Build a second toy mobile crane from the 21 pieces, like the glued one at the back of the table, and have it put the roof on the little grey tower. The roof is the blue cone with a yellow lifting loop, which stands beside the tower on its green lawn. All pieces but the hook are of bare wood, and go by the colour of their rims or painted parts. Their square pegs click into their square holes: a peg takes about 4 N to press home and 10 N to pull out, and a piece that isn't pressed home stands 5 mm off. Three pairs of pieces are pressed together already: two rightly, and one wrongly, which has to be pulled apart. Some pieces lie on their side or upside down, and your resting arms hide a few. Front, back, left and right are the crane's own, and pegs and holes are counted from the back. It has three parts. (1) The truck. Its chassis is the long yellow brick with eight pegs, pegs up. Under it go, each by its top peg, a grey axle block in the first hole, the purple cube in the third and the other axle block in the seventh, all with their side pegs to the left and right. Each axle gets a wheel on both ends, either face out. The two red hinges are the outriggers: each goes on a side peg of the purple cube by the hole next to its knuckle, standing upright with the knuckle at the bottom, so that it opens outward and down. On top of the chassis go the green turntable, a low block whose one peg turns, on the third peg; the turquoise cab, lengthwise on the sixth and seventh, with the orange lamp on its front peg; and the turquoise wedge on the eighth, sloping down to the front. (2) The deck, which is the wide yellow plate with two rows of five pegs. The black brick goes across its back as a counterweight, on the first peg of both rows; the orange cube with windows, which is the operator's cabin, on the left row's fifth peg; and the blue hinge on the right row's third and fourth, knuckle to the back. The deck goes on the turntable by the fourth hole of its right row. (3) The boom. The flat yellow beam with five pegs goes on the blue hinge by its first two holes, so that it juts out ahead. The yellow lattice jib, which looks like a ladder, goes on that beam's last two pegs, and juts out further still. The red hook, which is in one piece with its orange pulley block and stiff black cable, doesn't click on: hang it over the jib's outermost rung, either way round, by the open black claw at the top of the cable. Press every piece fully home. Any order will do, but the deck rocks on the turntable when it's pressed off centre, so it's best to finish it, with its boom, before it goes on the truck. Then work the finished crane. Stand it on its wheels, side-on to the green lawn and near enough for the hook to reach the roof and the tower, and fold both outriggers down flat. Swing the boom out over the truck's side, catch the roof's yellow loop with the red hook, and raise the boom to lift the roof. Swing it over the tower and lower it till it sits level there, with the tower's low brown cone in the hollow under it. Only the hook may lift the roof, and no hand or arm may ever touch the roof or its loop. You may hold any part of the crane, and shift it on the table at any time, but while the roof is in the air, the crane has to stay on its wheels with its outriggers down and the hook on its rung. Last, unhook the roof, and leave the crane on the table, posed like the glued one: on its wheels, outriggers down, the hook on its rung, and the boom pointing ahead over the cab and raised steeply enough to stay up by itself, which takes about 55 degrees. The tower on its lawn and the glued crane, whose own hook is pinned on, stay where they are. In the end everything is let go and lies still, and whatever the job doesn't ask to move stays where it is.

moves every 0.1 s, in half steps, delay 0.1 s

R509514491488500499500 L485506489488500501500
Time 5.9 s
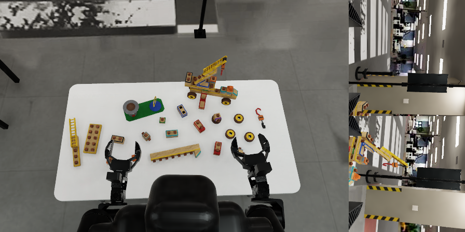C566 R576751347487499599599495513094e574744201 L452763347507486599600498492095e448751205

R517528481474500496500 L469514480476500502500
R524530475468498494491e574458477 L458514471470502506492e423460453
R526530474468498496491e589454482 L454514469468502506492e403454458
R524536471466496494488 L458512467465504508488
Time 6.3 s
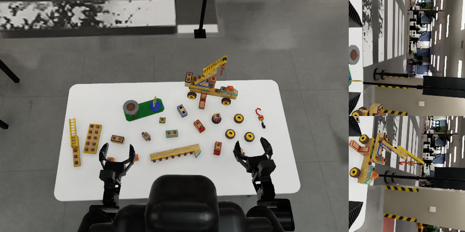C566 R580757343487518598599496514091e582740198 L445767343508505600600498493092e440746198

R524536471466498494491 L458512467466502506492
R526530474468498494490e558472506 L454510467468502506491e427454479
R526530476468498494493e561474514 L452512467468502506494e423456489
R528534474466496494490 L454512469465504508492
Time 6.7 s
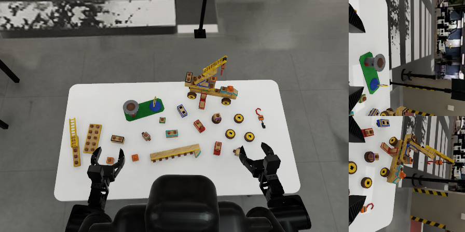C566 R585766337486543589599498517078e594734198 L436771336509531595600499491080e426738193

R528530476466498494493 L452512471468504506494
R529528478468498494490 L450508473470504506491
R527526480470496494493 L450512471467502508493
R521514489482498495495 L469498486482502507500
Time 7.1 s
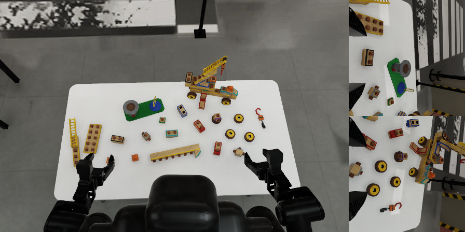C566 R589774331486565575598499520068e603733204 L427776329510555583599499489072e416733194

R518510495486500497494 L472496492486502505494
R515520487482500499495 L473508484480502503495
R519514491484500497500 L469502488484500505500
R512508495490500497500e525490520 L478498495492500503500e473492514
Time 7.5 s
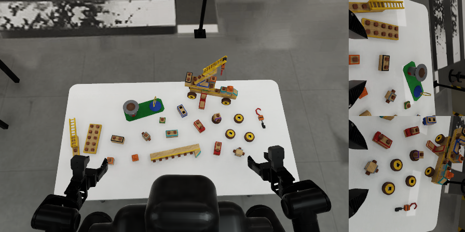C566 R593779328486575565598500521062e607734210 L421778325510567574599500487065e411734199

R508500503e522484507 L482498495492502501495e473490514
R504502500 L481506489488500501495
L480504495492500501500
L484502497494500502500
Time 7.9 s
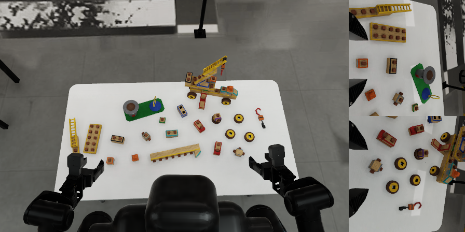C566 R594779327487577563598500520061e610733212 L418778323510572569599500487061e406734202

Re512486499 L486504493490500501500
Re514484499 L484502495492500503500
R504500498 L484500497494500502500e475484510
L492502497e480484505
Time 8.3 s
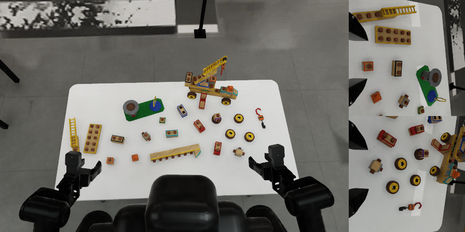C566 R594779327487577563598500521061e612731212 L416779322509576565599500486060e404734205

L490502499
hold
hold
hold
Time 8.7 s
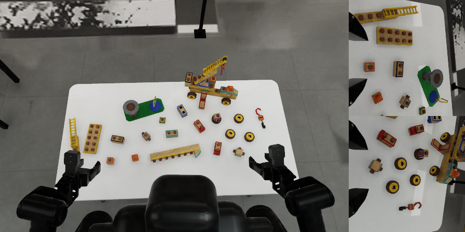C566 R594779327487577563598500520061e612731212 L415779322509577564599500486060e402732206

hold
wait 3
L493516518496500502500
L486532535490500501500
L485540549488500501505
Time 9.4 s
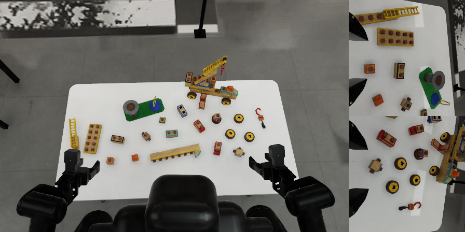C566 R594779327487577563598500520061e612731212 L413781324509578562599500486060e400733210

L482542555488498501505e457502583
L482544555486498501500e454492585
L486530533490500501500
L488528533490500501505
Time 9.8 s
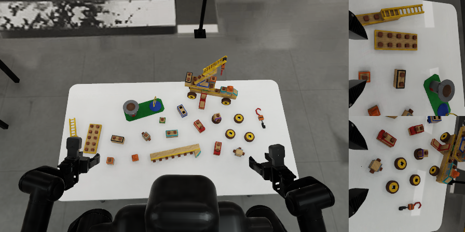C566 R594779327487577563598500520061e612731212 L410790334507584554599500488064e392734226

L485540543488500501505
L480544555488498503500e472482584
L490528537490500501500e476476557
L484530535490500501505
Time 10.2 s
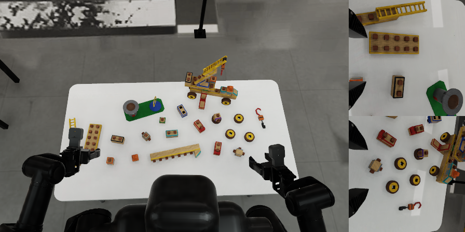C566 R594779327487577563598500520061e612731212 L407797342506588547599500488069e388733239

L483540545488498501500
L481544553486498503500
L491526540492500501500e498488560
L494526538492500499500e502488560
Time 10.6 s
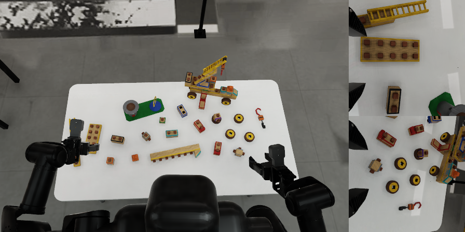C566 R594779327487577563598500520061e612731212 L403805350504592539599500489073e388732253

L481536541488500503500
L487534543488498501500
L494526538492498499500
L496514524494500500500
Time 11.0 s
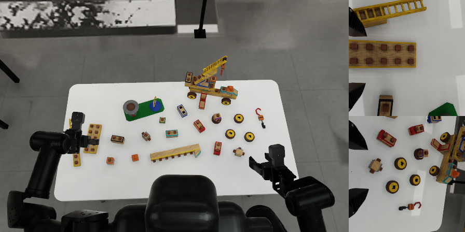C566 R594779327487577563598500520061e612731212 L399812358503595532600500490073e390731265

L499512518496500502506e504488532
L497514518496500502506e504486532
L491514515496500502505
L495510516496500500500
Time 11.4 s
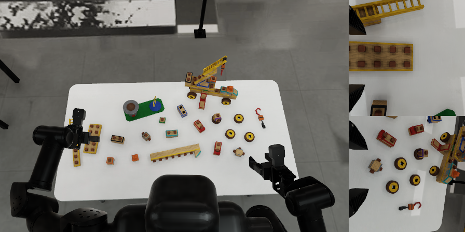C566 R594779327487577563598500520061e612731212 L398815361502596529600500491077e392729272

L501510514
L499508512498500502500
L499508512496500502500
L501508512
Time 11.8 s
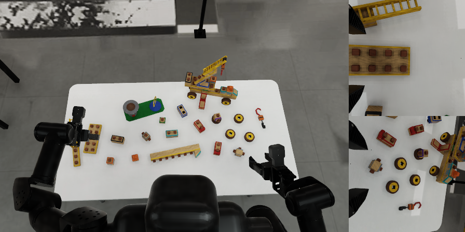C566 R594779327487577563598500520061e612731212 L397817364502596527600500491078e394729276

L501504508
L504502504
L506500502e498492506
L506500502e496492504
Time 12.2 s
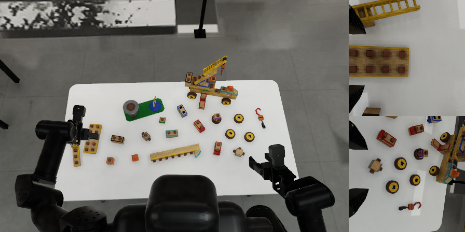C566 R594779327487577563598500520061e612731212 L397818365502597526600500491078e395729278

L496500502
hold
L504498500
hold
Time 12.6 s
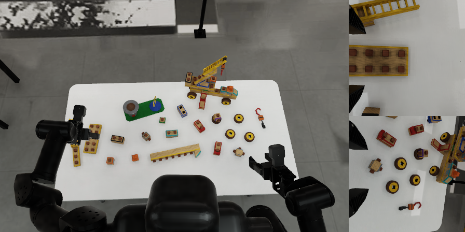C566 R594779327487577563598500520061e612731212 L397818365502597526600500491078e394728278

hold
hold
hold
hold
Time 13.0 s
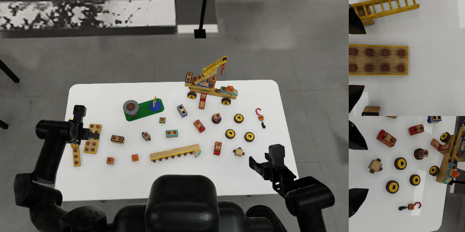C566 R594779327487577563598500520061e612731212 L397818365502597526600500491078e395728278

hold
L500516504
L500532506
L504542502
L504542502
L502542502500502498500
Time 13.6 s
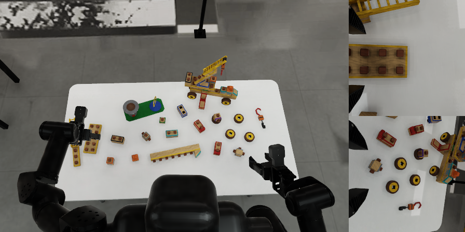C566 R594779327487577563598500520061e612731212 L397824366502596526600501491078e396729280

L502542502
L502530500
L504516500
L502506500500500500460
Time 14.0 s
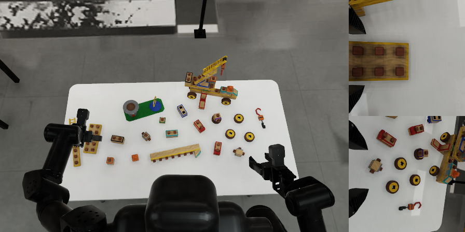C566 R594779327487577563598500520061e612731212 L397830367502596527600500490078e399731281

L502504498500500500460
L502502498500500500460
L502504498500500500460
L502504498500500500460
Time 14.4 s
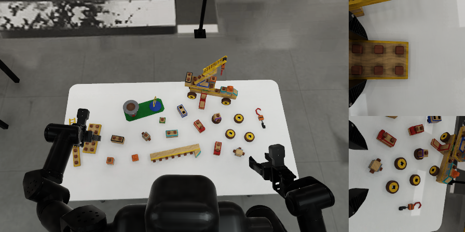C566 R594779327487577563598500520061e612731212 L397830367502596527600500490063e399731282

L502504498500500500460
L502502498
L502500498
L504478494
L507454492498504500490
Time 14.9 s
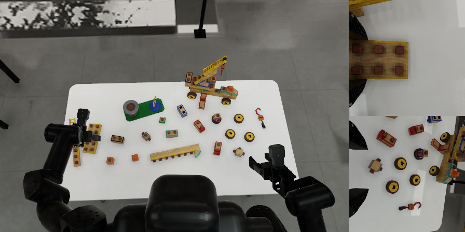C566 R594779327487577563598500520061e612731212 L398830367502596527600501490063e398731281

L515438481498518502490
L530432464498530502490
L539448450496536502490
L541464449496536504490
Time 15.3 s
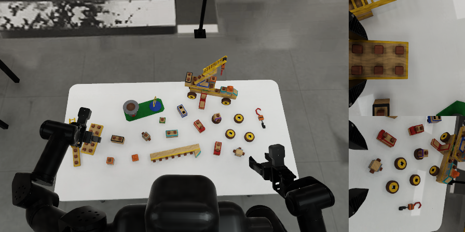C566 R594779327487577563598500520061e612731212 L402818361505597524597501476063e392726276

L526482468496522502490
L526488466496524502490
L533484454498532502490
L544484447498538500490
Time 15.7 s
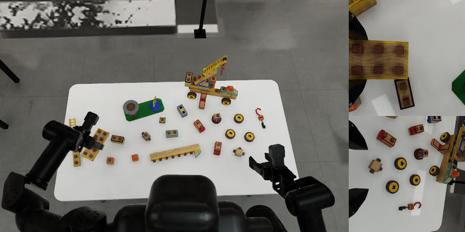C566 R594779327487577563598500520061e612731212 L408814352508598520590501456063e387721272

L542490445496538502490
L542496445496538502490
L543496449498538500490
L542498445498538500490
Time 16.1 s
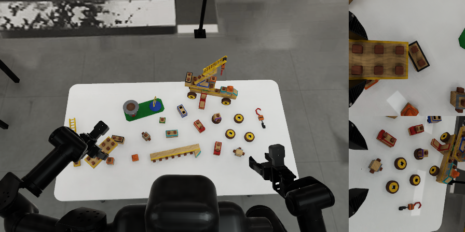C566 R594779327487577563598500520061e612731212 L417812341513598515574501433063e382716267

L544498445498538498490
L544498447500538498490
L542500447500538498490
L542506443498538496490
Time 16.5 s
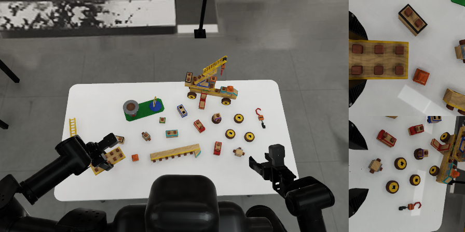C566 R594779327487577563598500520061e612731212 L426812330517598511553500415063e380712264

L542510443498536496490
L542520443500536498490
L542528443500536496490
L525520460498522496490
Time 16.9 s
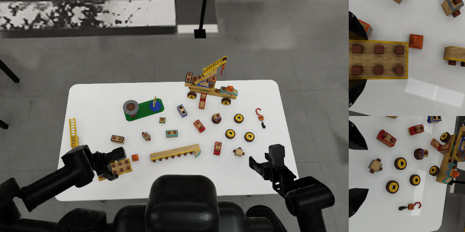C566 R594779327487577563598500520061e612731212 L435815320522597507528500404063e378710261

L518526465498518498490
L524534467500524498490
L527540460498522498490
L512522477500510498490
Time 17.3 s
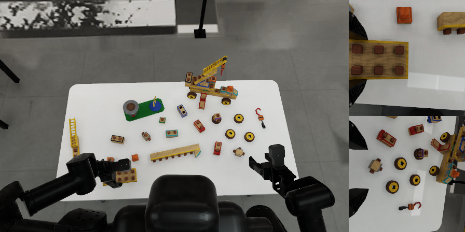C566 R594779327487577563598500520061e612731212 L440820313524597503511500401063e379712260

L507520484498506498490
L505526490500506500490
L507528488500506500490
L507522490500506500490
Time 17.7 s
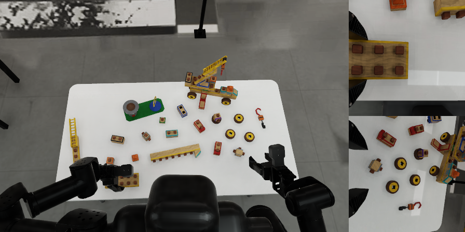C566 R594779327487577563598500520061e612731212 L442825310526597501506500400063e380714260

L502518494
L502512494500504500490
L500512498
L500514498
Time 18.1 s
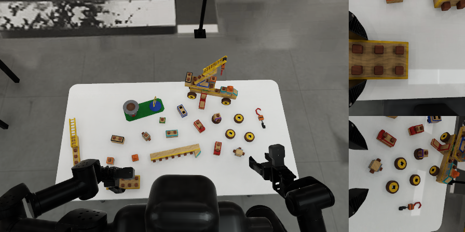C566 R594779327487577563598500520061e612731212 L443828309526597501503500400063e380716260

L500516498
L500514500
L500508502
L500506500
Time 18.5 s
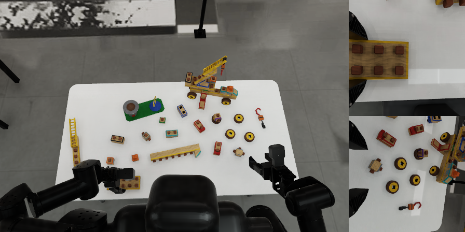C566 R594779327487577563598500520061e612731212 L443830309526597501502500400063e381717261

L500506500
L500504500
L500504500
L500506500
L500506500
L498504500
L500504500
L500506500
L500506500
L500504500
L500504500
L500506500500500500514
L500506500500500500512
L498504500500500500510
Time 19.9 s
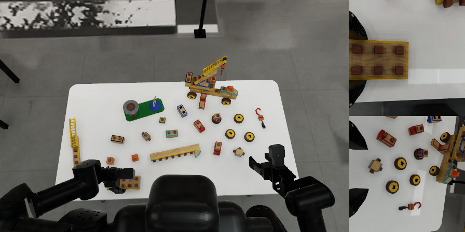C566 R594779327487577563598500520061e612731212 L443831308526597501502500400067e381717261

L498502500500500500505
hold
hold
hold
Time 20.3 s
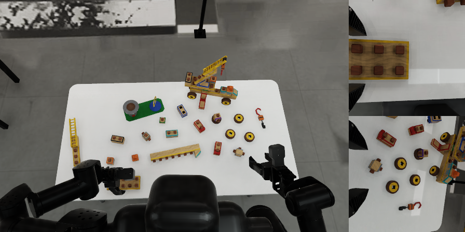C566 R594779327487577563598500520061e612731212 L443831308526597501502500400074e381717260

hold
L498480500
L494460500
L501444508
L513440515500498498500
L538458529502496494500
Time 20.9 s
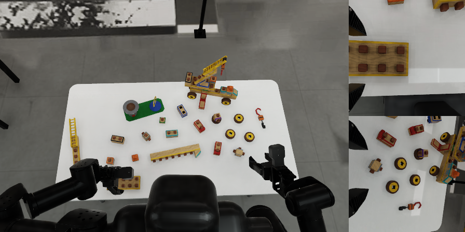C566 R594779327487577563598500520061e612731212 L443824308526597500503499400074e380714260

L556480538502496494500
L568488536503496492500
L566490536503496492495
L562492540503494492495
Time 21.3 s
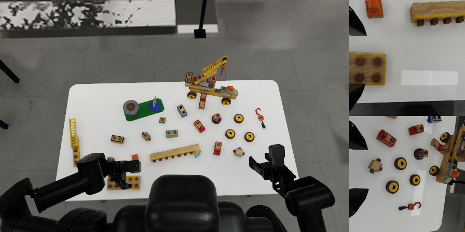C566 R594779327487577563598500520061e612731212 L454820314530595502506500400074e382718264

L562492540503494492500
L560492540502494494500
L564494540502496494500
L564492540503496492500
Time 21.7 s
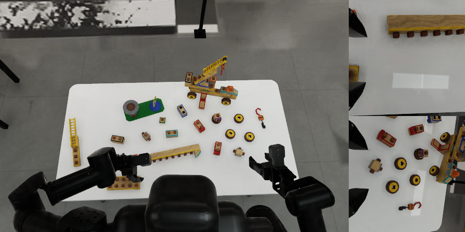C566 R594779327487577563598500520061e612731212 L467819322535594504509501400070e389725270

L562492540501494492495e539540521
L562494540501494492495e543540521
L564496534501494492500
L560494536500494494500
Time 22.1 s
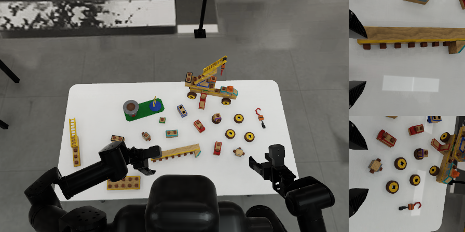C566 R594779327487577563598500520061e612731212 L480818329540592506513501401067e397733275

L562492538500496494500
L562492540503496492500
L560494538501494492495
L554494534500494494495
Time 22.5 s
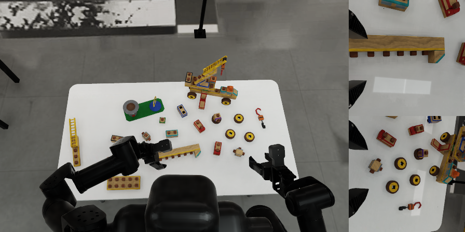C566 R594779327487577563598500520061e612731212 L493817336544589508516501401065e406738281

L546492531500496494500
L537494524
L521496517500498498500
L519496513500498498500
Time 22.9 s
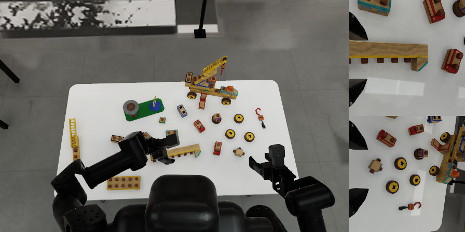C566 R594779327487577563598500520061e612731212 L502816341547588509518500402062e413741285

L517496513
L517494513500498498500
L513496513
L511496511502498498500
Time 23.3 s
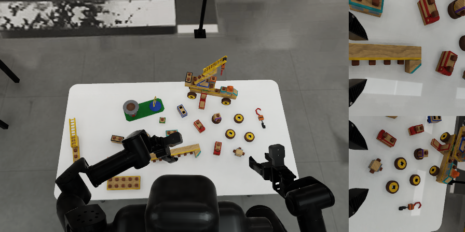C566 R594779327487577563598500520061e612731212 L506816343548587509519500402062e416742286

L513496511
L513498509500498498500
L511496509
L506496506
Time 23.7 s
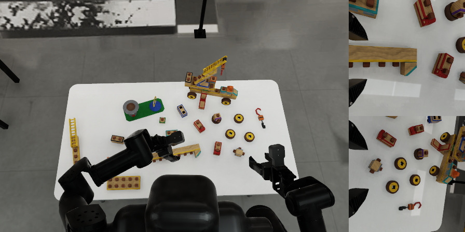C566 R594779327487577563598500520061e612731212 L508816344548587510520500402062e418742287

L502496504
L500496504
L500496504
L500496504
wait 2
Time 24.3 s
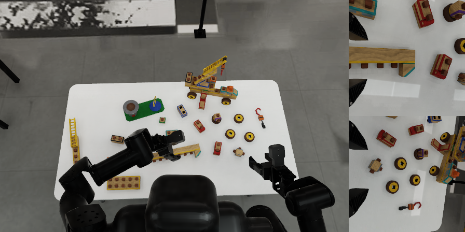C566 R594779327487577563598500520061e612731212 L508816345549587511520500402062e419742287

hold
L504514500
L506530502
L506540500
L506544498
Re510488499 L508542499
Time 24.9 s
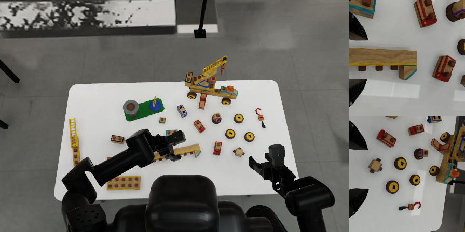C566 R594779327487577563598500520061e612731212 L510821346549587511521500402062e421744287

Re510486499 L508542499
L504530498
L500518496
L500508498500500498460
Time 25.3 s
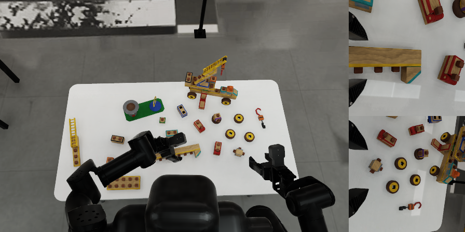C566 R594779327487577563598500520061e613730212 L511827346549587511521500402062e424745287

L502504496500500498460
L500502496500500500460
L498502498500500500460
L498502498500500500460
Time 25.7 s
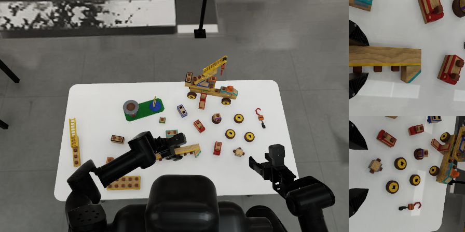C566 R594779327487577563598500520061e613729212 L511828346549586510521500402043e424745286

L498502498500500500460
R486494501500488496500 L498500498
R470486500503476490500 L498498498
R460482499505468488500 L500476498498500500490
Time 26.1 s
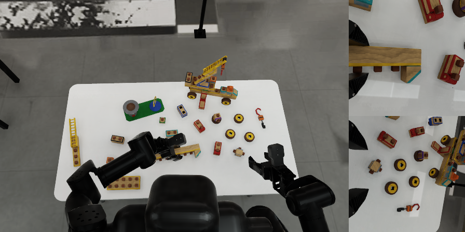C566 R593778328485577563597497526061e616727213 L511828346549586511521500402043e423745286

R454484497503466488500 L504454496496500498490
R456486497503466486500 L518434493485498489490
R454486497507466486500 L525432486475496482490
R454490495507466488500 L527436488473494482490
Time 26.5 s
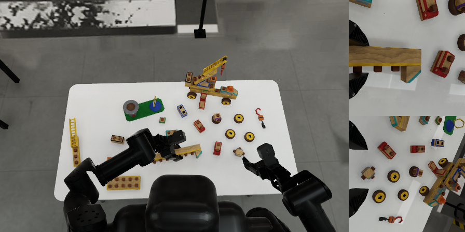C566 R584774328478576561587486548061e623718216 L512820343553585503522490403043e422744287

R454494495505466488500 L529442484471494482490
R456496497507466486500 L531444484469494480490
R456496495507466488500 L525446484469494482490
R456500493507468490494 L525446484469496484490
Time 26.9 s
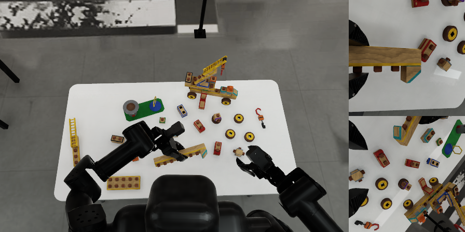C566 R575772329470575559570475567061e629709220 L517809338563576486523465409043e424743289

R458500497511468489494 L527444482469496484490
R456502493511468489494e522462531 L527448484471496484490
R456504493509468489500e520466535 L525450484471496486490
R460504497511468489500 L516468493482498493490
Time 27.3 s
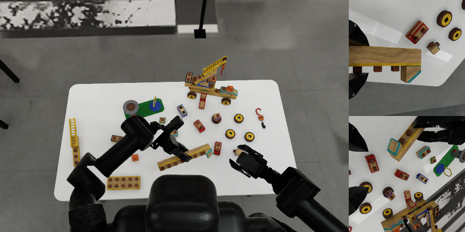C566 R566771329462573558550464578055e633702225 L522799332572564472521442421043e427743291

R458504497511468489500 L508484505
R460506493511470489495 L504494504
R458504495513470491495 L504494502
R460510495515470491495 L504494500
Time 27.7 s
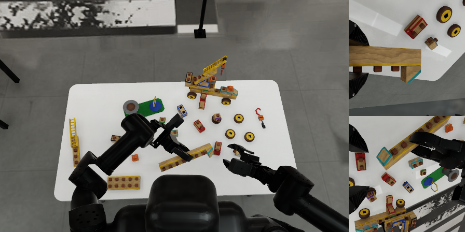C566 R558771329455570555528452583052e636698233 L523797332573561469520438424043e428742293

R460512497515470489500 L506492500
R460518495515470489500 L504494500
R460518497517470491500 L502496500
R462530496515472491500
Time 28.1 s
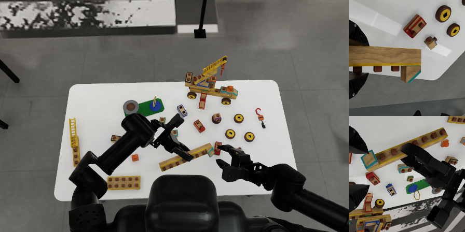C566 R549772329448567553505440580049e637695244 L523796332573561469520438424043e428742293

R462534496517472491500
R460542495517470489500
R462548496517472489500
R478530495510484495500
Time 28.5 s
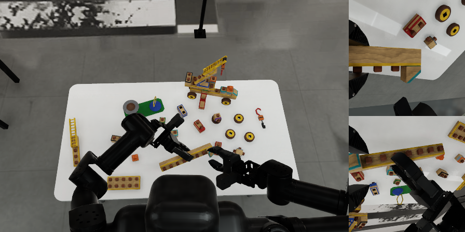C566 R540779330442563551485430569049e637692260 L523796332573561469520438424043e428742293

R484528493508486495500
R478530499512484495500
R478532499510484495500
R488522497506490494500
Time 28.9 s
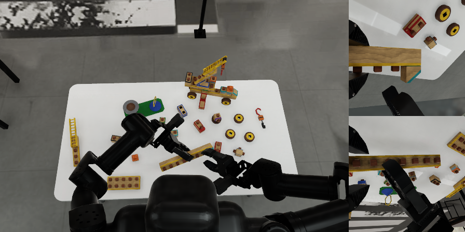C566 R535784329438561549474425561049e634691273 L523796332573561469520438424043e428742293

R492516501504496496500
R490514505 Le492492505
R490512505502496498500 Le492492505
R492510505 L496506504
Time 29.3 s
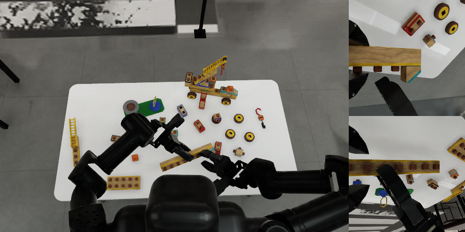C566 R533788330437561548471424557049e631692279 L524795332574560469519438424043e428741293

R492510505 L500504500
R492512505502498500500 L502500496
R492510503
R498506502
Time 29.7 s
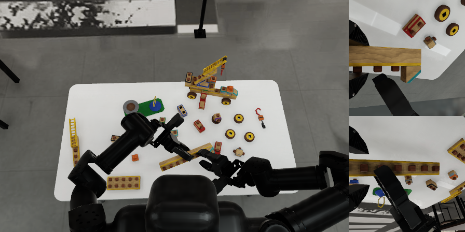C566 R531790331436560548469423556049e629693283 L524796332573561469520438424043e428741293

hold
hold
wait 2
R492510507
R485518513
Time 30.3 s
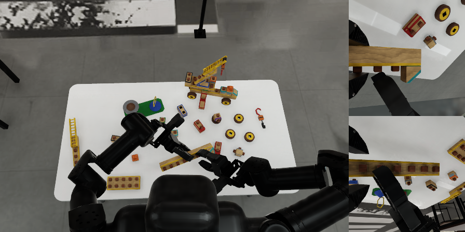C566 R530790331436560548469423556049e628693285 L524796332573561469520438424043e428741294

R487516511
R491514509
R491512509
R491512509
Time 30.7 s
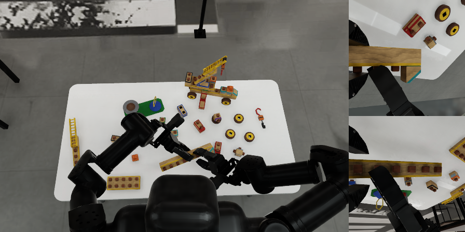C566 R528793333436560548469423556049e625695289 L524796332573561469520438424043e428741294

R492510507
R492510507
R494508506
R498506504
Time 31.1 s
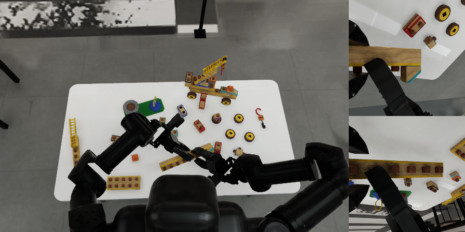C566 R526795335436560548469423556049e623697292 L524796332573561469520438424043e428741294

R498506504
R498504504502498500460
R498500502502498500460
R500500498500500500461
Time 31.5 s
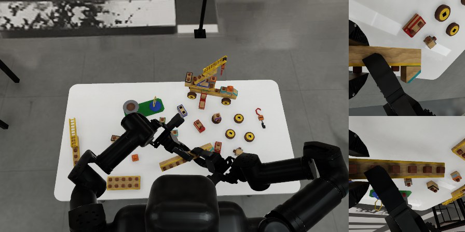C566 R526796336436560548469422555035e622697293 L524796332573561469520438424043e428741294

R498500498500500500470
R498500498500500500470
R498500498500500500470
hold
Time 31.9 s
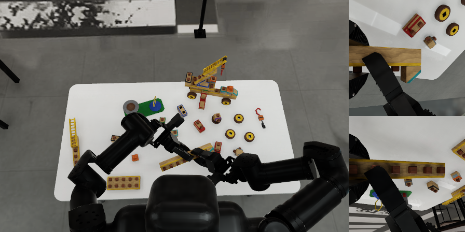C566 R526796336436560548469422555031e622697293 L524796332573561469520438424043e428741294

hold
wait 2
L500500500500500500514
L500500500500500500514
L500500500500500500512
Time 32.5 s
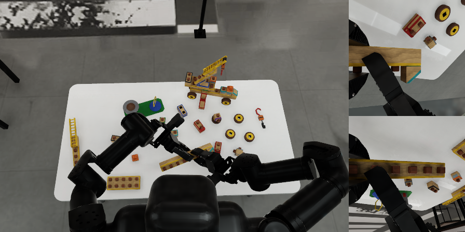C566 R526796335436560548469422555031e622697293 L524796332573561469520438424047e428741294

L500500500500500500506
hold
hold
hold
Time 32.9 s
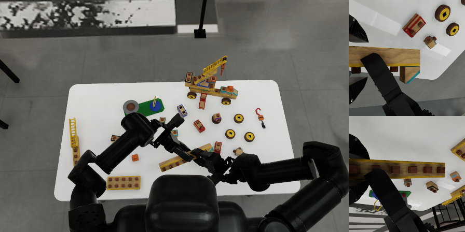C566 R525796335436560548469422555031e622697293 L524796332573561469520438424055e427741294

hold
L490492505
L479484509
L469476514
L465472514
L467472516
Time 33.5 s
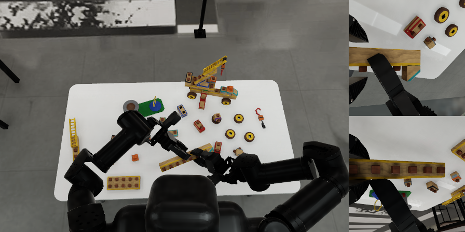C566 R525796335436560548469422555031e622697293 L519793334573561469520438424055e425739294

L469474514
L484484507
L494496504
hold
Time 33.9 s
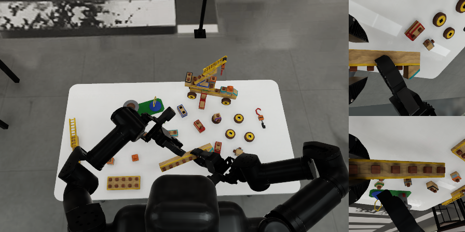C566 R525796335436560548469422555031e622697293 L514789336573561470520438424055e421737295

hold
R494514494486498495490 L476500494502500502500
R487528487475496490490 L451502489502500504500
R478522493476494492490 L435504486501500508500
R480520493478494493490 L431504484503500508500
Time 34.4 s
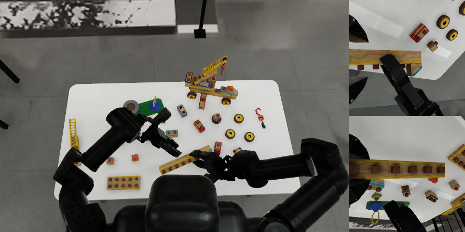C566 R524800333438568539465432564031e620697295 L508789335572563470521439423055e416735293

R484520495478496493490 L431502484503500508500
R488512497488498497490 L457502489
R490512497488498495490 L457502489502502504500
R489522489480496493490 L441502484502502506500
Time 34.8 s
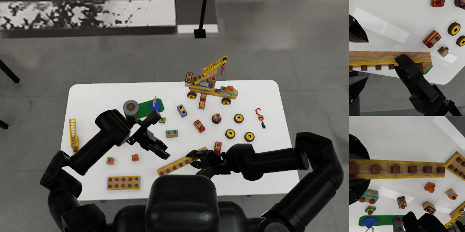C566 R522804332441575528460442572031e616696300 L496789333569567471524442422055e407733289

R483520491478494493490 L427506485503500510500
R490514495486498495490 L455504487502500506500
R488514495488498497490 L455504487502500504500
R487522487480496493490 L441504484504500506500
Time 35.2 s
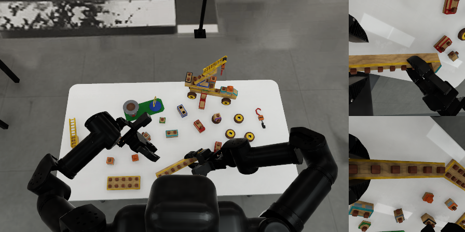C566 R520808330444581516456454577031e612697304 L484789331565571473527445421055e400729285

R483524491478496493490 L427506485503500510500
R488514495486498495490 L455502489
R490516493486498495490 L453502489502500504500
R487522489480496493490 L439504484504500506500
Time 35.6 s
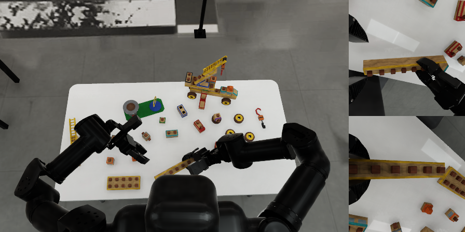C566 R518812328447585504453467582031e607698307 L472790329562574474529448420055e393724280

R485524491478496493490 L427506483503500510500
R490516495486498495490 L457502487
R490516495486498495490 L455504489502500506500
R487520487480498493490 L439504484502500506500
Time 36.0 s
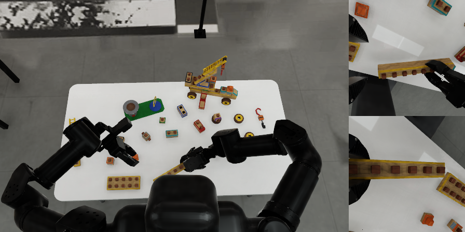C566 R516816326451587492450480584031e602701311 L461790326558578476532451419055e387719274

R483524489478496493490 L427504483501500508500
R488516493486498495490 L455504487502500506500
R492522497490500497490 L455504487502500506500
R492528493488498495490 L445504486504500506500
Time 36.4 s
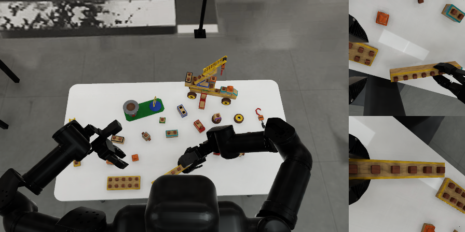C566 R513819325455587480448493585031e596704313 L449790324555581477534454418055e382714269

R493528492490498495490 L441506486501500508500
R490522493492498497490 L455504487
R494514496494498498490 L473504490500500502500
R496510498 L474506492502500504500
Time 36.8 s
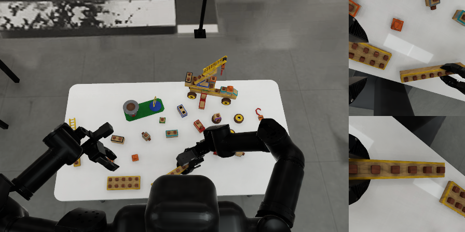C566 R512824324458587474447500585031e591708314 L439791322552583478535456417055e379709264

R498510498 L476504494
R498510496 L478502495500500504500
R496508496 L480504493
R496506496 L482504493
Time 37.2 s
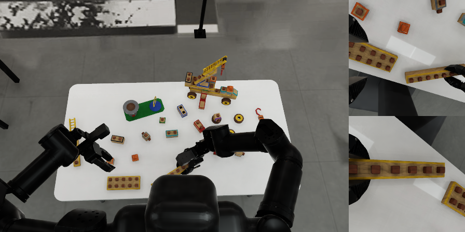C566 R512826324459587473447501585031e590709314 L435791321550584479536458417055e378707263

R496506496 L482504495500498502500
R498506498 L482504495
R498508498 L484502495502500502500
R498506496 L490502497
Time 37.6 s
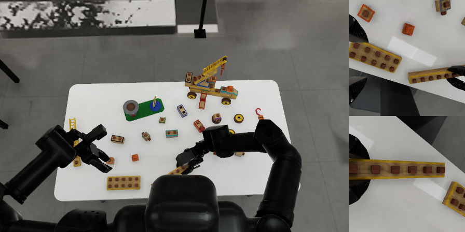C566 R512827324459587473447501585031e590710314 L432791321549585480537459417055e377706261

R496502496 L496502498
R496502496
R496502496
R498500496
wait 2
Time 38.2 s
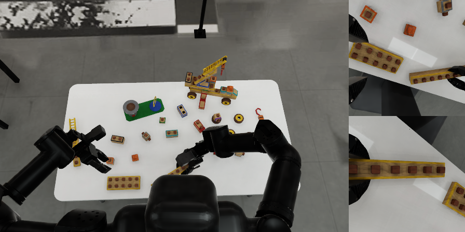C566 R512827324458587473447501585031e589710314 L431791320549585480537459417055e377705261

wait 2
R500500500500500500514 L495512508508508503500
R500500500500500500512 L491526517516516505500
R504480502500500500510 L491536519516520505500
R508458507500500500505 L491538521518522507500
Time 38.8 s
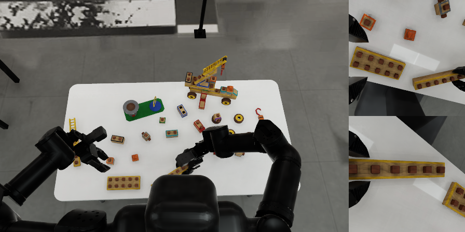C566 R512827323458587473446501584039e590710314 L429795323545588483531467411055e377706261

R521444511 L491538519518524507496
R525438512 L489540521518524507500
R546452507 L491536517514520505500
R562466504 L493530514512516505500
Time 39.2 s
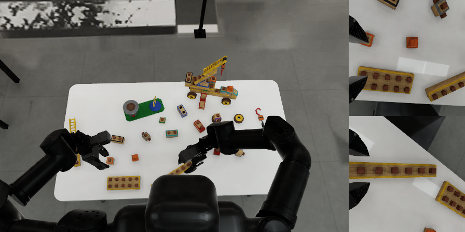C566 R516816325458587473446500584042e596702313 L427802328537592488515482403053e378709262

R572472501 L493526516512514505500
R542482501 L497516508506508502500
R542484501 L495516508506508504500
R558478498 L493522514508514505500
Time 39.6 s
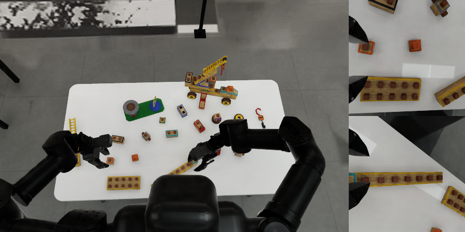C566 R527810325458587473446500584042e605697309 L425806331533594492507489401052e379711262

R574476503 L495526514510516505500
R548484501 L495516510506510504500
R548484501 L495514510506508504495
R560478498 L493518514508512505495
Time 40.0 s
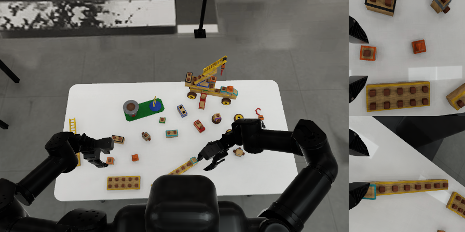C566 R538806325458587473446501584042e612693304 L424811333529596495498495400052e380713263

R572476501 L495522514508514505500
R546484501 L497516512506510502500
R546484501 L500506506
R562478500
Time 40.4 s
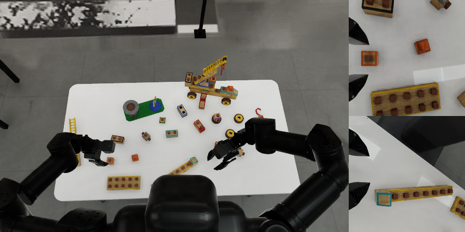C566 R549802325458587473446501584042e619691298 L423814335526596497490500401048e381715264

R574476503
R548484503
R548484503
R556480500
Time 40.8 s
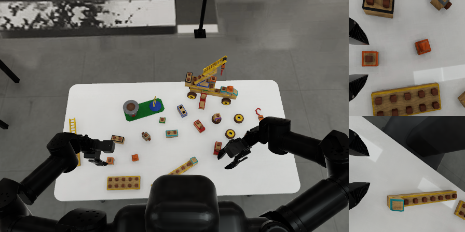C566 R560798325458587473446501584042e624689291 L423814335526596497489500401048e381715265

R560482502
R546486501
R530492502
R526492502
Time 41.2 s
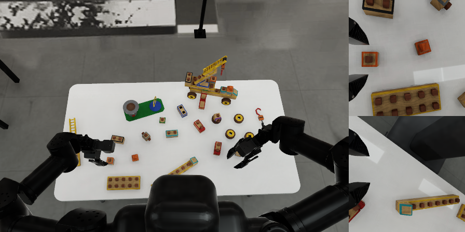C566 R570795325458587473446501584042e628688286 L423814335526596497490500401048e381715265

R526492500
R526494500
R520494499
R518494501
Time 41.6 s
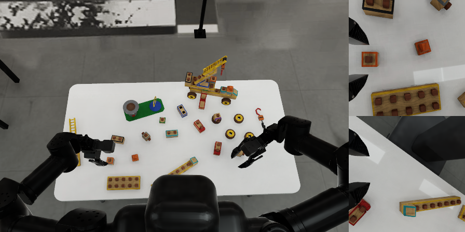C566 R574793325458587473446501584042e629687284 L423814335526596497490500401048e381715265

R518496501
R518496499
R518496499
R512498499
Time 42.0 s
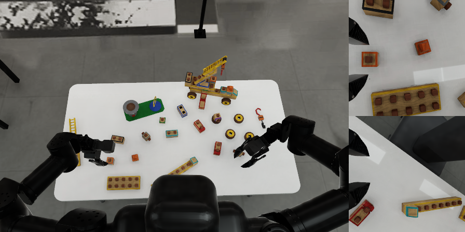C566 R577792325458587473446501584042e630687282 L423814335526596497490500401048e381715265

R508500499
R504500498
hold
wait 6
L502516500
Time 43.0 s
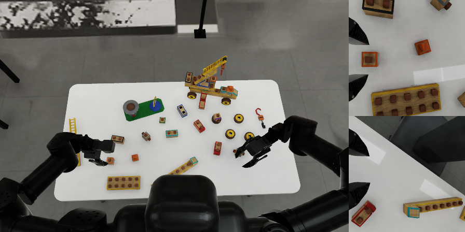C566 R578792325459587473447501585042e630687282 L423814335526596497490500401048e381715265

L504530500
L504540496
L502542494
L502544494
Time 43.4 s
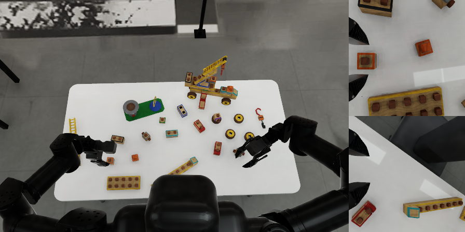C566 R578792325459587473447501585042e630687282 L424820336526596498489501401048e383718266

L502542496
L502528496
L500516496
L498506498500498502460
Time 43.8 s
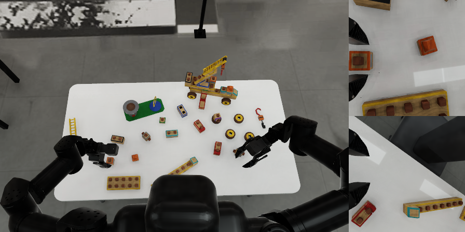C566 R578792325459587473447501585042e630687282 L424826336526596498490500401048e385721267

L500504496500498500460
L502502496500500500462
L500500496498500500469
L498500496498500500469
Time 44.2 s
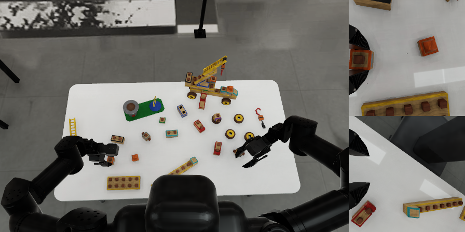C566 R578792325459587473447501585042e630687282 L424827336526597498490501400032e385722267

L500500496500500500469
hold
L500498498
L498480496
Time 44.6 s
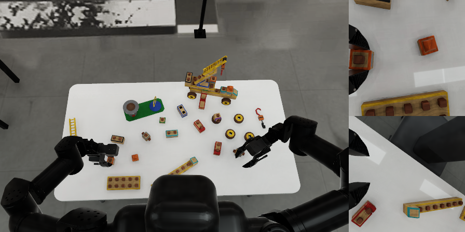C566 R578792325459587473447501585042e630687282 L424827336526597498490500400032e385721267

L498462494
L502460472500496500490
L505468448500494500490
L505482450
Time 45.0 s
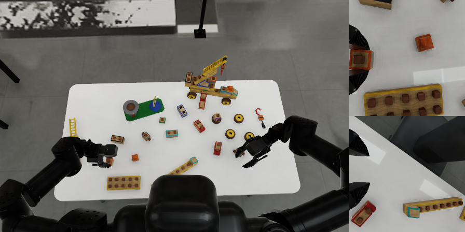C566 R578792325459587473447501585042e630687282 L424821331526597498493500400032e382717264

L507488446500496500490
L508488436500494500490
L506490434500496500490
L506492442500496500490
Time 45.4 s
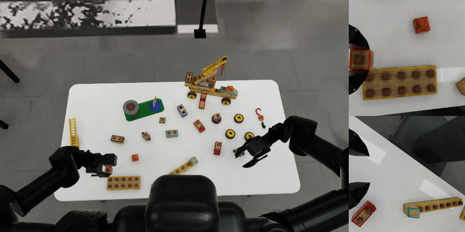C566 R578792325459587473447501585042e630687282 L425818320526597499497500400032e377709257

L503494448498496500490
L505494458500496500490
L504496466
L504496470
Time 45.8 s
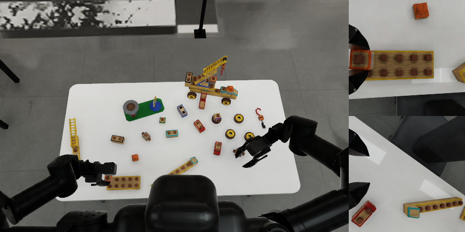C566 R578792325459587473447501585042e630687282 L426816311526597500500500400032e375703253

L501498480498498500490
L501504486
L501508488
L501508486
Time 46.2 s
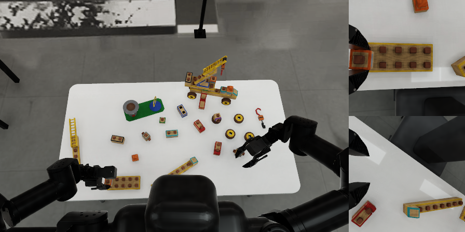C566 R578792325459587473447501585042e630687282 L426817307526596500501500400032e375702252

L501508488
L501508488502498500490
L501506492
L498502494
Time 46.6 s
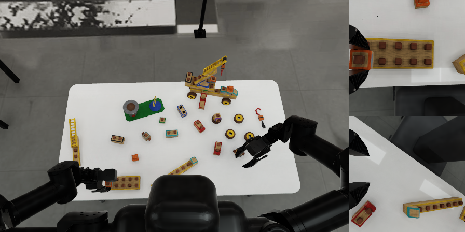C566 R578792325459587473447501585042e630687282 L427818305526596501502500400031e375701251

hold
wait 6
L500502498500496498490
L500502498500492496490
L498508498
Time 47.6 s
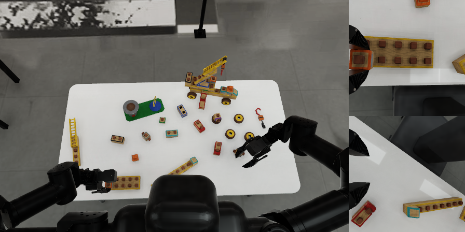C566 R578792325459587473447501585042e630687282 L427819304527596501504500400031e374701251

L496512500
L500510498
L502506496
L500504498
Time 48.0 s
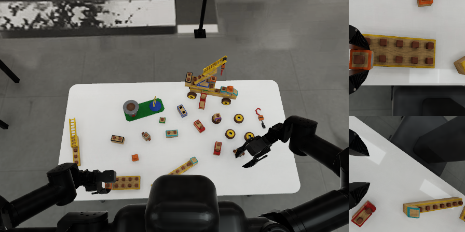C566 R578792325459587473447501585042e630687282 L426820303528596502505500400031e374701251

L496504500
L496504502
L496504504
L498504504
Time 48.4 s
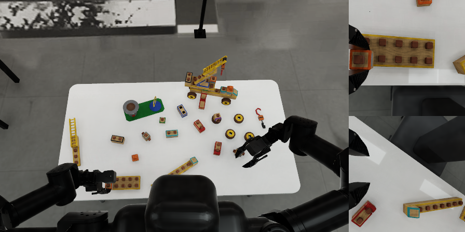C566 R578792325459587473447501585042e630687282 L427820303528596502505500400031e375701251

L502502502
L500506502
L498508502
L498508502
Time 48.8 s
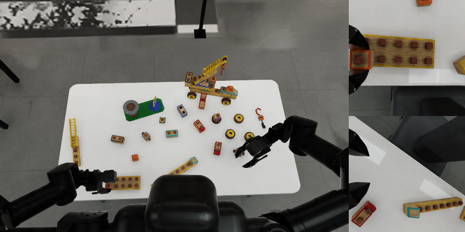C566 R578792325459587473447501585042e630687282 L427820304528596502505500400031e375702251

L498508502
L498506502
L496506500
L496506500
L498506502
L498506502
L496506500
L496506500
L498506502
L498506502
L496506500
L496506500
L498500502
L498492502
L498496502
L498502504
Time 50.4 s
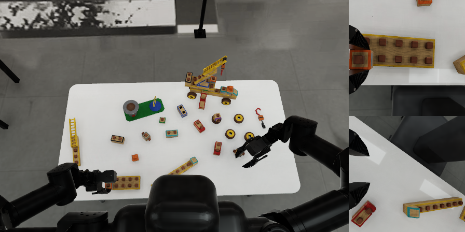C566 R578792325459587473447501585042e630687282 L427820303528596501505500400031e375701251

L496504502
L494506500
L498504496
L500502496
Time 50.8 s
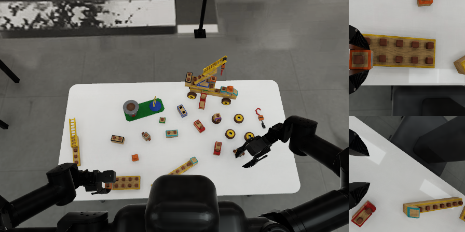C566 R578792325459587473447501585042e630687282 L426820303528596502505500400031e374701251

L502502498
L504502498
L504502502
L504502504
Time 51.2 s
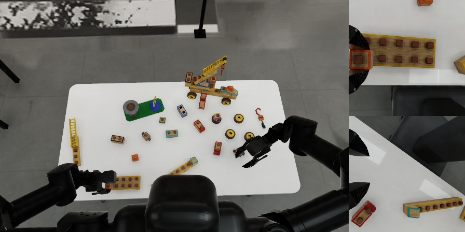C566 R578792325459587473447501585042e630687282 L426820303528596502505501400031e374701251

L502502506
L496502506
L494502506
L492502503
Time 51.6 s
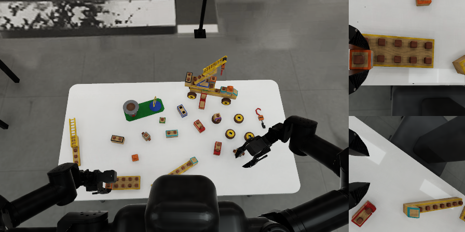C566 R578792325459587473447501585042e630687282 L427820303528596501505500400031e375702251

L494506504
L496508502
L496506502
L496506502
L496506502
L496506502
L496506502
L496506502
L496506502
L496506502
L496506502
L496506502
L496506502
L496506502
L496506502
L498502502
L500496500
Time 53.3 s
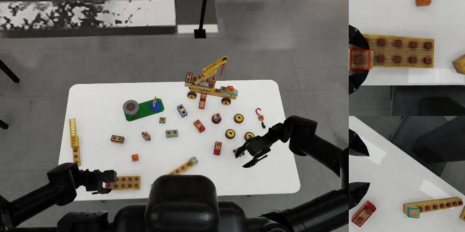C566 R578792325459587473447501585042e630687282 L427820303528596501505500400031e375702251

L498492502
L496488506
L497492508
L499496508
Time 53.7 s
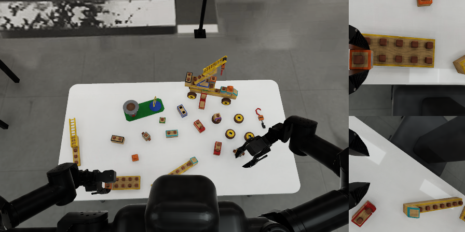C566 R578792325459587473447501585042e630687282 L426819303527596501505500400031e374701251

L502498504
L502498504
L502498504
L502498504
L502498504
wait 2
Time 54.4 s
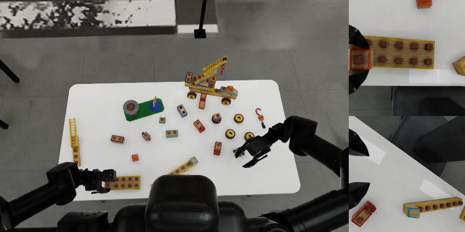C566 R578792325459587473447501585042e630687282 L426819304528596502505500400031e374701251

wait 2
L498500500500502500490
L498502498498506500490
L496508498
L498510500
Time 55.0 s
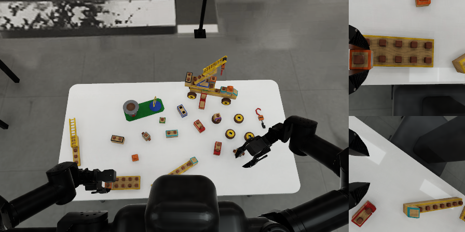C566 R578792325459587473447501585042e630687282 L426819304528596500503500400031e374701251

L498510496
L501508492
L497506492
L494504496
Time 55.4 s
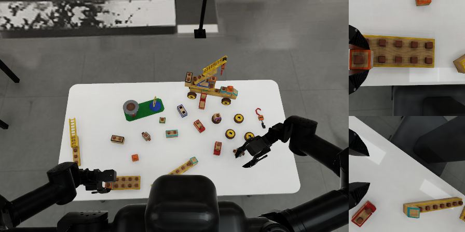C566 R578792325459587473447501585042e630687282 L427820304528596500503500400031e375702251

L494504500
L494504502
L498502500
L502502498
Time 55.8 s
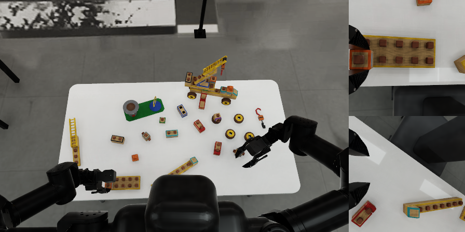C566 R578792325459587473447501585042e630687282 L426820304528596500503500400031e375702251

L500504498
L500506498
L498504498
L498502498
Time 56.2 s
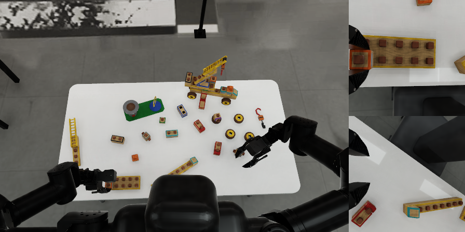C566 R578792325459587473447501585042e630687282 L426821304528596501503500400031e375703251

L498502496
L498502496
L498502496
L498502498
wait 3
L498506498
L498510498
L500510500
L500512500
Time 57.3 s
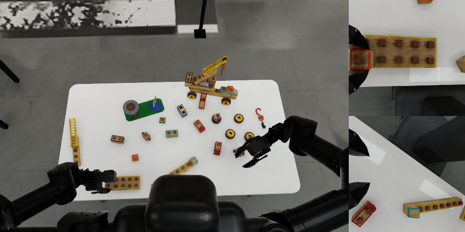C566 R578792325459587473447501585042e630687282 L426822304528596500503499400031e375703251

L500508500
hold
L502500500
L502498500
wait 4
L502498500500500500514
L502498500500500500512
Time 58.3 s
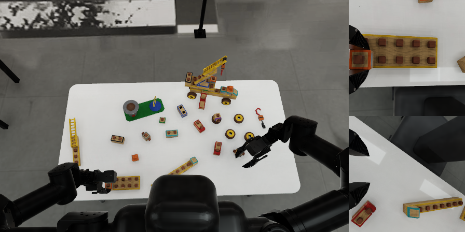C566 R578792325459587473447501585042e630687282 L426823304528596500503499400031e375704252

L500498500500500500510
hold
hold
hold
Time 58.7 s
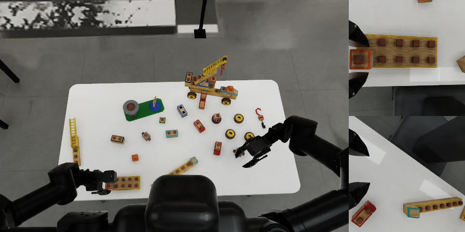C566 R578792325459587473447501585042e630687282 L426823304528596500503499400041e375703251

hold
L498482502
L494464502
L493450512
L495444518
L501464544502504506500
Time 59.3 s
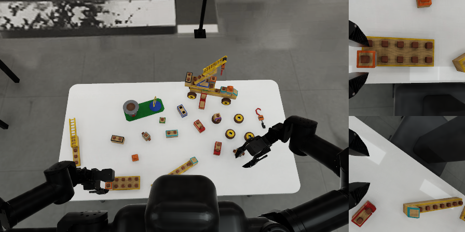C566 R578792325459587473447501585042e630687282 L425815304528596499503499400041e374700251

L504488566503508510500
L513496571506508506500
L505498570503506508500
L507500575503506508500
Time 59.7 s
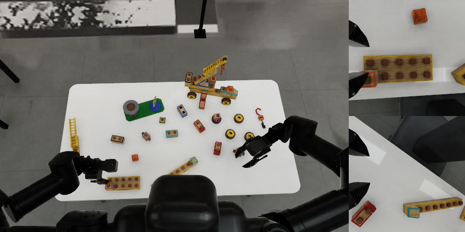C566 R578792325459587473447501585042e630687282 L426812315522598499498500400041e376704255

L509500575504506506500
L507500573501504508500
L507500577503506510500
L509502573503506508500
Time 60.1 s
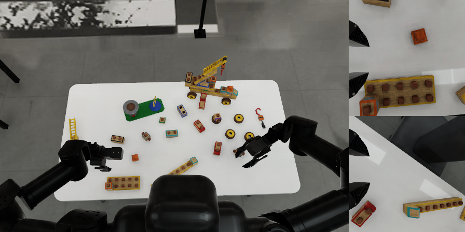C566 R578792325459587473447501585042e630687282 L427812330515599500493501400041e380714263

L507502571501506508505
L507502573501506508505
L507502571501506508500e539536545
L506502567499506508500e539532543
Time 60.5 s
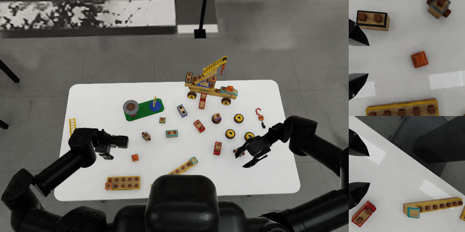C566 R578792325459587473447501585042e630687282 L429813344509600500488501401045e387721272

L508502559500506506500
L505500552502504506500
L503502542502504506500
L502502526
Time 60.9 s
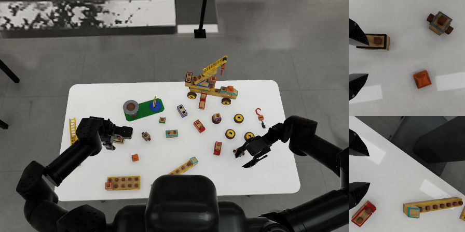C566 R578792325459587473447501585042e630687282 L430813355504600500484501401046e394725280

L503500520
L501502520500502502500
L503500520
L501500516500502504500
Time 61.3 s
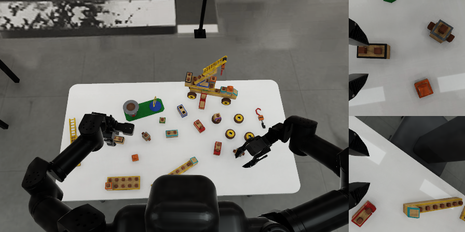C566 R578792325459587473447501585042e630687282 L430814360503600500483501402046e397726284

L501500516
L505502514
L501502516500502502500
L501502510
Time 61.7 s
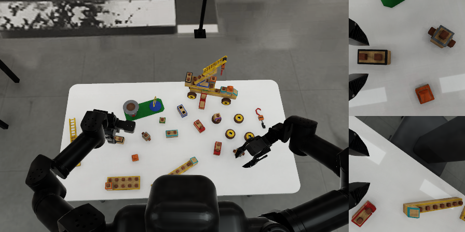C566 R578792325459587473447501585042e630687282 L431814363501600500482501402046e399726286

L502500504
hold
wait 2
L500516500
L500532500
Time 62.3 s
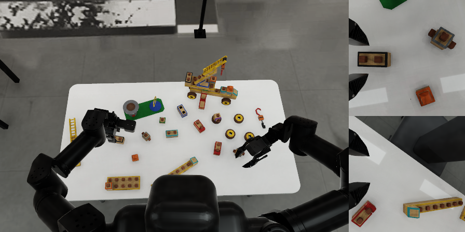C566 R578792325459587473447501585042e630687282 L431814364500600500481501402046e400726287

L500542500
L500546498
L500544498
L500544496
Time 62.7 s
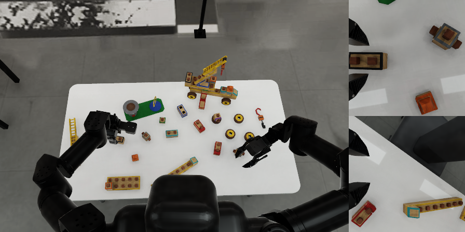C566 R578792325459587473447501585042e630687282 L431822364500600501481501402046e403729288

L500530496
L498518496
L500506500500502500460
L500504500500502500460
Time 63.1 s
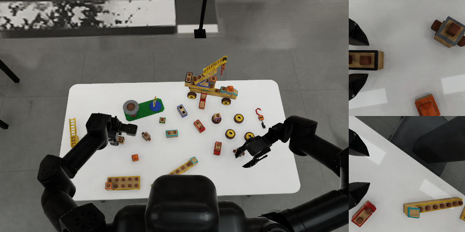C566 R578792325459587473447501585042e630687282 L431827364500600500481500402041e405730289

L500502500500500500464
L500502500500500500470
L500502500500500500470
L500502500500500500470
L500500500
L500498500
L502476496500502500490
L505454492500506500490
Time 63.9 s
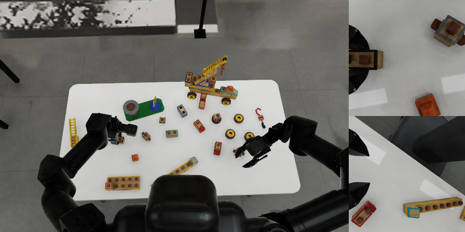C566 R578792325459587473447501585042e630687282 L431826364500600500480500402031e404730289

L514450475500520500490
L523456457502532500490
L528468446500538500490
L528476440498538500490
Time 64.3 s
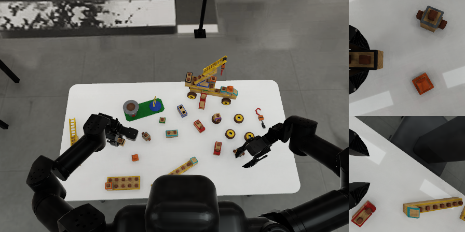C566 R578792325459587473447501585042e630687282 L434817358500600500464500407031e398726285

L528482442500538500490
L526486442500538500490
L528490442498538500490
L526490444500538500490
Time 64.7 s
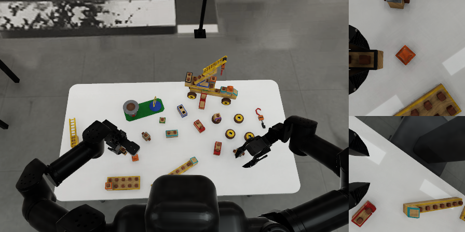C566 R578792325459587473447501585042e630687282 L440814346500600500440500420031e392723280

L526494444500538500490
L526496444500536500490e489500479
L528500444500536500490e491504481
L526500442498536500490
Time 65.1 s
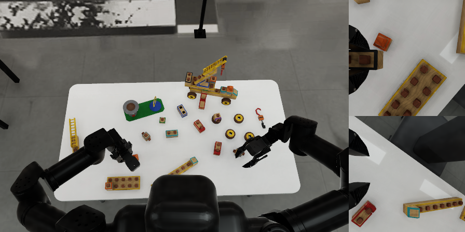C566 R578792325459587473447501585042e630687282 L446813335500600500420500440031e390722277

L526500444498538500490
L526502444500538500490
L528504444500538500490
L526506444500536500490
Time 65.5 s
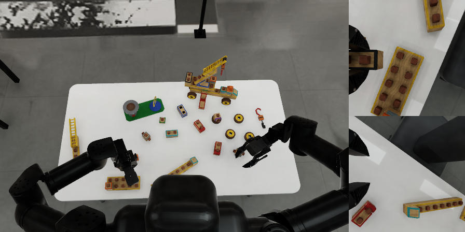C566 R578792325459587473447501585042e630687282 L451814323499600500407499464031e389722275

L516504465500522498490
L514504471498518498490
L512504471500520500490
L516502469500520500490
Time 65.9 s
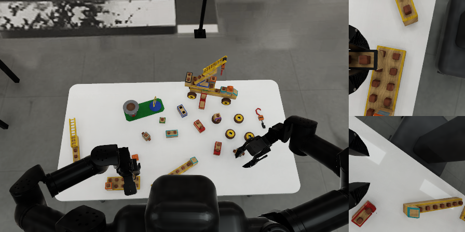C566 R578792325459587473447501585042e630687282 L454815316500600500402500481031e388722275

L516502475500516500490
L511506481500512500490
L509510485498508500490
L507510486498506500490
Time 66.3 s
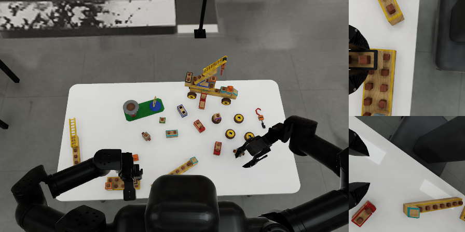C566 R578792325459587473447501585042e630687282 L456816311499600500400499491031e389723275

L505510490500506500490
L505510490500506500490
L507510488500506498490
L505508492
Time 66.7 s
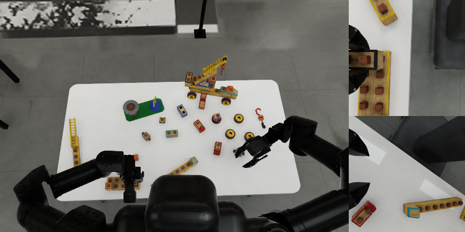C566 R578792325459587473447501585042e630687282 L458818310500600500400500496031e390724275

L500504494
hold
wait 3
L500502496
L500506496
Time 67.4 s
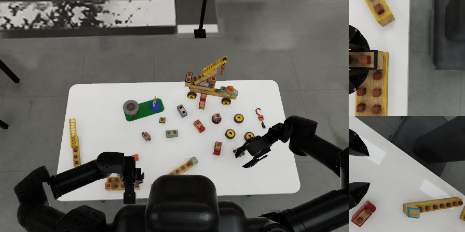C566 R578792325459587473447501585042e630687282 L458819309500600500400500497031e390724275

L500510498
L500510498
L500506494
L498504494
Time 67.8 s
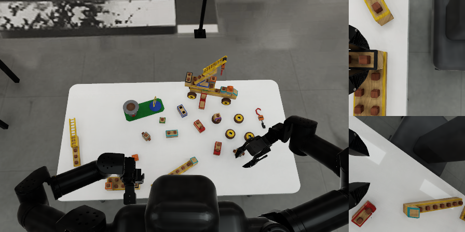C566 R578792325459587473447501585042e630687282 L458820308500600500400500497031e390725274

L496502498
L496500504
L498500506
L502500504
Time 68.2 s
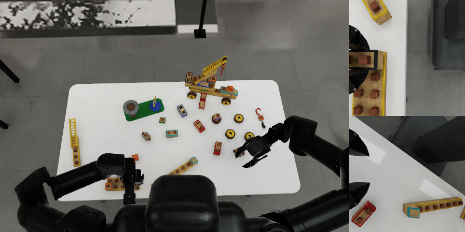C566 R578792325459587473447501585042e630687282 L458821308500600500400500497031e390725274

L506498502
L502500502
L500504502
hold
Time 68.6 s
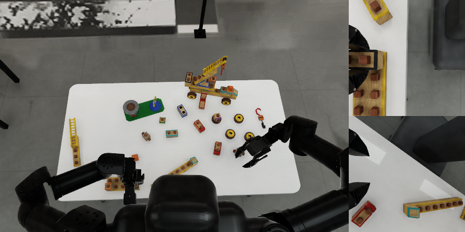C566 R578792325459587473447501585042e630687282 L458821308500600500400500497031e390725275

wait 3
L500504500
L500508500
L500512500
L500514500
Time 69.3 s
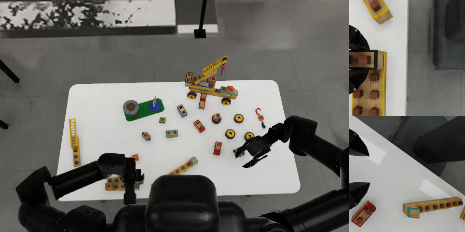C566 R578792325459587473447501585042e630687282 L458822308500600500400500497031e390725275

L500508500
L500506498
L500502498
L500500500
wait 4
L500500498498500500514
L500500498498500500512
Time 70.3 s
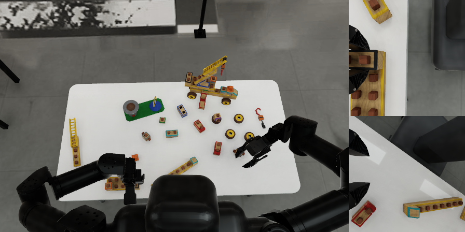C566 R578792325459587473447501585042e630687282 L458823308500600500400500497031e391725275

L500500500500500500510
hold
hold
hold
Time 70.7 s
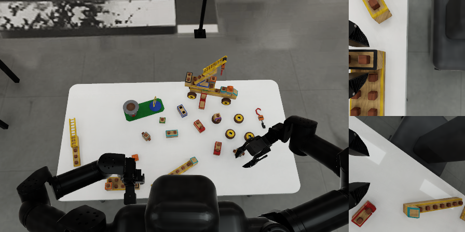C566 R578792325459587473447501585042e630687282 L458823308500600500400500497041e391725275

hold
L500478500
L500458500
L507450518502492496500
L514452531502482494500
L521472543501472492500
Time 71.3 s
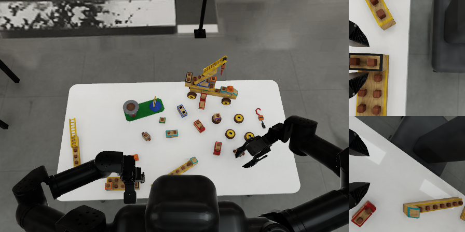C566 R578792325459587473447501585042e630687282 L459815309502600499400502493041e389723275

L527490550501468490500
L529500550499466490500
L531502548499464488500
L531502550499464488500
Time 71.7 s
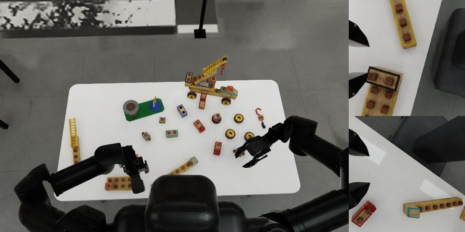C566 R578792325459587473447501585042e630687282 L465813319509600500405509469041e391725276

L529502548497466490500
L531500550495466490500
L531500550495466488500
L529502550495466488500e526530504
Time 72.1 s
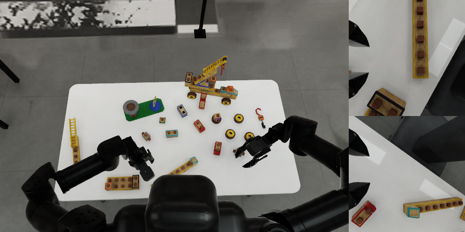C566 R578792325459587473447501585042e630687282 L472813329518598501417515446041e395729278

L529502550495464490500e530532504
L529502548493464490500
L529500548493466488500
L529502550493466488500
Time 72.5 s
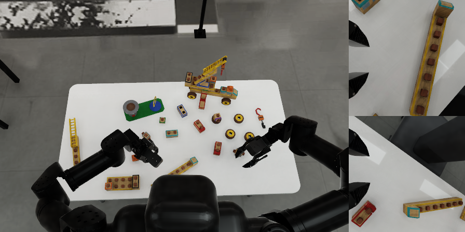C566 R578792325459587473447501585042e630687282 L478813339526597502435519426041e401734280

L529502548491466487500
L531500548491466487500
L529500550491466489500
L531502550489468489505
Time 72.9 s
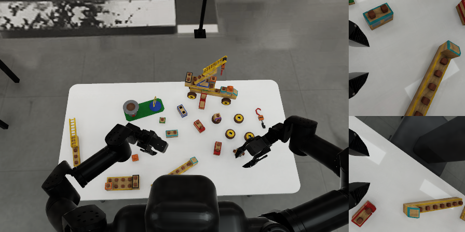C566 R578792325459587473447501585042e630687282 L484813349533594503457518411041e408738283

L529502552489468487505
L529498554489466487500
L527498552487466487500
L516498533493480492500
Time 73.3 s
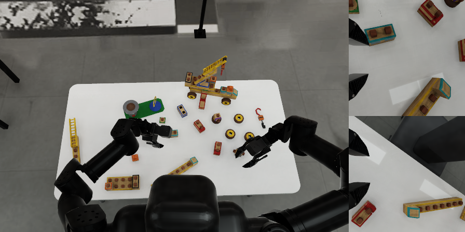C566 R578792325459587473447501585042e630687282 L491813359541591503481512403046e417741287

L510500529494484496500
L516500531490480493500
L520496531493482492500
L509498523496488496500
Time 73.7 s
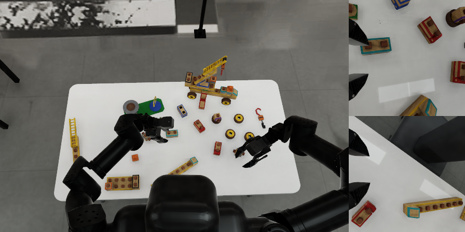C566 R578792325459587473447501585042e630687282 L495813364545589503494507400046e424742290

L507500518496490496500
L509498519494490496500
L507498518496490498500
L507498516496490496500
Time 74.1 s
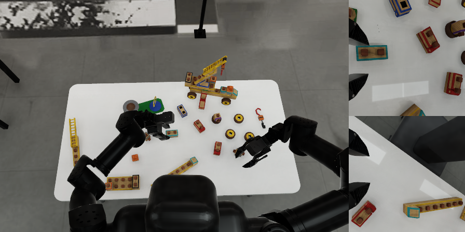C566 R578792325459587473447501585042e630687282 L497813368547588504502503400046e427742292

L507500514496490496500
L505500516496490498500
L507498512496494498500
L503498508
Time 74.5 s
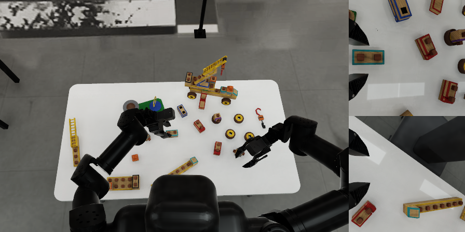C566 R578792325459587473447501585042e630687282 L498813370549587504508500400046e430742293

L500500504
hold
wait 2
L504514502
L506530502
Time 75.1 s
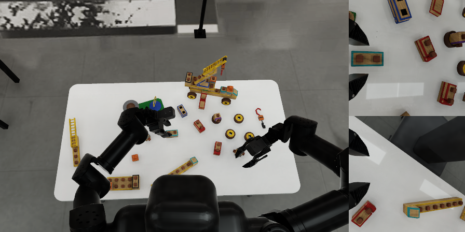C566 R578792325459587473447501585042e630687282 L499814371549587504509500400046e431742294

L508542501
L508546499
L508546499
L506546498
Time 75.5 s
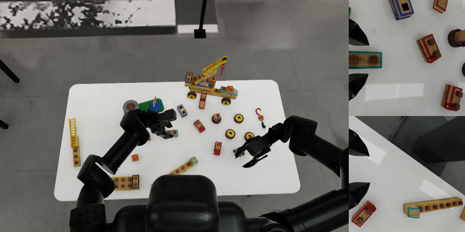C566 R578792325459587473447501585042e630687282 L500821372550587504509500400046e435743294

L504530500
L502514500
L500504502500498500460
L500502500500500500460e492496503
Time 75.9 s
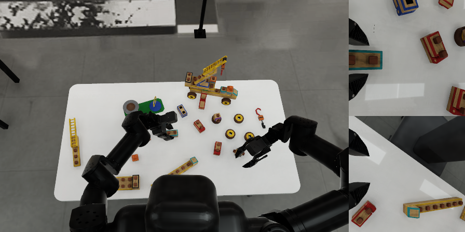C566 R578792325459587473447501585042e630687282 L501826372550587504509500400041e439743295

L500502498500500500464e492496503
L494502502502500502470
L496502502502500500470
L498502500500500500470
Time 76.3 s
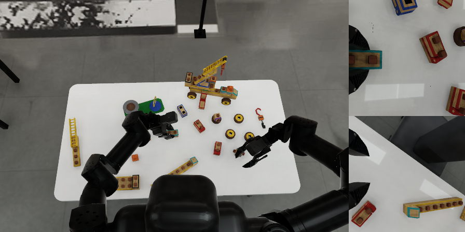C566 R578792325459587473447501585042e630687282 L502826372550587504509500400031e438742296

L498500500
L498498500
L498476496
L502452494500498500490
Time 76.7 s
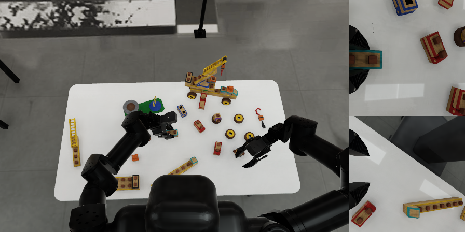C566 R578792325459587473447501585042e630687282 L501826372549587504509500400031e437742295

L516428475500492498490
L523414455500488500490
L535420430502484500490e462518463
L543428417502480498490
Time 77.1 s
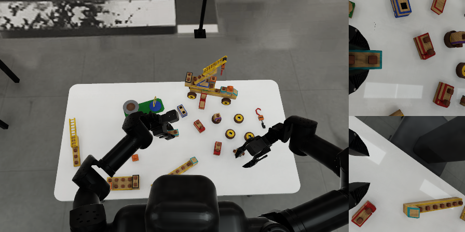C566 R578792325459587473447501585042e630687282 L502812366547588509518500402031e430745290

L540458412500482498490
L537478424500482498490
L525492450500488498490
L529496450500490496490
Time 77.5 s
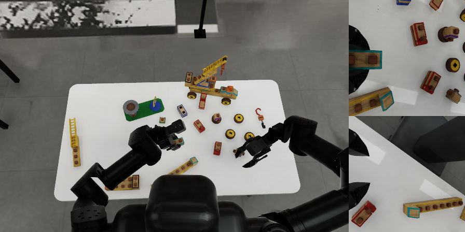C566 R578792325459587473447501585042e630687282 L509805350545588515532500405031e429750282

L524502443500484498490
L532504438500486498490
L528512444500486498490
L526518446500488496490
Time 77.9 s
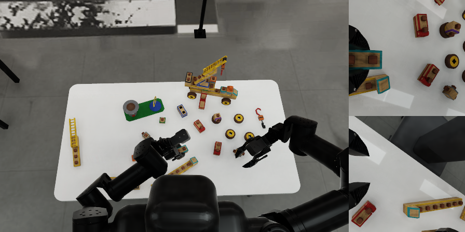C566 R578792325459587473447501585042e630687282 L512806341543587522543501410031e433756273

L523520449498490496490
L519516459498490498490
L516510471500492498490
L513510479
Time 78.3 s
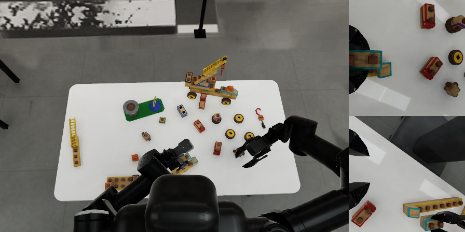C566 R578792325459587473447501585042e630687282 L516809332542587525550500413031e438760263

L509512487500498498490
L507512490
L505512490500498498490
L505516488498496500490
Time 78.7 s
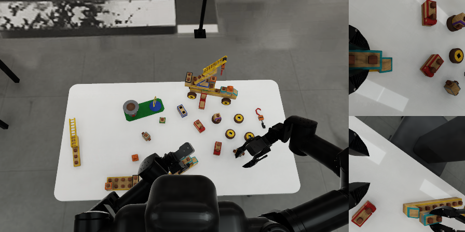C566 R578792325459587473447501585042e630687282 L517811330543586527552501414031e439761259

L505520484
L507516486
L506508494
L504502498
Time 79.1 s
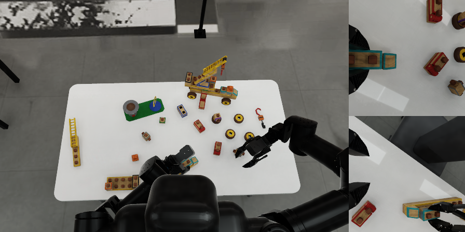C566 R578792325459587473447501585042e630687282 L518814328542587526553500415031e441762256

hold
L504498502
L504498502
L504498500
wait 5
L502500500
L504502498500498502490
L502508498
L500512498
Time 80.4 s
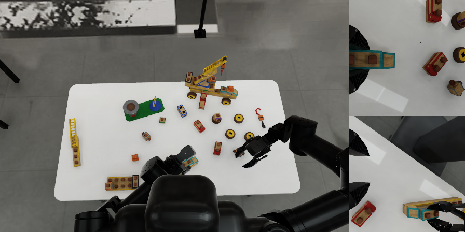C566 R578792325459587473447501585042e630687282 L518815328542587527554500416031e441762256

L498512496
L498508494
L496506496
L494504498
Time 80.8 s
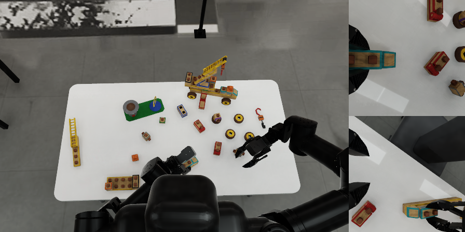C566 R578792325459587473447501585042e630687282 L519816327542587527554501416031e442762255

L496502502
L498502504
L500502502
L502502500
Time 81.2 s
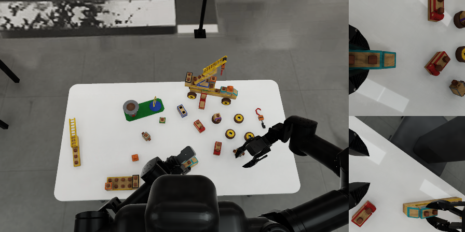C566 R578792325459587473447501585042e630687282 L518816327542587527554500416031e442762255

L500504500
L498506500
L498504500
L498504500
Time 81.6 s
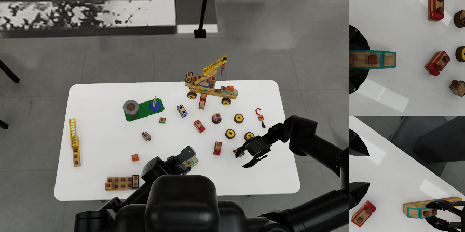C566 R578792325459587473447501585042e630687282 L519817327542587527554500416031e442762255

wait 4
L498506500
L498510500
L498514500
L496518498
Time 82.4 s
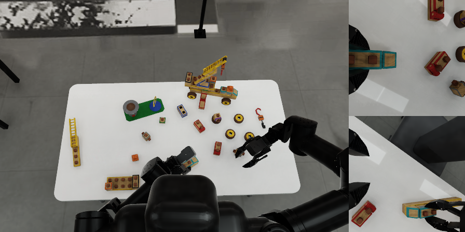C566 R578792325459587473447501585042e630687282 L519818328542587527553500415031e442762255

L496514498
L496508498
L496504498
L496500498
L496500498
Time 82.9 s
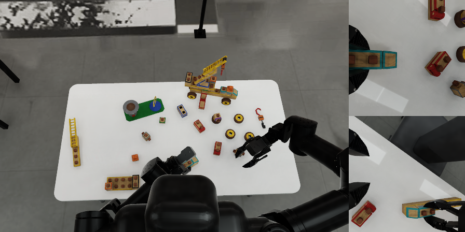C566 R578792325459587473447501585042e630687282 L519819328542587527554500416031e442762254

L496500498
hold
hold
L498500498498500502514
L498500498498500502513
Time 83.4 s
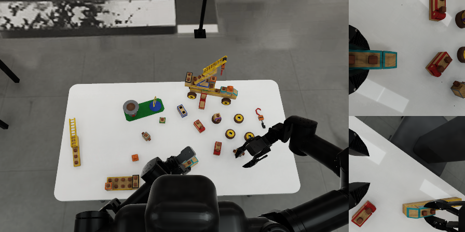C566 R578792325459587473447501585042e630687282 L519819328542587527554500416031e442762255

L500500500500500500510
hold
hold
hold
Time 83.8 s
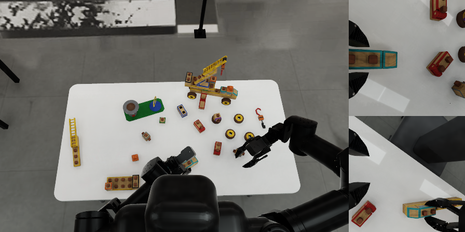C566 R578792325459587473447501585042e630687282 L518819327541587526554500416041e442762255

hold
L496480498
L492460493
L486444497
L480442497502504500500
L459464507502508500500
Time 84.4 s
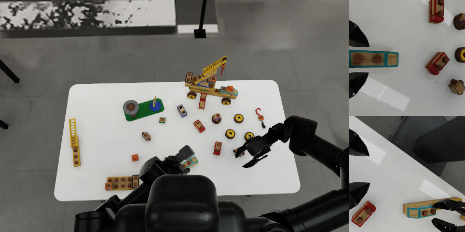C566 R578792325459587473447501585042e630687282 L516811326541588525554499416041e439761257

L441488514502510500500
L431500518502508500500
L433502518502510500500
L431506518500510500500
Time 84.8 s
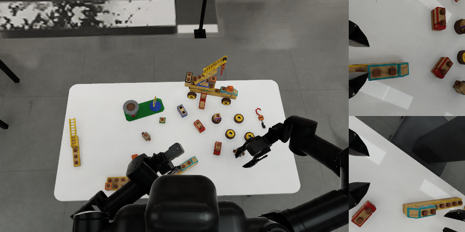C566 R578792325459587473447501585042e630687282 L504808328543587523548500412041e427758259

L429508517500510500500
L455508511
L453510509500504502500
L443508510498510500500
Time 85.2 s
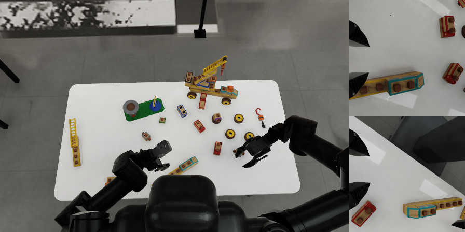C566 R578792325459587473447501585042e630687282 L493809331545587521542500409041e416754258

L423512519500510502500
L453508513e475488486
L453510509500504500500e479488487
L445510508498508498500
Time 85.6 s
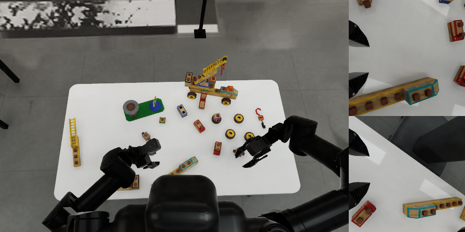C566 R578792325459587473447501585042e630687282 L482811334546587518536500407041e408750257

L421512517500508502500
L453506511
L455508509500504500505
L451508509500508498505
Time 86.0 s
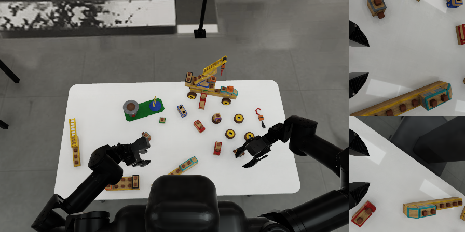C566 R578792325459587473447501585042e630687282 L471812336547587516531500405042e402746255

L439512512500506502500
L453508509498506500500
L472504506
L475502508500502500500
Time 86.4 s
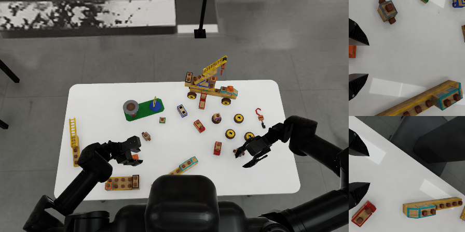C566 R578792325459587473447501585042e630687282 L462814338548587513526500404046e398742255

L480502505
L476504506500502500500
L482502505
L484502505500502500500
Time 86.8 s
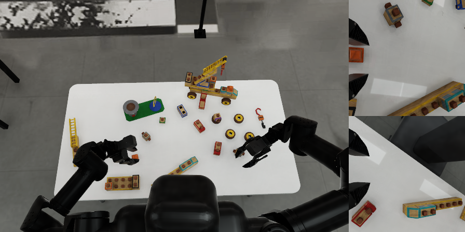C566 R578792325459587473447501585042e630687282 L458815339549587512524499403046e396741255

L486500505
L484500505502502500500
L486500505
L490502501
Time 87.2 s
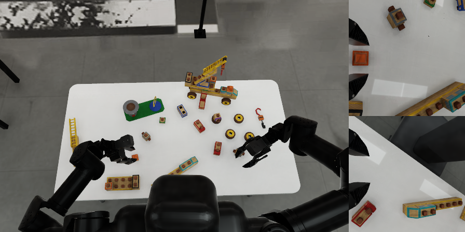C566 R578792325459587473447501585042e630687282 L455815340549586512523500403046e395740255

hold
hold
hold
L502516500
L506530502
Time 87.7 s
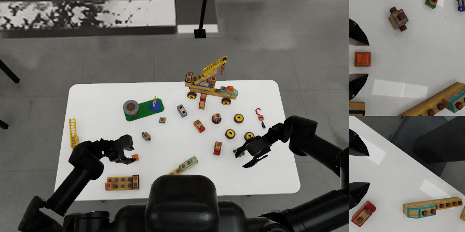C566 R578792325459587473447501585042e630687282 L454815340549586512523500403046e395740255

L510540501
L510540503500502500500
L510542503
L510540505
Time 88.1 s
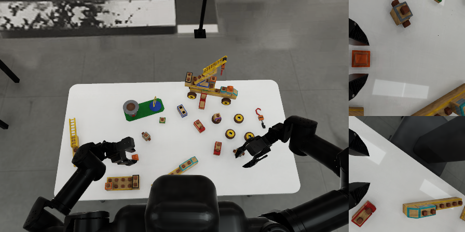C566 R578792325459587473447501585042e630687282 L455823340549587511522500403046e398742256

L508526503
L506512502
L504504502500500500460
L504500502500500500460
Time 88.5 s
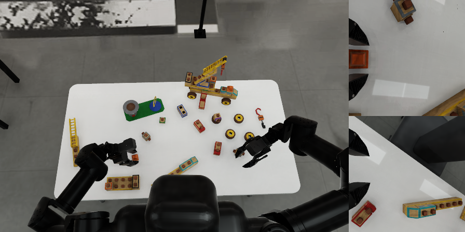C566 R578792325459587473447501585042e630687282 L456828340549587511522500403041e400744257

L502500502500500500464
L504500502500500500470
L504500500500500500470
L502500500500500500470
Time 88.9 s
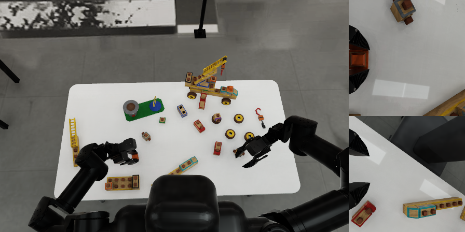C566 R578792325459587473447501585042e630687282 L456828340549587511522500403031e400744257

L500498500
L502496500
L504472500
L506452498
L532432496502496500490
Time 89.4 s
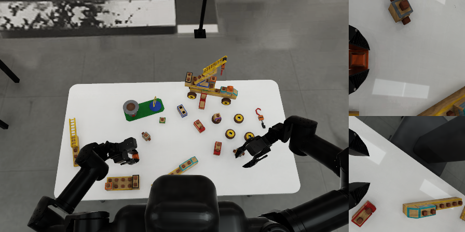C566 R578792325459587473447501585042e630687282 L457825340549587511522500403031e400744257

L559422492500492500490
L583418489502492498490
L591420490502490498490
L587444488502490498490
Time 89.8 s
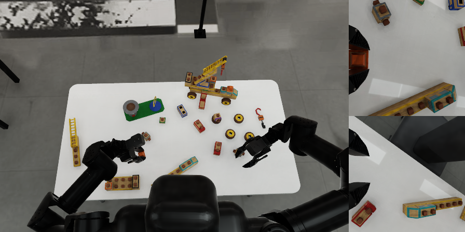C566 R578792325459587473447501585042e630687282 L468810338547587514529499404031e401745257

L577462491502492498490
L571474489500492500490
L548480495
L553490493500496498490
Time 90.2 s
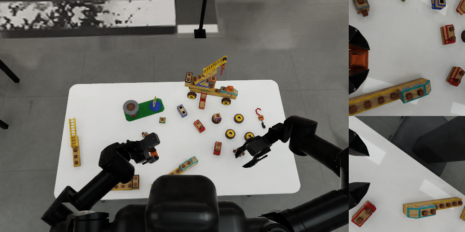C566 R578792325459587473447501585042e630687282 L483803336546587517536500407031e409750261

L561498494500490500490
L577496489500492498490
L551496493
L549498493502496500490
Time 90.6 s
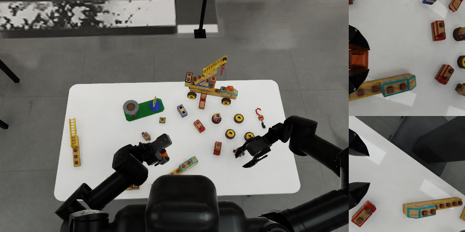C566 R578792325459587473447501585042e630687282 L495802335545587520541499409031e419754264

L559502494502490500490
L577504485498490498490e576526499
L547504489498494500490
L549508485498496500490
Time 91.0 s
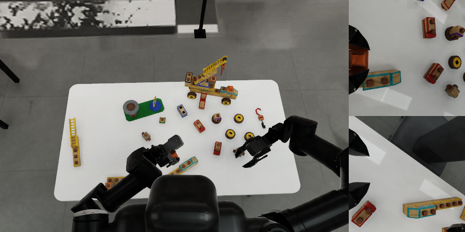C566 R578792325459587473447501585042e630687282 L507802334544587524547500411031e430758265

L549512491500492500490
L553510487498494498490
L537510490
L530508494500496500490
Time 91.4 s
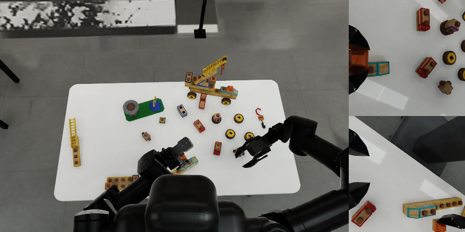C566 R578792325459587473447501585042e630687282 L516803332543586525550500414031e439760264

L516506495e525506488
L512510493
L514514493498498500490
L514514495
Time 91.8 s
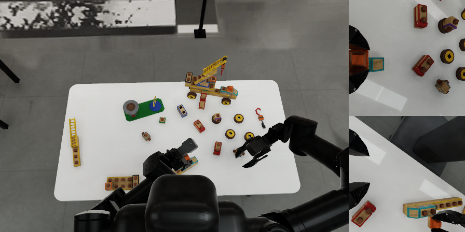C566 R578792325459587473447501585042e630687282 L520804332543586526552500415031e444761263

L510512497
L508512499
L510512499500498500490
L508512499
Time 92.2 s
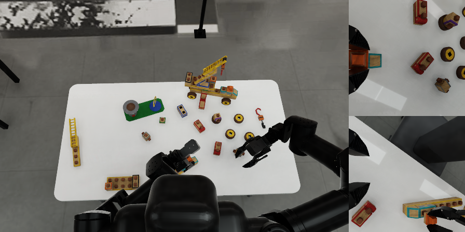C566 R578792325459587473447501585042e630687282 L523806331543586526552500415031e447761261

L504508498
hold
hold
hold
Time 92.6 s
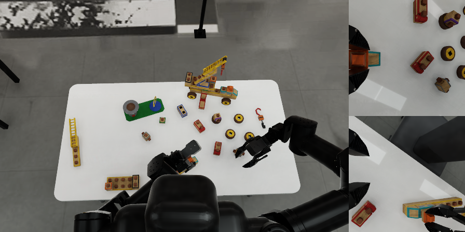C566 R578792325459587473447501585042e630687282 L524807331543586526553500415031e448761260

L496502500
L492504497500498500490
L494508498
L496510498
L496510496
L496508494
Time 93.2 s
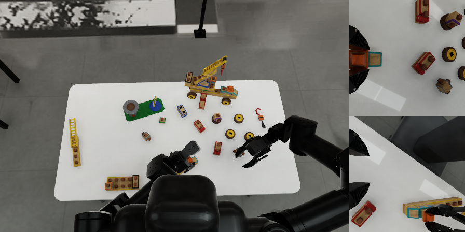C566 R578792325459587473447501585042e630687282 L523809330543586527553500415031e448762259

L494506498
L492504501
L496504502
L500502502
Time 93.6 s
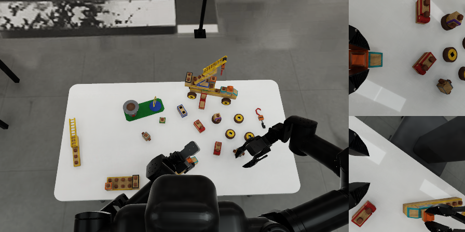C566 R578792325459587473447501585042e630687282 L523809330543586527553500416031e448762258

L500502500
L502502498
L502504498
L500506500
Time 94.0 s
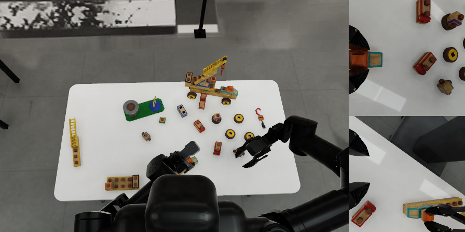C566 R578792325459587473447501585042e630687282 L523810331543586527554500416031e448762258

hold
hold
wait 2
L500504498
L500510500
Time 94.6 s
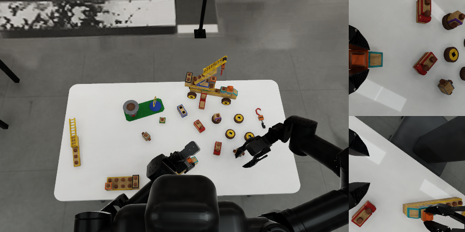C566 R578792325459587473447501585042e630687282 L523810331543586527554500416031e448762258

L500512500
L498514498
L496510498
L496506498
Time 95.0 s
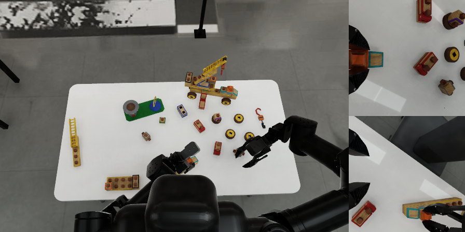C566 R578792325459587473447501585042e630687282 L523812331543586527553500415031e448762257

L498502498
L498498498
hold
hold
hold
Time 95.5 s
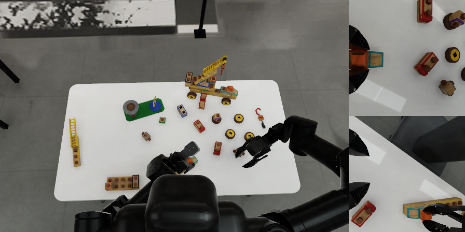C566 R578792325459587473447501585042e630687282 L523812331543586527554500416031e448762257

hold
L500498498500500500514
L500500498500500500513
L500500500500500500510
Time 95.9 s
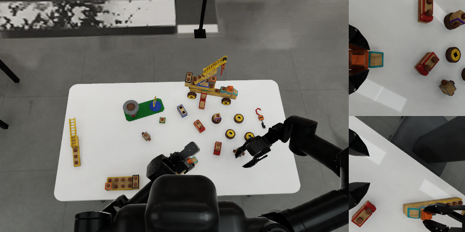C566 R578792325459587473447501585042e630687282 L523812330542587527554500416035e448762257

hold
hold
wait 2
L496478498
L490458493
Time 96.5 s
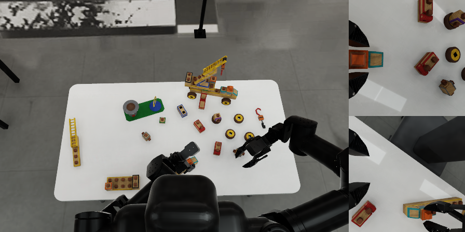C566 R578792325459587473447501585042e630687282 L522811330542587526554499416041e448762258

L488446507508508505500
L483450517513516509500
L482468529517524513500
L484486535517530515500
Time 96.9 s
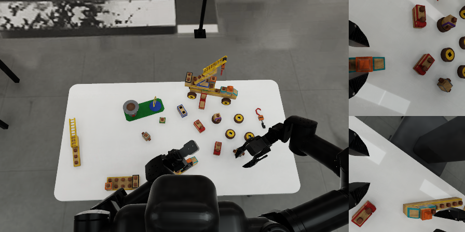C566 R578792325459587473447501585042e630687282 L519802332540587528547507412041e443760264

L481492541519530517500
L479492541519528519500
L482494537517530519500
L479494541517530519500e470478532
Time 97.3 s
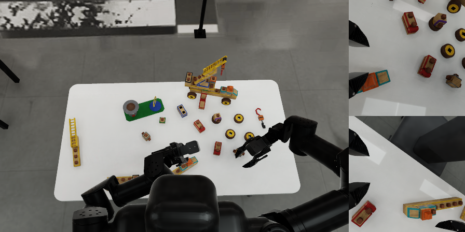C566 R578792325459587473447501585042e630687282 L516801339536588531525523406041e434755275

L479496541517530519500e472480526
L480500535515528519500
L477496539515528519500
L479496541515530519500
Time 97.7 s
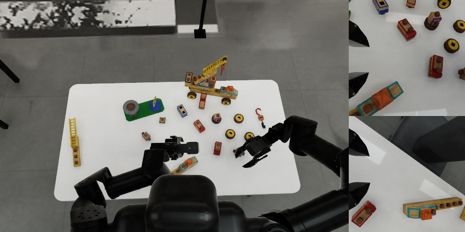C566 R578792325459587473447501585042e630687282 L512800346531589533500535406041e428750281

L479498541515530519500
L479498539515530519500
L479498539513528521500
L477498539513528521500
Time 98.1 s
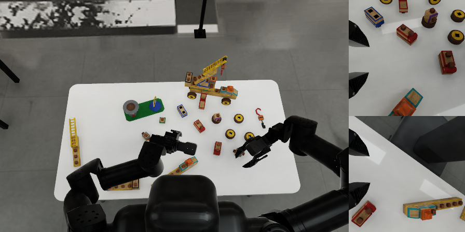C566 R578792325459587473447501585042e630687282 L508799354527589536474543414041e422743288

L479498541515530521500
L477500543513530521500
L479498541513528521505
L477498543513528521505
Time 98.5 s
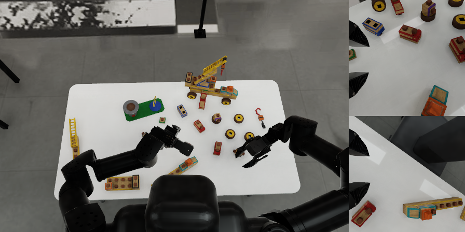C566 R578792325459587473447501585042e630687282 L504799361522590539449544426042e419737294

L479502541511530521500
L477502543511528521500
L477506543511528521500
L477510543511528521500
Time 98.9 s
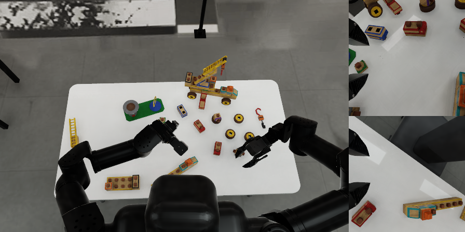C566 R578792325459587473447501585042e630687282 L500800369517589541428540443046e418730299

L477514543511528523500
L483518539511530523500
L483522539509530523500
L481524541509528523500
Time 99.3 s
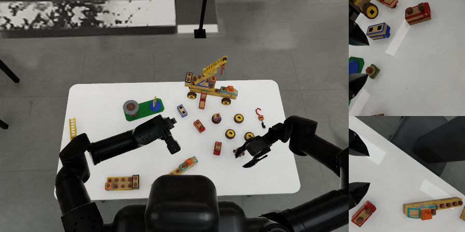C566 R578792325459587473447501585042e630687282 L496804376512589544412530464046e420725304

L481526543509528523500
L483530539507528522500
L488516523505516514500
L491512521503514512500
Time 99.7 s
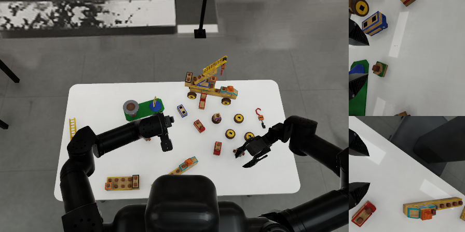C566 R578792325459587473447501585042e630687282 L492810384507588547403517483046e425721308

L493518522503518512500
L490516525505516512500e524500508
L493512516503510508500
L499510510500508506500
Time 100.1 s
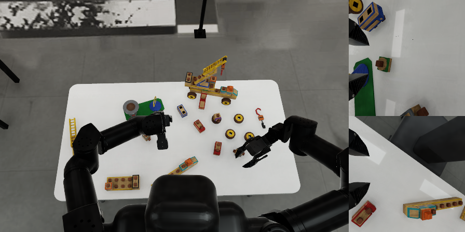C566 R578792325459587473447501585042e630687282 L490813388505587549401508494046e429720310

L499510510502510506500
L497508512504510506500
L497508510501508508500
L499506512502508506500
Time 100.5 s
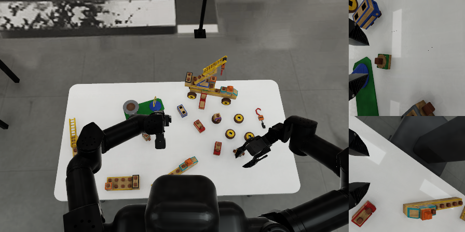C566 R578792325459587473447501585042e630687282 L489815390503587550400503501046e431720311

L499506512502508506500
L497506508500506506500
L504502504
L504498504
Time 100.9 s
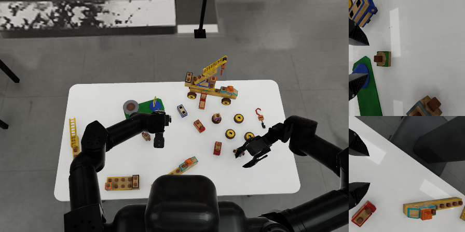C566 R578792325459587473447501585042e630687282 L488817391502587550400499505046e434719312

hold
L504498500
L504498500
L504498500
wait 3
L502514502
L502528504
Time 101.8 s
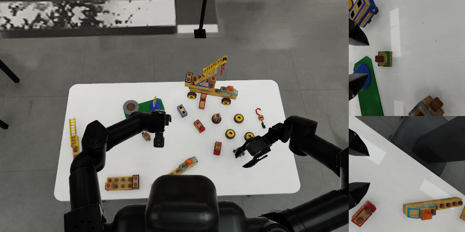C566 R578792325459587473447501585042e630687282 L489817392502587550400500506046e435719312

L498538504
L496540504500500500500
L496540506
L494540506
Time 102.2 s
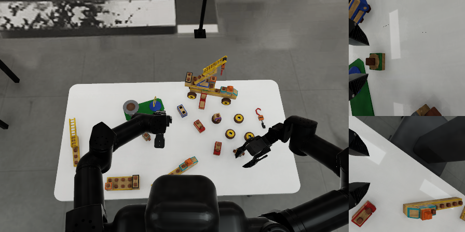C566 R578792325459587473447501585042e630687282 L489823393504587550400500507046e440722311

L496528504
L496516502
L496506502502500500460
L496504500502500500460
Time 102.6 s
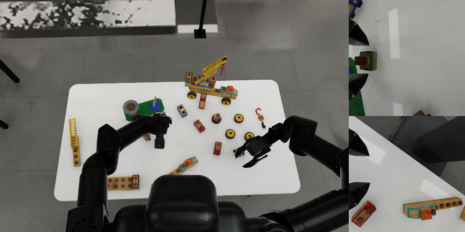C566 R578792325459587473447501585042e630687282 L489828394503586550400500507041e445724311

L496504498500500500465
L496504498500500500471
L496504498500500500471
L496504498498500500471
L496502498
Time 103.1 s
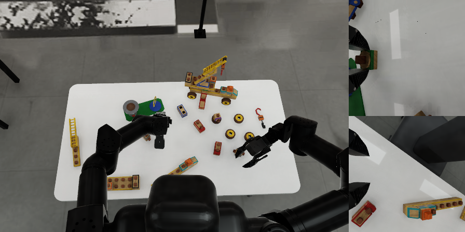C566 R578792325459587473447501585042e630687282 L489828394504586551400500507030e444724311

L496500498
L496480494
L497460490
L506458470500512500490
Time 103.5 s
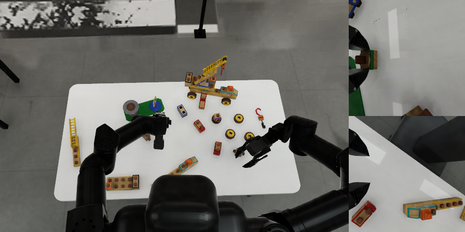C566 R578792325459587473447501585042e630687282 L488826393503587549400500507030e441723311

L514468445498522500490
L510482439496522502490e443496488
L510484441498522502490e451500487
L514486435496522498490
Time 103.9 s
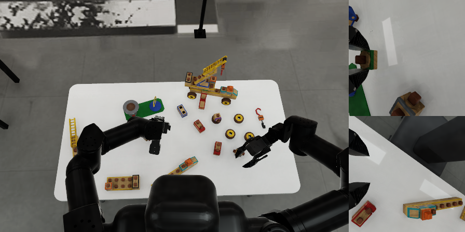C566 R578792325459587473447501585042e630687282 L489821382508588547402498520030e429720310

L511490431496522500490
L510488433498522500490
L509488430498524500490
L508488432498524500490
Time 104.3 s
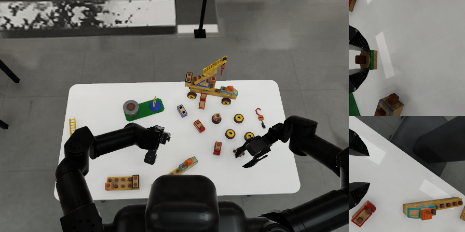C566 R578792325459587473447501585042e630687282 L491819368516589543407499536030e420719307

L508488432500524500490
L511486431500524500490
L509488430500524500490
L510488433500524498490
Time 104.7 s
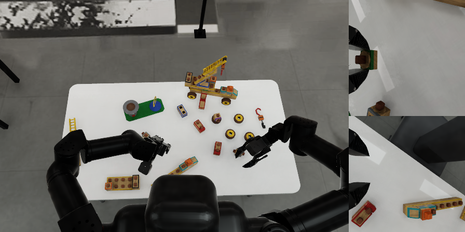C566 R578792325459587473447501585042e630687282 L492818353523589539414499551030e413717304

L509490430500524498490e469502478
L508488432500524498490e471504478
L511488429500522496490
L511488431502522496490
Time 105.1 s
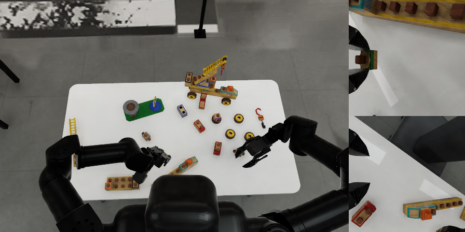C566 R578792325459587473447501585042e630687282 L494816339530589535424500566030e407717300

L509492426500524498490
L508492432500522498490
L507490446502518498490
L505492456502514498490
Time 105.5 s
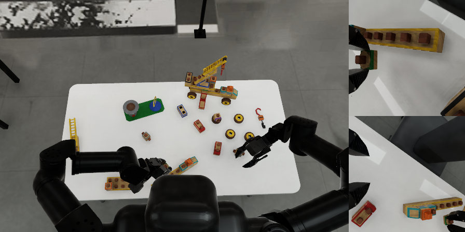C566 R578792325459587473447501585042e630687282 L495815325537588530436500577030e403716298

L504492466502512498490
L502494472502510498490
L503494482502506498490
L503500488500504498490
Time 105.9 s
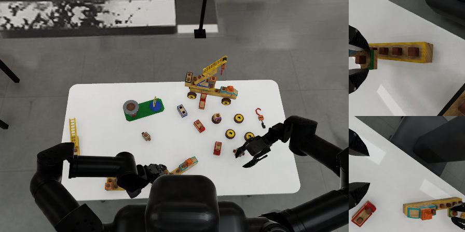C566 R578792325459587473447501585042e630687282 L496814318540587528442500582030e401716296

L503504490500504500490
L501508488502504500490
L503506488e497510490
L503506484500504498490
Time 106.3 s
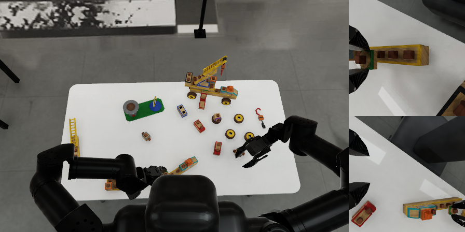C566 R578792325459587473447501585042e630687282 L496815316541587528444499583030e401717295

L503504490
L502502496
hold
hold
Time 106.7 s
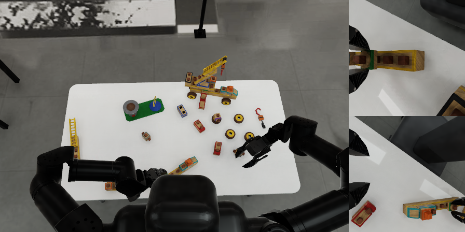C566 R578792325459587473447501585042e630687282 L496816314542587527446500584030e400718294

L502498502
L502498502
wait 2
L500498500
L500498498500502500490
L500504500
L500508500
L498510496
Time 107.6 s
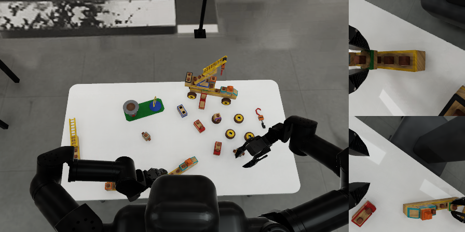C566 R578792325459587473447501585042e630687282 L496816314542587527446500584030e400718294

L499508492
L496506496
L494504498
L496504500
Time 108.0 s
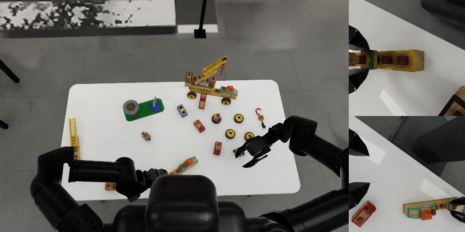C566 R578792325459587473447501585042e630687282 L496817313542586527446499584030e401719294

L498504502
L500504500
L502502498
L500504498
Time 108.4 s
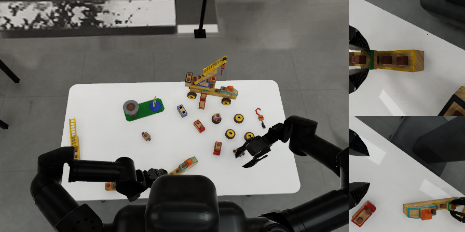C566 R578792325459587473447501585042e630687282 L496817314542586527446500584030e401719294

L498506500
L498504500
hold
hold
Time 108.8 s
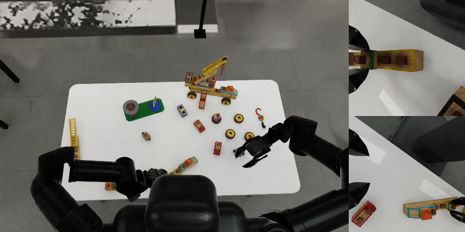C566 R578792325459587473447501585042e630687282 L496818314542587527446500584030e401719294

hold
L500506498
L500510500
L500512498
L500512498
L500508498
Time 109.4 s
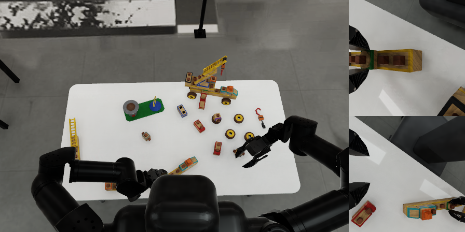C566 R578792325459587473447501585042e630687282 L496819314542587527446500584030e401719294

L500504500
L500502500
L498500498
L498500498
L500500498
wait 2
R487506517502512498500 L500500500500500500514
R472510534502524494500 L500500500500500500512
R459510543505528492500 L494480496500500500510
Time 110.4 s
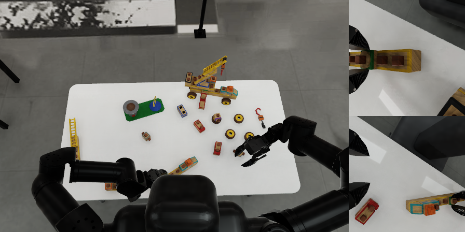C566 R577793328458588477453501588042e630687282 L496820314542587527446500584034e401719294

R451512551507530492500 L490462493
R451512549504532494500 L472450500
R453512547504532496500 L458448505
R470508526504518498500 L468466504
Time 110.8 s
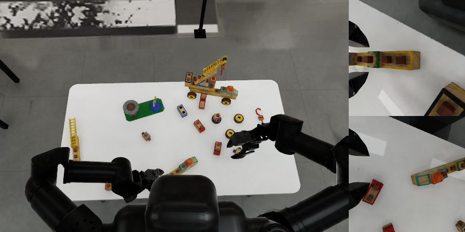C566 R568796339459591491476499597042e628686286 L492813312542587526446500584040e396715291

R475508520502514498500 L462476504
R472512530502522498500 L444478502
R466510534504520498500 L431478508
R466510532504522498500 L433476506
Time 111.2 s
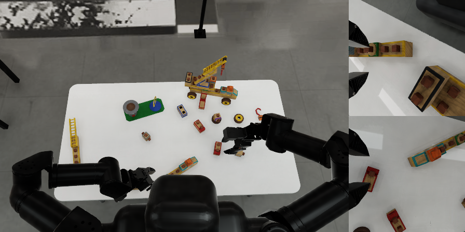C566 R562798345459591499491497600042e625687290 L482808312542587526447500584041e388709284

R466510534504522500500 L431476506
R466510532504522500500 L433476506
R470512534504522500500 L433476506
R466510534504522502500 L433476506
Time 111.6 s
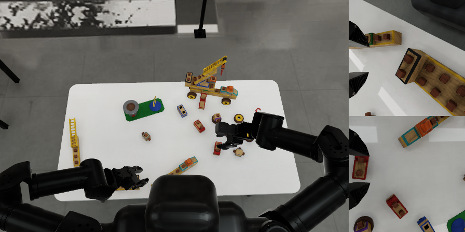C566 R556800353460591510509493599042e621688295 L468803313542587526447500585041e380702272

R470510534504522502500 L433478506
R470512534504522502500 L433478506
R468512536504524502500 L431476506
R468510534504522504500 L433476506
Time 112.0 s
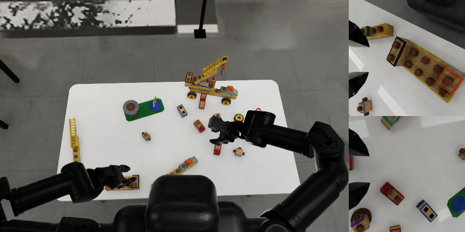C566 R550802360461590520527491596042e617691300 L454799313542587526447501585041e375696257

R468510534504522504500 L433476508
R470512534504524504500 L433476508
R468512534504522506500 L433476510
R463514542505526508500 L435478512
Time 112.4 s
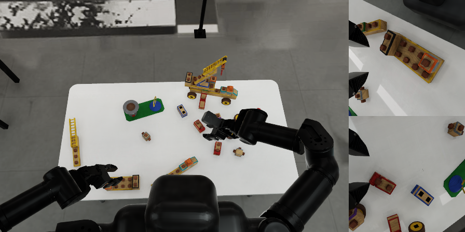C566 R543804368462588529543489589042e612696304 L440795312543587526447501585041e373693244

R457516549507530510500 L437478512e500476462
R451516551507532512500 L461486510e501480482
R452516553505532514500 L484498501
R453516551507532514500
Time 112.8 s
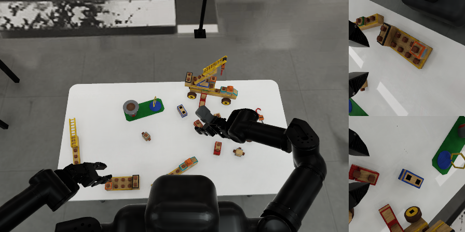C566 R535807378464583542564489576042e606703307 L431791314542587527446500584041e373690237

R455516551507532514500
R470514526503516510500
R476510527503514508505
R476508533505518510505
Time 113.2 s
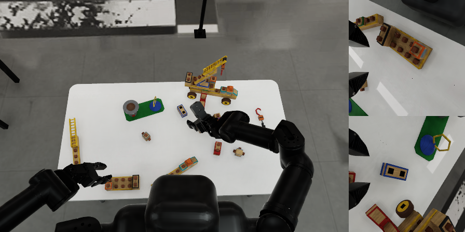C566 R527809387465578552577492563043e599710309 L431791314542587527446500584041e373689237

R468508528505516512500
R483508519501512508500
R485506515502510506500
R485504517504510506500
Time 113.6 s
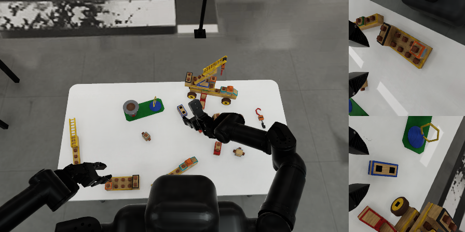C566 R523811392466574558584496555047e594715310 L431791314542587527446500584041e373689237

R485506511502508504500
R489504511502506504500
R487502511502506506500
R489504509502506504500
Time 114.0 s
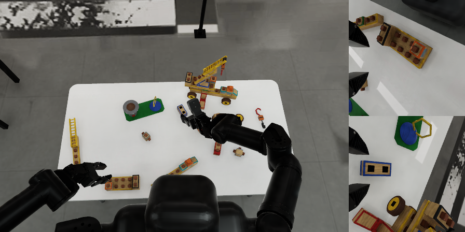C566 R521811395467572561587498550047e591718310 L431791314542587527446500584041e373689237

R487504509502506504500
R492502507
R496502504
hold
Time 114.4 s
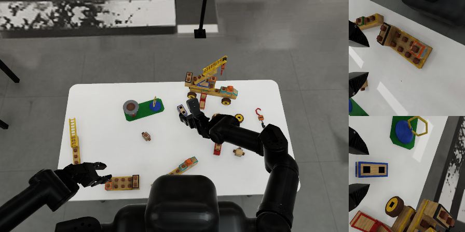C566 R519812397467571563588499547047e590719310 L431791314542587527446500584041e373689237

R496500500
R496500500
R496500500
hold
hold
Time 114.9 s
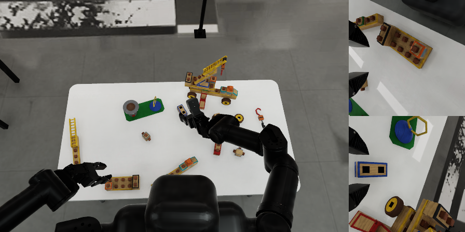C566 R519812397467571563588500547047e589720310 L431791314542587527446500584041e373689237

hold
R498512504
R495524508
R497534508
R499538510
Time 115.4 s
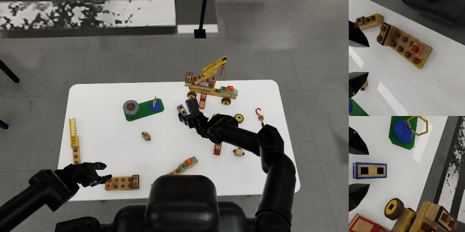C566 R518815398467570563588500547047e586722310 L431791314542587527446500584041e373689237

R501538510
R499536510
R502526506
R502516502
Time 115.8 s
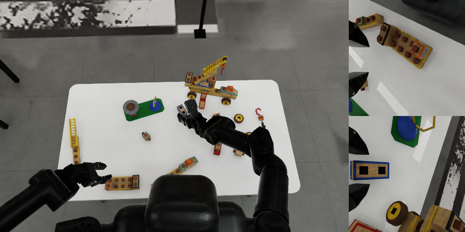C566 R517822400467571563588500547047e580725310 L431791314542587527446500584041e373689237

R504506502502500500460
R502502500502500500460
R502502498500500500463
R502502498498500500471
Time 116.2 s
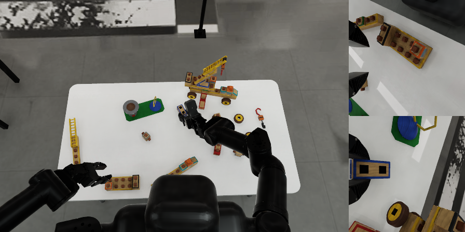C566 R517823401466570563588500547031e579726309 L431791314542587527446500584041e373689237

R504502498500500498470
R504502498500498498470
R502500498
hold
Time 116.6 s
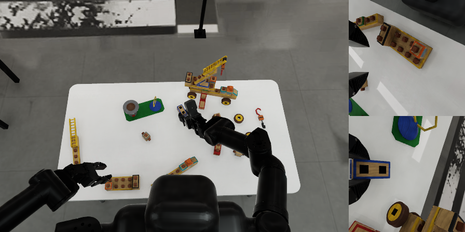C566 R517823400466570563588500547031e580726309 L431791314542587527446500584041e373689237

R500478496498502502490 L514498505497490492500
R500456494498502506490 L530496508495480484500
R491446481495504520490 L535496514493476478500
R486454463490506529490 L535498512490476475500
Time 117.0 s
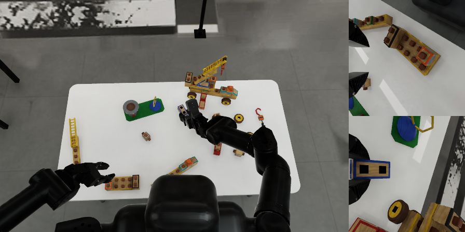C566 R517818398465570562589504546031e584724309 L435790315547583529439507579041e373690238

R487466453488506533490 L533498514489474477500
R485470451488506533490 L535498514490474475500
R485472451488508533490 L537498512488476475500
R485472451486508533490 L535500512488478475500
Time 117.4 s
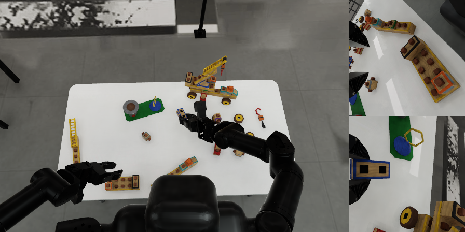C566 R516812389452566558587529539031e596723304 L444789317557576532428527565041e373691241

R487472453486506533490 L537500512488478475500
R489470455486506533490 L533502510484478475500
R489472453484506531490 L536500508484480475500
R489472453484506531490 L535500510484480475500
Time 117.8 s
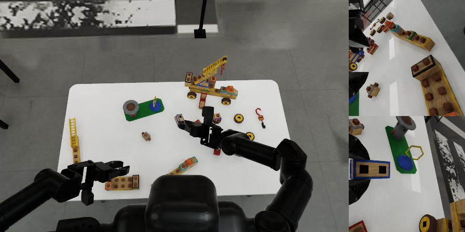C566 R513807378440560553579553530031e604724298 L452788320566567535426547549041e373693245

R487470455484506531490 L538502508482480473500
R489472453484506531490 L538502508482480473500
R489472453482504531490 L538502506482482475500
R491474453482504531490 L538502506482484473500
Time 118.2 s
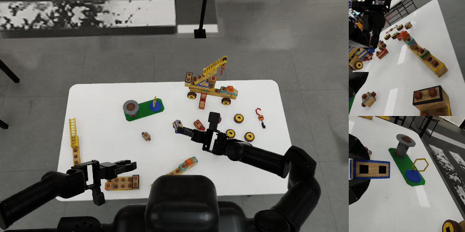C566 R511802368429552548566573518031e610724292 L460786322573557538432567531041e374696250

R491472455482504529490 L538502508482486473500
R491474451480504529490 L538504506480486475500
R489472453480502529490 L538502508480486473500
R491474451480502529490 L538502508478486473500
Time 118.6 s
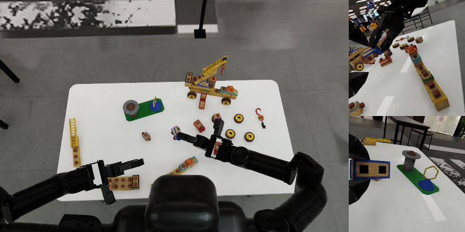C566 R509797357420542543548588504031e615724287 L469785325580546539446583513041e375699257

R491472453480502529490 L538502508478488473500
R491474451480500529490 L540500507480490473500
R491472453480500529490 L538504506478490473500e514532525
R493474453478500527490 L538502508478490473500e515536523
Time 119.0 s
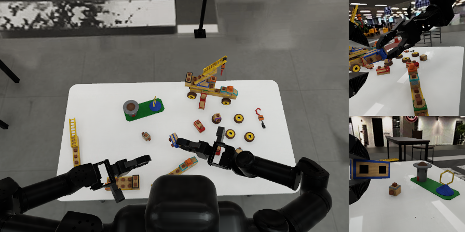C566 R507792347413530538528595489031e618724283 L477784327585534540465593495041e377704263

R491474453478498527490 L540500509478492473500
R491474455478498527490 L540500509478494473500
R496486474489498515490 L522502505487496483500
R498490476491498511490 L520504505487498487505
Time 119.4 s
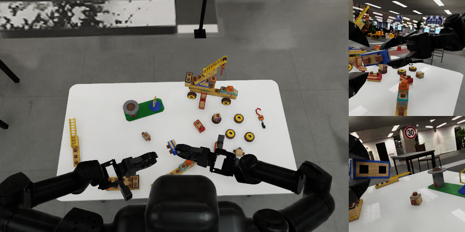C566 R506787338408519533510596474031e620724280 L485783328588523541484597479041e381710269

R496486474487498515490 L526500508483496483505
R496488472487498515490 L528498508487498481500
R499494486493500508490 L514502501493500490500
L512506505496500496500
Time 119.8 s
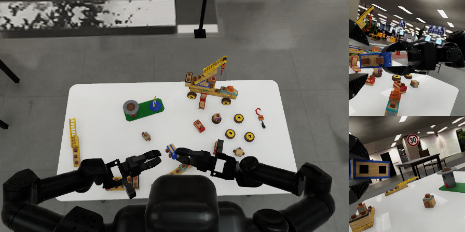C566 R505784333406512531502594467031e620724279 L489783330590517541496595470045e383713272

L514504507496498498500
L518502505496500496500
L516502505
L514502505496500498500
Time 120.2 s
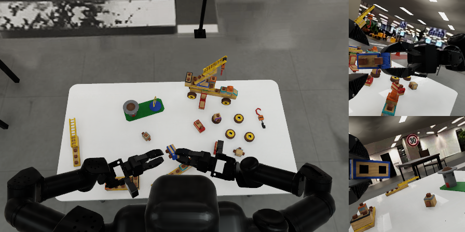C566 R505784332406512531501594466031e620724279 L492783331590515541499595468045e385715274

L514502505496498496500
L514502505
L506502502
L502502502
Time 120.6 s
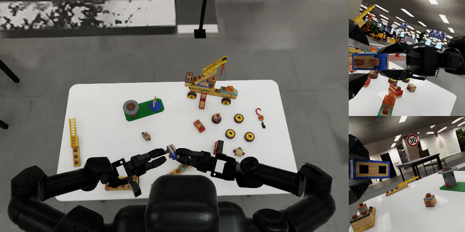C566 R505784332406512531501594466031e620724279 L494783331590514541501594466045e386717276

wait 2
L514506507
L523508510498498500500
L522506507
L518506505
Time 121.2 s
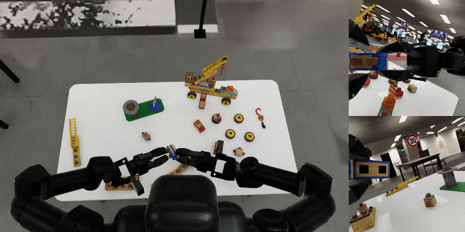C566 R505784332406512531501594466031e620724279 L497784333590514542502594466045e388718277

L516504505
L514506505
L514506507498498500500
L514506507
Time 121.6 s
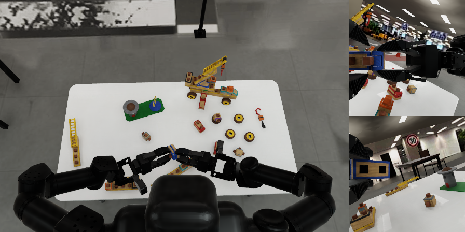C566 R505784332406512531501594466031e620724279 L500785334589514543502594466045e389719279

L508504503
L506504502
L506504502
L506502502500500500460
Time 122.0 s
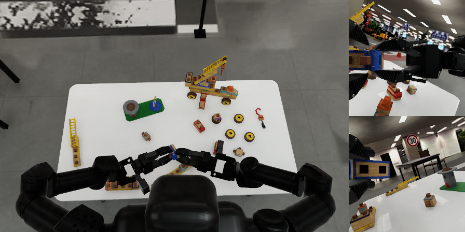C566 R505784332406512531501594466031e620724279 L502785334589514543502594465045e390720280

L502502502500500500460
L500502502500500500465
L500502502500500500470
L500502502500498500470
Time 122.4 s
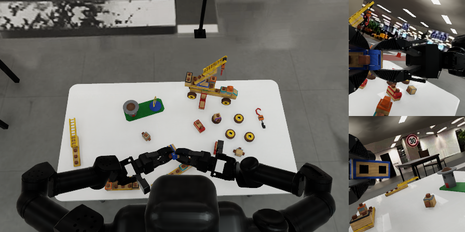C566 R505784332406512531501594466031e620724279 L502785335589513543502594465031e391721280

L500502500500498500470
hold
hold
hold
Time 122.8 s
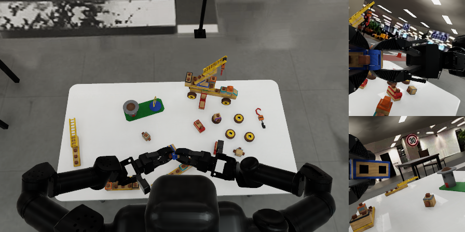C566 R505784332406512531501594466031e620724279 L502786335589513543503594465031e391721280

hold
R498500500500500502514
R498498500500500502514
R498500500500500500512
R500502500500500498505
hold
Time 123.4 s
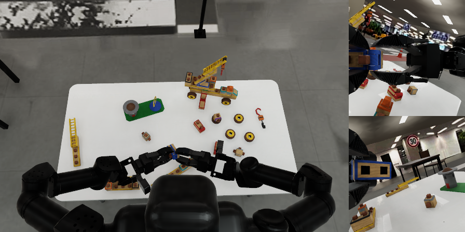C566 R505784332406512531501594466042e620724279 L502786335589513544503594466031e391721280

hold
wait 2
R514498497
R527498492
R533496488
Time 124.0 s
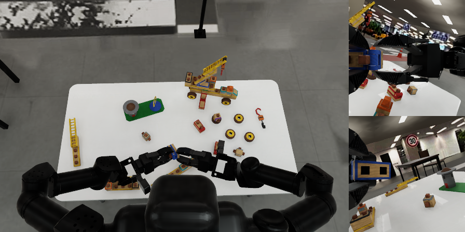C566 R507784332406512531501594467043e621723278 L502786335589513544503594465031e391721280

R529496486
R523498489
R515498491
R512498493
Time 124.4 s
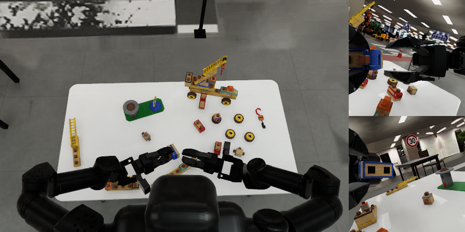C566 R512783330406512531501594467043e624720276 L502786335589513544503594465031e391721280

R512498493
R512498493
R513498491
R512498493
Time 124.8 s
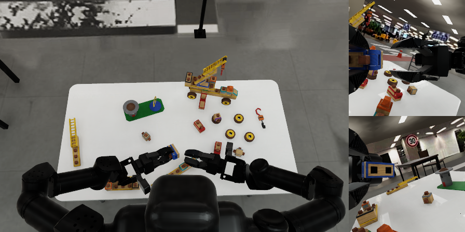C566 R515783330406512531501594467043e625719275 L502786335589513544503594465031e391721280

R510498495
R504500496
hold
R498500496
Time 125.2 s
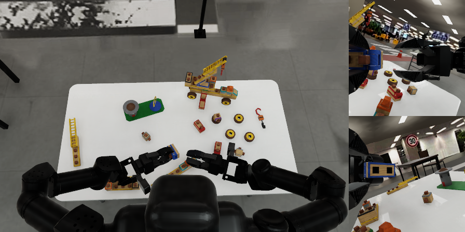C566 R517783329406512531501594467043e626717274 L502786335589513544503594465031e390720279

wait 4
R524504498496500494500 L482498495490500507490
R548506497495500488500 L465496490479498515490
R568508502495500484500 L462488492479496515490
R568508500495500484500 L471488488481498513490
R572508501495502482500 L473490490483498513490
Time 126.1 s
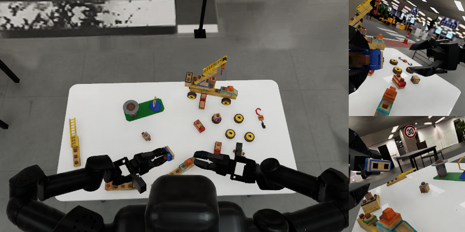C566 R527784328407522530510592463043e630712271 L496786332586529542494588452031e385715275

R546506499497500488500 L482492495492498507490
R544504501497500490500 L482492495492498507490
R560508500495500484500 L474496492483496511490
R576510503495502480500 L470492494483494513490
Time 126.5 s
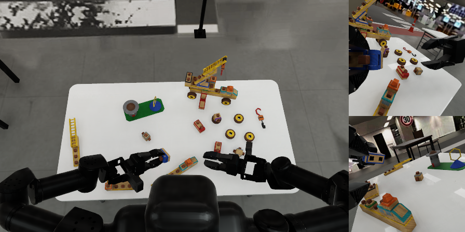C566 R538786327410532529520590460043e633706268 L491785330583540540489581443031e381710271

R548504503497502488500 L482490497492498507490
R548506501497500490500 L484490497492498507490
R562508498495500486500 L474494492485494511490
R578512503495502480500 L470492494485494513490
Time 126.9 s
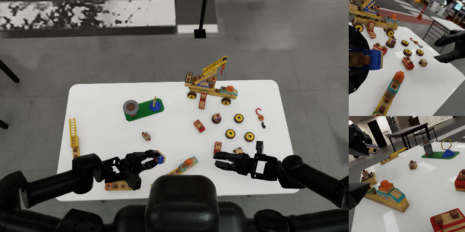C566 R550787327414543527529586457043e635701264 L485785329578550537484574434031e379706267

R548506503497502488500 L482492497492496507490
R548504503497502488500 L482492499492496507490
R562508498495500484500 L474496492485494513490
R576508503495502482500 L470492496485492513490
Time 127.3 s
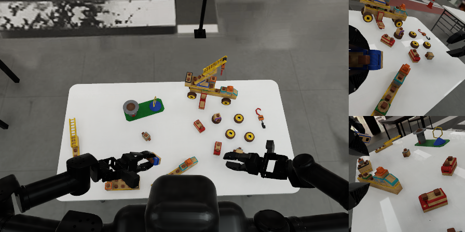C566 R562789326419553526538580454043e636696261 L480785327572560534481565426031e377702263

R548504503497500488500 L484492497492496507490
R548504503497500488500 L474494496487494513490
R560506502495500484500 L459498487479490521490
R546502505499502490500 L455492489481488521490
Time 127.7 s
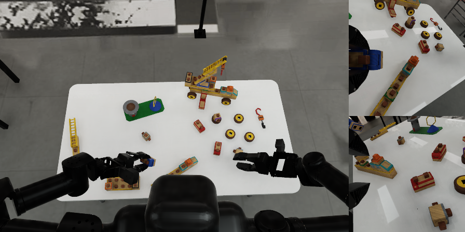C566 R574791325425562523547574451043e637694259 L473785324563571530479553418031e375699260

R514498507 L455494487479486521490
L455502489478486523490
L455508489480486523490
L455518489480486525490
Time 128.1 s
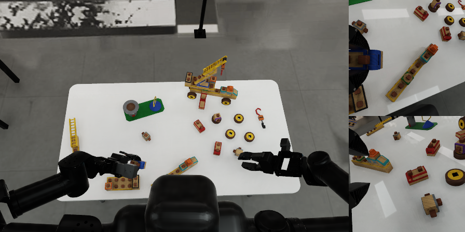C566 R577791326427564524548573451043e637693258 L462787321547585522481534408031e375697257

L457526487480486525490
L459536487482486523490
L459546487484486523490
L475534488489492515490
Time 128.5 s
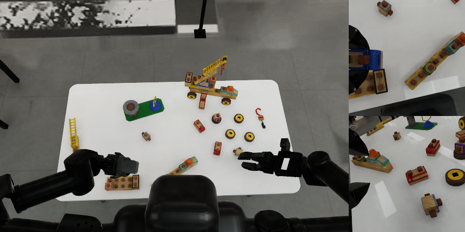C566 R577791326427564524548573451043e637693259 L452793318529595514487518402031e376698262

L477540488489492513490e509526517
L467554488489488517490e514534525
L471552486489488517490
L473548490491490515490
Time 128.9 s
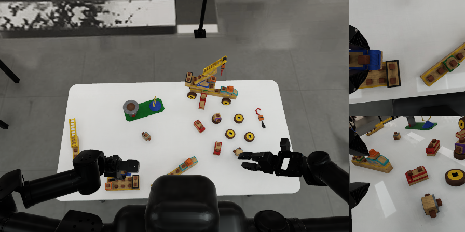C566 R577791326427564524548573451043e637693259 L446802316516598507493508401031e378703267

L475546490491490515490
L475542490491492513490
L482534493493494510490
L486524495495494508490
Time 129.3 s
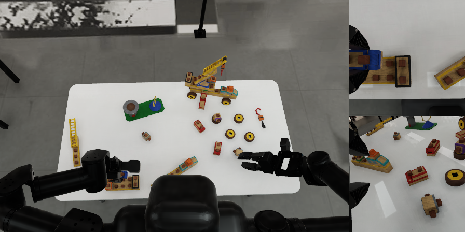C566 R577791326427564524548573451043e637693259 L441811314506600502499502400031e381707272

L494520498498498506490
L494520500
L494518500500498504490
L496516500
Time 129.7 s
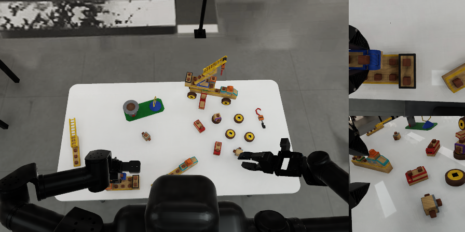C566 R577791326427564524548573451043e637693259 L439815313502600500501500400031e383709274

L498514500498498502490
L496514500
L498514500500498502490
L498510502
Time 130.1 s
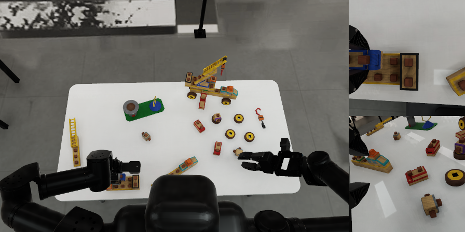C566 R577791326427564524548573451043e637693259 L438818313501600499503499400031e383711275

L500504502
hold
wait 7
L500502496
L499506490502500502490
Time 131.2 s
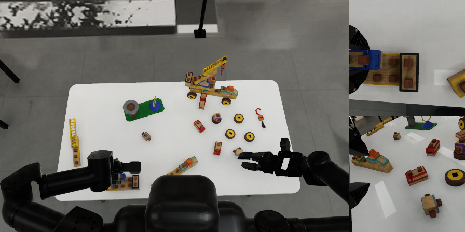C566 R577791326427564524548573451043e637693259 L438819313500600499503499400031e384712275

L501508490
L504510494
L502508494
L501508492
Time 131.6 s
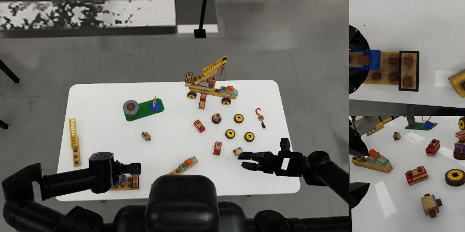C566 R577791326427564524548573451043e637693259 L438820312499600500503500400031e384713275

L499504492
L494502496
L496502500
L496502502
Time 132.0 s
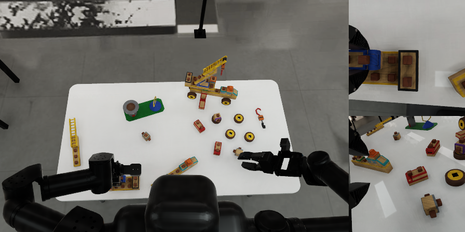C566 R577791326427564524548573451043e637693259 L438821311500600500503500400031e384713275

L500500502
L504498500
L504502498
L502504498
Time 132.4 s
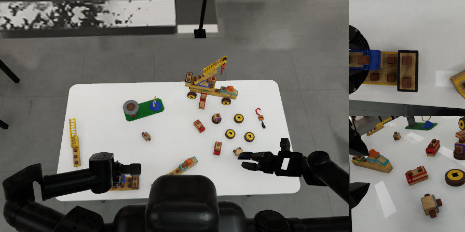C566 R577791326427564524548573451043e637693259 L437821312499600500503500400031e384713275

hold
hold
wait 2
L500504500
L500508500
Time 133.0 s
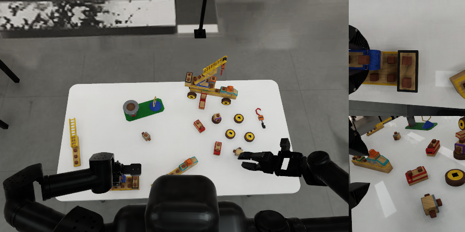C566 R577791326427564524548573451043e637693259 L438822312499600500503500400031e385713275

L500512498
L500514498
L500508500
L500506500
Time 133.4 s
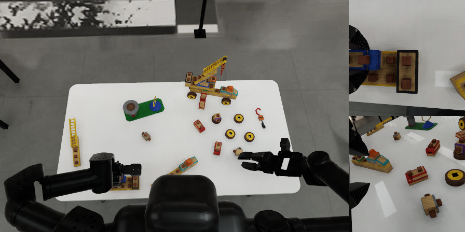C566 R577791326427564524548573451043e637693259 L438823312499600500503500400031e385714275

L500502498
L500500498
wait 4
L500500498500500500514
L500500498500500500513
L500500498500500500510
hold
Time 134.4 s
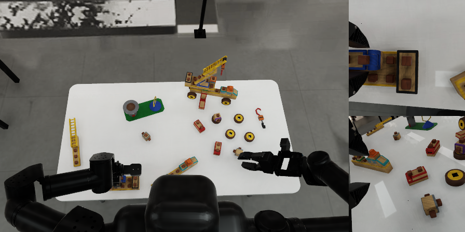C566 R577791326427564524548573451043e637693259 L438823312499600500503500400040e385714275

hold
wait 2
L498480500
L498460500
L491448509502506500500
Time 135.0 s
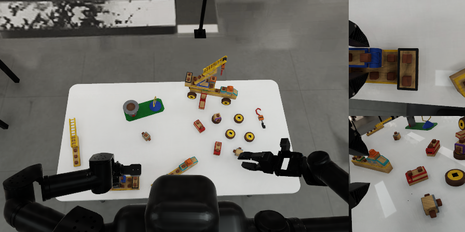C566 R577791326427564524548573451043e637693259 L438821311499600499503499400041e384712275

L485444515502512500500
L467466520500524500500
L454490527500534498500
L438504526500534502500
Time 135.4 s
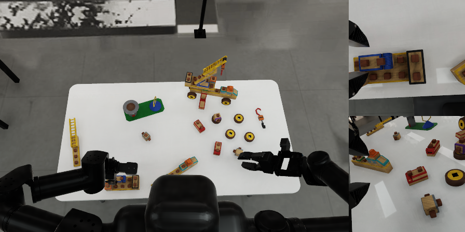C566 R577791326427564524548573451043e637693259 L434813314500600500489500401041e380706271

L436506526500532502500
L440506526500532502500
L438504528500534502500
L438504528500534502500
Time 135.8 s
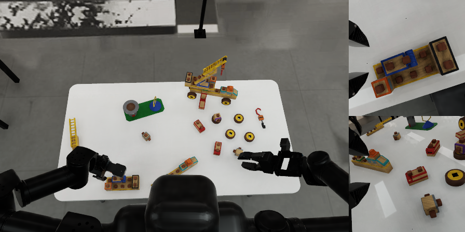C566 R577791326427564524548573451043e637693259 L423814318500600499463500407041e378701266

L436504530502532502500
L438504528500534502500
L438504530500534502500
L440504532502534500500
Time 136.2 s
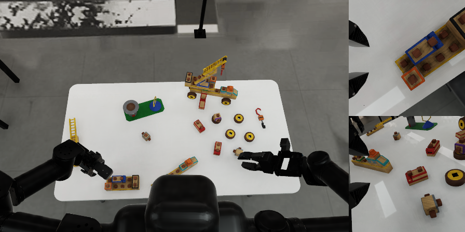C566 R577791326427564524548573451043e637693259 L411815323500600499440499420041e377700266

L442504530502534500500
L440504530500534502505
L442502530500534502505e512512527
L440502532502534502500e512512527
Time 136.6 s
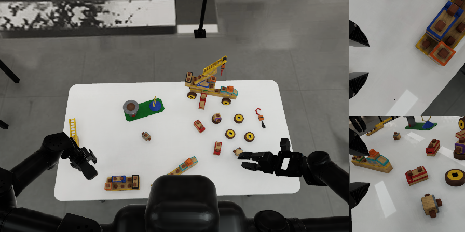C566 R577791326427564524548573451043e637693259 L400816328500600499420500440043e379700271

L444506528502532500500
L467502518500518502500
L469498518500514502500
L467500518500522500500
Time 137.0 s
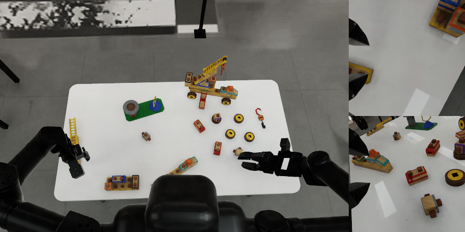C566 R577791326427564524548573451043e637693259 L391817332500600500410500456046e381701276

L465500520500520502500
L477500515500512502500
L483500511500510500500
L481500509500510500500
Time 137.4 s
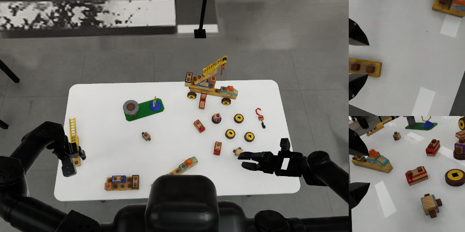C566 R577791326427564524548573451043e637693259 L386818335500600499405500468046e384702280

L481498511502508502500
L483498511502508502500
L487498509500510500500
L487498509500510500500
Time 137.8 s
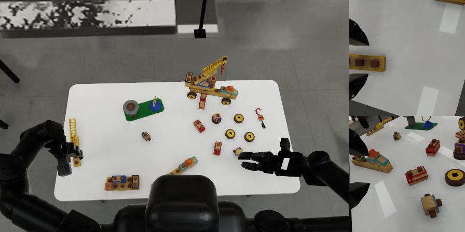C566 R577791326427564524548573451043e637693259 L383818336500600500403500475046e385702282

L485498509500508500500
L492498505
L496498504
hold
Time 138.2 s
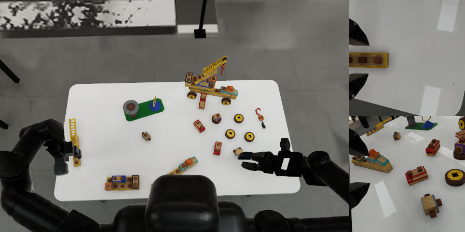C566 R577791326427564524548573451043e637693259 L381818337500600500402500479046e386702284

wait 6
L500514500
L500528500
L500540496
L498542496
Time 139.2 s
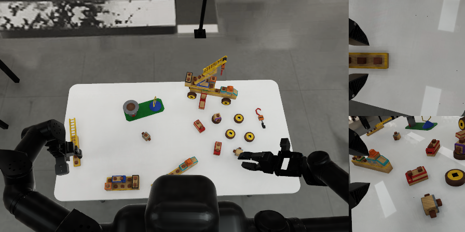C566 R577791326427564524548573451043e637693259 L381821338500600500402501479046e387704286

L498542496
L498540496
L498528494
L498514496
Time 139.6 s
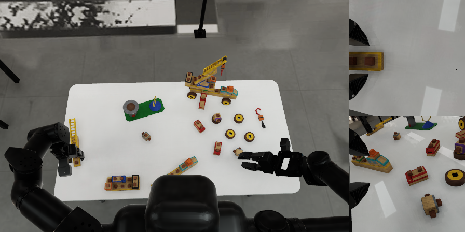C566 R577791326427564524548573451043e637693259 L381829338500600500402500479046e391708289

L498506498500500500460
L500504500502500500460
L498502498500500500465
L498502498500500500470
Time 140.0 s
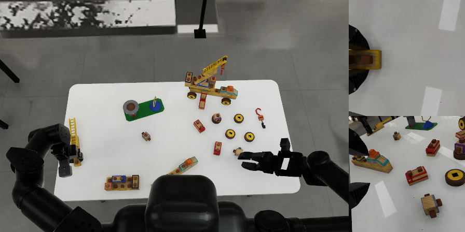C566 R577791326427564524548573451043e637693259 L381830338500600500402501479031e391709289

L498502498500500502470
L500502498500500500470
L500500498
hold
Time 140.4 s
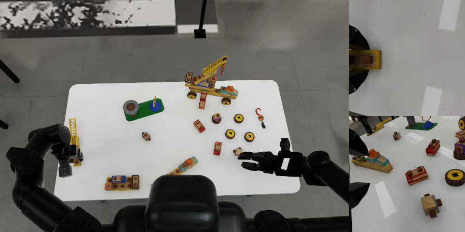C566 R577791326427564524548573451043e637693259 L381830338500600500402500480031e391708288

L500478496500498500490
L504458494500496500490
L524442496502484500490
L547438491502472498490
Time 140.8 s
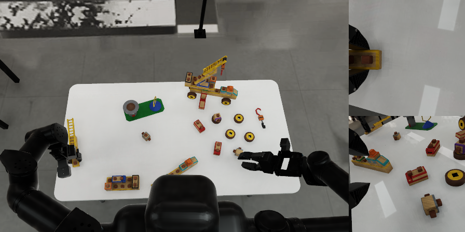C566 R577791326427564524548573451043e637693259 L382825336499600499403499476031e387705285

L555442486502468498490
L555448486502466498490
L557458482502468498490
L553464481502468498490
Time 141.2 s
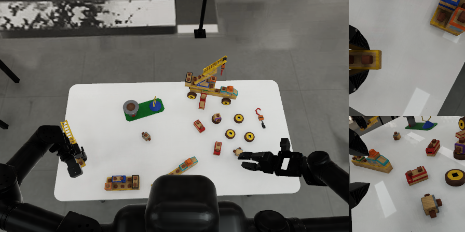C566 R577791326427564524548573451043e637693259 L392814332499600500412499452031e380700274

L558472478500468498490
L556478478500466498490
L558486476500468498490
L556490476500468500490
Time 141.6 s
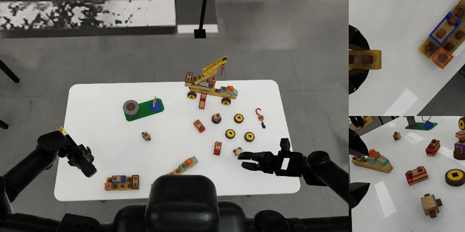C566 R577791326427564524548573451043e637693259 L402809328500600500428500431031e377698265

L558494476500468498490
L556496476500468498490
L554500473500466500490
L556502472498466500490
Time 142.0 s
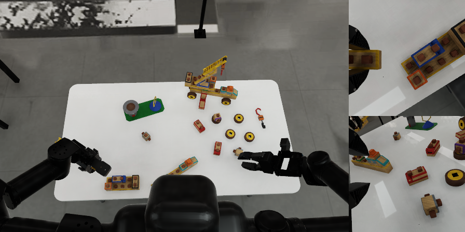C566 R577791326427564524548573451043e637693259 L413808324500600501448500415031e376699262

L558504470498468498490
L560504474500468498490e505524508
L558506474500468498490e509528513
L560508474500470498490
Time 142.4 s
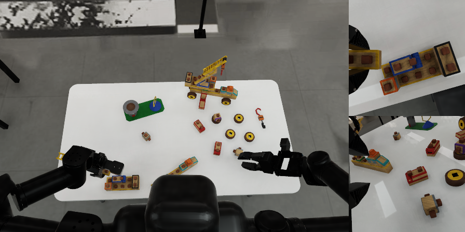C566 R577791326427564524548573451043e637693259 L423809318499600500472500404031e377702263

L537502486500484500490
L533502490500486498490
L531504492500480500490
L537504488500484498490
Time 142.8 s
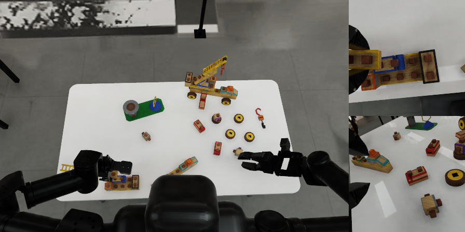C566 R577791326427564524548573451043e637693259 L430810314499600500489499401031e379706267

L526502494502488498490
L516504495500492500490
L516508497500494500490
L514510499502494498490
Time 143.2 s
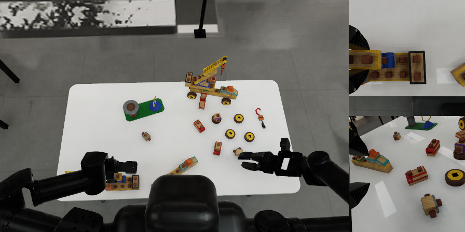C566 R577791326427564524548573451043e637693259 L435811312499600499497499400031e381709270

L512510499500494498490
L510508499500494500490
L510508503502494500490
L506506500
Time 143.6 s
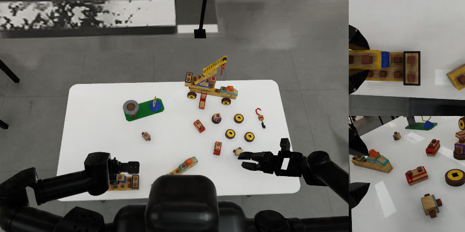C566 R577791326427564524548573451043e637693259 L437813312500600499502499400031e382711271

L504502502
L500500504
L500498506
L500498504
L500498504
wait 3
L498502502
L496502500
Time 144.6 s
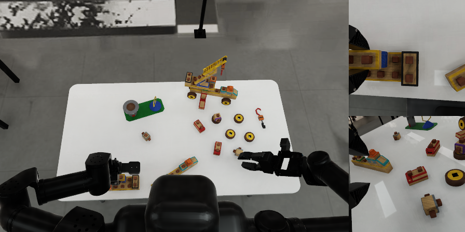C566 R577791326427564524548573451043e637693259 L438814312500600500503500400031e382712271

L498506498
L498510498
L502510494
L505508492
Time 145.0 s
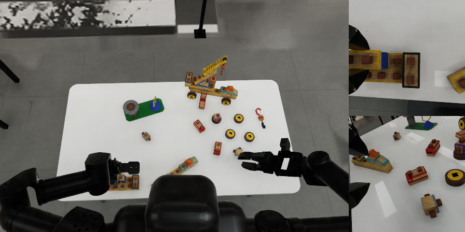C566 R577791326427564524548573451043e637693259 L437815312500600500503500400031e382712271

L501506492
L498504494
L498504496
L498506498
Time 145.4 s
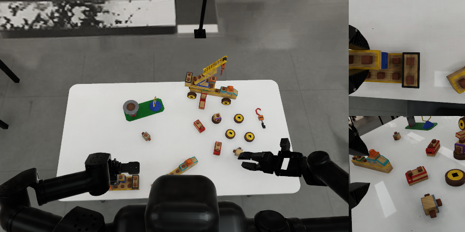C566 R577791326427564524548573451043e637693259 L437815312500600501503500400031e382712271

L502506498
L504504498
L502504498
L500506496
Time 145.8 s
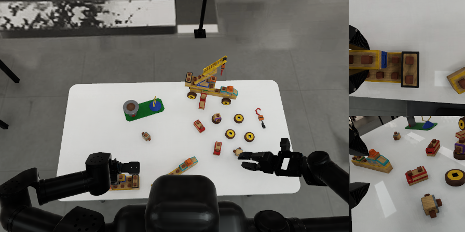C566 R577791326427564524548573451043e637693259 L437816312500600500503500400031e382713271

L500504496
L500502496
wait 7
L500506500
L500510500
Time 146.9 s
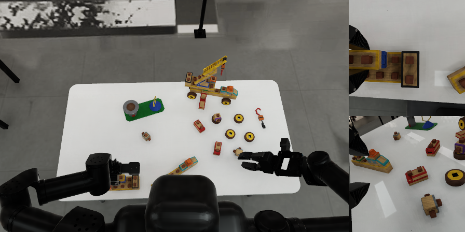C566 R577791326427564524548573451043e637693259 L437816312500600500503500400031e383713271

L500512500
L500514500
L500508500
L500504500
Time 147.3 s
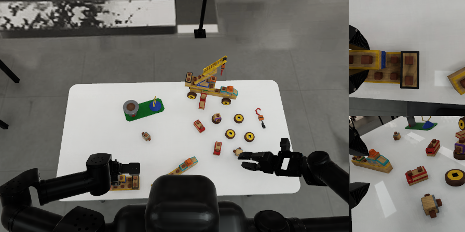C566 R577791326427564524548573451043e637693259 L437818312500600500503500400031e383714271

L500502500
L500500500
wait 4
R495506520510498493500 L500500500500502500514
R491512540523496485500 L500500500500502500512
R483512549529494484500 L500480500500500500510
R483514551529494482500 L498460504
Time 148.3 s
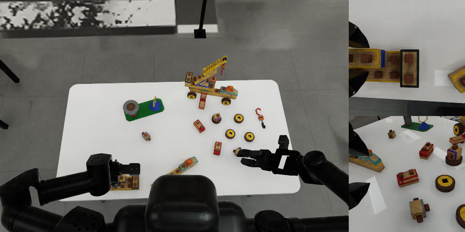C566 R577793332432567530555574460043e637693259 L437817311500600500502500400039e383713271

R481514551529494482500 L493442514
R481514551527494482500 L489432521
R486510527515496489500 L491452519
R489508521513498491500 L486456525
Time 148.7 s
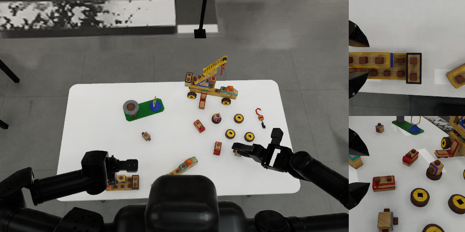C566 R574796343439568541566572478043e636696262 L436807313500600499503499400041e380708270

R494512532519498485500 L478446529
R486512531519496487500 L475442538
R486516537521494483500 L478444537
R487518547525494478500 L478446535
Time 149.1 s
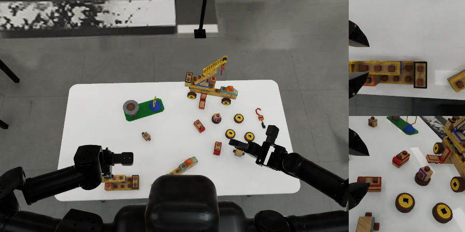C566 R573798350446568549573567489043e635698264 L432797317500600499502499400041e378703268

R483518549525494478500 L484466525
R483520549525494478500 L491488511
R485520551526496476500 L498498502
R487520549524496475500
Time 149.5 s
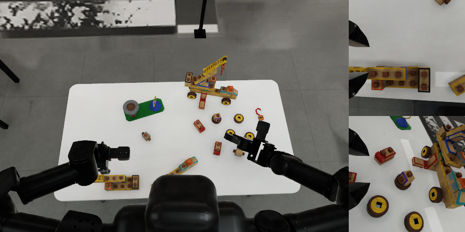C566 R569801362455565561585553505043e632704270 L430792321500600500502500400041e377701267

R487520549524496475500
R489522551524496473500
R487522549524496473500
R489520551524496473500
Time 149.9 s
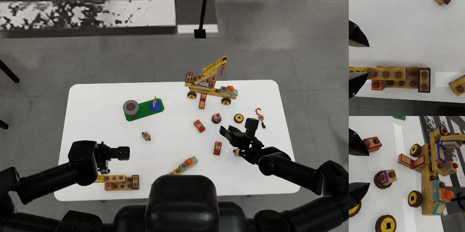C566 R567805373465561572593534516043e627712277 L430792321500600500502500400041e377701267

R494516528513498485500
R496514524509500489500
R498514530513498483500
R490512531513498483500
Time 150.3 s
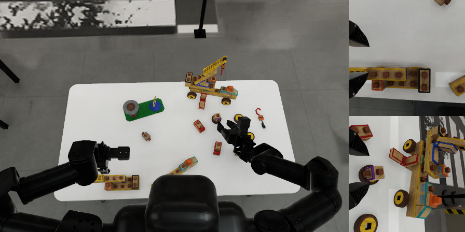C566 R565807381472556578596519521043e622717282 L430792321500600500502500400041e377701267

R499508518507500490500
R497506514507500492505
R499506518509500491505
R495506514507498492500
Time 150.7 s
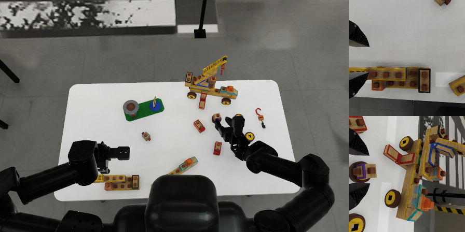C566 R564809385476553581597509523045e618720286 L429792321500600500502500400041e377701267

R501508512505500492500
R501506512505500492500
R495504512507498492500
R499504514507500492500
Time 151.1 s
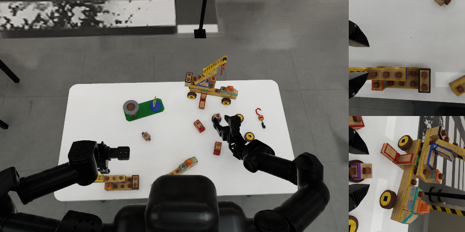C566 R563810388478551583597503524047e615722288 L429792321500600500502500400041e377701267

R500504506
hold
hold
hold
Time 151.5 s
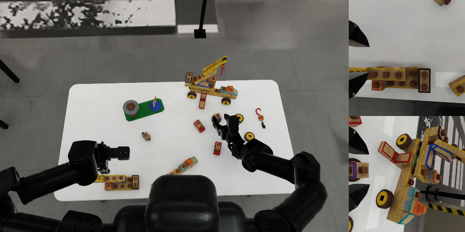C566 R563810390479549584597500524047e613724289 L429792321500600500502500400041e377701267

R502518504
R501532510
R497540514
R499538518
R499536520
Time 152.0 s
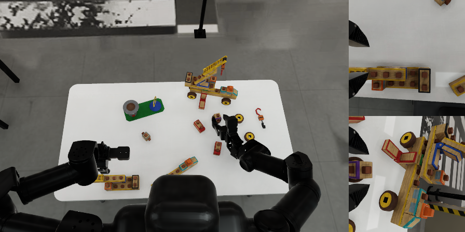C566 R562816392479550584597500524047e609727290 L429792321500600500502500400041e377701267

R499534520
R499522512
R502510506
R504502504500500500460
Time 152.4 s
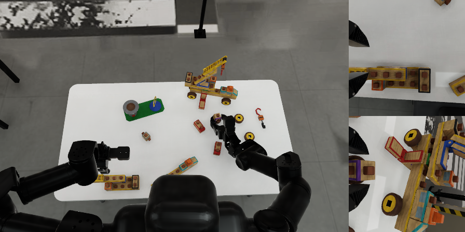C566 R562822395479550584597499524047e604732292 L429792321500600500502500400041e377701267

R500500502500498502460
R500500502500500502462
R502498502500502500471
R500498500500500500471
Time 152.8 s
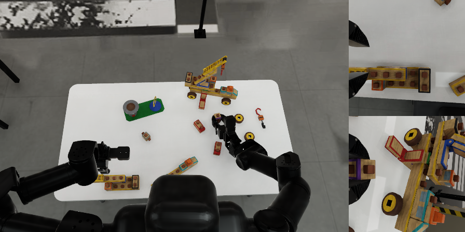C566 R562822395479550584597500524030e603732292 L429792321500600500502500400041e377701267

R498500500500500500471
R502498502
R502496502
R498476500498500502490
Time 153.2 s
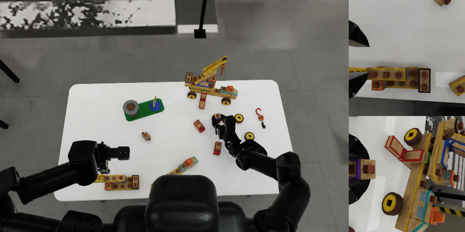C566 R562822395479550584597500524030e604731292 L429792321500600500502500400041e377701267

R496454498
R479444487493498510490
R460446473485496517490
R463456478487496515490
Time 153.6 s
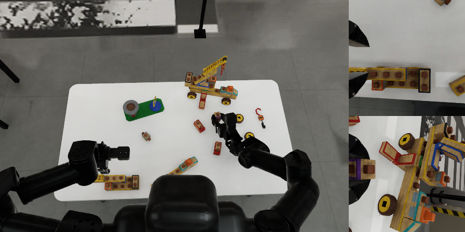C566 R559814392476553581597506525030e610726291 L429792321500600500502500400041e377701267

R459454477489496517490
R456458467483496519490
R462460473485496517490
R459458477487496517490
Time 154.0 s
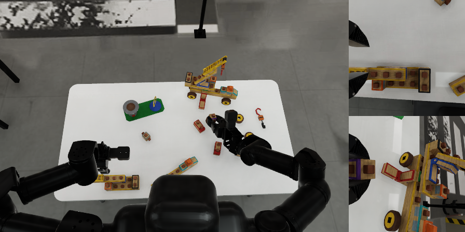C566 R551806386467558574595521525030e616719290 L429792321500600500502500400041e377701267

R454458469483496519490
R462462475485498515490
R460466473485498517490 L514500501508494495500
R450472463479496521490 L528500500517488489500
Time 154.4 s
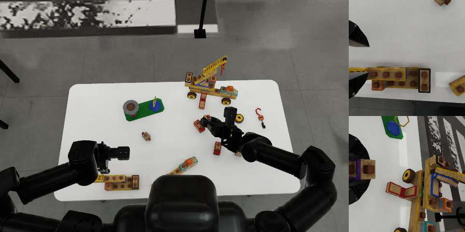C566 R543799381458562566591535524030e619715289 L430792321501600502503502400041e377701266

R465478476487496515490 L522500495510492493500
R463480478487498515490 L526500496513490489505
R452486463477498521490 L538500498523482483505
R463488476487496513490 L522500493513488491500
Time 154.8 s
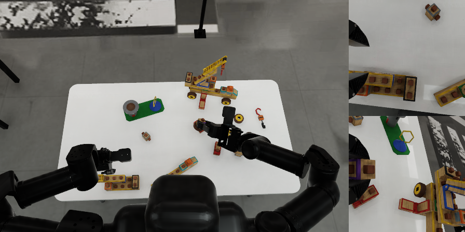C566 R535796374449565556584550519030e620713289 L436792322509599515513513402044e376700263

R465490478487496513490 L526500494511490489500
R450494463477496521490 L536500500521484481500
R439492458475496522490 L542500495521484479505
R441494458475496522490 L543502493519484479505
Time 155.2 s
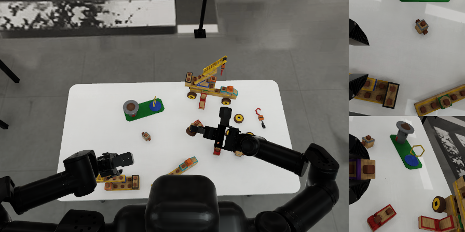C566 R525794367439565545576563512030e619713290 L443791322518594529526524406046e375700259

R441498458475496522490 L542502495520484477506
R445500458473496522490 L541504491520484477500
R443502456473496522490 L541506489518484475505
R445504458473496520490 L543508485516484475500
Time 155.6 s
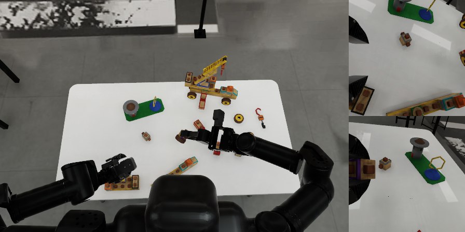C566 R513793358427561531564577500030e616715292 L452790323529583548542534416052e374699254

R443506454473496520490 L537508488516484475505
R443506456473496520490 L539508486516486473500
R443508454471494520490e469514522 L537510488516486473505
R445510456471494520490e464516524 L541512487514486473500
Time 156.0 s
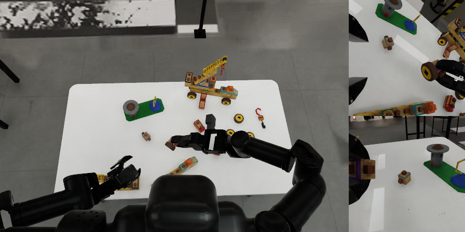C566 R501794348417553516551585485030e611719295 L461789323538568563558536427057e374701252

R447510458473494518490 L541512489514488473505
R450510461475496516490 L537512488512490475500
R468510472483496509490 L523512489507494484500
R475510476486496507490 L521510491507496484500
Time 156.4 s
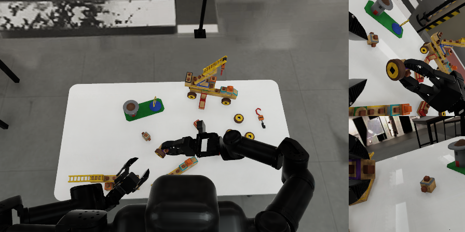C566 R490795340410544504541586470030e604723299 L469789322544552573569532435062e376708252

R473506478485498509490 L524506496509494483500
R473506476487498509490 L520512493505494484500
R481506483490498505490 L516508495505496488500
R491504491494498502490 L512510501502498494500
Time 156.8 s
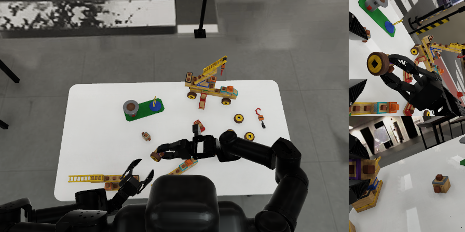C566 R485795336408538499536586463030e600725300 L474789322547542578575527440062e378714253

R498502496 L512510503500500496500e508522495
R500502496 L512508507502498494500e508522495
R500502496 L512508505502498494500
L512508507
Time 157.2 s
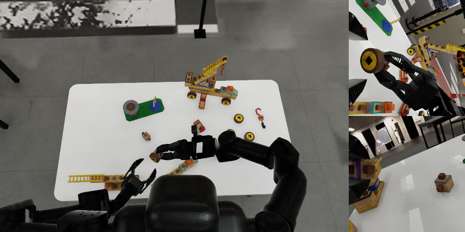C566 R484796336407538498536585462030e599726301 L477790323548538579577525441062e380718253

L510508507500498496500
L506504504
L502504502
hold
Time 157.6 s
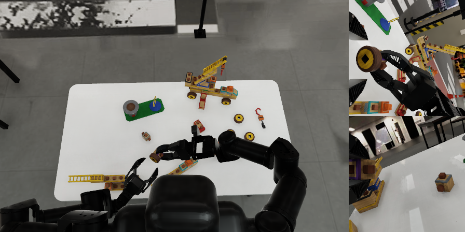C566 R484796336407538498536585462030e599726301 L478791324549537579577524441062e381720254

hold
L498504500
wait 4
L507506512
L513510521
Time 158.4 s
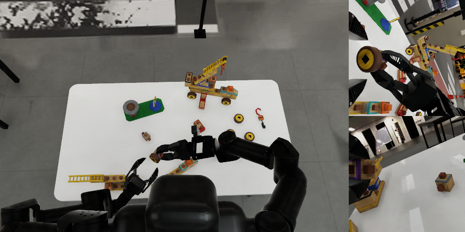C566 R484796336408538498536585462030e599726301 L478792324548537579578524442062e381721254

L511508521
L507508516
L507506514
L509504515
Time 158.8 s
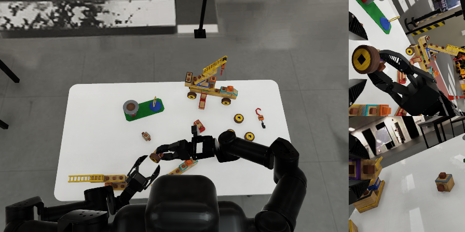C566 R484796336408538498536585462030e599726301 L480794328548537579578524442062e383724256

L507504514
L507506512
L505504510
L503502508
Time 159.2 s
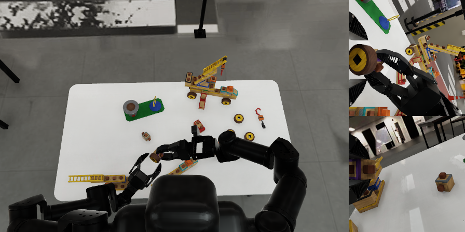C566 R484796336408538498536585462030e599726301 L482795330548537579578524442062e384726257

L503502508
L504500504502500500460
L502500502502500500460
L500500500500500500460
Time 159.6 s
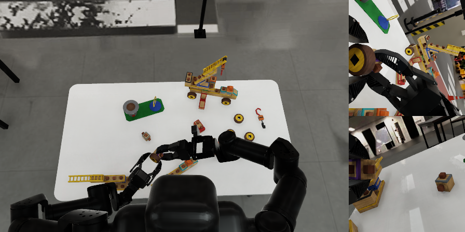C566 R484796336408538498536585462030e599726301 L482795331548537580578524442052e385726258

L500500500500500500460
L500498500500500500460
L500498500500500500460
hold
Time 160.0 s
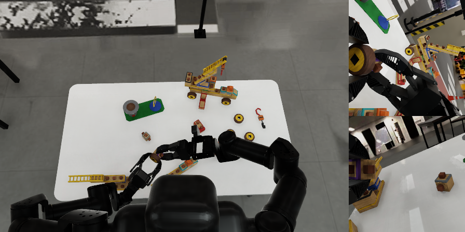C566 R484796336408538498536585462030e599726301 L482795331548537580578524442051e385726258

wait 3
R502500502 L498500498
R504500506 L496498496
R505500508 L494498494
R507502512 L493500492
R509506515 L493502492
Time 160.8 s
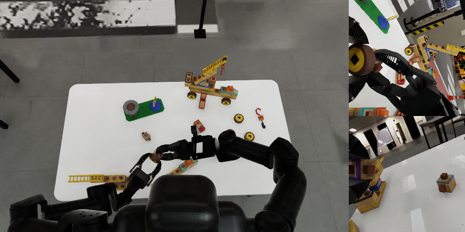C566 R484795335407537496536585462030e598726301 L482794331548536580578524442051e385726257

R513506519 L491502489
R517508523 L491504489
R518510527502504496490 L489504487
R518512529504506496490 L491506489
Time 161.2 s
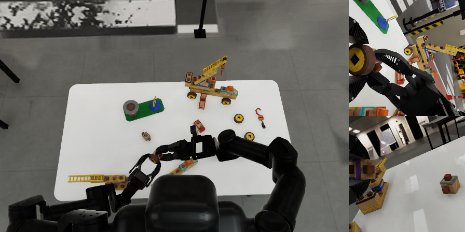C566 R484794334407536494535585462031e598726301 L482794330549536580578524442051e384725257

R520512531504506494490 L492508493
R520514531504508494490 L492510493
R520514531504508494490 L492508493
R520514531502508494490 L492508493
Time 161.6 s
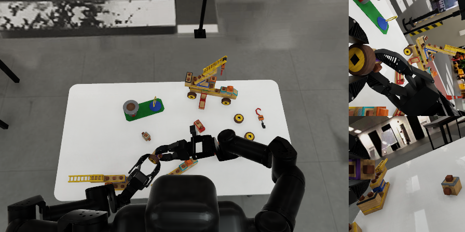C566 R483794334407535494535586462030e597726301 L481793330549535580578524442051e384725256

R522514531502508494490 L494508494
R522514531504506494490 L494510494
R513506517 L498504496
R496496500
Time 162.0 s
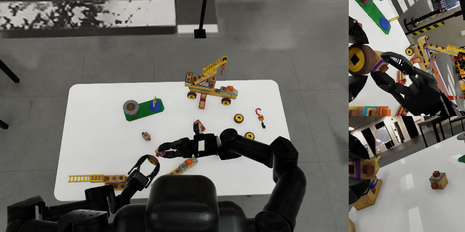C566 R487797338408538498536585462030e598726301 L480794329548537580578524442051e384725256

R496496498
R496498498
hold
hold
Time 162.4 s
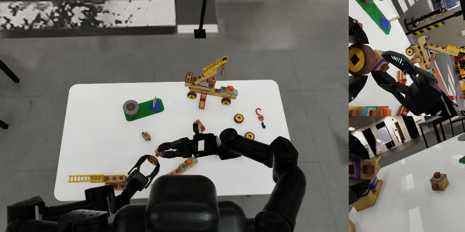C566 R486796338408538497536585462030e598725301 L480794329548537580578524442051e384724256

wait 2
R524500506494502496490 L483498489
R547500511489504491490 L465496478
R562498502483508487490 L445498480
R559496484479508485490 L437496488
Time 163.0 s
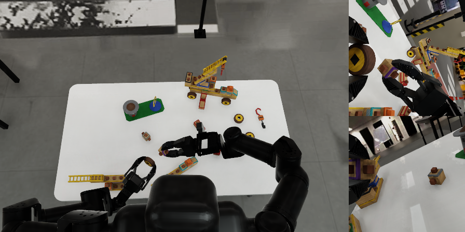C566 R492796339409542497539581456030e601723301 L475794326548536580578524442051e381721254

R548496477483506487490 L440498496
R546494477485506487490 L440498496
R552496475481508485490 L432496498
R549496479483508485490e540488467 L432500498
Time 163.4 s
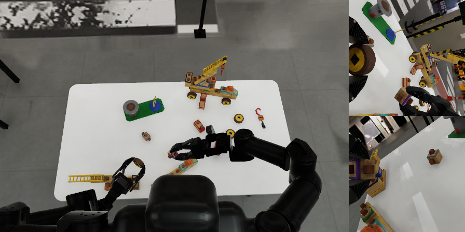C566 R503795335414550495544570443030e610719296 L463792325548536580578524442051e378713251

R548496477483508485490e538490464 L436500498
R550496475481510487490 L432498498
R547498479485510487490 L434500498
R547498479483512487490 L434498498
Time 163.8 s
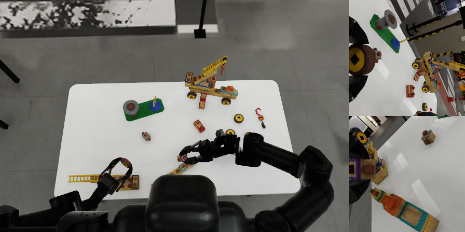C566 R514795330420559493548556432030e618718288 L449791325548536580578524442051e375706248

R550496475481512487490 L430498497
R545498481485512489490 L436500498
R549502479485514485490 L446500497
R560510474481516481490 L450498497
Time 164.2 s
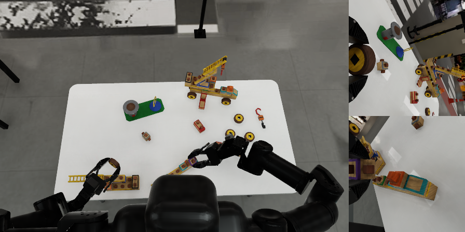C566 R524795326426567491547542422030e622724274 L436790324548536580578524442051e374701246

R545508479485510487490e509512452 L462500500
R541518481487510489490 L484502499
R550532477485514485490
R548534475485512485490
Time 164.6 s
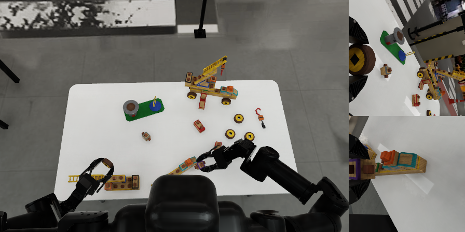C566 R534798322433573490544528414030e625725265 L431790324548536580578524442051e374699246

R543538479487510487490
R545546479487512485490
R550554477487512483490
R529534484493506492490
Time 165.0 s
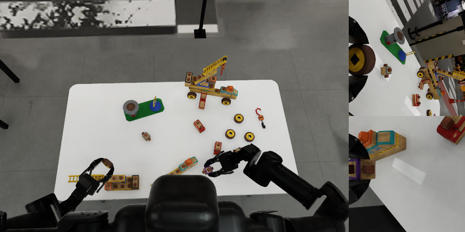C566 R543807318440579488538515409030e626724262 L431790324548537580578524442051e374699246

R529538484491508491490
R537548482489510487490
R537552478489510487490
R525538484493508492490e502496504
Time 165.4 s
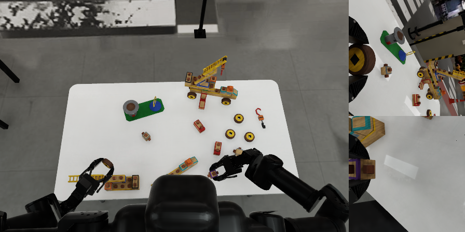C566 R550815315445583487533507406030e626725261 L431790324548537580578524442051e374699246

R517534489494504494490e499498508
R516530493496502496490
R510528495498502496490
R508524495498502498490
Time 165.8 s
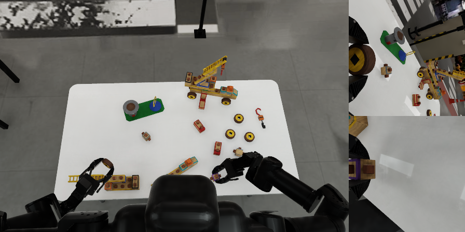C566 R553822313448584486530502405030e626725261 L431790324548537580578524442051e374699246

R505518492
R506514494498502498490
R502514494
R500516496
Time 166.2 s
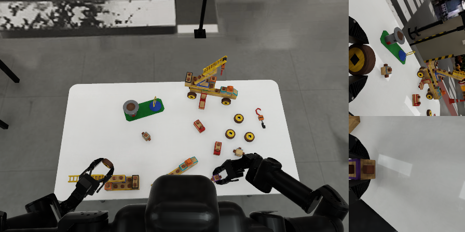C566 R554825313449585486529502404030e625726261 L431790324548537580578524442051e374699246

R500516496
R500514496
R500508498
hold
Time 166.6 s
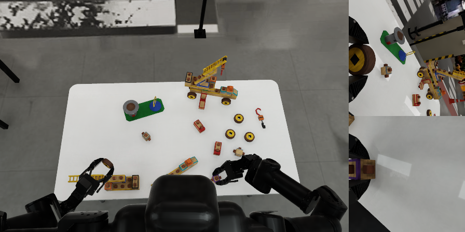C566 R555827312449585486529501404030e624728261 L431790324548537580578524442051e374699246

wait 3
R500502498498500500514 L512508503497504512490
R500502498498500500512 L526518504494506526490
R506484498500500500510 L537512510496508530490
R510464503 L541510513496510532490
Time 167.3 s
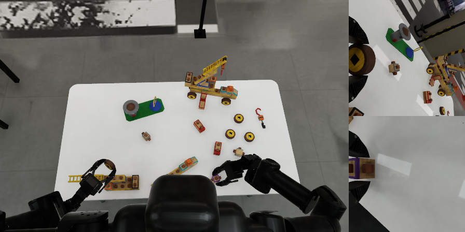C566 R554827312449585485529501404039e624728261 L433794324545546577572531439051e374697246

R518452507 L541512513496510534490
R517446509 L543510513496512532490
R529444516502500494500 L543508513496512528490
R537442522503500490500 L541508511494512524490
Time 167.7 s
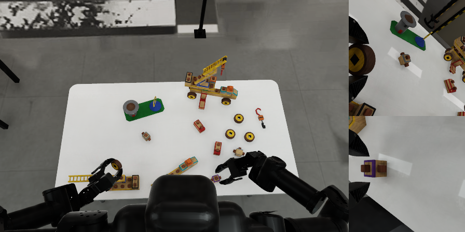C566 R558818313450585485529501404041e628723260 L439799325537561571558545432051e374696247

R533454520503500492500 L534504508497510518490
R533456522505500490500 L531502510497510518490
R541452521503500488500 L531508510495510520490
R538450525505500490500 L533504512497510518490
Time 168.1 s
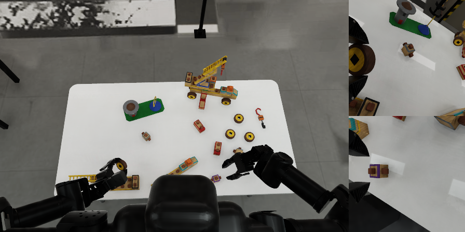C566 R565808317456589487529500404041e631717258 L445803325531570565545549425051e374701250

R538452525505502488500 L533506510497512520490
R542448525503500486500 L533508510495512520490
R537450524503500490500 L533504510495510516490
R533456524505500490500 L535508512495514522490
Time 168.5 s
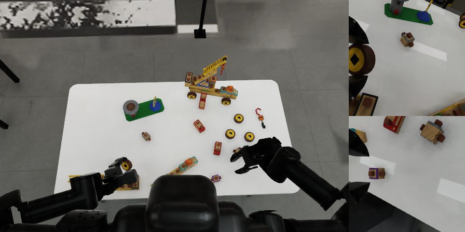C566 R573798322464593489529500404041e633712258 L450806326524577558531551420051e377709255

R535458520505500490500 L539514511490518527490
R521474513502500494500 L548514509488518525490
R508492505 L545514511488520525490
L543516511488520525490
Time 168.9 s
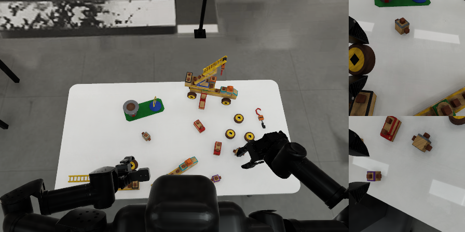C566 R578792325468594491529501404041e634708258 L456810327514586548511547413051e384720267

L539516513488520527490e561530586
L539518513486522527490
L537518510486522525490
L533516516488520525490
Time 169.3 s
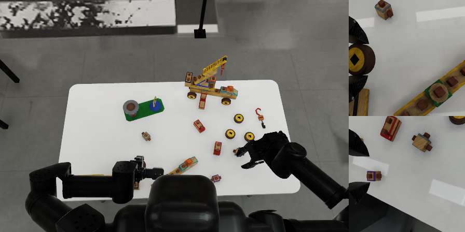C566 R578792325468594491529501404041e634709258 L465815327504593536489536407051e397725285

L535518516486522525490
L535518516484522525490
L533516518484522523490
L533518516482522523490
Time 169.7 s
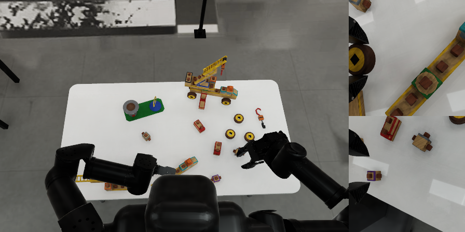C566 R578792325468594491529501404041e634709258 L472820328491597524469520407051e413722301

L531518516483522521490
L519508517493514512490
L509512515497508508490
L510520505493506508490
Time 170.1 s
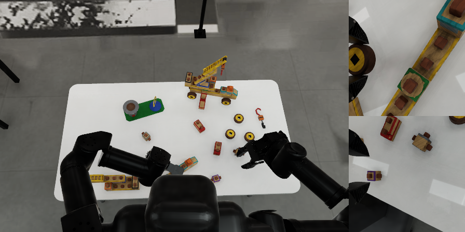C566 R578792325468594491529501404041e634708258 L477823329482597515456506410051e426717310

L512518505496506506490
L508514507498504504490
L508510505498504504490
L506510502
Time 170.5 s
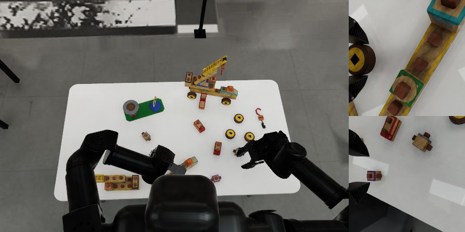C566 R578792325468594491529501404041e634708258 L478827330479597512453501412051e431718312

L502512502
L502514500
L504512500
L504506502
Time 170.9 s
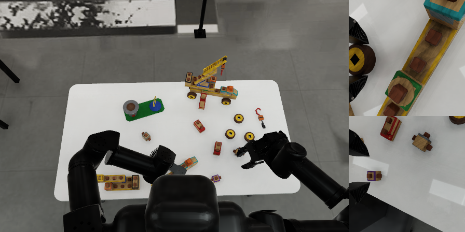C566 R578792325468594491529501404041e634708258 L478829330478597512453500412051e433719311

L504502502
L504502502
L504502502
L504502502
L504502502
L504502502
L504502502
L504502502
L504502502
L504502502
L504502502
L504502502
R479504509508490503500 L504502502500502500514
R461508516516482507500 L504502502500502500513
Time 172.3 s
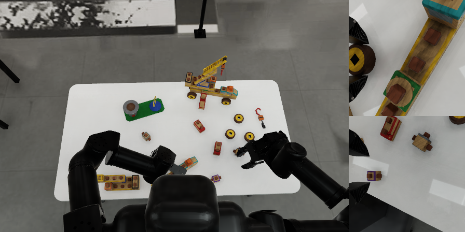C566 R578792326468595492530502405041e634709258 L478830330478597512453500412051e433719311

R445512516519476509500e495510514 L506480502502500498510
R443514518522474507500e495508520 L508458501
R447512519522474505500 L490444501500500498500
R447512517520476505500 L468440500498502496500
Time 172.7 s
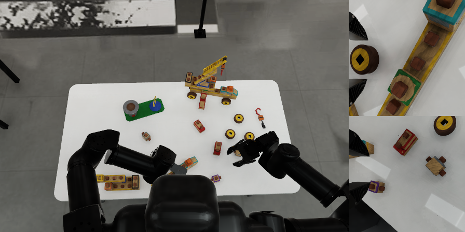C566 R568794330464593500546517413041e633712260 L479825329479597512452500412062e431717312

R461508512514482505500 L470456502
R467506510512486505500e497498518 L462466500498500496500
R467508514516484503500e497496520 L448464495496500494500
R465510512516482501500 L436460500496500496500
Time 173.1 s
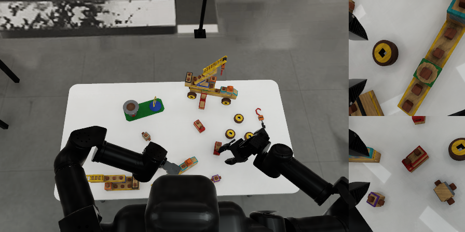C566 R559796333461592506556529422041e631715262 L471817329482598510452501412062e421709311

R474506506508490503500 L466474502
R474504506508488503500 L464474504498500496500
R467506514514484503500 L450468497496500494500
R459508513516482505500e491508517 L436460502498500496500
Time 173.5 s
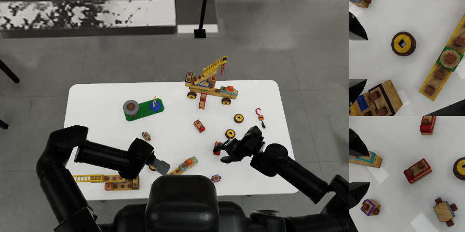C566 R554797335459591510563536431041e629717265 L461811329485599508452500412062e409701307

R476506506510490503500e497498516 L464474502
R478506507510490501500 L462474502498500496500e456478465
R469508512516486501500 L450468497496500494500e439470450
R457508511516482501500 L436462500498498494500
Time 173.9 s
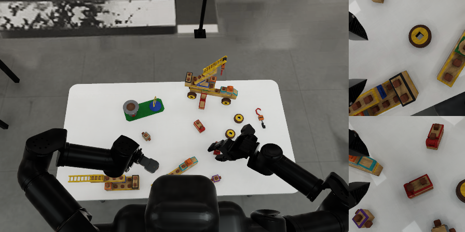C566 R548799337457589515569543441041e628719267 L451805328488599506452499412062e398695300

R474506506508488501500 L464474502
R473504508510490503500 L462474502500500498500
R469508514516486501500 L450468497496502496500
R457508509516482501500 L438462500496498494500
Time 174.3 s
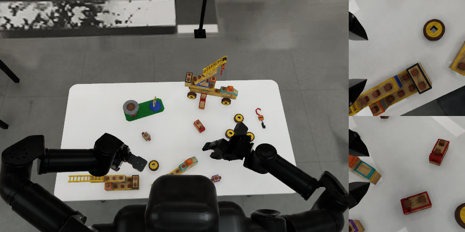C566 R542800339455587519574548453041e625723269 L442799328491600504452499413062e388689290

R474504506510490501500 L462474506
R465506510514486501500 L462476506500498498500
R449512517524478500500 L452470501498502496500
R437512516526476500500e476518527 L464478506
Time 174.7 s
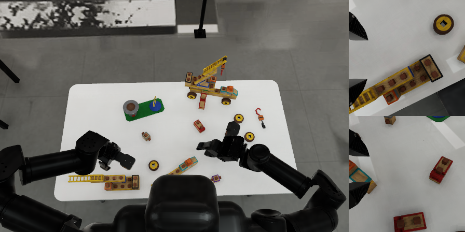C566 R534802342452585524578553468041e622726271 L432794327495600502451499413062e382686280

R441512518526476500500e476514529 L488492507
R441512520526476498500
R441514516526476498500
R439514516526476498500
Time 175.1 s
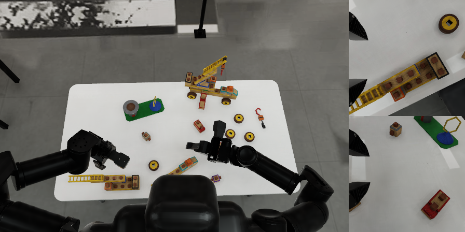C566 R522804347449579532582556493041e616731276 L429792328496600502452500412062e379686275

R441514516526478496500
R439512516528478496500
R439514516528478496505
R441514518526480494505e464512530
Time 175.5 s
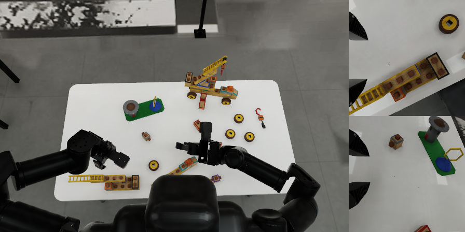C566 R510807351445573540583552519042e609735280 L429792328496600502452500412062e379686275

R441514518526480494500e464510532
R439512518528478494500
R441514516529480492500
R441514518531482492500
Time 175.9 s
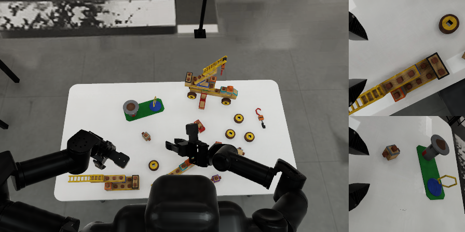C566 R498810355442567547581541541045e601739285 L429792328495600502452500412062e379686275

R439514518529482492500
R441516516529482492500
R443512518531482492500
R467512508516490493500
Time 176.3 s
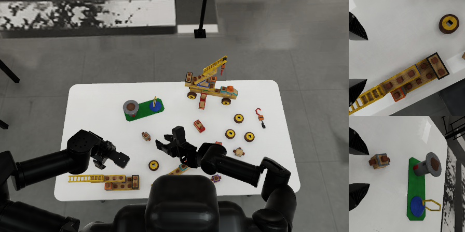C566 R486812360439559554576525560045e592742289 L429792328495600502452500412062e379686275

R471510508512492495500
R467508514518490493500
R461506508516490495500
R478506505510494497500
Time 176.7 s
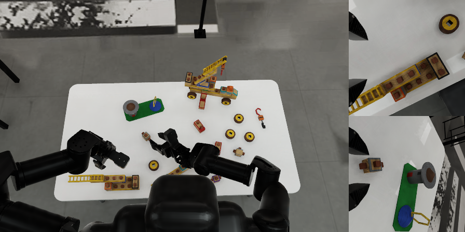C566 R479814362438555556573513567045e585744291 L429792328495600502452500412062e379686275

R484506505510496497500
R482504505510494497500
R480504503508494497500e481496513
R484502507508496497500
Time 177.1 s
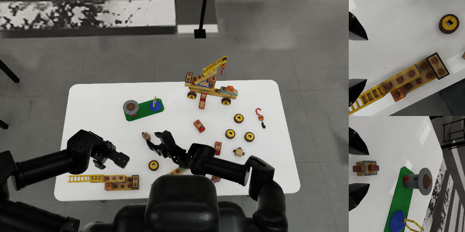C566 R475815363437552558571507570045e581744292 L429792328495600502452500412062e379686275

R484502505508496497500
R486502503506496496500
R486502503506496496500
R490502503
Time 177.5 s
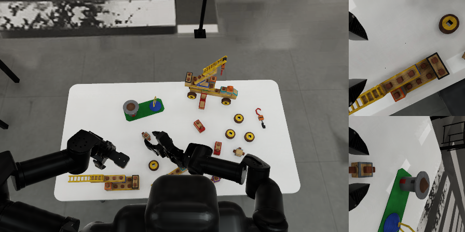C566 R472815364437551559569502572045e578744293 L429792328495600502452500412062e379686275

R496502500
hold
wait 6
R498512504
R495524508
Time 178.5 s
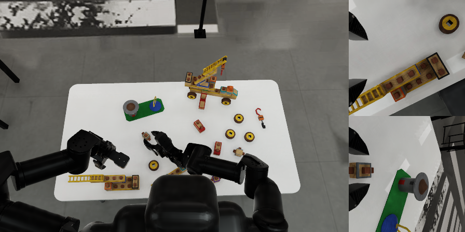C566 R471816365437550559568500573045e577744293 L429792328495600502452500412062e379686275

R493530508500500500500
R493528508
R496524506
R498520504
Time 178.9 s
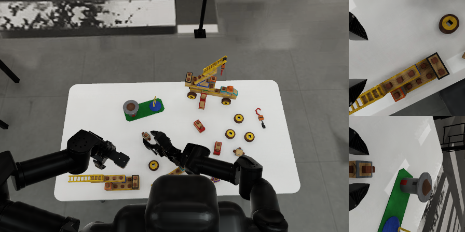C566 R470821367436549559568500573045e572746293 L429792328495600502452500412062e379686275

R496516504
R494516504
R494514504
R498512502
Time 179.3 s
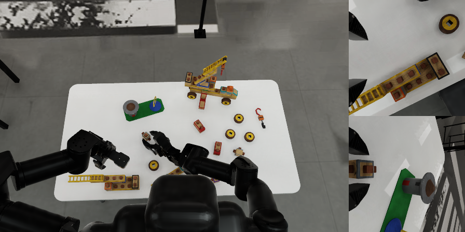C566 R469824368437550559568500573045e568746293 L429792328495600502452500412062e379686275

R498508502
R498508502
R498504500500500500460
R500502500500500500460
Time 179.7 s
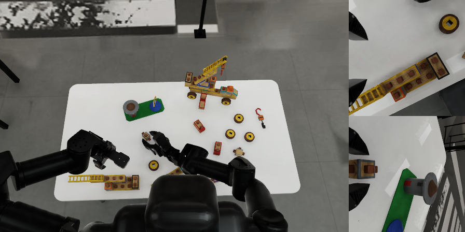C566 R469825368437550559568500573041e566747292 L429792328495600502452500412062e379686275

R500500500500500500464
R500500500500500500470
R500500500500500500470
R500500500500500500470
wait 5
R500498500
R500476498502498498490
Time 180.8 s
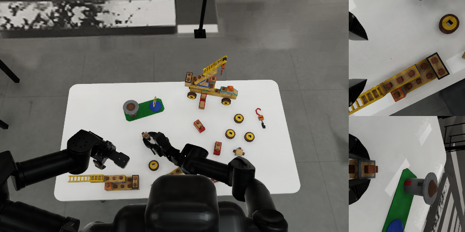C566 R468825368436550559568500573031e567747293 L429792328495600502452500412062e379686275

R502456496504496494490
R503460492511490485490
R499478482518484475490
R501490478518482471490
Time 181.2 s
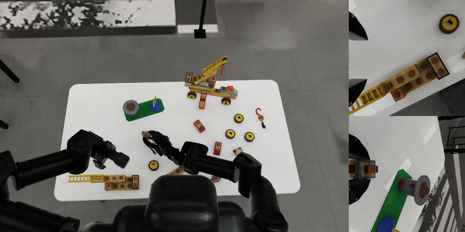C566 R469819367438552559564490576031e572744295 L429792328495600502452500412062e379686275

R503494478518482471490
R503494482518482473490
R503496480516480473490
R505496480518480471490
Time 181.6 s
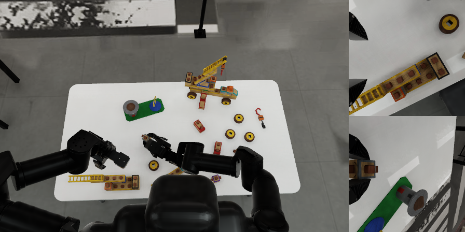C566 R470818362442557558549467581031e574739300 L429792328495600502452500412062e379686275

R505496480518480471490
R503496478516480471490
R501494480516480473490
R499494480516478473490
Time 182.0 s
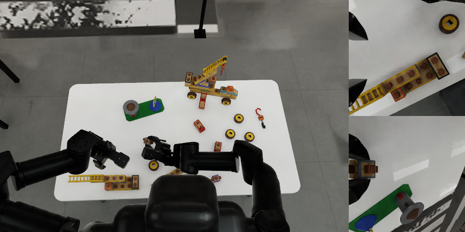C566 R471818358447562558528449581031e573734305 L429792328495600502452500412062e379686275

R503496480516478471490
R501494480516478473490
R501496478514478473490
R503496478514476471490
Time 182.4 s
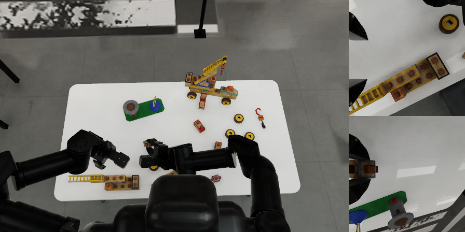C566 R472817355451566557504436577031e570729309 L429792328495600502452500412062e379686275

R503494480514476471490
R503496480514476473490e481480513
R503496480512476473490e481482511
R506500476512478473490
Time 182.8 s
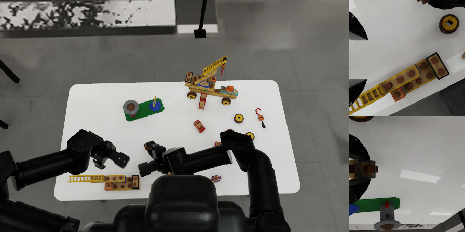C566 R473816351456570556477431569031e565724313 L429792328495600502452500412062e379686275

R503494480514476473490
R505498478512474473490
R505496482512474473490
R507496482510474471490e473476508
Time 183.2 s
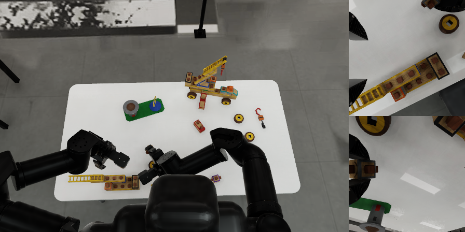C566 R474816346460574554453433557030e559718316 L429792328495600502452500412062e379686275

R505494482512474473490e476480506
R507498480510476475490
R505498480510474473490
R509498481510474473490
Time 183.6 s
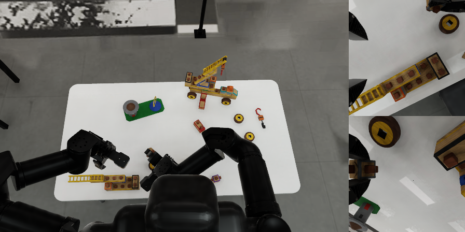C566 R474815342465577553430441541030e554714317 L429792328495600502452500412062e379686275

R510502475508474472490
R510502477506474472490
R507504478506474474490
R507500482508474474490
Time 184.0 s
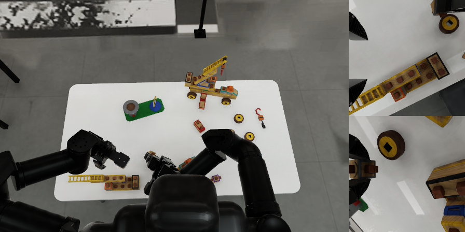C566 R476814338471581552414455522030e555714317 L429792328495600502452500412062e379686275

R509500483506474474490
R509498483506474474490
R507496484506474474490e506494502
R507500482506472474490
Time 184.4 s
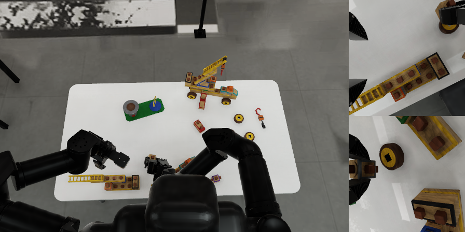C566 R477814333477583550404472502030e555713318 L429792328495600502452500412062e379686275

R507498486506474476490
R507496486504472474490
R505496486503476478490
R500494496503486488490e510506499
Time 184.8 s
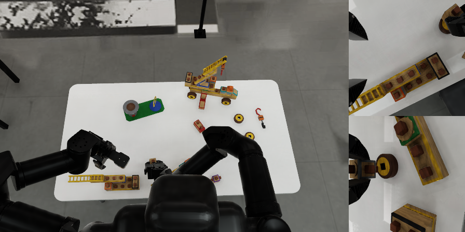C566 R479814330483586548402491481030e555711319 L429792328495600502452500412062e379686275

R500504496501490492490
R502512498501492492490
R502514496501492492490e508522493
R504514494501492492490e515530491
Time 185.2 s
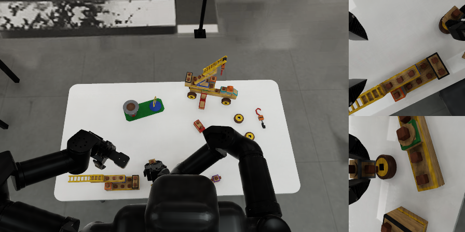C566 R478815328484586548404498473030e555712318 L429792328495600502452500412062e379686275

R504510496
hold
Re508508497
Re508508497
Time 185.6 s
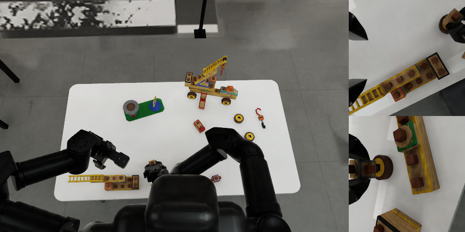C566 R478816328485587548404500470030e557715317 L429792328495600502452500412062e379686275

R504502500
hold
hold
R502502506
R503504510500496502490
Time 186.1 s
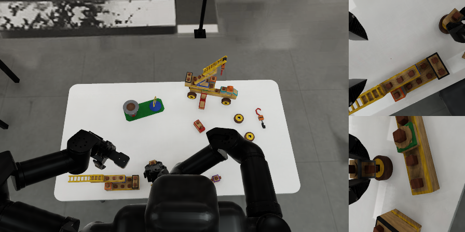C566 R479816328486587547404500471030e558716317 L429792328495600502452500412062e379686275

R501504508e525522492
R504504506e525530488
R500504498
hold
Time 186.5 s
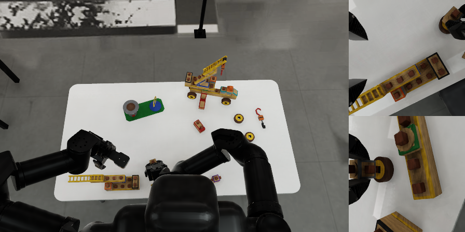C566 R479817329484587547405499469030e561719316 L429792328495600502452500412062e379686275

hold
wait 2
R500502498
R502502498
hold
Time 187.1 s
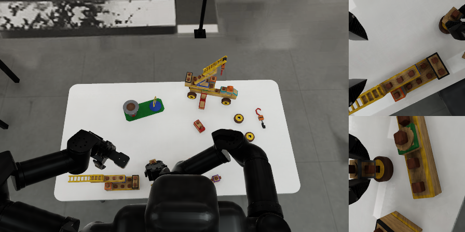C566 R479817329484587547405499469031e562720315 L429792328495600502452500412062e379686275

R500502500e515524487
R500504498e517530483
R500508496
R500504500
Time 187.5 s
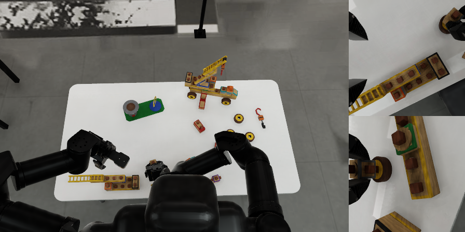C566 R479818329484587547405499469031e564723314 L429792328495600502452500412062e379686275

R502504500
R502506500e513524485
R502508498e515530481
R502506498
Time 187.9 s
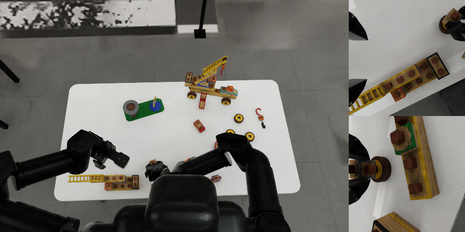C566 R479819329484587547405499469031e565725312 L429792328495600502452500412062e379686275

hold
hold
hold
R502504502
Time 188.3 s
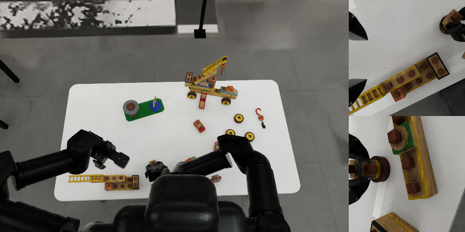C566 R479819328484587547405499469031e565726311 L429792328495600502452500412062e379686275

R502508500
R502512500
R502512500
R502508498e505518488
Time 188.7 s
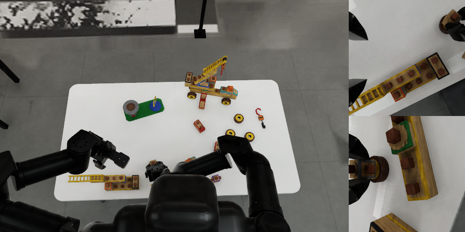C566 R479820329484587547405499469031e565727311 L429792328495600502452500412062e379686275

R502506498e507516488
R502502496
R502500496
hold
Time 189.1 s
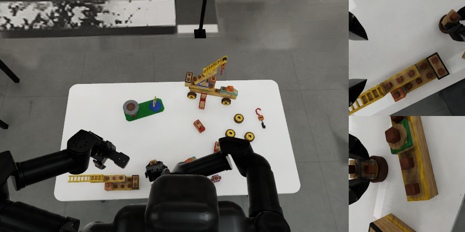C566 R479820329484587547405499469031e566729310 L429792328495600502452500412062e379686273

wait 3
R502500500500500500514 L481494491500500496500
R502500500500500500512 L461488483500500494500
R502486496500500500510 L443484478499496492500
R501470492500500500505 L439480478499498490500
R498464496e514502497 L439482480501498490500
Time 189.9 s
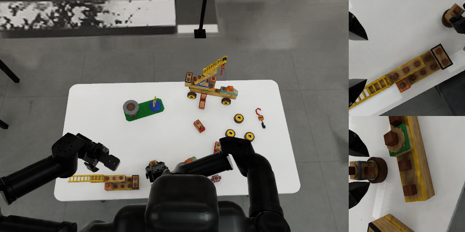C566 R480819328484587547405500469041e568729310 L421789324500600501451501413062e375689261

R518470507e530500496 L439482480501498490500
R537478516500504502500 L437478480501498490500
R543478523 L435478484501496492500
R546486531500504500500 L437480482501496492500
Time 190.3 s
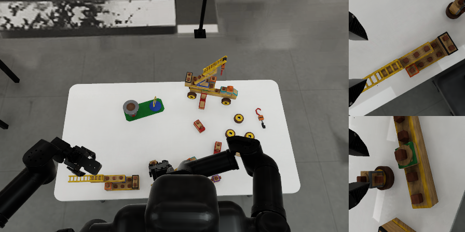C566 R486814329485587547404499470042e574727310 L409785319508600500451504413062e374697243

R556496538500506500500 L437480480501498490500
R561500542502506500500 L437480480501498490500e504500466
R537498524 L458486491500496494500e501492484
R537498524500502500506 L469492490
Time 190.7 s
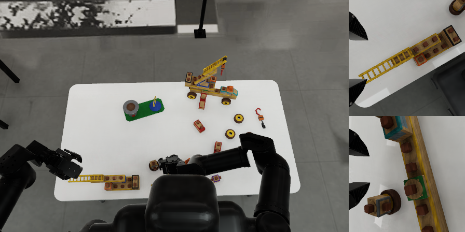C566 R497813336487587548403500474042e583724310 L397781315514599501452507413062e375700235

R548500531500504500506 L469490486500500496500
R565502542502506498505 L461490483500498494500
R537500524 L473494490
R537500524500504500500 L490498497
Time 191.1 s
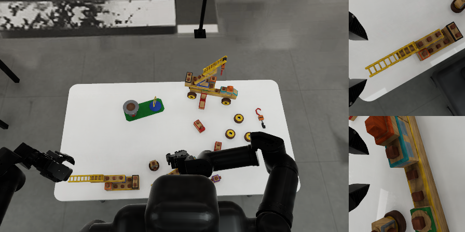C566 R506814342488587548403500476047e590721309 L391780312517599501453509412062e375700232

R548502531
R565502542502506500500
R540500529
R538500527500504500505
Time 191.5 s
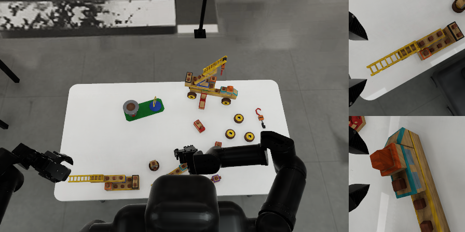C566 R516814347490587548402500479048e597717307 L390779312517599501453509412062e375700232

R550500533500504500505
R567500544502506498500
R538500527e514480501
R540502525500504500500e514480501
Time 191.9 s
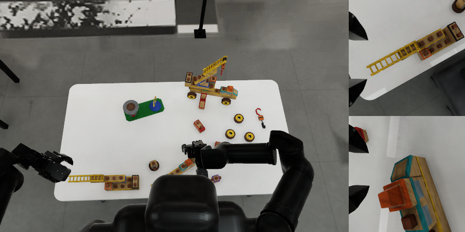C566 R526815353491587548402500482052e602714306 L390779312517599501453509412062e375700232

R550500533500504500500
R567502542502506498500
R540500529
R540500527502504500505
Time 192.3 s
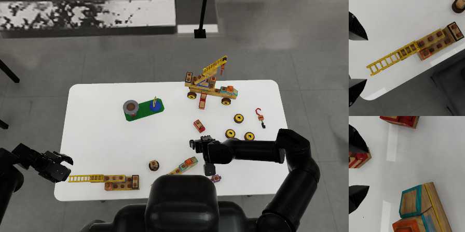C566 R536815359492587548401500485052e605711305 L390779312517599501453509412062e375700232

R550500533500504500505
R567502542500506498500
R540500529
R542500527502504500500
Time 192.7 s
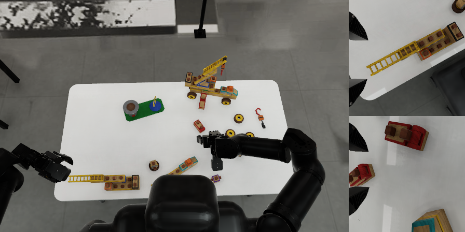C566 R546816365494587548401500488056e608709303 L390779312517599501453509412062e375700232

R552502531502504500500
R569502543502508498500
R540500527
R540498527500504500505
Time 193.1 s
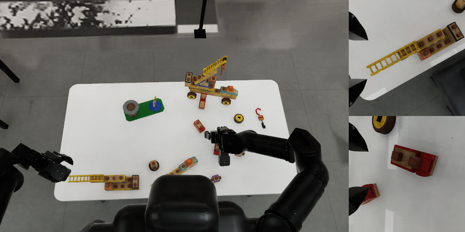C566 R556817371496587549400500491056e611707302 L390779312517599501453509412062e375700232

R550500533500504500505
R569500545502506498500
R542500527
R542500527502504498500
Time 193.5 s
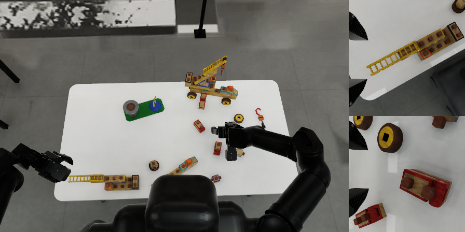C566 R565817377497587549400500493061e611706302 L390779312517599501453509412062e375700232

R552502533502504500500
R566500540502506500500e495488510
R542498527e495488510
R540498529502502498506
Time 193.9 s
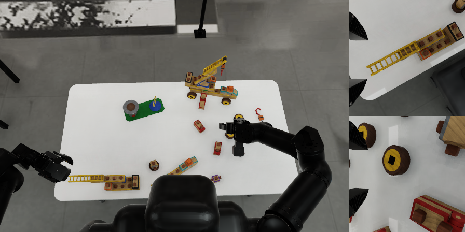C566 R576818382498587549400500497061e611705302 L390779312517599501453509412062e375700232

R542502531500502500506
R550500533500506498500
R536498528
R521498517
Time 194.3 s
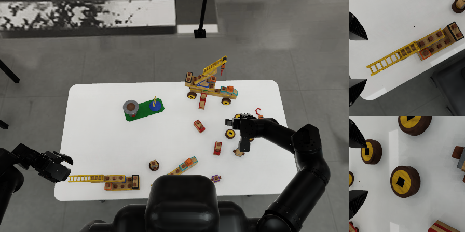C566 R584818387500587549400500499066e610705303 L390779312517599501453509412062e375700232

R519498515
R517500515502502500500
R517498515
R511500511
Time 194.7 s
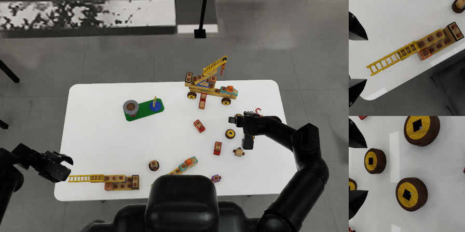C566 R589818390501587550400500501066e609705304 L390779312517599501453509412062e375700232

R509500511
R511500509
R511500509
R509500509
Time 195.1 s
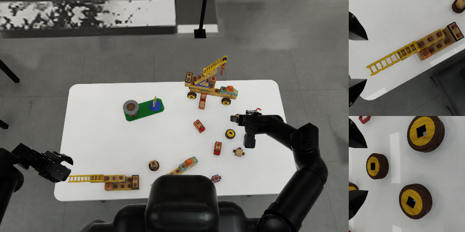C566 R591818392500587550400500501066e609705304 L390779312517599501453509412062e375700232

R504500506
hold
hold
hold
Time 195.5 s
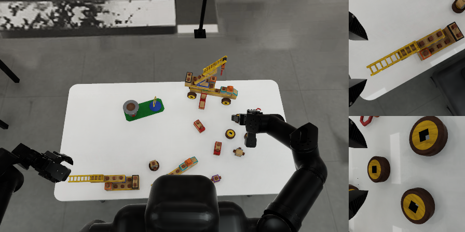C566 R592818393501587550400500501066e608706305 L390779312517599501453509412062e375700232

R498512504
R499524508
R501530508
R501530510
R501530510500498498500
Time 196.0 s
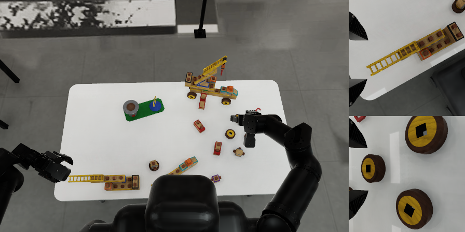C566 R592823394500587550400500500066e605709306 L390779312517599501453509412062e375700232

R501530510
R503520508
R504512504
R502504502500500500460
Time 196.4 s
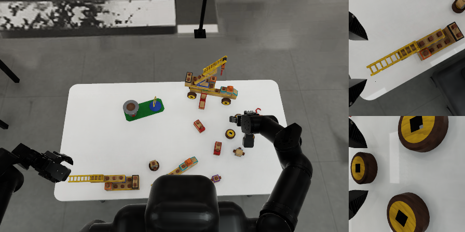C566 R592828395500587550400501499066e600713308 L390779312517599501453509412062e375700232

R500500500500500500460
R500500502500500500460
R500500502500500500460
R500498502500500500460
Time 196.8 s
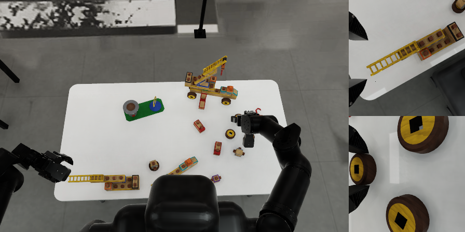C566 R593829396501587550400501499051e599714308 L390779312517599501453509412062e375700232

R498500500500500500460
R498498500
R500496500
R496474498
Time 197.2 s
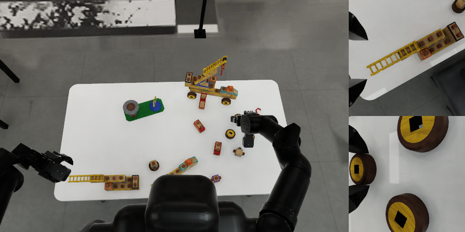C566 R592829395500587549400501499051e600713308 L390779312517599501453509412062e375700232

R494454498
R467460486502498502490
R444476474502494502490
R434486466500494502490
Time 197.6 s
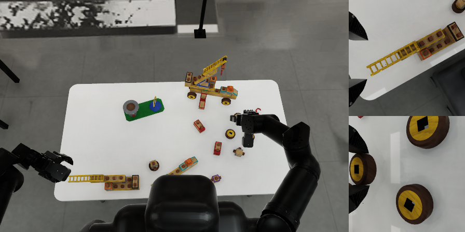C566 R588822393500587550400501499051e605708306 L390779312517599501453509412062e375700232

R436484470500494502490
R436486468
R436488468500494500490
R459492479
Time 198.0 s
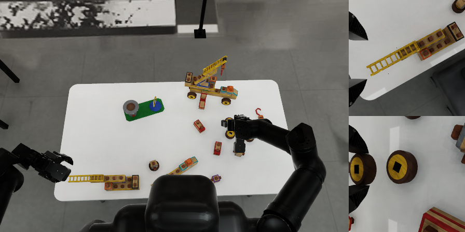C566 R575820385498587549400501495051e608706305 L390779312517599501453509412062e375700232

R459492481
R450490475502498500490
R432490466500494502490e495490508
R459494479e495490508
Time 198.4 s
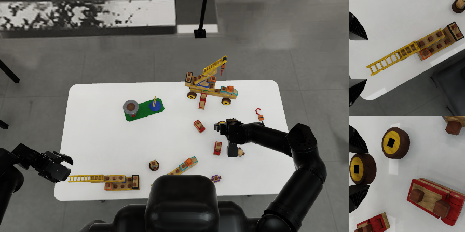C566 R565819380497587549400501493051e608706305 L390779312517599501453509412062e375700232

R459492479500496500490
R450492473502496500490
R432492464500494502490
R455494477
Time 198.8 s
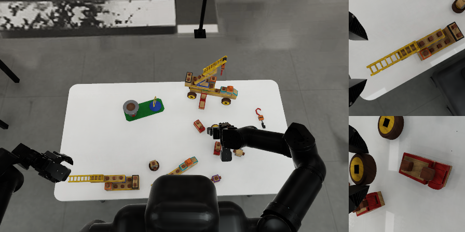C566 R556818375496587549401501490051e607705306 L390779312517599501453509412062e375700232

R455492479500496502490
R448492473502496500490
R430492463500494500490
R455494477
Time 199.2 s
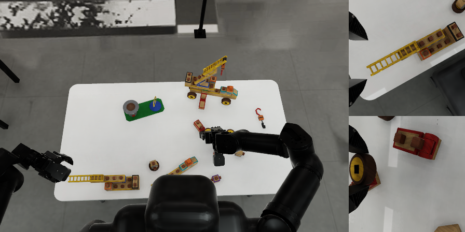C566 R546816369495587549401501487051e605706307 L390779312517599501453509412062e375700232

R455492481500496502490
R448492473502496502490
R430490463500494502490
R457494477e481500511
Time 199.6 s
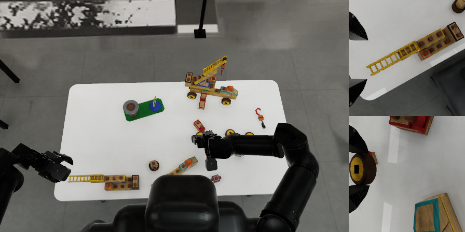C566 R536815363493587549401501484051e602707308 L390779312517599501453509412062e375700232

R457492479500496502490
R450492473502496500490
R432492464500494500490
R456494475
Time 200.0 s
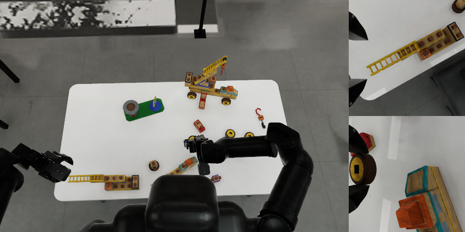C566 R526814358492587548402501482051e598708311 L390779312517599501453509412062e375700232

R457492479502496502490
R448492473
R432492462500494502490
R457494477
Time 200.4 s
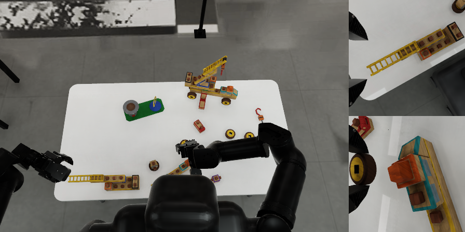C566 R516813352490587549402501479051e593710312 L390779312517599501453509412062e375700232

R459492479
R446492472500496500490
R430490461500492502490
R459494477
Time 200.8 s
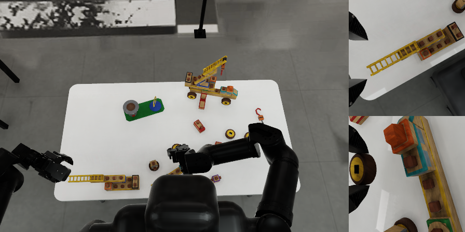C566 R506811346489587548403501476051e586712314 L390779312517599501453509412062e375700232

R459494477e467502510
R448492473500498500490e455504511
R434490466500492500490
R461494479
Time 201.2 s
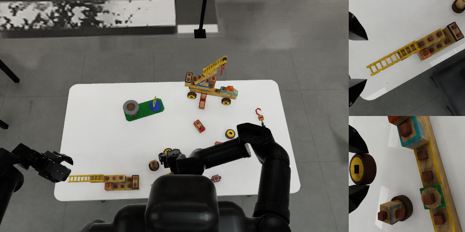C566 R495810340487587547404500473051e579714316 L390779312517599501453509412062e375700232

R463494482
R459494479502498500490
R454492475
R467494484e480520493
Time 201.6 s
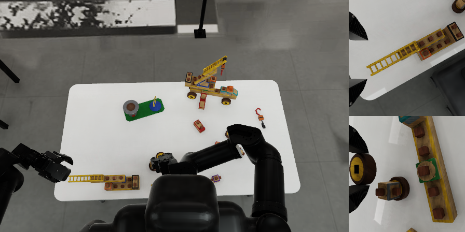C566 R487809335486587548404501471051e572716316 L390779312517599501453509412062e375700232

R471494488500498502490e487522491
R481498491
R486502495
R486506495
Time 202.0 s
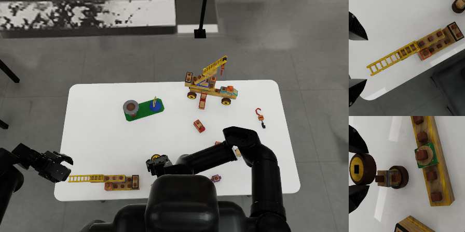C566 R482808333485587547405500470051e569719315 L390779312517599501453509412062e375700232

R486506495
R488506495e495522490
R488506495500498500490e499524488
R490508493
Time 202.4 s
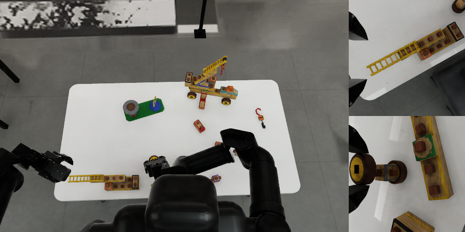C566 R480810331485587547405500469051e568721314 L390779312517599501453509412062e375700232

R494504500
R494500500
hold
hold
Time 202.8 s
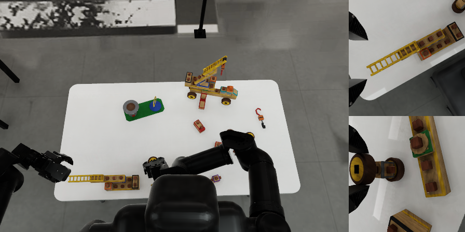C566 R479811331484587547405500469051e567723313 L390779312517599501453509412062e375700232

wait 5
R502504498
R504508496500502498490
R504512496
R502512498
R504510500e509518489
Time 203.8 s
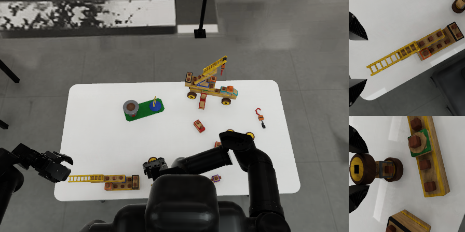C566 R479812331485587547405501470051e567724313 L390779312517599501453509412062e375700232

R506508498e513520487
R506506496
R504504494
R500500500
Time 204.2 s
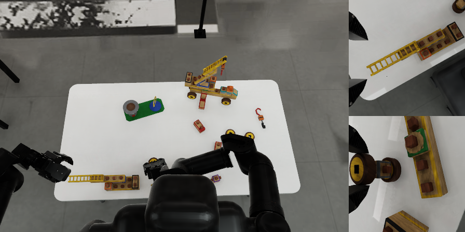C566 R479813330485587547405501470051e568727311 L390779312517599501453509412062e375700232

R496500502
R498500504e505512492
R502502504e509514491
R506506500
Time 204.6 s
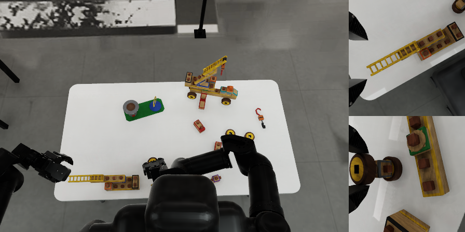C566 R478813331485587547405501469051e568728310 L390779312517599501453509412062e375700232

R502506498
R502504498
hold
hold
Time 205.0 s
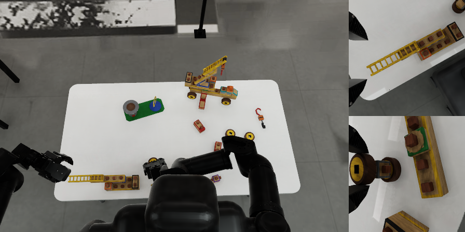C566 R479814331485587547405501470051e568729310 L390779312517599501453509412062e375700232

hold
R502506500
R502510500
R502512500
R502514498
R504510498
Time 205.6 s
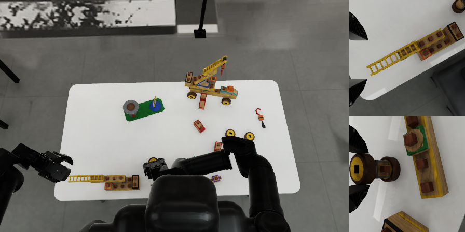C566 R479815331485587547405500470051e568729309 L390779312517599501453509412062e375700232

R502506498e505510492
R502502498e507510492
R504500498
R504500498
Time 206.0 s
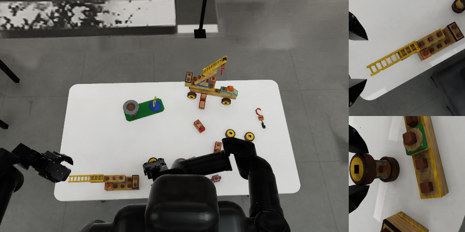C566 R479815331485587548405500470051e568731308 L390779312517599501453509412062e375700232

hold
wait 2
R510478495495506508490
R519456491491512515490
R525440492485516521490
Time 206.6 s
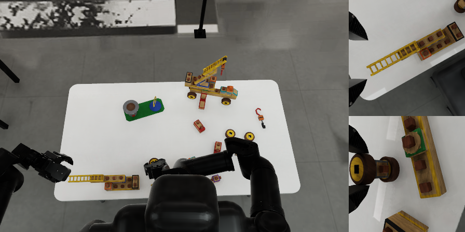C566 R481812330484587546404497472051e572730308 L390779312517599501453509412062e375700232

R527430488482518525490
R529440492482520527490
R529456488480520527490
R531468486478520523490
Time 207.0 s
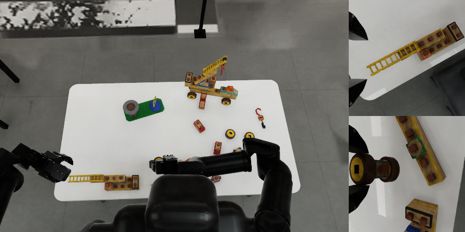C566 R487801327474589537404477488051e587728305 L390779312517599501453509412062e375700232

R531474486478520523490
R531482490478520523490
R533488490478520523490
R531490490478520523490
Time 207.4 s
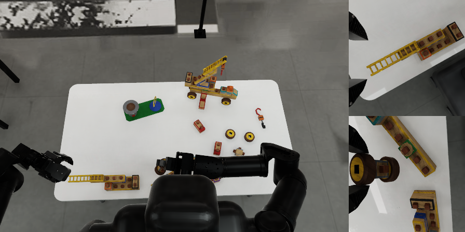C566 R493796324463589526408461507051e600727299 L390779312517599501453509412062e375700232

R533494488477520521490
R533496490475520518490
R533498490475520518490e544478473
R533498490477520519490
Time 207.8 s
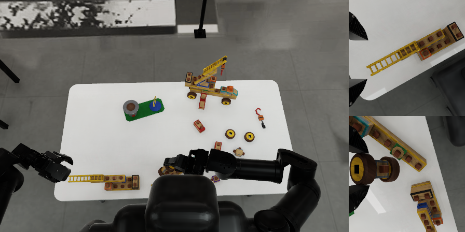C566 R500796321453587515418450528051e611725291 L390779312517599501453509412062e375700232

R537498492475520516490
R535498490473518516490
R535500492475518514490
R535502492473518514490
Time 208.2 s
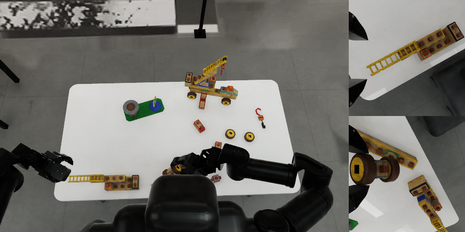C566 R507795319443582506430448549051e619720285 L390779312517599501453509412062e375700232

R535500492471518514490
R536500494473518512490
R537502492473516512490
R537504490471516512490
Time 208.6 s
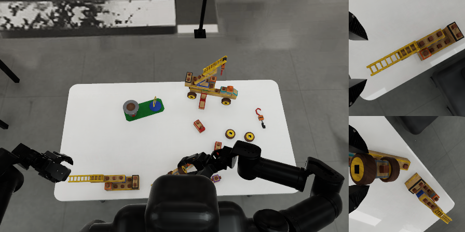C566 R513795316435576496443454568051e623717280 L390779312517599501453509412062e375700232

R536504494469518512490
R537510492469516510490
R537516492469514510490
R537526490467514510490
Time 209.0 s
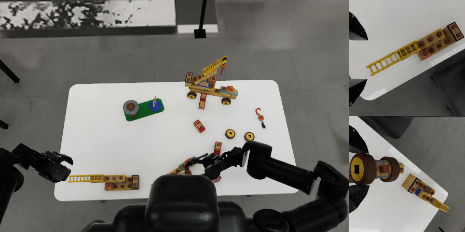C566 R520795313427567487455467583051e626716276 L390779312517599501453509412062e375700232

R539536492467514508490
R535554490469512508490
R529566488471512508490
R523554489478508503490e481522513
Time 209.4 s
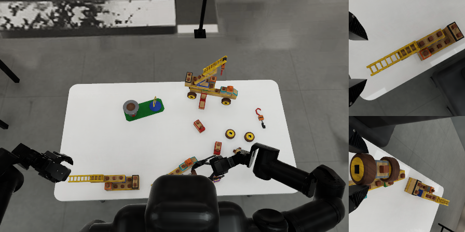C566 R527803311421558480465485592051e624720275 L390779312517599501453509412062e375700232

R518550493482506501490e479522517
R514546499486504503490
R516546493486504503490
R512538495488504503490
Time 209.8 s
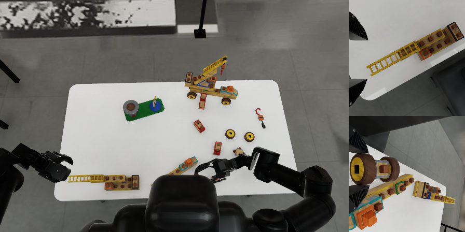C566 R531813310419553476469496595051e620725278 L390779312517599501453509412062e375700232

R508530497492504501490
R504524496
R502520498496500500490
R500518498
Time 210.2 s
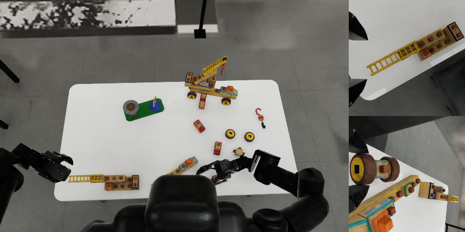C566 R533819309418551475471501596051e616730278 L390779312517599501453509412062e375700232

R500516500
R500516498
R500514498
R500512498
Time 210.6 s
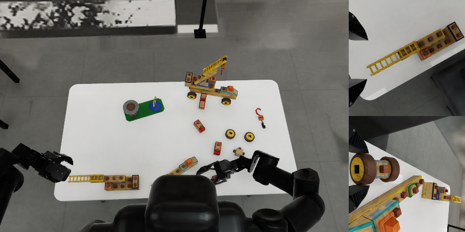C566 R533822309418550474471502596051e614732278 L390779312517599501453509412062e375700232

R498508498
R498502498
hold
hold
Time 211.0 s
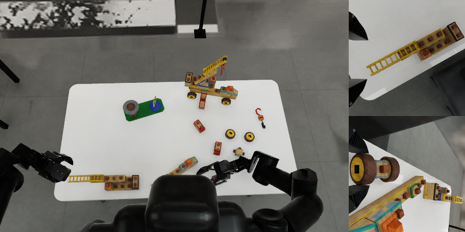C566 R533823309418550474471502596051e613733279 L390779312517599501453509412062e375700232

R498504500
R498508500
R498510498
R500512498
R500508500
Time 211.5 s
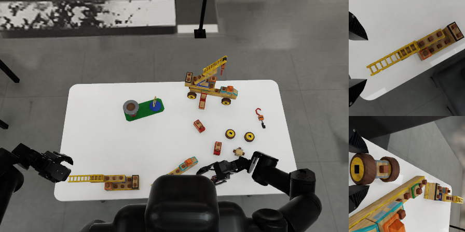C566 R533824309418550474471502596051e612734279 L390779312517599501453509412062e375700232

hold
hold
hold
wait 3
R500500500498500502514
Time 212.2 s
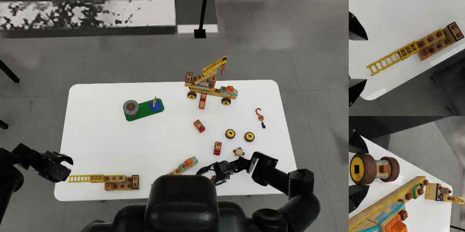C566 R533825309418550474471502596051e611735279 L390779312517599501453509412062e375700232

R500500500498500500513
R500500500500502500510
hold
hold
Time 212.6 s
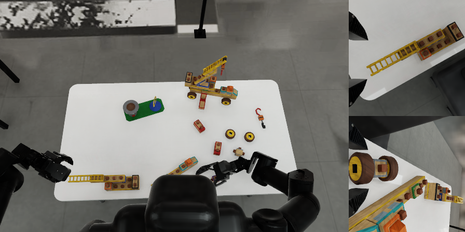C566 R532825309417550474471502596061e611735279 L390779312517599501453509412062e375700232

hold
hold
R510482505
R520464507
R529452514506498500500
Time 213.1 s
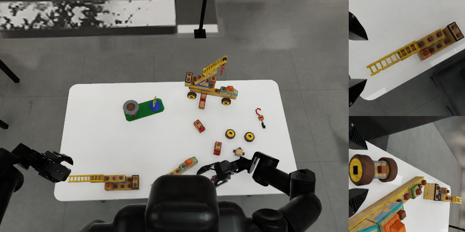C566 R534823309417550474471503596061e613733278 L390779312517599501453509412062e375700232

R531448514512494501500
R529460518524490504500
R525474520532486506500
R525484520534486504500
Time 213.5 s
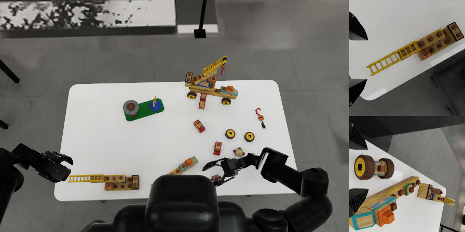C566 R540814312418551475466490593061e618727278 L390779312517599501453509412062e375700232

R527486524534488502500
R525484522534486502500
R525484522534486502500
R525486524534486504500
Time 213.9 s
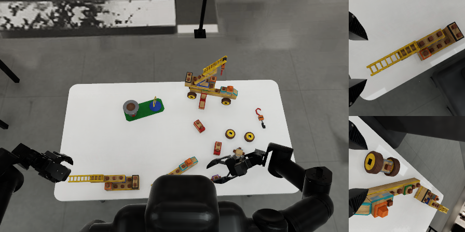C566 R545811315419555480456466583061e619725278 L390779312517599501453509412062e375700232

R527488522534486504500
R523490524532486502500
R523490524532484502500e501484514
R523490524534484502500e503482514
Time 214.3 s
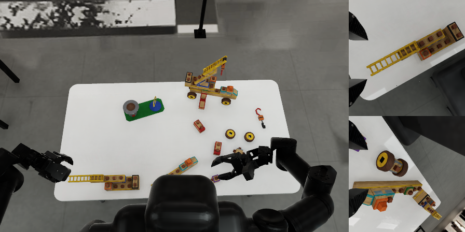C566 R551810319420558484448447567061e619724280 L390779312517599501453509412062e375700232

R523492522534484500500
R523490522532484500500
R521490521532484502500
R521492521534482502500
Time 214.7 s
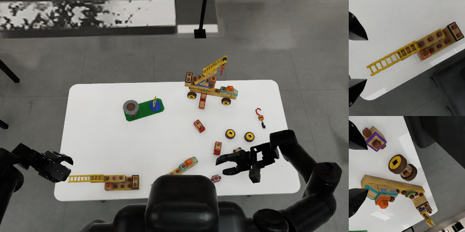C566 R556809323422561489441433545061e621721281 L390779312517599501453509412062e375700232

R521494519534482500500
R519494521532484500500
R519496517532482500500
R519498517532482498500
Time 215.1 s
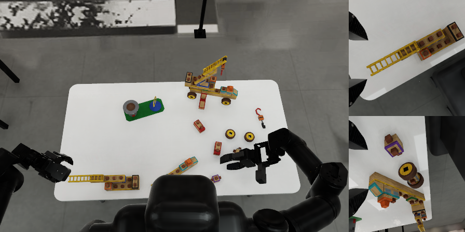C566 R561808326423563494437425519061e623718280 L390779312517599501453509412062e375700232

R519496517532482498500
R521496515532482498500
R521498515532482498500
R519498513530480498500
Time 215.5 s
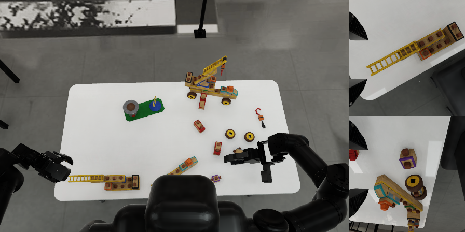C566 R566808331425566500435425492061e626714277 L390779312517599501453509412062e375700232

R519500513530480498500
R521500513530480496500
R521500511530480496500e513480491
R519500511530480496500
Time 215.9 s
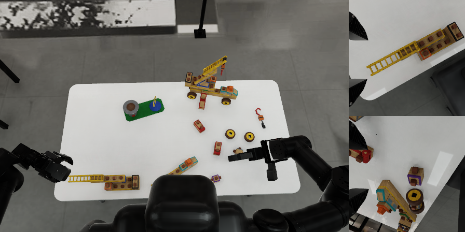C566 R571808334426567504436432465061e628712274 L390779312517599501453509412062e375700232

R523504512528480494500
R521504513528480496500
R521506511530480496500
R523508510530480494500
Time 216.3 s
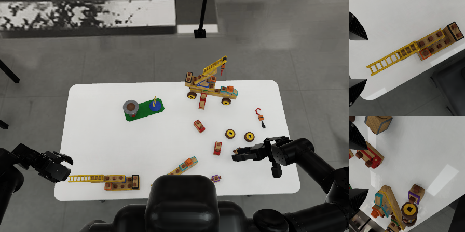C566 R576809338428569509441445441061e630709272 L390779312517599501453509412062e375700232

R523510510528480494500
R521512511528480494500
R523514512529482492500
R523516512527482492500
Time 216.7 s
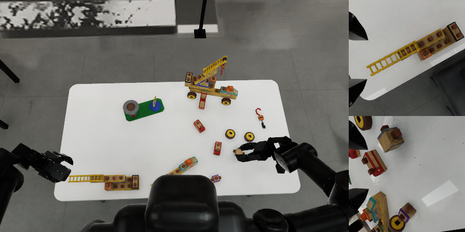C566 R581810341430570514449464422061e631710271 L390779312517599501453509412062e375700232

R525516512527480492500
R512510505516488497500
R510510503512490497500
R512512507516486495500
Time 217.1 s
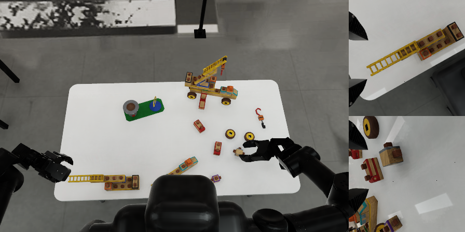C566 R585812344431570518456480412061e630711270 L390779312517599501453509412062e375700232

R512512507516488495500
R506508502510494497500
R506506502508494497500
R506508504510490497500
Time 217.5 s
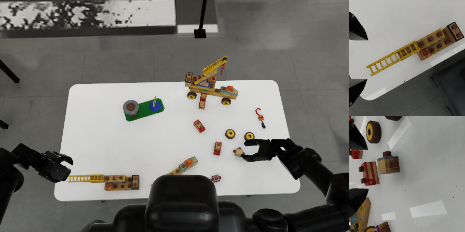C566 R588814345432571521462491408061e629713270 L390779312517599501453509412062e375700232

R508510505512490497500
R508510505512490497500
R506506502506494496500
Re499496508
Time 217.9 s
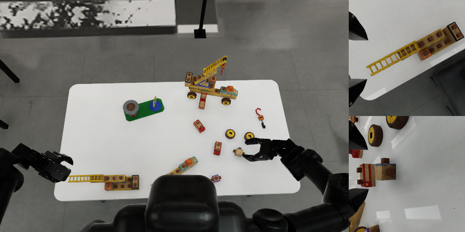C566 R590815347433571522468500405061e629714271 L390779312517599501453509412062e375700232

hold
hold
hold
hold
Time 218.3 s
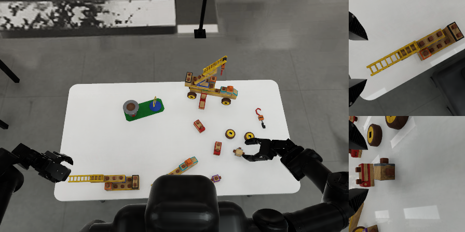C566 R590816347433571522469500405061e628714272 L390779312517599501453509412062e375700232

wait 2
R496516500
R490528503
R484538503
R486534503
R492526499
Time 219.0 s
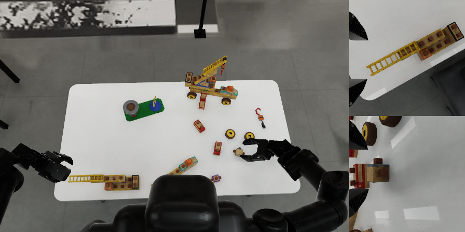C566 R588821348433571522469500405061e626718274 L390779312517599501453509412062e375700232

R494522500
R494520502
R492518501
R492516499
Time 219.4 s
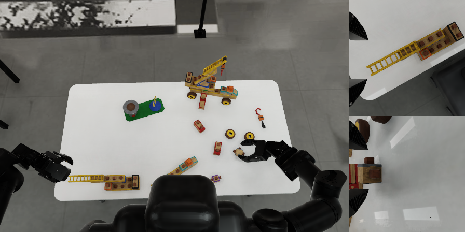C566 R587825348433571522469500405061e623721276 L390779312517599501453509412062e375700232

R492516497
R494514500
R496510500
R496506498500500500460
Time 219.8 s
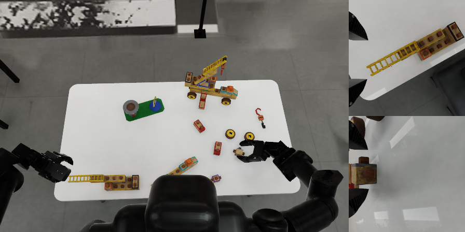C566 R586827349433571522469500405061e622723276 L390779312517599501453509412062e375700232

R496504498500500500460
R496502498500500502460
R496502498500500502460
R496502498500500500460
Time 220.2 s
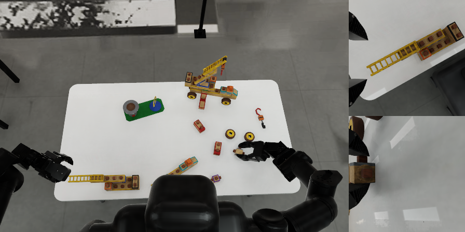C566 R586827348433571523468500405042e621724276 L390779312517599501453509412062e375700232

R496502500500500500460
R498500500
R500498500
hold
hold
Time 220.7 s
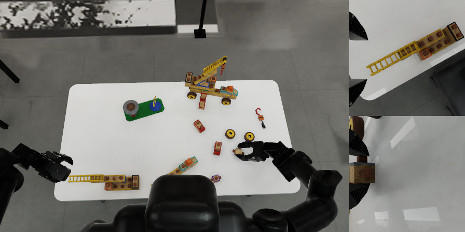C566 R585827348433571523468500405042e621724276 L390779312517599501453509412062e375700232

hold
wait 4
R502478500498502500490
R502458500496504502490
R500462506488514505490
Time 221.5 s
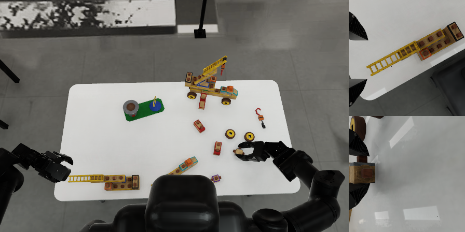C566 R586825348433571522467499406042e623722276 L390779312517599501453509412062e375700232

R494478506479522509490
R492488505477524509490
R496494506475524508490
R495494508475524508490
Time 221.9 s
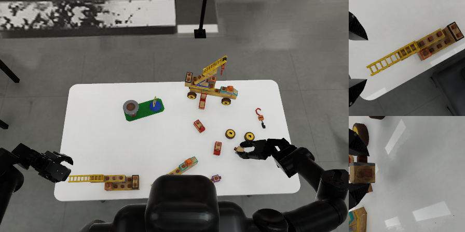C566 R586821348433571522453482414042e626717275 L390779312517599501453509412062e375700232

R497494508477524509490
R493494508477524509490
R494496506477526509490
R493494510477526509490
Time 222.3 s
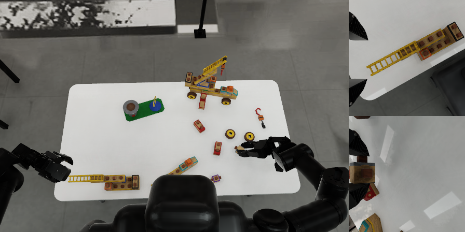C566 R586821349433571522439464429042e626716276 L390779312517599501453509412062e375700232

R495496508477524509490
R495496512477524509490
R497496508477526509490
R497494510477526509490
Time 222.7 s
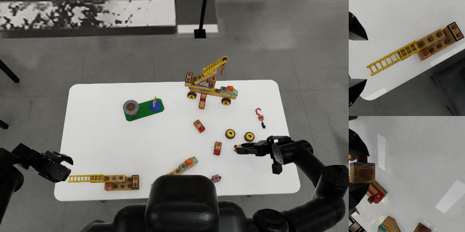C566 R585820350433571522430449450042e625716278 L390779312517599501453509412062e375700232

R499496508475524508490e491496521
R497496512478524507490e490496523
R501500508478524505490
R500500504475526508490
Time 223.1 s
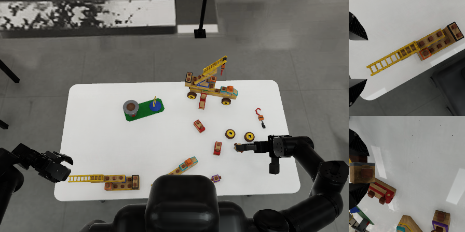C566 R585819351433571522426438474042e623716281 L390779312517599501453509412062e375700232

R499498508475526508490
R499496510478526507490
R497496510477526509490
R499498508477526509490
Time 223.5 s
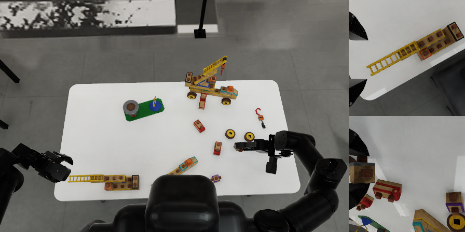C566 R585819351433571521427431501042e620718284 L390779312517599501453509412062e375700232

R499498510478526507490
R501496508475526508490
R499496510475526508490
R501498510478526507490
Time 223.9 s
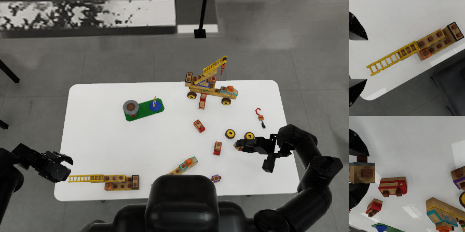C566 R585819352433571521435430528042e617720288 L390779312517599501453509412062e375700232

R499498508477526509490
R499498508475526508490
R501498510476526506490
R501498510478528507490
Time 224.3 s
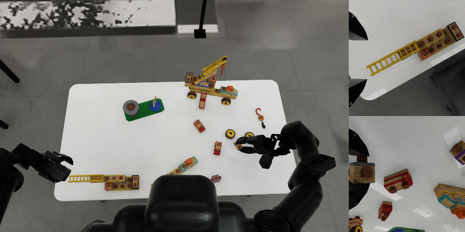C566 R584818353432571520446434552042e611723293 L390779312517599501453509412062e375700232

R501498508477528509490
R502500504475526508490e458518523
R502500506475526508490
R495492514477532515490
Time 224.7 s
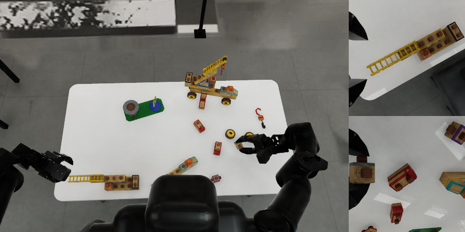C566 R585818354434572520460443571042e604726297 L390779312517599501453509412062e375700232

R500502504475528512490e508528468
R498502504475526510490e485530485
R495492516475532514490e451534507
R504510496467528508490e435530520
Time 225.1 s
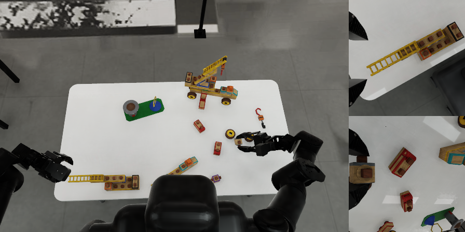C566 R584816357432569523480452585042e601730296 L390779312517599501453509412062e375700232

R507512492466530506490e428520529
R504508496470530506490e436504536
R502500506474528506490
R501496510475528508490
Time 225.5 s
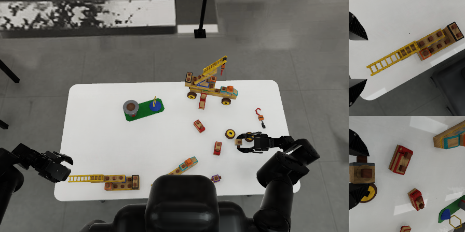C566 R584817355433571520500472596042e589732301 L390779312517599501453509412062e375700232

R495494512477528509490
R495498508477528509490
R497496508475528508490
R498504506482520507490
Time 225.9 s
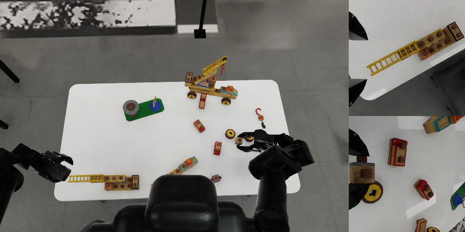C566 R584817356433571521520491598042e583728307 L390779312517599501453509412062e375700232

R496508506492512505490
R496514500494510504490
R496516500492508503490
R496510500496504502490
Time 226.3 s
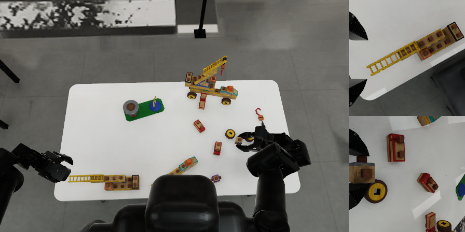C566 R584818357433571522529499596042e581727308 L390779312517599501453509412062e375700232

R496502500
hold
hold
hold
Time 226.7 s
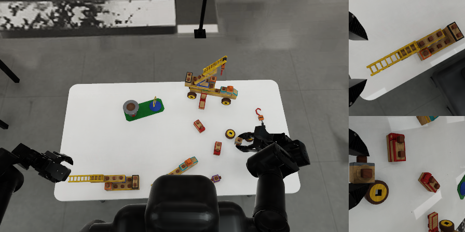C566 R584819357433571522530500595042e581727308 L390779312517599501453509412062e375700232

hold
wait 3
R493500514
R488500527500502500490
R484500533500504500490
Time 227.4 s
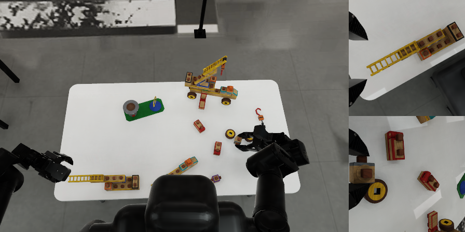C566 R583819359433571522531500595042e581727308 L390779312517599501453509412062e375700232

R482500531
R484500529498502500490
R486500527
R489500521
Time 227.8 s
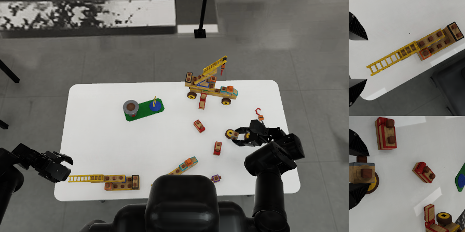C566 R580819366433571524534500594042e579726309 L390779312517599501453509412062e375700232

R491500515500502500490
R493500514
R493502512
R493502512
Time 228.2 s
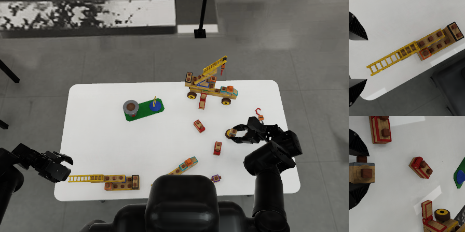C566 R578819369433570524535500594042e579726310 L390779312517599501453509412062e375700232

R495502512
R498504506
R502504500
R504506496
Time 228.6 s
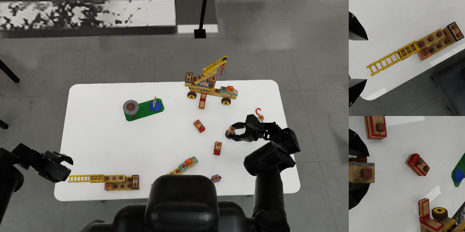C566 R577819372433570524534500594042e579726309 L390779312517599501453509412062e375700232

R506504496
R504504496
R504502496
R504502496
R502502498
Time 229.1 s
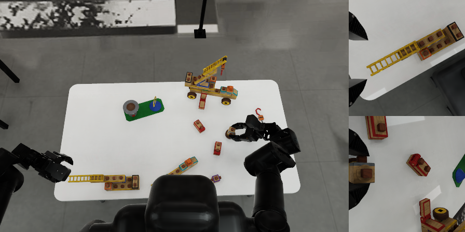C566 R577819371433570524534500594042e579727309 L390779312517599501453509412062e375700232

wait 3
R502500498
R502502496
R502502496
hold
R500502500
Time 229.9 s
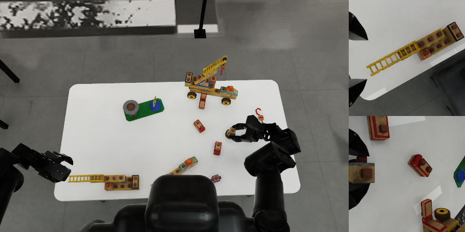C566 R578820371433571524535500594042e579727309 L390779312517599501453509412062e375700232

R500504500
R500504500
R500506500
R500508498
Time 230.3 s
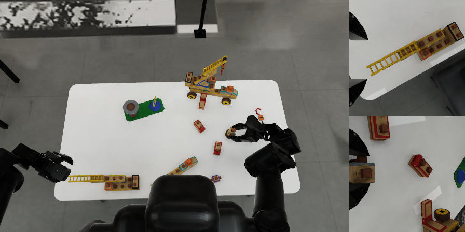C566 R577820371433570524534500594042e580727308 L390779312517599501453509412062e375700232

R502510494
R502510494
R503510492
R503510492
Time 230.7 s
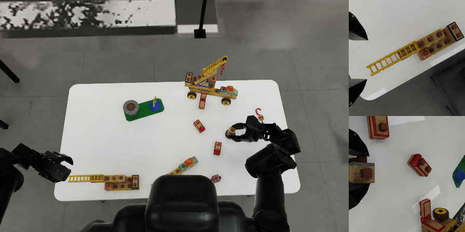C566 R577820371433570525534499594042e580728308 L390779312517599501453509412062e375700232

R503510492
R503510492
R503510492
R503510492
R503510492
R503510492
R503510492
R503510492
R503510492
R503510492
R502504494
R500498498
R500494498
R496486504
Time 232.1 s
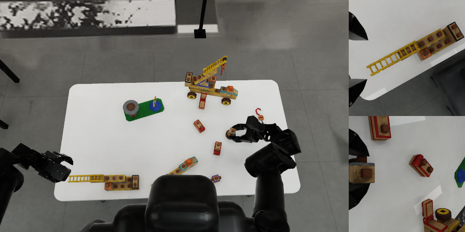C566 R578820370434571524535500594042e580727309 L390779312517599501453509412062e375700232

R496490504
R496496504
R496500502
R496500502
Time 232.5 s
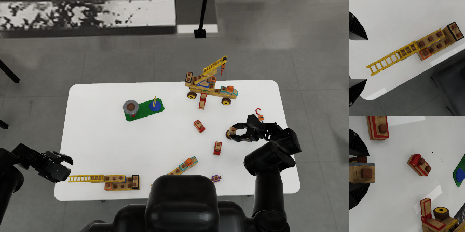C566 R578819371434571524535500594042e579726310 L390779312517599501453509412062e375700232

hold
hold
hold
R498502498
R500502494500504500490
R500504496
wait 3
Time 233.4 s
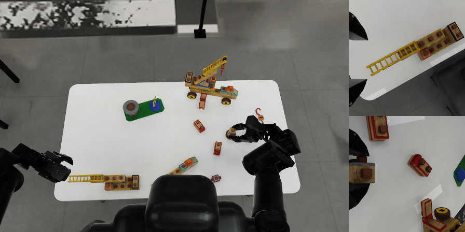C566 R577819370434571525536500593042e578726310 L390779312517599501453509412062e375700232

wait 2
R504502498
R506502498
R506502498
hold
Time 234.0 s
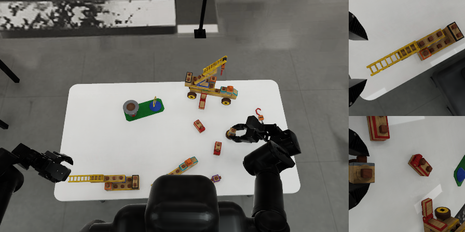C566 R578820370434571525536500593042e578726310 L390779312517599501453509412062e375700232

R500502500
R502504500
R502504498
R502504498
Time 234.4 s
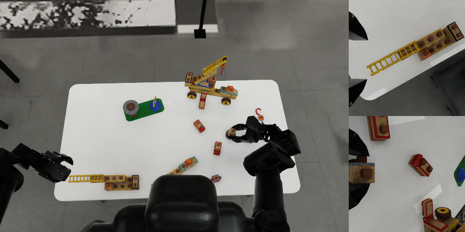C566 R578820370434571525536500593042e579727309 L390779312517599501453509412062e375700232

R502506496
R502508496
R502506498
hold
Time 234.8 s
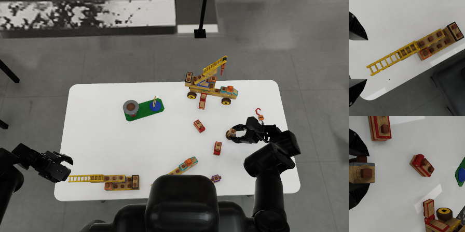C566 R578821370434571525536500593042e579728308 L390779312517599501453509412062e375700232

hold
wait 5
R502504500
R502508500
R500510498
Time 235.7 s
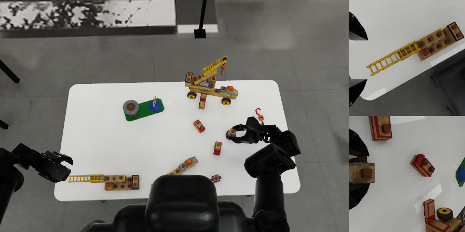C566 R578822370434571525536500593042e580728308 L390779312517599501453509412062e375700232

R500512498
R500508498
R500504496
R500502496
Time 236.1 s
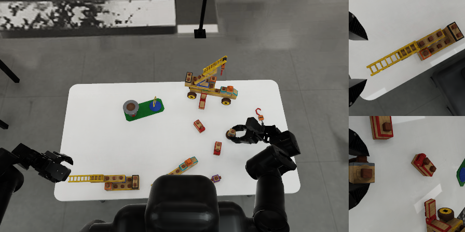C566 R578823370434570526536500593042e581729307 L390779312517599501453509412062e375700232

R500498496
hold
hold
R496500500
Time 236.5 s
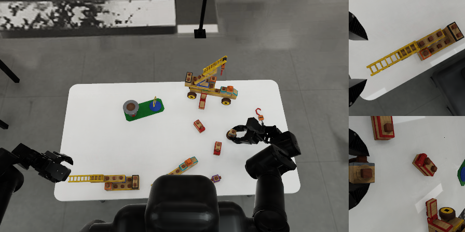C566 R579823370434571526537500593042e580729307 L390779312517599501453509412062e375700232

R496500500
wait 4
R500504500
R500508500
R504506498
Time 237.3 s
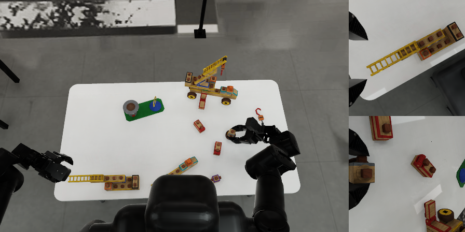C566 R577823370434570525536500593042e580729307 L390779312517599501453509412062e375700232

R506506496
R506502496
R506498496
R506498496
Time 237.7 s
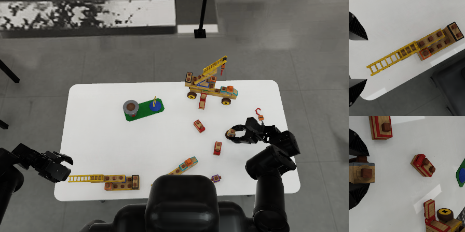C566 R578823370434570525536500593042e581729307 L390779312517599501453509412062e375700232

hold
hold
hold
R500500500500500500514
R500500500500500500512
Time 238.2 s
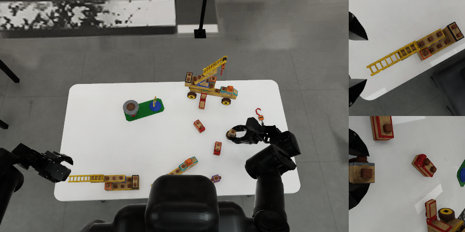C566 R578823370434571525536500593042e580729307 L390779312517599501453509412062e375700232

R500500500500500500510
R500500500500500500505
hold
hold
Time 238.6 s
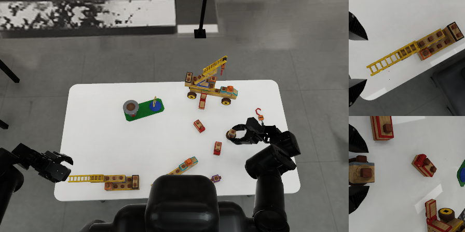C566 R578823370434571525536500593053e580728308 L390779312517599501453509412062e375700232

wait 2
R508480497
R514460495
R524446498
R528440496
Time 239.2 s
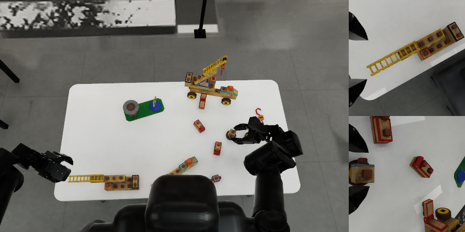C566 R580817368434571525535501594053e579725310 L390779312517599501453509412062e375700232

R544428501498502500508
R556416508496500502508
R557422512496500502512
R550436509496500500508
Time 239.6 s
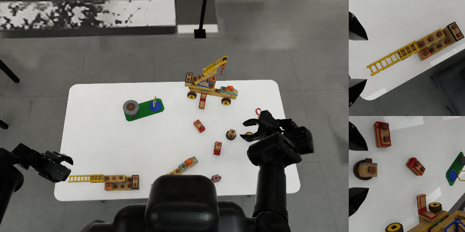C566 R589802368433571522534503594060e580715315 L390779312517599501453509412062e375700232

R526466506500500500505
R512490505
hold
hold
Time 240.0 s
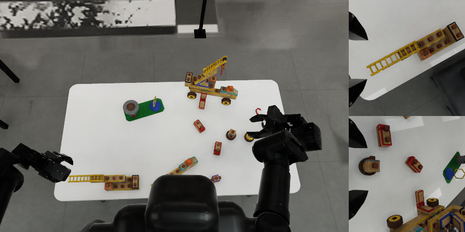C566 R593796369433571521534504594066e583711316 L390779312517599501453509412062e375700232

hold
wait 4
R502500502e502500500
R507502508502504500500e506504496
R517502519504506500500e510508493
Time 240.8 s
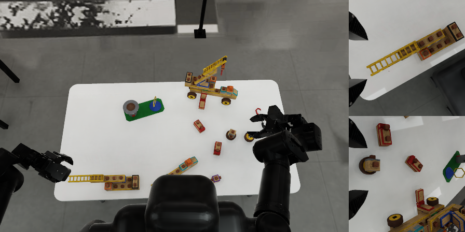C566 R594796370433571522535503594066e584711316 L390779312517599501453509412062e375700232

R524504528506510500500e519512489
R530504534508512499500e523516485
R536502538510514501500e527518482
R543500543510516501500e534522476
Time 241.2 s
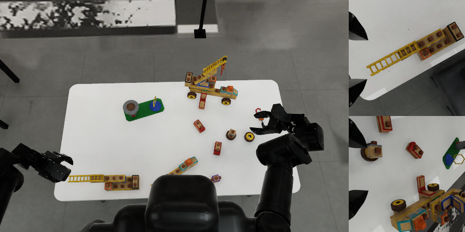C566 R599797376435569532542498591066e588714313 L390779312517599501453509412062e375700232

R549498545512518501500e538524472
R549496545512518501500e540524469
R551494543512518501500e544524463
R551490543514518501500e547522459
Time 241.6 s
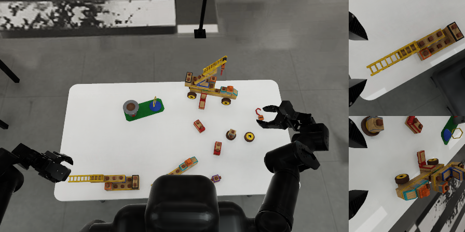C566 R610796386440565547555491583066e596718307 L390779312517599501453509412062e375700232

R552486539512520503500e549520455
R548482535510520503500e547518453
R542480531510518503500e547514451
R535484522508516503500e554514441
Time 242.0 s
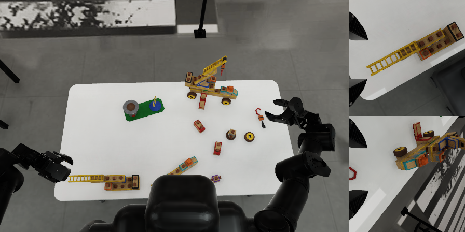C566 R622791395448558562569485571066e605721300 L390779312517599501453509412062e375700232

R525492510502514500500e558510434
R524498504498514498500e569504422
R526500494496518498500e584500403
R516466499504518504500e570498408
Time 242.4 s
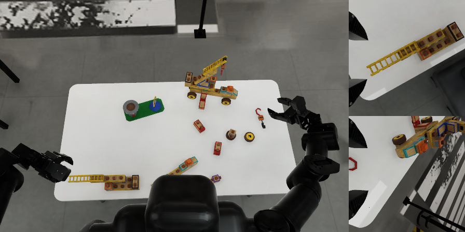C566 R626792397454558567575485564066e612722291 L390779312517599501453509412062e375700232

R496460500504514504500e553492427
R479482483496508504500e542484443
R460506469490504503500e533480454
R456510461488502501500e531476456
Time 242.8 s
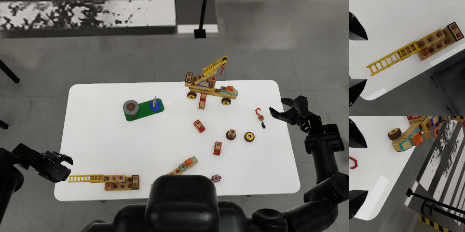C566 R626787395460557571582488556066e624719277 L390779312517599501453509412062e375700232

R453518453484500499500e529474460
R447520448484500499500e524474463
R445520444484498499500e522472467
R444524438482496497500e520472471
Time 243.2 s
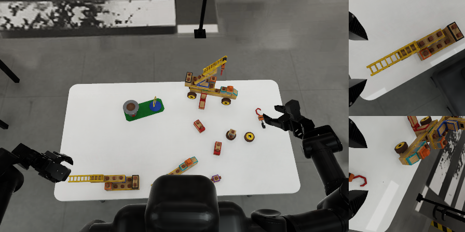C566 R617790386462565566583493555066e630714269 L390779312517599501453509412062e375700232

R448524437482496497500e518472475
R450522439484496497500e513474479
R458520441486496497500e511478483
R461518445486494497500e509482487
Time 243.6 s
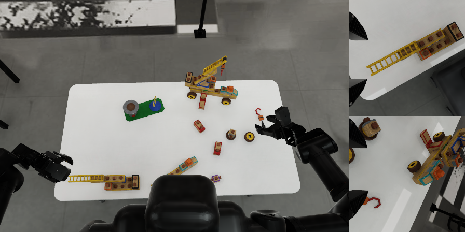C566 R608795374462573557582498557066e633709264 L390779312517599501453509412062e375700232

R471514456488496497500e507484490
R478508471494498498500e505488492
R487506481e502492496
R493504490e500498498
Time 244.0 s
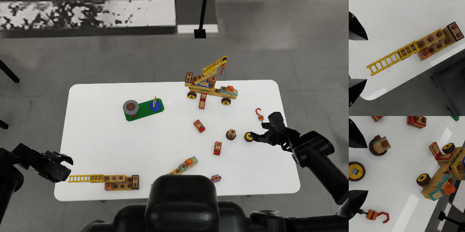C566 R603797366463577551581500558066e634706262 L390779312517599501453509412062e375700232

R498500496
hold
hold
hold
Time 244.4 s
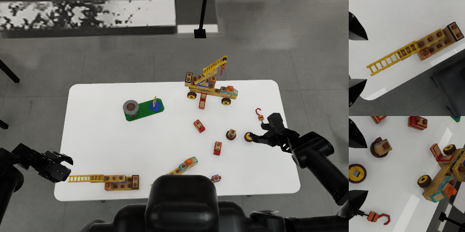C566 R602798365463577551581500559066e634705261 L390779312517599501453509412062e375700232

hold
R502514498504510500500
R502528498510520503500
R499542490514522505500
R499546488516524505500
R501550486516526507500e494520496
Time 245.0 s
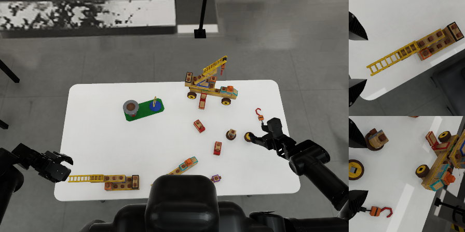C566 R603802366470571564589496546066e634708259 L390779312517599501453509412062e375700232

R501546488515526509500e492526499
R499532490508512505500
R497526492508510505500
R504522498514514505500
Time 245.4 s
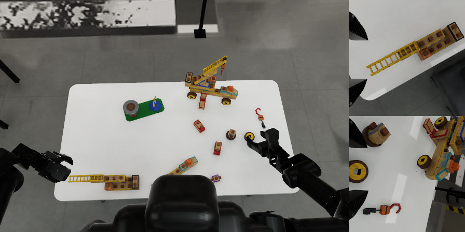C566 R604809365477563574595497532066e633712258 L390779312517599501453509412062e375700232

R499532490510514507500
R501522492506510504500e493510514
R500516496506506504500e495504518
R502514500506506502500
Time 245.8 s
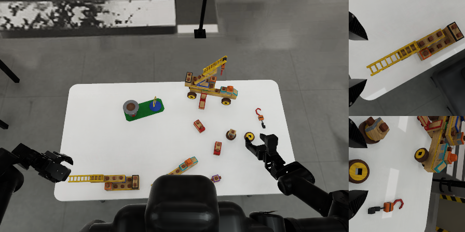C566 R604813364481557580597499524066e630717258 L390779312517599501453509412062e375700232

R500518498506508502500
R498516496508508505500
R500518494508508505500
R500514496504504502500e493508514
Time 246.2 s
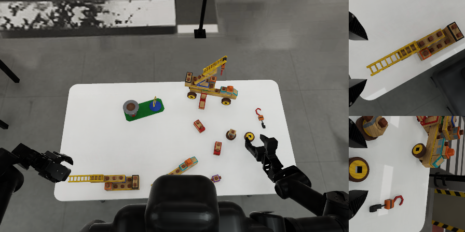C566 R604815364485551584598500518066e629721259 L390779312517599501453509412062e375700232

R498508498e499496516
hold
hold
hold
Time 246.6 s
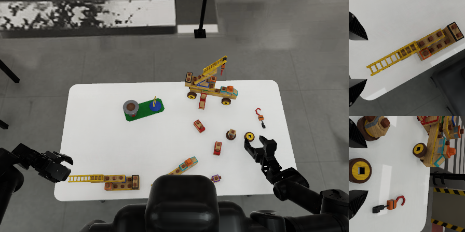C566 R604817363485551585599500517066e628722260 L390779312517599501453509412062e375700232

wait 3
R500512506
R499524512
R495532514
R497534516
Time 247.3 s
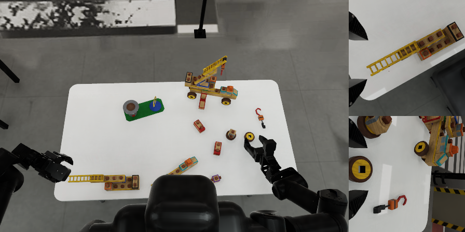C566 R604820365485551585599500517066e626725261 L390779312517599501453509412062e375700232

R497534518
R497532518500502500500
R497520512
R497508508e491504515
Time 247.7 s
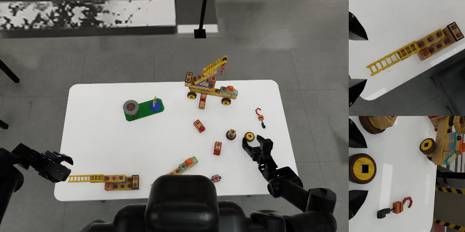C566 R604827368486551585599500516066e621731264 L390779312517599501453509412062e375700232

R500502504500500500460e497498514
R496502502500498500460
R498502500500500500460
R498500500500500500460
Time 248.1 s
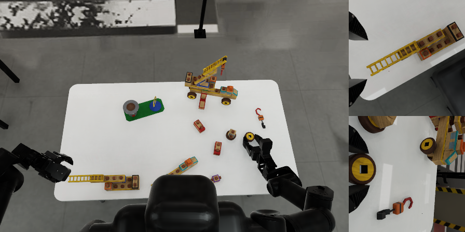C566 R604828369486551585599500516050e620731265 L390779312517599501453509412062e375700232

R496500500500500500460
R496500500500500500460
hold
R498498500
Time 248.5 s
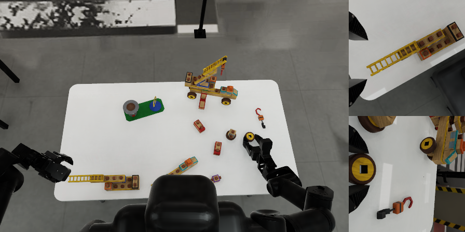C566 R604827369487551585599500516050e621731265 L390779312517599501453509412062e375700232

R498476500
R498454500
R488428505498508500490
R471412508496518502490
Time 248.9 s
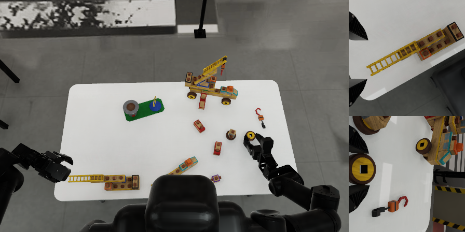C566 R604821368489552585599499514050e624726265 L390779312517599501453509412062e375700232

R449406517498524502490
R439414516500528502490
R433448516502530504490
R441478516502530502490
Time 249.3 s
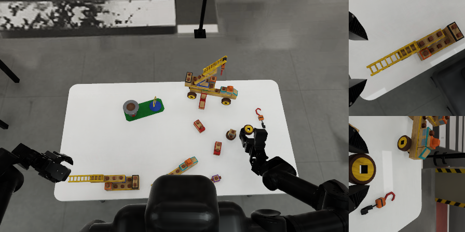C566 R596805371506553585600499493050e628719265 L390779312517599501453509412062e375700232

R457496509500516502490
R467500510502514502490
R475506508502522498490
R461508510502518500490
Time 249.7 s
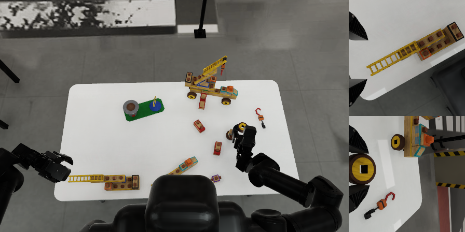C566 R588804373520552583597499477050e623726269 L390779312517599501453509412062e375700232

R479504509502512500490
R490506507504508500490
R494510506504506500490
R492514501500506500490
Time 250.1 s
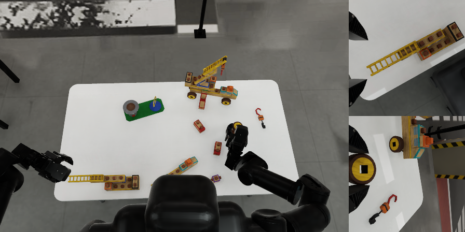C566 R583806374527551582595499470050e617732272 L390779312517599501453509412062e375700232

R494514500500506500490
R492512501502504500490
R494512502502506500490
R496510500
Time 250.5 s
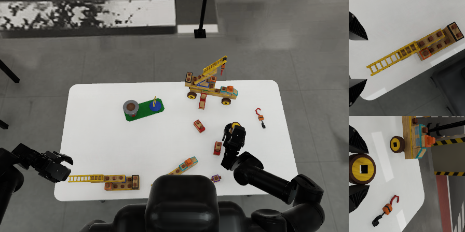C566 R582808375530550581594500466050e614735272 L390779312517599501453509412062e375700232

R498506498
hold
hold
hold
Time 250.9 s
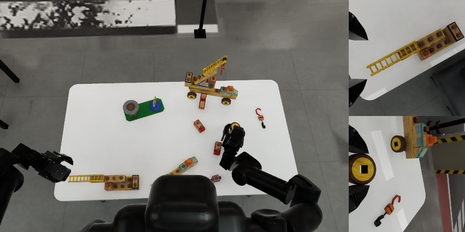C566 R582809375531550581594500465050e613736273 L390779312517599501453509412062e375700232

hold
R497502492
R493502486
R489502479
R491502479
R497502488
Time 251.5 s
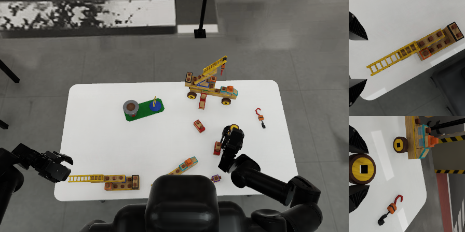C566 R580809372531550581594500465050e613737272 L390779312517599501453509412062e375700232

R502500496
R502502500
R502508500
R502510496
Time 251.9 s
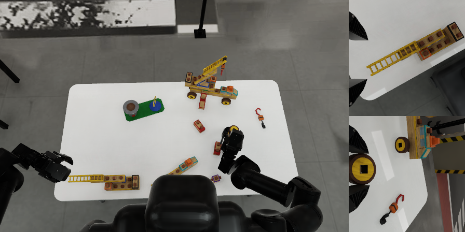C566 R580810371531550581594500465050e613737271 L390779312517599501453509412062e375700232

R502508494
R498504496
R496502496
R496502500
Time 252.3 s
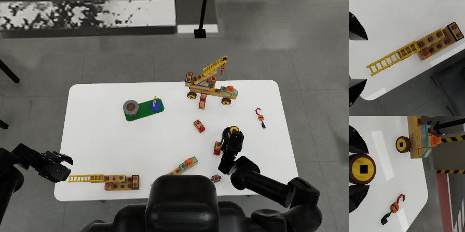C566 R580811371531550581594500465050e613737271 L390779312517599501453509412062e375700232

R498502504
R502502502
R504502500
R504506500
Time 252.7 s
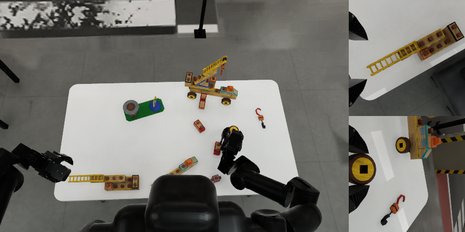C566 R580811371531550581594500465050e613738271 L390779312517599501453509412062e375700232

R502508498
R500506498
hold
hold
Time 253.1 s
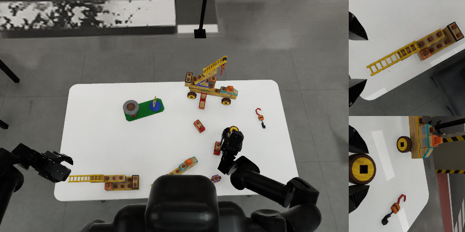C566 R580812371531550581594500465050e612738271 L390779312517599501453509412062e375700232

hold
R500504500
R500510500
R500514500
R500516498
R500512496
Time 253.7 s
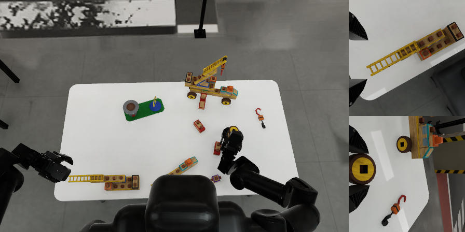C566 R580813371531549581594500465050e611739271 L390779312517599501453509412062e375700232

R498508496
R498502496
R498498496
R500498496
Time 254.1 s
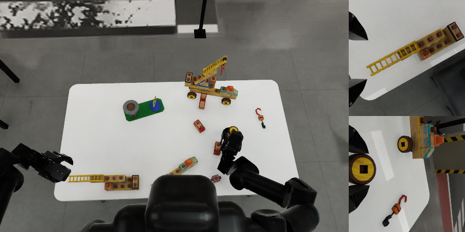C566 R580814371531550581594500465050e611739271 L390779312517599501453509412062e375700232

R504498498
hold
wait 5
R496476500498500504490
R492452497495502508490
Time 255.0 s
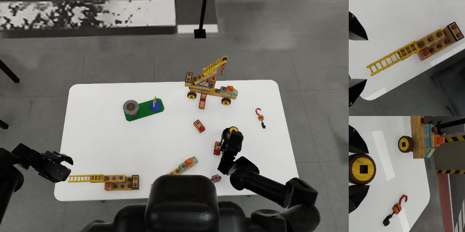C566 R580813370530551581594500465050e612738271 L390779312517599501453509412062e375700232

R474440500493504518490
R458448497486504527490
R452462497484506531490
R456472499484508531490
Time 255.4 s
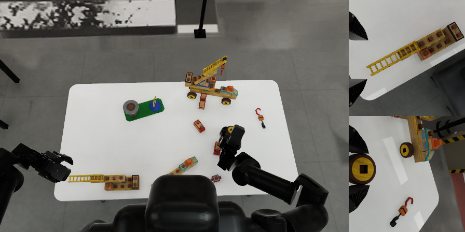C566 R574805368525563574591510461050e617733272 L390779312517599501453509412062e375700232

R454484495484508531490
R458486495484508529490
R456492495482508527490
R454492497480510527490
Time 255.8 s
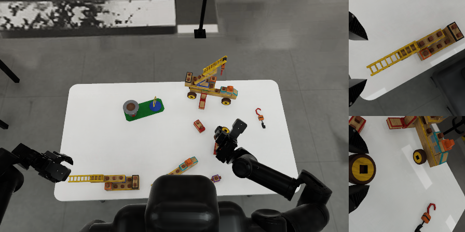C566 R566803366514577563585523452050e617731273 L390779312517599501453509412062e375700232

R454492497480510529490
R456492499482512529490
R456494497480512527490
R456496495478512525490
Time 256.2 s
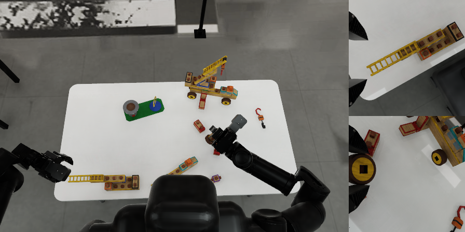C566 R556803364501588548575531441050e615732276 L390779312517599501453509412062e375700232

R458494497478512525490
R456494497478514525490
R458496497478514523490
R458496497476514523490
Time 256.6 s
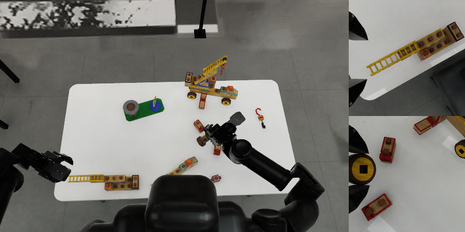C566 R547802361489594532563532429050e611735279 L390779312517599501453509412062e375700232

R460496497476514523490
R458496499476516523490
R458498495475516520490
R458496495475514518490
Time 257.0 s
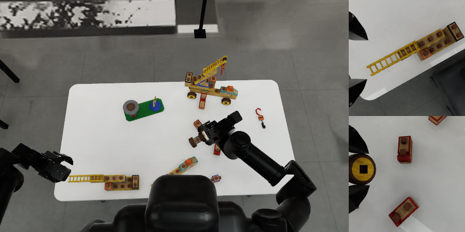C566 R538802359475596516550526417050e605738282 L390779312517599501453509412062e375700232

R458496497473514518490
R458498497473514518490
R458502497473514518490e474496528
R458506495471516518490e472496530
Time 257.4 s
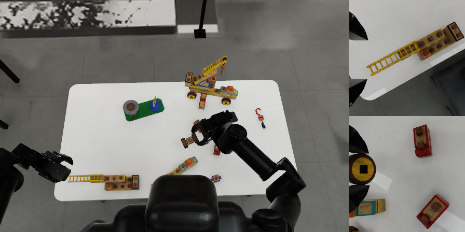C566 R529802357463593499539514409050e598740287 L390779312517599501453509412062e375700232

R462524496471514514490
R460540493471512514490
R478552499484506507490
R494552502
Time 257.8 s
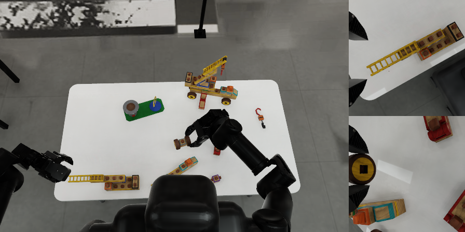C566 R521808355452587484530499405050e591741291 L390779312517599501453509412062e375700232

R500546500
R498538498
R498530498
R498524498e482512493
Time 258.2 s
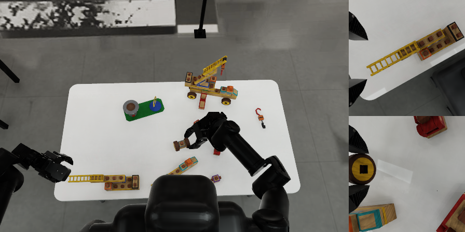C566 R521817355452586484529498404050e587742292 L390779312517599501453509412062e375700232

R496520500e482512493
R494516500
R498514502
R498514502
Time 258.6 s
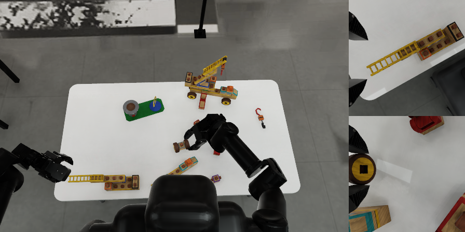C566 R521821355452586483529498404050e585744291 L390779312517599501453509412062e375700232

R498514502
R498512500
R498506500
R496502500
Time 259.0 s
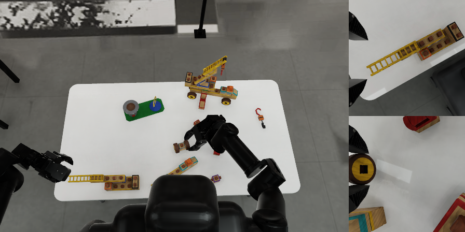C566 R521823355452586484529498404050e584744291 L390779312517599501453509412062e375700232

R496500502
R496500502
hold
hold
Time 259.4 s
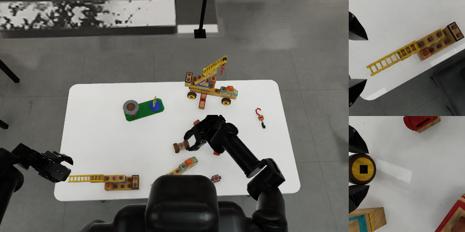C566 R521823355452586484529498404050e583744291 L390779312517599501453509412062e375700232

hold
R498506500498502502490
R498512498
R498512498
R498506498
hold
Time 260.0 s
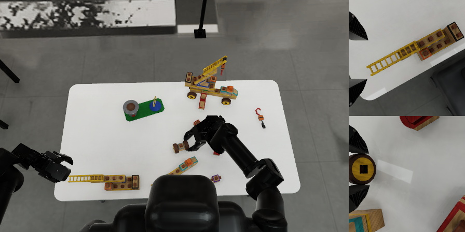C566 R520825355452586483529498404050e583744292 L390779312517599501453509412062e375700232

hold
hold
R500500498498498500514
R500500498498498500512
R500500500500500500510
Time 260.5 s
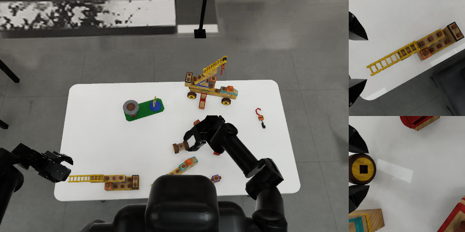C566 R520825355452586483529497404054e582744292 L390779312517599501453509412062e375700232

hold
hold
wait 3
R506482502
R510464503
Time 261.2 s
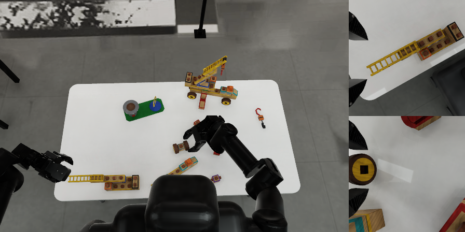C566 R520825355452586483529497404061e583744292 L390779312517599501453509412062e375700232

R508448503
R506442498502498498500
R493444486506496494500
R482448473509494491500
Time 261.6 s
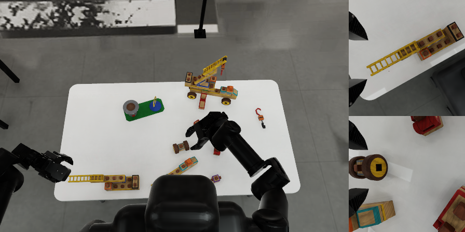C566 R522814355454587483529497404061e588743290 L390779312517599501453509412062e375700232

R465452448509490487500
R456454435511488483500
R450468431511486483494
R454480435511486485494e507484516
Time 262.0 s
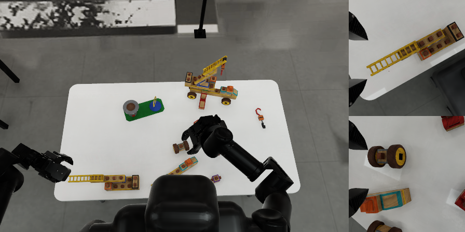C566 R517805345465593488534500406061e590743288 L390779312517599501453509412062e375700232

R458486439511488485495e504478528
R466492444511486481492
R458502435509486483494
R456504437507486484500
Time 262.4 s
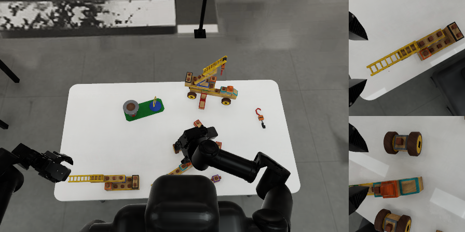C566 R510803333479597493541502409053e589741292 L390779312517599501453509412062e375700232

R460510441507488484500e463484538
R465516452507490484500e461478544
R475514460507488486500
R478514467505492490500
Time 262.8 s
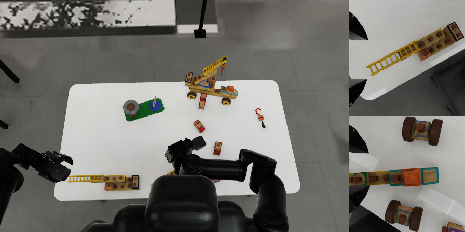C566 R502805323490599497548502412051e581740297 L390779312517599501453509412062e375700232

R485510477503496492500
R489508483502496494500e478478529
R491510485502496496500e480474531
R491506489504494494500
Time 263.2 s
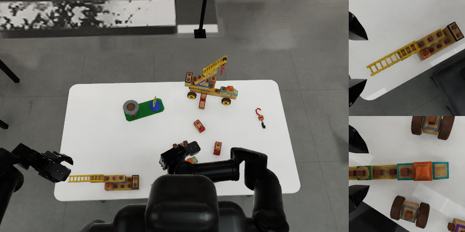C566 R500808318495600498550501414051e576738301 L390779312517599501453509412062e375700232

R489506487502496496500
R491506489502496496500
R493508490e481482519
R491508487500498496500e479480521
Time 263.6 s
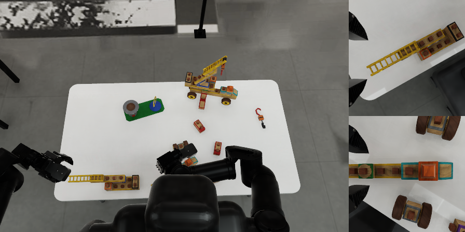C566 R498810315498600499552500415051e572737303 L390779312517599501453509412062e375700232

R494500496
R496502496
hold
hold
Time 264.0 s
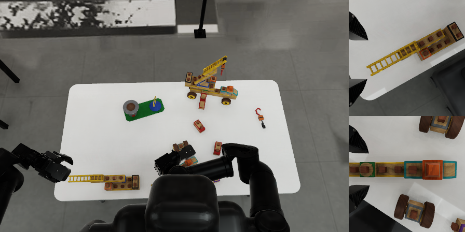C566 R497810314500600500553500415051e570735305 L390779312517599501453509412062e375700232

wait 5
R500514500
R502528500
R502536498500498500500
R502538500
R504538500
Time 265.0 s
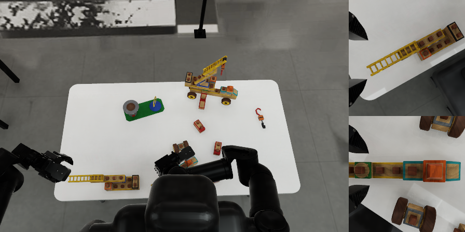C566 R497816315500600500554501416051e570737303 L390779312517599501453509412062e375700232

R504538500
R502538500502500500500
R502538500
R500526498
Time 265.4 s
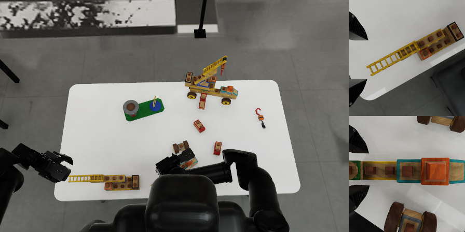C566 R498824315500600501554501416051e570740300 L390779312517599501453509412062e375700232

R502514498
R498504498500500500460
R498500498500500500460
R498500500500500500460
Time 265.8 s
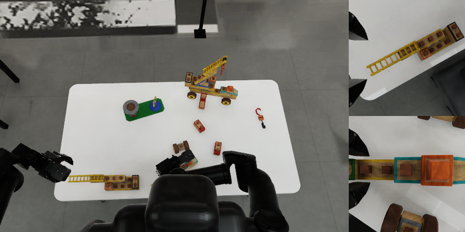C566 R498826315500600501554501416036e569741299 L390779312517599501453509412062e375700232

R500500500500500500470
R500500500500500500470
R500500500500500500470
R500498500
hold
R502476500500498500490
R506454500500496500490
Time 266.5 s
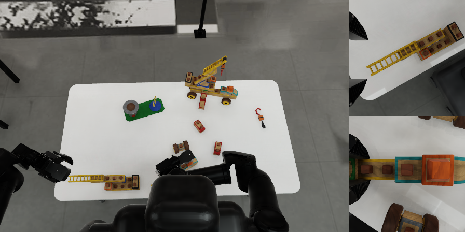C566 R498826314500600501554501416031e570740300 L390779312517599501453509412062e375700232

R520444505502482500490
R536448502500470500490
R546456503500464500490
R546462501500464500490e560442528
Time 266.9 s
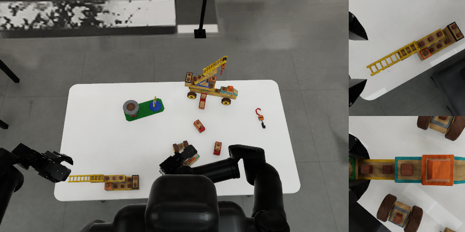C566 R503816314500600501567500425031e577733304 L390779312517599501453509412062e375700232

R546470501500464500490e557440524
R544472505502464500490
R546478501502464500490
R546484501502464500490
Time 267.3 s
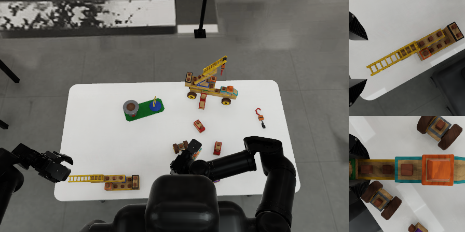C566 R512810314500600500584500446031e589723308 L390779312517599501453509412062e375700232

R546490503500464500490
R546494503500466500490
R546496503500466500490
R546498501500464498490
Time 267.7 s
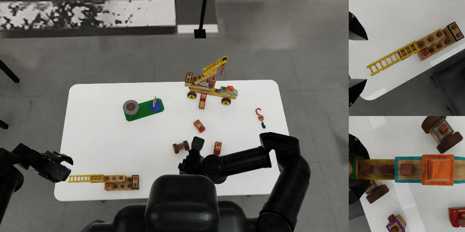C566 R521808313499600500596501471031e599714307 L390779312517599501453509412062e375700232

R548500503502466498490
R548504503502466500490
R548506503500466500490
R548506503500466498490
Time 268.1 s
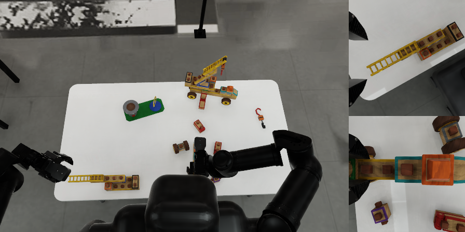C566 R531809313499600500600501497031e606708306 L390779312517599501453509412062e375700232

R530502506502480498490
R526502504500484500490
R526504502500478500490
R532506504502482498490
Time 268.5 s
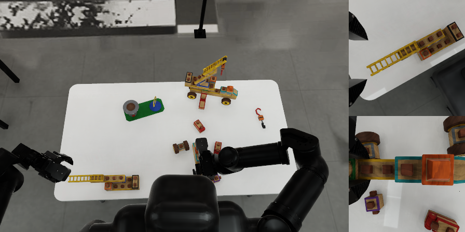C566 R537810313499600500599501516031e609703305 L390779312517599501453509412062e375700232

R518502503500488500490
R514506501500492500490
R510510505500494500490
R510512501500494500490
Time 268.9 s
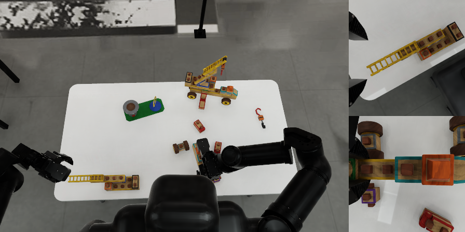C566 R540811313499600500597501525031e610702304 L390779312517599501453509412062e375700232

R510510503500494500490
R510510499500494500490
R508510503500494498490
R504504500
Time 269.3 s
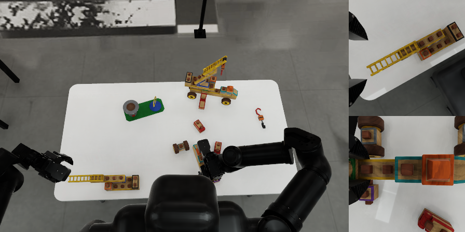C566 R542814313499600500596501529031e610702304 L390779312517599501453509412062e375700232

hold
hold
hold
R514500505
R529500510
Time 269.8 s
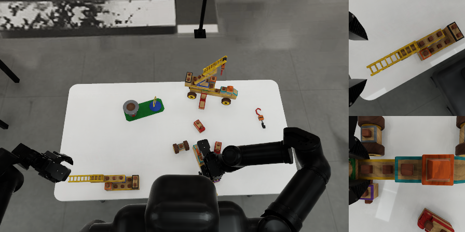C566 R543814313500600500595500530031e610702304 L390779312517599501453509412062e375700232

R541502515
R539502515502502500490
R537502512
R533500510
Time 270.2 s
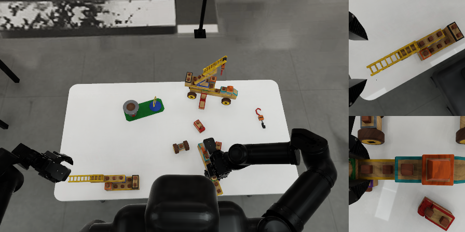C566 R550814315499600500595501530031e614700301 L390779312517599501453509412062e375700232

R526500508
R512500505
R504500502
R502504502
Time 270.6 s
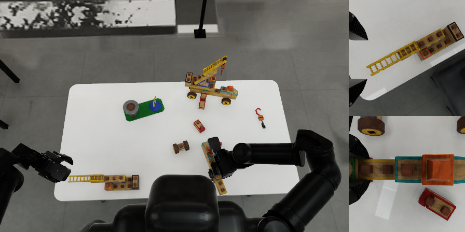C566 R554814316499600500596500529031e616699300 L390779312517599501453509412062e375700232

R502508502
R504508500
R504508498
R502504496
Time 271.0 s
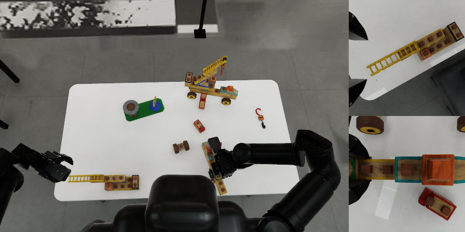C566 R554815316499600500596501530031e616699300 L390779312517599501453509412062e375700232

R500502494
R496500500
R496500502
R498500504
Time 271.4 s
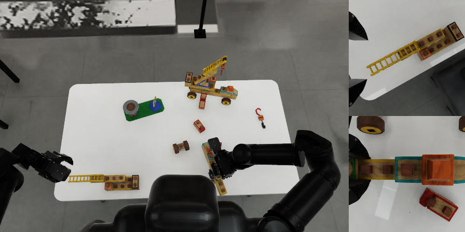C566 R554816316499600500596500530031e616699300 L390779312517599501453509412062e375700232

R502500506
R500502504
R498504502
hold
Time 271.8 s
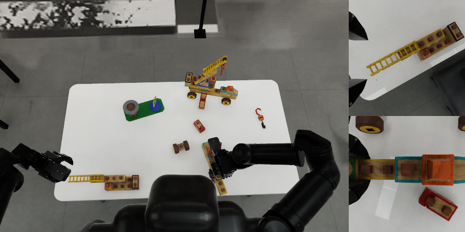C566 R554816316500600500596500529031e615700300 L390779312517599501453509412062e375700232

hold
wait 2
R500504502
R500508502
R500510500
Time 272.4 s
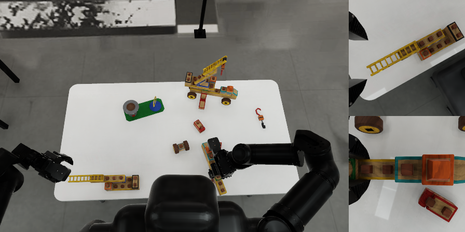C566 R554817316499600500596500529031e615700300 L390779312517599501453509412062e375700232

R500512500
R500508500
hold
R502500498
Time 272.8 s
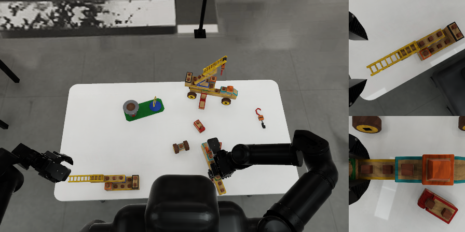C566 R554818316499600500596500529031e615700301 L390779312517599501453509412062e375700232

R502498498
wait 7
R492484503 L522508507499496492500
R483468509 L545518515497492482500
R469454518 L557526518495490480500
R463450522 L559530516495488480500
R461452521 L559528514495490480500
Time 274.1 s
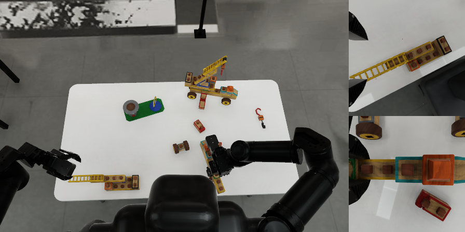C566 R551811318500600500596500529031e614698302 L400783316529596501460513409062e374699237

R463466522 L557530514493490478495
R461478521 L559530516491490477495
R463484522 L555532512491490481500
R460494525 L557532512491490481500
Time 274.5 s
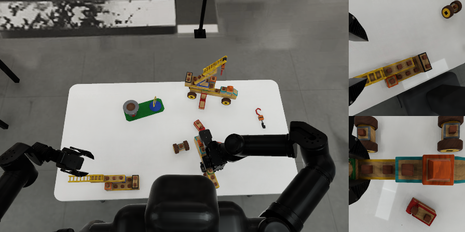C566 R543805321500600500596500529031e610696306 L413788320545589501470516406059e374696246

R454502527 L559532512491490479500
R454506525 L555532512491492479500
R460510523e469520516 L555532510489492479500
R465512522e471522512 L557534510489492479500e516516563
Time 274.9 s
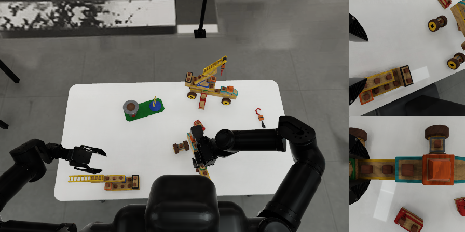C566 R535805326500600500596500529031e603697311 L427793324560580501480516403058e375693260

R465512516 L555534510489492479500e518528555
R479506509 L559534512489492479493
R494502504 L561532514491492479493
L559530514491492479495
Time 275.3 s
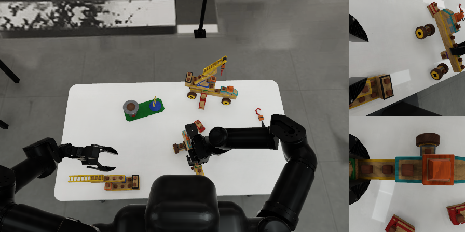C566 R530807329500600500596500529031e598700313 L439798328572570500489512401055e379697273

L555532514489494479500
L553530513489496481500
L546528509491496485500
L536522506493496488500
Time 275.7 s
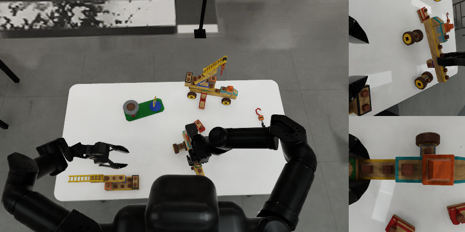C566 R530807329500600500596500529031e598700313 L451803332581558500495506400052e386706283

L518512501496498494500
L516510501496500494500
L520508507497498492500
L522512503496498494500
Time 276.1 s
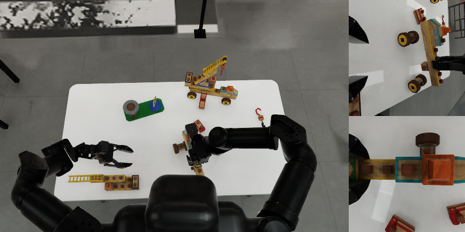C566 R530807329500600500596500529031e598700313 L456805333585553500498503400052e390711286

L516510503496500496500
L514506503498500496500
L514506505498498496500e508520497
L514506505498498494500
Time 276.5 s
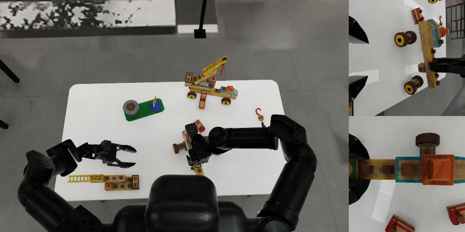C566 R530807329500600500596500529031e598700313 L459807334587550499499501400052e392715287

L514506503498498494500
L510506501
L504502500
hold
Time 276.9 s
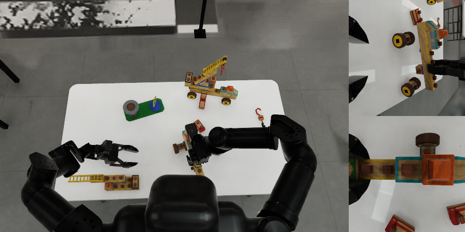C566 R530807329500600500596500529031e598700313 L461808334588547500500500400052e394718287

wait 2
R488506495
R478510493
R477512490
R480510493
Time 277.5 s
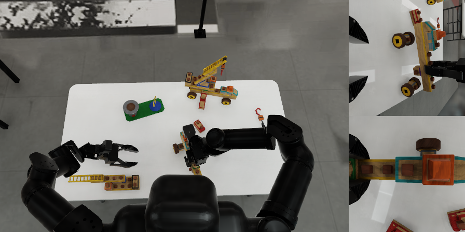C566 R527808328499600500595501530031e596701314 L461808334588547500500500400052e394718287

R484508493
R490504495
R492504497498502498490
R490504497
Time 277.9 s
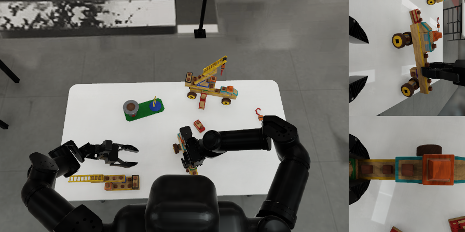C566 R524810326500600500596500530031e594703314 L461808334588547500500500400052e394718287

R486504499496500500490
R488504497
R494504500
R498504500
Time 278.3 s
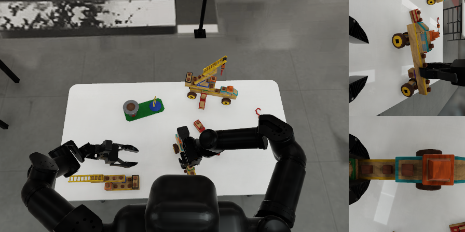C566 R521811326500600498595501530031e591704315 L461808334588547500500500400052e394718287

hold
hold
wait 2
R502500498498502498490
hold
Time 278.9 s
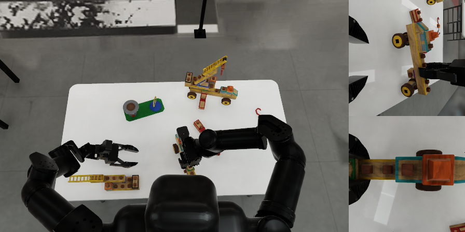C566 R521811326500600498596500529031e590704315 L461808334588547500500500400052e394718287

R502502500
R502504500
R502504500498500498490
R500504500
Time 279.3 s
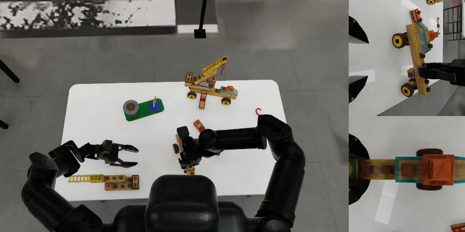C566 R521811326501600497596500529031e590704316 L461808334588547500500500400052e394718287

R500504498
R498504498
R502502498
R506502498
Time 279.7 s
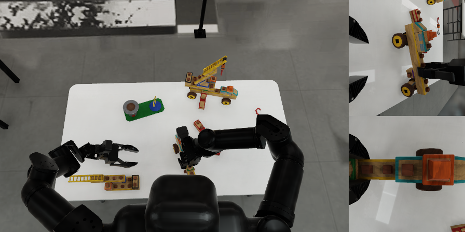C566 R521812326501600497596500529031e589705316 L461808334588547500500500400052e394718287

R504502498
R500502498496500500490
hold
hold
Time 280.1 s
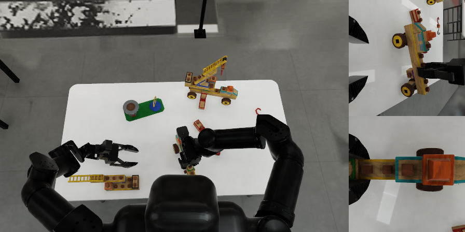C566 R521812326501600496596500529031e589705316 L461808334588547500500500400052e394718287

hold
hold
R500502498502502500490
R500504500
hold
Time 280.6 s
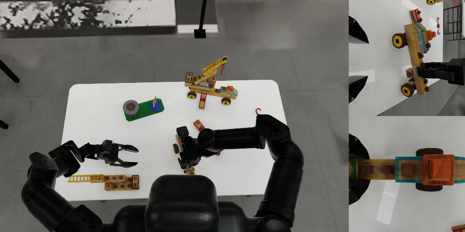C566 R521813326501600496596500529031e589705316 L461808334588547500500500400052e394718287

R500502502504500500490
hold
hold
R504502500
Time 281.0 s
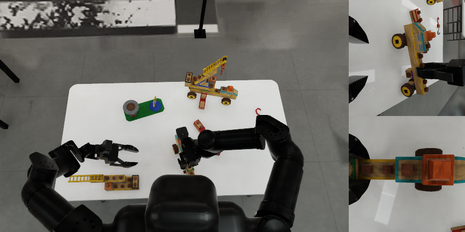C566 R521813326501600498596500529031e589705316 L461808334588547500500500400052e394718287

R504502500
hold
hold
hold
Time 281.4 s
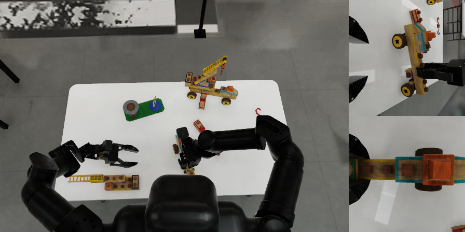C566 R521813326501600498596500529031e590705316 L461808334588547500500500400052e394718287

R502502502
R504502502
hold
R500502500502500502490
R500502500
R500504498502500500490
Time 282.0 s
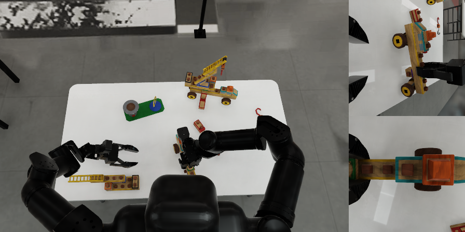C566 R522813326500600499596500528031e590705315 L461808334588547500500500400052e394718287

R498504500
R496502498
R500502498502500502490
R504504498
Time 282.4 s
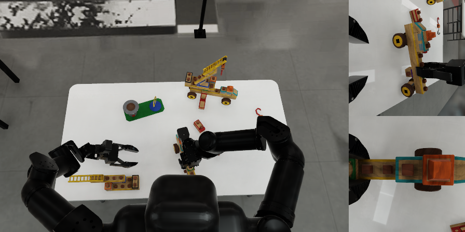C566 R521814327500600500596500528031e590706315 L461808334588547500500500400052e394718287

R504504498
R500504498502500500490
hold
hold
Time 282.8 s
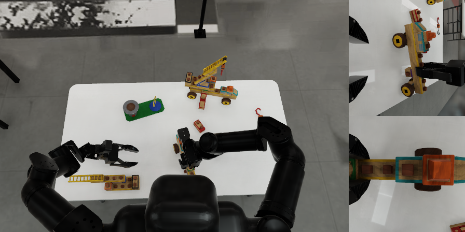C566 R522814326500600501596500528031e591706315 L461808334588547500500500400052e394718287

hold
hold
R500506498
R500510500
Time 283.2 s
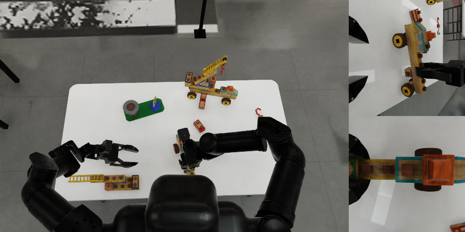C566 R522814326500600501596500528031e591706315 L461808334588547500500500400052e394718287

R500514500
R500516498
R502512496
R502506496
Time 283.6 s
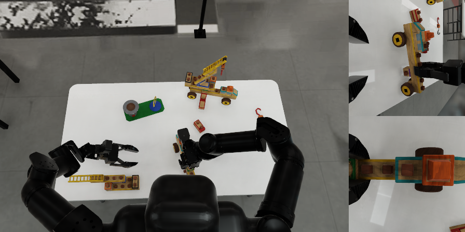C566 R521816327499600501596500528031e590707315 L461808334588547500500500400052e394718287

R502504494
R502500494
R502502494
R502502496
hold
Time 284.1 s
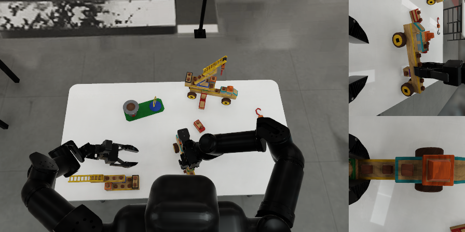C566 R521816327499600501596500528031e590707315 L461808334588547500500500400052e394718287

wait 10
R500502498500500500514
R500502498500500500512
R502502498500500500510
R498498502502500500505
R498496504
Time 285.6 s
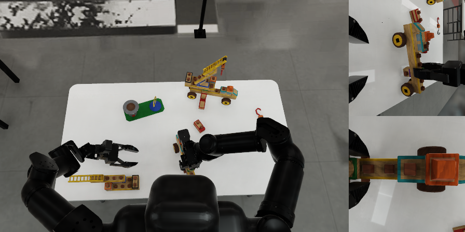C566 R522816326500600501596500528041e591707315 L461808334588547500500500400052e394718287

hold
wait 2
R500480502
R500464500
R498450502
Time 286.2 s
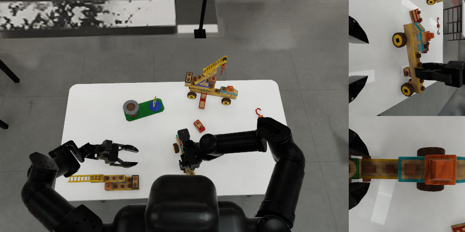C566 R522814326500600501596500528042e591706315 L461808334588547500500500400052e394718287

R498446500
R523462516500510502500
R550480529500520502500
R564502534498524500500
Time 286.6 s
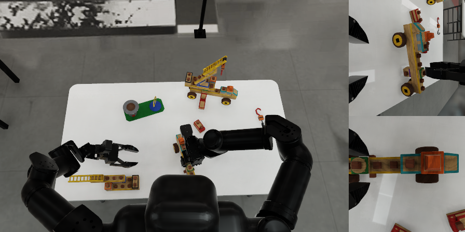C566 R525805328499600501597500523042e596701314 L461808334588547500500500400052e394718287

R558514534498522500500
R556518530500520500500
R558522526500520500500e530514476
R560524530498522498500e527514478
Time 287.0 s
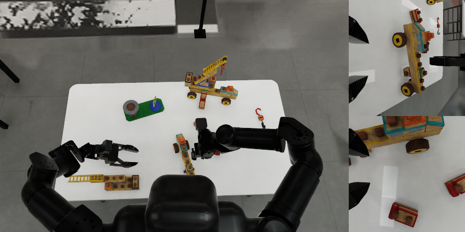C566 R537807335499600501600501508042e604700309 L461808334588547500500500400052e394718287

R556522530498522500500
R550518529500520500505
R550518525498518500505
R541516521498516500500
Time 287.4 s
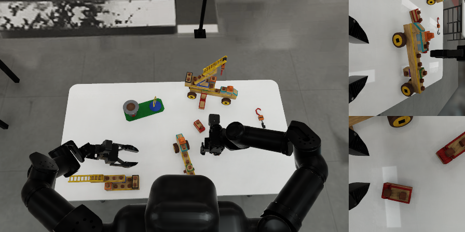C566 R548811341500600501600501493044e608702306 L461808334588547500500500400052e394718287

R537512516500514500500
R521508509500508500500
R519508509500508500500
R516508507500508500500
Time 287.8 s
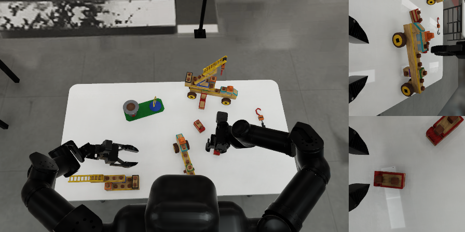C566 R554813345499600501599501485046e610702304 L461808334588547500500500400052e394718287

R518508507498506500500
R516506505498504500500
R514506505500506500500
R512506505
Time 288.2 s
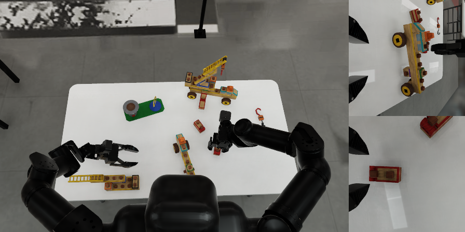C566 R557814346500600500598501481046e610703304 L461808334588547500500500400052e394718287

R514506505500506500500
R510504503
R504502500
hold
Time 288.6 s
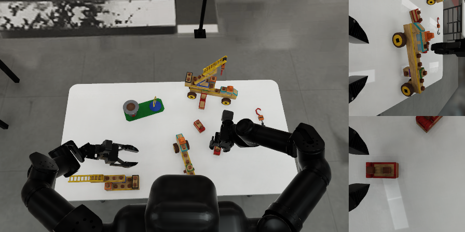C566 R559815347500600501598501479046e610703304 L461808334588547500500500400052e394718287

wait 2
R502518500
R502532500
R500542496
R500544496
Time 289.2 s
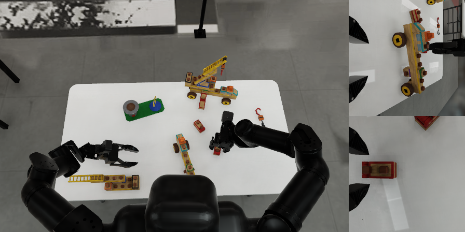C566 R559819348499600501598501478046e609705304 L461808334588547500500500400052e394718287

R502544496
R502542498
R502528498
R502516498
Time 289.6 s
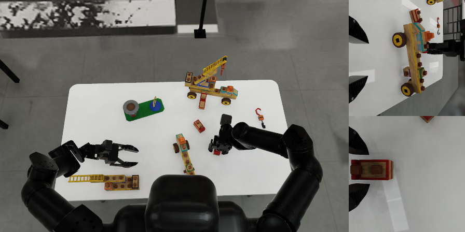C566 R559827347499600501598501478046e606709305 L461808334588547500500500400052e394718287

R500508500500498498460
R498504498500498498460
R500502498500500500463
R500502498500500500471
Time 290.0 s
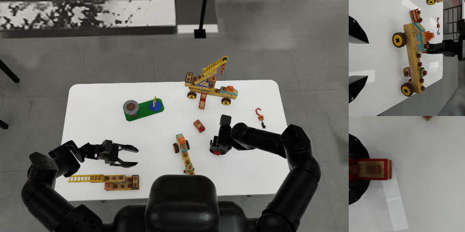C566 R559828348500600501598500478031e605710306 L461808334588547500500500400052e394718287

R500500498500500500470
R500500498500500500470
L512498501490496507500
R502498498 L524496502479490513500
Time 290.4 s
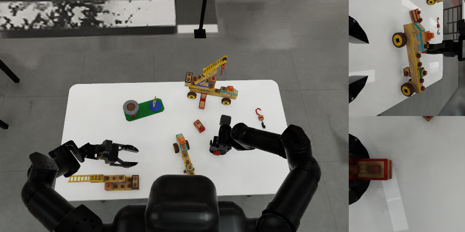C566 R559828347500600501598501478031e605709305 L462809334588548500500498400052e393717287

R504474496 L536484504477486515500
R504452496 L538484502477484517500
R513442489 L534482502479486515500
R520442475 L528486502483488513500
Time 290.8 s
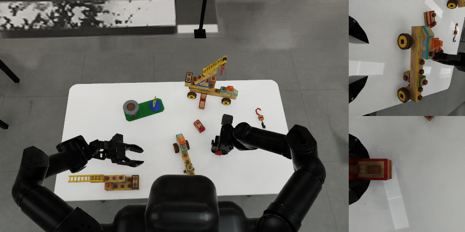C566 R561822346500600500598500478031e609706303 L468808335581558499512482402052e391708289

R526444468 L524490502485488511500
R526446468 L524490500485488511500
R528446466 L524490500485488511500
R530446464e546482447 L526490502485488511500
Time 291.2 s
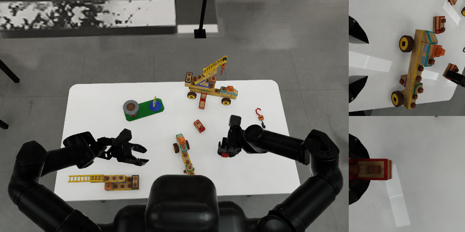C566 R567811339500600501598500478031e619700296 L473806335576565500524472407052e390702290

R518464477e528492464 L516492501492492507500
R515466479 L518490501494494506500e502494504
R522454467 L520494503487488509500
R530446466 L526490504487486511500
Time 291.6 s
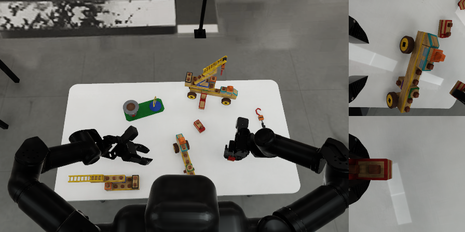C566 R573803333500600500598500478031e626697287 L476806335571570500533466412052e391699293

R515464479 L520492501493492508500
R517464479 L524490502489488509500
R524454469 L528492502483480517500
R515468483 L542484505483480517500
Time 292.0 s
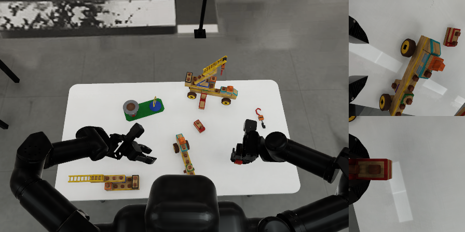C566 R578795327500600500598500478031e631693278 L480805335565576500546461421052e394697296

R500488498 L540486505483478517500
R496496502 L538488504483478517500
R498498502 L538488504485476517500
L536488506487474519500e531506524
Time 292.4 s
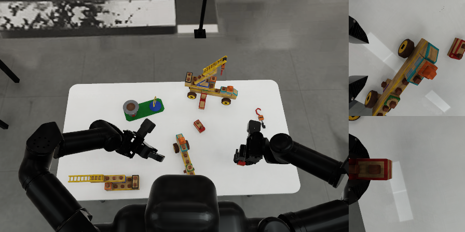C566 R579793325500600501598500478031e633692274 L488803335554584499565458437052e401695303

L534488504487476517500e533508522
L538490502487474515500
L536492504487474517500
L536492504487474517500
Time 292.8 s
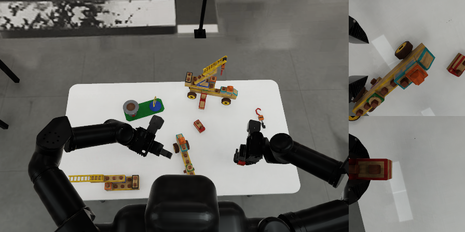C566 R579792325500600501598500478031e633692274 L495801336542591500581462456052e408696308

L536492506491472517500
L536492504491472517500
L536492500491472517500
L536492504493470518500
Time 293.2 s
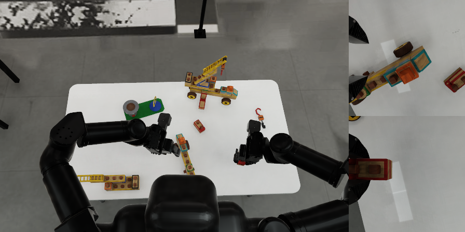C566 R579792325500600501598500478031e633692274 L502799337529596500593471478052e417697312

L536492502493470518500
L538492500495472518500e541530511
L538490502495472518500e540538507
L526496498495482508500
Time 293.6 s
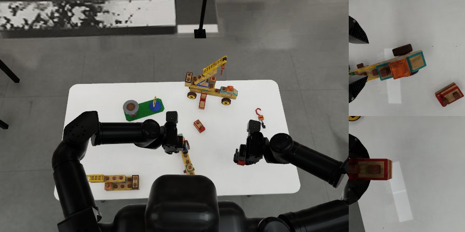C566 R579792325500600501598500478031e633692274 L509798338515599501599485501052e425700315

L522496499498486506500
L518496501497480512500
L526492500499482510500e528538498
L514496501500490506500e510540493
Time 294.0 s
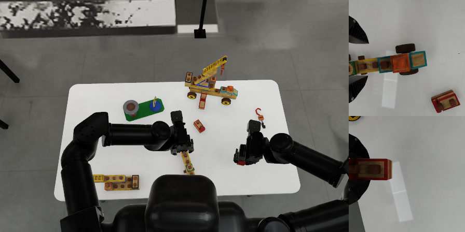C566 R579792325500600501598500478031e633692274 L514796338507600500599493514052e431704316

L514500497498490502500
L514498503500488506500
L514496501500488506500
L514496501500488506500e522518497
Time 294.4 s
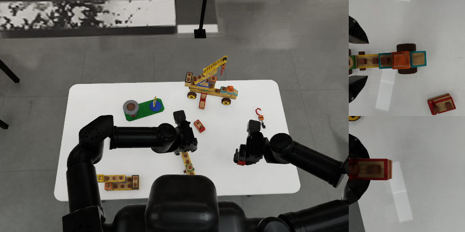C566 R579792325500600501598500478031e633692274 L517796338504600500597496522052e435709316

L512496501499490508500e522520497
L510500497500494502500
hold
hold
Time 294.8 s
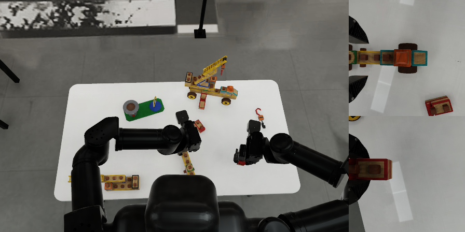C566 R579792325500600501598500478031e633692274 L519796338500600500596500528052e439712316

hold
hold
L498514502
L498530502
L494542500
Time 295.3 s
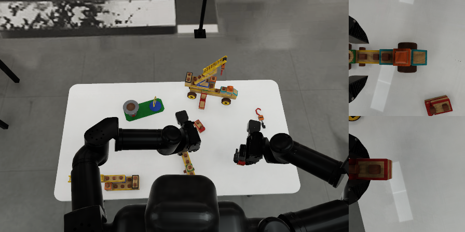C566 R579792325500600501598500478031e633692274 L519797338501600501596499528052e439712315

L496544498
L498544498
L498544498
L496546498e511530489
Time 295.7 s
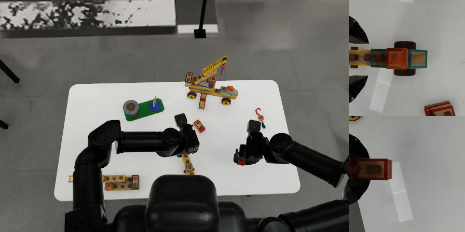C566 R579792325500600501598500478031e633692274 L518806338501600501596499528052e440716314

L496546498e509532487
L498544496
L500540498
L498528498
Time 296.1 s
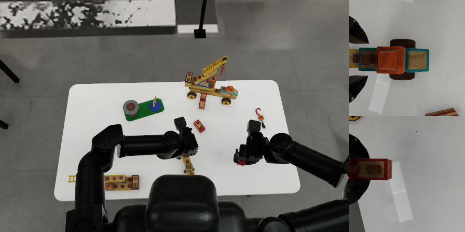C566 R579792325500600501598500478031e633692274 L518814338501600501596499528052e441721312

L498516496
L500506500500502502460
L500504500500502502460
L500502498500500500460
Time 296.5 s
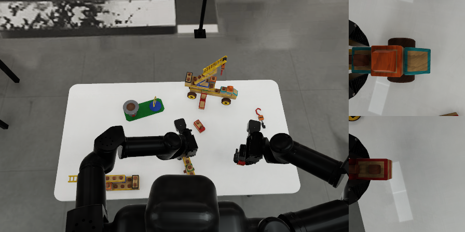C566 R579792325500600501598500478031e633692274 L518817338500600501596500528037e443722311

L500500500500500500470
L500500500500500500470
L498500500500500500470
R490500499500488506490
R482500499499476510490 L500498500
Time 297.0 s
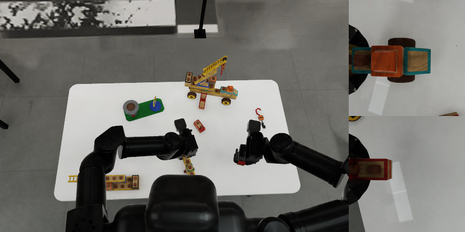C566 R579792325498600501598502480031e633692275 L518817338500600501596499528031e442722312

R482502503501470512490 L500476500500502498490
R480502503501468514490 L502456500498502496490
R482502503503468512490 L510452507501506482490
R480502505505468512490 L517460509504510468490e441502488
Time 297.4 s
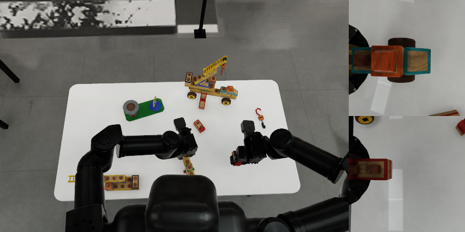C566 R574793325488599500599512503031e632692277 L518813338504600500596496526031e439721312

R478502501505468514490 L514472507504510466490e437510482
R480502501505468514490 L518478501502510464490
R480502501505468512490 L516478501502510464490
R478502503507468512490 L514478507504510466490
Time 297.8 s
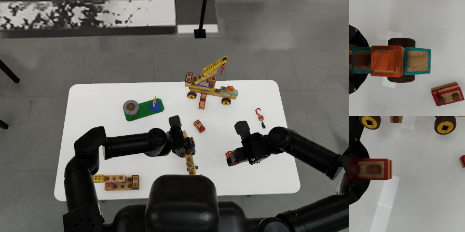C566 R569793325478597499594522528031e631692279 L521807339529596501594472518031e428721309

R476502500509468515490 L514480505506510466490
R476502496509468515490 L516480503506510466490
R476502496509470515490 L514480505506508466490
R478502497509470515490 L514478507506508466490
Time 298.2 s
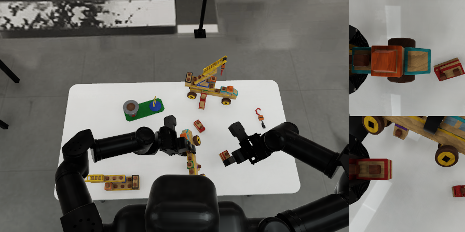C566 R564794325467595499581528551031e631692280 L524804339552585502585448509031e420721306

R478502497511470515490 L509482509506508468490
R476502496513470515490 L511482509508506468490e481518479
R476504494513472515490 L506490506505502482490e489516485
R476506494513472515490 L502496502
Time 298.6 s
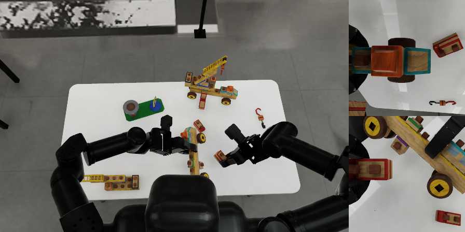C566 R559794326457590499563531571031e631692279 L527801340569572502572431502031e415723302

R476504494513472513490 L504492502
R476504492513472513490 L504492502
R476504492515472515490 L504492502
R478506493515472515490 L502496502
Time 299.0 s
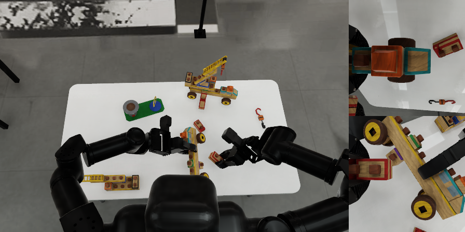C566 R553794326448586499542527586031e632693277 L527801340570571503571430502031e415724302

R478506493517474515490 L502496500
R480506495517474515490e503518486
R480508493517474515490
R478506497519476515490
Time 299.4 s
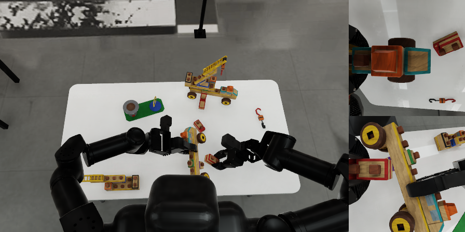C566 R548794325439579498520518596031e632696275 L527800340571571502571429502031e415724302

R480506497519476515490
R480506495517478513490
R490506495510488507490
R490508495506494504490
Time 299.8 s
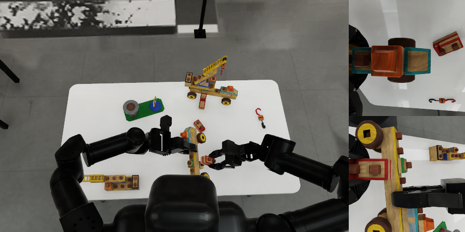C566 R544795325432573498503506600031e632698275 L527800340570571502571429502031e415724302

R488510497504494504490
R488512495504494504490
R490510495504496502490
R490512495504496502490
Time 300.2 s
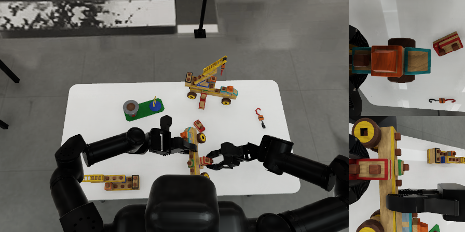C566 R541796325430571498499502600031e631700277 L527800340570571502571430502031e415724302

R490508497504496502490
R496506496
hold
hold
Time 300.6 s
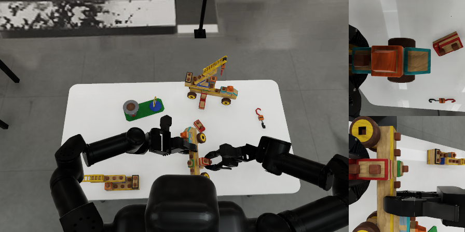C566 R540797325429571498497500600031e630701278 L527800340570571503571430502031e415724302

hold
R502504496
R504506496500500504490
R504506498
R504506498
R496504498
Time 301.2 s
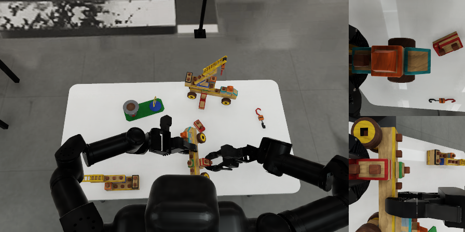C566 R540798324428569498497500600031e630701277 L527800340570571503571430502031e415724302

R494506500
R492508499
R494510500
R496506498
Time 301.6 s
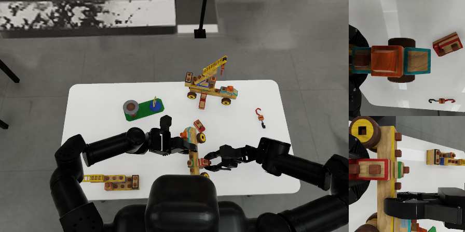C566 R539799325428569498497500600031e630702278 L527800340570571503571430502031e415724302

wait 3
R498504498
R494506498
R492508497
R494508498
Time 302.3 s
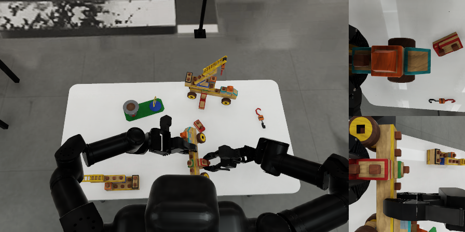C566 R538800325428569498497500600031e629703279 L527800340570571503571430502031e415724302

R492508497
R492508497
R496506498
R498502496
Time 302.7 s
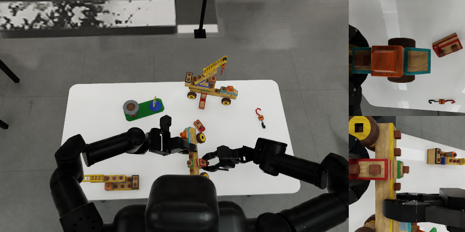C566 R537801325428569498497500600031e629703280 L526800340570571503571430502031e415724302

R500498496
R504496496
R504496498
hold
hold
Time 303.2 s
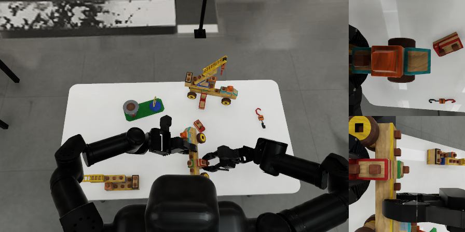C566 R537801324428569498497500600031e629703280 L527800340570571502571430502031e415724302

hold
R500500498500500500514
R500500498500500500512
R500500498500500500510
L496506500
L496506500
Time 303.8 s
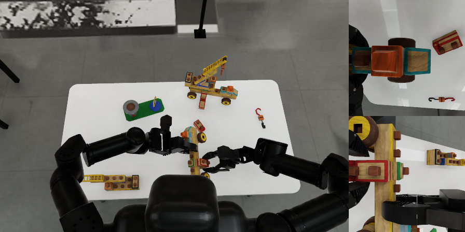C566 R537801324428569498497500600040e629703280 L527799340571570503570429502031e415724302

L496506500
L496504500
R492488501 L498504500
R484474501
R476464502
R476462502
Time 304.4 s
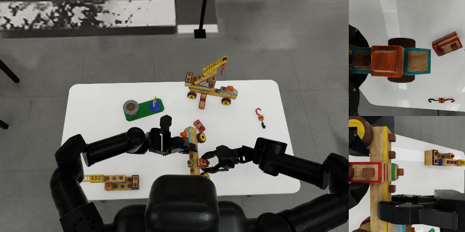C566 R535798324428570497497500600041e629702279 L527800341571571503571429502031e415724302

R476462502
R478464503
R488478503500500500495
R496492504500500500495
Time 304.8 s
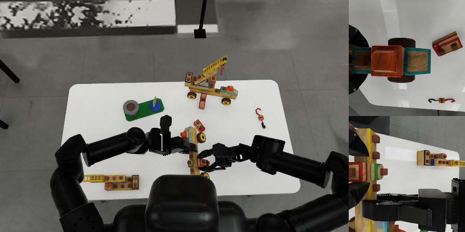C566 R531791324428569497497500600041e630700279 L527800340570571503571429502031e415724302

R500498502500500500492
R500498502500500500492
R500498502500500500492
R500500502500500500492
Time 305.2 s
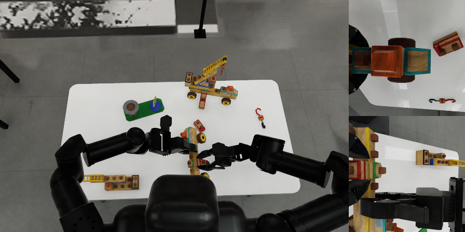C566 R531791324428570497497500600033e630700279 L527800340570571502571430502031e415724302

R500500500500500500492
R498500500500500500492
R498500500500500500495
R500500500500500500495
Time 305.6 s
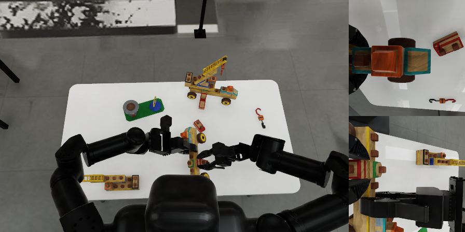C566 R531791324428570498497500600031e630700279 L527800340570571502571430502031e415724302

R500500500500500500506
hold
hold
hold
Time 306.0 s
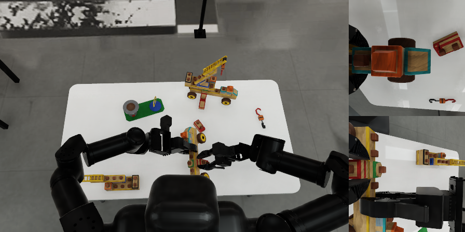C566 R531791324428570498497500600031e630700279 L527800340570571502571430502031e415724302

R508494499499500512500
R516486499500500526500
R526486500500500532500
R532488500498500532500
R538494500498500526500 L496504500
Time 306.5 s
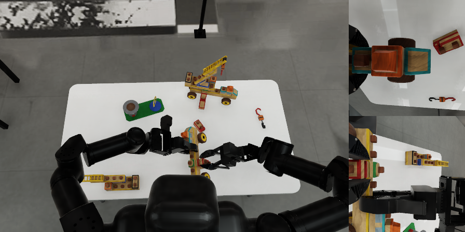C566 R534787324416555497496499600031e631702277 L528799340571570502570429502031e415724302

R542502501499500522500 L494504500
R544510501499500516500 L496502500
R544518499499502512500 L496502500
R542522499497502512500
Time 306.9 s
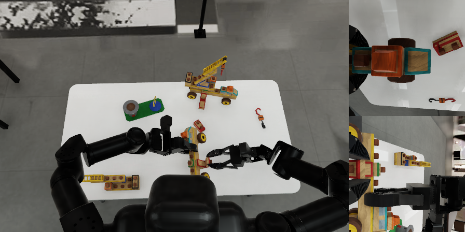C566 R541786325408540497496499600031e630706276 L527800340570571503571429502031e415724302

R542528499497500510500
R528524498
R522526497498500504500
R520524497499500508500 L504496498
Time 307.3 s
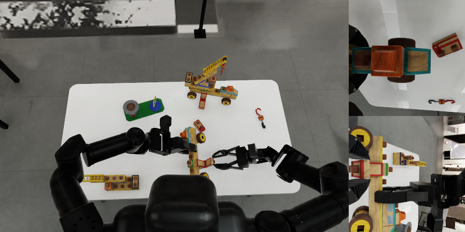C566 R547789325405532497496499600031e627711278 L526800340570571503571430502031e415724302

R520528497500500506500 L504496500
R516522497 L504496498
R510520495498500500500 L506496498
R508518497498500502500 L506494498
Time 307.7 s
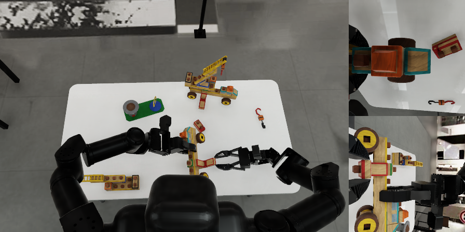C566 R550792325404528497496499600031e624717279 L526801341570572503572430502031e415724302

R510520497498500504500 L506494498
R510522495 L506494498
R508522495498500502500 L506496498
R504516496 L504496498
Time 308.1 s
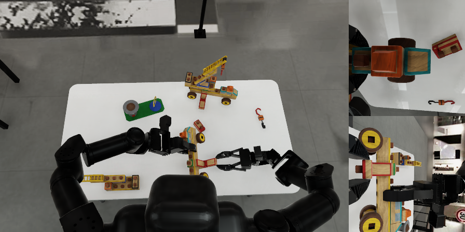C566 R551794325403524497497499600031e622721279 L526801341570572503572430502031e415724302

R502514494 L504496498
R502510494 L504496498
R502508494 L504496498
R500508494 L504496500
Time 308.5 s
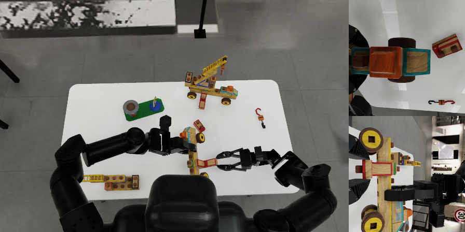C566 R552795326403524497497499600031e621722280 L526801340570572503572430502031e415724302

R500508494498500500514 L502496500
R500508494498500500514 L502498500
R500504498500500500511 L496506502
L486514503
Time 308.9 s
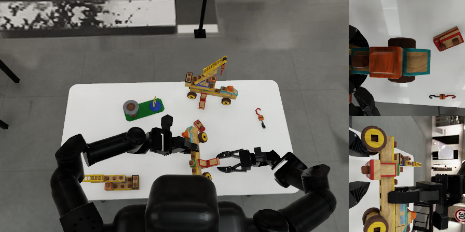C566 R552796325403524497496500600041e620723279 L529798340572570502569428502031e415724302

L488514501
L490510501
L494506502
L496504500
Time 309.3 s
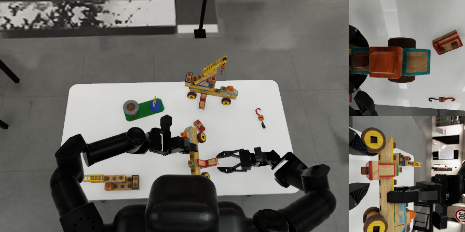C566 R552796325403524497496500600044e620723279 L527800340571571503571429502031e415724302

hold
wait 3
R522496499 L494496498508512501490
R542490501 L486490495516522501490
R560490508498502494500 L482484503520526501490
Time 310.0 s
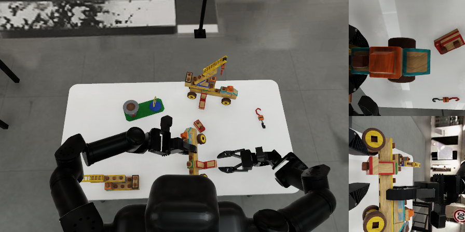C566 R554795325403523496496500600044e621723279 L526800339570571501571430495031e415723302

R565490514497502492500 L480484503522530501490
R546498531489508481500 L480484501524530502490
R521508543484512473500 L478484503524528502490
R497504546484510473500 L482482497522530501490
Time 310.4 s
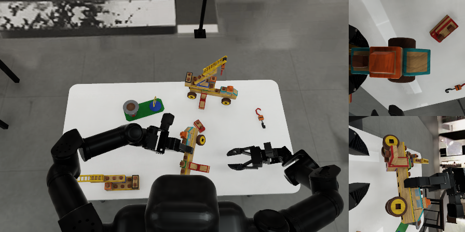C566 R564795329406533498501507600044e624717278 L521798339569572498568434468031e413717304

R483510545484510473500 L484482495522532501490
R477510545486514475500 L482482497522532499490
R477510543486514475500 L482482499520530499490
R475512538486514473500 L482482499520530499490
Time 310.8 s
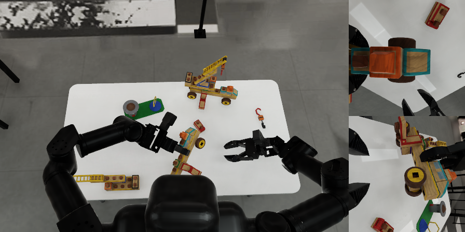C566 R562799339414552502513518598044e627708280 L517795338567574493558442443031e412713306

R473512542488516473500 L482482497522530497490e488488497
R473510542488516475500 L482482497522530497490e486490495
R471512542488518475500 L486482495520530497490
R469512544490518475500 L486482495520532497490
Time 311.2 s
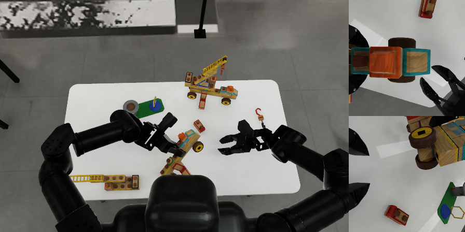C566 R557803348427569506530524592044e626703285 L513793337566575489542452423031e409709305

R469512544490518475500 L482486497520532497490
R471512544492520475500 L482488497520532495490
R473512544494522476500e467506542 L484490497520532495490
R473512544494522476500e461512544 L482492497520530495490
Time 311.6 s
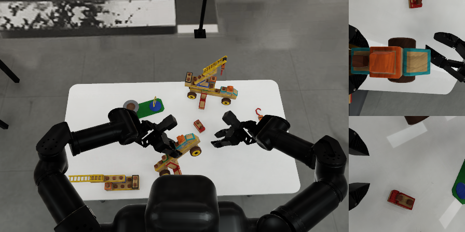C566 R552806357443582511549523584044e620702293 L509791336564575485520465409031e407706305

R471512544494522476500 L482492495520530495490
R475514544496522476500 L482496495520532495490
R477514547498524476500 L482496495518532495490
R477516547497526478500 L480496495518532493490
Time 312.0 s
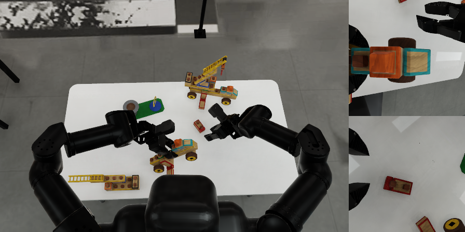C566 R547810366462591516567515573044e610705303 L505790334562576481496479402031e404704304

R475516544497526478500 L482496497520532493490e485506487
R481516541499524478500 L482498497518530493490e487508487
R484514537501520482500 L486498497514524493490
R490512525501514488500 L488500499510518497490
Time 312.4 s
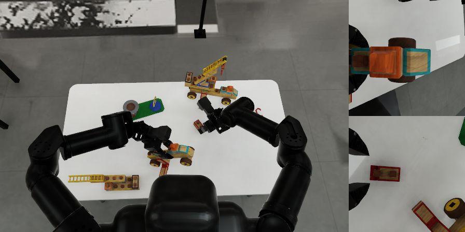C566 R542813375480596521581504559044e597708311 L501789333561576477473493404031e402704302

R497506510500506494500 L484500499512522495490
L482496499516530493490
L480500499516528493490
L484500499514524493490
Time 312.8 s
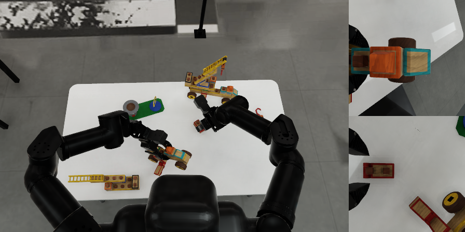C566 R541814378485596522583500555044e592710313 L498789332559576474455505411031e401704301

L486500499510518495490
L486500499510518495490
L486500499512522493490
L486502499512520495490
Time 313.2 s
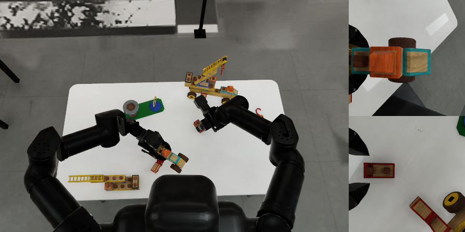C566 R541814377485596522583500555044e592710313 L495789332558576472442515420031e400705300

L492502501506510496490
hold
hold
L502498498
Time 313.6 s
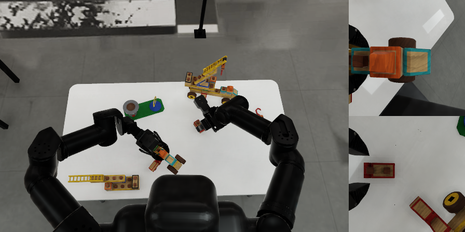C566 R541814377485596522583500555044e592710313 L493790332558576471437519425031e400705300

L502498498
L502498500
hold
hold
hold
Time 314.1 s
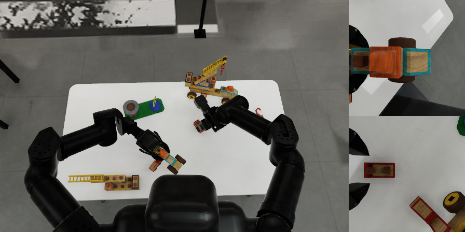C566 R541814377485596522583500555044e592710313 L494790331558576471437519425031e401705300

hold
L492498497506514496490
L484498495514528493490
L480502499519530491490
L478502499517530489490
L480502499517530489490
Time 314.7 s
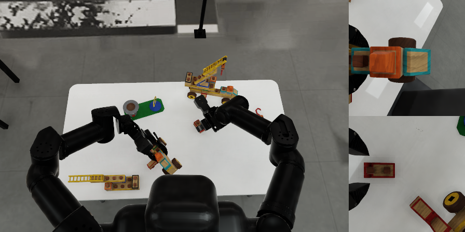C566 R541814377485596522583500555044e592710313 L490789330556576467425530442031e402706301

L482504501517530489490
L482502501517530489490
L480504501517530489490
L482502501515530487490
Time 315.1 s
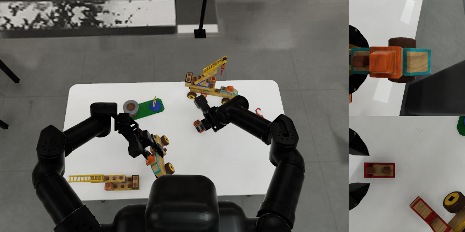C566 R541814377485596522583500555044e592710313 L486790329554576463416543466031e406708303

L484502501515530487490
L482504501517530487490e526522508
L482502499515528485490e526524506
L486500499513528483490
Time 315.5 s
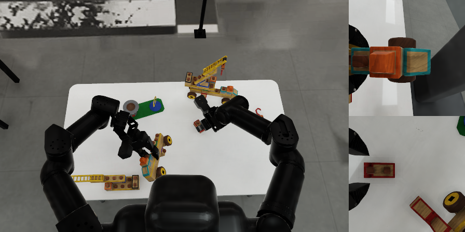C566 R541814377485596522583500555044e592710313 L481791328551576459415553492031e411712306

L488498501515530483490
L490496501515528483490
L492496499513526481490
L490496499513530481490
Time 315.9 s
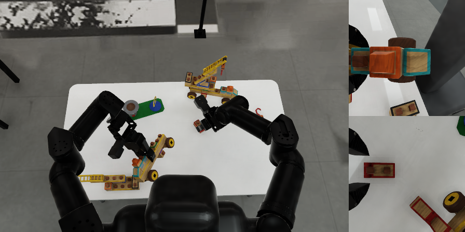C566 R541814377485596522583500555044e592710313 L477792327550575456423561516031e416715307

L486494497515534483490
L490494499511522489490
L496494498509518489490e482468503
L488500499511520489490e480460503
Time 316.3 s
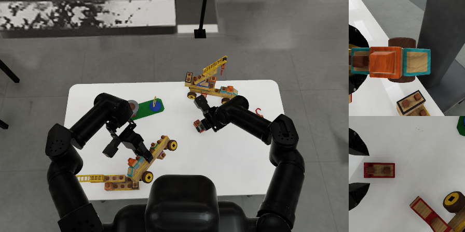C566 R541814377485596522583500555044e592710313 L475792326550573453434567534031e414712307

L478502497510522493490
L482502495509520491490
L486500495511522487490
L486500495509520489490
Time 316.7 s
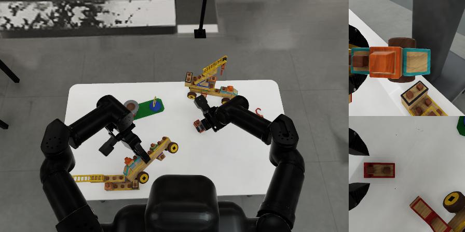C566 R541814377485596522583500555044e592710313 L472792326548573451446569548031e411707307

L494500496504510494490e494482502
Le498486502
L496498504
hold
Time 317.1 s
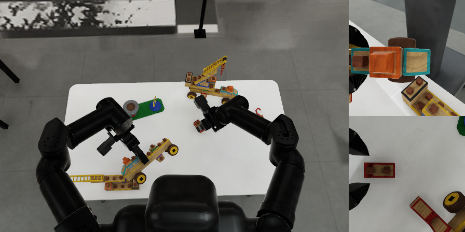C566 R541814377485596522583500555044e592710313 L471792325547572450451569554031e409704307

hold
hold
hold
hold
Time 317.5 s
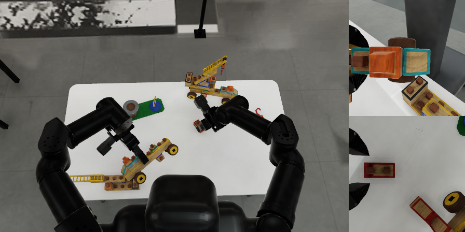C566 R541814377485596522583500555044e592710313 L471792325547572450452569554031e409704307

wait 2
R500516502
R498534504
R496546502
R496548502
R498546504
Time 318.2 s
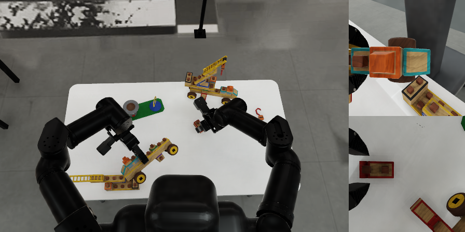C566 R541821378485596522583500555044e589713313 L471792325547572450452569554031e409704307

R498544504
R498530502
R498516500
R498504502500500500460
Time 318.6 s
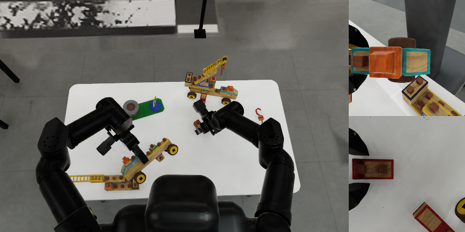C566 R541828379486597522583500555044e584716313 L471792325547572450452569554031e409704307

R498502502500500500460
R496500500500500500466
R496500500500498500471
R496500500500498500471
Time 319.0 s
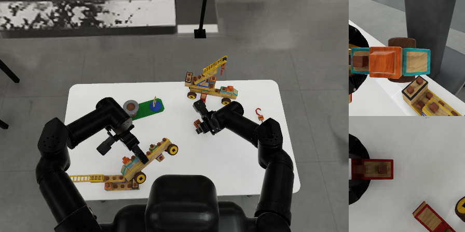C566 R541828379486597522584500555030e584717313 L471792325547572450452569554031e409704307

R496500500500500500471
hold
R500498500
R498474498
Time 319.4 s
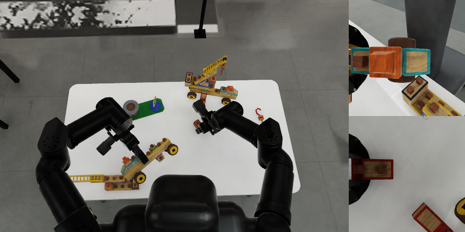C566 R540828379486597522584500555030e584716313 L471792325547572450452569554031e409704307

R498452498
R488422495506498506490
R477404482509496509490
R470396472509496509490
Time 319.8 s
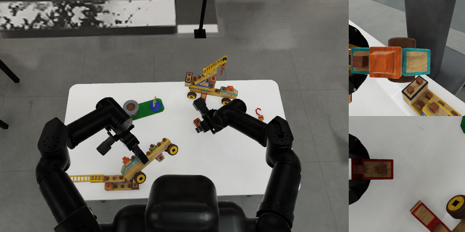C566 R539817377484596523583500555030e591712312 L471792325547572450452569554031e409704307

R462392467511496511490
R466392468513496511490e560482470
R466394468511496511490e552484469
R451408453515496515490
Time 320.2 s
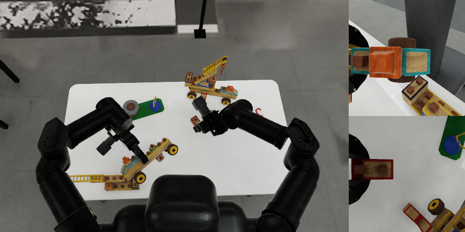C566 R533796370478593530582501557030e604706307 L471792325547572450452569554031e409704307

R444420442521494517490
R444454434517494517490
R450476441515494515490
R454486443515494515490
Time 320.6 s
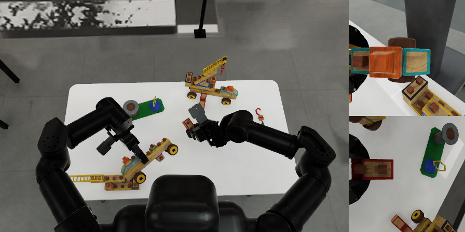C566 R522782359466585541580502560030e613706300 L471792325547572450452569554031e409704307

R470490462509498509490
R471498460509498509490
R459498455515498513490
R454506437515496513490
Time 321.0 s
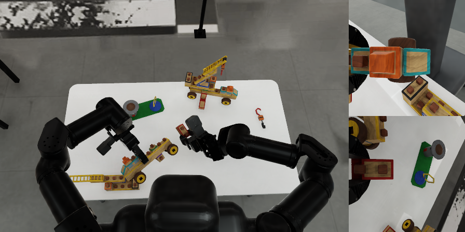C566 R515780352459577549578502562030e616710296 L471792325547572450452569554031e409704307

R471504456509496509490
R471508456507496508490
R463506456515498513490
R452516437513496513490
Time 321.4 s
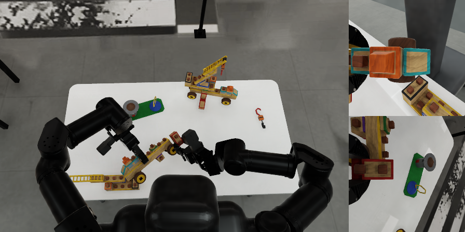C566 R507781343452568556577501564030e616716292 L471792325547572450452569554031e409704307

R469512456505498508490
R473514460507498508490
R470514466513498509490
R469526454507498508490
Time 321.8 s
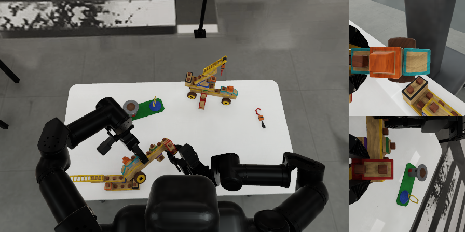C566 R500783334446559561575501566031e614723288 L471792325547572450452569554031e409704307

R476518468508500507490
R482516473504500504490
R489508485
R490508493502500502490e495516488
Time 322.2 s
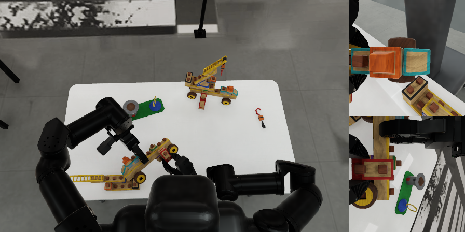C566 R495786328444554563575501566031e612729286 L471792325547572450452569554031e409704307

R490508497504500502490e493516490
R490512495502500502490
R490510499
R490510497502500502490
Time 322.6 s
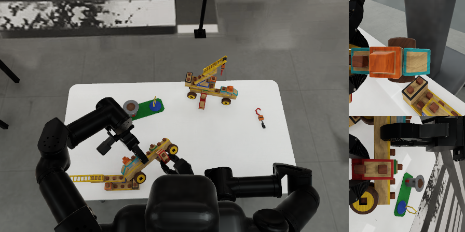C566 R493788327443552564575500567031e610732284 L471792325547572450452569554031e409704307

R488508497
R490510495502500502490
R496504498
hold
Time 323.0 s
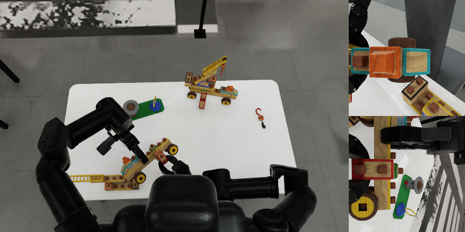C566 R491790327442550565574500567031e608734284 L471792325547572450452569554031e409704307

hold
hold
R502502502
R506506502
R506506500
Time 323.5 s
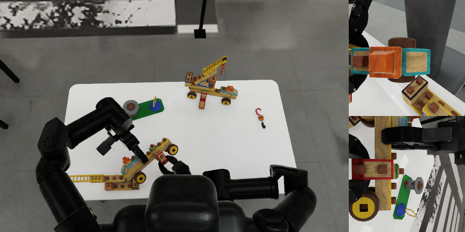C566 R491790327442549565574500567031e608734284 L471792325547572450452569554031e409704307

R504502500
R500504504
R498506506
R496508506
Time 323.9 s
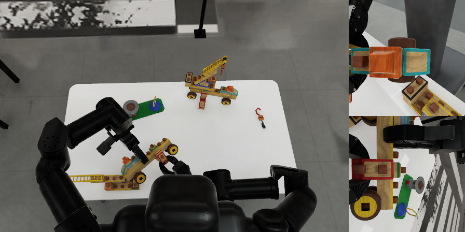C566 R492791327442550565574500567031e608734284 L471792325547572450452569554031e409704307

R493506508
R498504506
hold
hold
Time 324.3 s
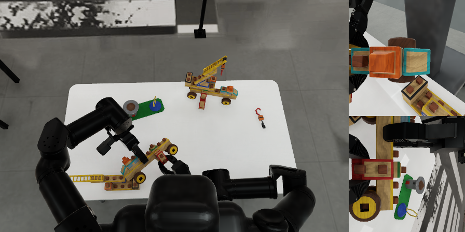C566 R491792328442550565574500567031e607735284 L471792325547572450451569554031e409704307

hold
R498502502
R496504504
R496506506
R496506506
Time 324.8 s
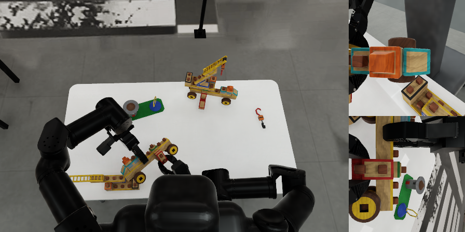C566 R491793328442550565574500567031e607735284 L471792325547573450451569554031e409704307

R496506506
R496506506
R498504504
hold
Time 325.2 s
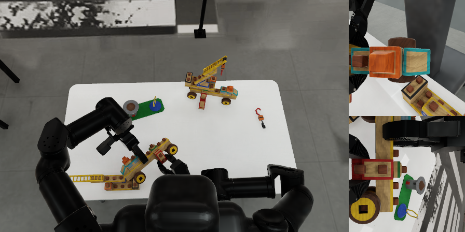C566 R490794329442550565574500567031e606736284 L471792326547573450451569554031e409704307

R502498500
R502496498
R502496498
hold
hold
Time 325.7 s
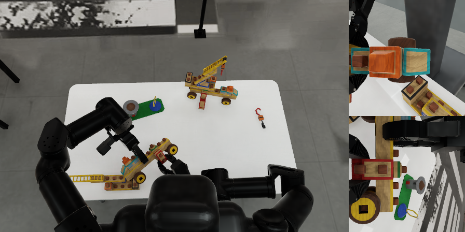C566 R490793329442550565575500567031e606735284 L471792325547572450451569554031e409704307

hold
R500498500500500500514
R500500500500500500513
R500500500500500500510
L496504502
L496504502
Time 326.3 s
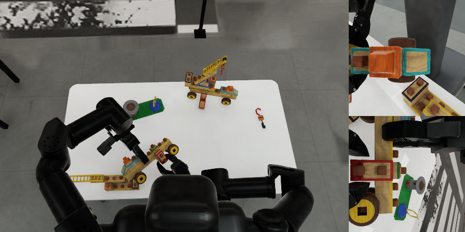C566 R490793329442550565575500567041e606735285 L471792325548572449452569554031e409704307

L496504502
L496504502
R493486508
R489472513
R483460519
R481462519
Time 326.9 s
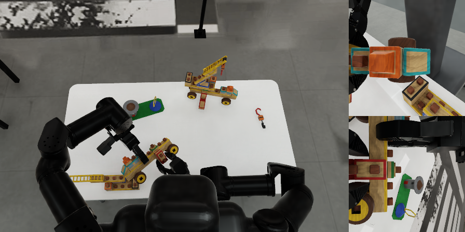C566 R489790331442550564575500567041e606734286 L471792325547572450452569554031e409704307

R481460519
R481460519502498502500
R489476511502498502495
R496492504500498500495
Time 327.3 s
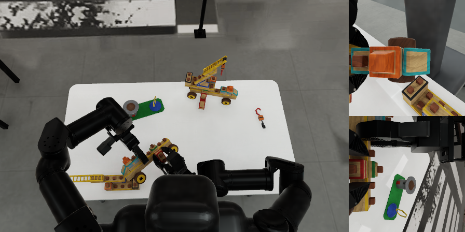C566 R486783334442549564574500567041e604733290 L471792325547572450452569554031e409704307

R498500498500500500492
R500498500500500500492
R498500498500500500492
R498500498500500500492
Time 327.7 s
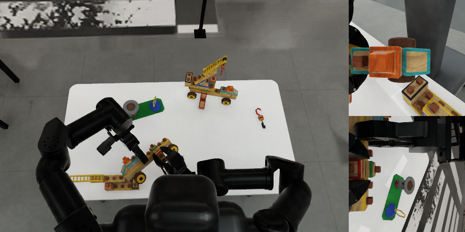C566 R485783335442550564574500567032e604733290 L471792325547572450452569554031e409704307

R500500500500500500492
R500500500500500500495
R500500498500500500495
R500500498500500500506
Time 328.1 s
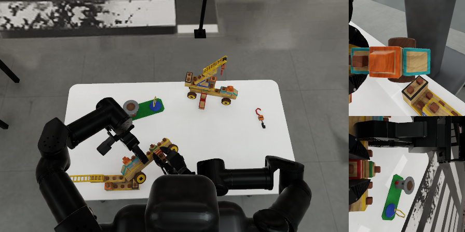C566 R485782335442549564574500567031e604733290 L471792325547572450452569554031e409704307

hold
hold
hold
R505494492507500508500
R511488487517500517500
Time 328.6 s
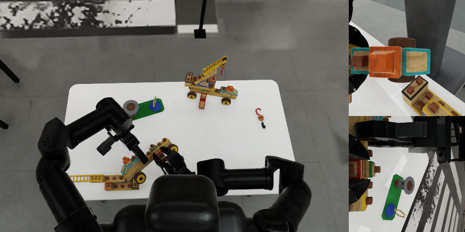C566 R486782334441548565574500567031e605733289 L471792325547572450452569554031e409704307

R517488481521500521500
R522488475523500522500
R524494471519500517500
R526502472515500515500
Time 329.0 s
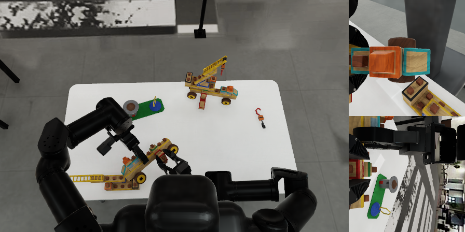C566 R489778331435527571574500567031e609735281 L471792325548572450452569554031e409704307

R526508470511500513500
R528514470507500508500
R526522472508500507500
R526528472510500507500
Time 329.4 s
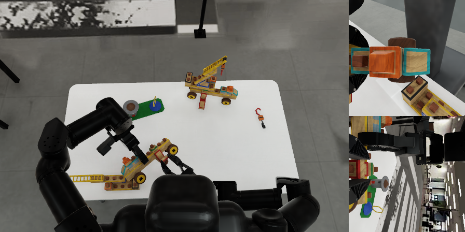C566 R494778325433514573574500567031e611737275 L471793325547572450452569554031e409704307

R517524481
R513528487502500502500
R513524489506500504500 L502496498
R513528487504500502500
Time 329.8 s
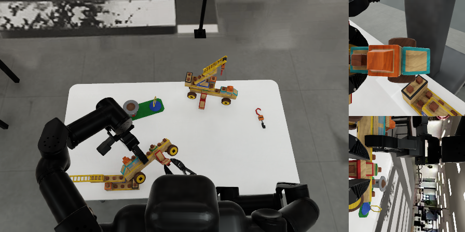C566 R497781322433506574574501567031e611739272 L471793325547573450451569554031e409704307

R509524491 L502496500
R508524493500500500500 L504496500
R508524495502502500500 L504496498
R508526495504502500500 L504496498
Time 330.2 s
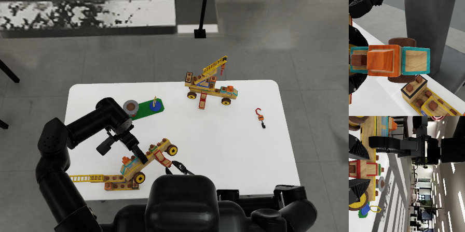C566 R498783320432502574574501568031e609741270 L470793326547573450451568554031e409704307

R508526497504500500500 L504496498
R508526497502500500500 L504496498
R506522498 L504498498
R506518500 L504498498
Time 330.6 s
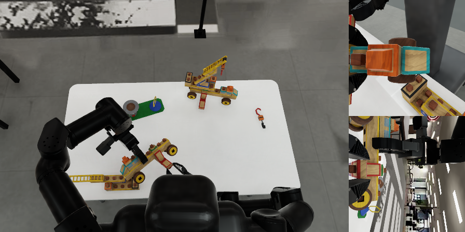C566 R499785319432498574574501568031e607743269 L470793326547573450451568554031e409704307

R506514502 L504498498
R504514502 L504498498
R504512502 L504498498
R504512502500500496514 L504498498
R504512502500500496514 L504498498
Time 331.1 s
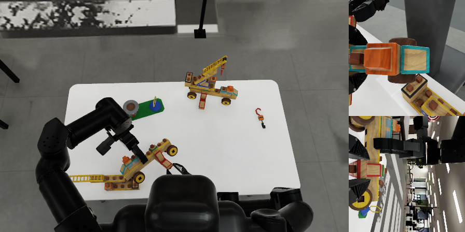C566 R499786319432498574574501568032e607743269 L471792325548572450452569554031e409704307

R504508502500502498510 L496506504
L486510507504498506490
L490508503
L494504502
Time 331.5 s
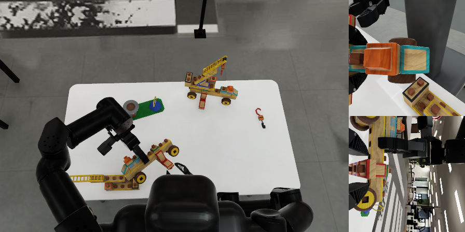C566 R500788319433500574574500567043e607743269 L472792325547572450452569554031e409704307

L496502500
L496502500
hold
hold
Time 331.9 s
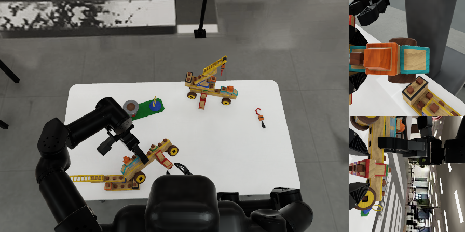C566 R499788319433499574574500567043e607743269 L471792325547573450451569554031e409704307

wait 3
R515500483 L501504508495492508490
R528500468 L503506516493482518490
R552502473 L505506520493478520490
R565498484 L505506520493478520490
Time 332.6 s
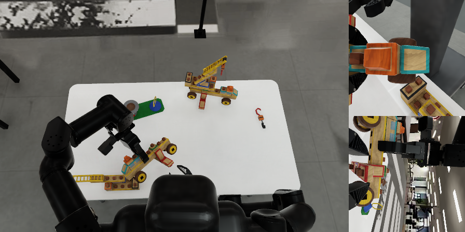C566 R504787315433499574574500567043e609742267 L471793327545575452441566547031e412705309

R559498492 L503506516495482516490e527490518
R556496500 L507504514495484512490e525482516
R564492508 L495506520497484518490
R571494515 L497506518497484518490
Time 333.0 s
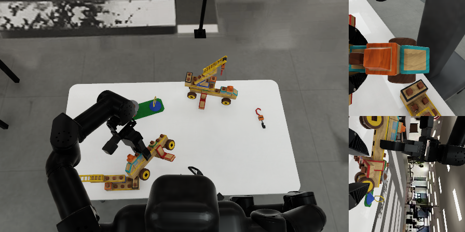C566 R516786315433499574574501567043e616737265 L472794330543578454428560535031e418704312

R548496509 L501502512497488510490
R548496509 L501504510497488508490
R561492512 L501506512495484514490e521482513
R575496517 L501506514495482516490e527478516
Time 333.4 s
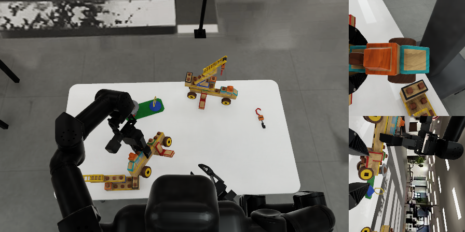C566 R527784317433499574574501567043e621731264 L473795332541580456420555525031e421704313

R548498509 L489506515499490514490
R548496509e517480485 L489506513499488512490
R561492512 L501506514497484514490
R577494517 L499506518497482516490e519486509
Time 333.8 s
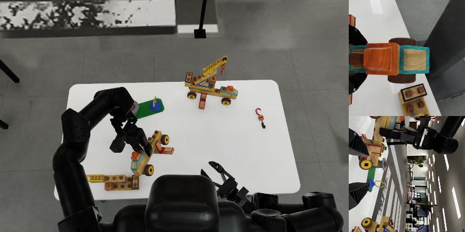C566 R539782319433499574574501567043e625726262 L473796335538583459413548515031e424702315

R550496509 L495506514499488512490e514484507
R550496509 L489506513499490514490
R561494512 L495506514497484514490
R573494515 L497506516497482514490
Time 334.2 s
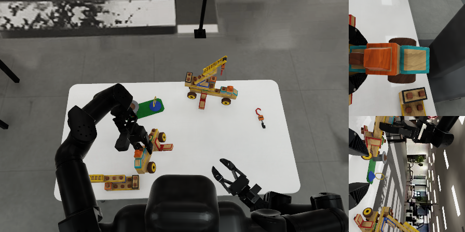C566 R551780322433499574574501567043e628722261 L473797337536585461409540503031e426700316

R548496509 L491506511499488512490
R550496509 L493506512499490512490
R561492512 L499504512497484512490
R575494515 L497506514499482514490
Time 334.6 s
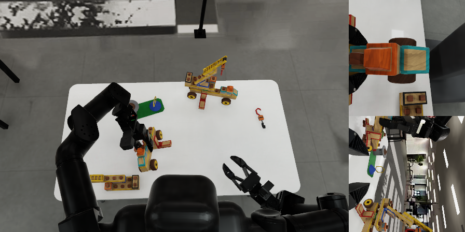C566 R562779324433498574574501567043e630719260 L473798340533587463406533492031e427699316

R548498507 L493504508499490512490
R548498507 L495504510497484514490
R559492512 L501508520497472518490
R544496507e507490484 L499508520499470520490
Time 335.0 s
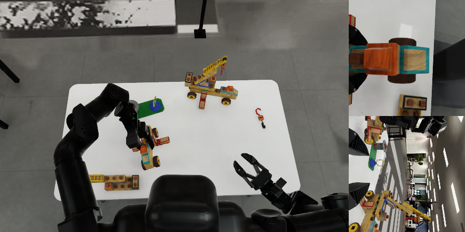C566 R574777327433499574574501567043e631717259 L474799343530589467405524477031e426697316

R512500499e505496482 L495508518499470522490
R502502500 L497506518497470520490
L499506520499470518490
L497508520499468520490
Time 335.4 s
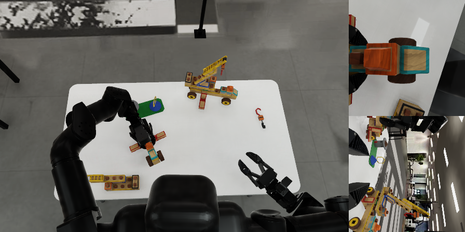C566 R577777327433499574574500567043e631716258 L474801348525593472411510455031e424692316

L499506518499468518490e492488497
L501506520501468518490e494490498
L505504520501468516490
L505504520501470516490
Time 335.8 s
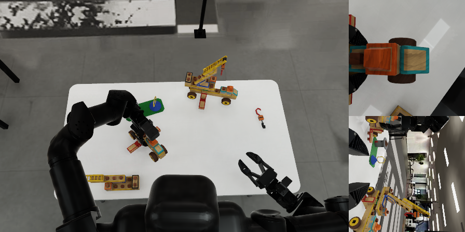C566 R577777328433499574574500567043e631716258 L474803352519595477425499433031e424690316

L505506520501468516490
L503506520503468516490
L503504522503468514490
L504504524505468514490
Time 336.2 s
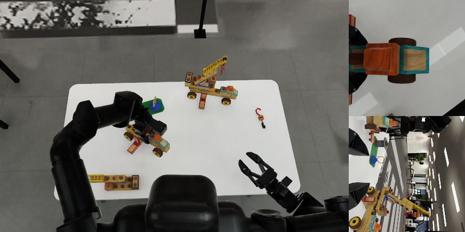C566 R577777328433499574574500567043e631716258 L474805357513597482445492417031e427688317

L504506524505468514490
L507504522505468514490e514514503
L505506522505466512490e512520503
L509508517503466510490
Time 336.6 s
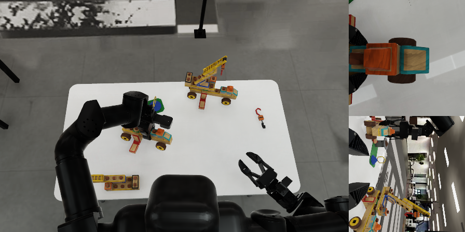C566 R577777328433499574574500567043e631716258 L475806362507599488470491405031e430689318

L507508522505466512490
L506506526509466511490
L502506526509466511490
L502506524507466510490e524534502
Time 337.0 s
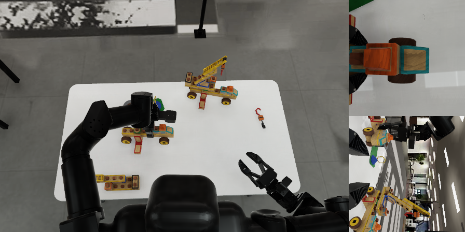C566 R577777328433499574574500567043e631716258 L476808366501600493496493400031e435692319

L504508526509466511490e524540500
L509512523509464509490
L509510521508466507490
L505506516506480504490
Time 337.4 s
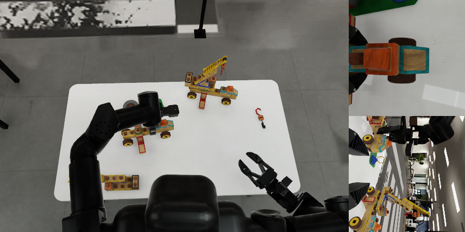C566 R577777328433499574574500567043e631716258 L476810370495600499523500403031e441698319

L499510510504492502490
L500514504
L498514504500496502490
L500512506e506526494
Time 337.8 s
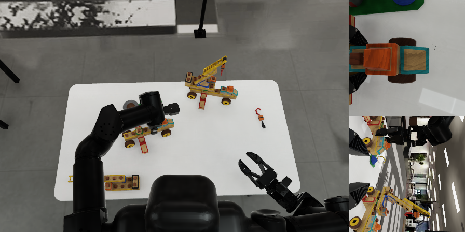C566 R577777328433499574574500567043e631716258 L477812372494600500530502405031e444702319

L500512506502498502490e502528494
L500516500502494500490
L496510502
L496502504
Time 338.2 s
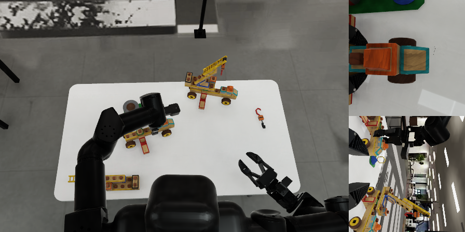C566 R577777328433499574574500567043e631716258 L477815372494600501532503405031e445706318

L498500504
L498500504
hold
hold
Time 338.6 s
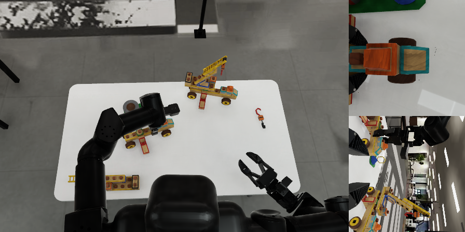C566 R577777328433499574574500567043e631716258 L477815372494600501532503405031e445706318

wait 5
L498504500
L498508500
L498512500498500502490
L498512500
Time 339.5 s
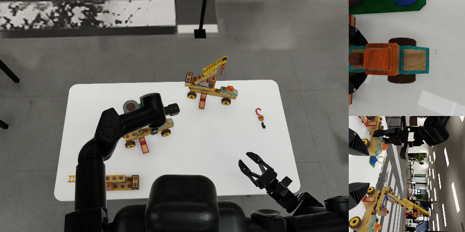C566 R577777328433499574574500567043e631716258 L476816373493600501532503405031e445707318

L500508498
L498504498
hold
hold
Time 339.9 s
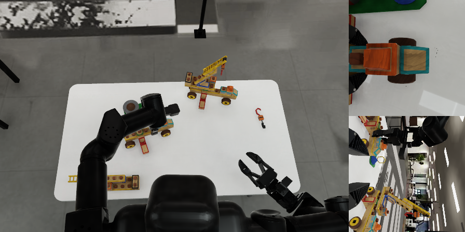C566 R577777328433499574574500567043e631716258 L476817373492600501532503405031e447708317

L500502498498500498514
L500502498498500498513
L498502500500500500510
hold
hold
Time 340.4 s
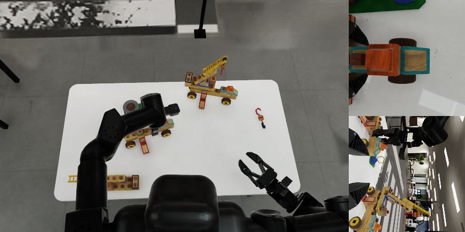C566 R577777328433499574574500567043e631716258 L476817373493600500532503405042e447707318

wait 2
L502480498
L502460498
L506442504
L506438502
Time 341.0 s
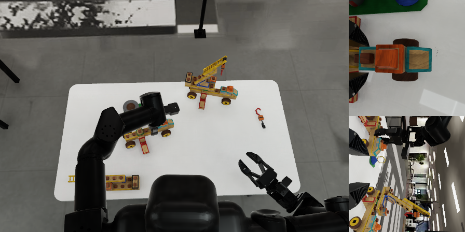C566 R577777328433499574574500567043e631716258 L476812372492600500532502405042e444704318

L504436498
L502434496
L486460473500506494500e434484492
L469486452501510490500e405498482
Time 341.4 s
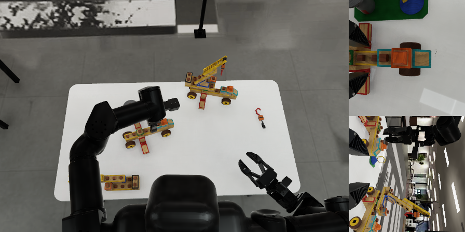C566 R577777328433499574574500567043e631716258 L475800371493600501532503405042e438697319

L464502440499508490500
L472502440499508490500
L468502440499508490500
L464504440499510490500
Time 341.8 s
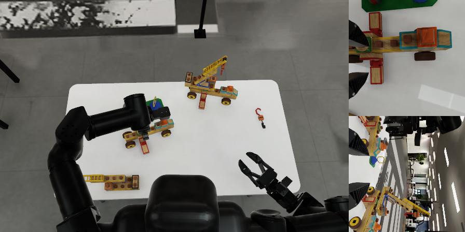C566 R577777328433499574574500567043e631716258 L467800360500600501527501404042e420697314

L480502463500506494500
L478502465500506496500
L471504450501508492500
L458506441501508492500
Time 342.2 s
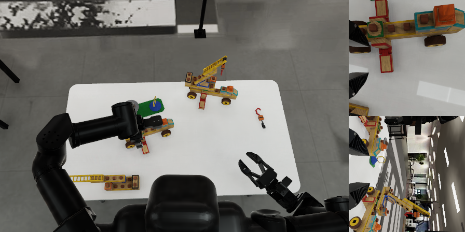C566 R577777328433499574574500567043e631716258 L461801351505600501522500402042e408696308

L476504462500506496500
L478502463500506494500
L471502452501508490500
L456506439499506492500
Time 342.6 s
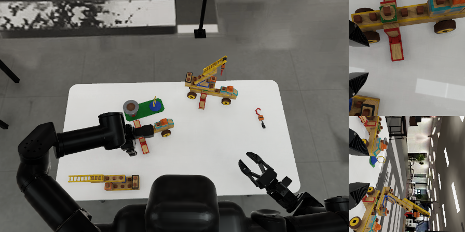C566 R577777328433499574574500567043e631716258 L455802342510599501517499401042e398695300

L479504461500506496500
L479504461500506494500e465504456
L471502452501508492500
L458510433499506492500
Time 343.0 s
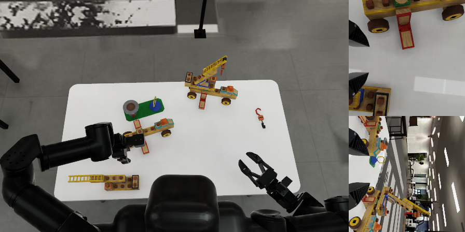C566 R577777328433499574574500567043e631716258 L448803333515599502512500401042e388695289

L481504459498506494500
L479504461498504494505
L475502460503506492505
L467506450498504494500
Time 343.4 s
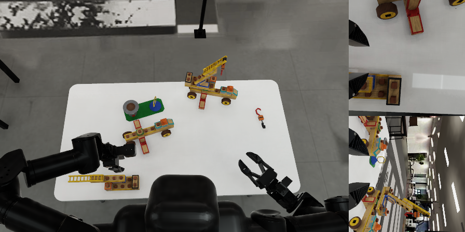C566 R577777328433499574574500567043e631716258 L442805324520598501508500400044e381695278

L478502463500506494500
L487500477
L491500479
L491500481500502496500
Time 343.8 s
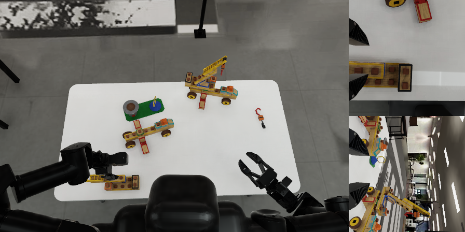C566 R577777328433499574574500567043e631716258 L437805317522597501506500400046e377695267

L491500481
L491502485500502498500
L495500488
L493500488500502498500
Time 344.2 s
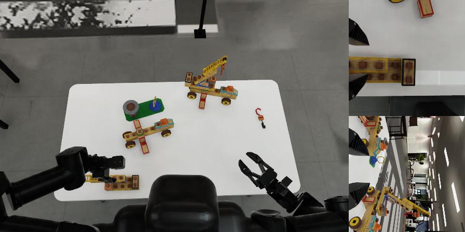C566 R577777328433499574574500567043e631716258 L435806314524597501504500400046e375695262

L495500488
L495500490498502498500
L498498494
hold
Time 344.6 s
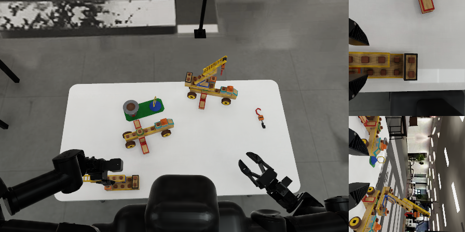C566 R577777328433499574574500567043e631716258 L434806312526597500503500400046e375695259

hold
hold
L502514500
L504530500
L504540496
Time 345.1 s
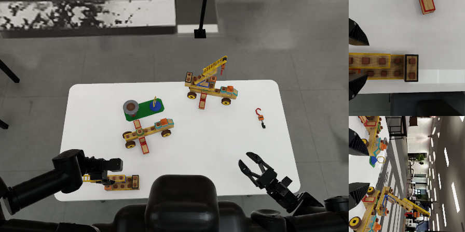C566 R577777328433499574574500567043e631716258 L434808312526597501503500400046e375695260

L504542496
L504542496
L504542496
L504542496
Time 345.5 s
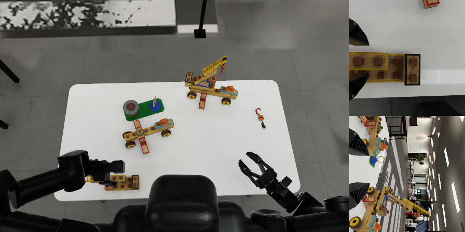C566 R577777328433499574574500567043e631716258 L434816312526597501503500400046e377697266

L504542496
L502528496
L502514496
L502506498500500498460
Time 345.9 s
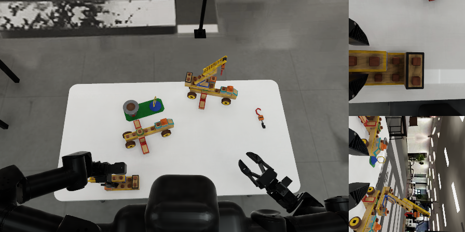C566 R577777328433499574574500567043e631716258 L435822312526597500503500400046e379699271

L502502498500500498460
L500502500500500500464
L500502500500500500470
L500502500500500500470
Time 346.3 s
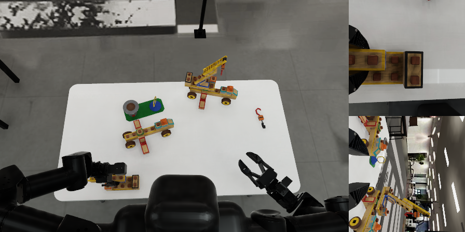C566 R577777328433499574574500567043e631716258 L435823312527596500503500400031e378699270

L498502500500500500470
L498500500
L498498500
L500476502500498502490
L502454504500496502490
L519432523500484500490
L523424540500470504490
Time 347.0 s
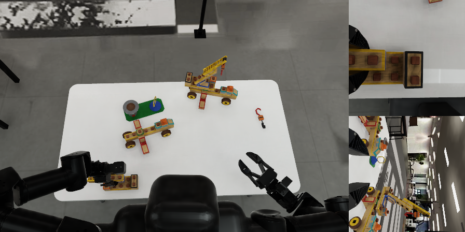C566 R577777328433499574574500567043e631716258 L435817312525597500507498400031e378698269

L527422550502468504490
L529426550500468504490e507494522
L527432552500468504490e512496531
L529436550502468502490
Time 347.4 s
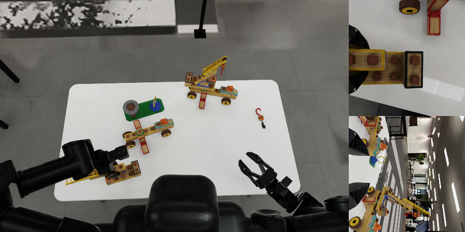C566 R577777328433499574574500567043e631716258 L438803320520598503533497406031e378695272

L525444550502466504490
L523452554502466504490
L523464552502466502490
L519474549502464502490
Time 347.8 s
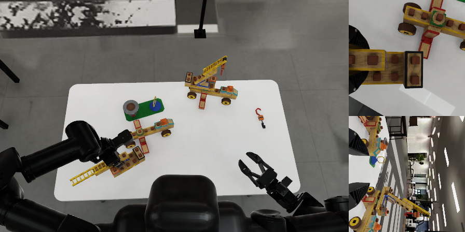C566 R577777328433499574574500567043e631716258 L443793328515599508556498417031e382694280

L519480547502464502490
L519484547502464502490
L521490545502464502490
L521494545502464502490
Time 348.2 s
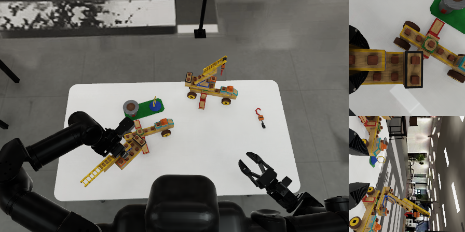C566 R577777328433499574574500567043e631716258 L446790337510599512577500436031e387695287

L521498543502464502490
L519500543502464500490
L519502541502464500490e517520517
L517502541504464500490e517522515
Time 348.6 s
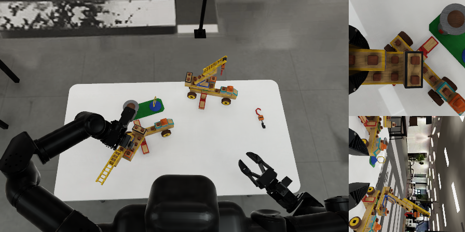C566 R577777328433499574574500567043e631716258 L450790346505599515591502459031e391697292

L523502542504464498490
L523500542504464500490
L523500542506464498490
L523502542506466498490
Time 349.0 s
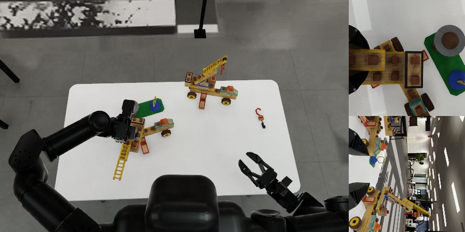C566 R577777328433499574574500567043e631716258 L453791355499598519599503486031e395701296

L521504541506464498490
L525504542506464498490
L517502523504480498490
L515500521504484498490
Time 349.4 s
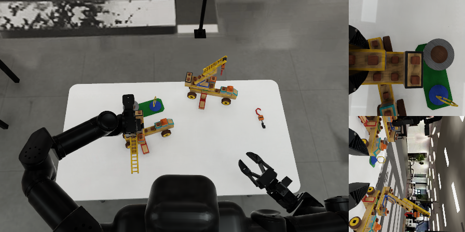C566 R577777328433499574574500567043e631716258 L457792362494597522599503511031e399705299

L512498527506478498490
L518500525506480496490
L513500515502488498490
L509502511502492498490
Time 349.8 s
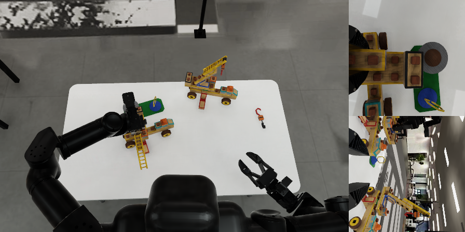C566 R577777328433499574574500567043e631716258 L459793367492597524597502524031e401707300

L507504512502494498490
L507508512502494498490
L509508513504492498490
L509508511504492498490
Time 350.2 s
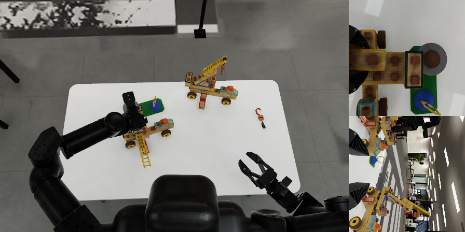C566 R577777328433499574574500567043e631716258 L459795368491597524596502529031e403708301

L509504509
L506500506
L506496506
L506496504
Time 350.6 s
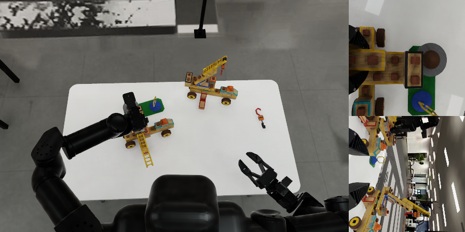C566 R577777328433499574574500567043e631716258 L460796369490596525595501532031e404710301

L506494504
L506494504
L506496504
L504496504
L502496502
hold
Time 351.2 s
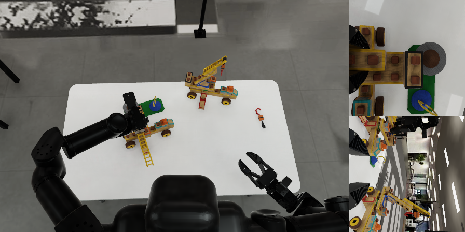C566 R577777328433499574574500567043e631716258 L460796370491596525595501532031e404710302

hold
hold
hold
L502500500
hold
L502504500
L502504500
L502504500
L500504498
L500504498
L500504498
L500504498
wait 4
L498502498
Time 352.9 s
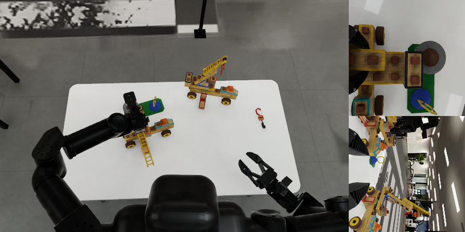C566 R577777328433499574574500567043e631716258 L461796370491596525595500532031e404710302

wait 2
L498502498
L498504498
L500504498
L500504498
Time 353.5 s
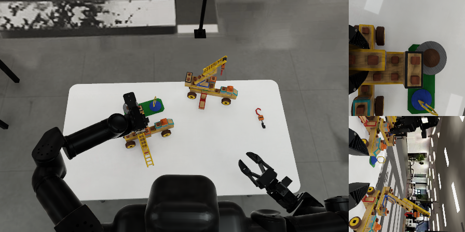C566 R577777328433499574574500567043e631716258 L460797369491596525595500532031e404710301

L500506500
L500508498
L498508498
L498506498e502492504
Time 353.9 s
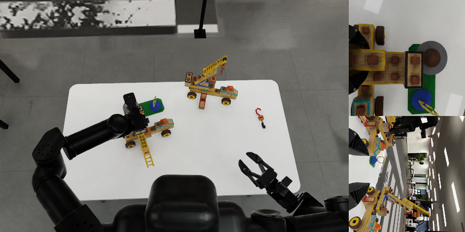C566 R577777328433499574574500567043e631716258 L461798369491596526595500532031e404710301

L498504498e502492504
hold
hold
hold
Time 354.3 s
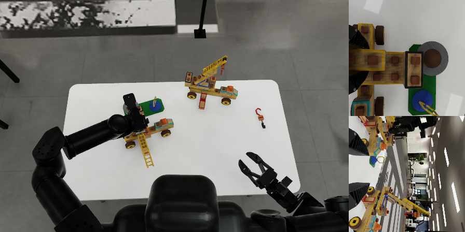C566 R577777328433499574574500567043e631716258 L460798369491596525595500532031e404710302

L500504498
L500508498
L500510498
L500514498
L500512498
L500508498
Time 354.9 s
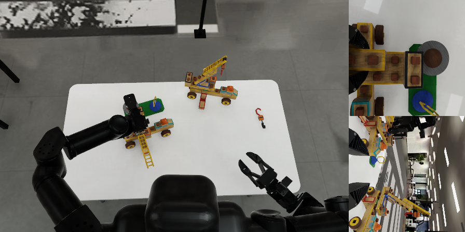C566 R577777328433499574574500567043e631716258 L460799369491596526595500532031e405710302

L500500500
L500496500
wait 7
R515514517490500495500 L500498500500500500514
R528526534481502491500 L500500500500500500512
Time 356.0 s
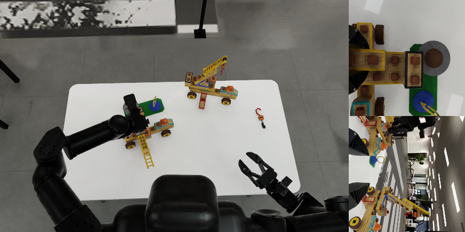C566 R578778328433501574574501567043e632715258 L460799369491596525595500532031e405710302

R535528542477506490500 L500484500500500500510
R535530544477506490500 L500472494
R529526540481504491500 L502468496
R531524542481506491496 L502466494
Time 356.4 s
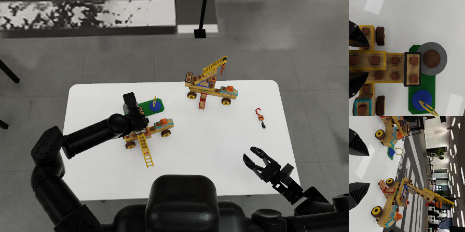C566 R586785336436519575577506564043e634708258 L460795369491596525595501532041e404708302

R535528548477508490500 L503460492
R531522544481508491500 L504464494
R531522546483508491500 L513470491502508498500
R535530548479508491500 L517472485502518496500
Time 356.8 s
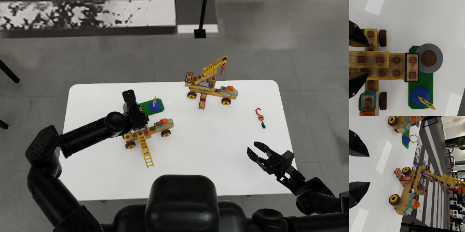C566 R593792345443536574581511558040e635703258 L461788367491596526595500531041e402705301

R533520546483508491500 L517476485502518498500
R533520546483510491495 L519486487504520498500
R537528548481512489495 L525496484506526496500e492484497
R533522548485510489500 L519500483504522496500e492486495
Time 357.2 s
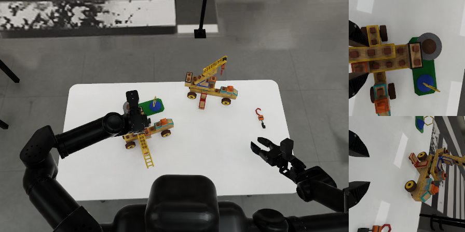C566 R601799353451552570586513550038e635702260 L466783365498596529599498516041e399703300

R531524548483510489500 L517500483504522500500
R535530550481512489500 L521500481506526498500
R531522550485510491500 L521500481504524498500
R533524548485512489500 L519500483506522500500
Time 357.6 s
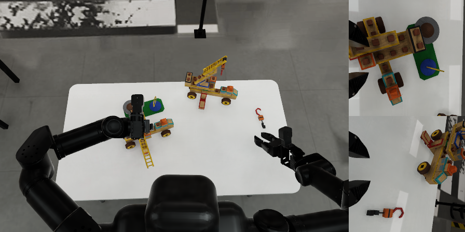C566 R608806362462565565590512541036e634703265 L470782362504594534600496498041e398701299

R539528551483514487500 L525500484508524499500
R531522548485512489500 L521502479506522498500
R533524550485514489494 L519502481506522500500
R539530553483516487494 L523502479508526501500
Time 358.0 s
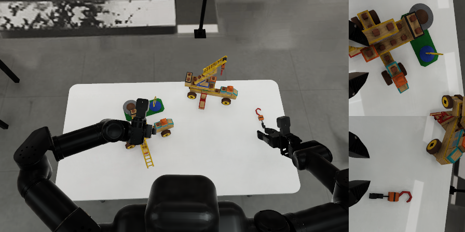C566 R616813370474577559595509530035e631706273 L474782359511592538598496482041e397700298

R533524550487512487495 L521502481506522498500
R535522548487514487500 L524502477508526501500
R541530549485516485500 L527502478512532501500
R522514535493510492500 L534502472514534501500e495512492
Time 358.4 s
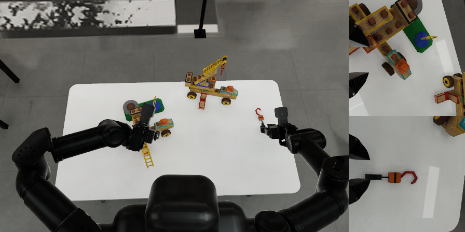C566 R624820379488585551598503519030e624710283 L479781356518589542593499463041e396700297

R507500514 L530502472514532503500e495514492
R506500500 L534504468514532501496
L534504472516532501500
L532508468516530503495
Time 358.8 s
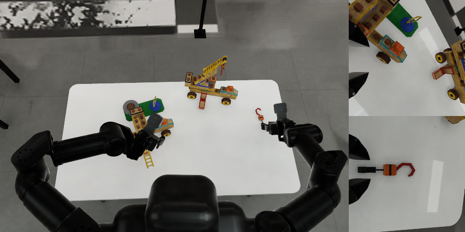C566 R625821382491587549599500517030e621712288 L486780352528583548581506442040e395702296

L532508468516530503500
L532508466516530505500
L530508468518530505500
L536508466520530505500
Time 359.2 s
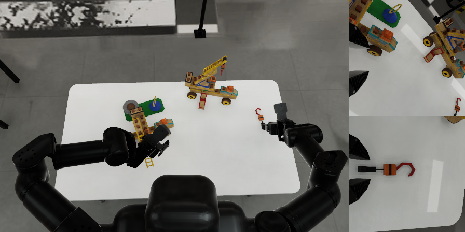C566 R625821382491587549599500517030e621712288 L492780348536576553566519428036e395703296

L534510466520528505500
L534512464520528505494
L532514466520528507494
L534518464520528507495
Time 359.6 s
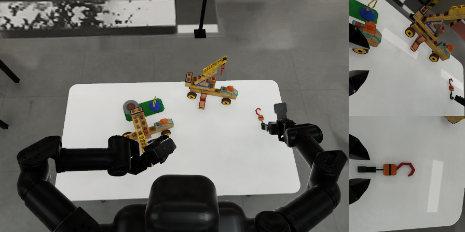C566 R625821382491587549599500517030e621712288 L499780344545568558549535421034e396705296

L534520466522526507500e512526503
L534524464522524507500e516528503
L535526462522524507500
L532528466523524510500
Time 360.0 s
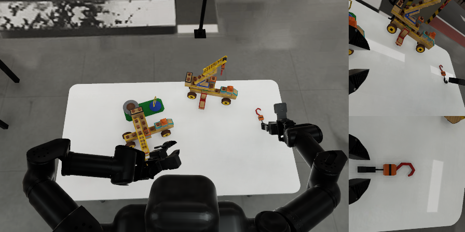C566 R625821382491587549599500517030e621712288 L506782339552559561532553421031e399709297

L530530468523522510500
L530532470525522510500
L528534470525520510500
L516526477512510507500
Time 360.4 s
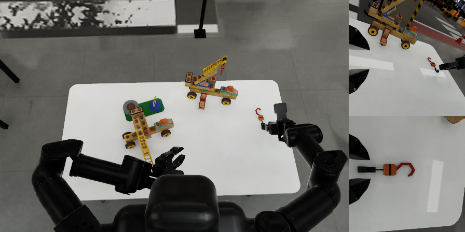C566 R625821382491587549599500517030e621712288 L513785334559549564516570430031e404712301

L513522481510508507500
L517518485518512505500
L517524479516512507500
L507520486508506507500
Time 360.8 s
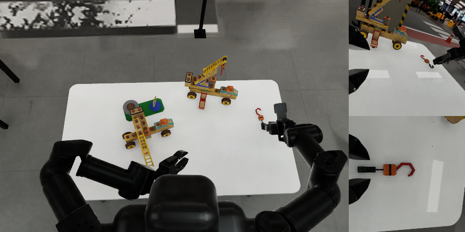C566 R625821382491587549599500517030e621712288 L517788331563544564509578438031e409715303

L509514489508506503500e510518499
L509512491510506503500e512520497
L509520485508504505500
L511514487510504505500
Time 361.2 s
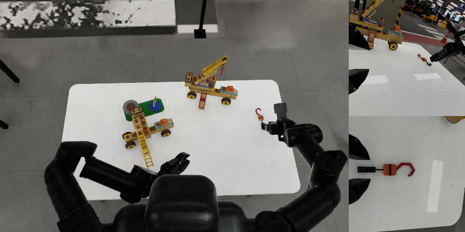C566 R625821382491587549599500517030e621712288 L519790330564540565504583444031e412717304

L511516487508506505500
L509514489506506504500
L502510494
L500506496
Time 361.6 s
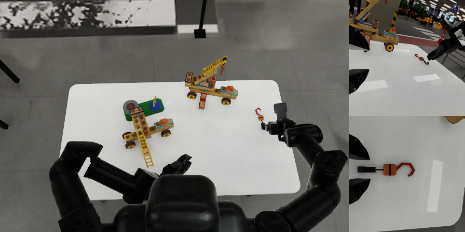C566 R625821382491587549599500517030e621712288 L521791328565538565501586449031e415719305

L498506496
L498506496
L498506498
L500504498
hold
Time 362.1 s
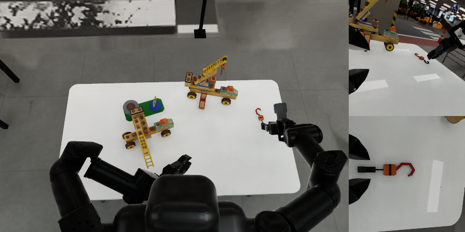C566 R625821382491587549599500517030e621712288 L521792328565539565500586449031e415719305

hold
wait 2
R500512504
R500524506
R498534504
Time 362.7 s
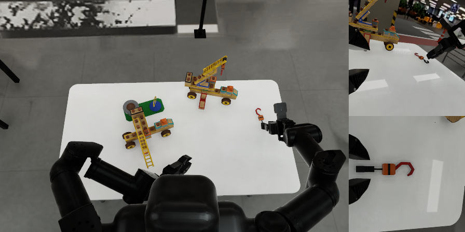C566 R625822383491586550599501516030e619714289 L521792328565539565500586449031e415720305

R502536504502500500500
R502524502
R504514496
R504506498500498498470
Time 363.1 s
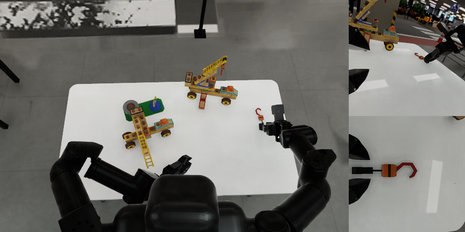C566 R625827384491586550599501516030e615718291 L521792328565539565500586449031e415720305

R500504500500498498470
R500502500500500500480
R500502498500500500490
R500502498500500500490
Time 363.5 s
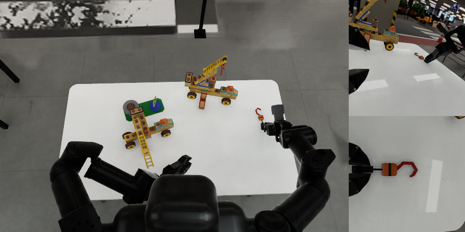C566 R625828385491586550599500517011e615718291 L521792328565539565500586449031e415720305

R500502498498500500490
R500500498
R500498498
R496478496
R494456494
R473454486496498502490
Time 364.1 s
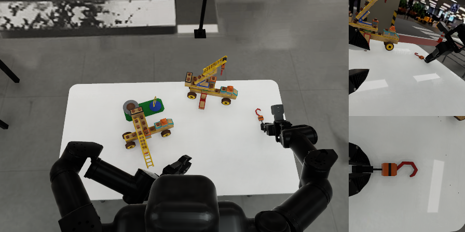C566 R625825383492587549599500517011e617716290 L521792328565539565500586449031e415720305

R447464477492496501490
R439470476492496501490
R442472474494496502490
R442474470492496501490
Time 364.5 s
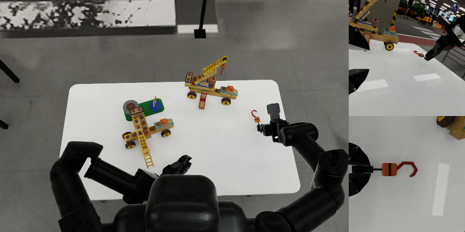C566 R616819378491589544598501518011e623710287 L521792328565539565500586449031e415720305

R438476468490496501490
R438474472492496501490
R438476470492496501490
R440476468490496501490
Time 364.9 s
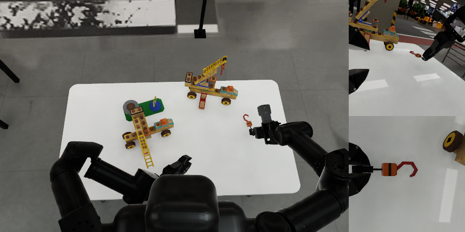C566 R603815370490592537598503520011e625706285 L521792328565539565500586449031e415720305

R438474468490496501490
R440474470492496501490
R440476468492496501490
R442476468490496501490
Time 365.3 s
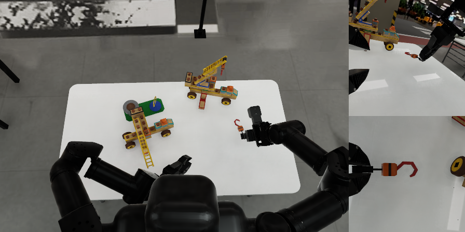C566 R591811363488595530597505522011e626705285 L521792328565539565500586449031e415720305

R442476470490496501490
R438476472492496501490e496508504
R436476468492496501490e494510504
R436478466490496503490
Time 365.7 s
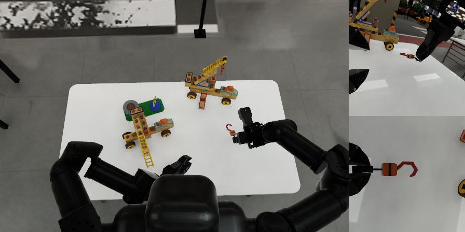C566 R579807355488597523597507524011e625705286 L521792328565539565500586449031e415720305

R438478468490496501490
R438478470492496501490
R436478468492494501490
R440478468492494501490
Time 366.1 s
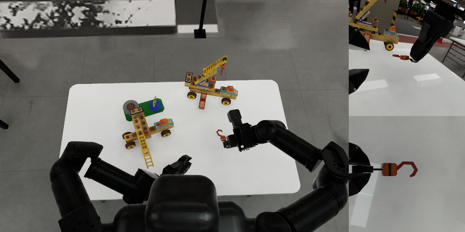C566 R566803348487598515596509525011e623706288 L521792328565539565500586449031e415720305

R438476468492496503490
R440478466490496501490
R438480468490496501490
R438480468492496501490
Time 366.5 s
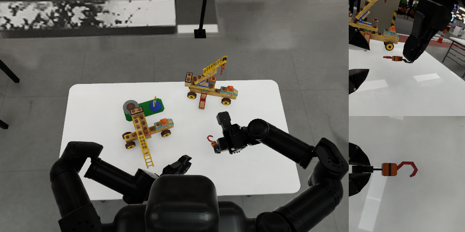C566 R554799340485599507596512527011e620707291 L521792328565539565500586449031e415720305

R440478466492496501490
R438478466490496503490
R444480470492496501490
R452484475494496502490
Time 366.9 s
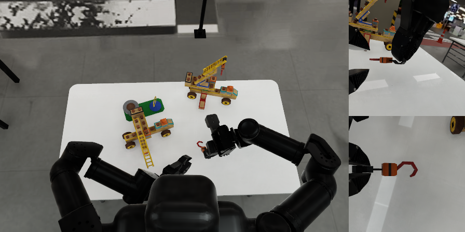C566 R542794333484599499595515528011e617709295 L521792328565539565500586449031e416720305

R465488484496496502490
R486494495 L509506511
R498498502 L517510517
L519508517
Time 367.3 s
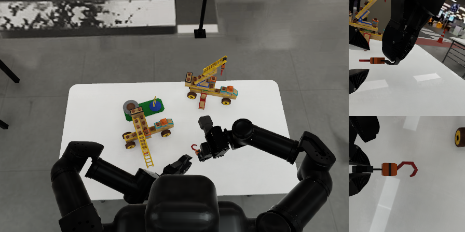C566 R536793330484599497594517529011e614709297 L522793329565539565500586449031e416720305

L511504511
L509504509
L511506509
L511506511
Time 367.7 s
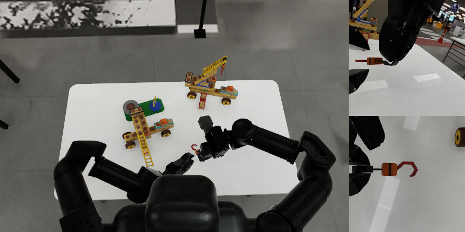C566 R536793330484599497594517529011e614709297 L524794331565539565500586449031e419721306

L511504511
L511504511
L511504509
L506502504
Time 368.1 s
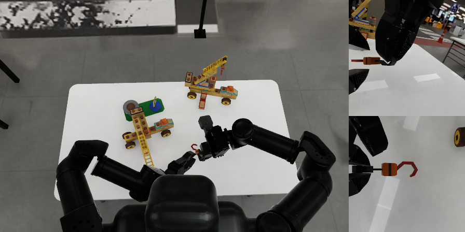C566 R536793330484599497594517529011e614709298 L526795333565539565500586449031e421721306

hold
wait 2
L511506509
L517512515
L515510515
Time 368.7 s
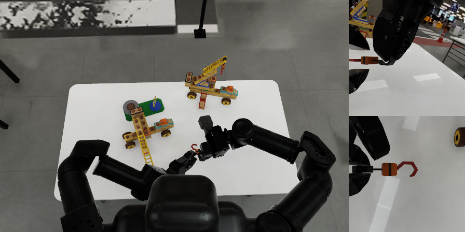C566 R536793330484599497594517529011e614709298 L528797335565539565500586449031e422722306

L511508513
L511508511500498498500
L509508511
L509506511
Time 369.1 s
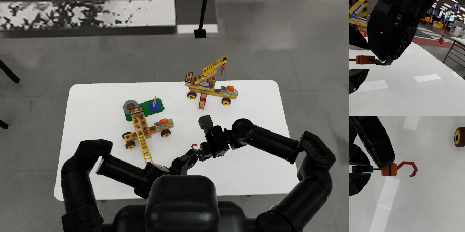C566 R536793330484599497594517529011e614709298 L531799337565538565501586449031e425723307

L509504511
L508504507
L506504504
L506502506
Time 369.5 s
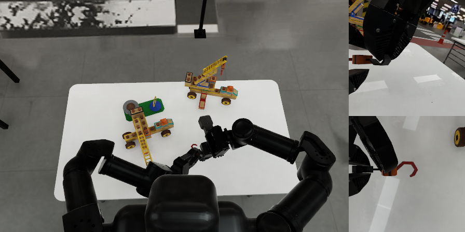C566 R536793330484599497594517529011e614709298 L532799339565538566501586449031e426724307

L504500504500500500469
L502500502500500500469
L500500500500500500480
L500500500500500500487
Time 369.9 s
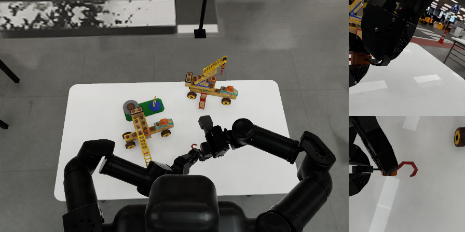C566 R536793330484599497594516529011e614709298 L533800339565538566501586449014e427724307

L500500500500500500486
L500500500500500500486
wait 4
R498500500500500500514
R498500500500500500514
R500500500500500500511
R500500500500500500505
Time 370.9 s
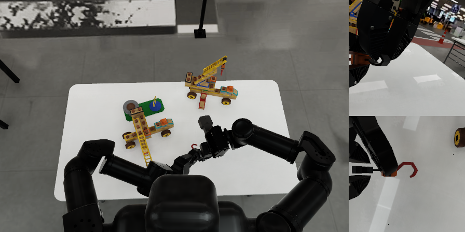C566 R536793330484599497594517529021e614709298 L533800339565538566501586449015e427724307

hold
hold
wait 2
R502486500
R506472500
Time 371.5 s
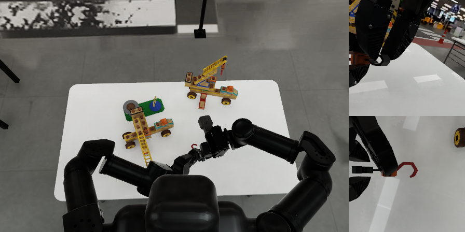C566 R536792330484599496594517529023e614709298 L533800339565538566501586449015e427724307

R508460503
R508454505
R508454505
R508458505
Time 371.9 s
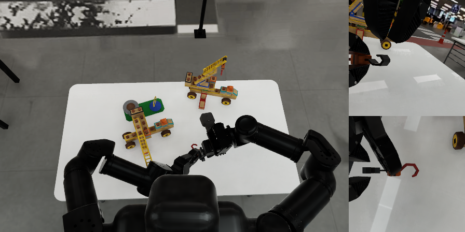C566 R537784330484599496594517529023e616706297 L533800339565538566501586449015e427724307

R504476504
R502492504
hold
hold
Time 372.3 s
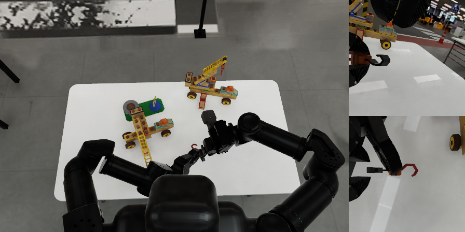C566 R538780330484599497594517529023e617704297 L533800339565538566501586449015e426724307

R508504501501490508500 L491490481496500498490
R512508501503480516500 L484480463490500493490
R516510505503480516500 L477472448489500491490
R514508503505482514500 L474468442487500491490
R514506503505482512500 L474468440487500491490
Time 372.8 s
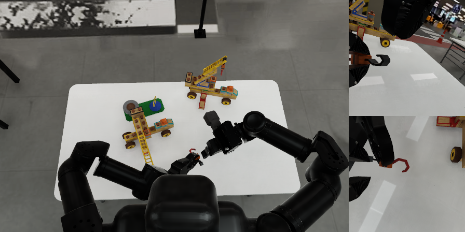C566 R540782330474596496587526542023e619704295 L529796331567540563505582443015e421723305

R512506501505482514500 L472468442487498491490
R510506503505482514500 L470472440483498491490
R512508501505482514500 L468472440483500491490
R506504500503490508500 L480482465490500493490e463496478
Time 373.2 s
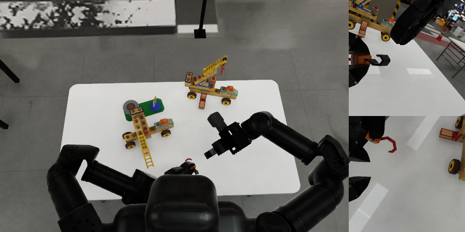C566 R542783331464593496577532555023e621704291 L523790319569542559510575434015e411721301

R508504499505490508500 L474488468487498491490e454494469
R508506499509480517500 L459486455477498488490
R510506497505484512500 L461490459479498491490
R510506497507482514500 L456492465479498489490
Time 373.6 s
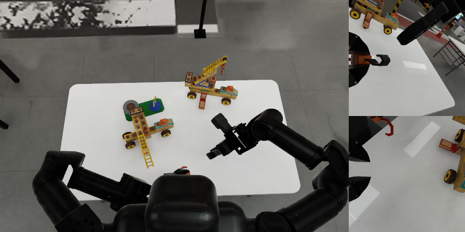C566 R544784331456590496567536565023e624705287 L517787311571545554516565426015e401718294

R512510499513476521500 L446494460473498484490
R510506497507486512500 L459498477482498493490
R507508492507486512500 L461500481480498493490
R510510499513478519500 L450500471471496486490
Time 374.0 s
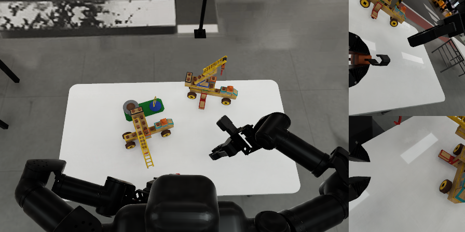C566 R546785332447585495554538576023e628704281 L509786305575547547521550416015e390712285

R519516491513476521500 L433510480469494486490
R516516493515476521500 L435516490469494488490e453474417
R520518495517480521500 L433526510469494490490e468482434
R518516495517480521500 L434534522469494488490
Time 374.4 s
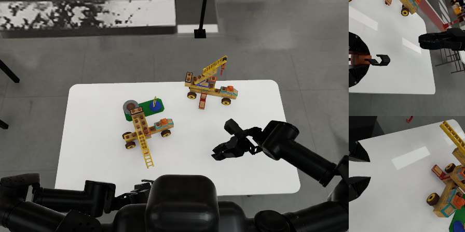C566 R548787332435576495533534588023e631702275 L497787300579549537527526407015e380706271

R514514495507488510500 L457524521484496493490
R512512497507492508500 L462528530488496497490
R508506501513488513500 L464530534480498495490
R514514495509490513500 L459536539482496495490
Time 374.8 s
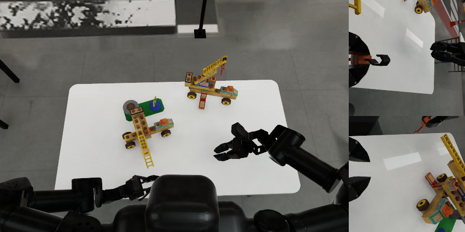C566 R550788332427569495520528594023e632703271 L488793304581549531531509405014e379705267

R510510497505494508500 L474522530490498495490
R510510497509492509500 L482516525
R508508499513488513500 L486510525496498500490
R510514497509490511500 L486508525
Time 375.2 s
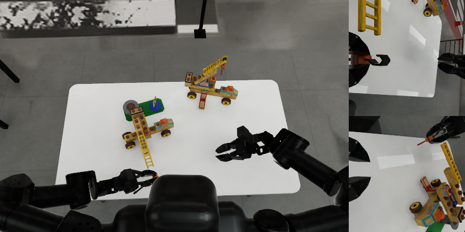C566 R552789332422563495511522597023e632705270 L483797311582549528532501405014e380706270

R508510499507494508500 L491504519498500500490
R510510499511492511500 L495500512
R510512497515488515500 L500500506
R512514497513488513500
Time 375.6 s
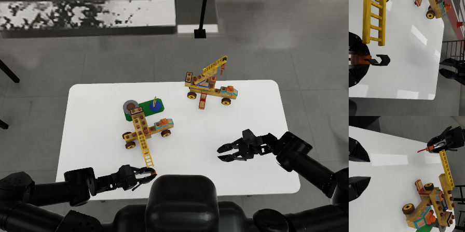C566 R554790333417556495503513599023e631708271 L481798314582550528532500405015e380706270

R512514499513490513500
R512512499515490515500
R512514499513492513500
R508510501508498505500
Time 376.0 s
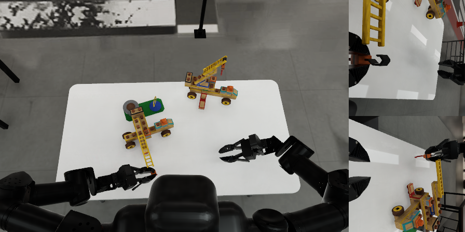C566 R556792332412548493494502600023e629714272 L481798314582550528532500405015e380706271

R502504500
hold
hold
hold
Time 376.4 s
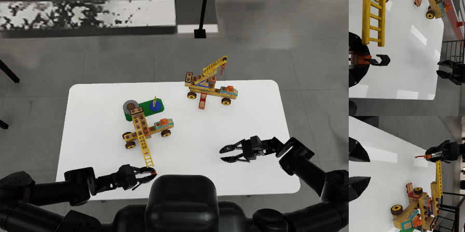C566 R557793332412547494493500600023e628715272 L481798314582550528532500405015e380706271

L493502508500500502490
L487504517500498506490
L484502523
L491498521
L491500521
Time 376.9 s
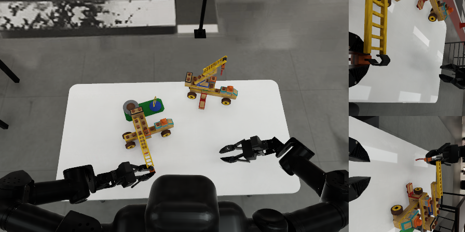C566 R557793332412547494493500600023e628715272 L479799317581552528533500406015e380705271

L493500520
L495500512
L498500504
L500498500
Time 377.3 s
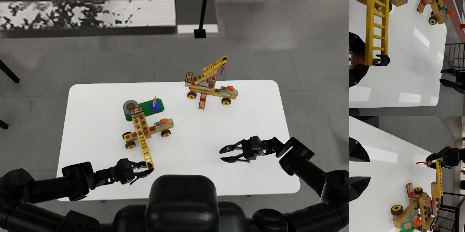C566 R557793332412547494493500600023e628715272 L478799320580552529533501406015e380705272

L502504500
L500512500
L500514500
L498514500
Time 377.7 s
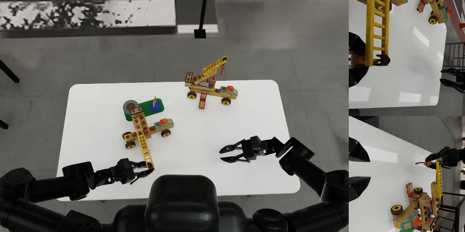C566 R557793332412547494493500600023e628715272 L478800320581552528533501406015e381706273

L500514500
L500514498
L498510498
L498506500
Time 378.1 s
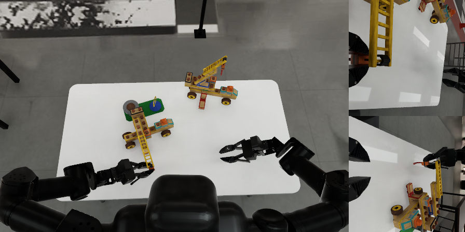C566 R557793332412547494493500600023e628715272 L478802320581552528533500406015e382707274

L498504500
hold
L496502500
L496502500
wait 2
L498502500498500502514
L498502500498500502512
L500498502500500500510
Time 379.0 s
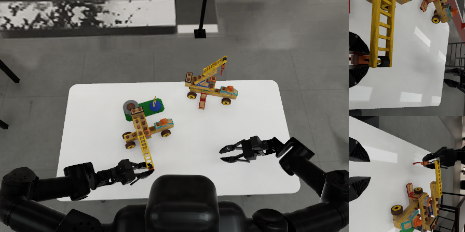C566 R557793332412547494493500600023e628715272 L478803320580553528533500406019e382707274

L504498498
L502498498
hold
hold
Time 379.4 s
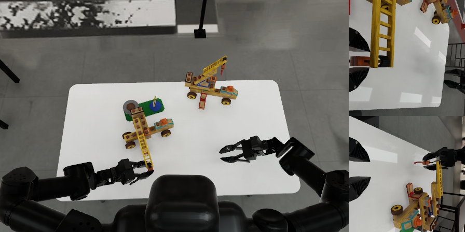C566 R557793332412547494493500600023e628715272 L478803320580553528533500406025e381707274

L484488493
L467476488
L459456487
L465438488
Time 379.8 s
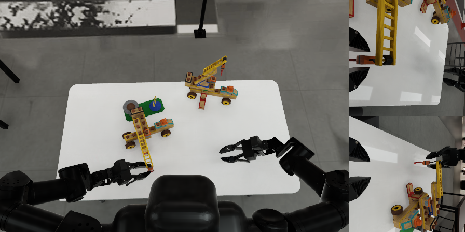C566 R557793332412547494493500600023e628715272 L473799318580553528533500405025e379704268

L482410499
L496392506504502502500
L505402520509510511500
L504424528515518521500
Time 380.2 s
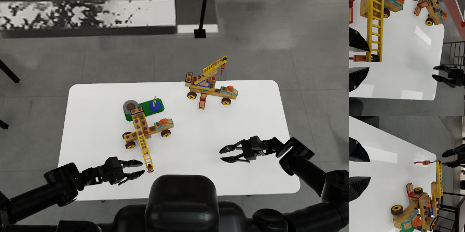C566 R557793332412547494493500600023e628715272 L469783317579555526531501405025e374697253

L502450532516522525500
L500468534516524525500
L500484530512526525506
L502490530513526523506
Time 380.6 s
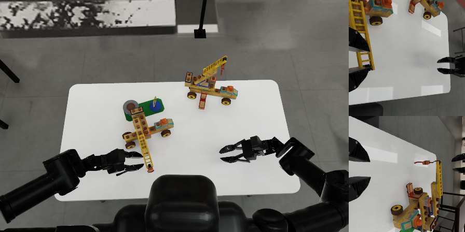C566 R557793332412547494493500600023e628715272 L469775322572567519513514402026e374694253

L500496530513528523506
L498498532511528523500
L498498532509528523500
L496498532509530523500
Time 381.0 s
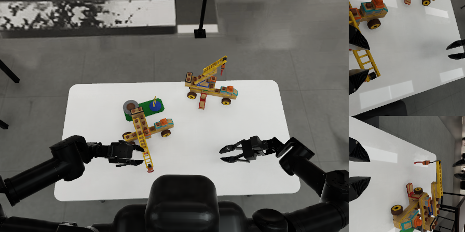C566 R557793332412547494493500600023e628715272 L469774327563577510489522403032e376692264

L496498532507530520500e519502551
L498498532507530518500e521506551
L500502530505532518506
L500502530503532518506
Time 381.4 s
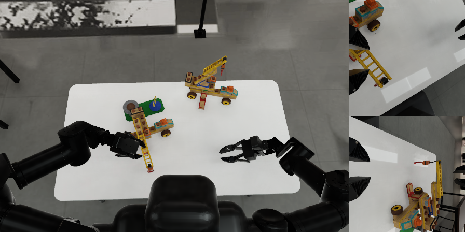C566 R557793332412547494493500600023e628715272 L469774332551586500463522410033e380691275

L500498532503532516506
L498498532503532516500
L496498534501534514500
L498498532501534514500
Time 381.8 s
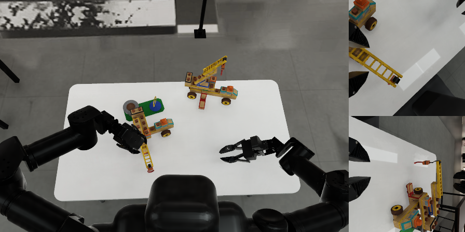C566 R557793332412547494493500600023e628715272 L468774337539591489439517423039e386689287

L496500534499532514500
L498498532497534512500
L498500534497534512506e551514551
L498502532495534512506e557520550
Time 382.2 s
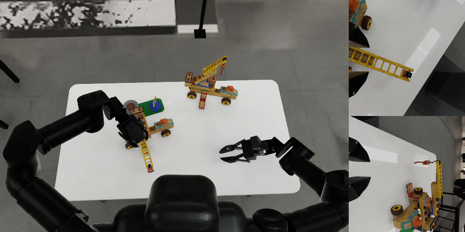C566 R557793332412547494493500600023e628715272 L468774343526594479420509441040e396689299

L500506530493534508506
L500506530493532508500
L501506520496518506500
L501510510498506502500
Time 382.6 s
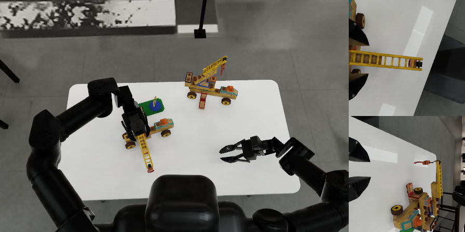C566 R557793332412547494493500600023e628715272 L467775348513595470407501462046e408692308

L498514506498504500500
L500516504498506500500
L502516504498506502500
L502514504498504502500
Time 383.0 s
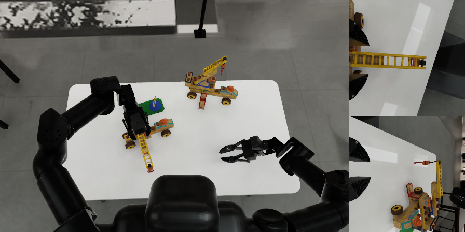C566 R557793332412547494493500600023e628715272 L467777349511594469406500466046e411694310

L500514504498504502500
L498510502
L500506500
hold
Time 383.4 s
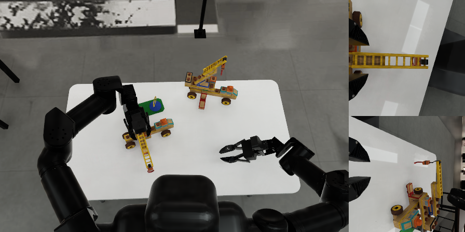C566 R557793332412547494493500600023e628715272 L467779350510594468405499468046e414696311

hold
L500516498
L500528496
L503536492
L503538492500502498500
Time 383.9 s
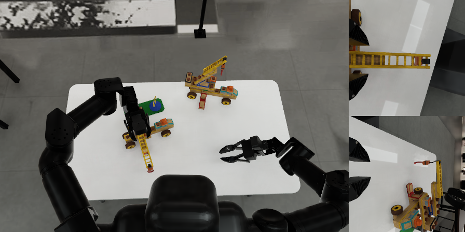C566 R557793332412547494493500600023e628715272 L467783350510594468405499469046e415697312

L503538492
L500532494
L502524496
L502520498
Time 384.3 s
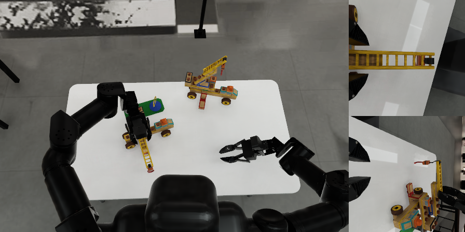C566 R557793332412547494493500600023e628715272 L467789349510594468405500469046e416700312

L502518496
L500516496
L500516498
L502514498
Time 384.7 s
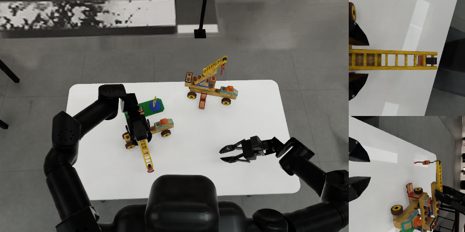C566 R557793332412547494493500600023e628715272 L467792348510594468405500469046e417702312

L502512498
L502510498
L500506498500500500495
L500502498500500500495
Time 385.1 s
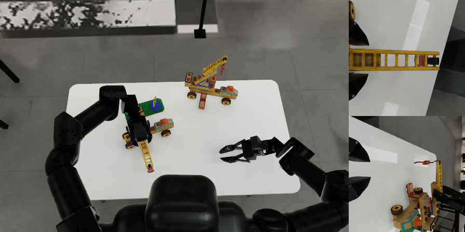C566 R557793332412547494493500600023e628715272 L467794348510594468405499469045e417703312

L502502500500500498493
L502502500500500498493
L500502500500500500493
L500500500500500500493
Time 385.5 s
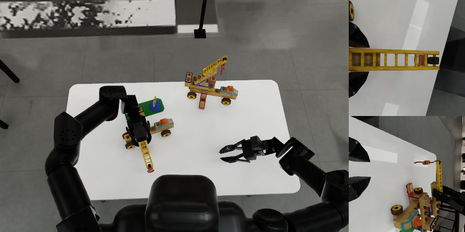C566 R557793332412547494493500600023e628715272 L467795348510594468405500470038e417703312

L502500500500500500493
L502500500500500500493
L502500500500500500493
L500500500500500500493
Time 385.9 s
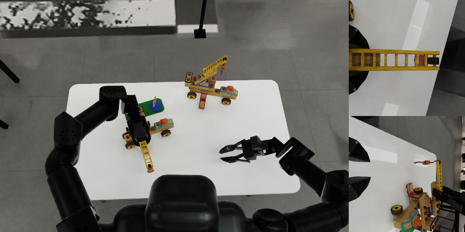C566 R557793332412547494493500600023e628715272 L467795348510594468405500470031e417703312

L500500500500500500495
L500500500500500500495
L500500500500500500506
hold
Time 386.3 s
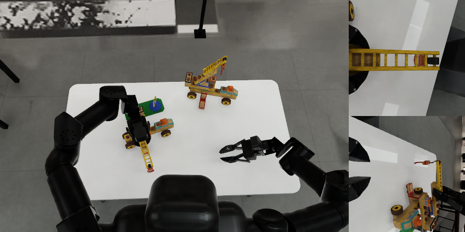C566 R557793332412547494493500600023e628715272 L467795348510594468405500470031e417703312

hold
hold
L504500500500496500500
L506500502500492500500
L508500503500486500500
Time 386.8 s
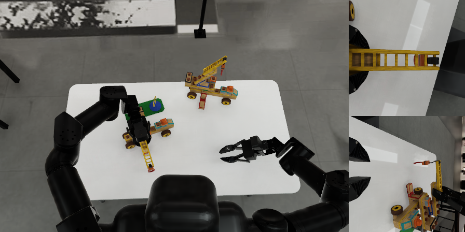C566 R557793332412547494493500600023e628715272 L468795348510594468405500468031e417703312

L512500505500482500500
L516498507500476500500
L517498509500470498500
L519500511500468498500
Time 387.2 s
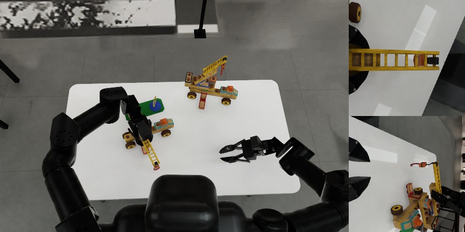C566 R557793332412547494493500600023e628715272 L471795349515594470412499453031e415702311

L519500513500468500500
L519500515500466500500
L517498515502466500500
L515498517502468500500
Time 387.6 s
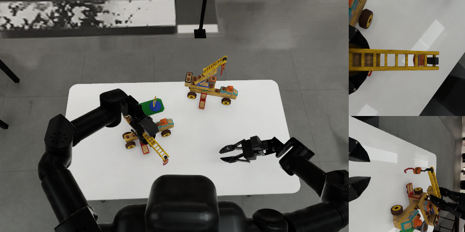C566 R557793332412547494493500600023e628715272 L475795352522594474426499433031e412702309

L515498517500468498500
L515498519500466498500e489510491
L513498521500466500500
L513498521500466500500
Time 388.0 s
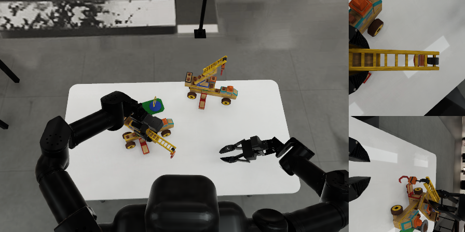C566 R557793332412547494493500600023e628715272 L478795356528594481445500417031e410702308

L511498521502466500500
L509498523502466498500
L509498523500468498500
L507500522500468500500
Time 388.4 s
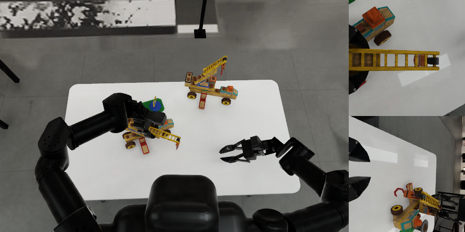C566 R557793332412547494493500600023e628715272 L481795361532594489468500405031e409703307

L507500522500466500500
L504500524500466500500
L502500524500468500500
L500500524500468500500e504520496
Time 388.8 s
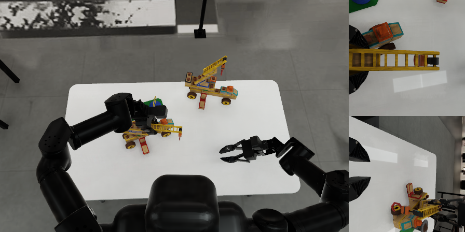C566 R557793332412547494493500600023e628715272 L482795366534594497493500400031e410705307

L500500524500466500500e504522496
L498498524500466498500
L498498524500468498500
L496500524500466500500
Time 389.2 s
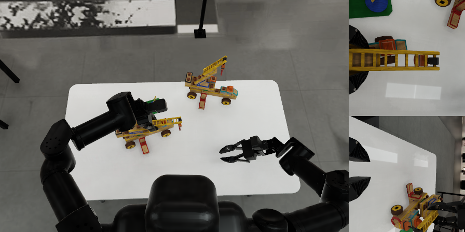C566 R557793332412547494493500600023e628715272 L481795371533594506517500401031e412708307

L494500524500466500500
L492498524500466498500
L492498524500466498500
L491500521500466498500
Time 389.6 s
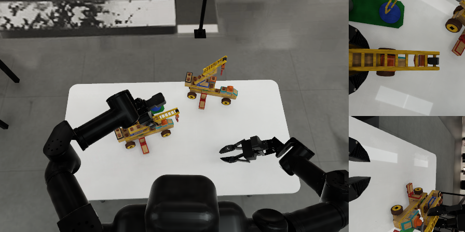C566 R557793332412547494493500600023e628715272 L480795376531594514541500409031e414712307

L489500521500466498500
L487500521500466498500
L487500519500468500500
L493500512500480500500
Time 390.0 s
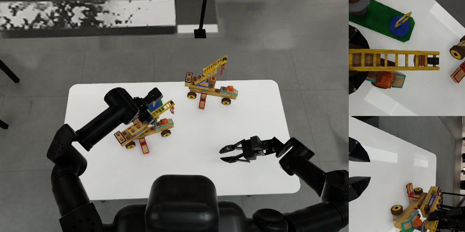C566 R557793332412547494493500600023e628715272 L477795380526594522562501422031e417716307

L493498510500482498500
L489498511500480498500
L491500511498480498500
L491500511500480498500
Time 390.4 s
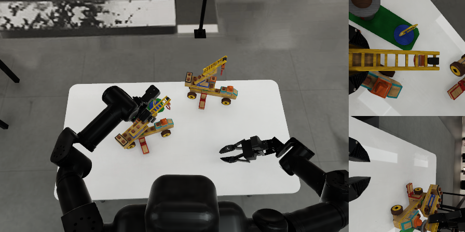C566 R557793332412547494493500600023e628715272 L475795382523594526573501432031e419720306

L489498511500478498500e504504500
L494498506500488498500e498492504
L496498504500494500500
L494500506500492500500
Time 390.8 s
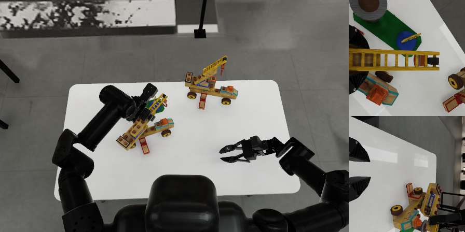C566 R557793332412547494493500600023e628715272 L474795384520594528580500440031e420721306

L494500506500494500500
L496500504
hold
Le494492502
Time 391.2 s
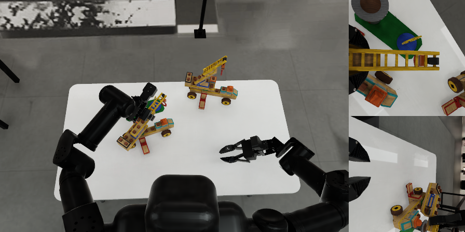C566 R557793332412547494493500600023e628715272 L473795384520594528581500442031e421721306

Le494492502
hold
hold
hold
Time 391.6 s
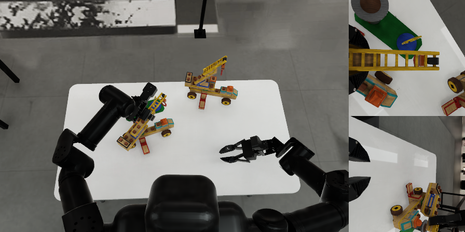C566 R557793332412547494493500600023e628715272 L473795384520594528582500442031e420721306

L496498502500496500500
L494498504500492500500
L492500505500486500500
L492500505500484498500
L492500505500482498500e498498500
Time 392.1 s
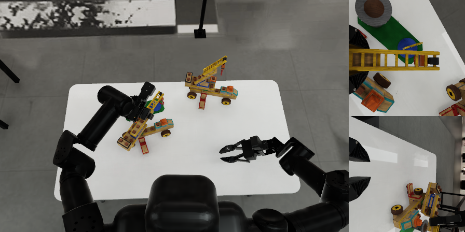C566 R557793332412547494493500600023e628715272 L471795385517594530586501448031e421722306

L492500505500480500500e498496502
L490500505498480500500
L490500503498480498500
L492500503500484498500
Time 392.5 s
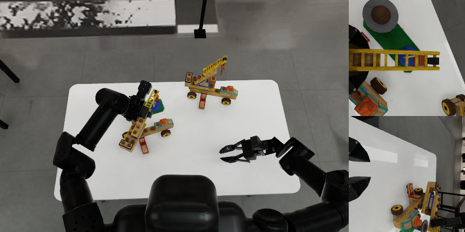C566 R557793332412547494493500600023e628715272 L469795386513594532592501461031e421723305

L496498502502488498500
L500492500508494497500
L504484496512500495500e461504477
L504480494516502493500e454504471
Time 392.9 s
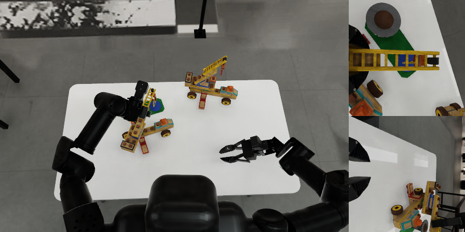C566 R557793332412547494493500600023e628715272 L467794387512592536595500468031e418725302

L504478494518504493500
L505478490518502493500
L505478490518502493500
L505478490518502493500
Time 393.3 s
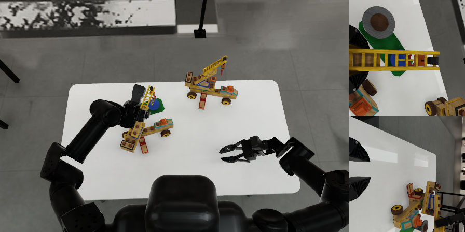C566 R557793332412547494493500600023e628715272 L467790386516586548594501467031e409727296

L503478490518500493500
L503478488519500491500
L503478488519500491500
L501480486516500493500
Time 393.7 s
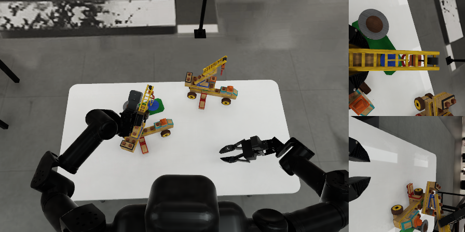C566 R557793332412547494493500600023e628715272 L467785385520578560594501467031e402729287

L503480486516502493500
L501480486517502491500
L501482486517500491500
L503486488512500495500
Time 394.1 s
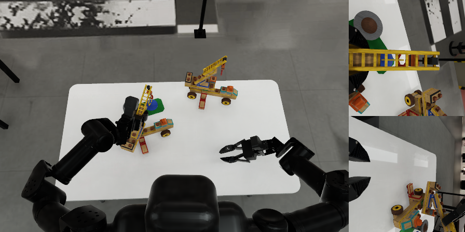C566 R557793332412547494493500600023e628715272 L466782383524568569594501466031e397730280

L503490490508500497500
L504494494
L504496496
L504498498
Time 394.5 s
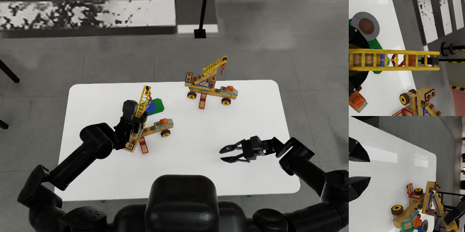C566 R557793332412547494493500600023e628715272 L466780382525564573594501467031e395730276

L504498498
L504498498
L504498496
L504498498
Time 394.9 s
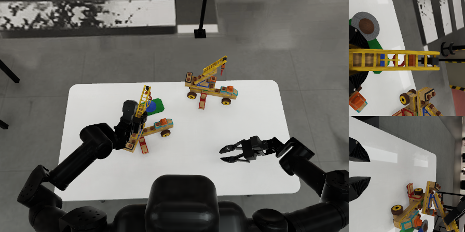C566 R557793332412547494493500600023e628715272 L466780382525564573594501467031e395730276

L504498498
hold
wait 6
L498500502500496500500
L496500502502492500500
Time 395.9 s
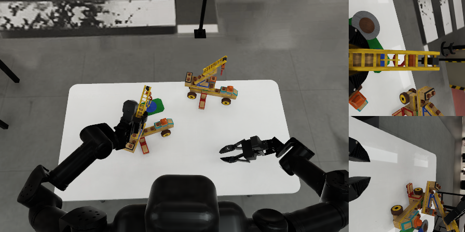C566 R557793332412547494493500600023e628715272 L466780381525564573594501467031e395730276

L494498502502486498500
L490500503500482500500
L490500503500480500500
L488500503500478500500
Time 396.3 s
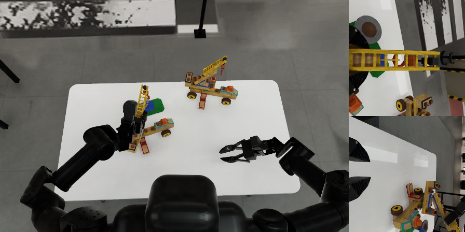C566 R557793332412547494493500600023e628715272 L465780382517563575597501477031e396733275

L488500501500476500500
L488500501500478500500
L488500501500478500500
L486500501500478500500
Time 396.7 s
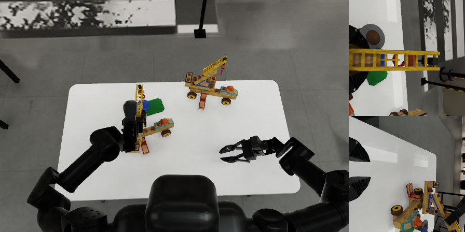C566 R557793332412547494493500600023e628715272 L462780382505563577600501493031e400737275

L486502501500478498500
L484502501500476500500
L486502501500476500500
L486502499500476500500
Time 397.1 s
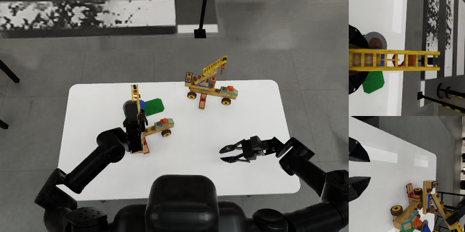C566 R557793332412547494493500600023e628715272 L460779382492563577600500510031e405741275

L484502499500478500500
L484502499500478500500
L484502499500478500500e534524496
L486502497500478502500e536524496
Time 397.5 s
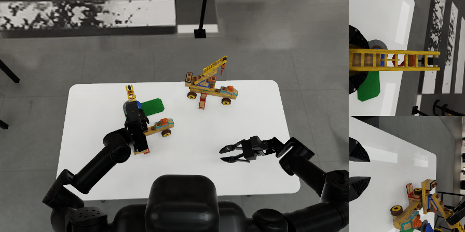C566 R557793332412547494493500600023e628715272 L458779381481563575597500525031e410744275

L488504497500482502500
L490504499500488500500
L492504499500494500500
L494502500
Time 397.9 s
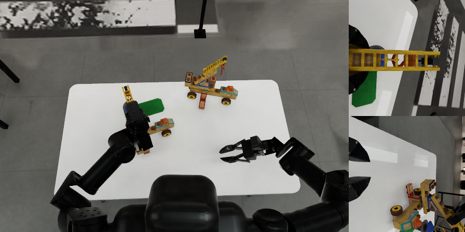C566 R557793332412547494493500600023e628715272 L456779381473563573594499535031e414747275

L496502500
L496502500
L496502500
L496502500
L496502500
L496502500
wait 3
L496504502496498500500
L496506504492498497500
L496508506490500497500
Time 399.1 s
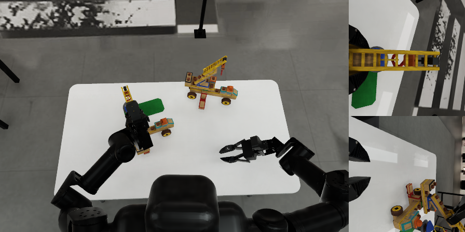C566 R557793332412547494493500600023e628715272 L456780381472564572593500536031e415747276

L498508506490500497500
L498510506490500497500
L498510506490500495500
L498510506490500495500
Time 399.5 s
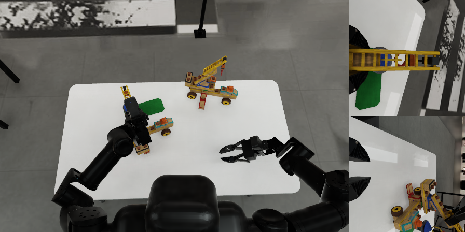C566 R557793332412547494493500600023e628715272 L455782382474570567593500537031e416747278

L500510506490500497500e513502511
L500510506490500497500e515502511
L498512506488500495500
L498512506488500495500
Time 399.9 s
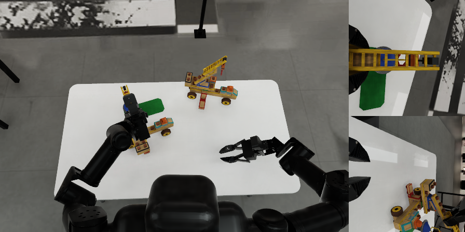C566 R557793332412547494493500600023e628715272 L455784384476575561593500537031e418746280

L500510504490500495500
L500508504492500497500
L500508504492502497500
L500506502
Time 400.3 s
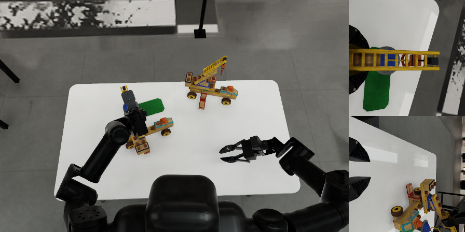C566 R557793332412547494493500600023e628715272 L454786384478580556593500537031e419745283

hold
hold
hold
L504500500500504500500
L506500500500506500500
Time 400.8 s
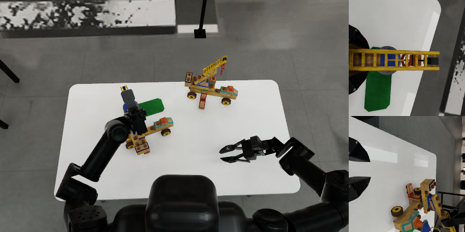C566 R557793332412547494493500600023e628715272 L454787385479581555593500536031e419745284

L508500503500510500500
L512500503500516500500
L512500503500518500500
L512498503500518500500
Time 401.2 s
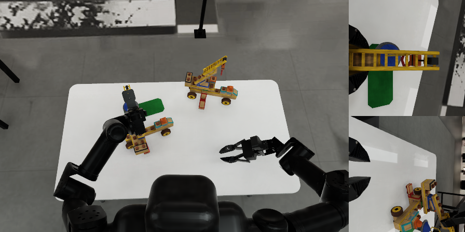C566 R557793332412547494493500600023e628715272 L456787385483581557596500528031e417743284

L512498503500518500500
L512498503500516500500
L512498501500516500500
L512498501500516500500
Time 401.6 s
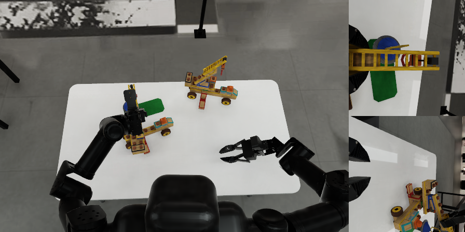C566 R557793332412547494493500600023e628715272 L458787386490581558599500516031e414741285

L510498501500514500500
L508498501500510500500
L504498500
hold
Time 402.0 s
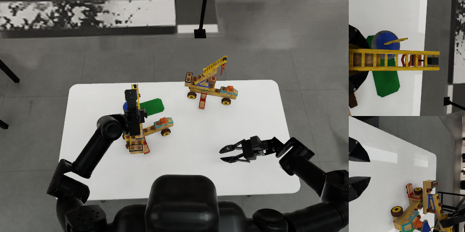C566 R557793332412547494493500600023e628715272 L459787386495581559600500509031e413740286

hold
hold
L504496498502504500500
L504494498504506500500
L506490496506508500500
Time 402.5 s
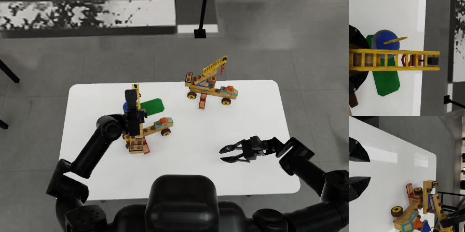C566 R557793332412547494493500600023e628715272 L460786386496580559600500507031e412739285

L508486493508510501500
L513480489512516501500
L513478487514520499500
L513478483514520499500
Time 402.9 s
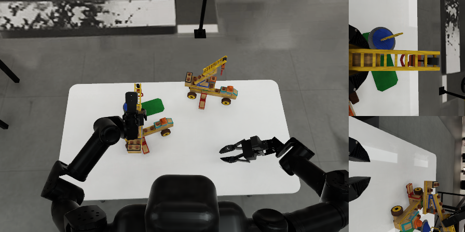C566 R557793332412547494493500600023e628715272 L461783384502576565600500497031e408738282

L513478483514520499500
L513480483514524499500
L513482481512526499500
L511486481510526497500
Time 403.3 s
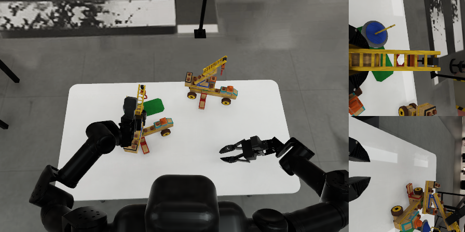C566 R557793332412547494493500600023e628715272 L464779381514569571598501480031e400736277

L509486483510526497500
L509488483508526497500
L507488482508526497500
L505488482508526497500
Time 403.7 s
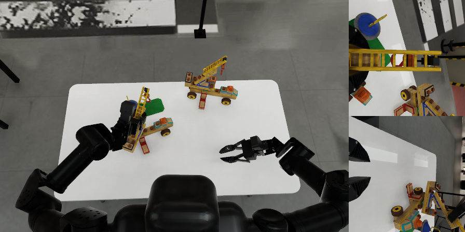C566 R557793332412547494493500600023e628715272 L465776378529564571592500462031e393730272

L505488480508528497500
L503490482508528495500
L501490482508526495500
L499490482508526495500
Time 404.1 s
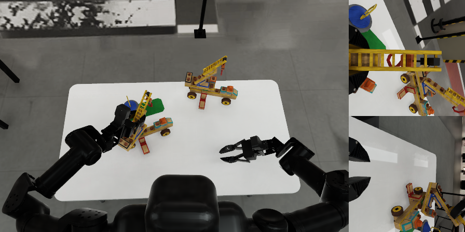C566 R557793332412547494493500600023e628715272 L466774375546558567582501443031e387724268

L497492484507526492500
L493492486507526492500
L493492488506526494500
L491494487507526492500
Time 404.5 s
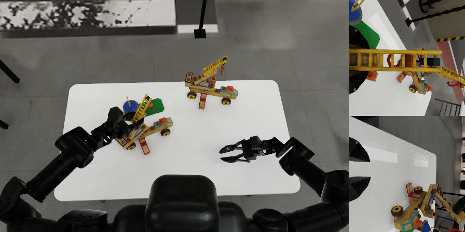C566 R557793332412547494493500600023e628715272 L465772371562552559569500428031e383720264

L489492489507526492500
L487492491507526492500
L486492493507524492500
L490494499504514494500
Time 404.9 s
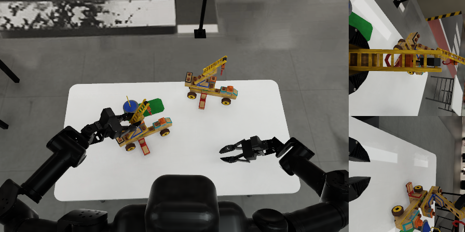C566 R557793332412547494493500600023e628715272 L463771368575546547553500415031e383719264

L492494501502512494500
L492494499504518494500
L492494501504514496500
L492494501502512494500
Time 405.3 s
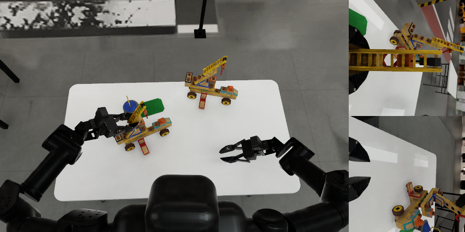C566 R557793332412547494493500600023e628715272 L462770367582543538542500409031e384720265

L492494501502516494500e515520511
L494496504502512496500
L496496504502506496500
L496496504
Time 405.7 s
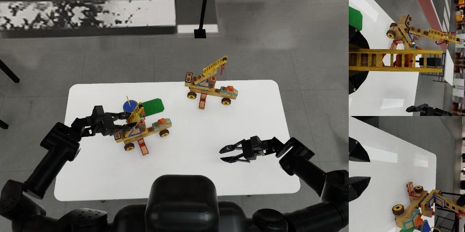C566 R557793332412547494493500600023e628715272 L460770366586540531533500406031e386723267

L498496504
L500496504
L500496504
L500496504
L500496504
L500496504
L500498502
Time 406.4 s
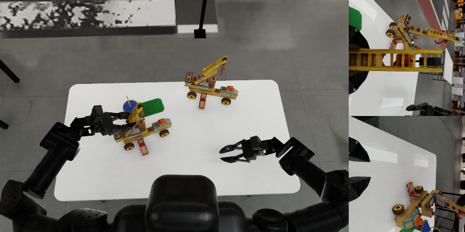C566 R557793332412547494493500600023e628715272 L460769366587539530533500406031e386723267

hold
hold
hold
L502498500500500500519
L502498500500500500519
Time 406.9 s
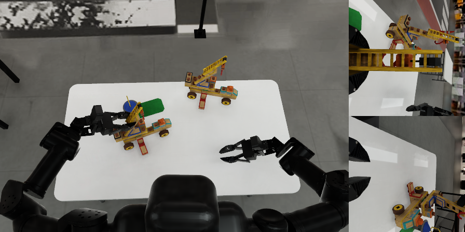C566 R557793332412547494493500600023e628715272 L460769367587539530533500406033e386723267

L502502498500500500515
L502504496500500500506
L502506496
L500504496
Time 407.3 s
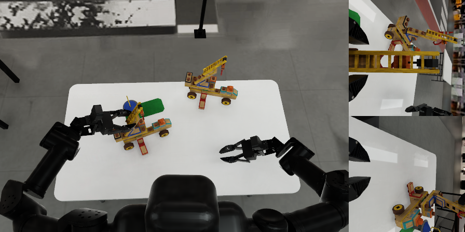C566 R557793332412547494493500600023e628715272 L460769367587539531533501406049e386723267

L500504498
hold
L486494495
L473484490
L461476487
L457472485
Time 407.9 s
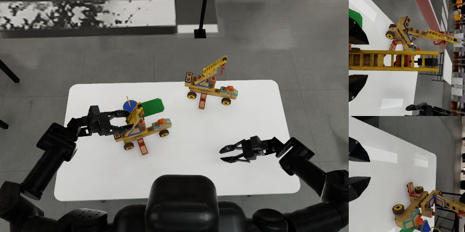C566 R557793332412547494493500600023e628715272 L456767365587539531533501406049e384721265

L460476475
L468480470
L476486470
L479488477
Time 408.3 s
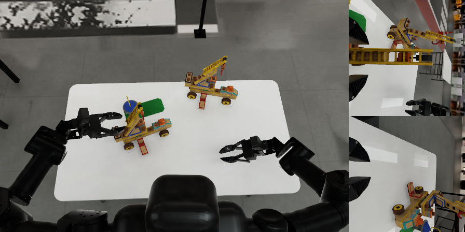C566 R557793332412547494493500600023e628715272 L449763360587539531533501406049e380715261

L489492487
L491494489
L491492489
L489494489
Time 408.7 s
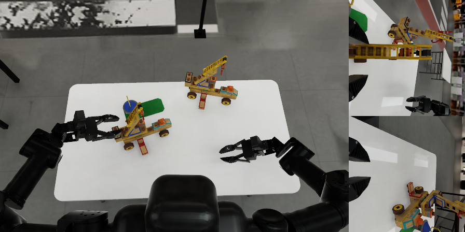C566 R557793332412547494493500600023e628715272 L447761357587539531533501406049e378711258

L493494490
L491494489
L491494489
L493494492
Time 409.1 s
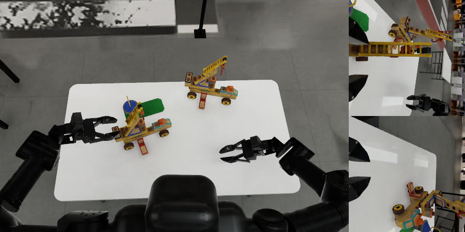C566 R557793332412547494493500600023e628715272 L445760355587539531533501406049e377708256

L496496496
hold
hold
hold
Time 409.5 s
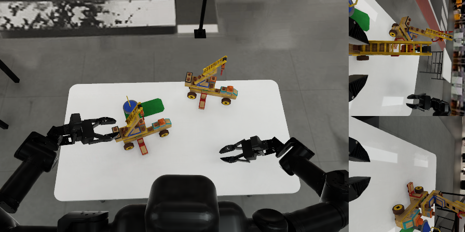C566 R557793332412547494493500600023e628715272 L444760354587539531533501406049e376707256

hold
hold
hold
hold
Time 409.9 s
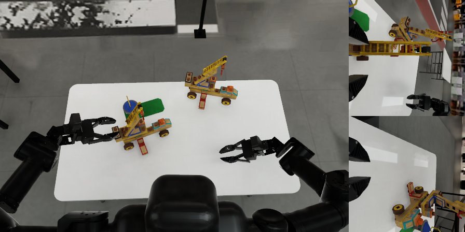C566 R557793332412547494493500600023e628715272 L444760354587539531533501406049e376707256

hold
hold
hold
hold
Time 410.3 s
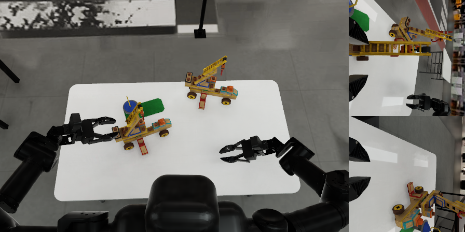C566 R557793332412547494493500600023e628715272 L444760354587539531533501406049e376707256

hold
hold
hold
hold
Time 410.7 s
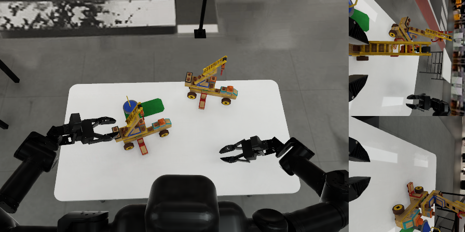C566 R557793332412547494493500600023e628715272 L444760354587539531533501406049e376707256

done
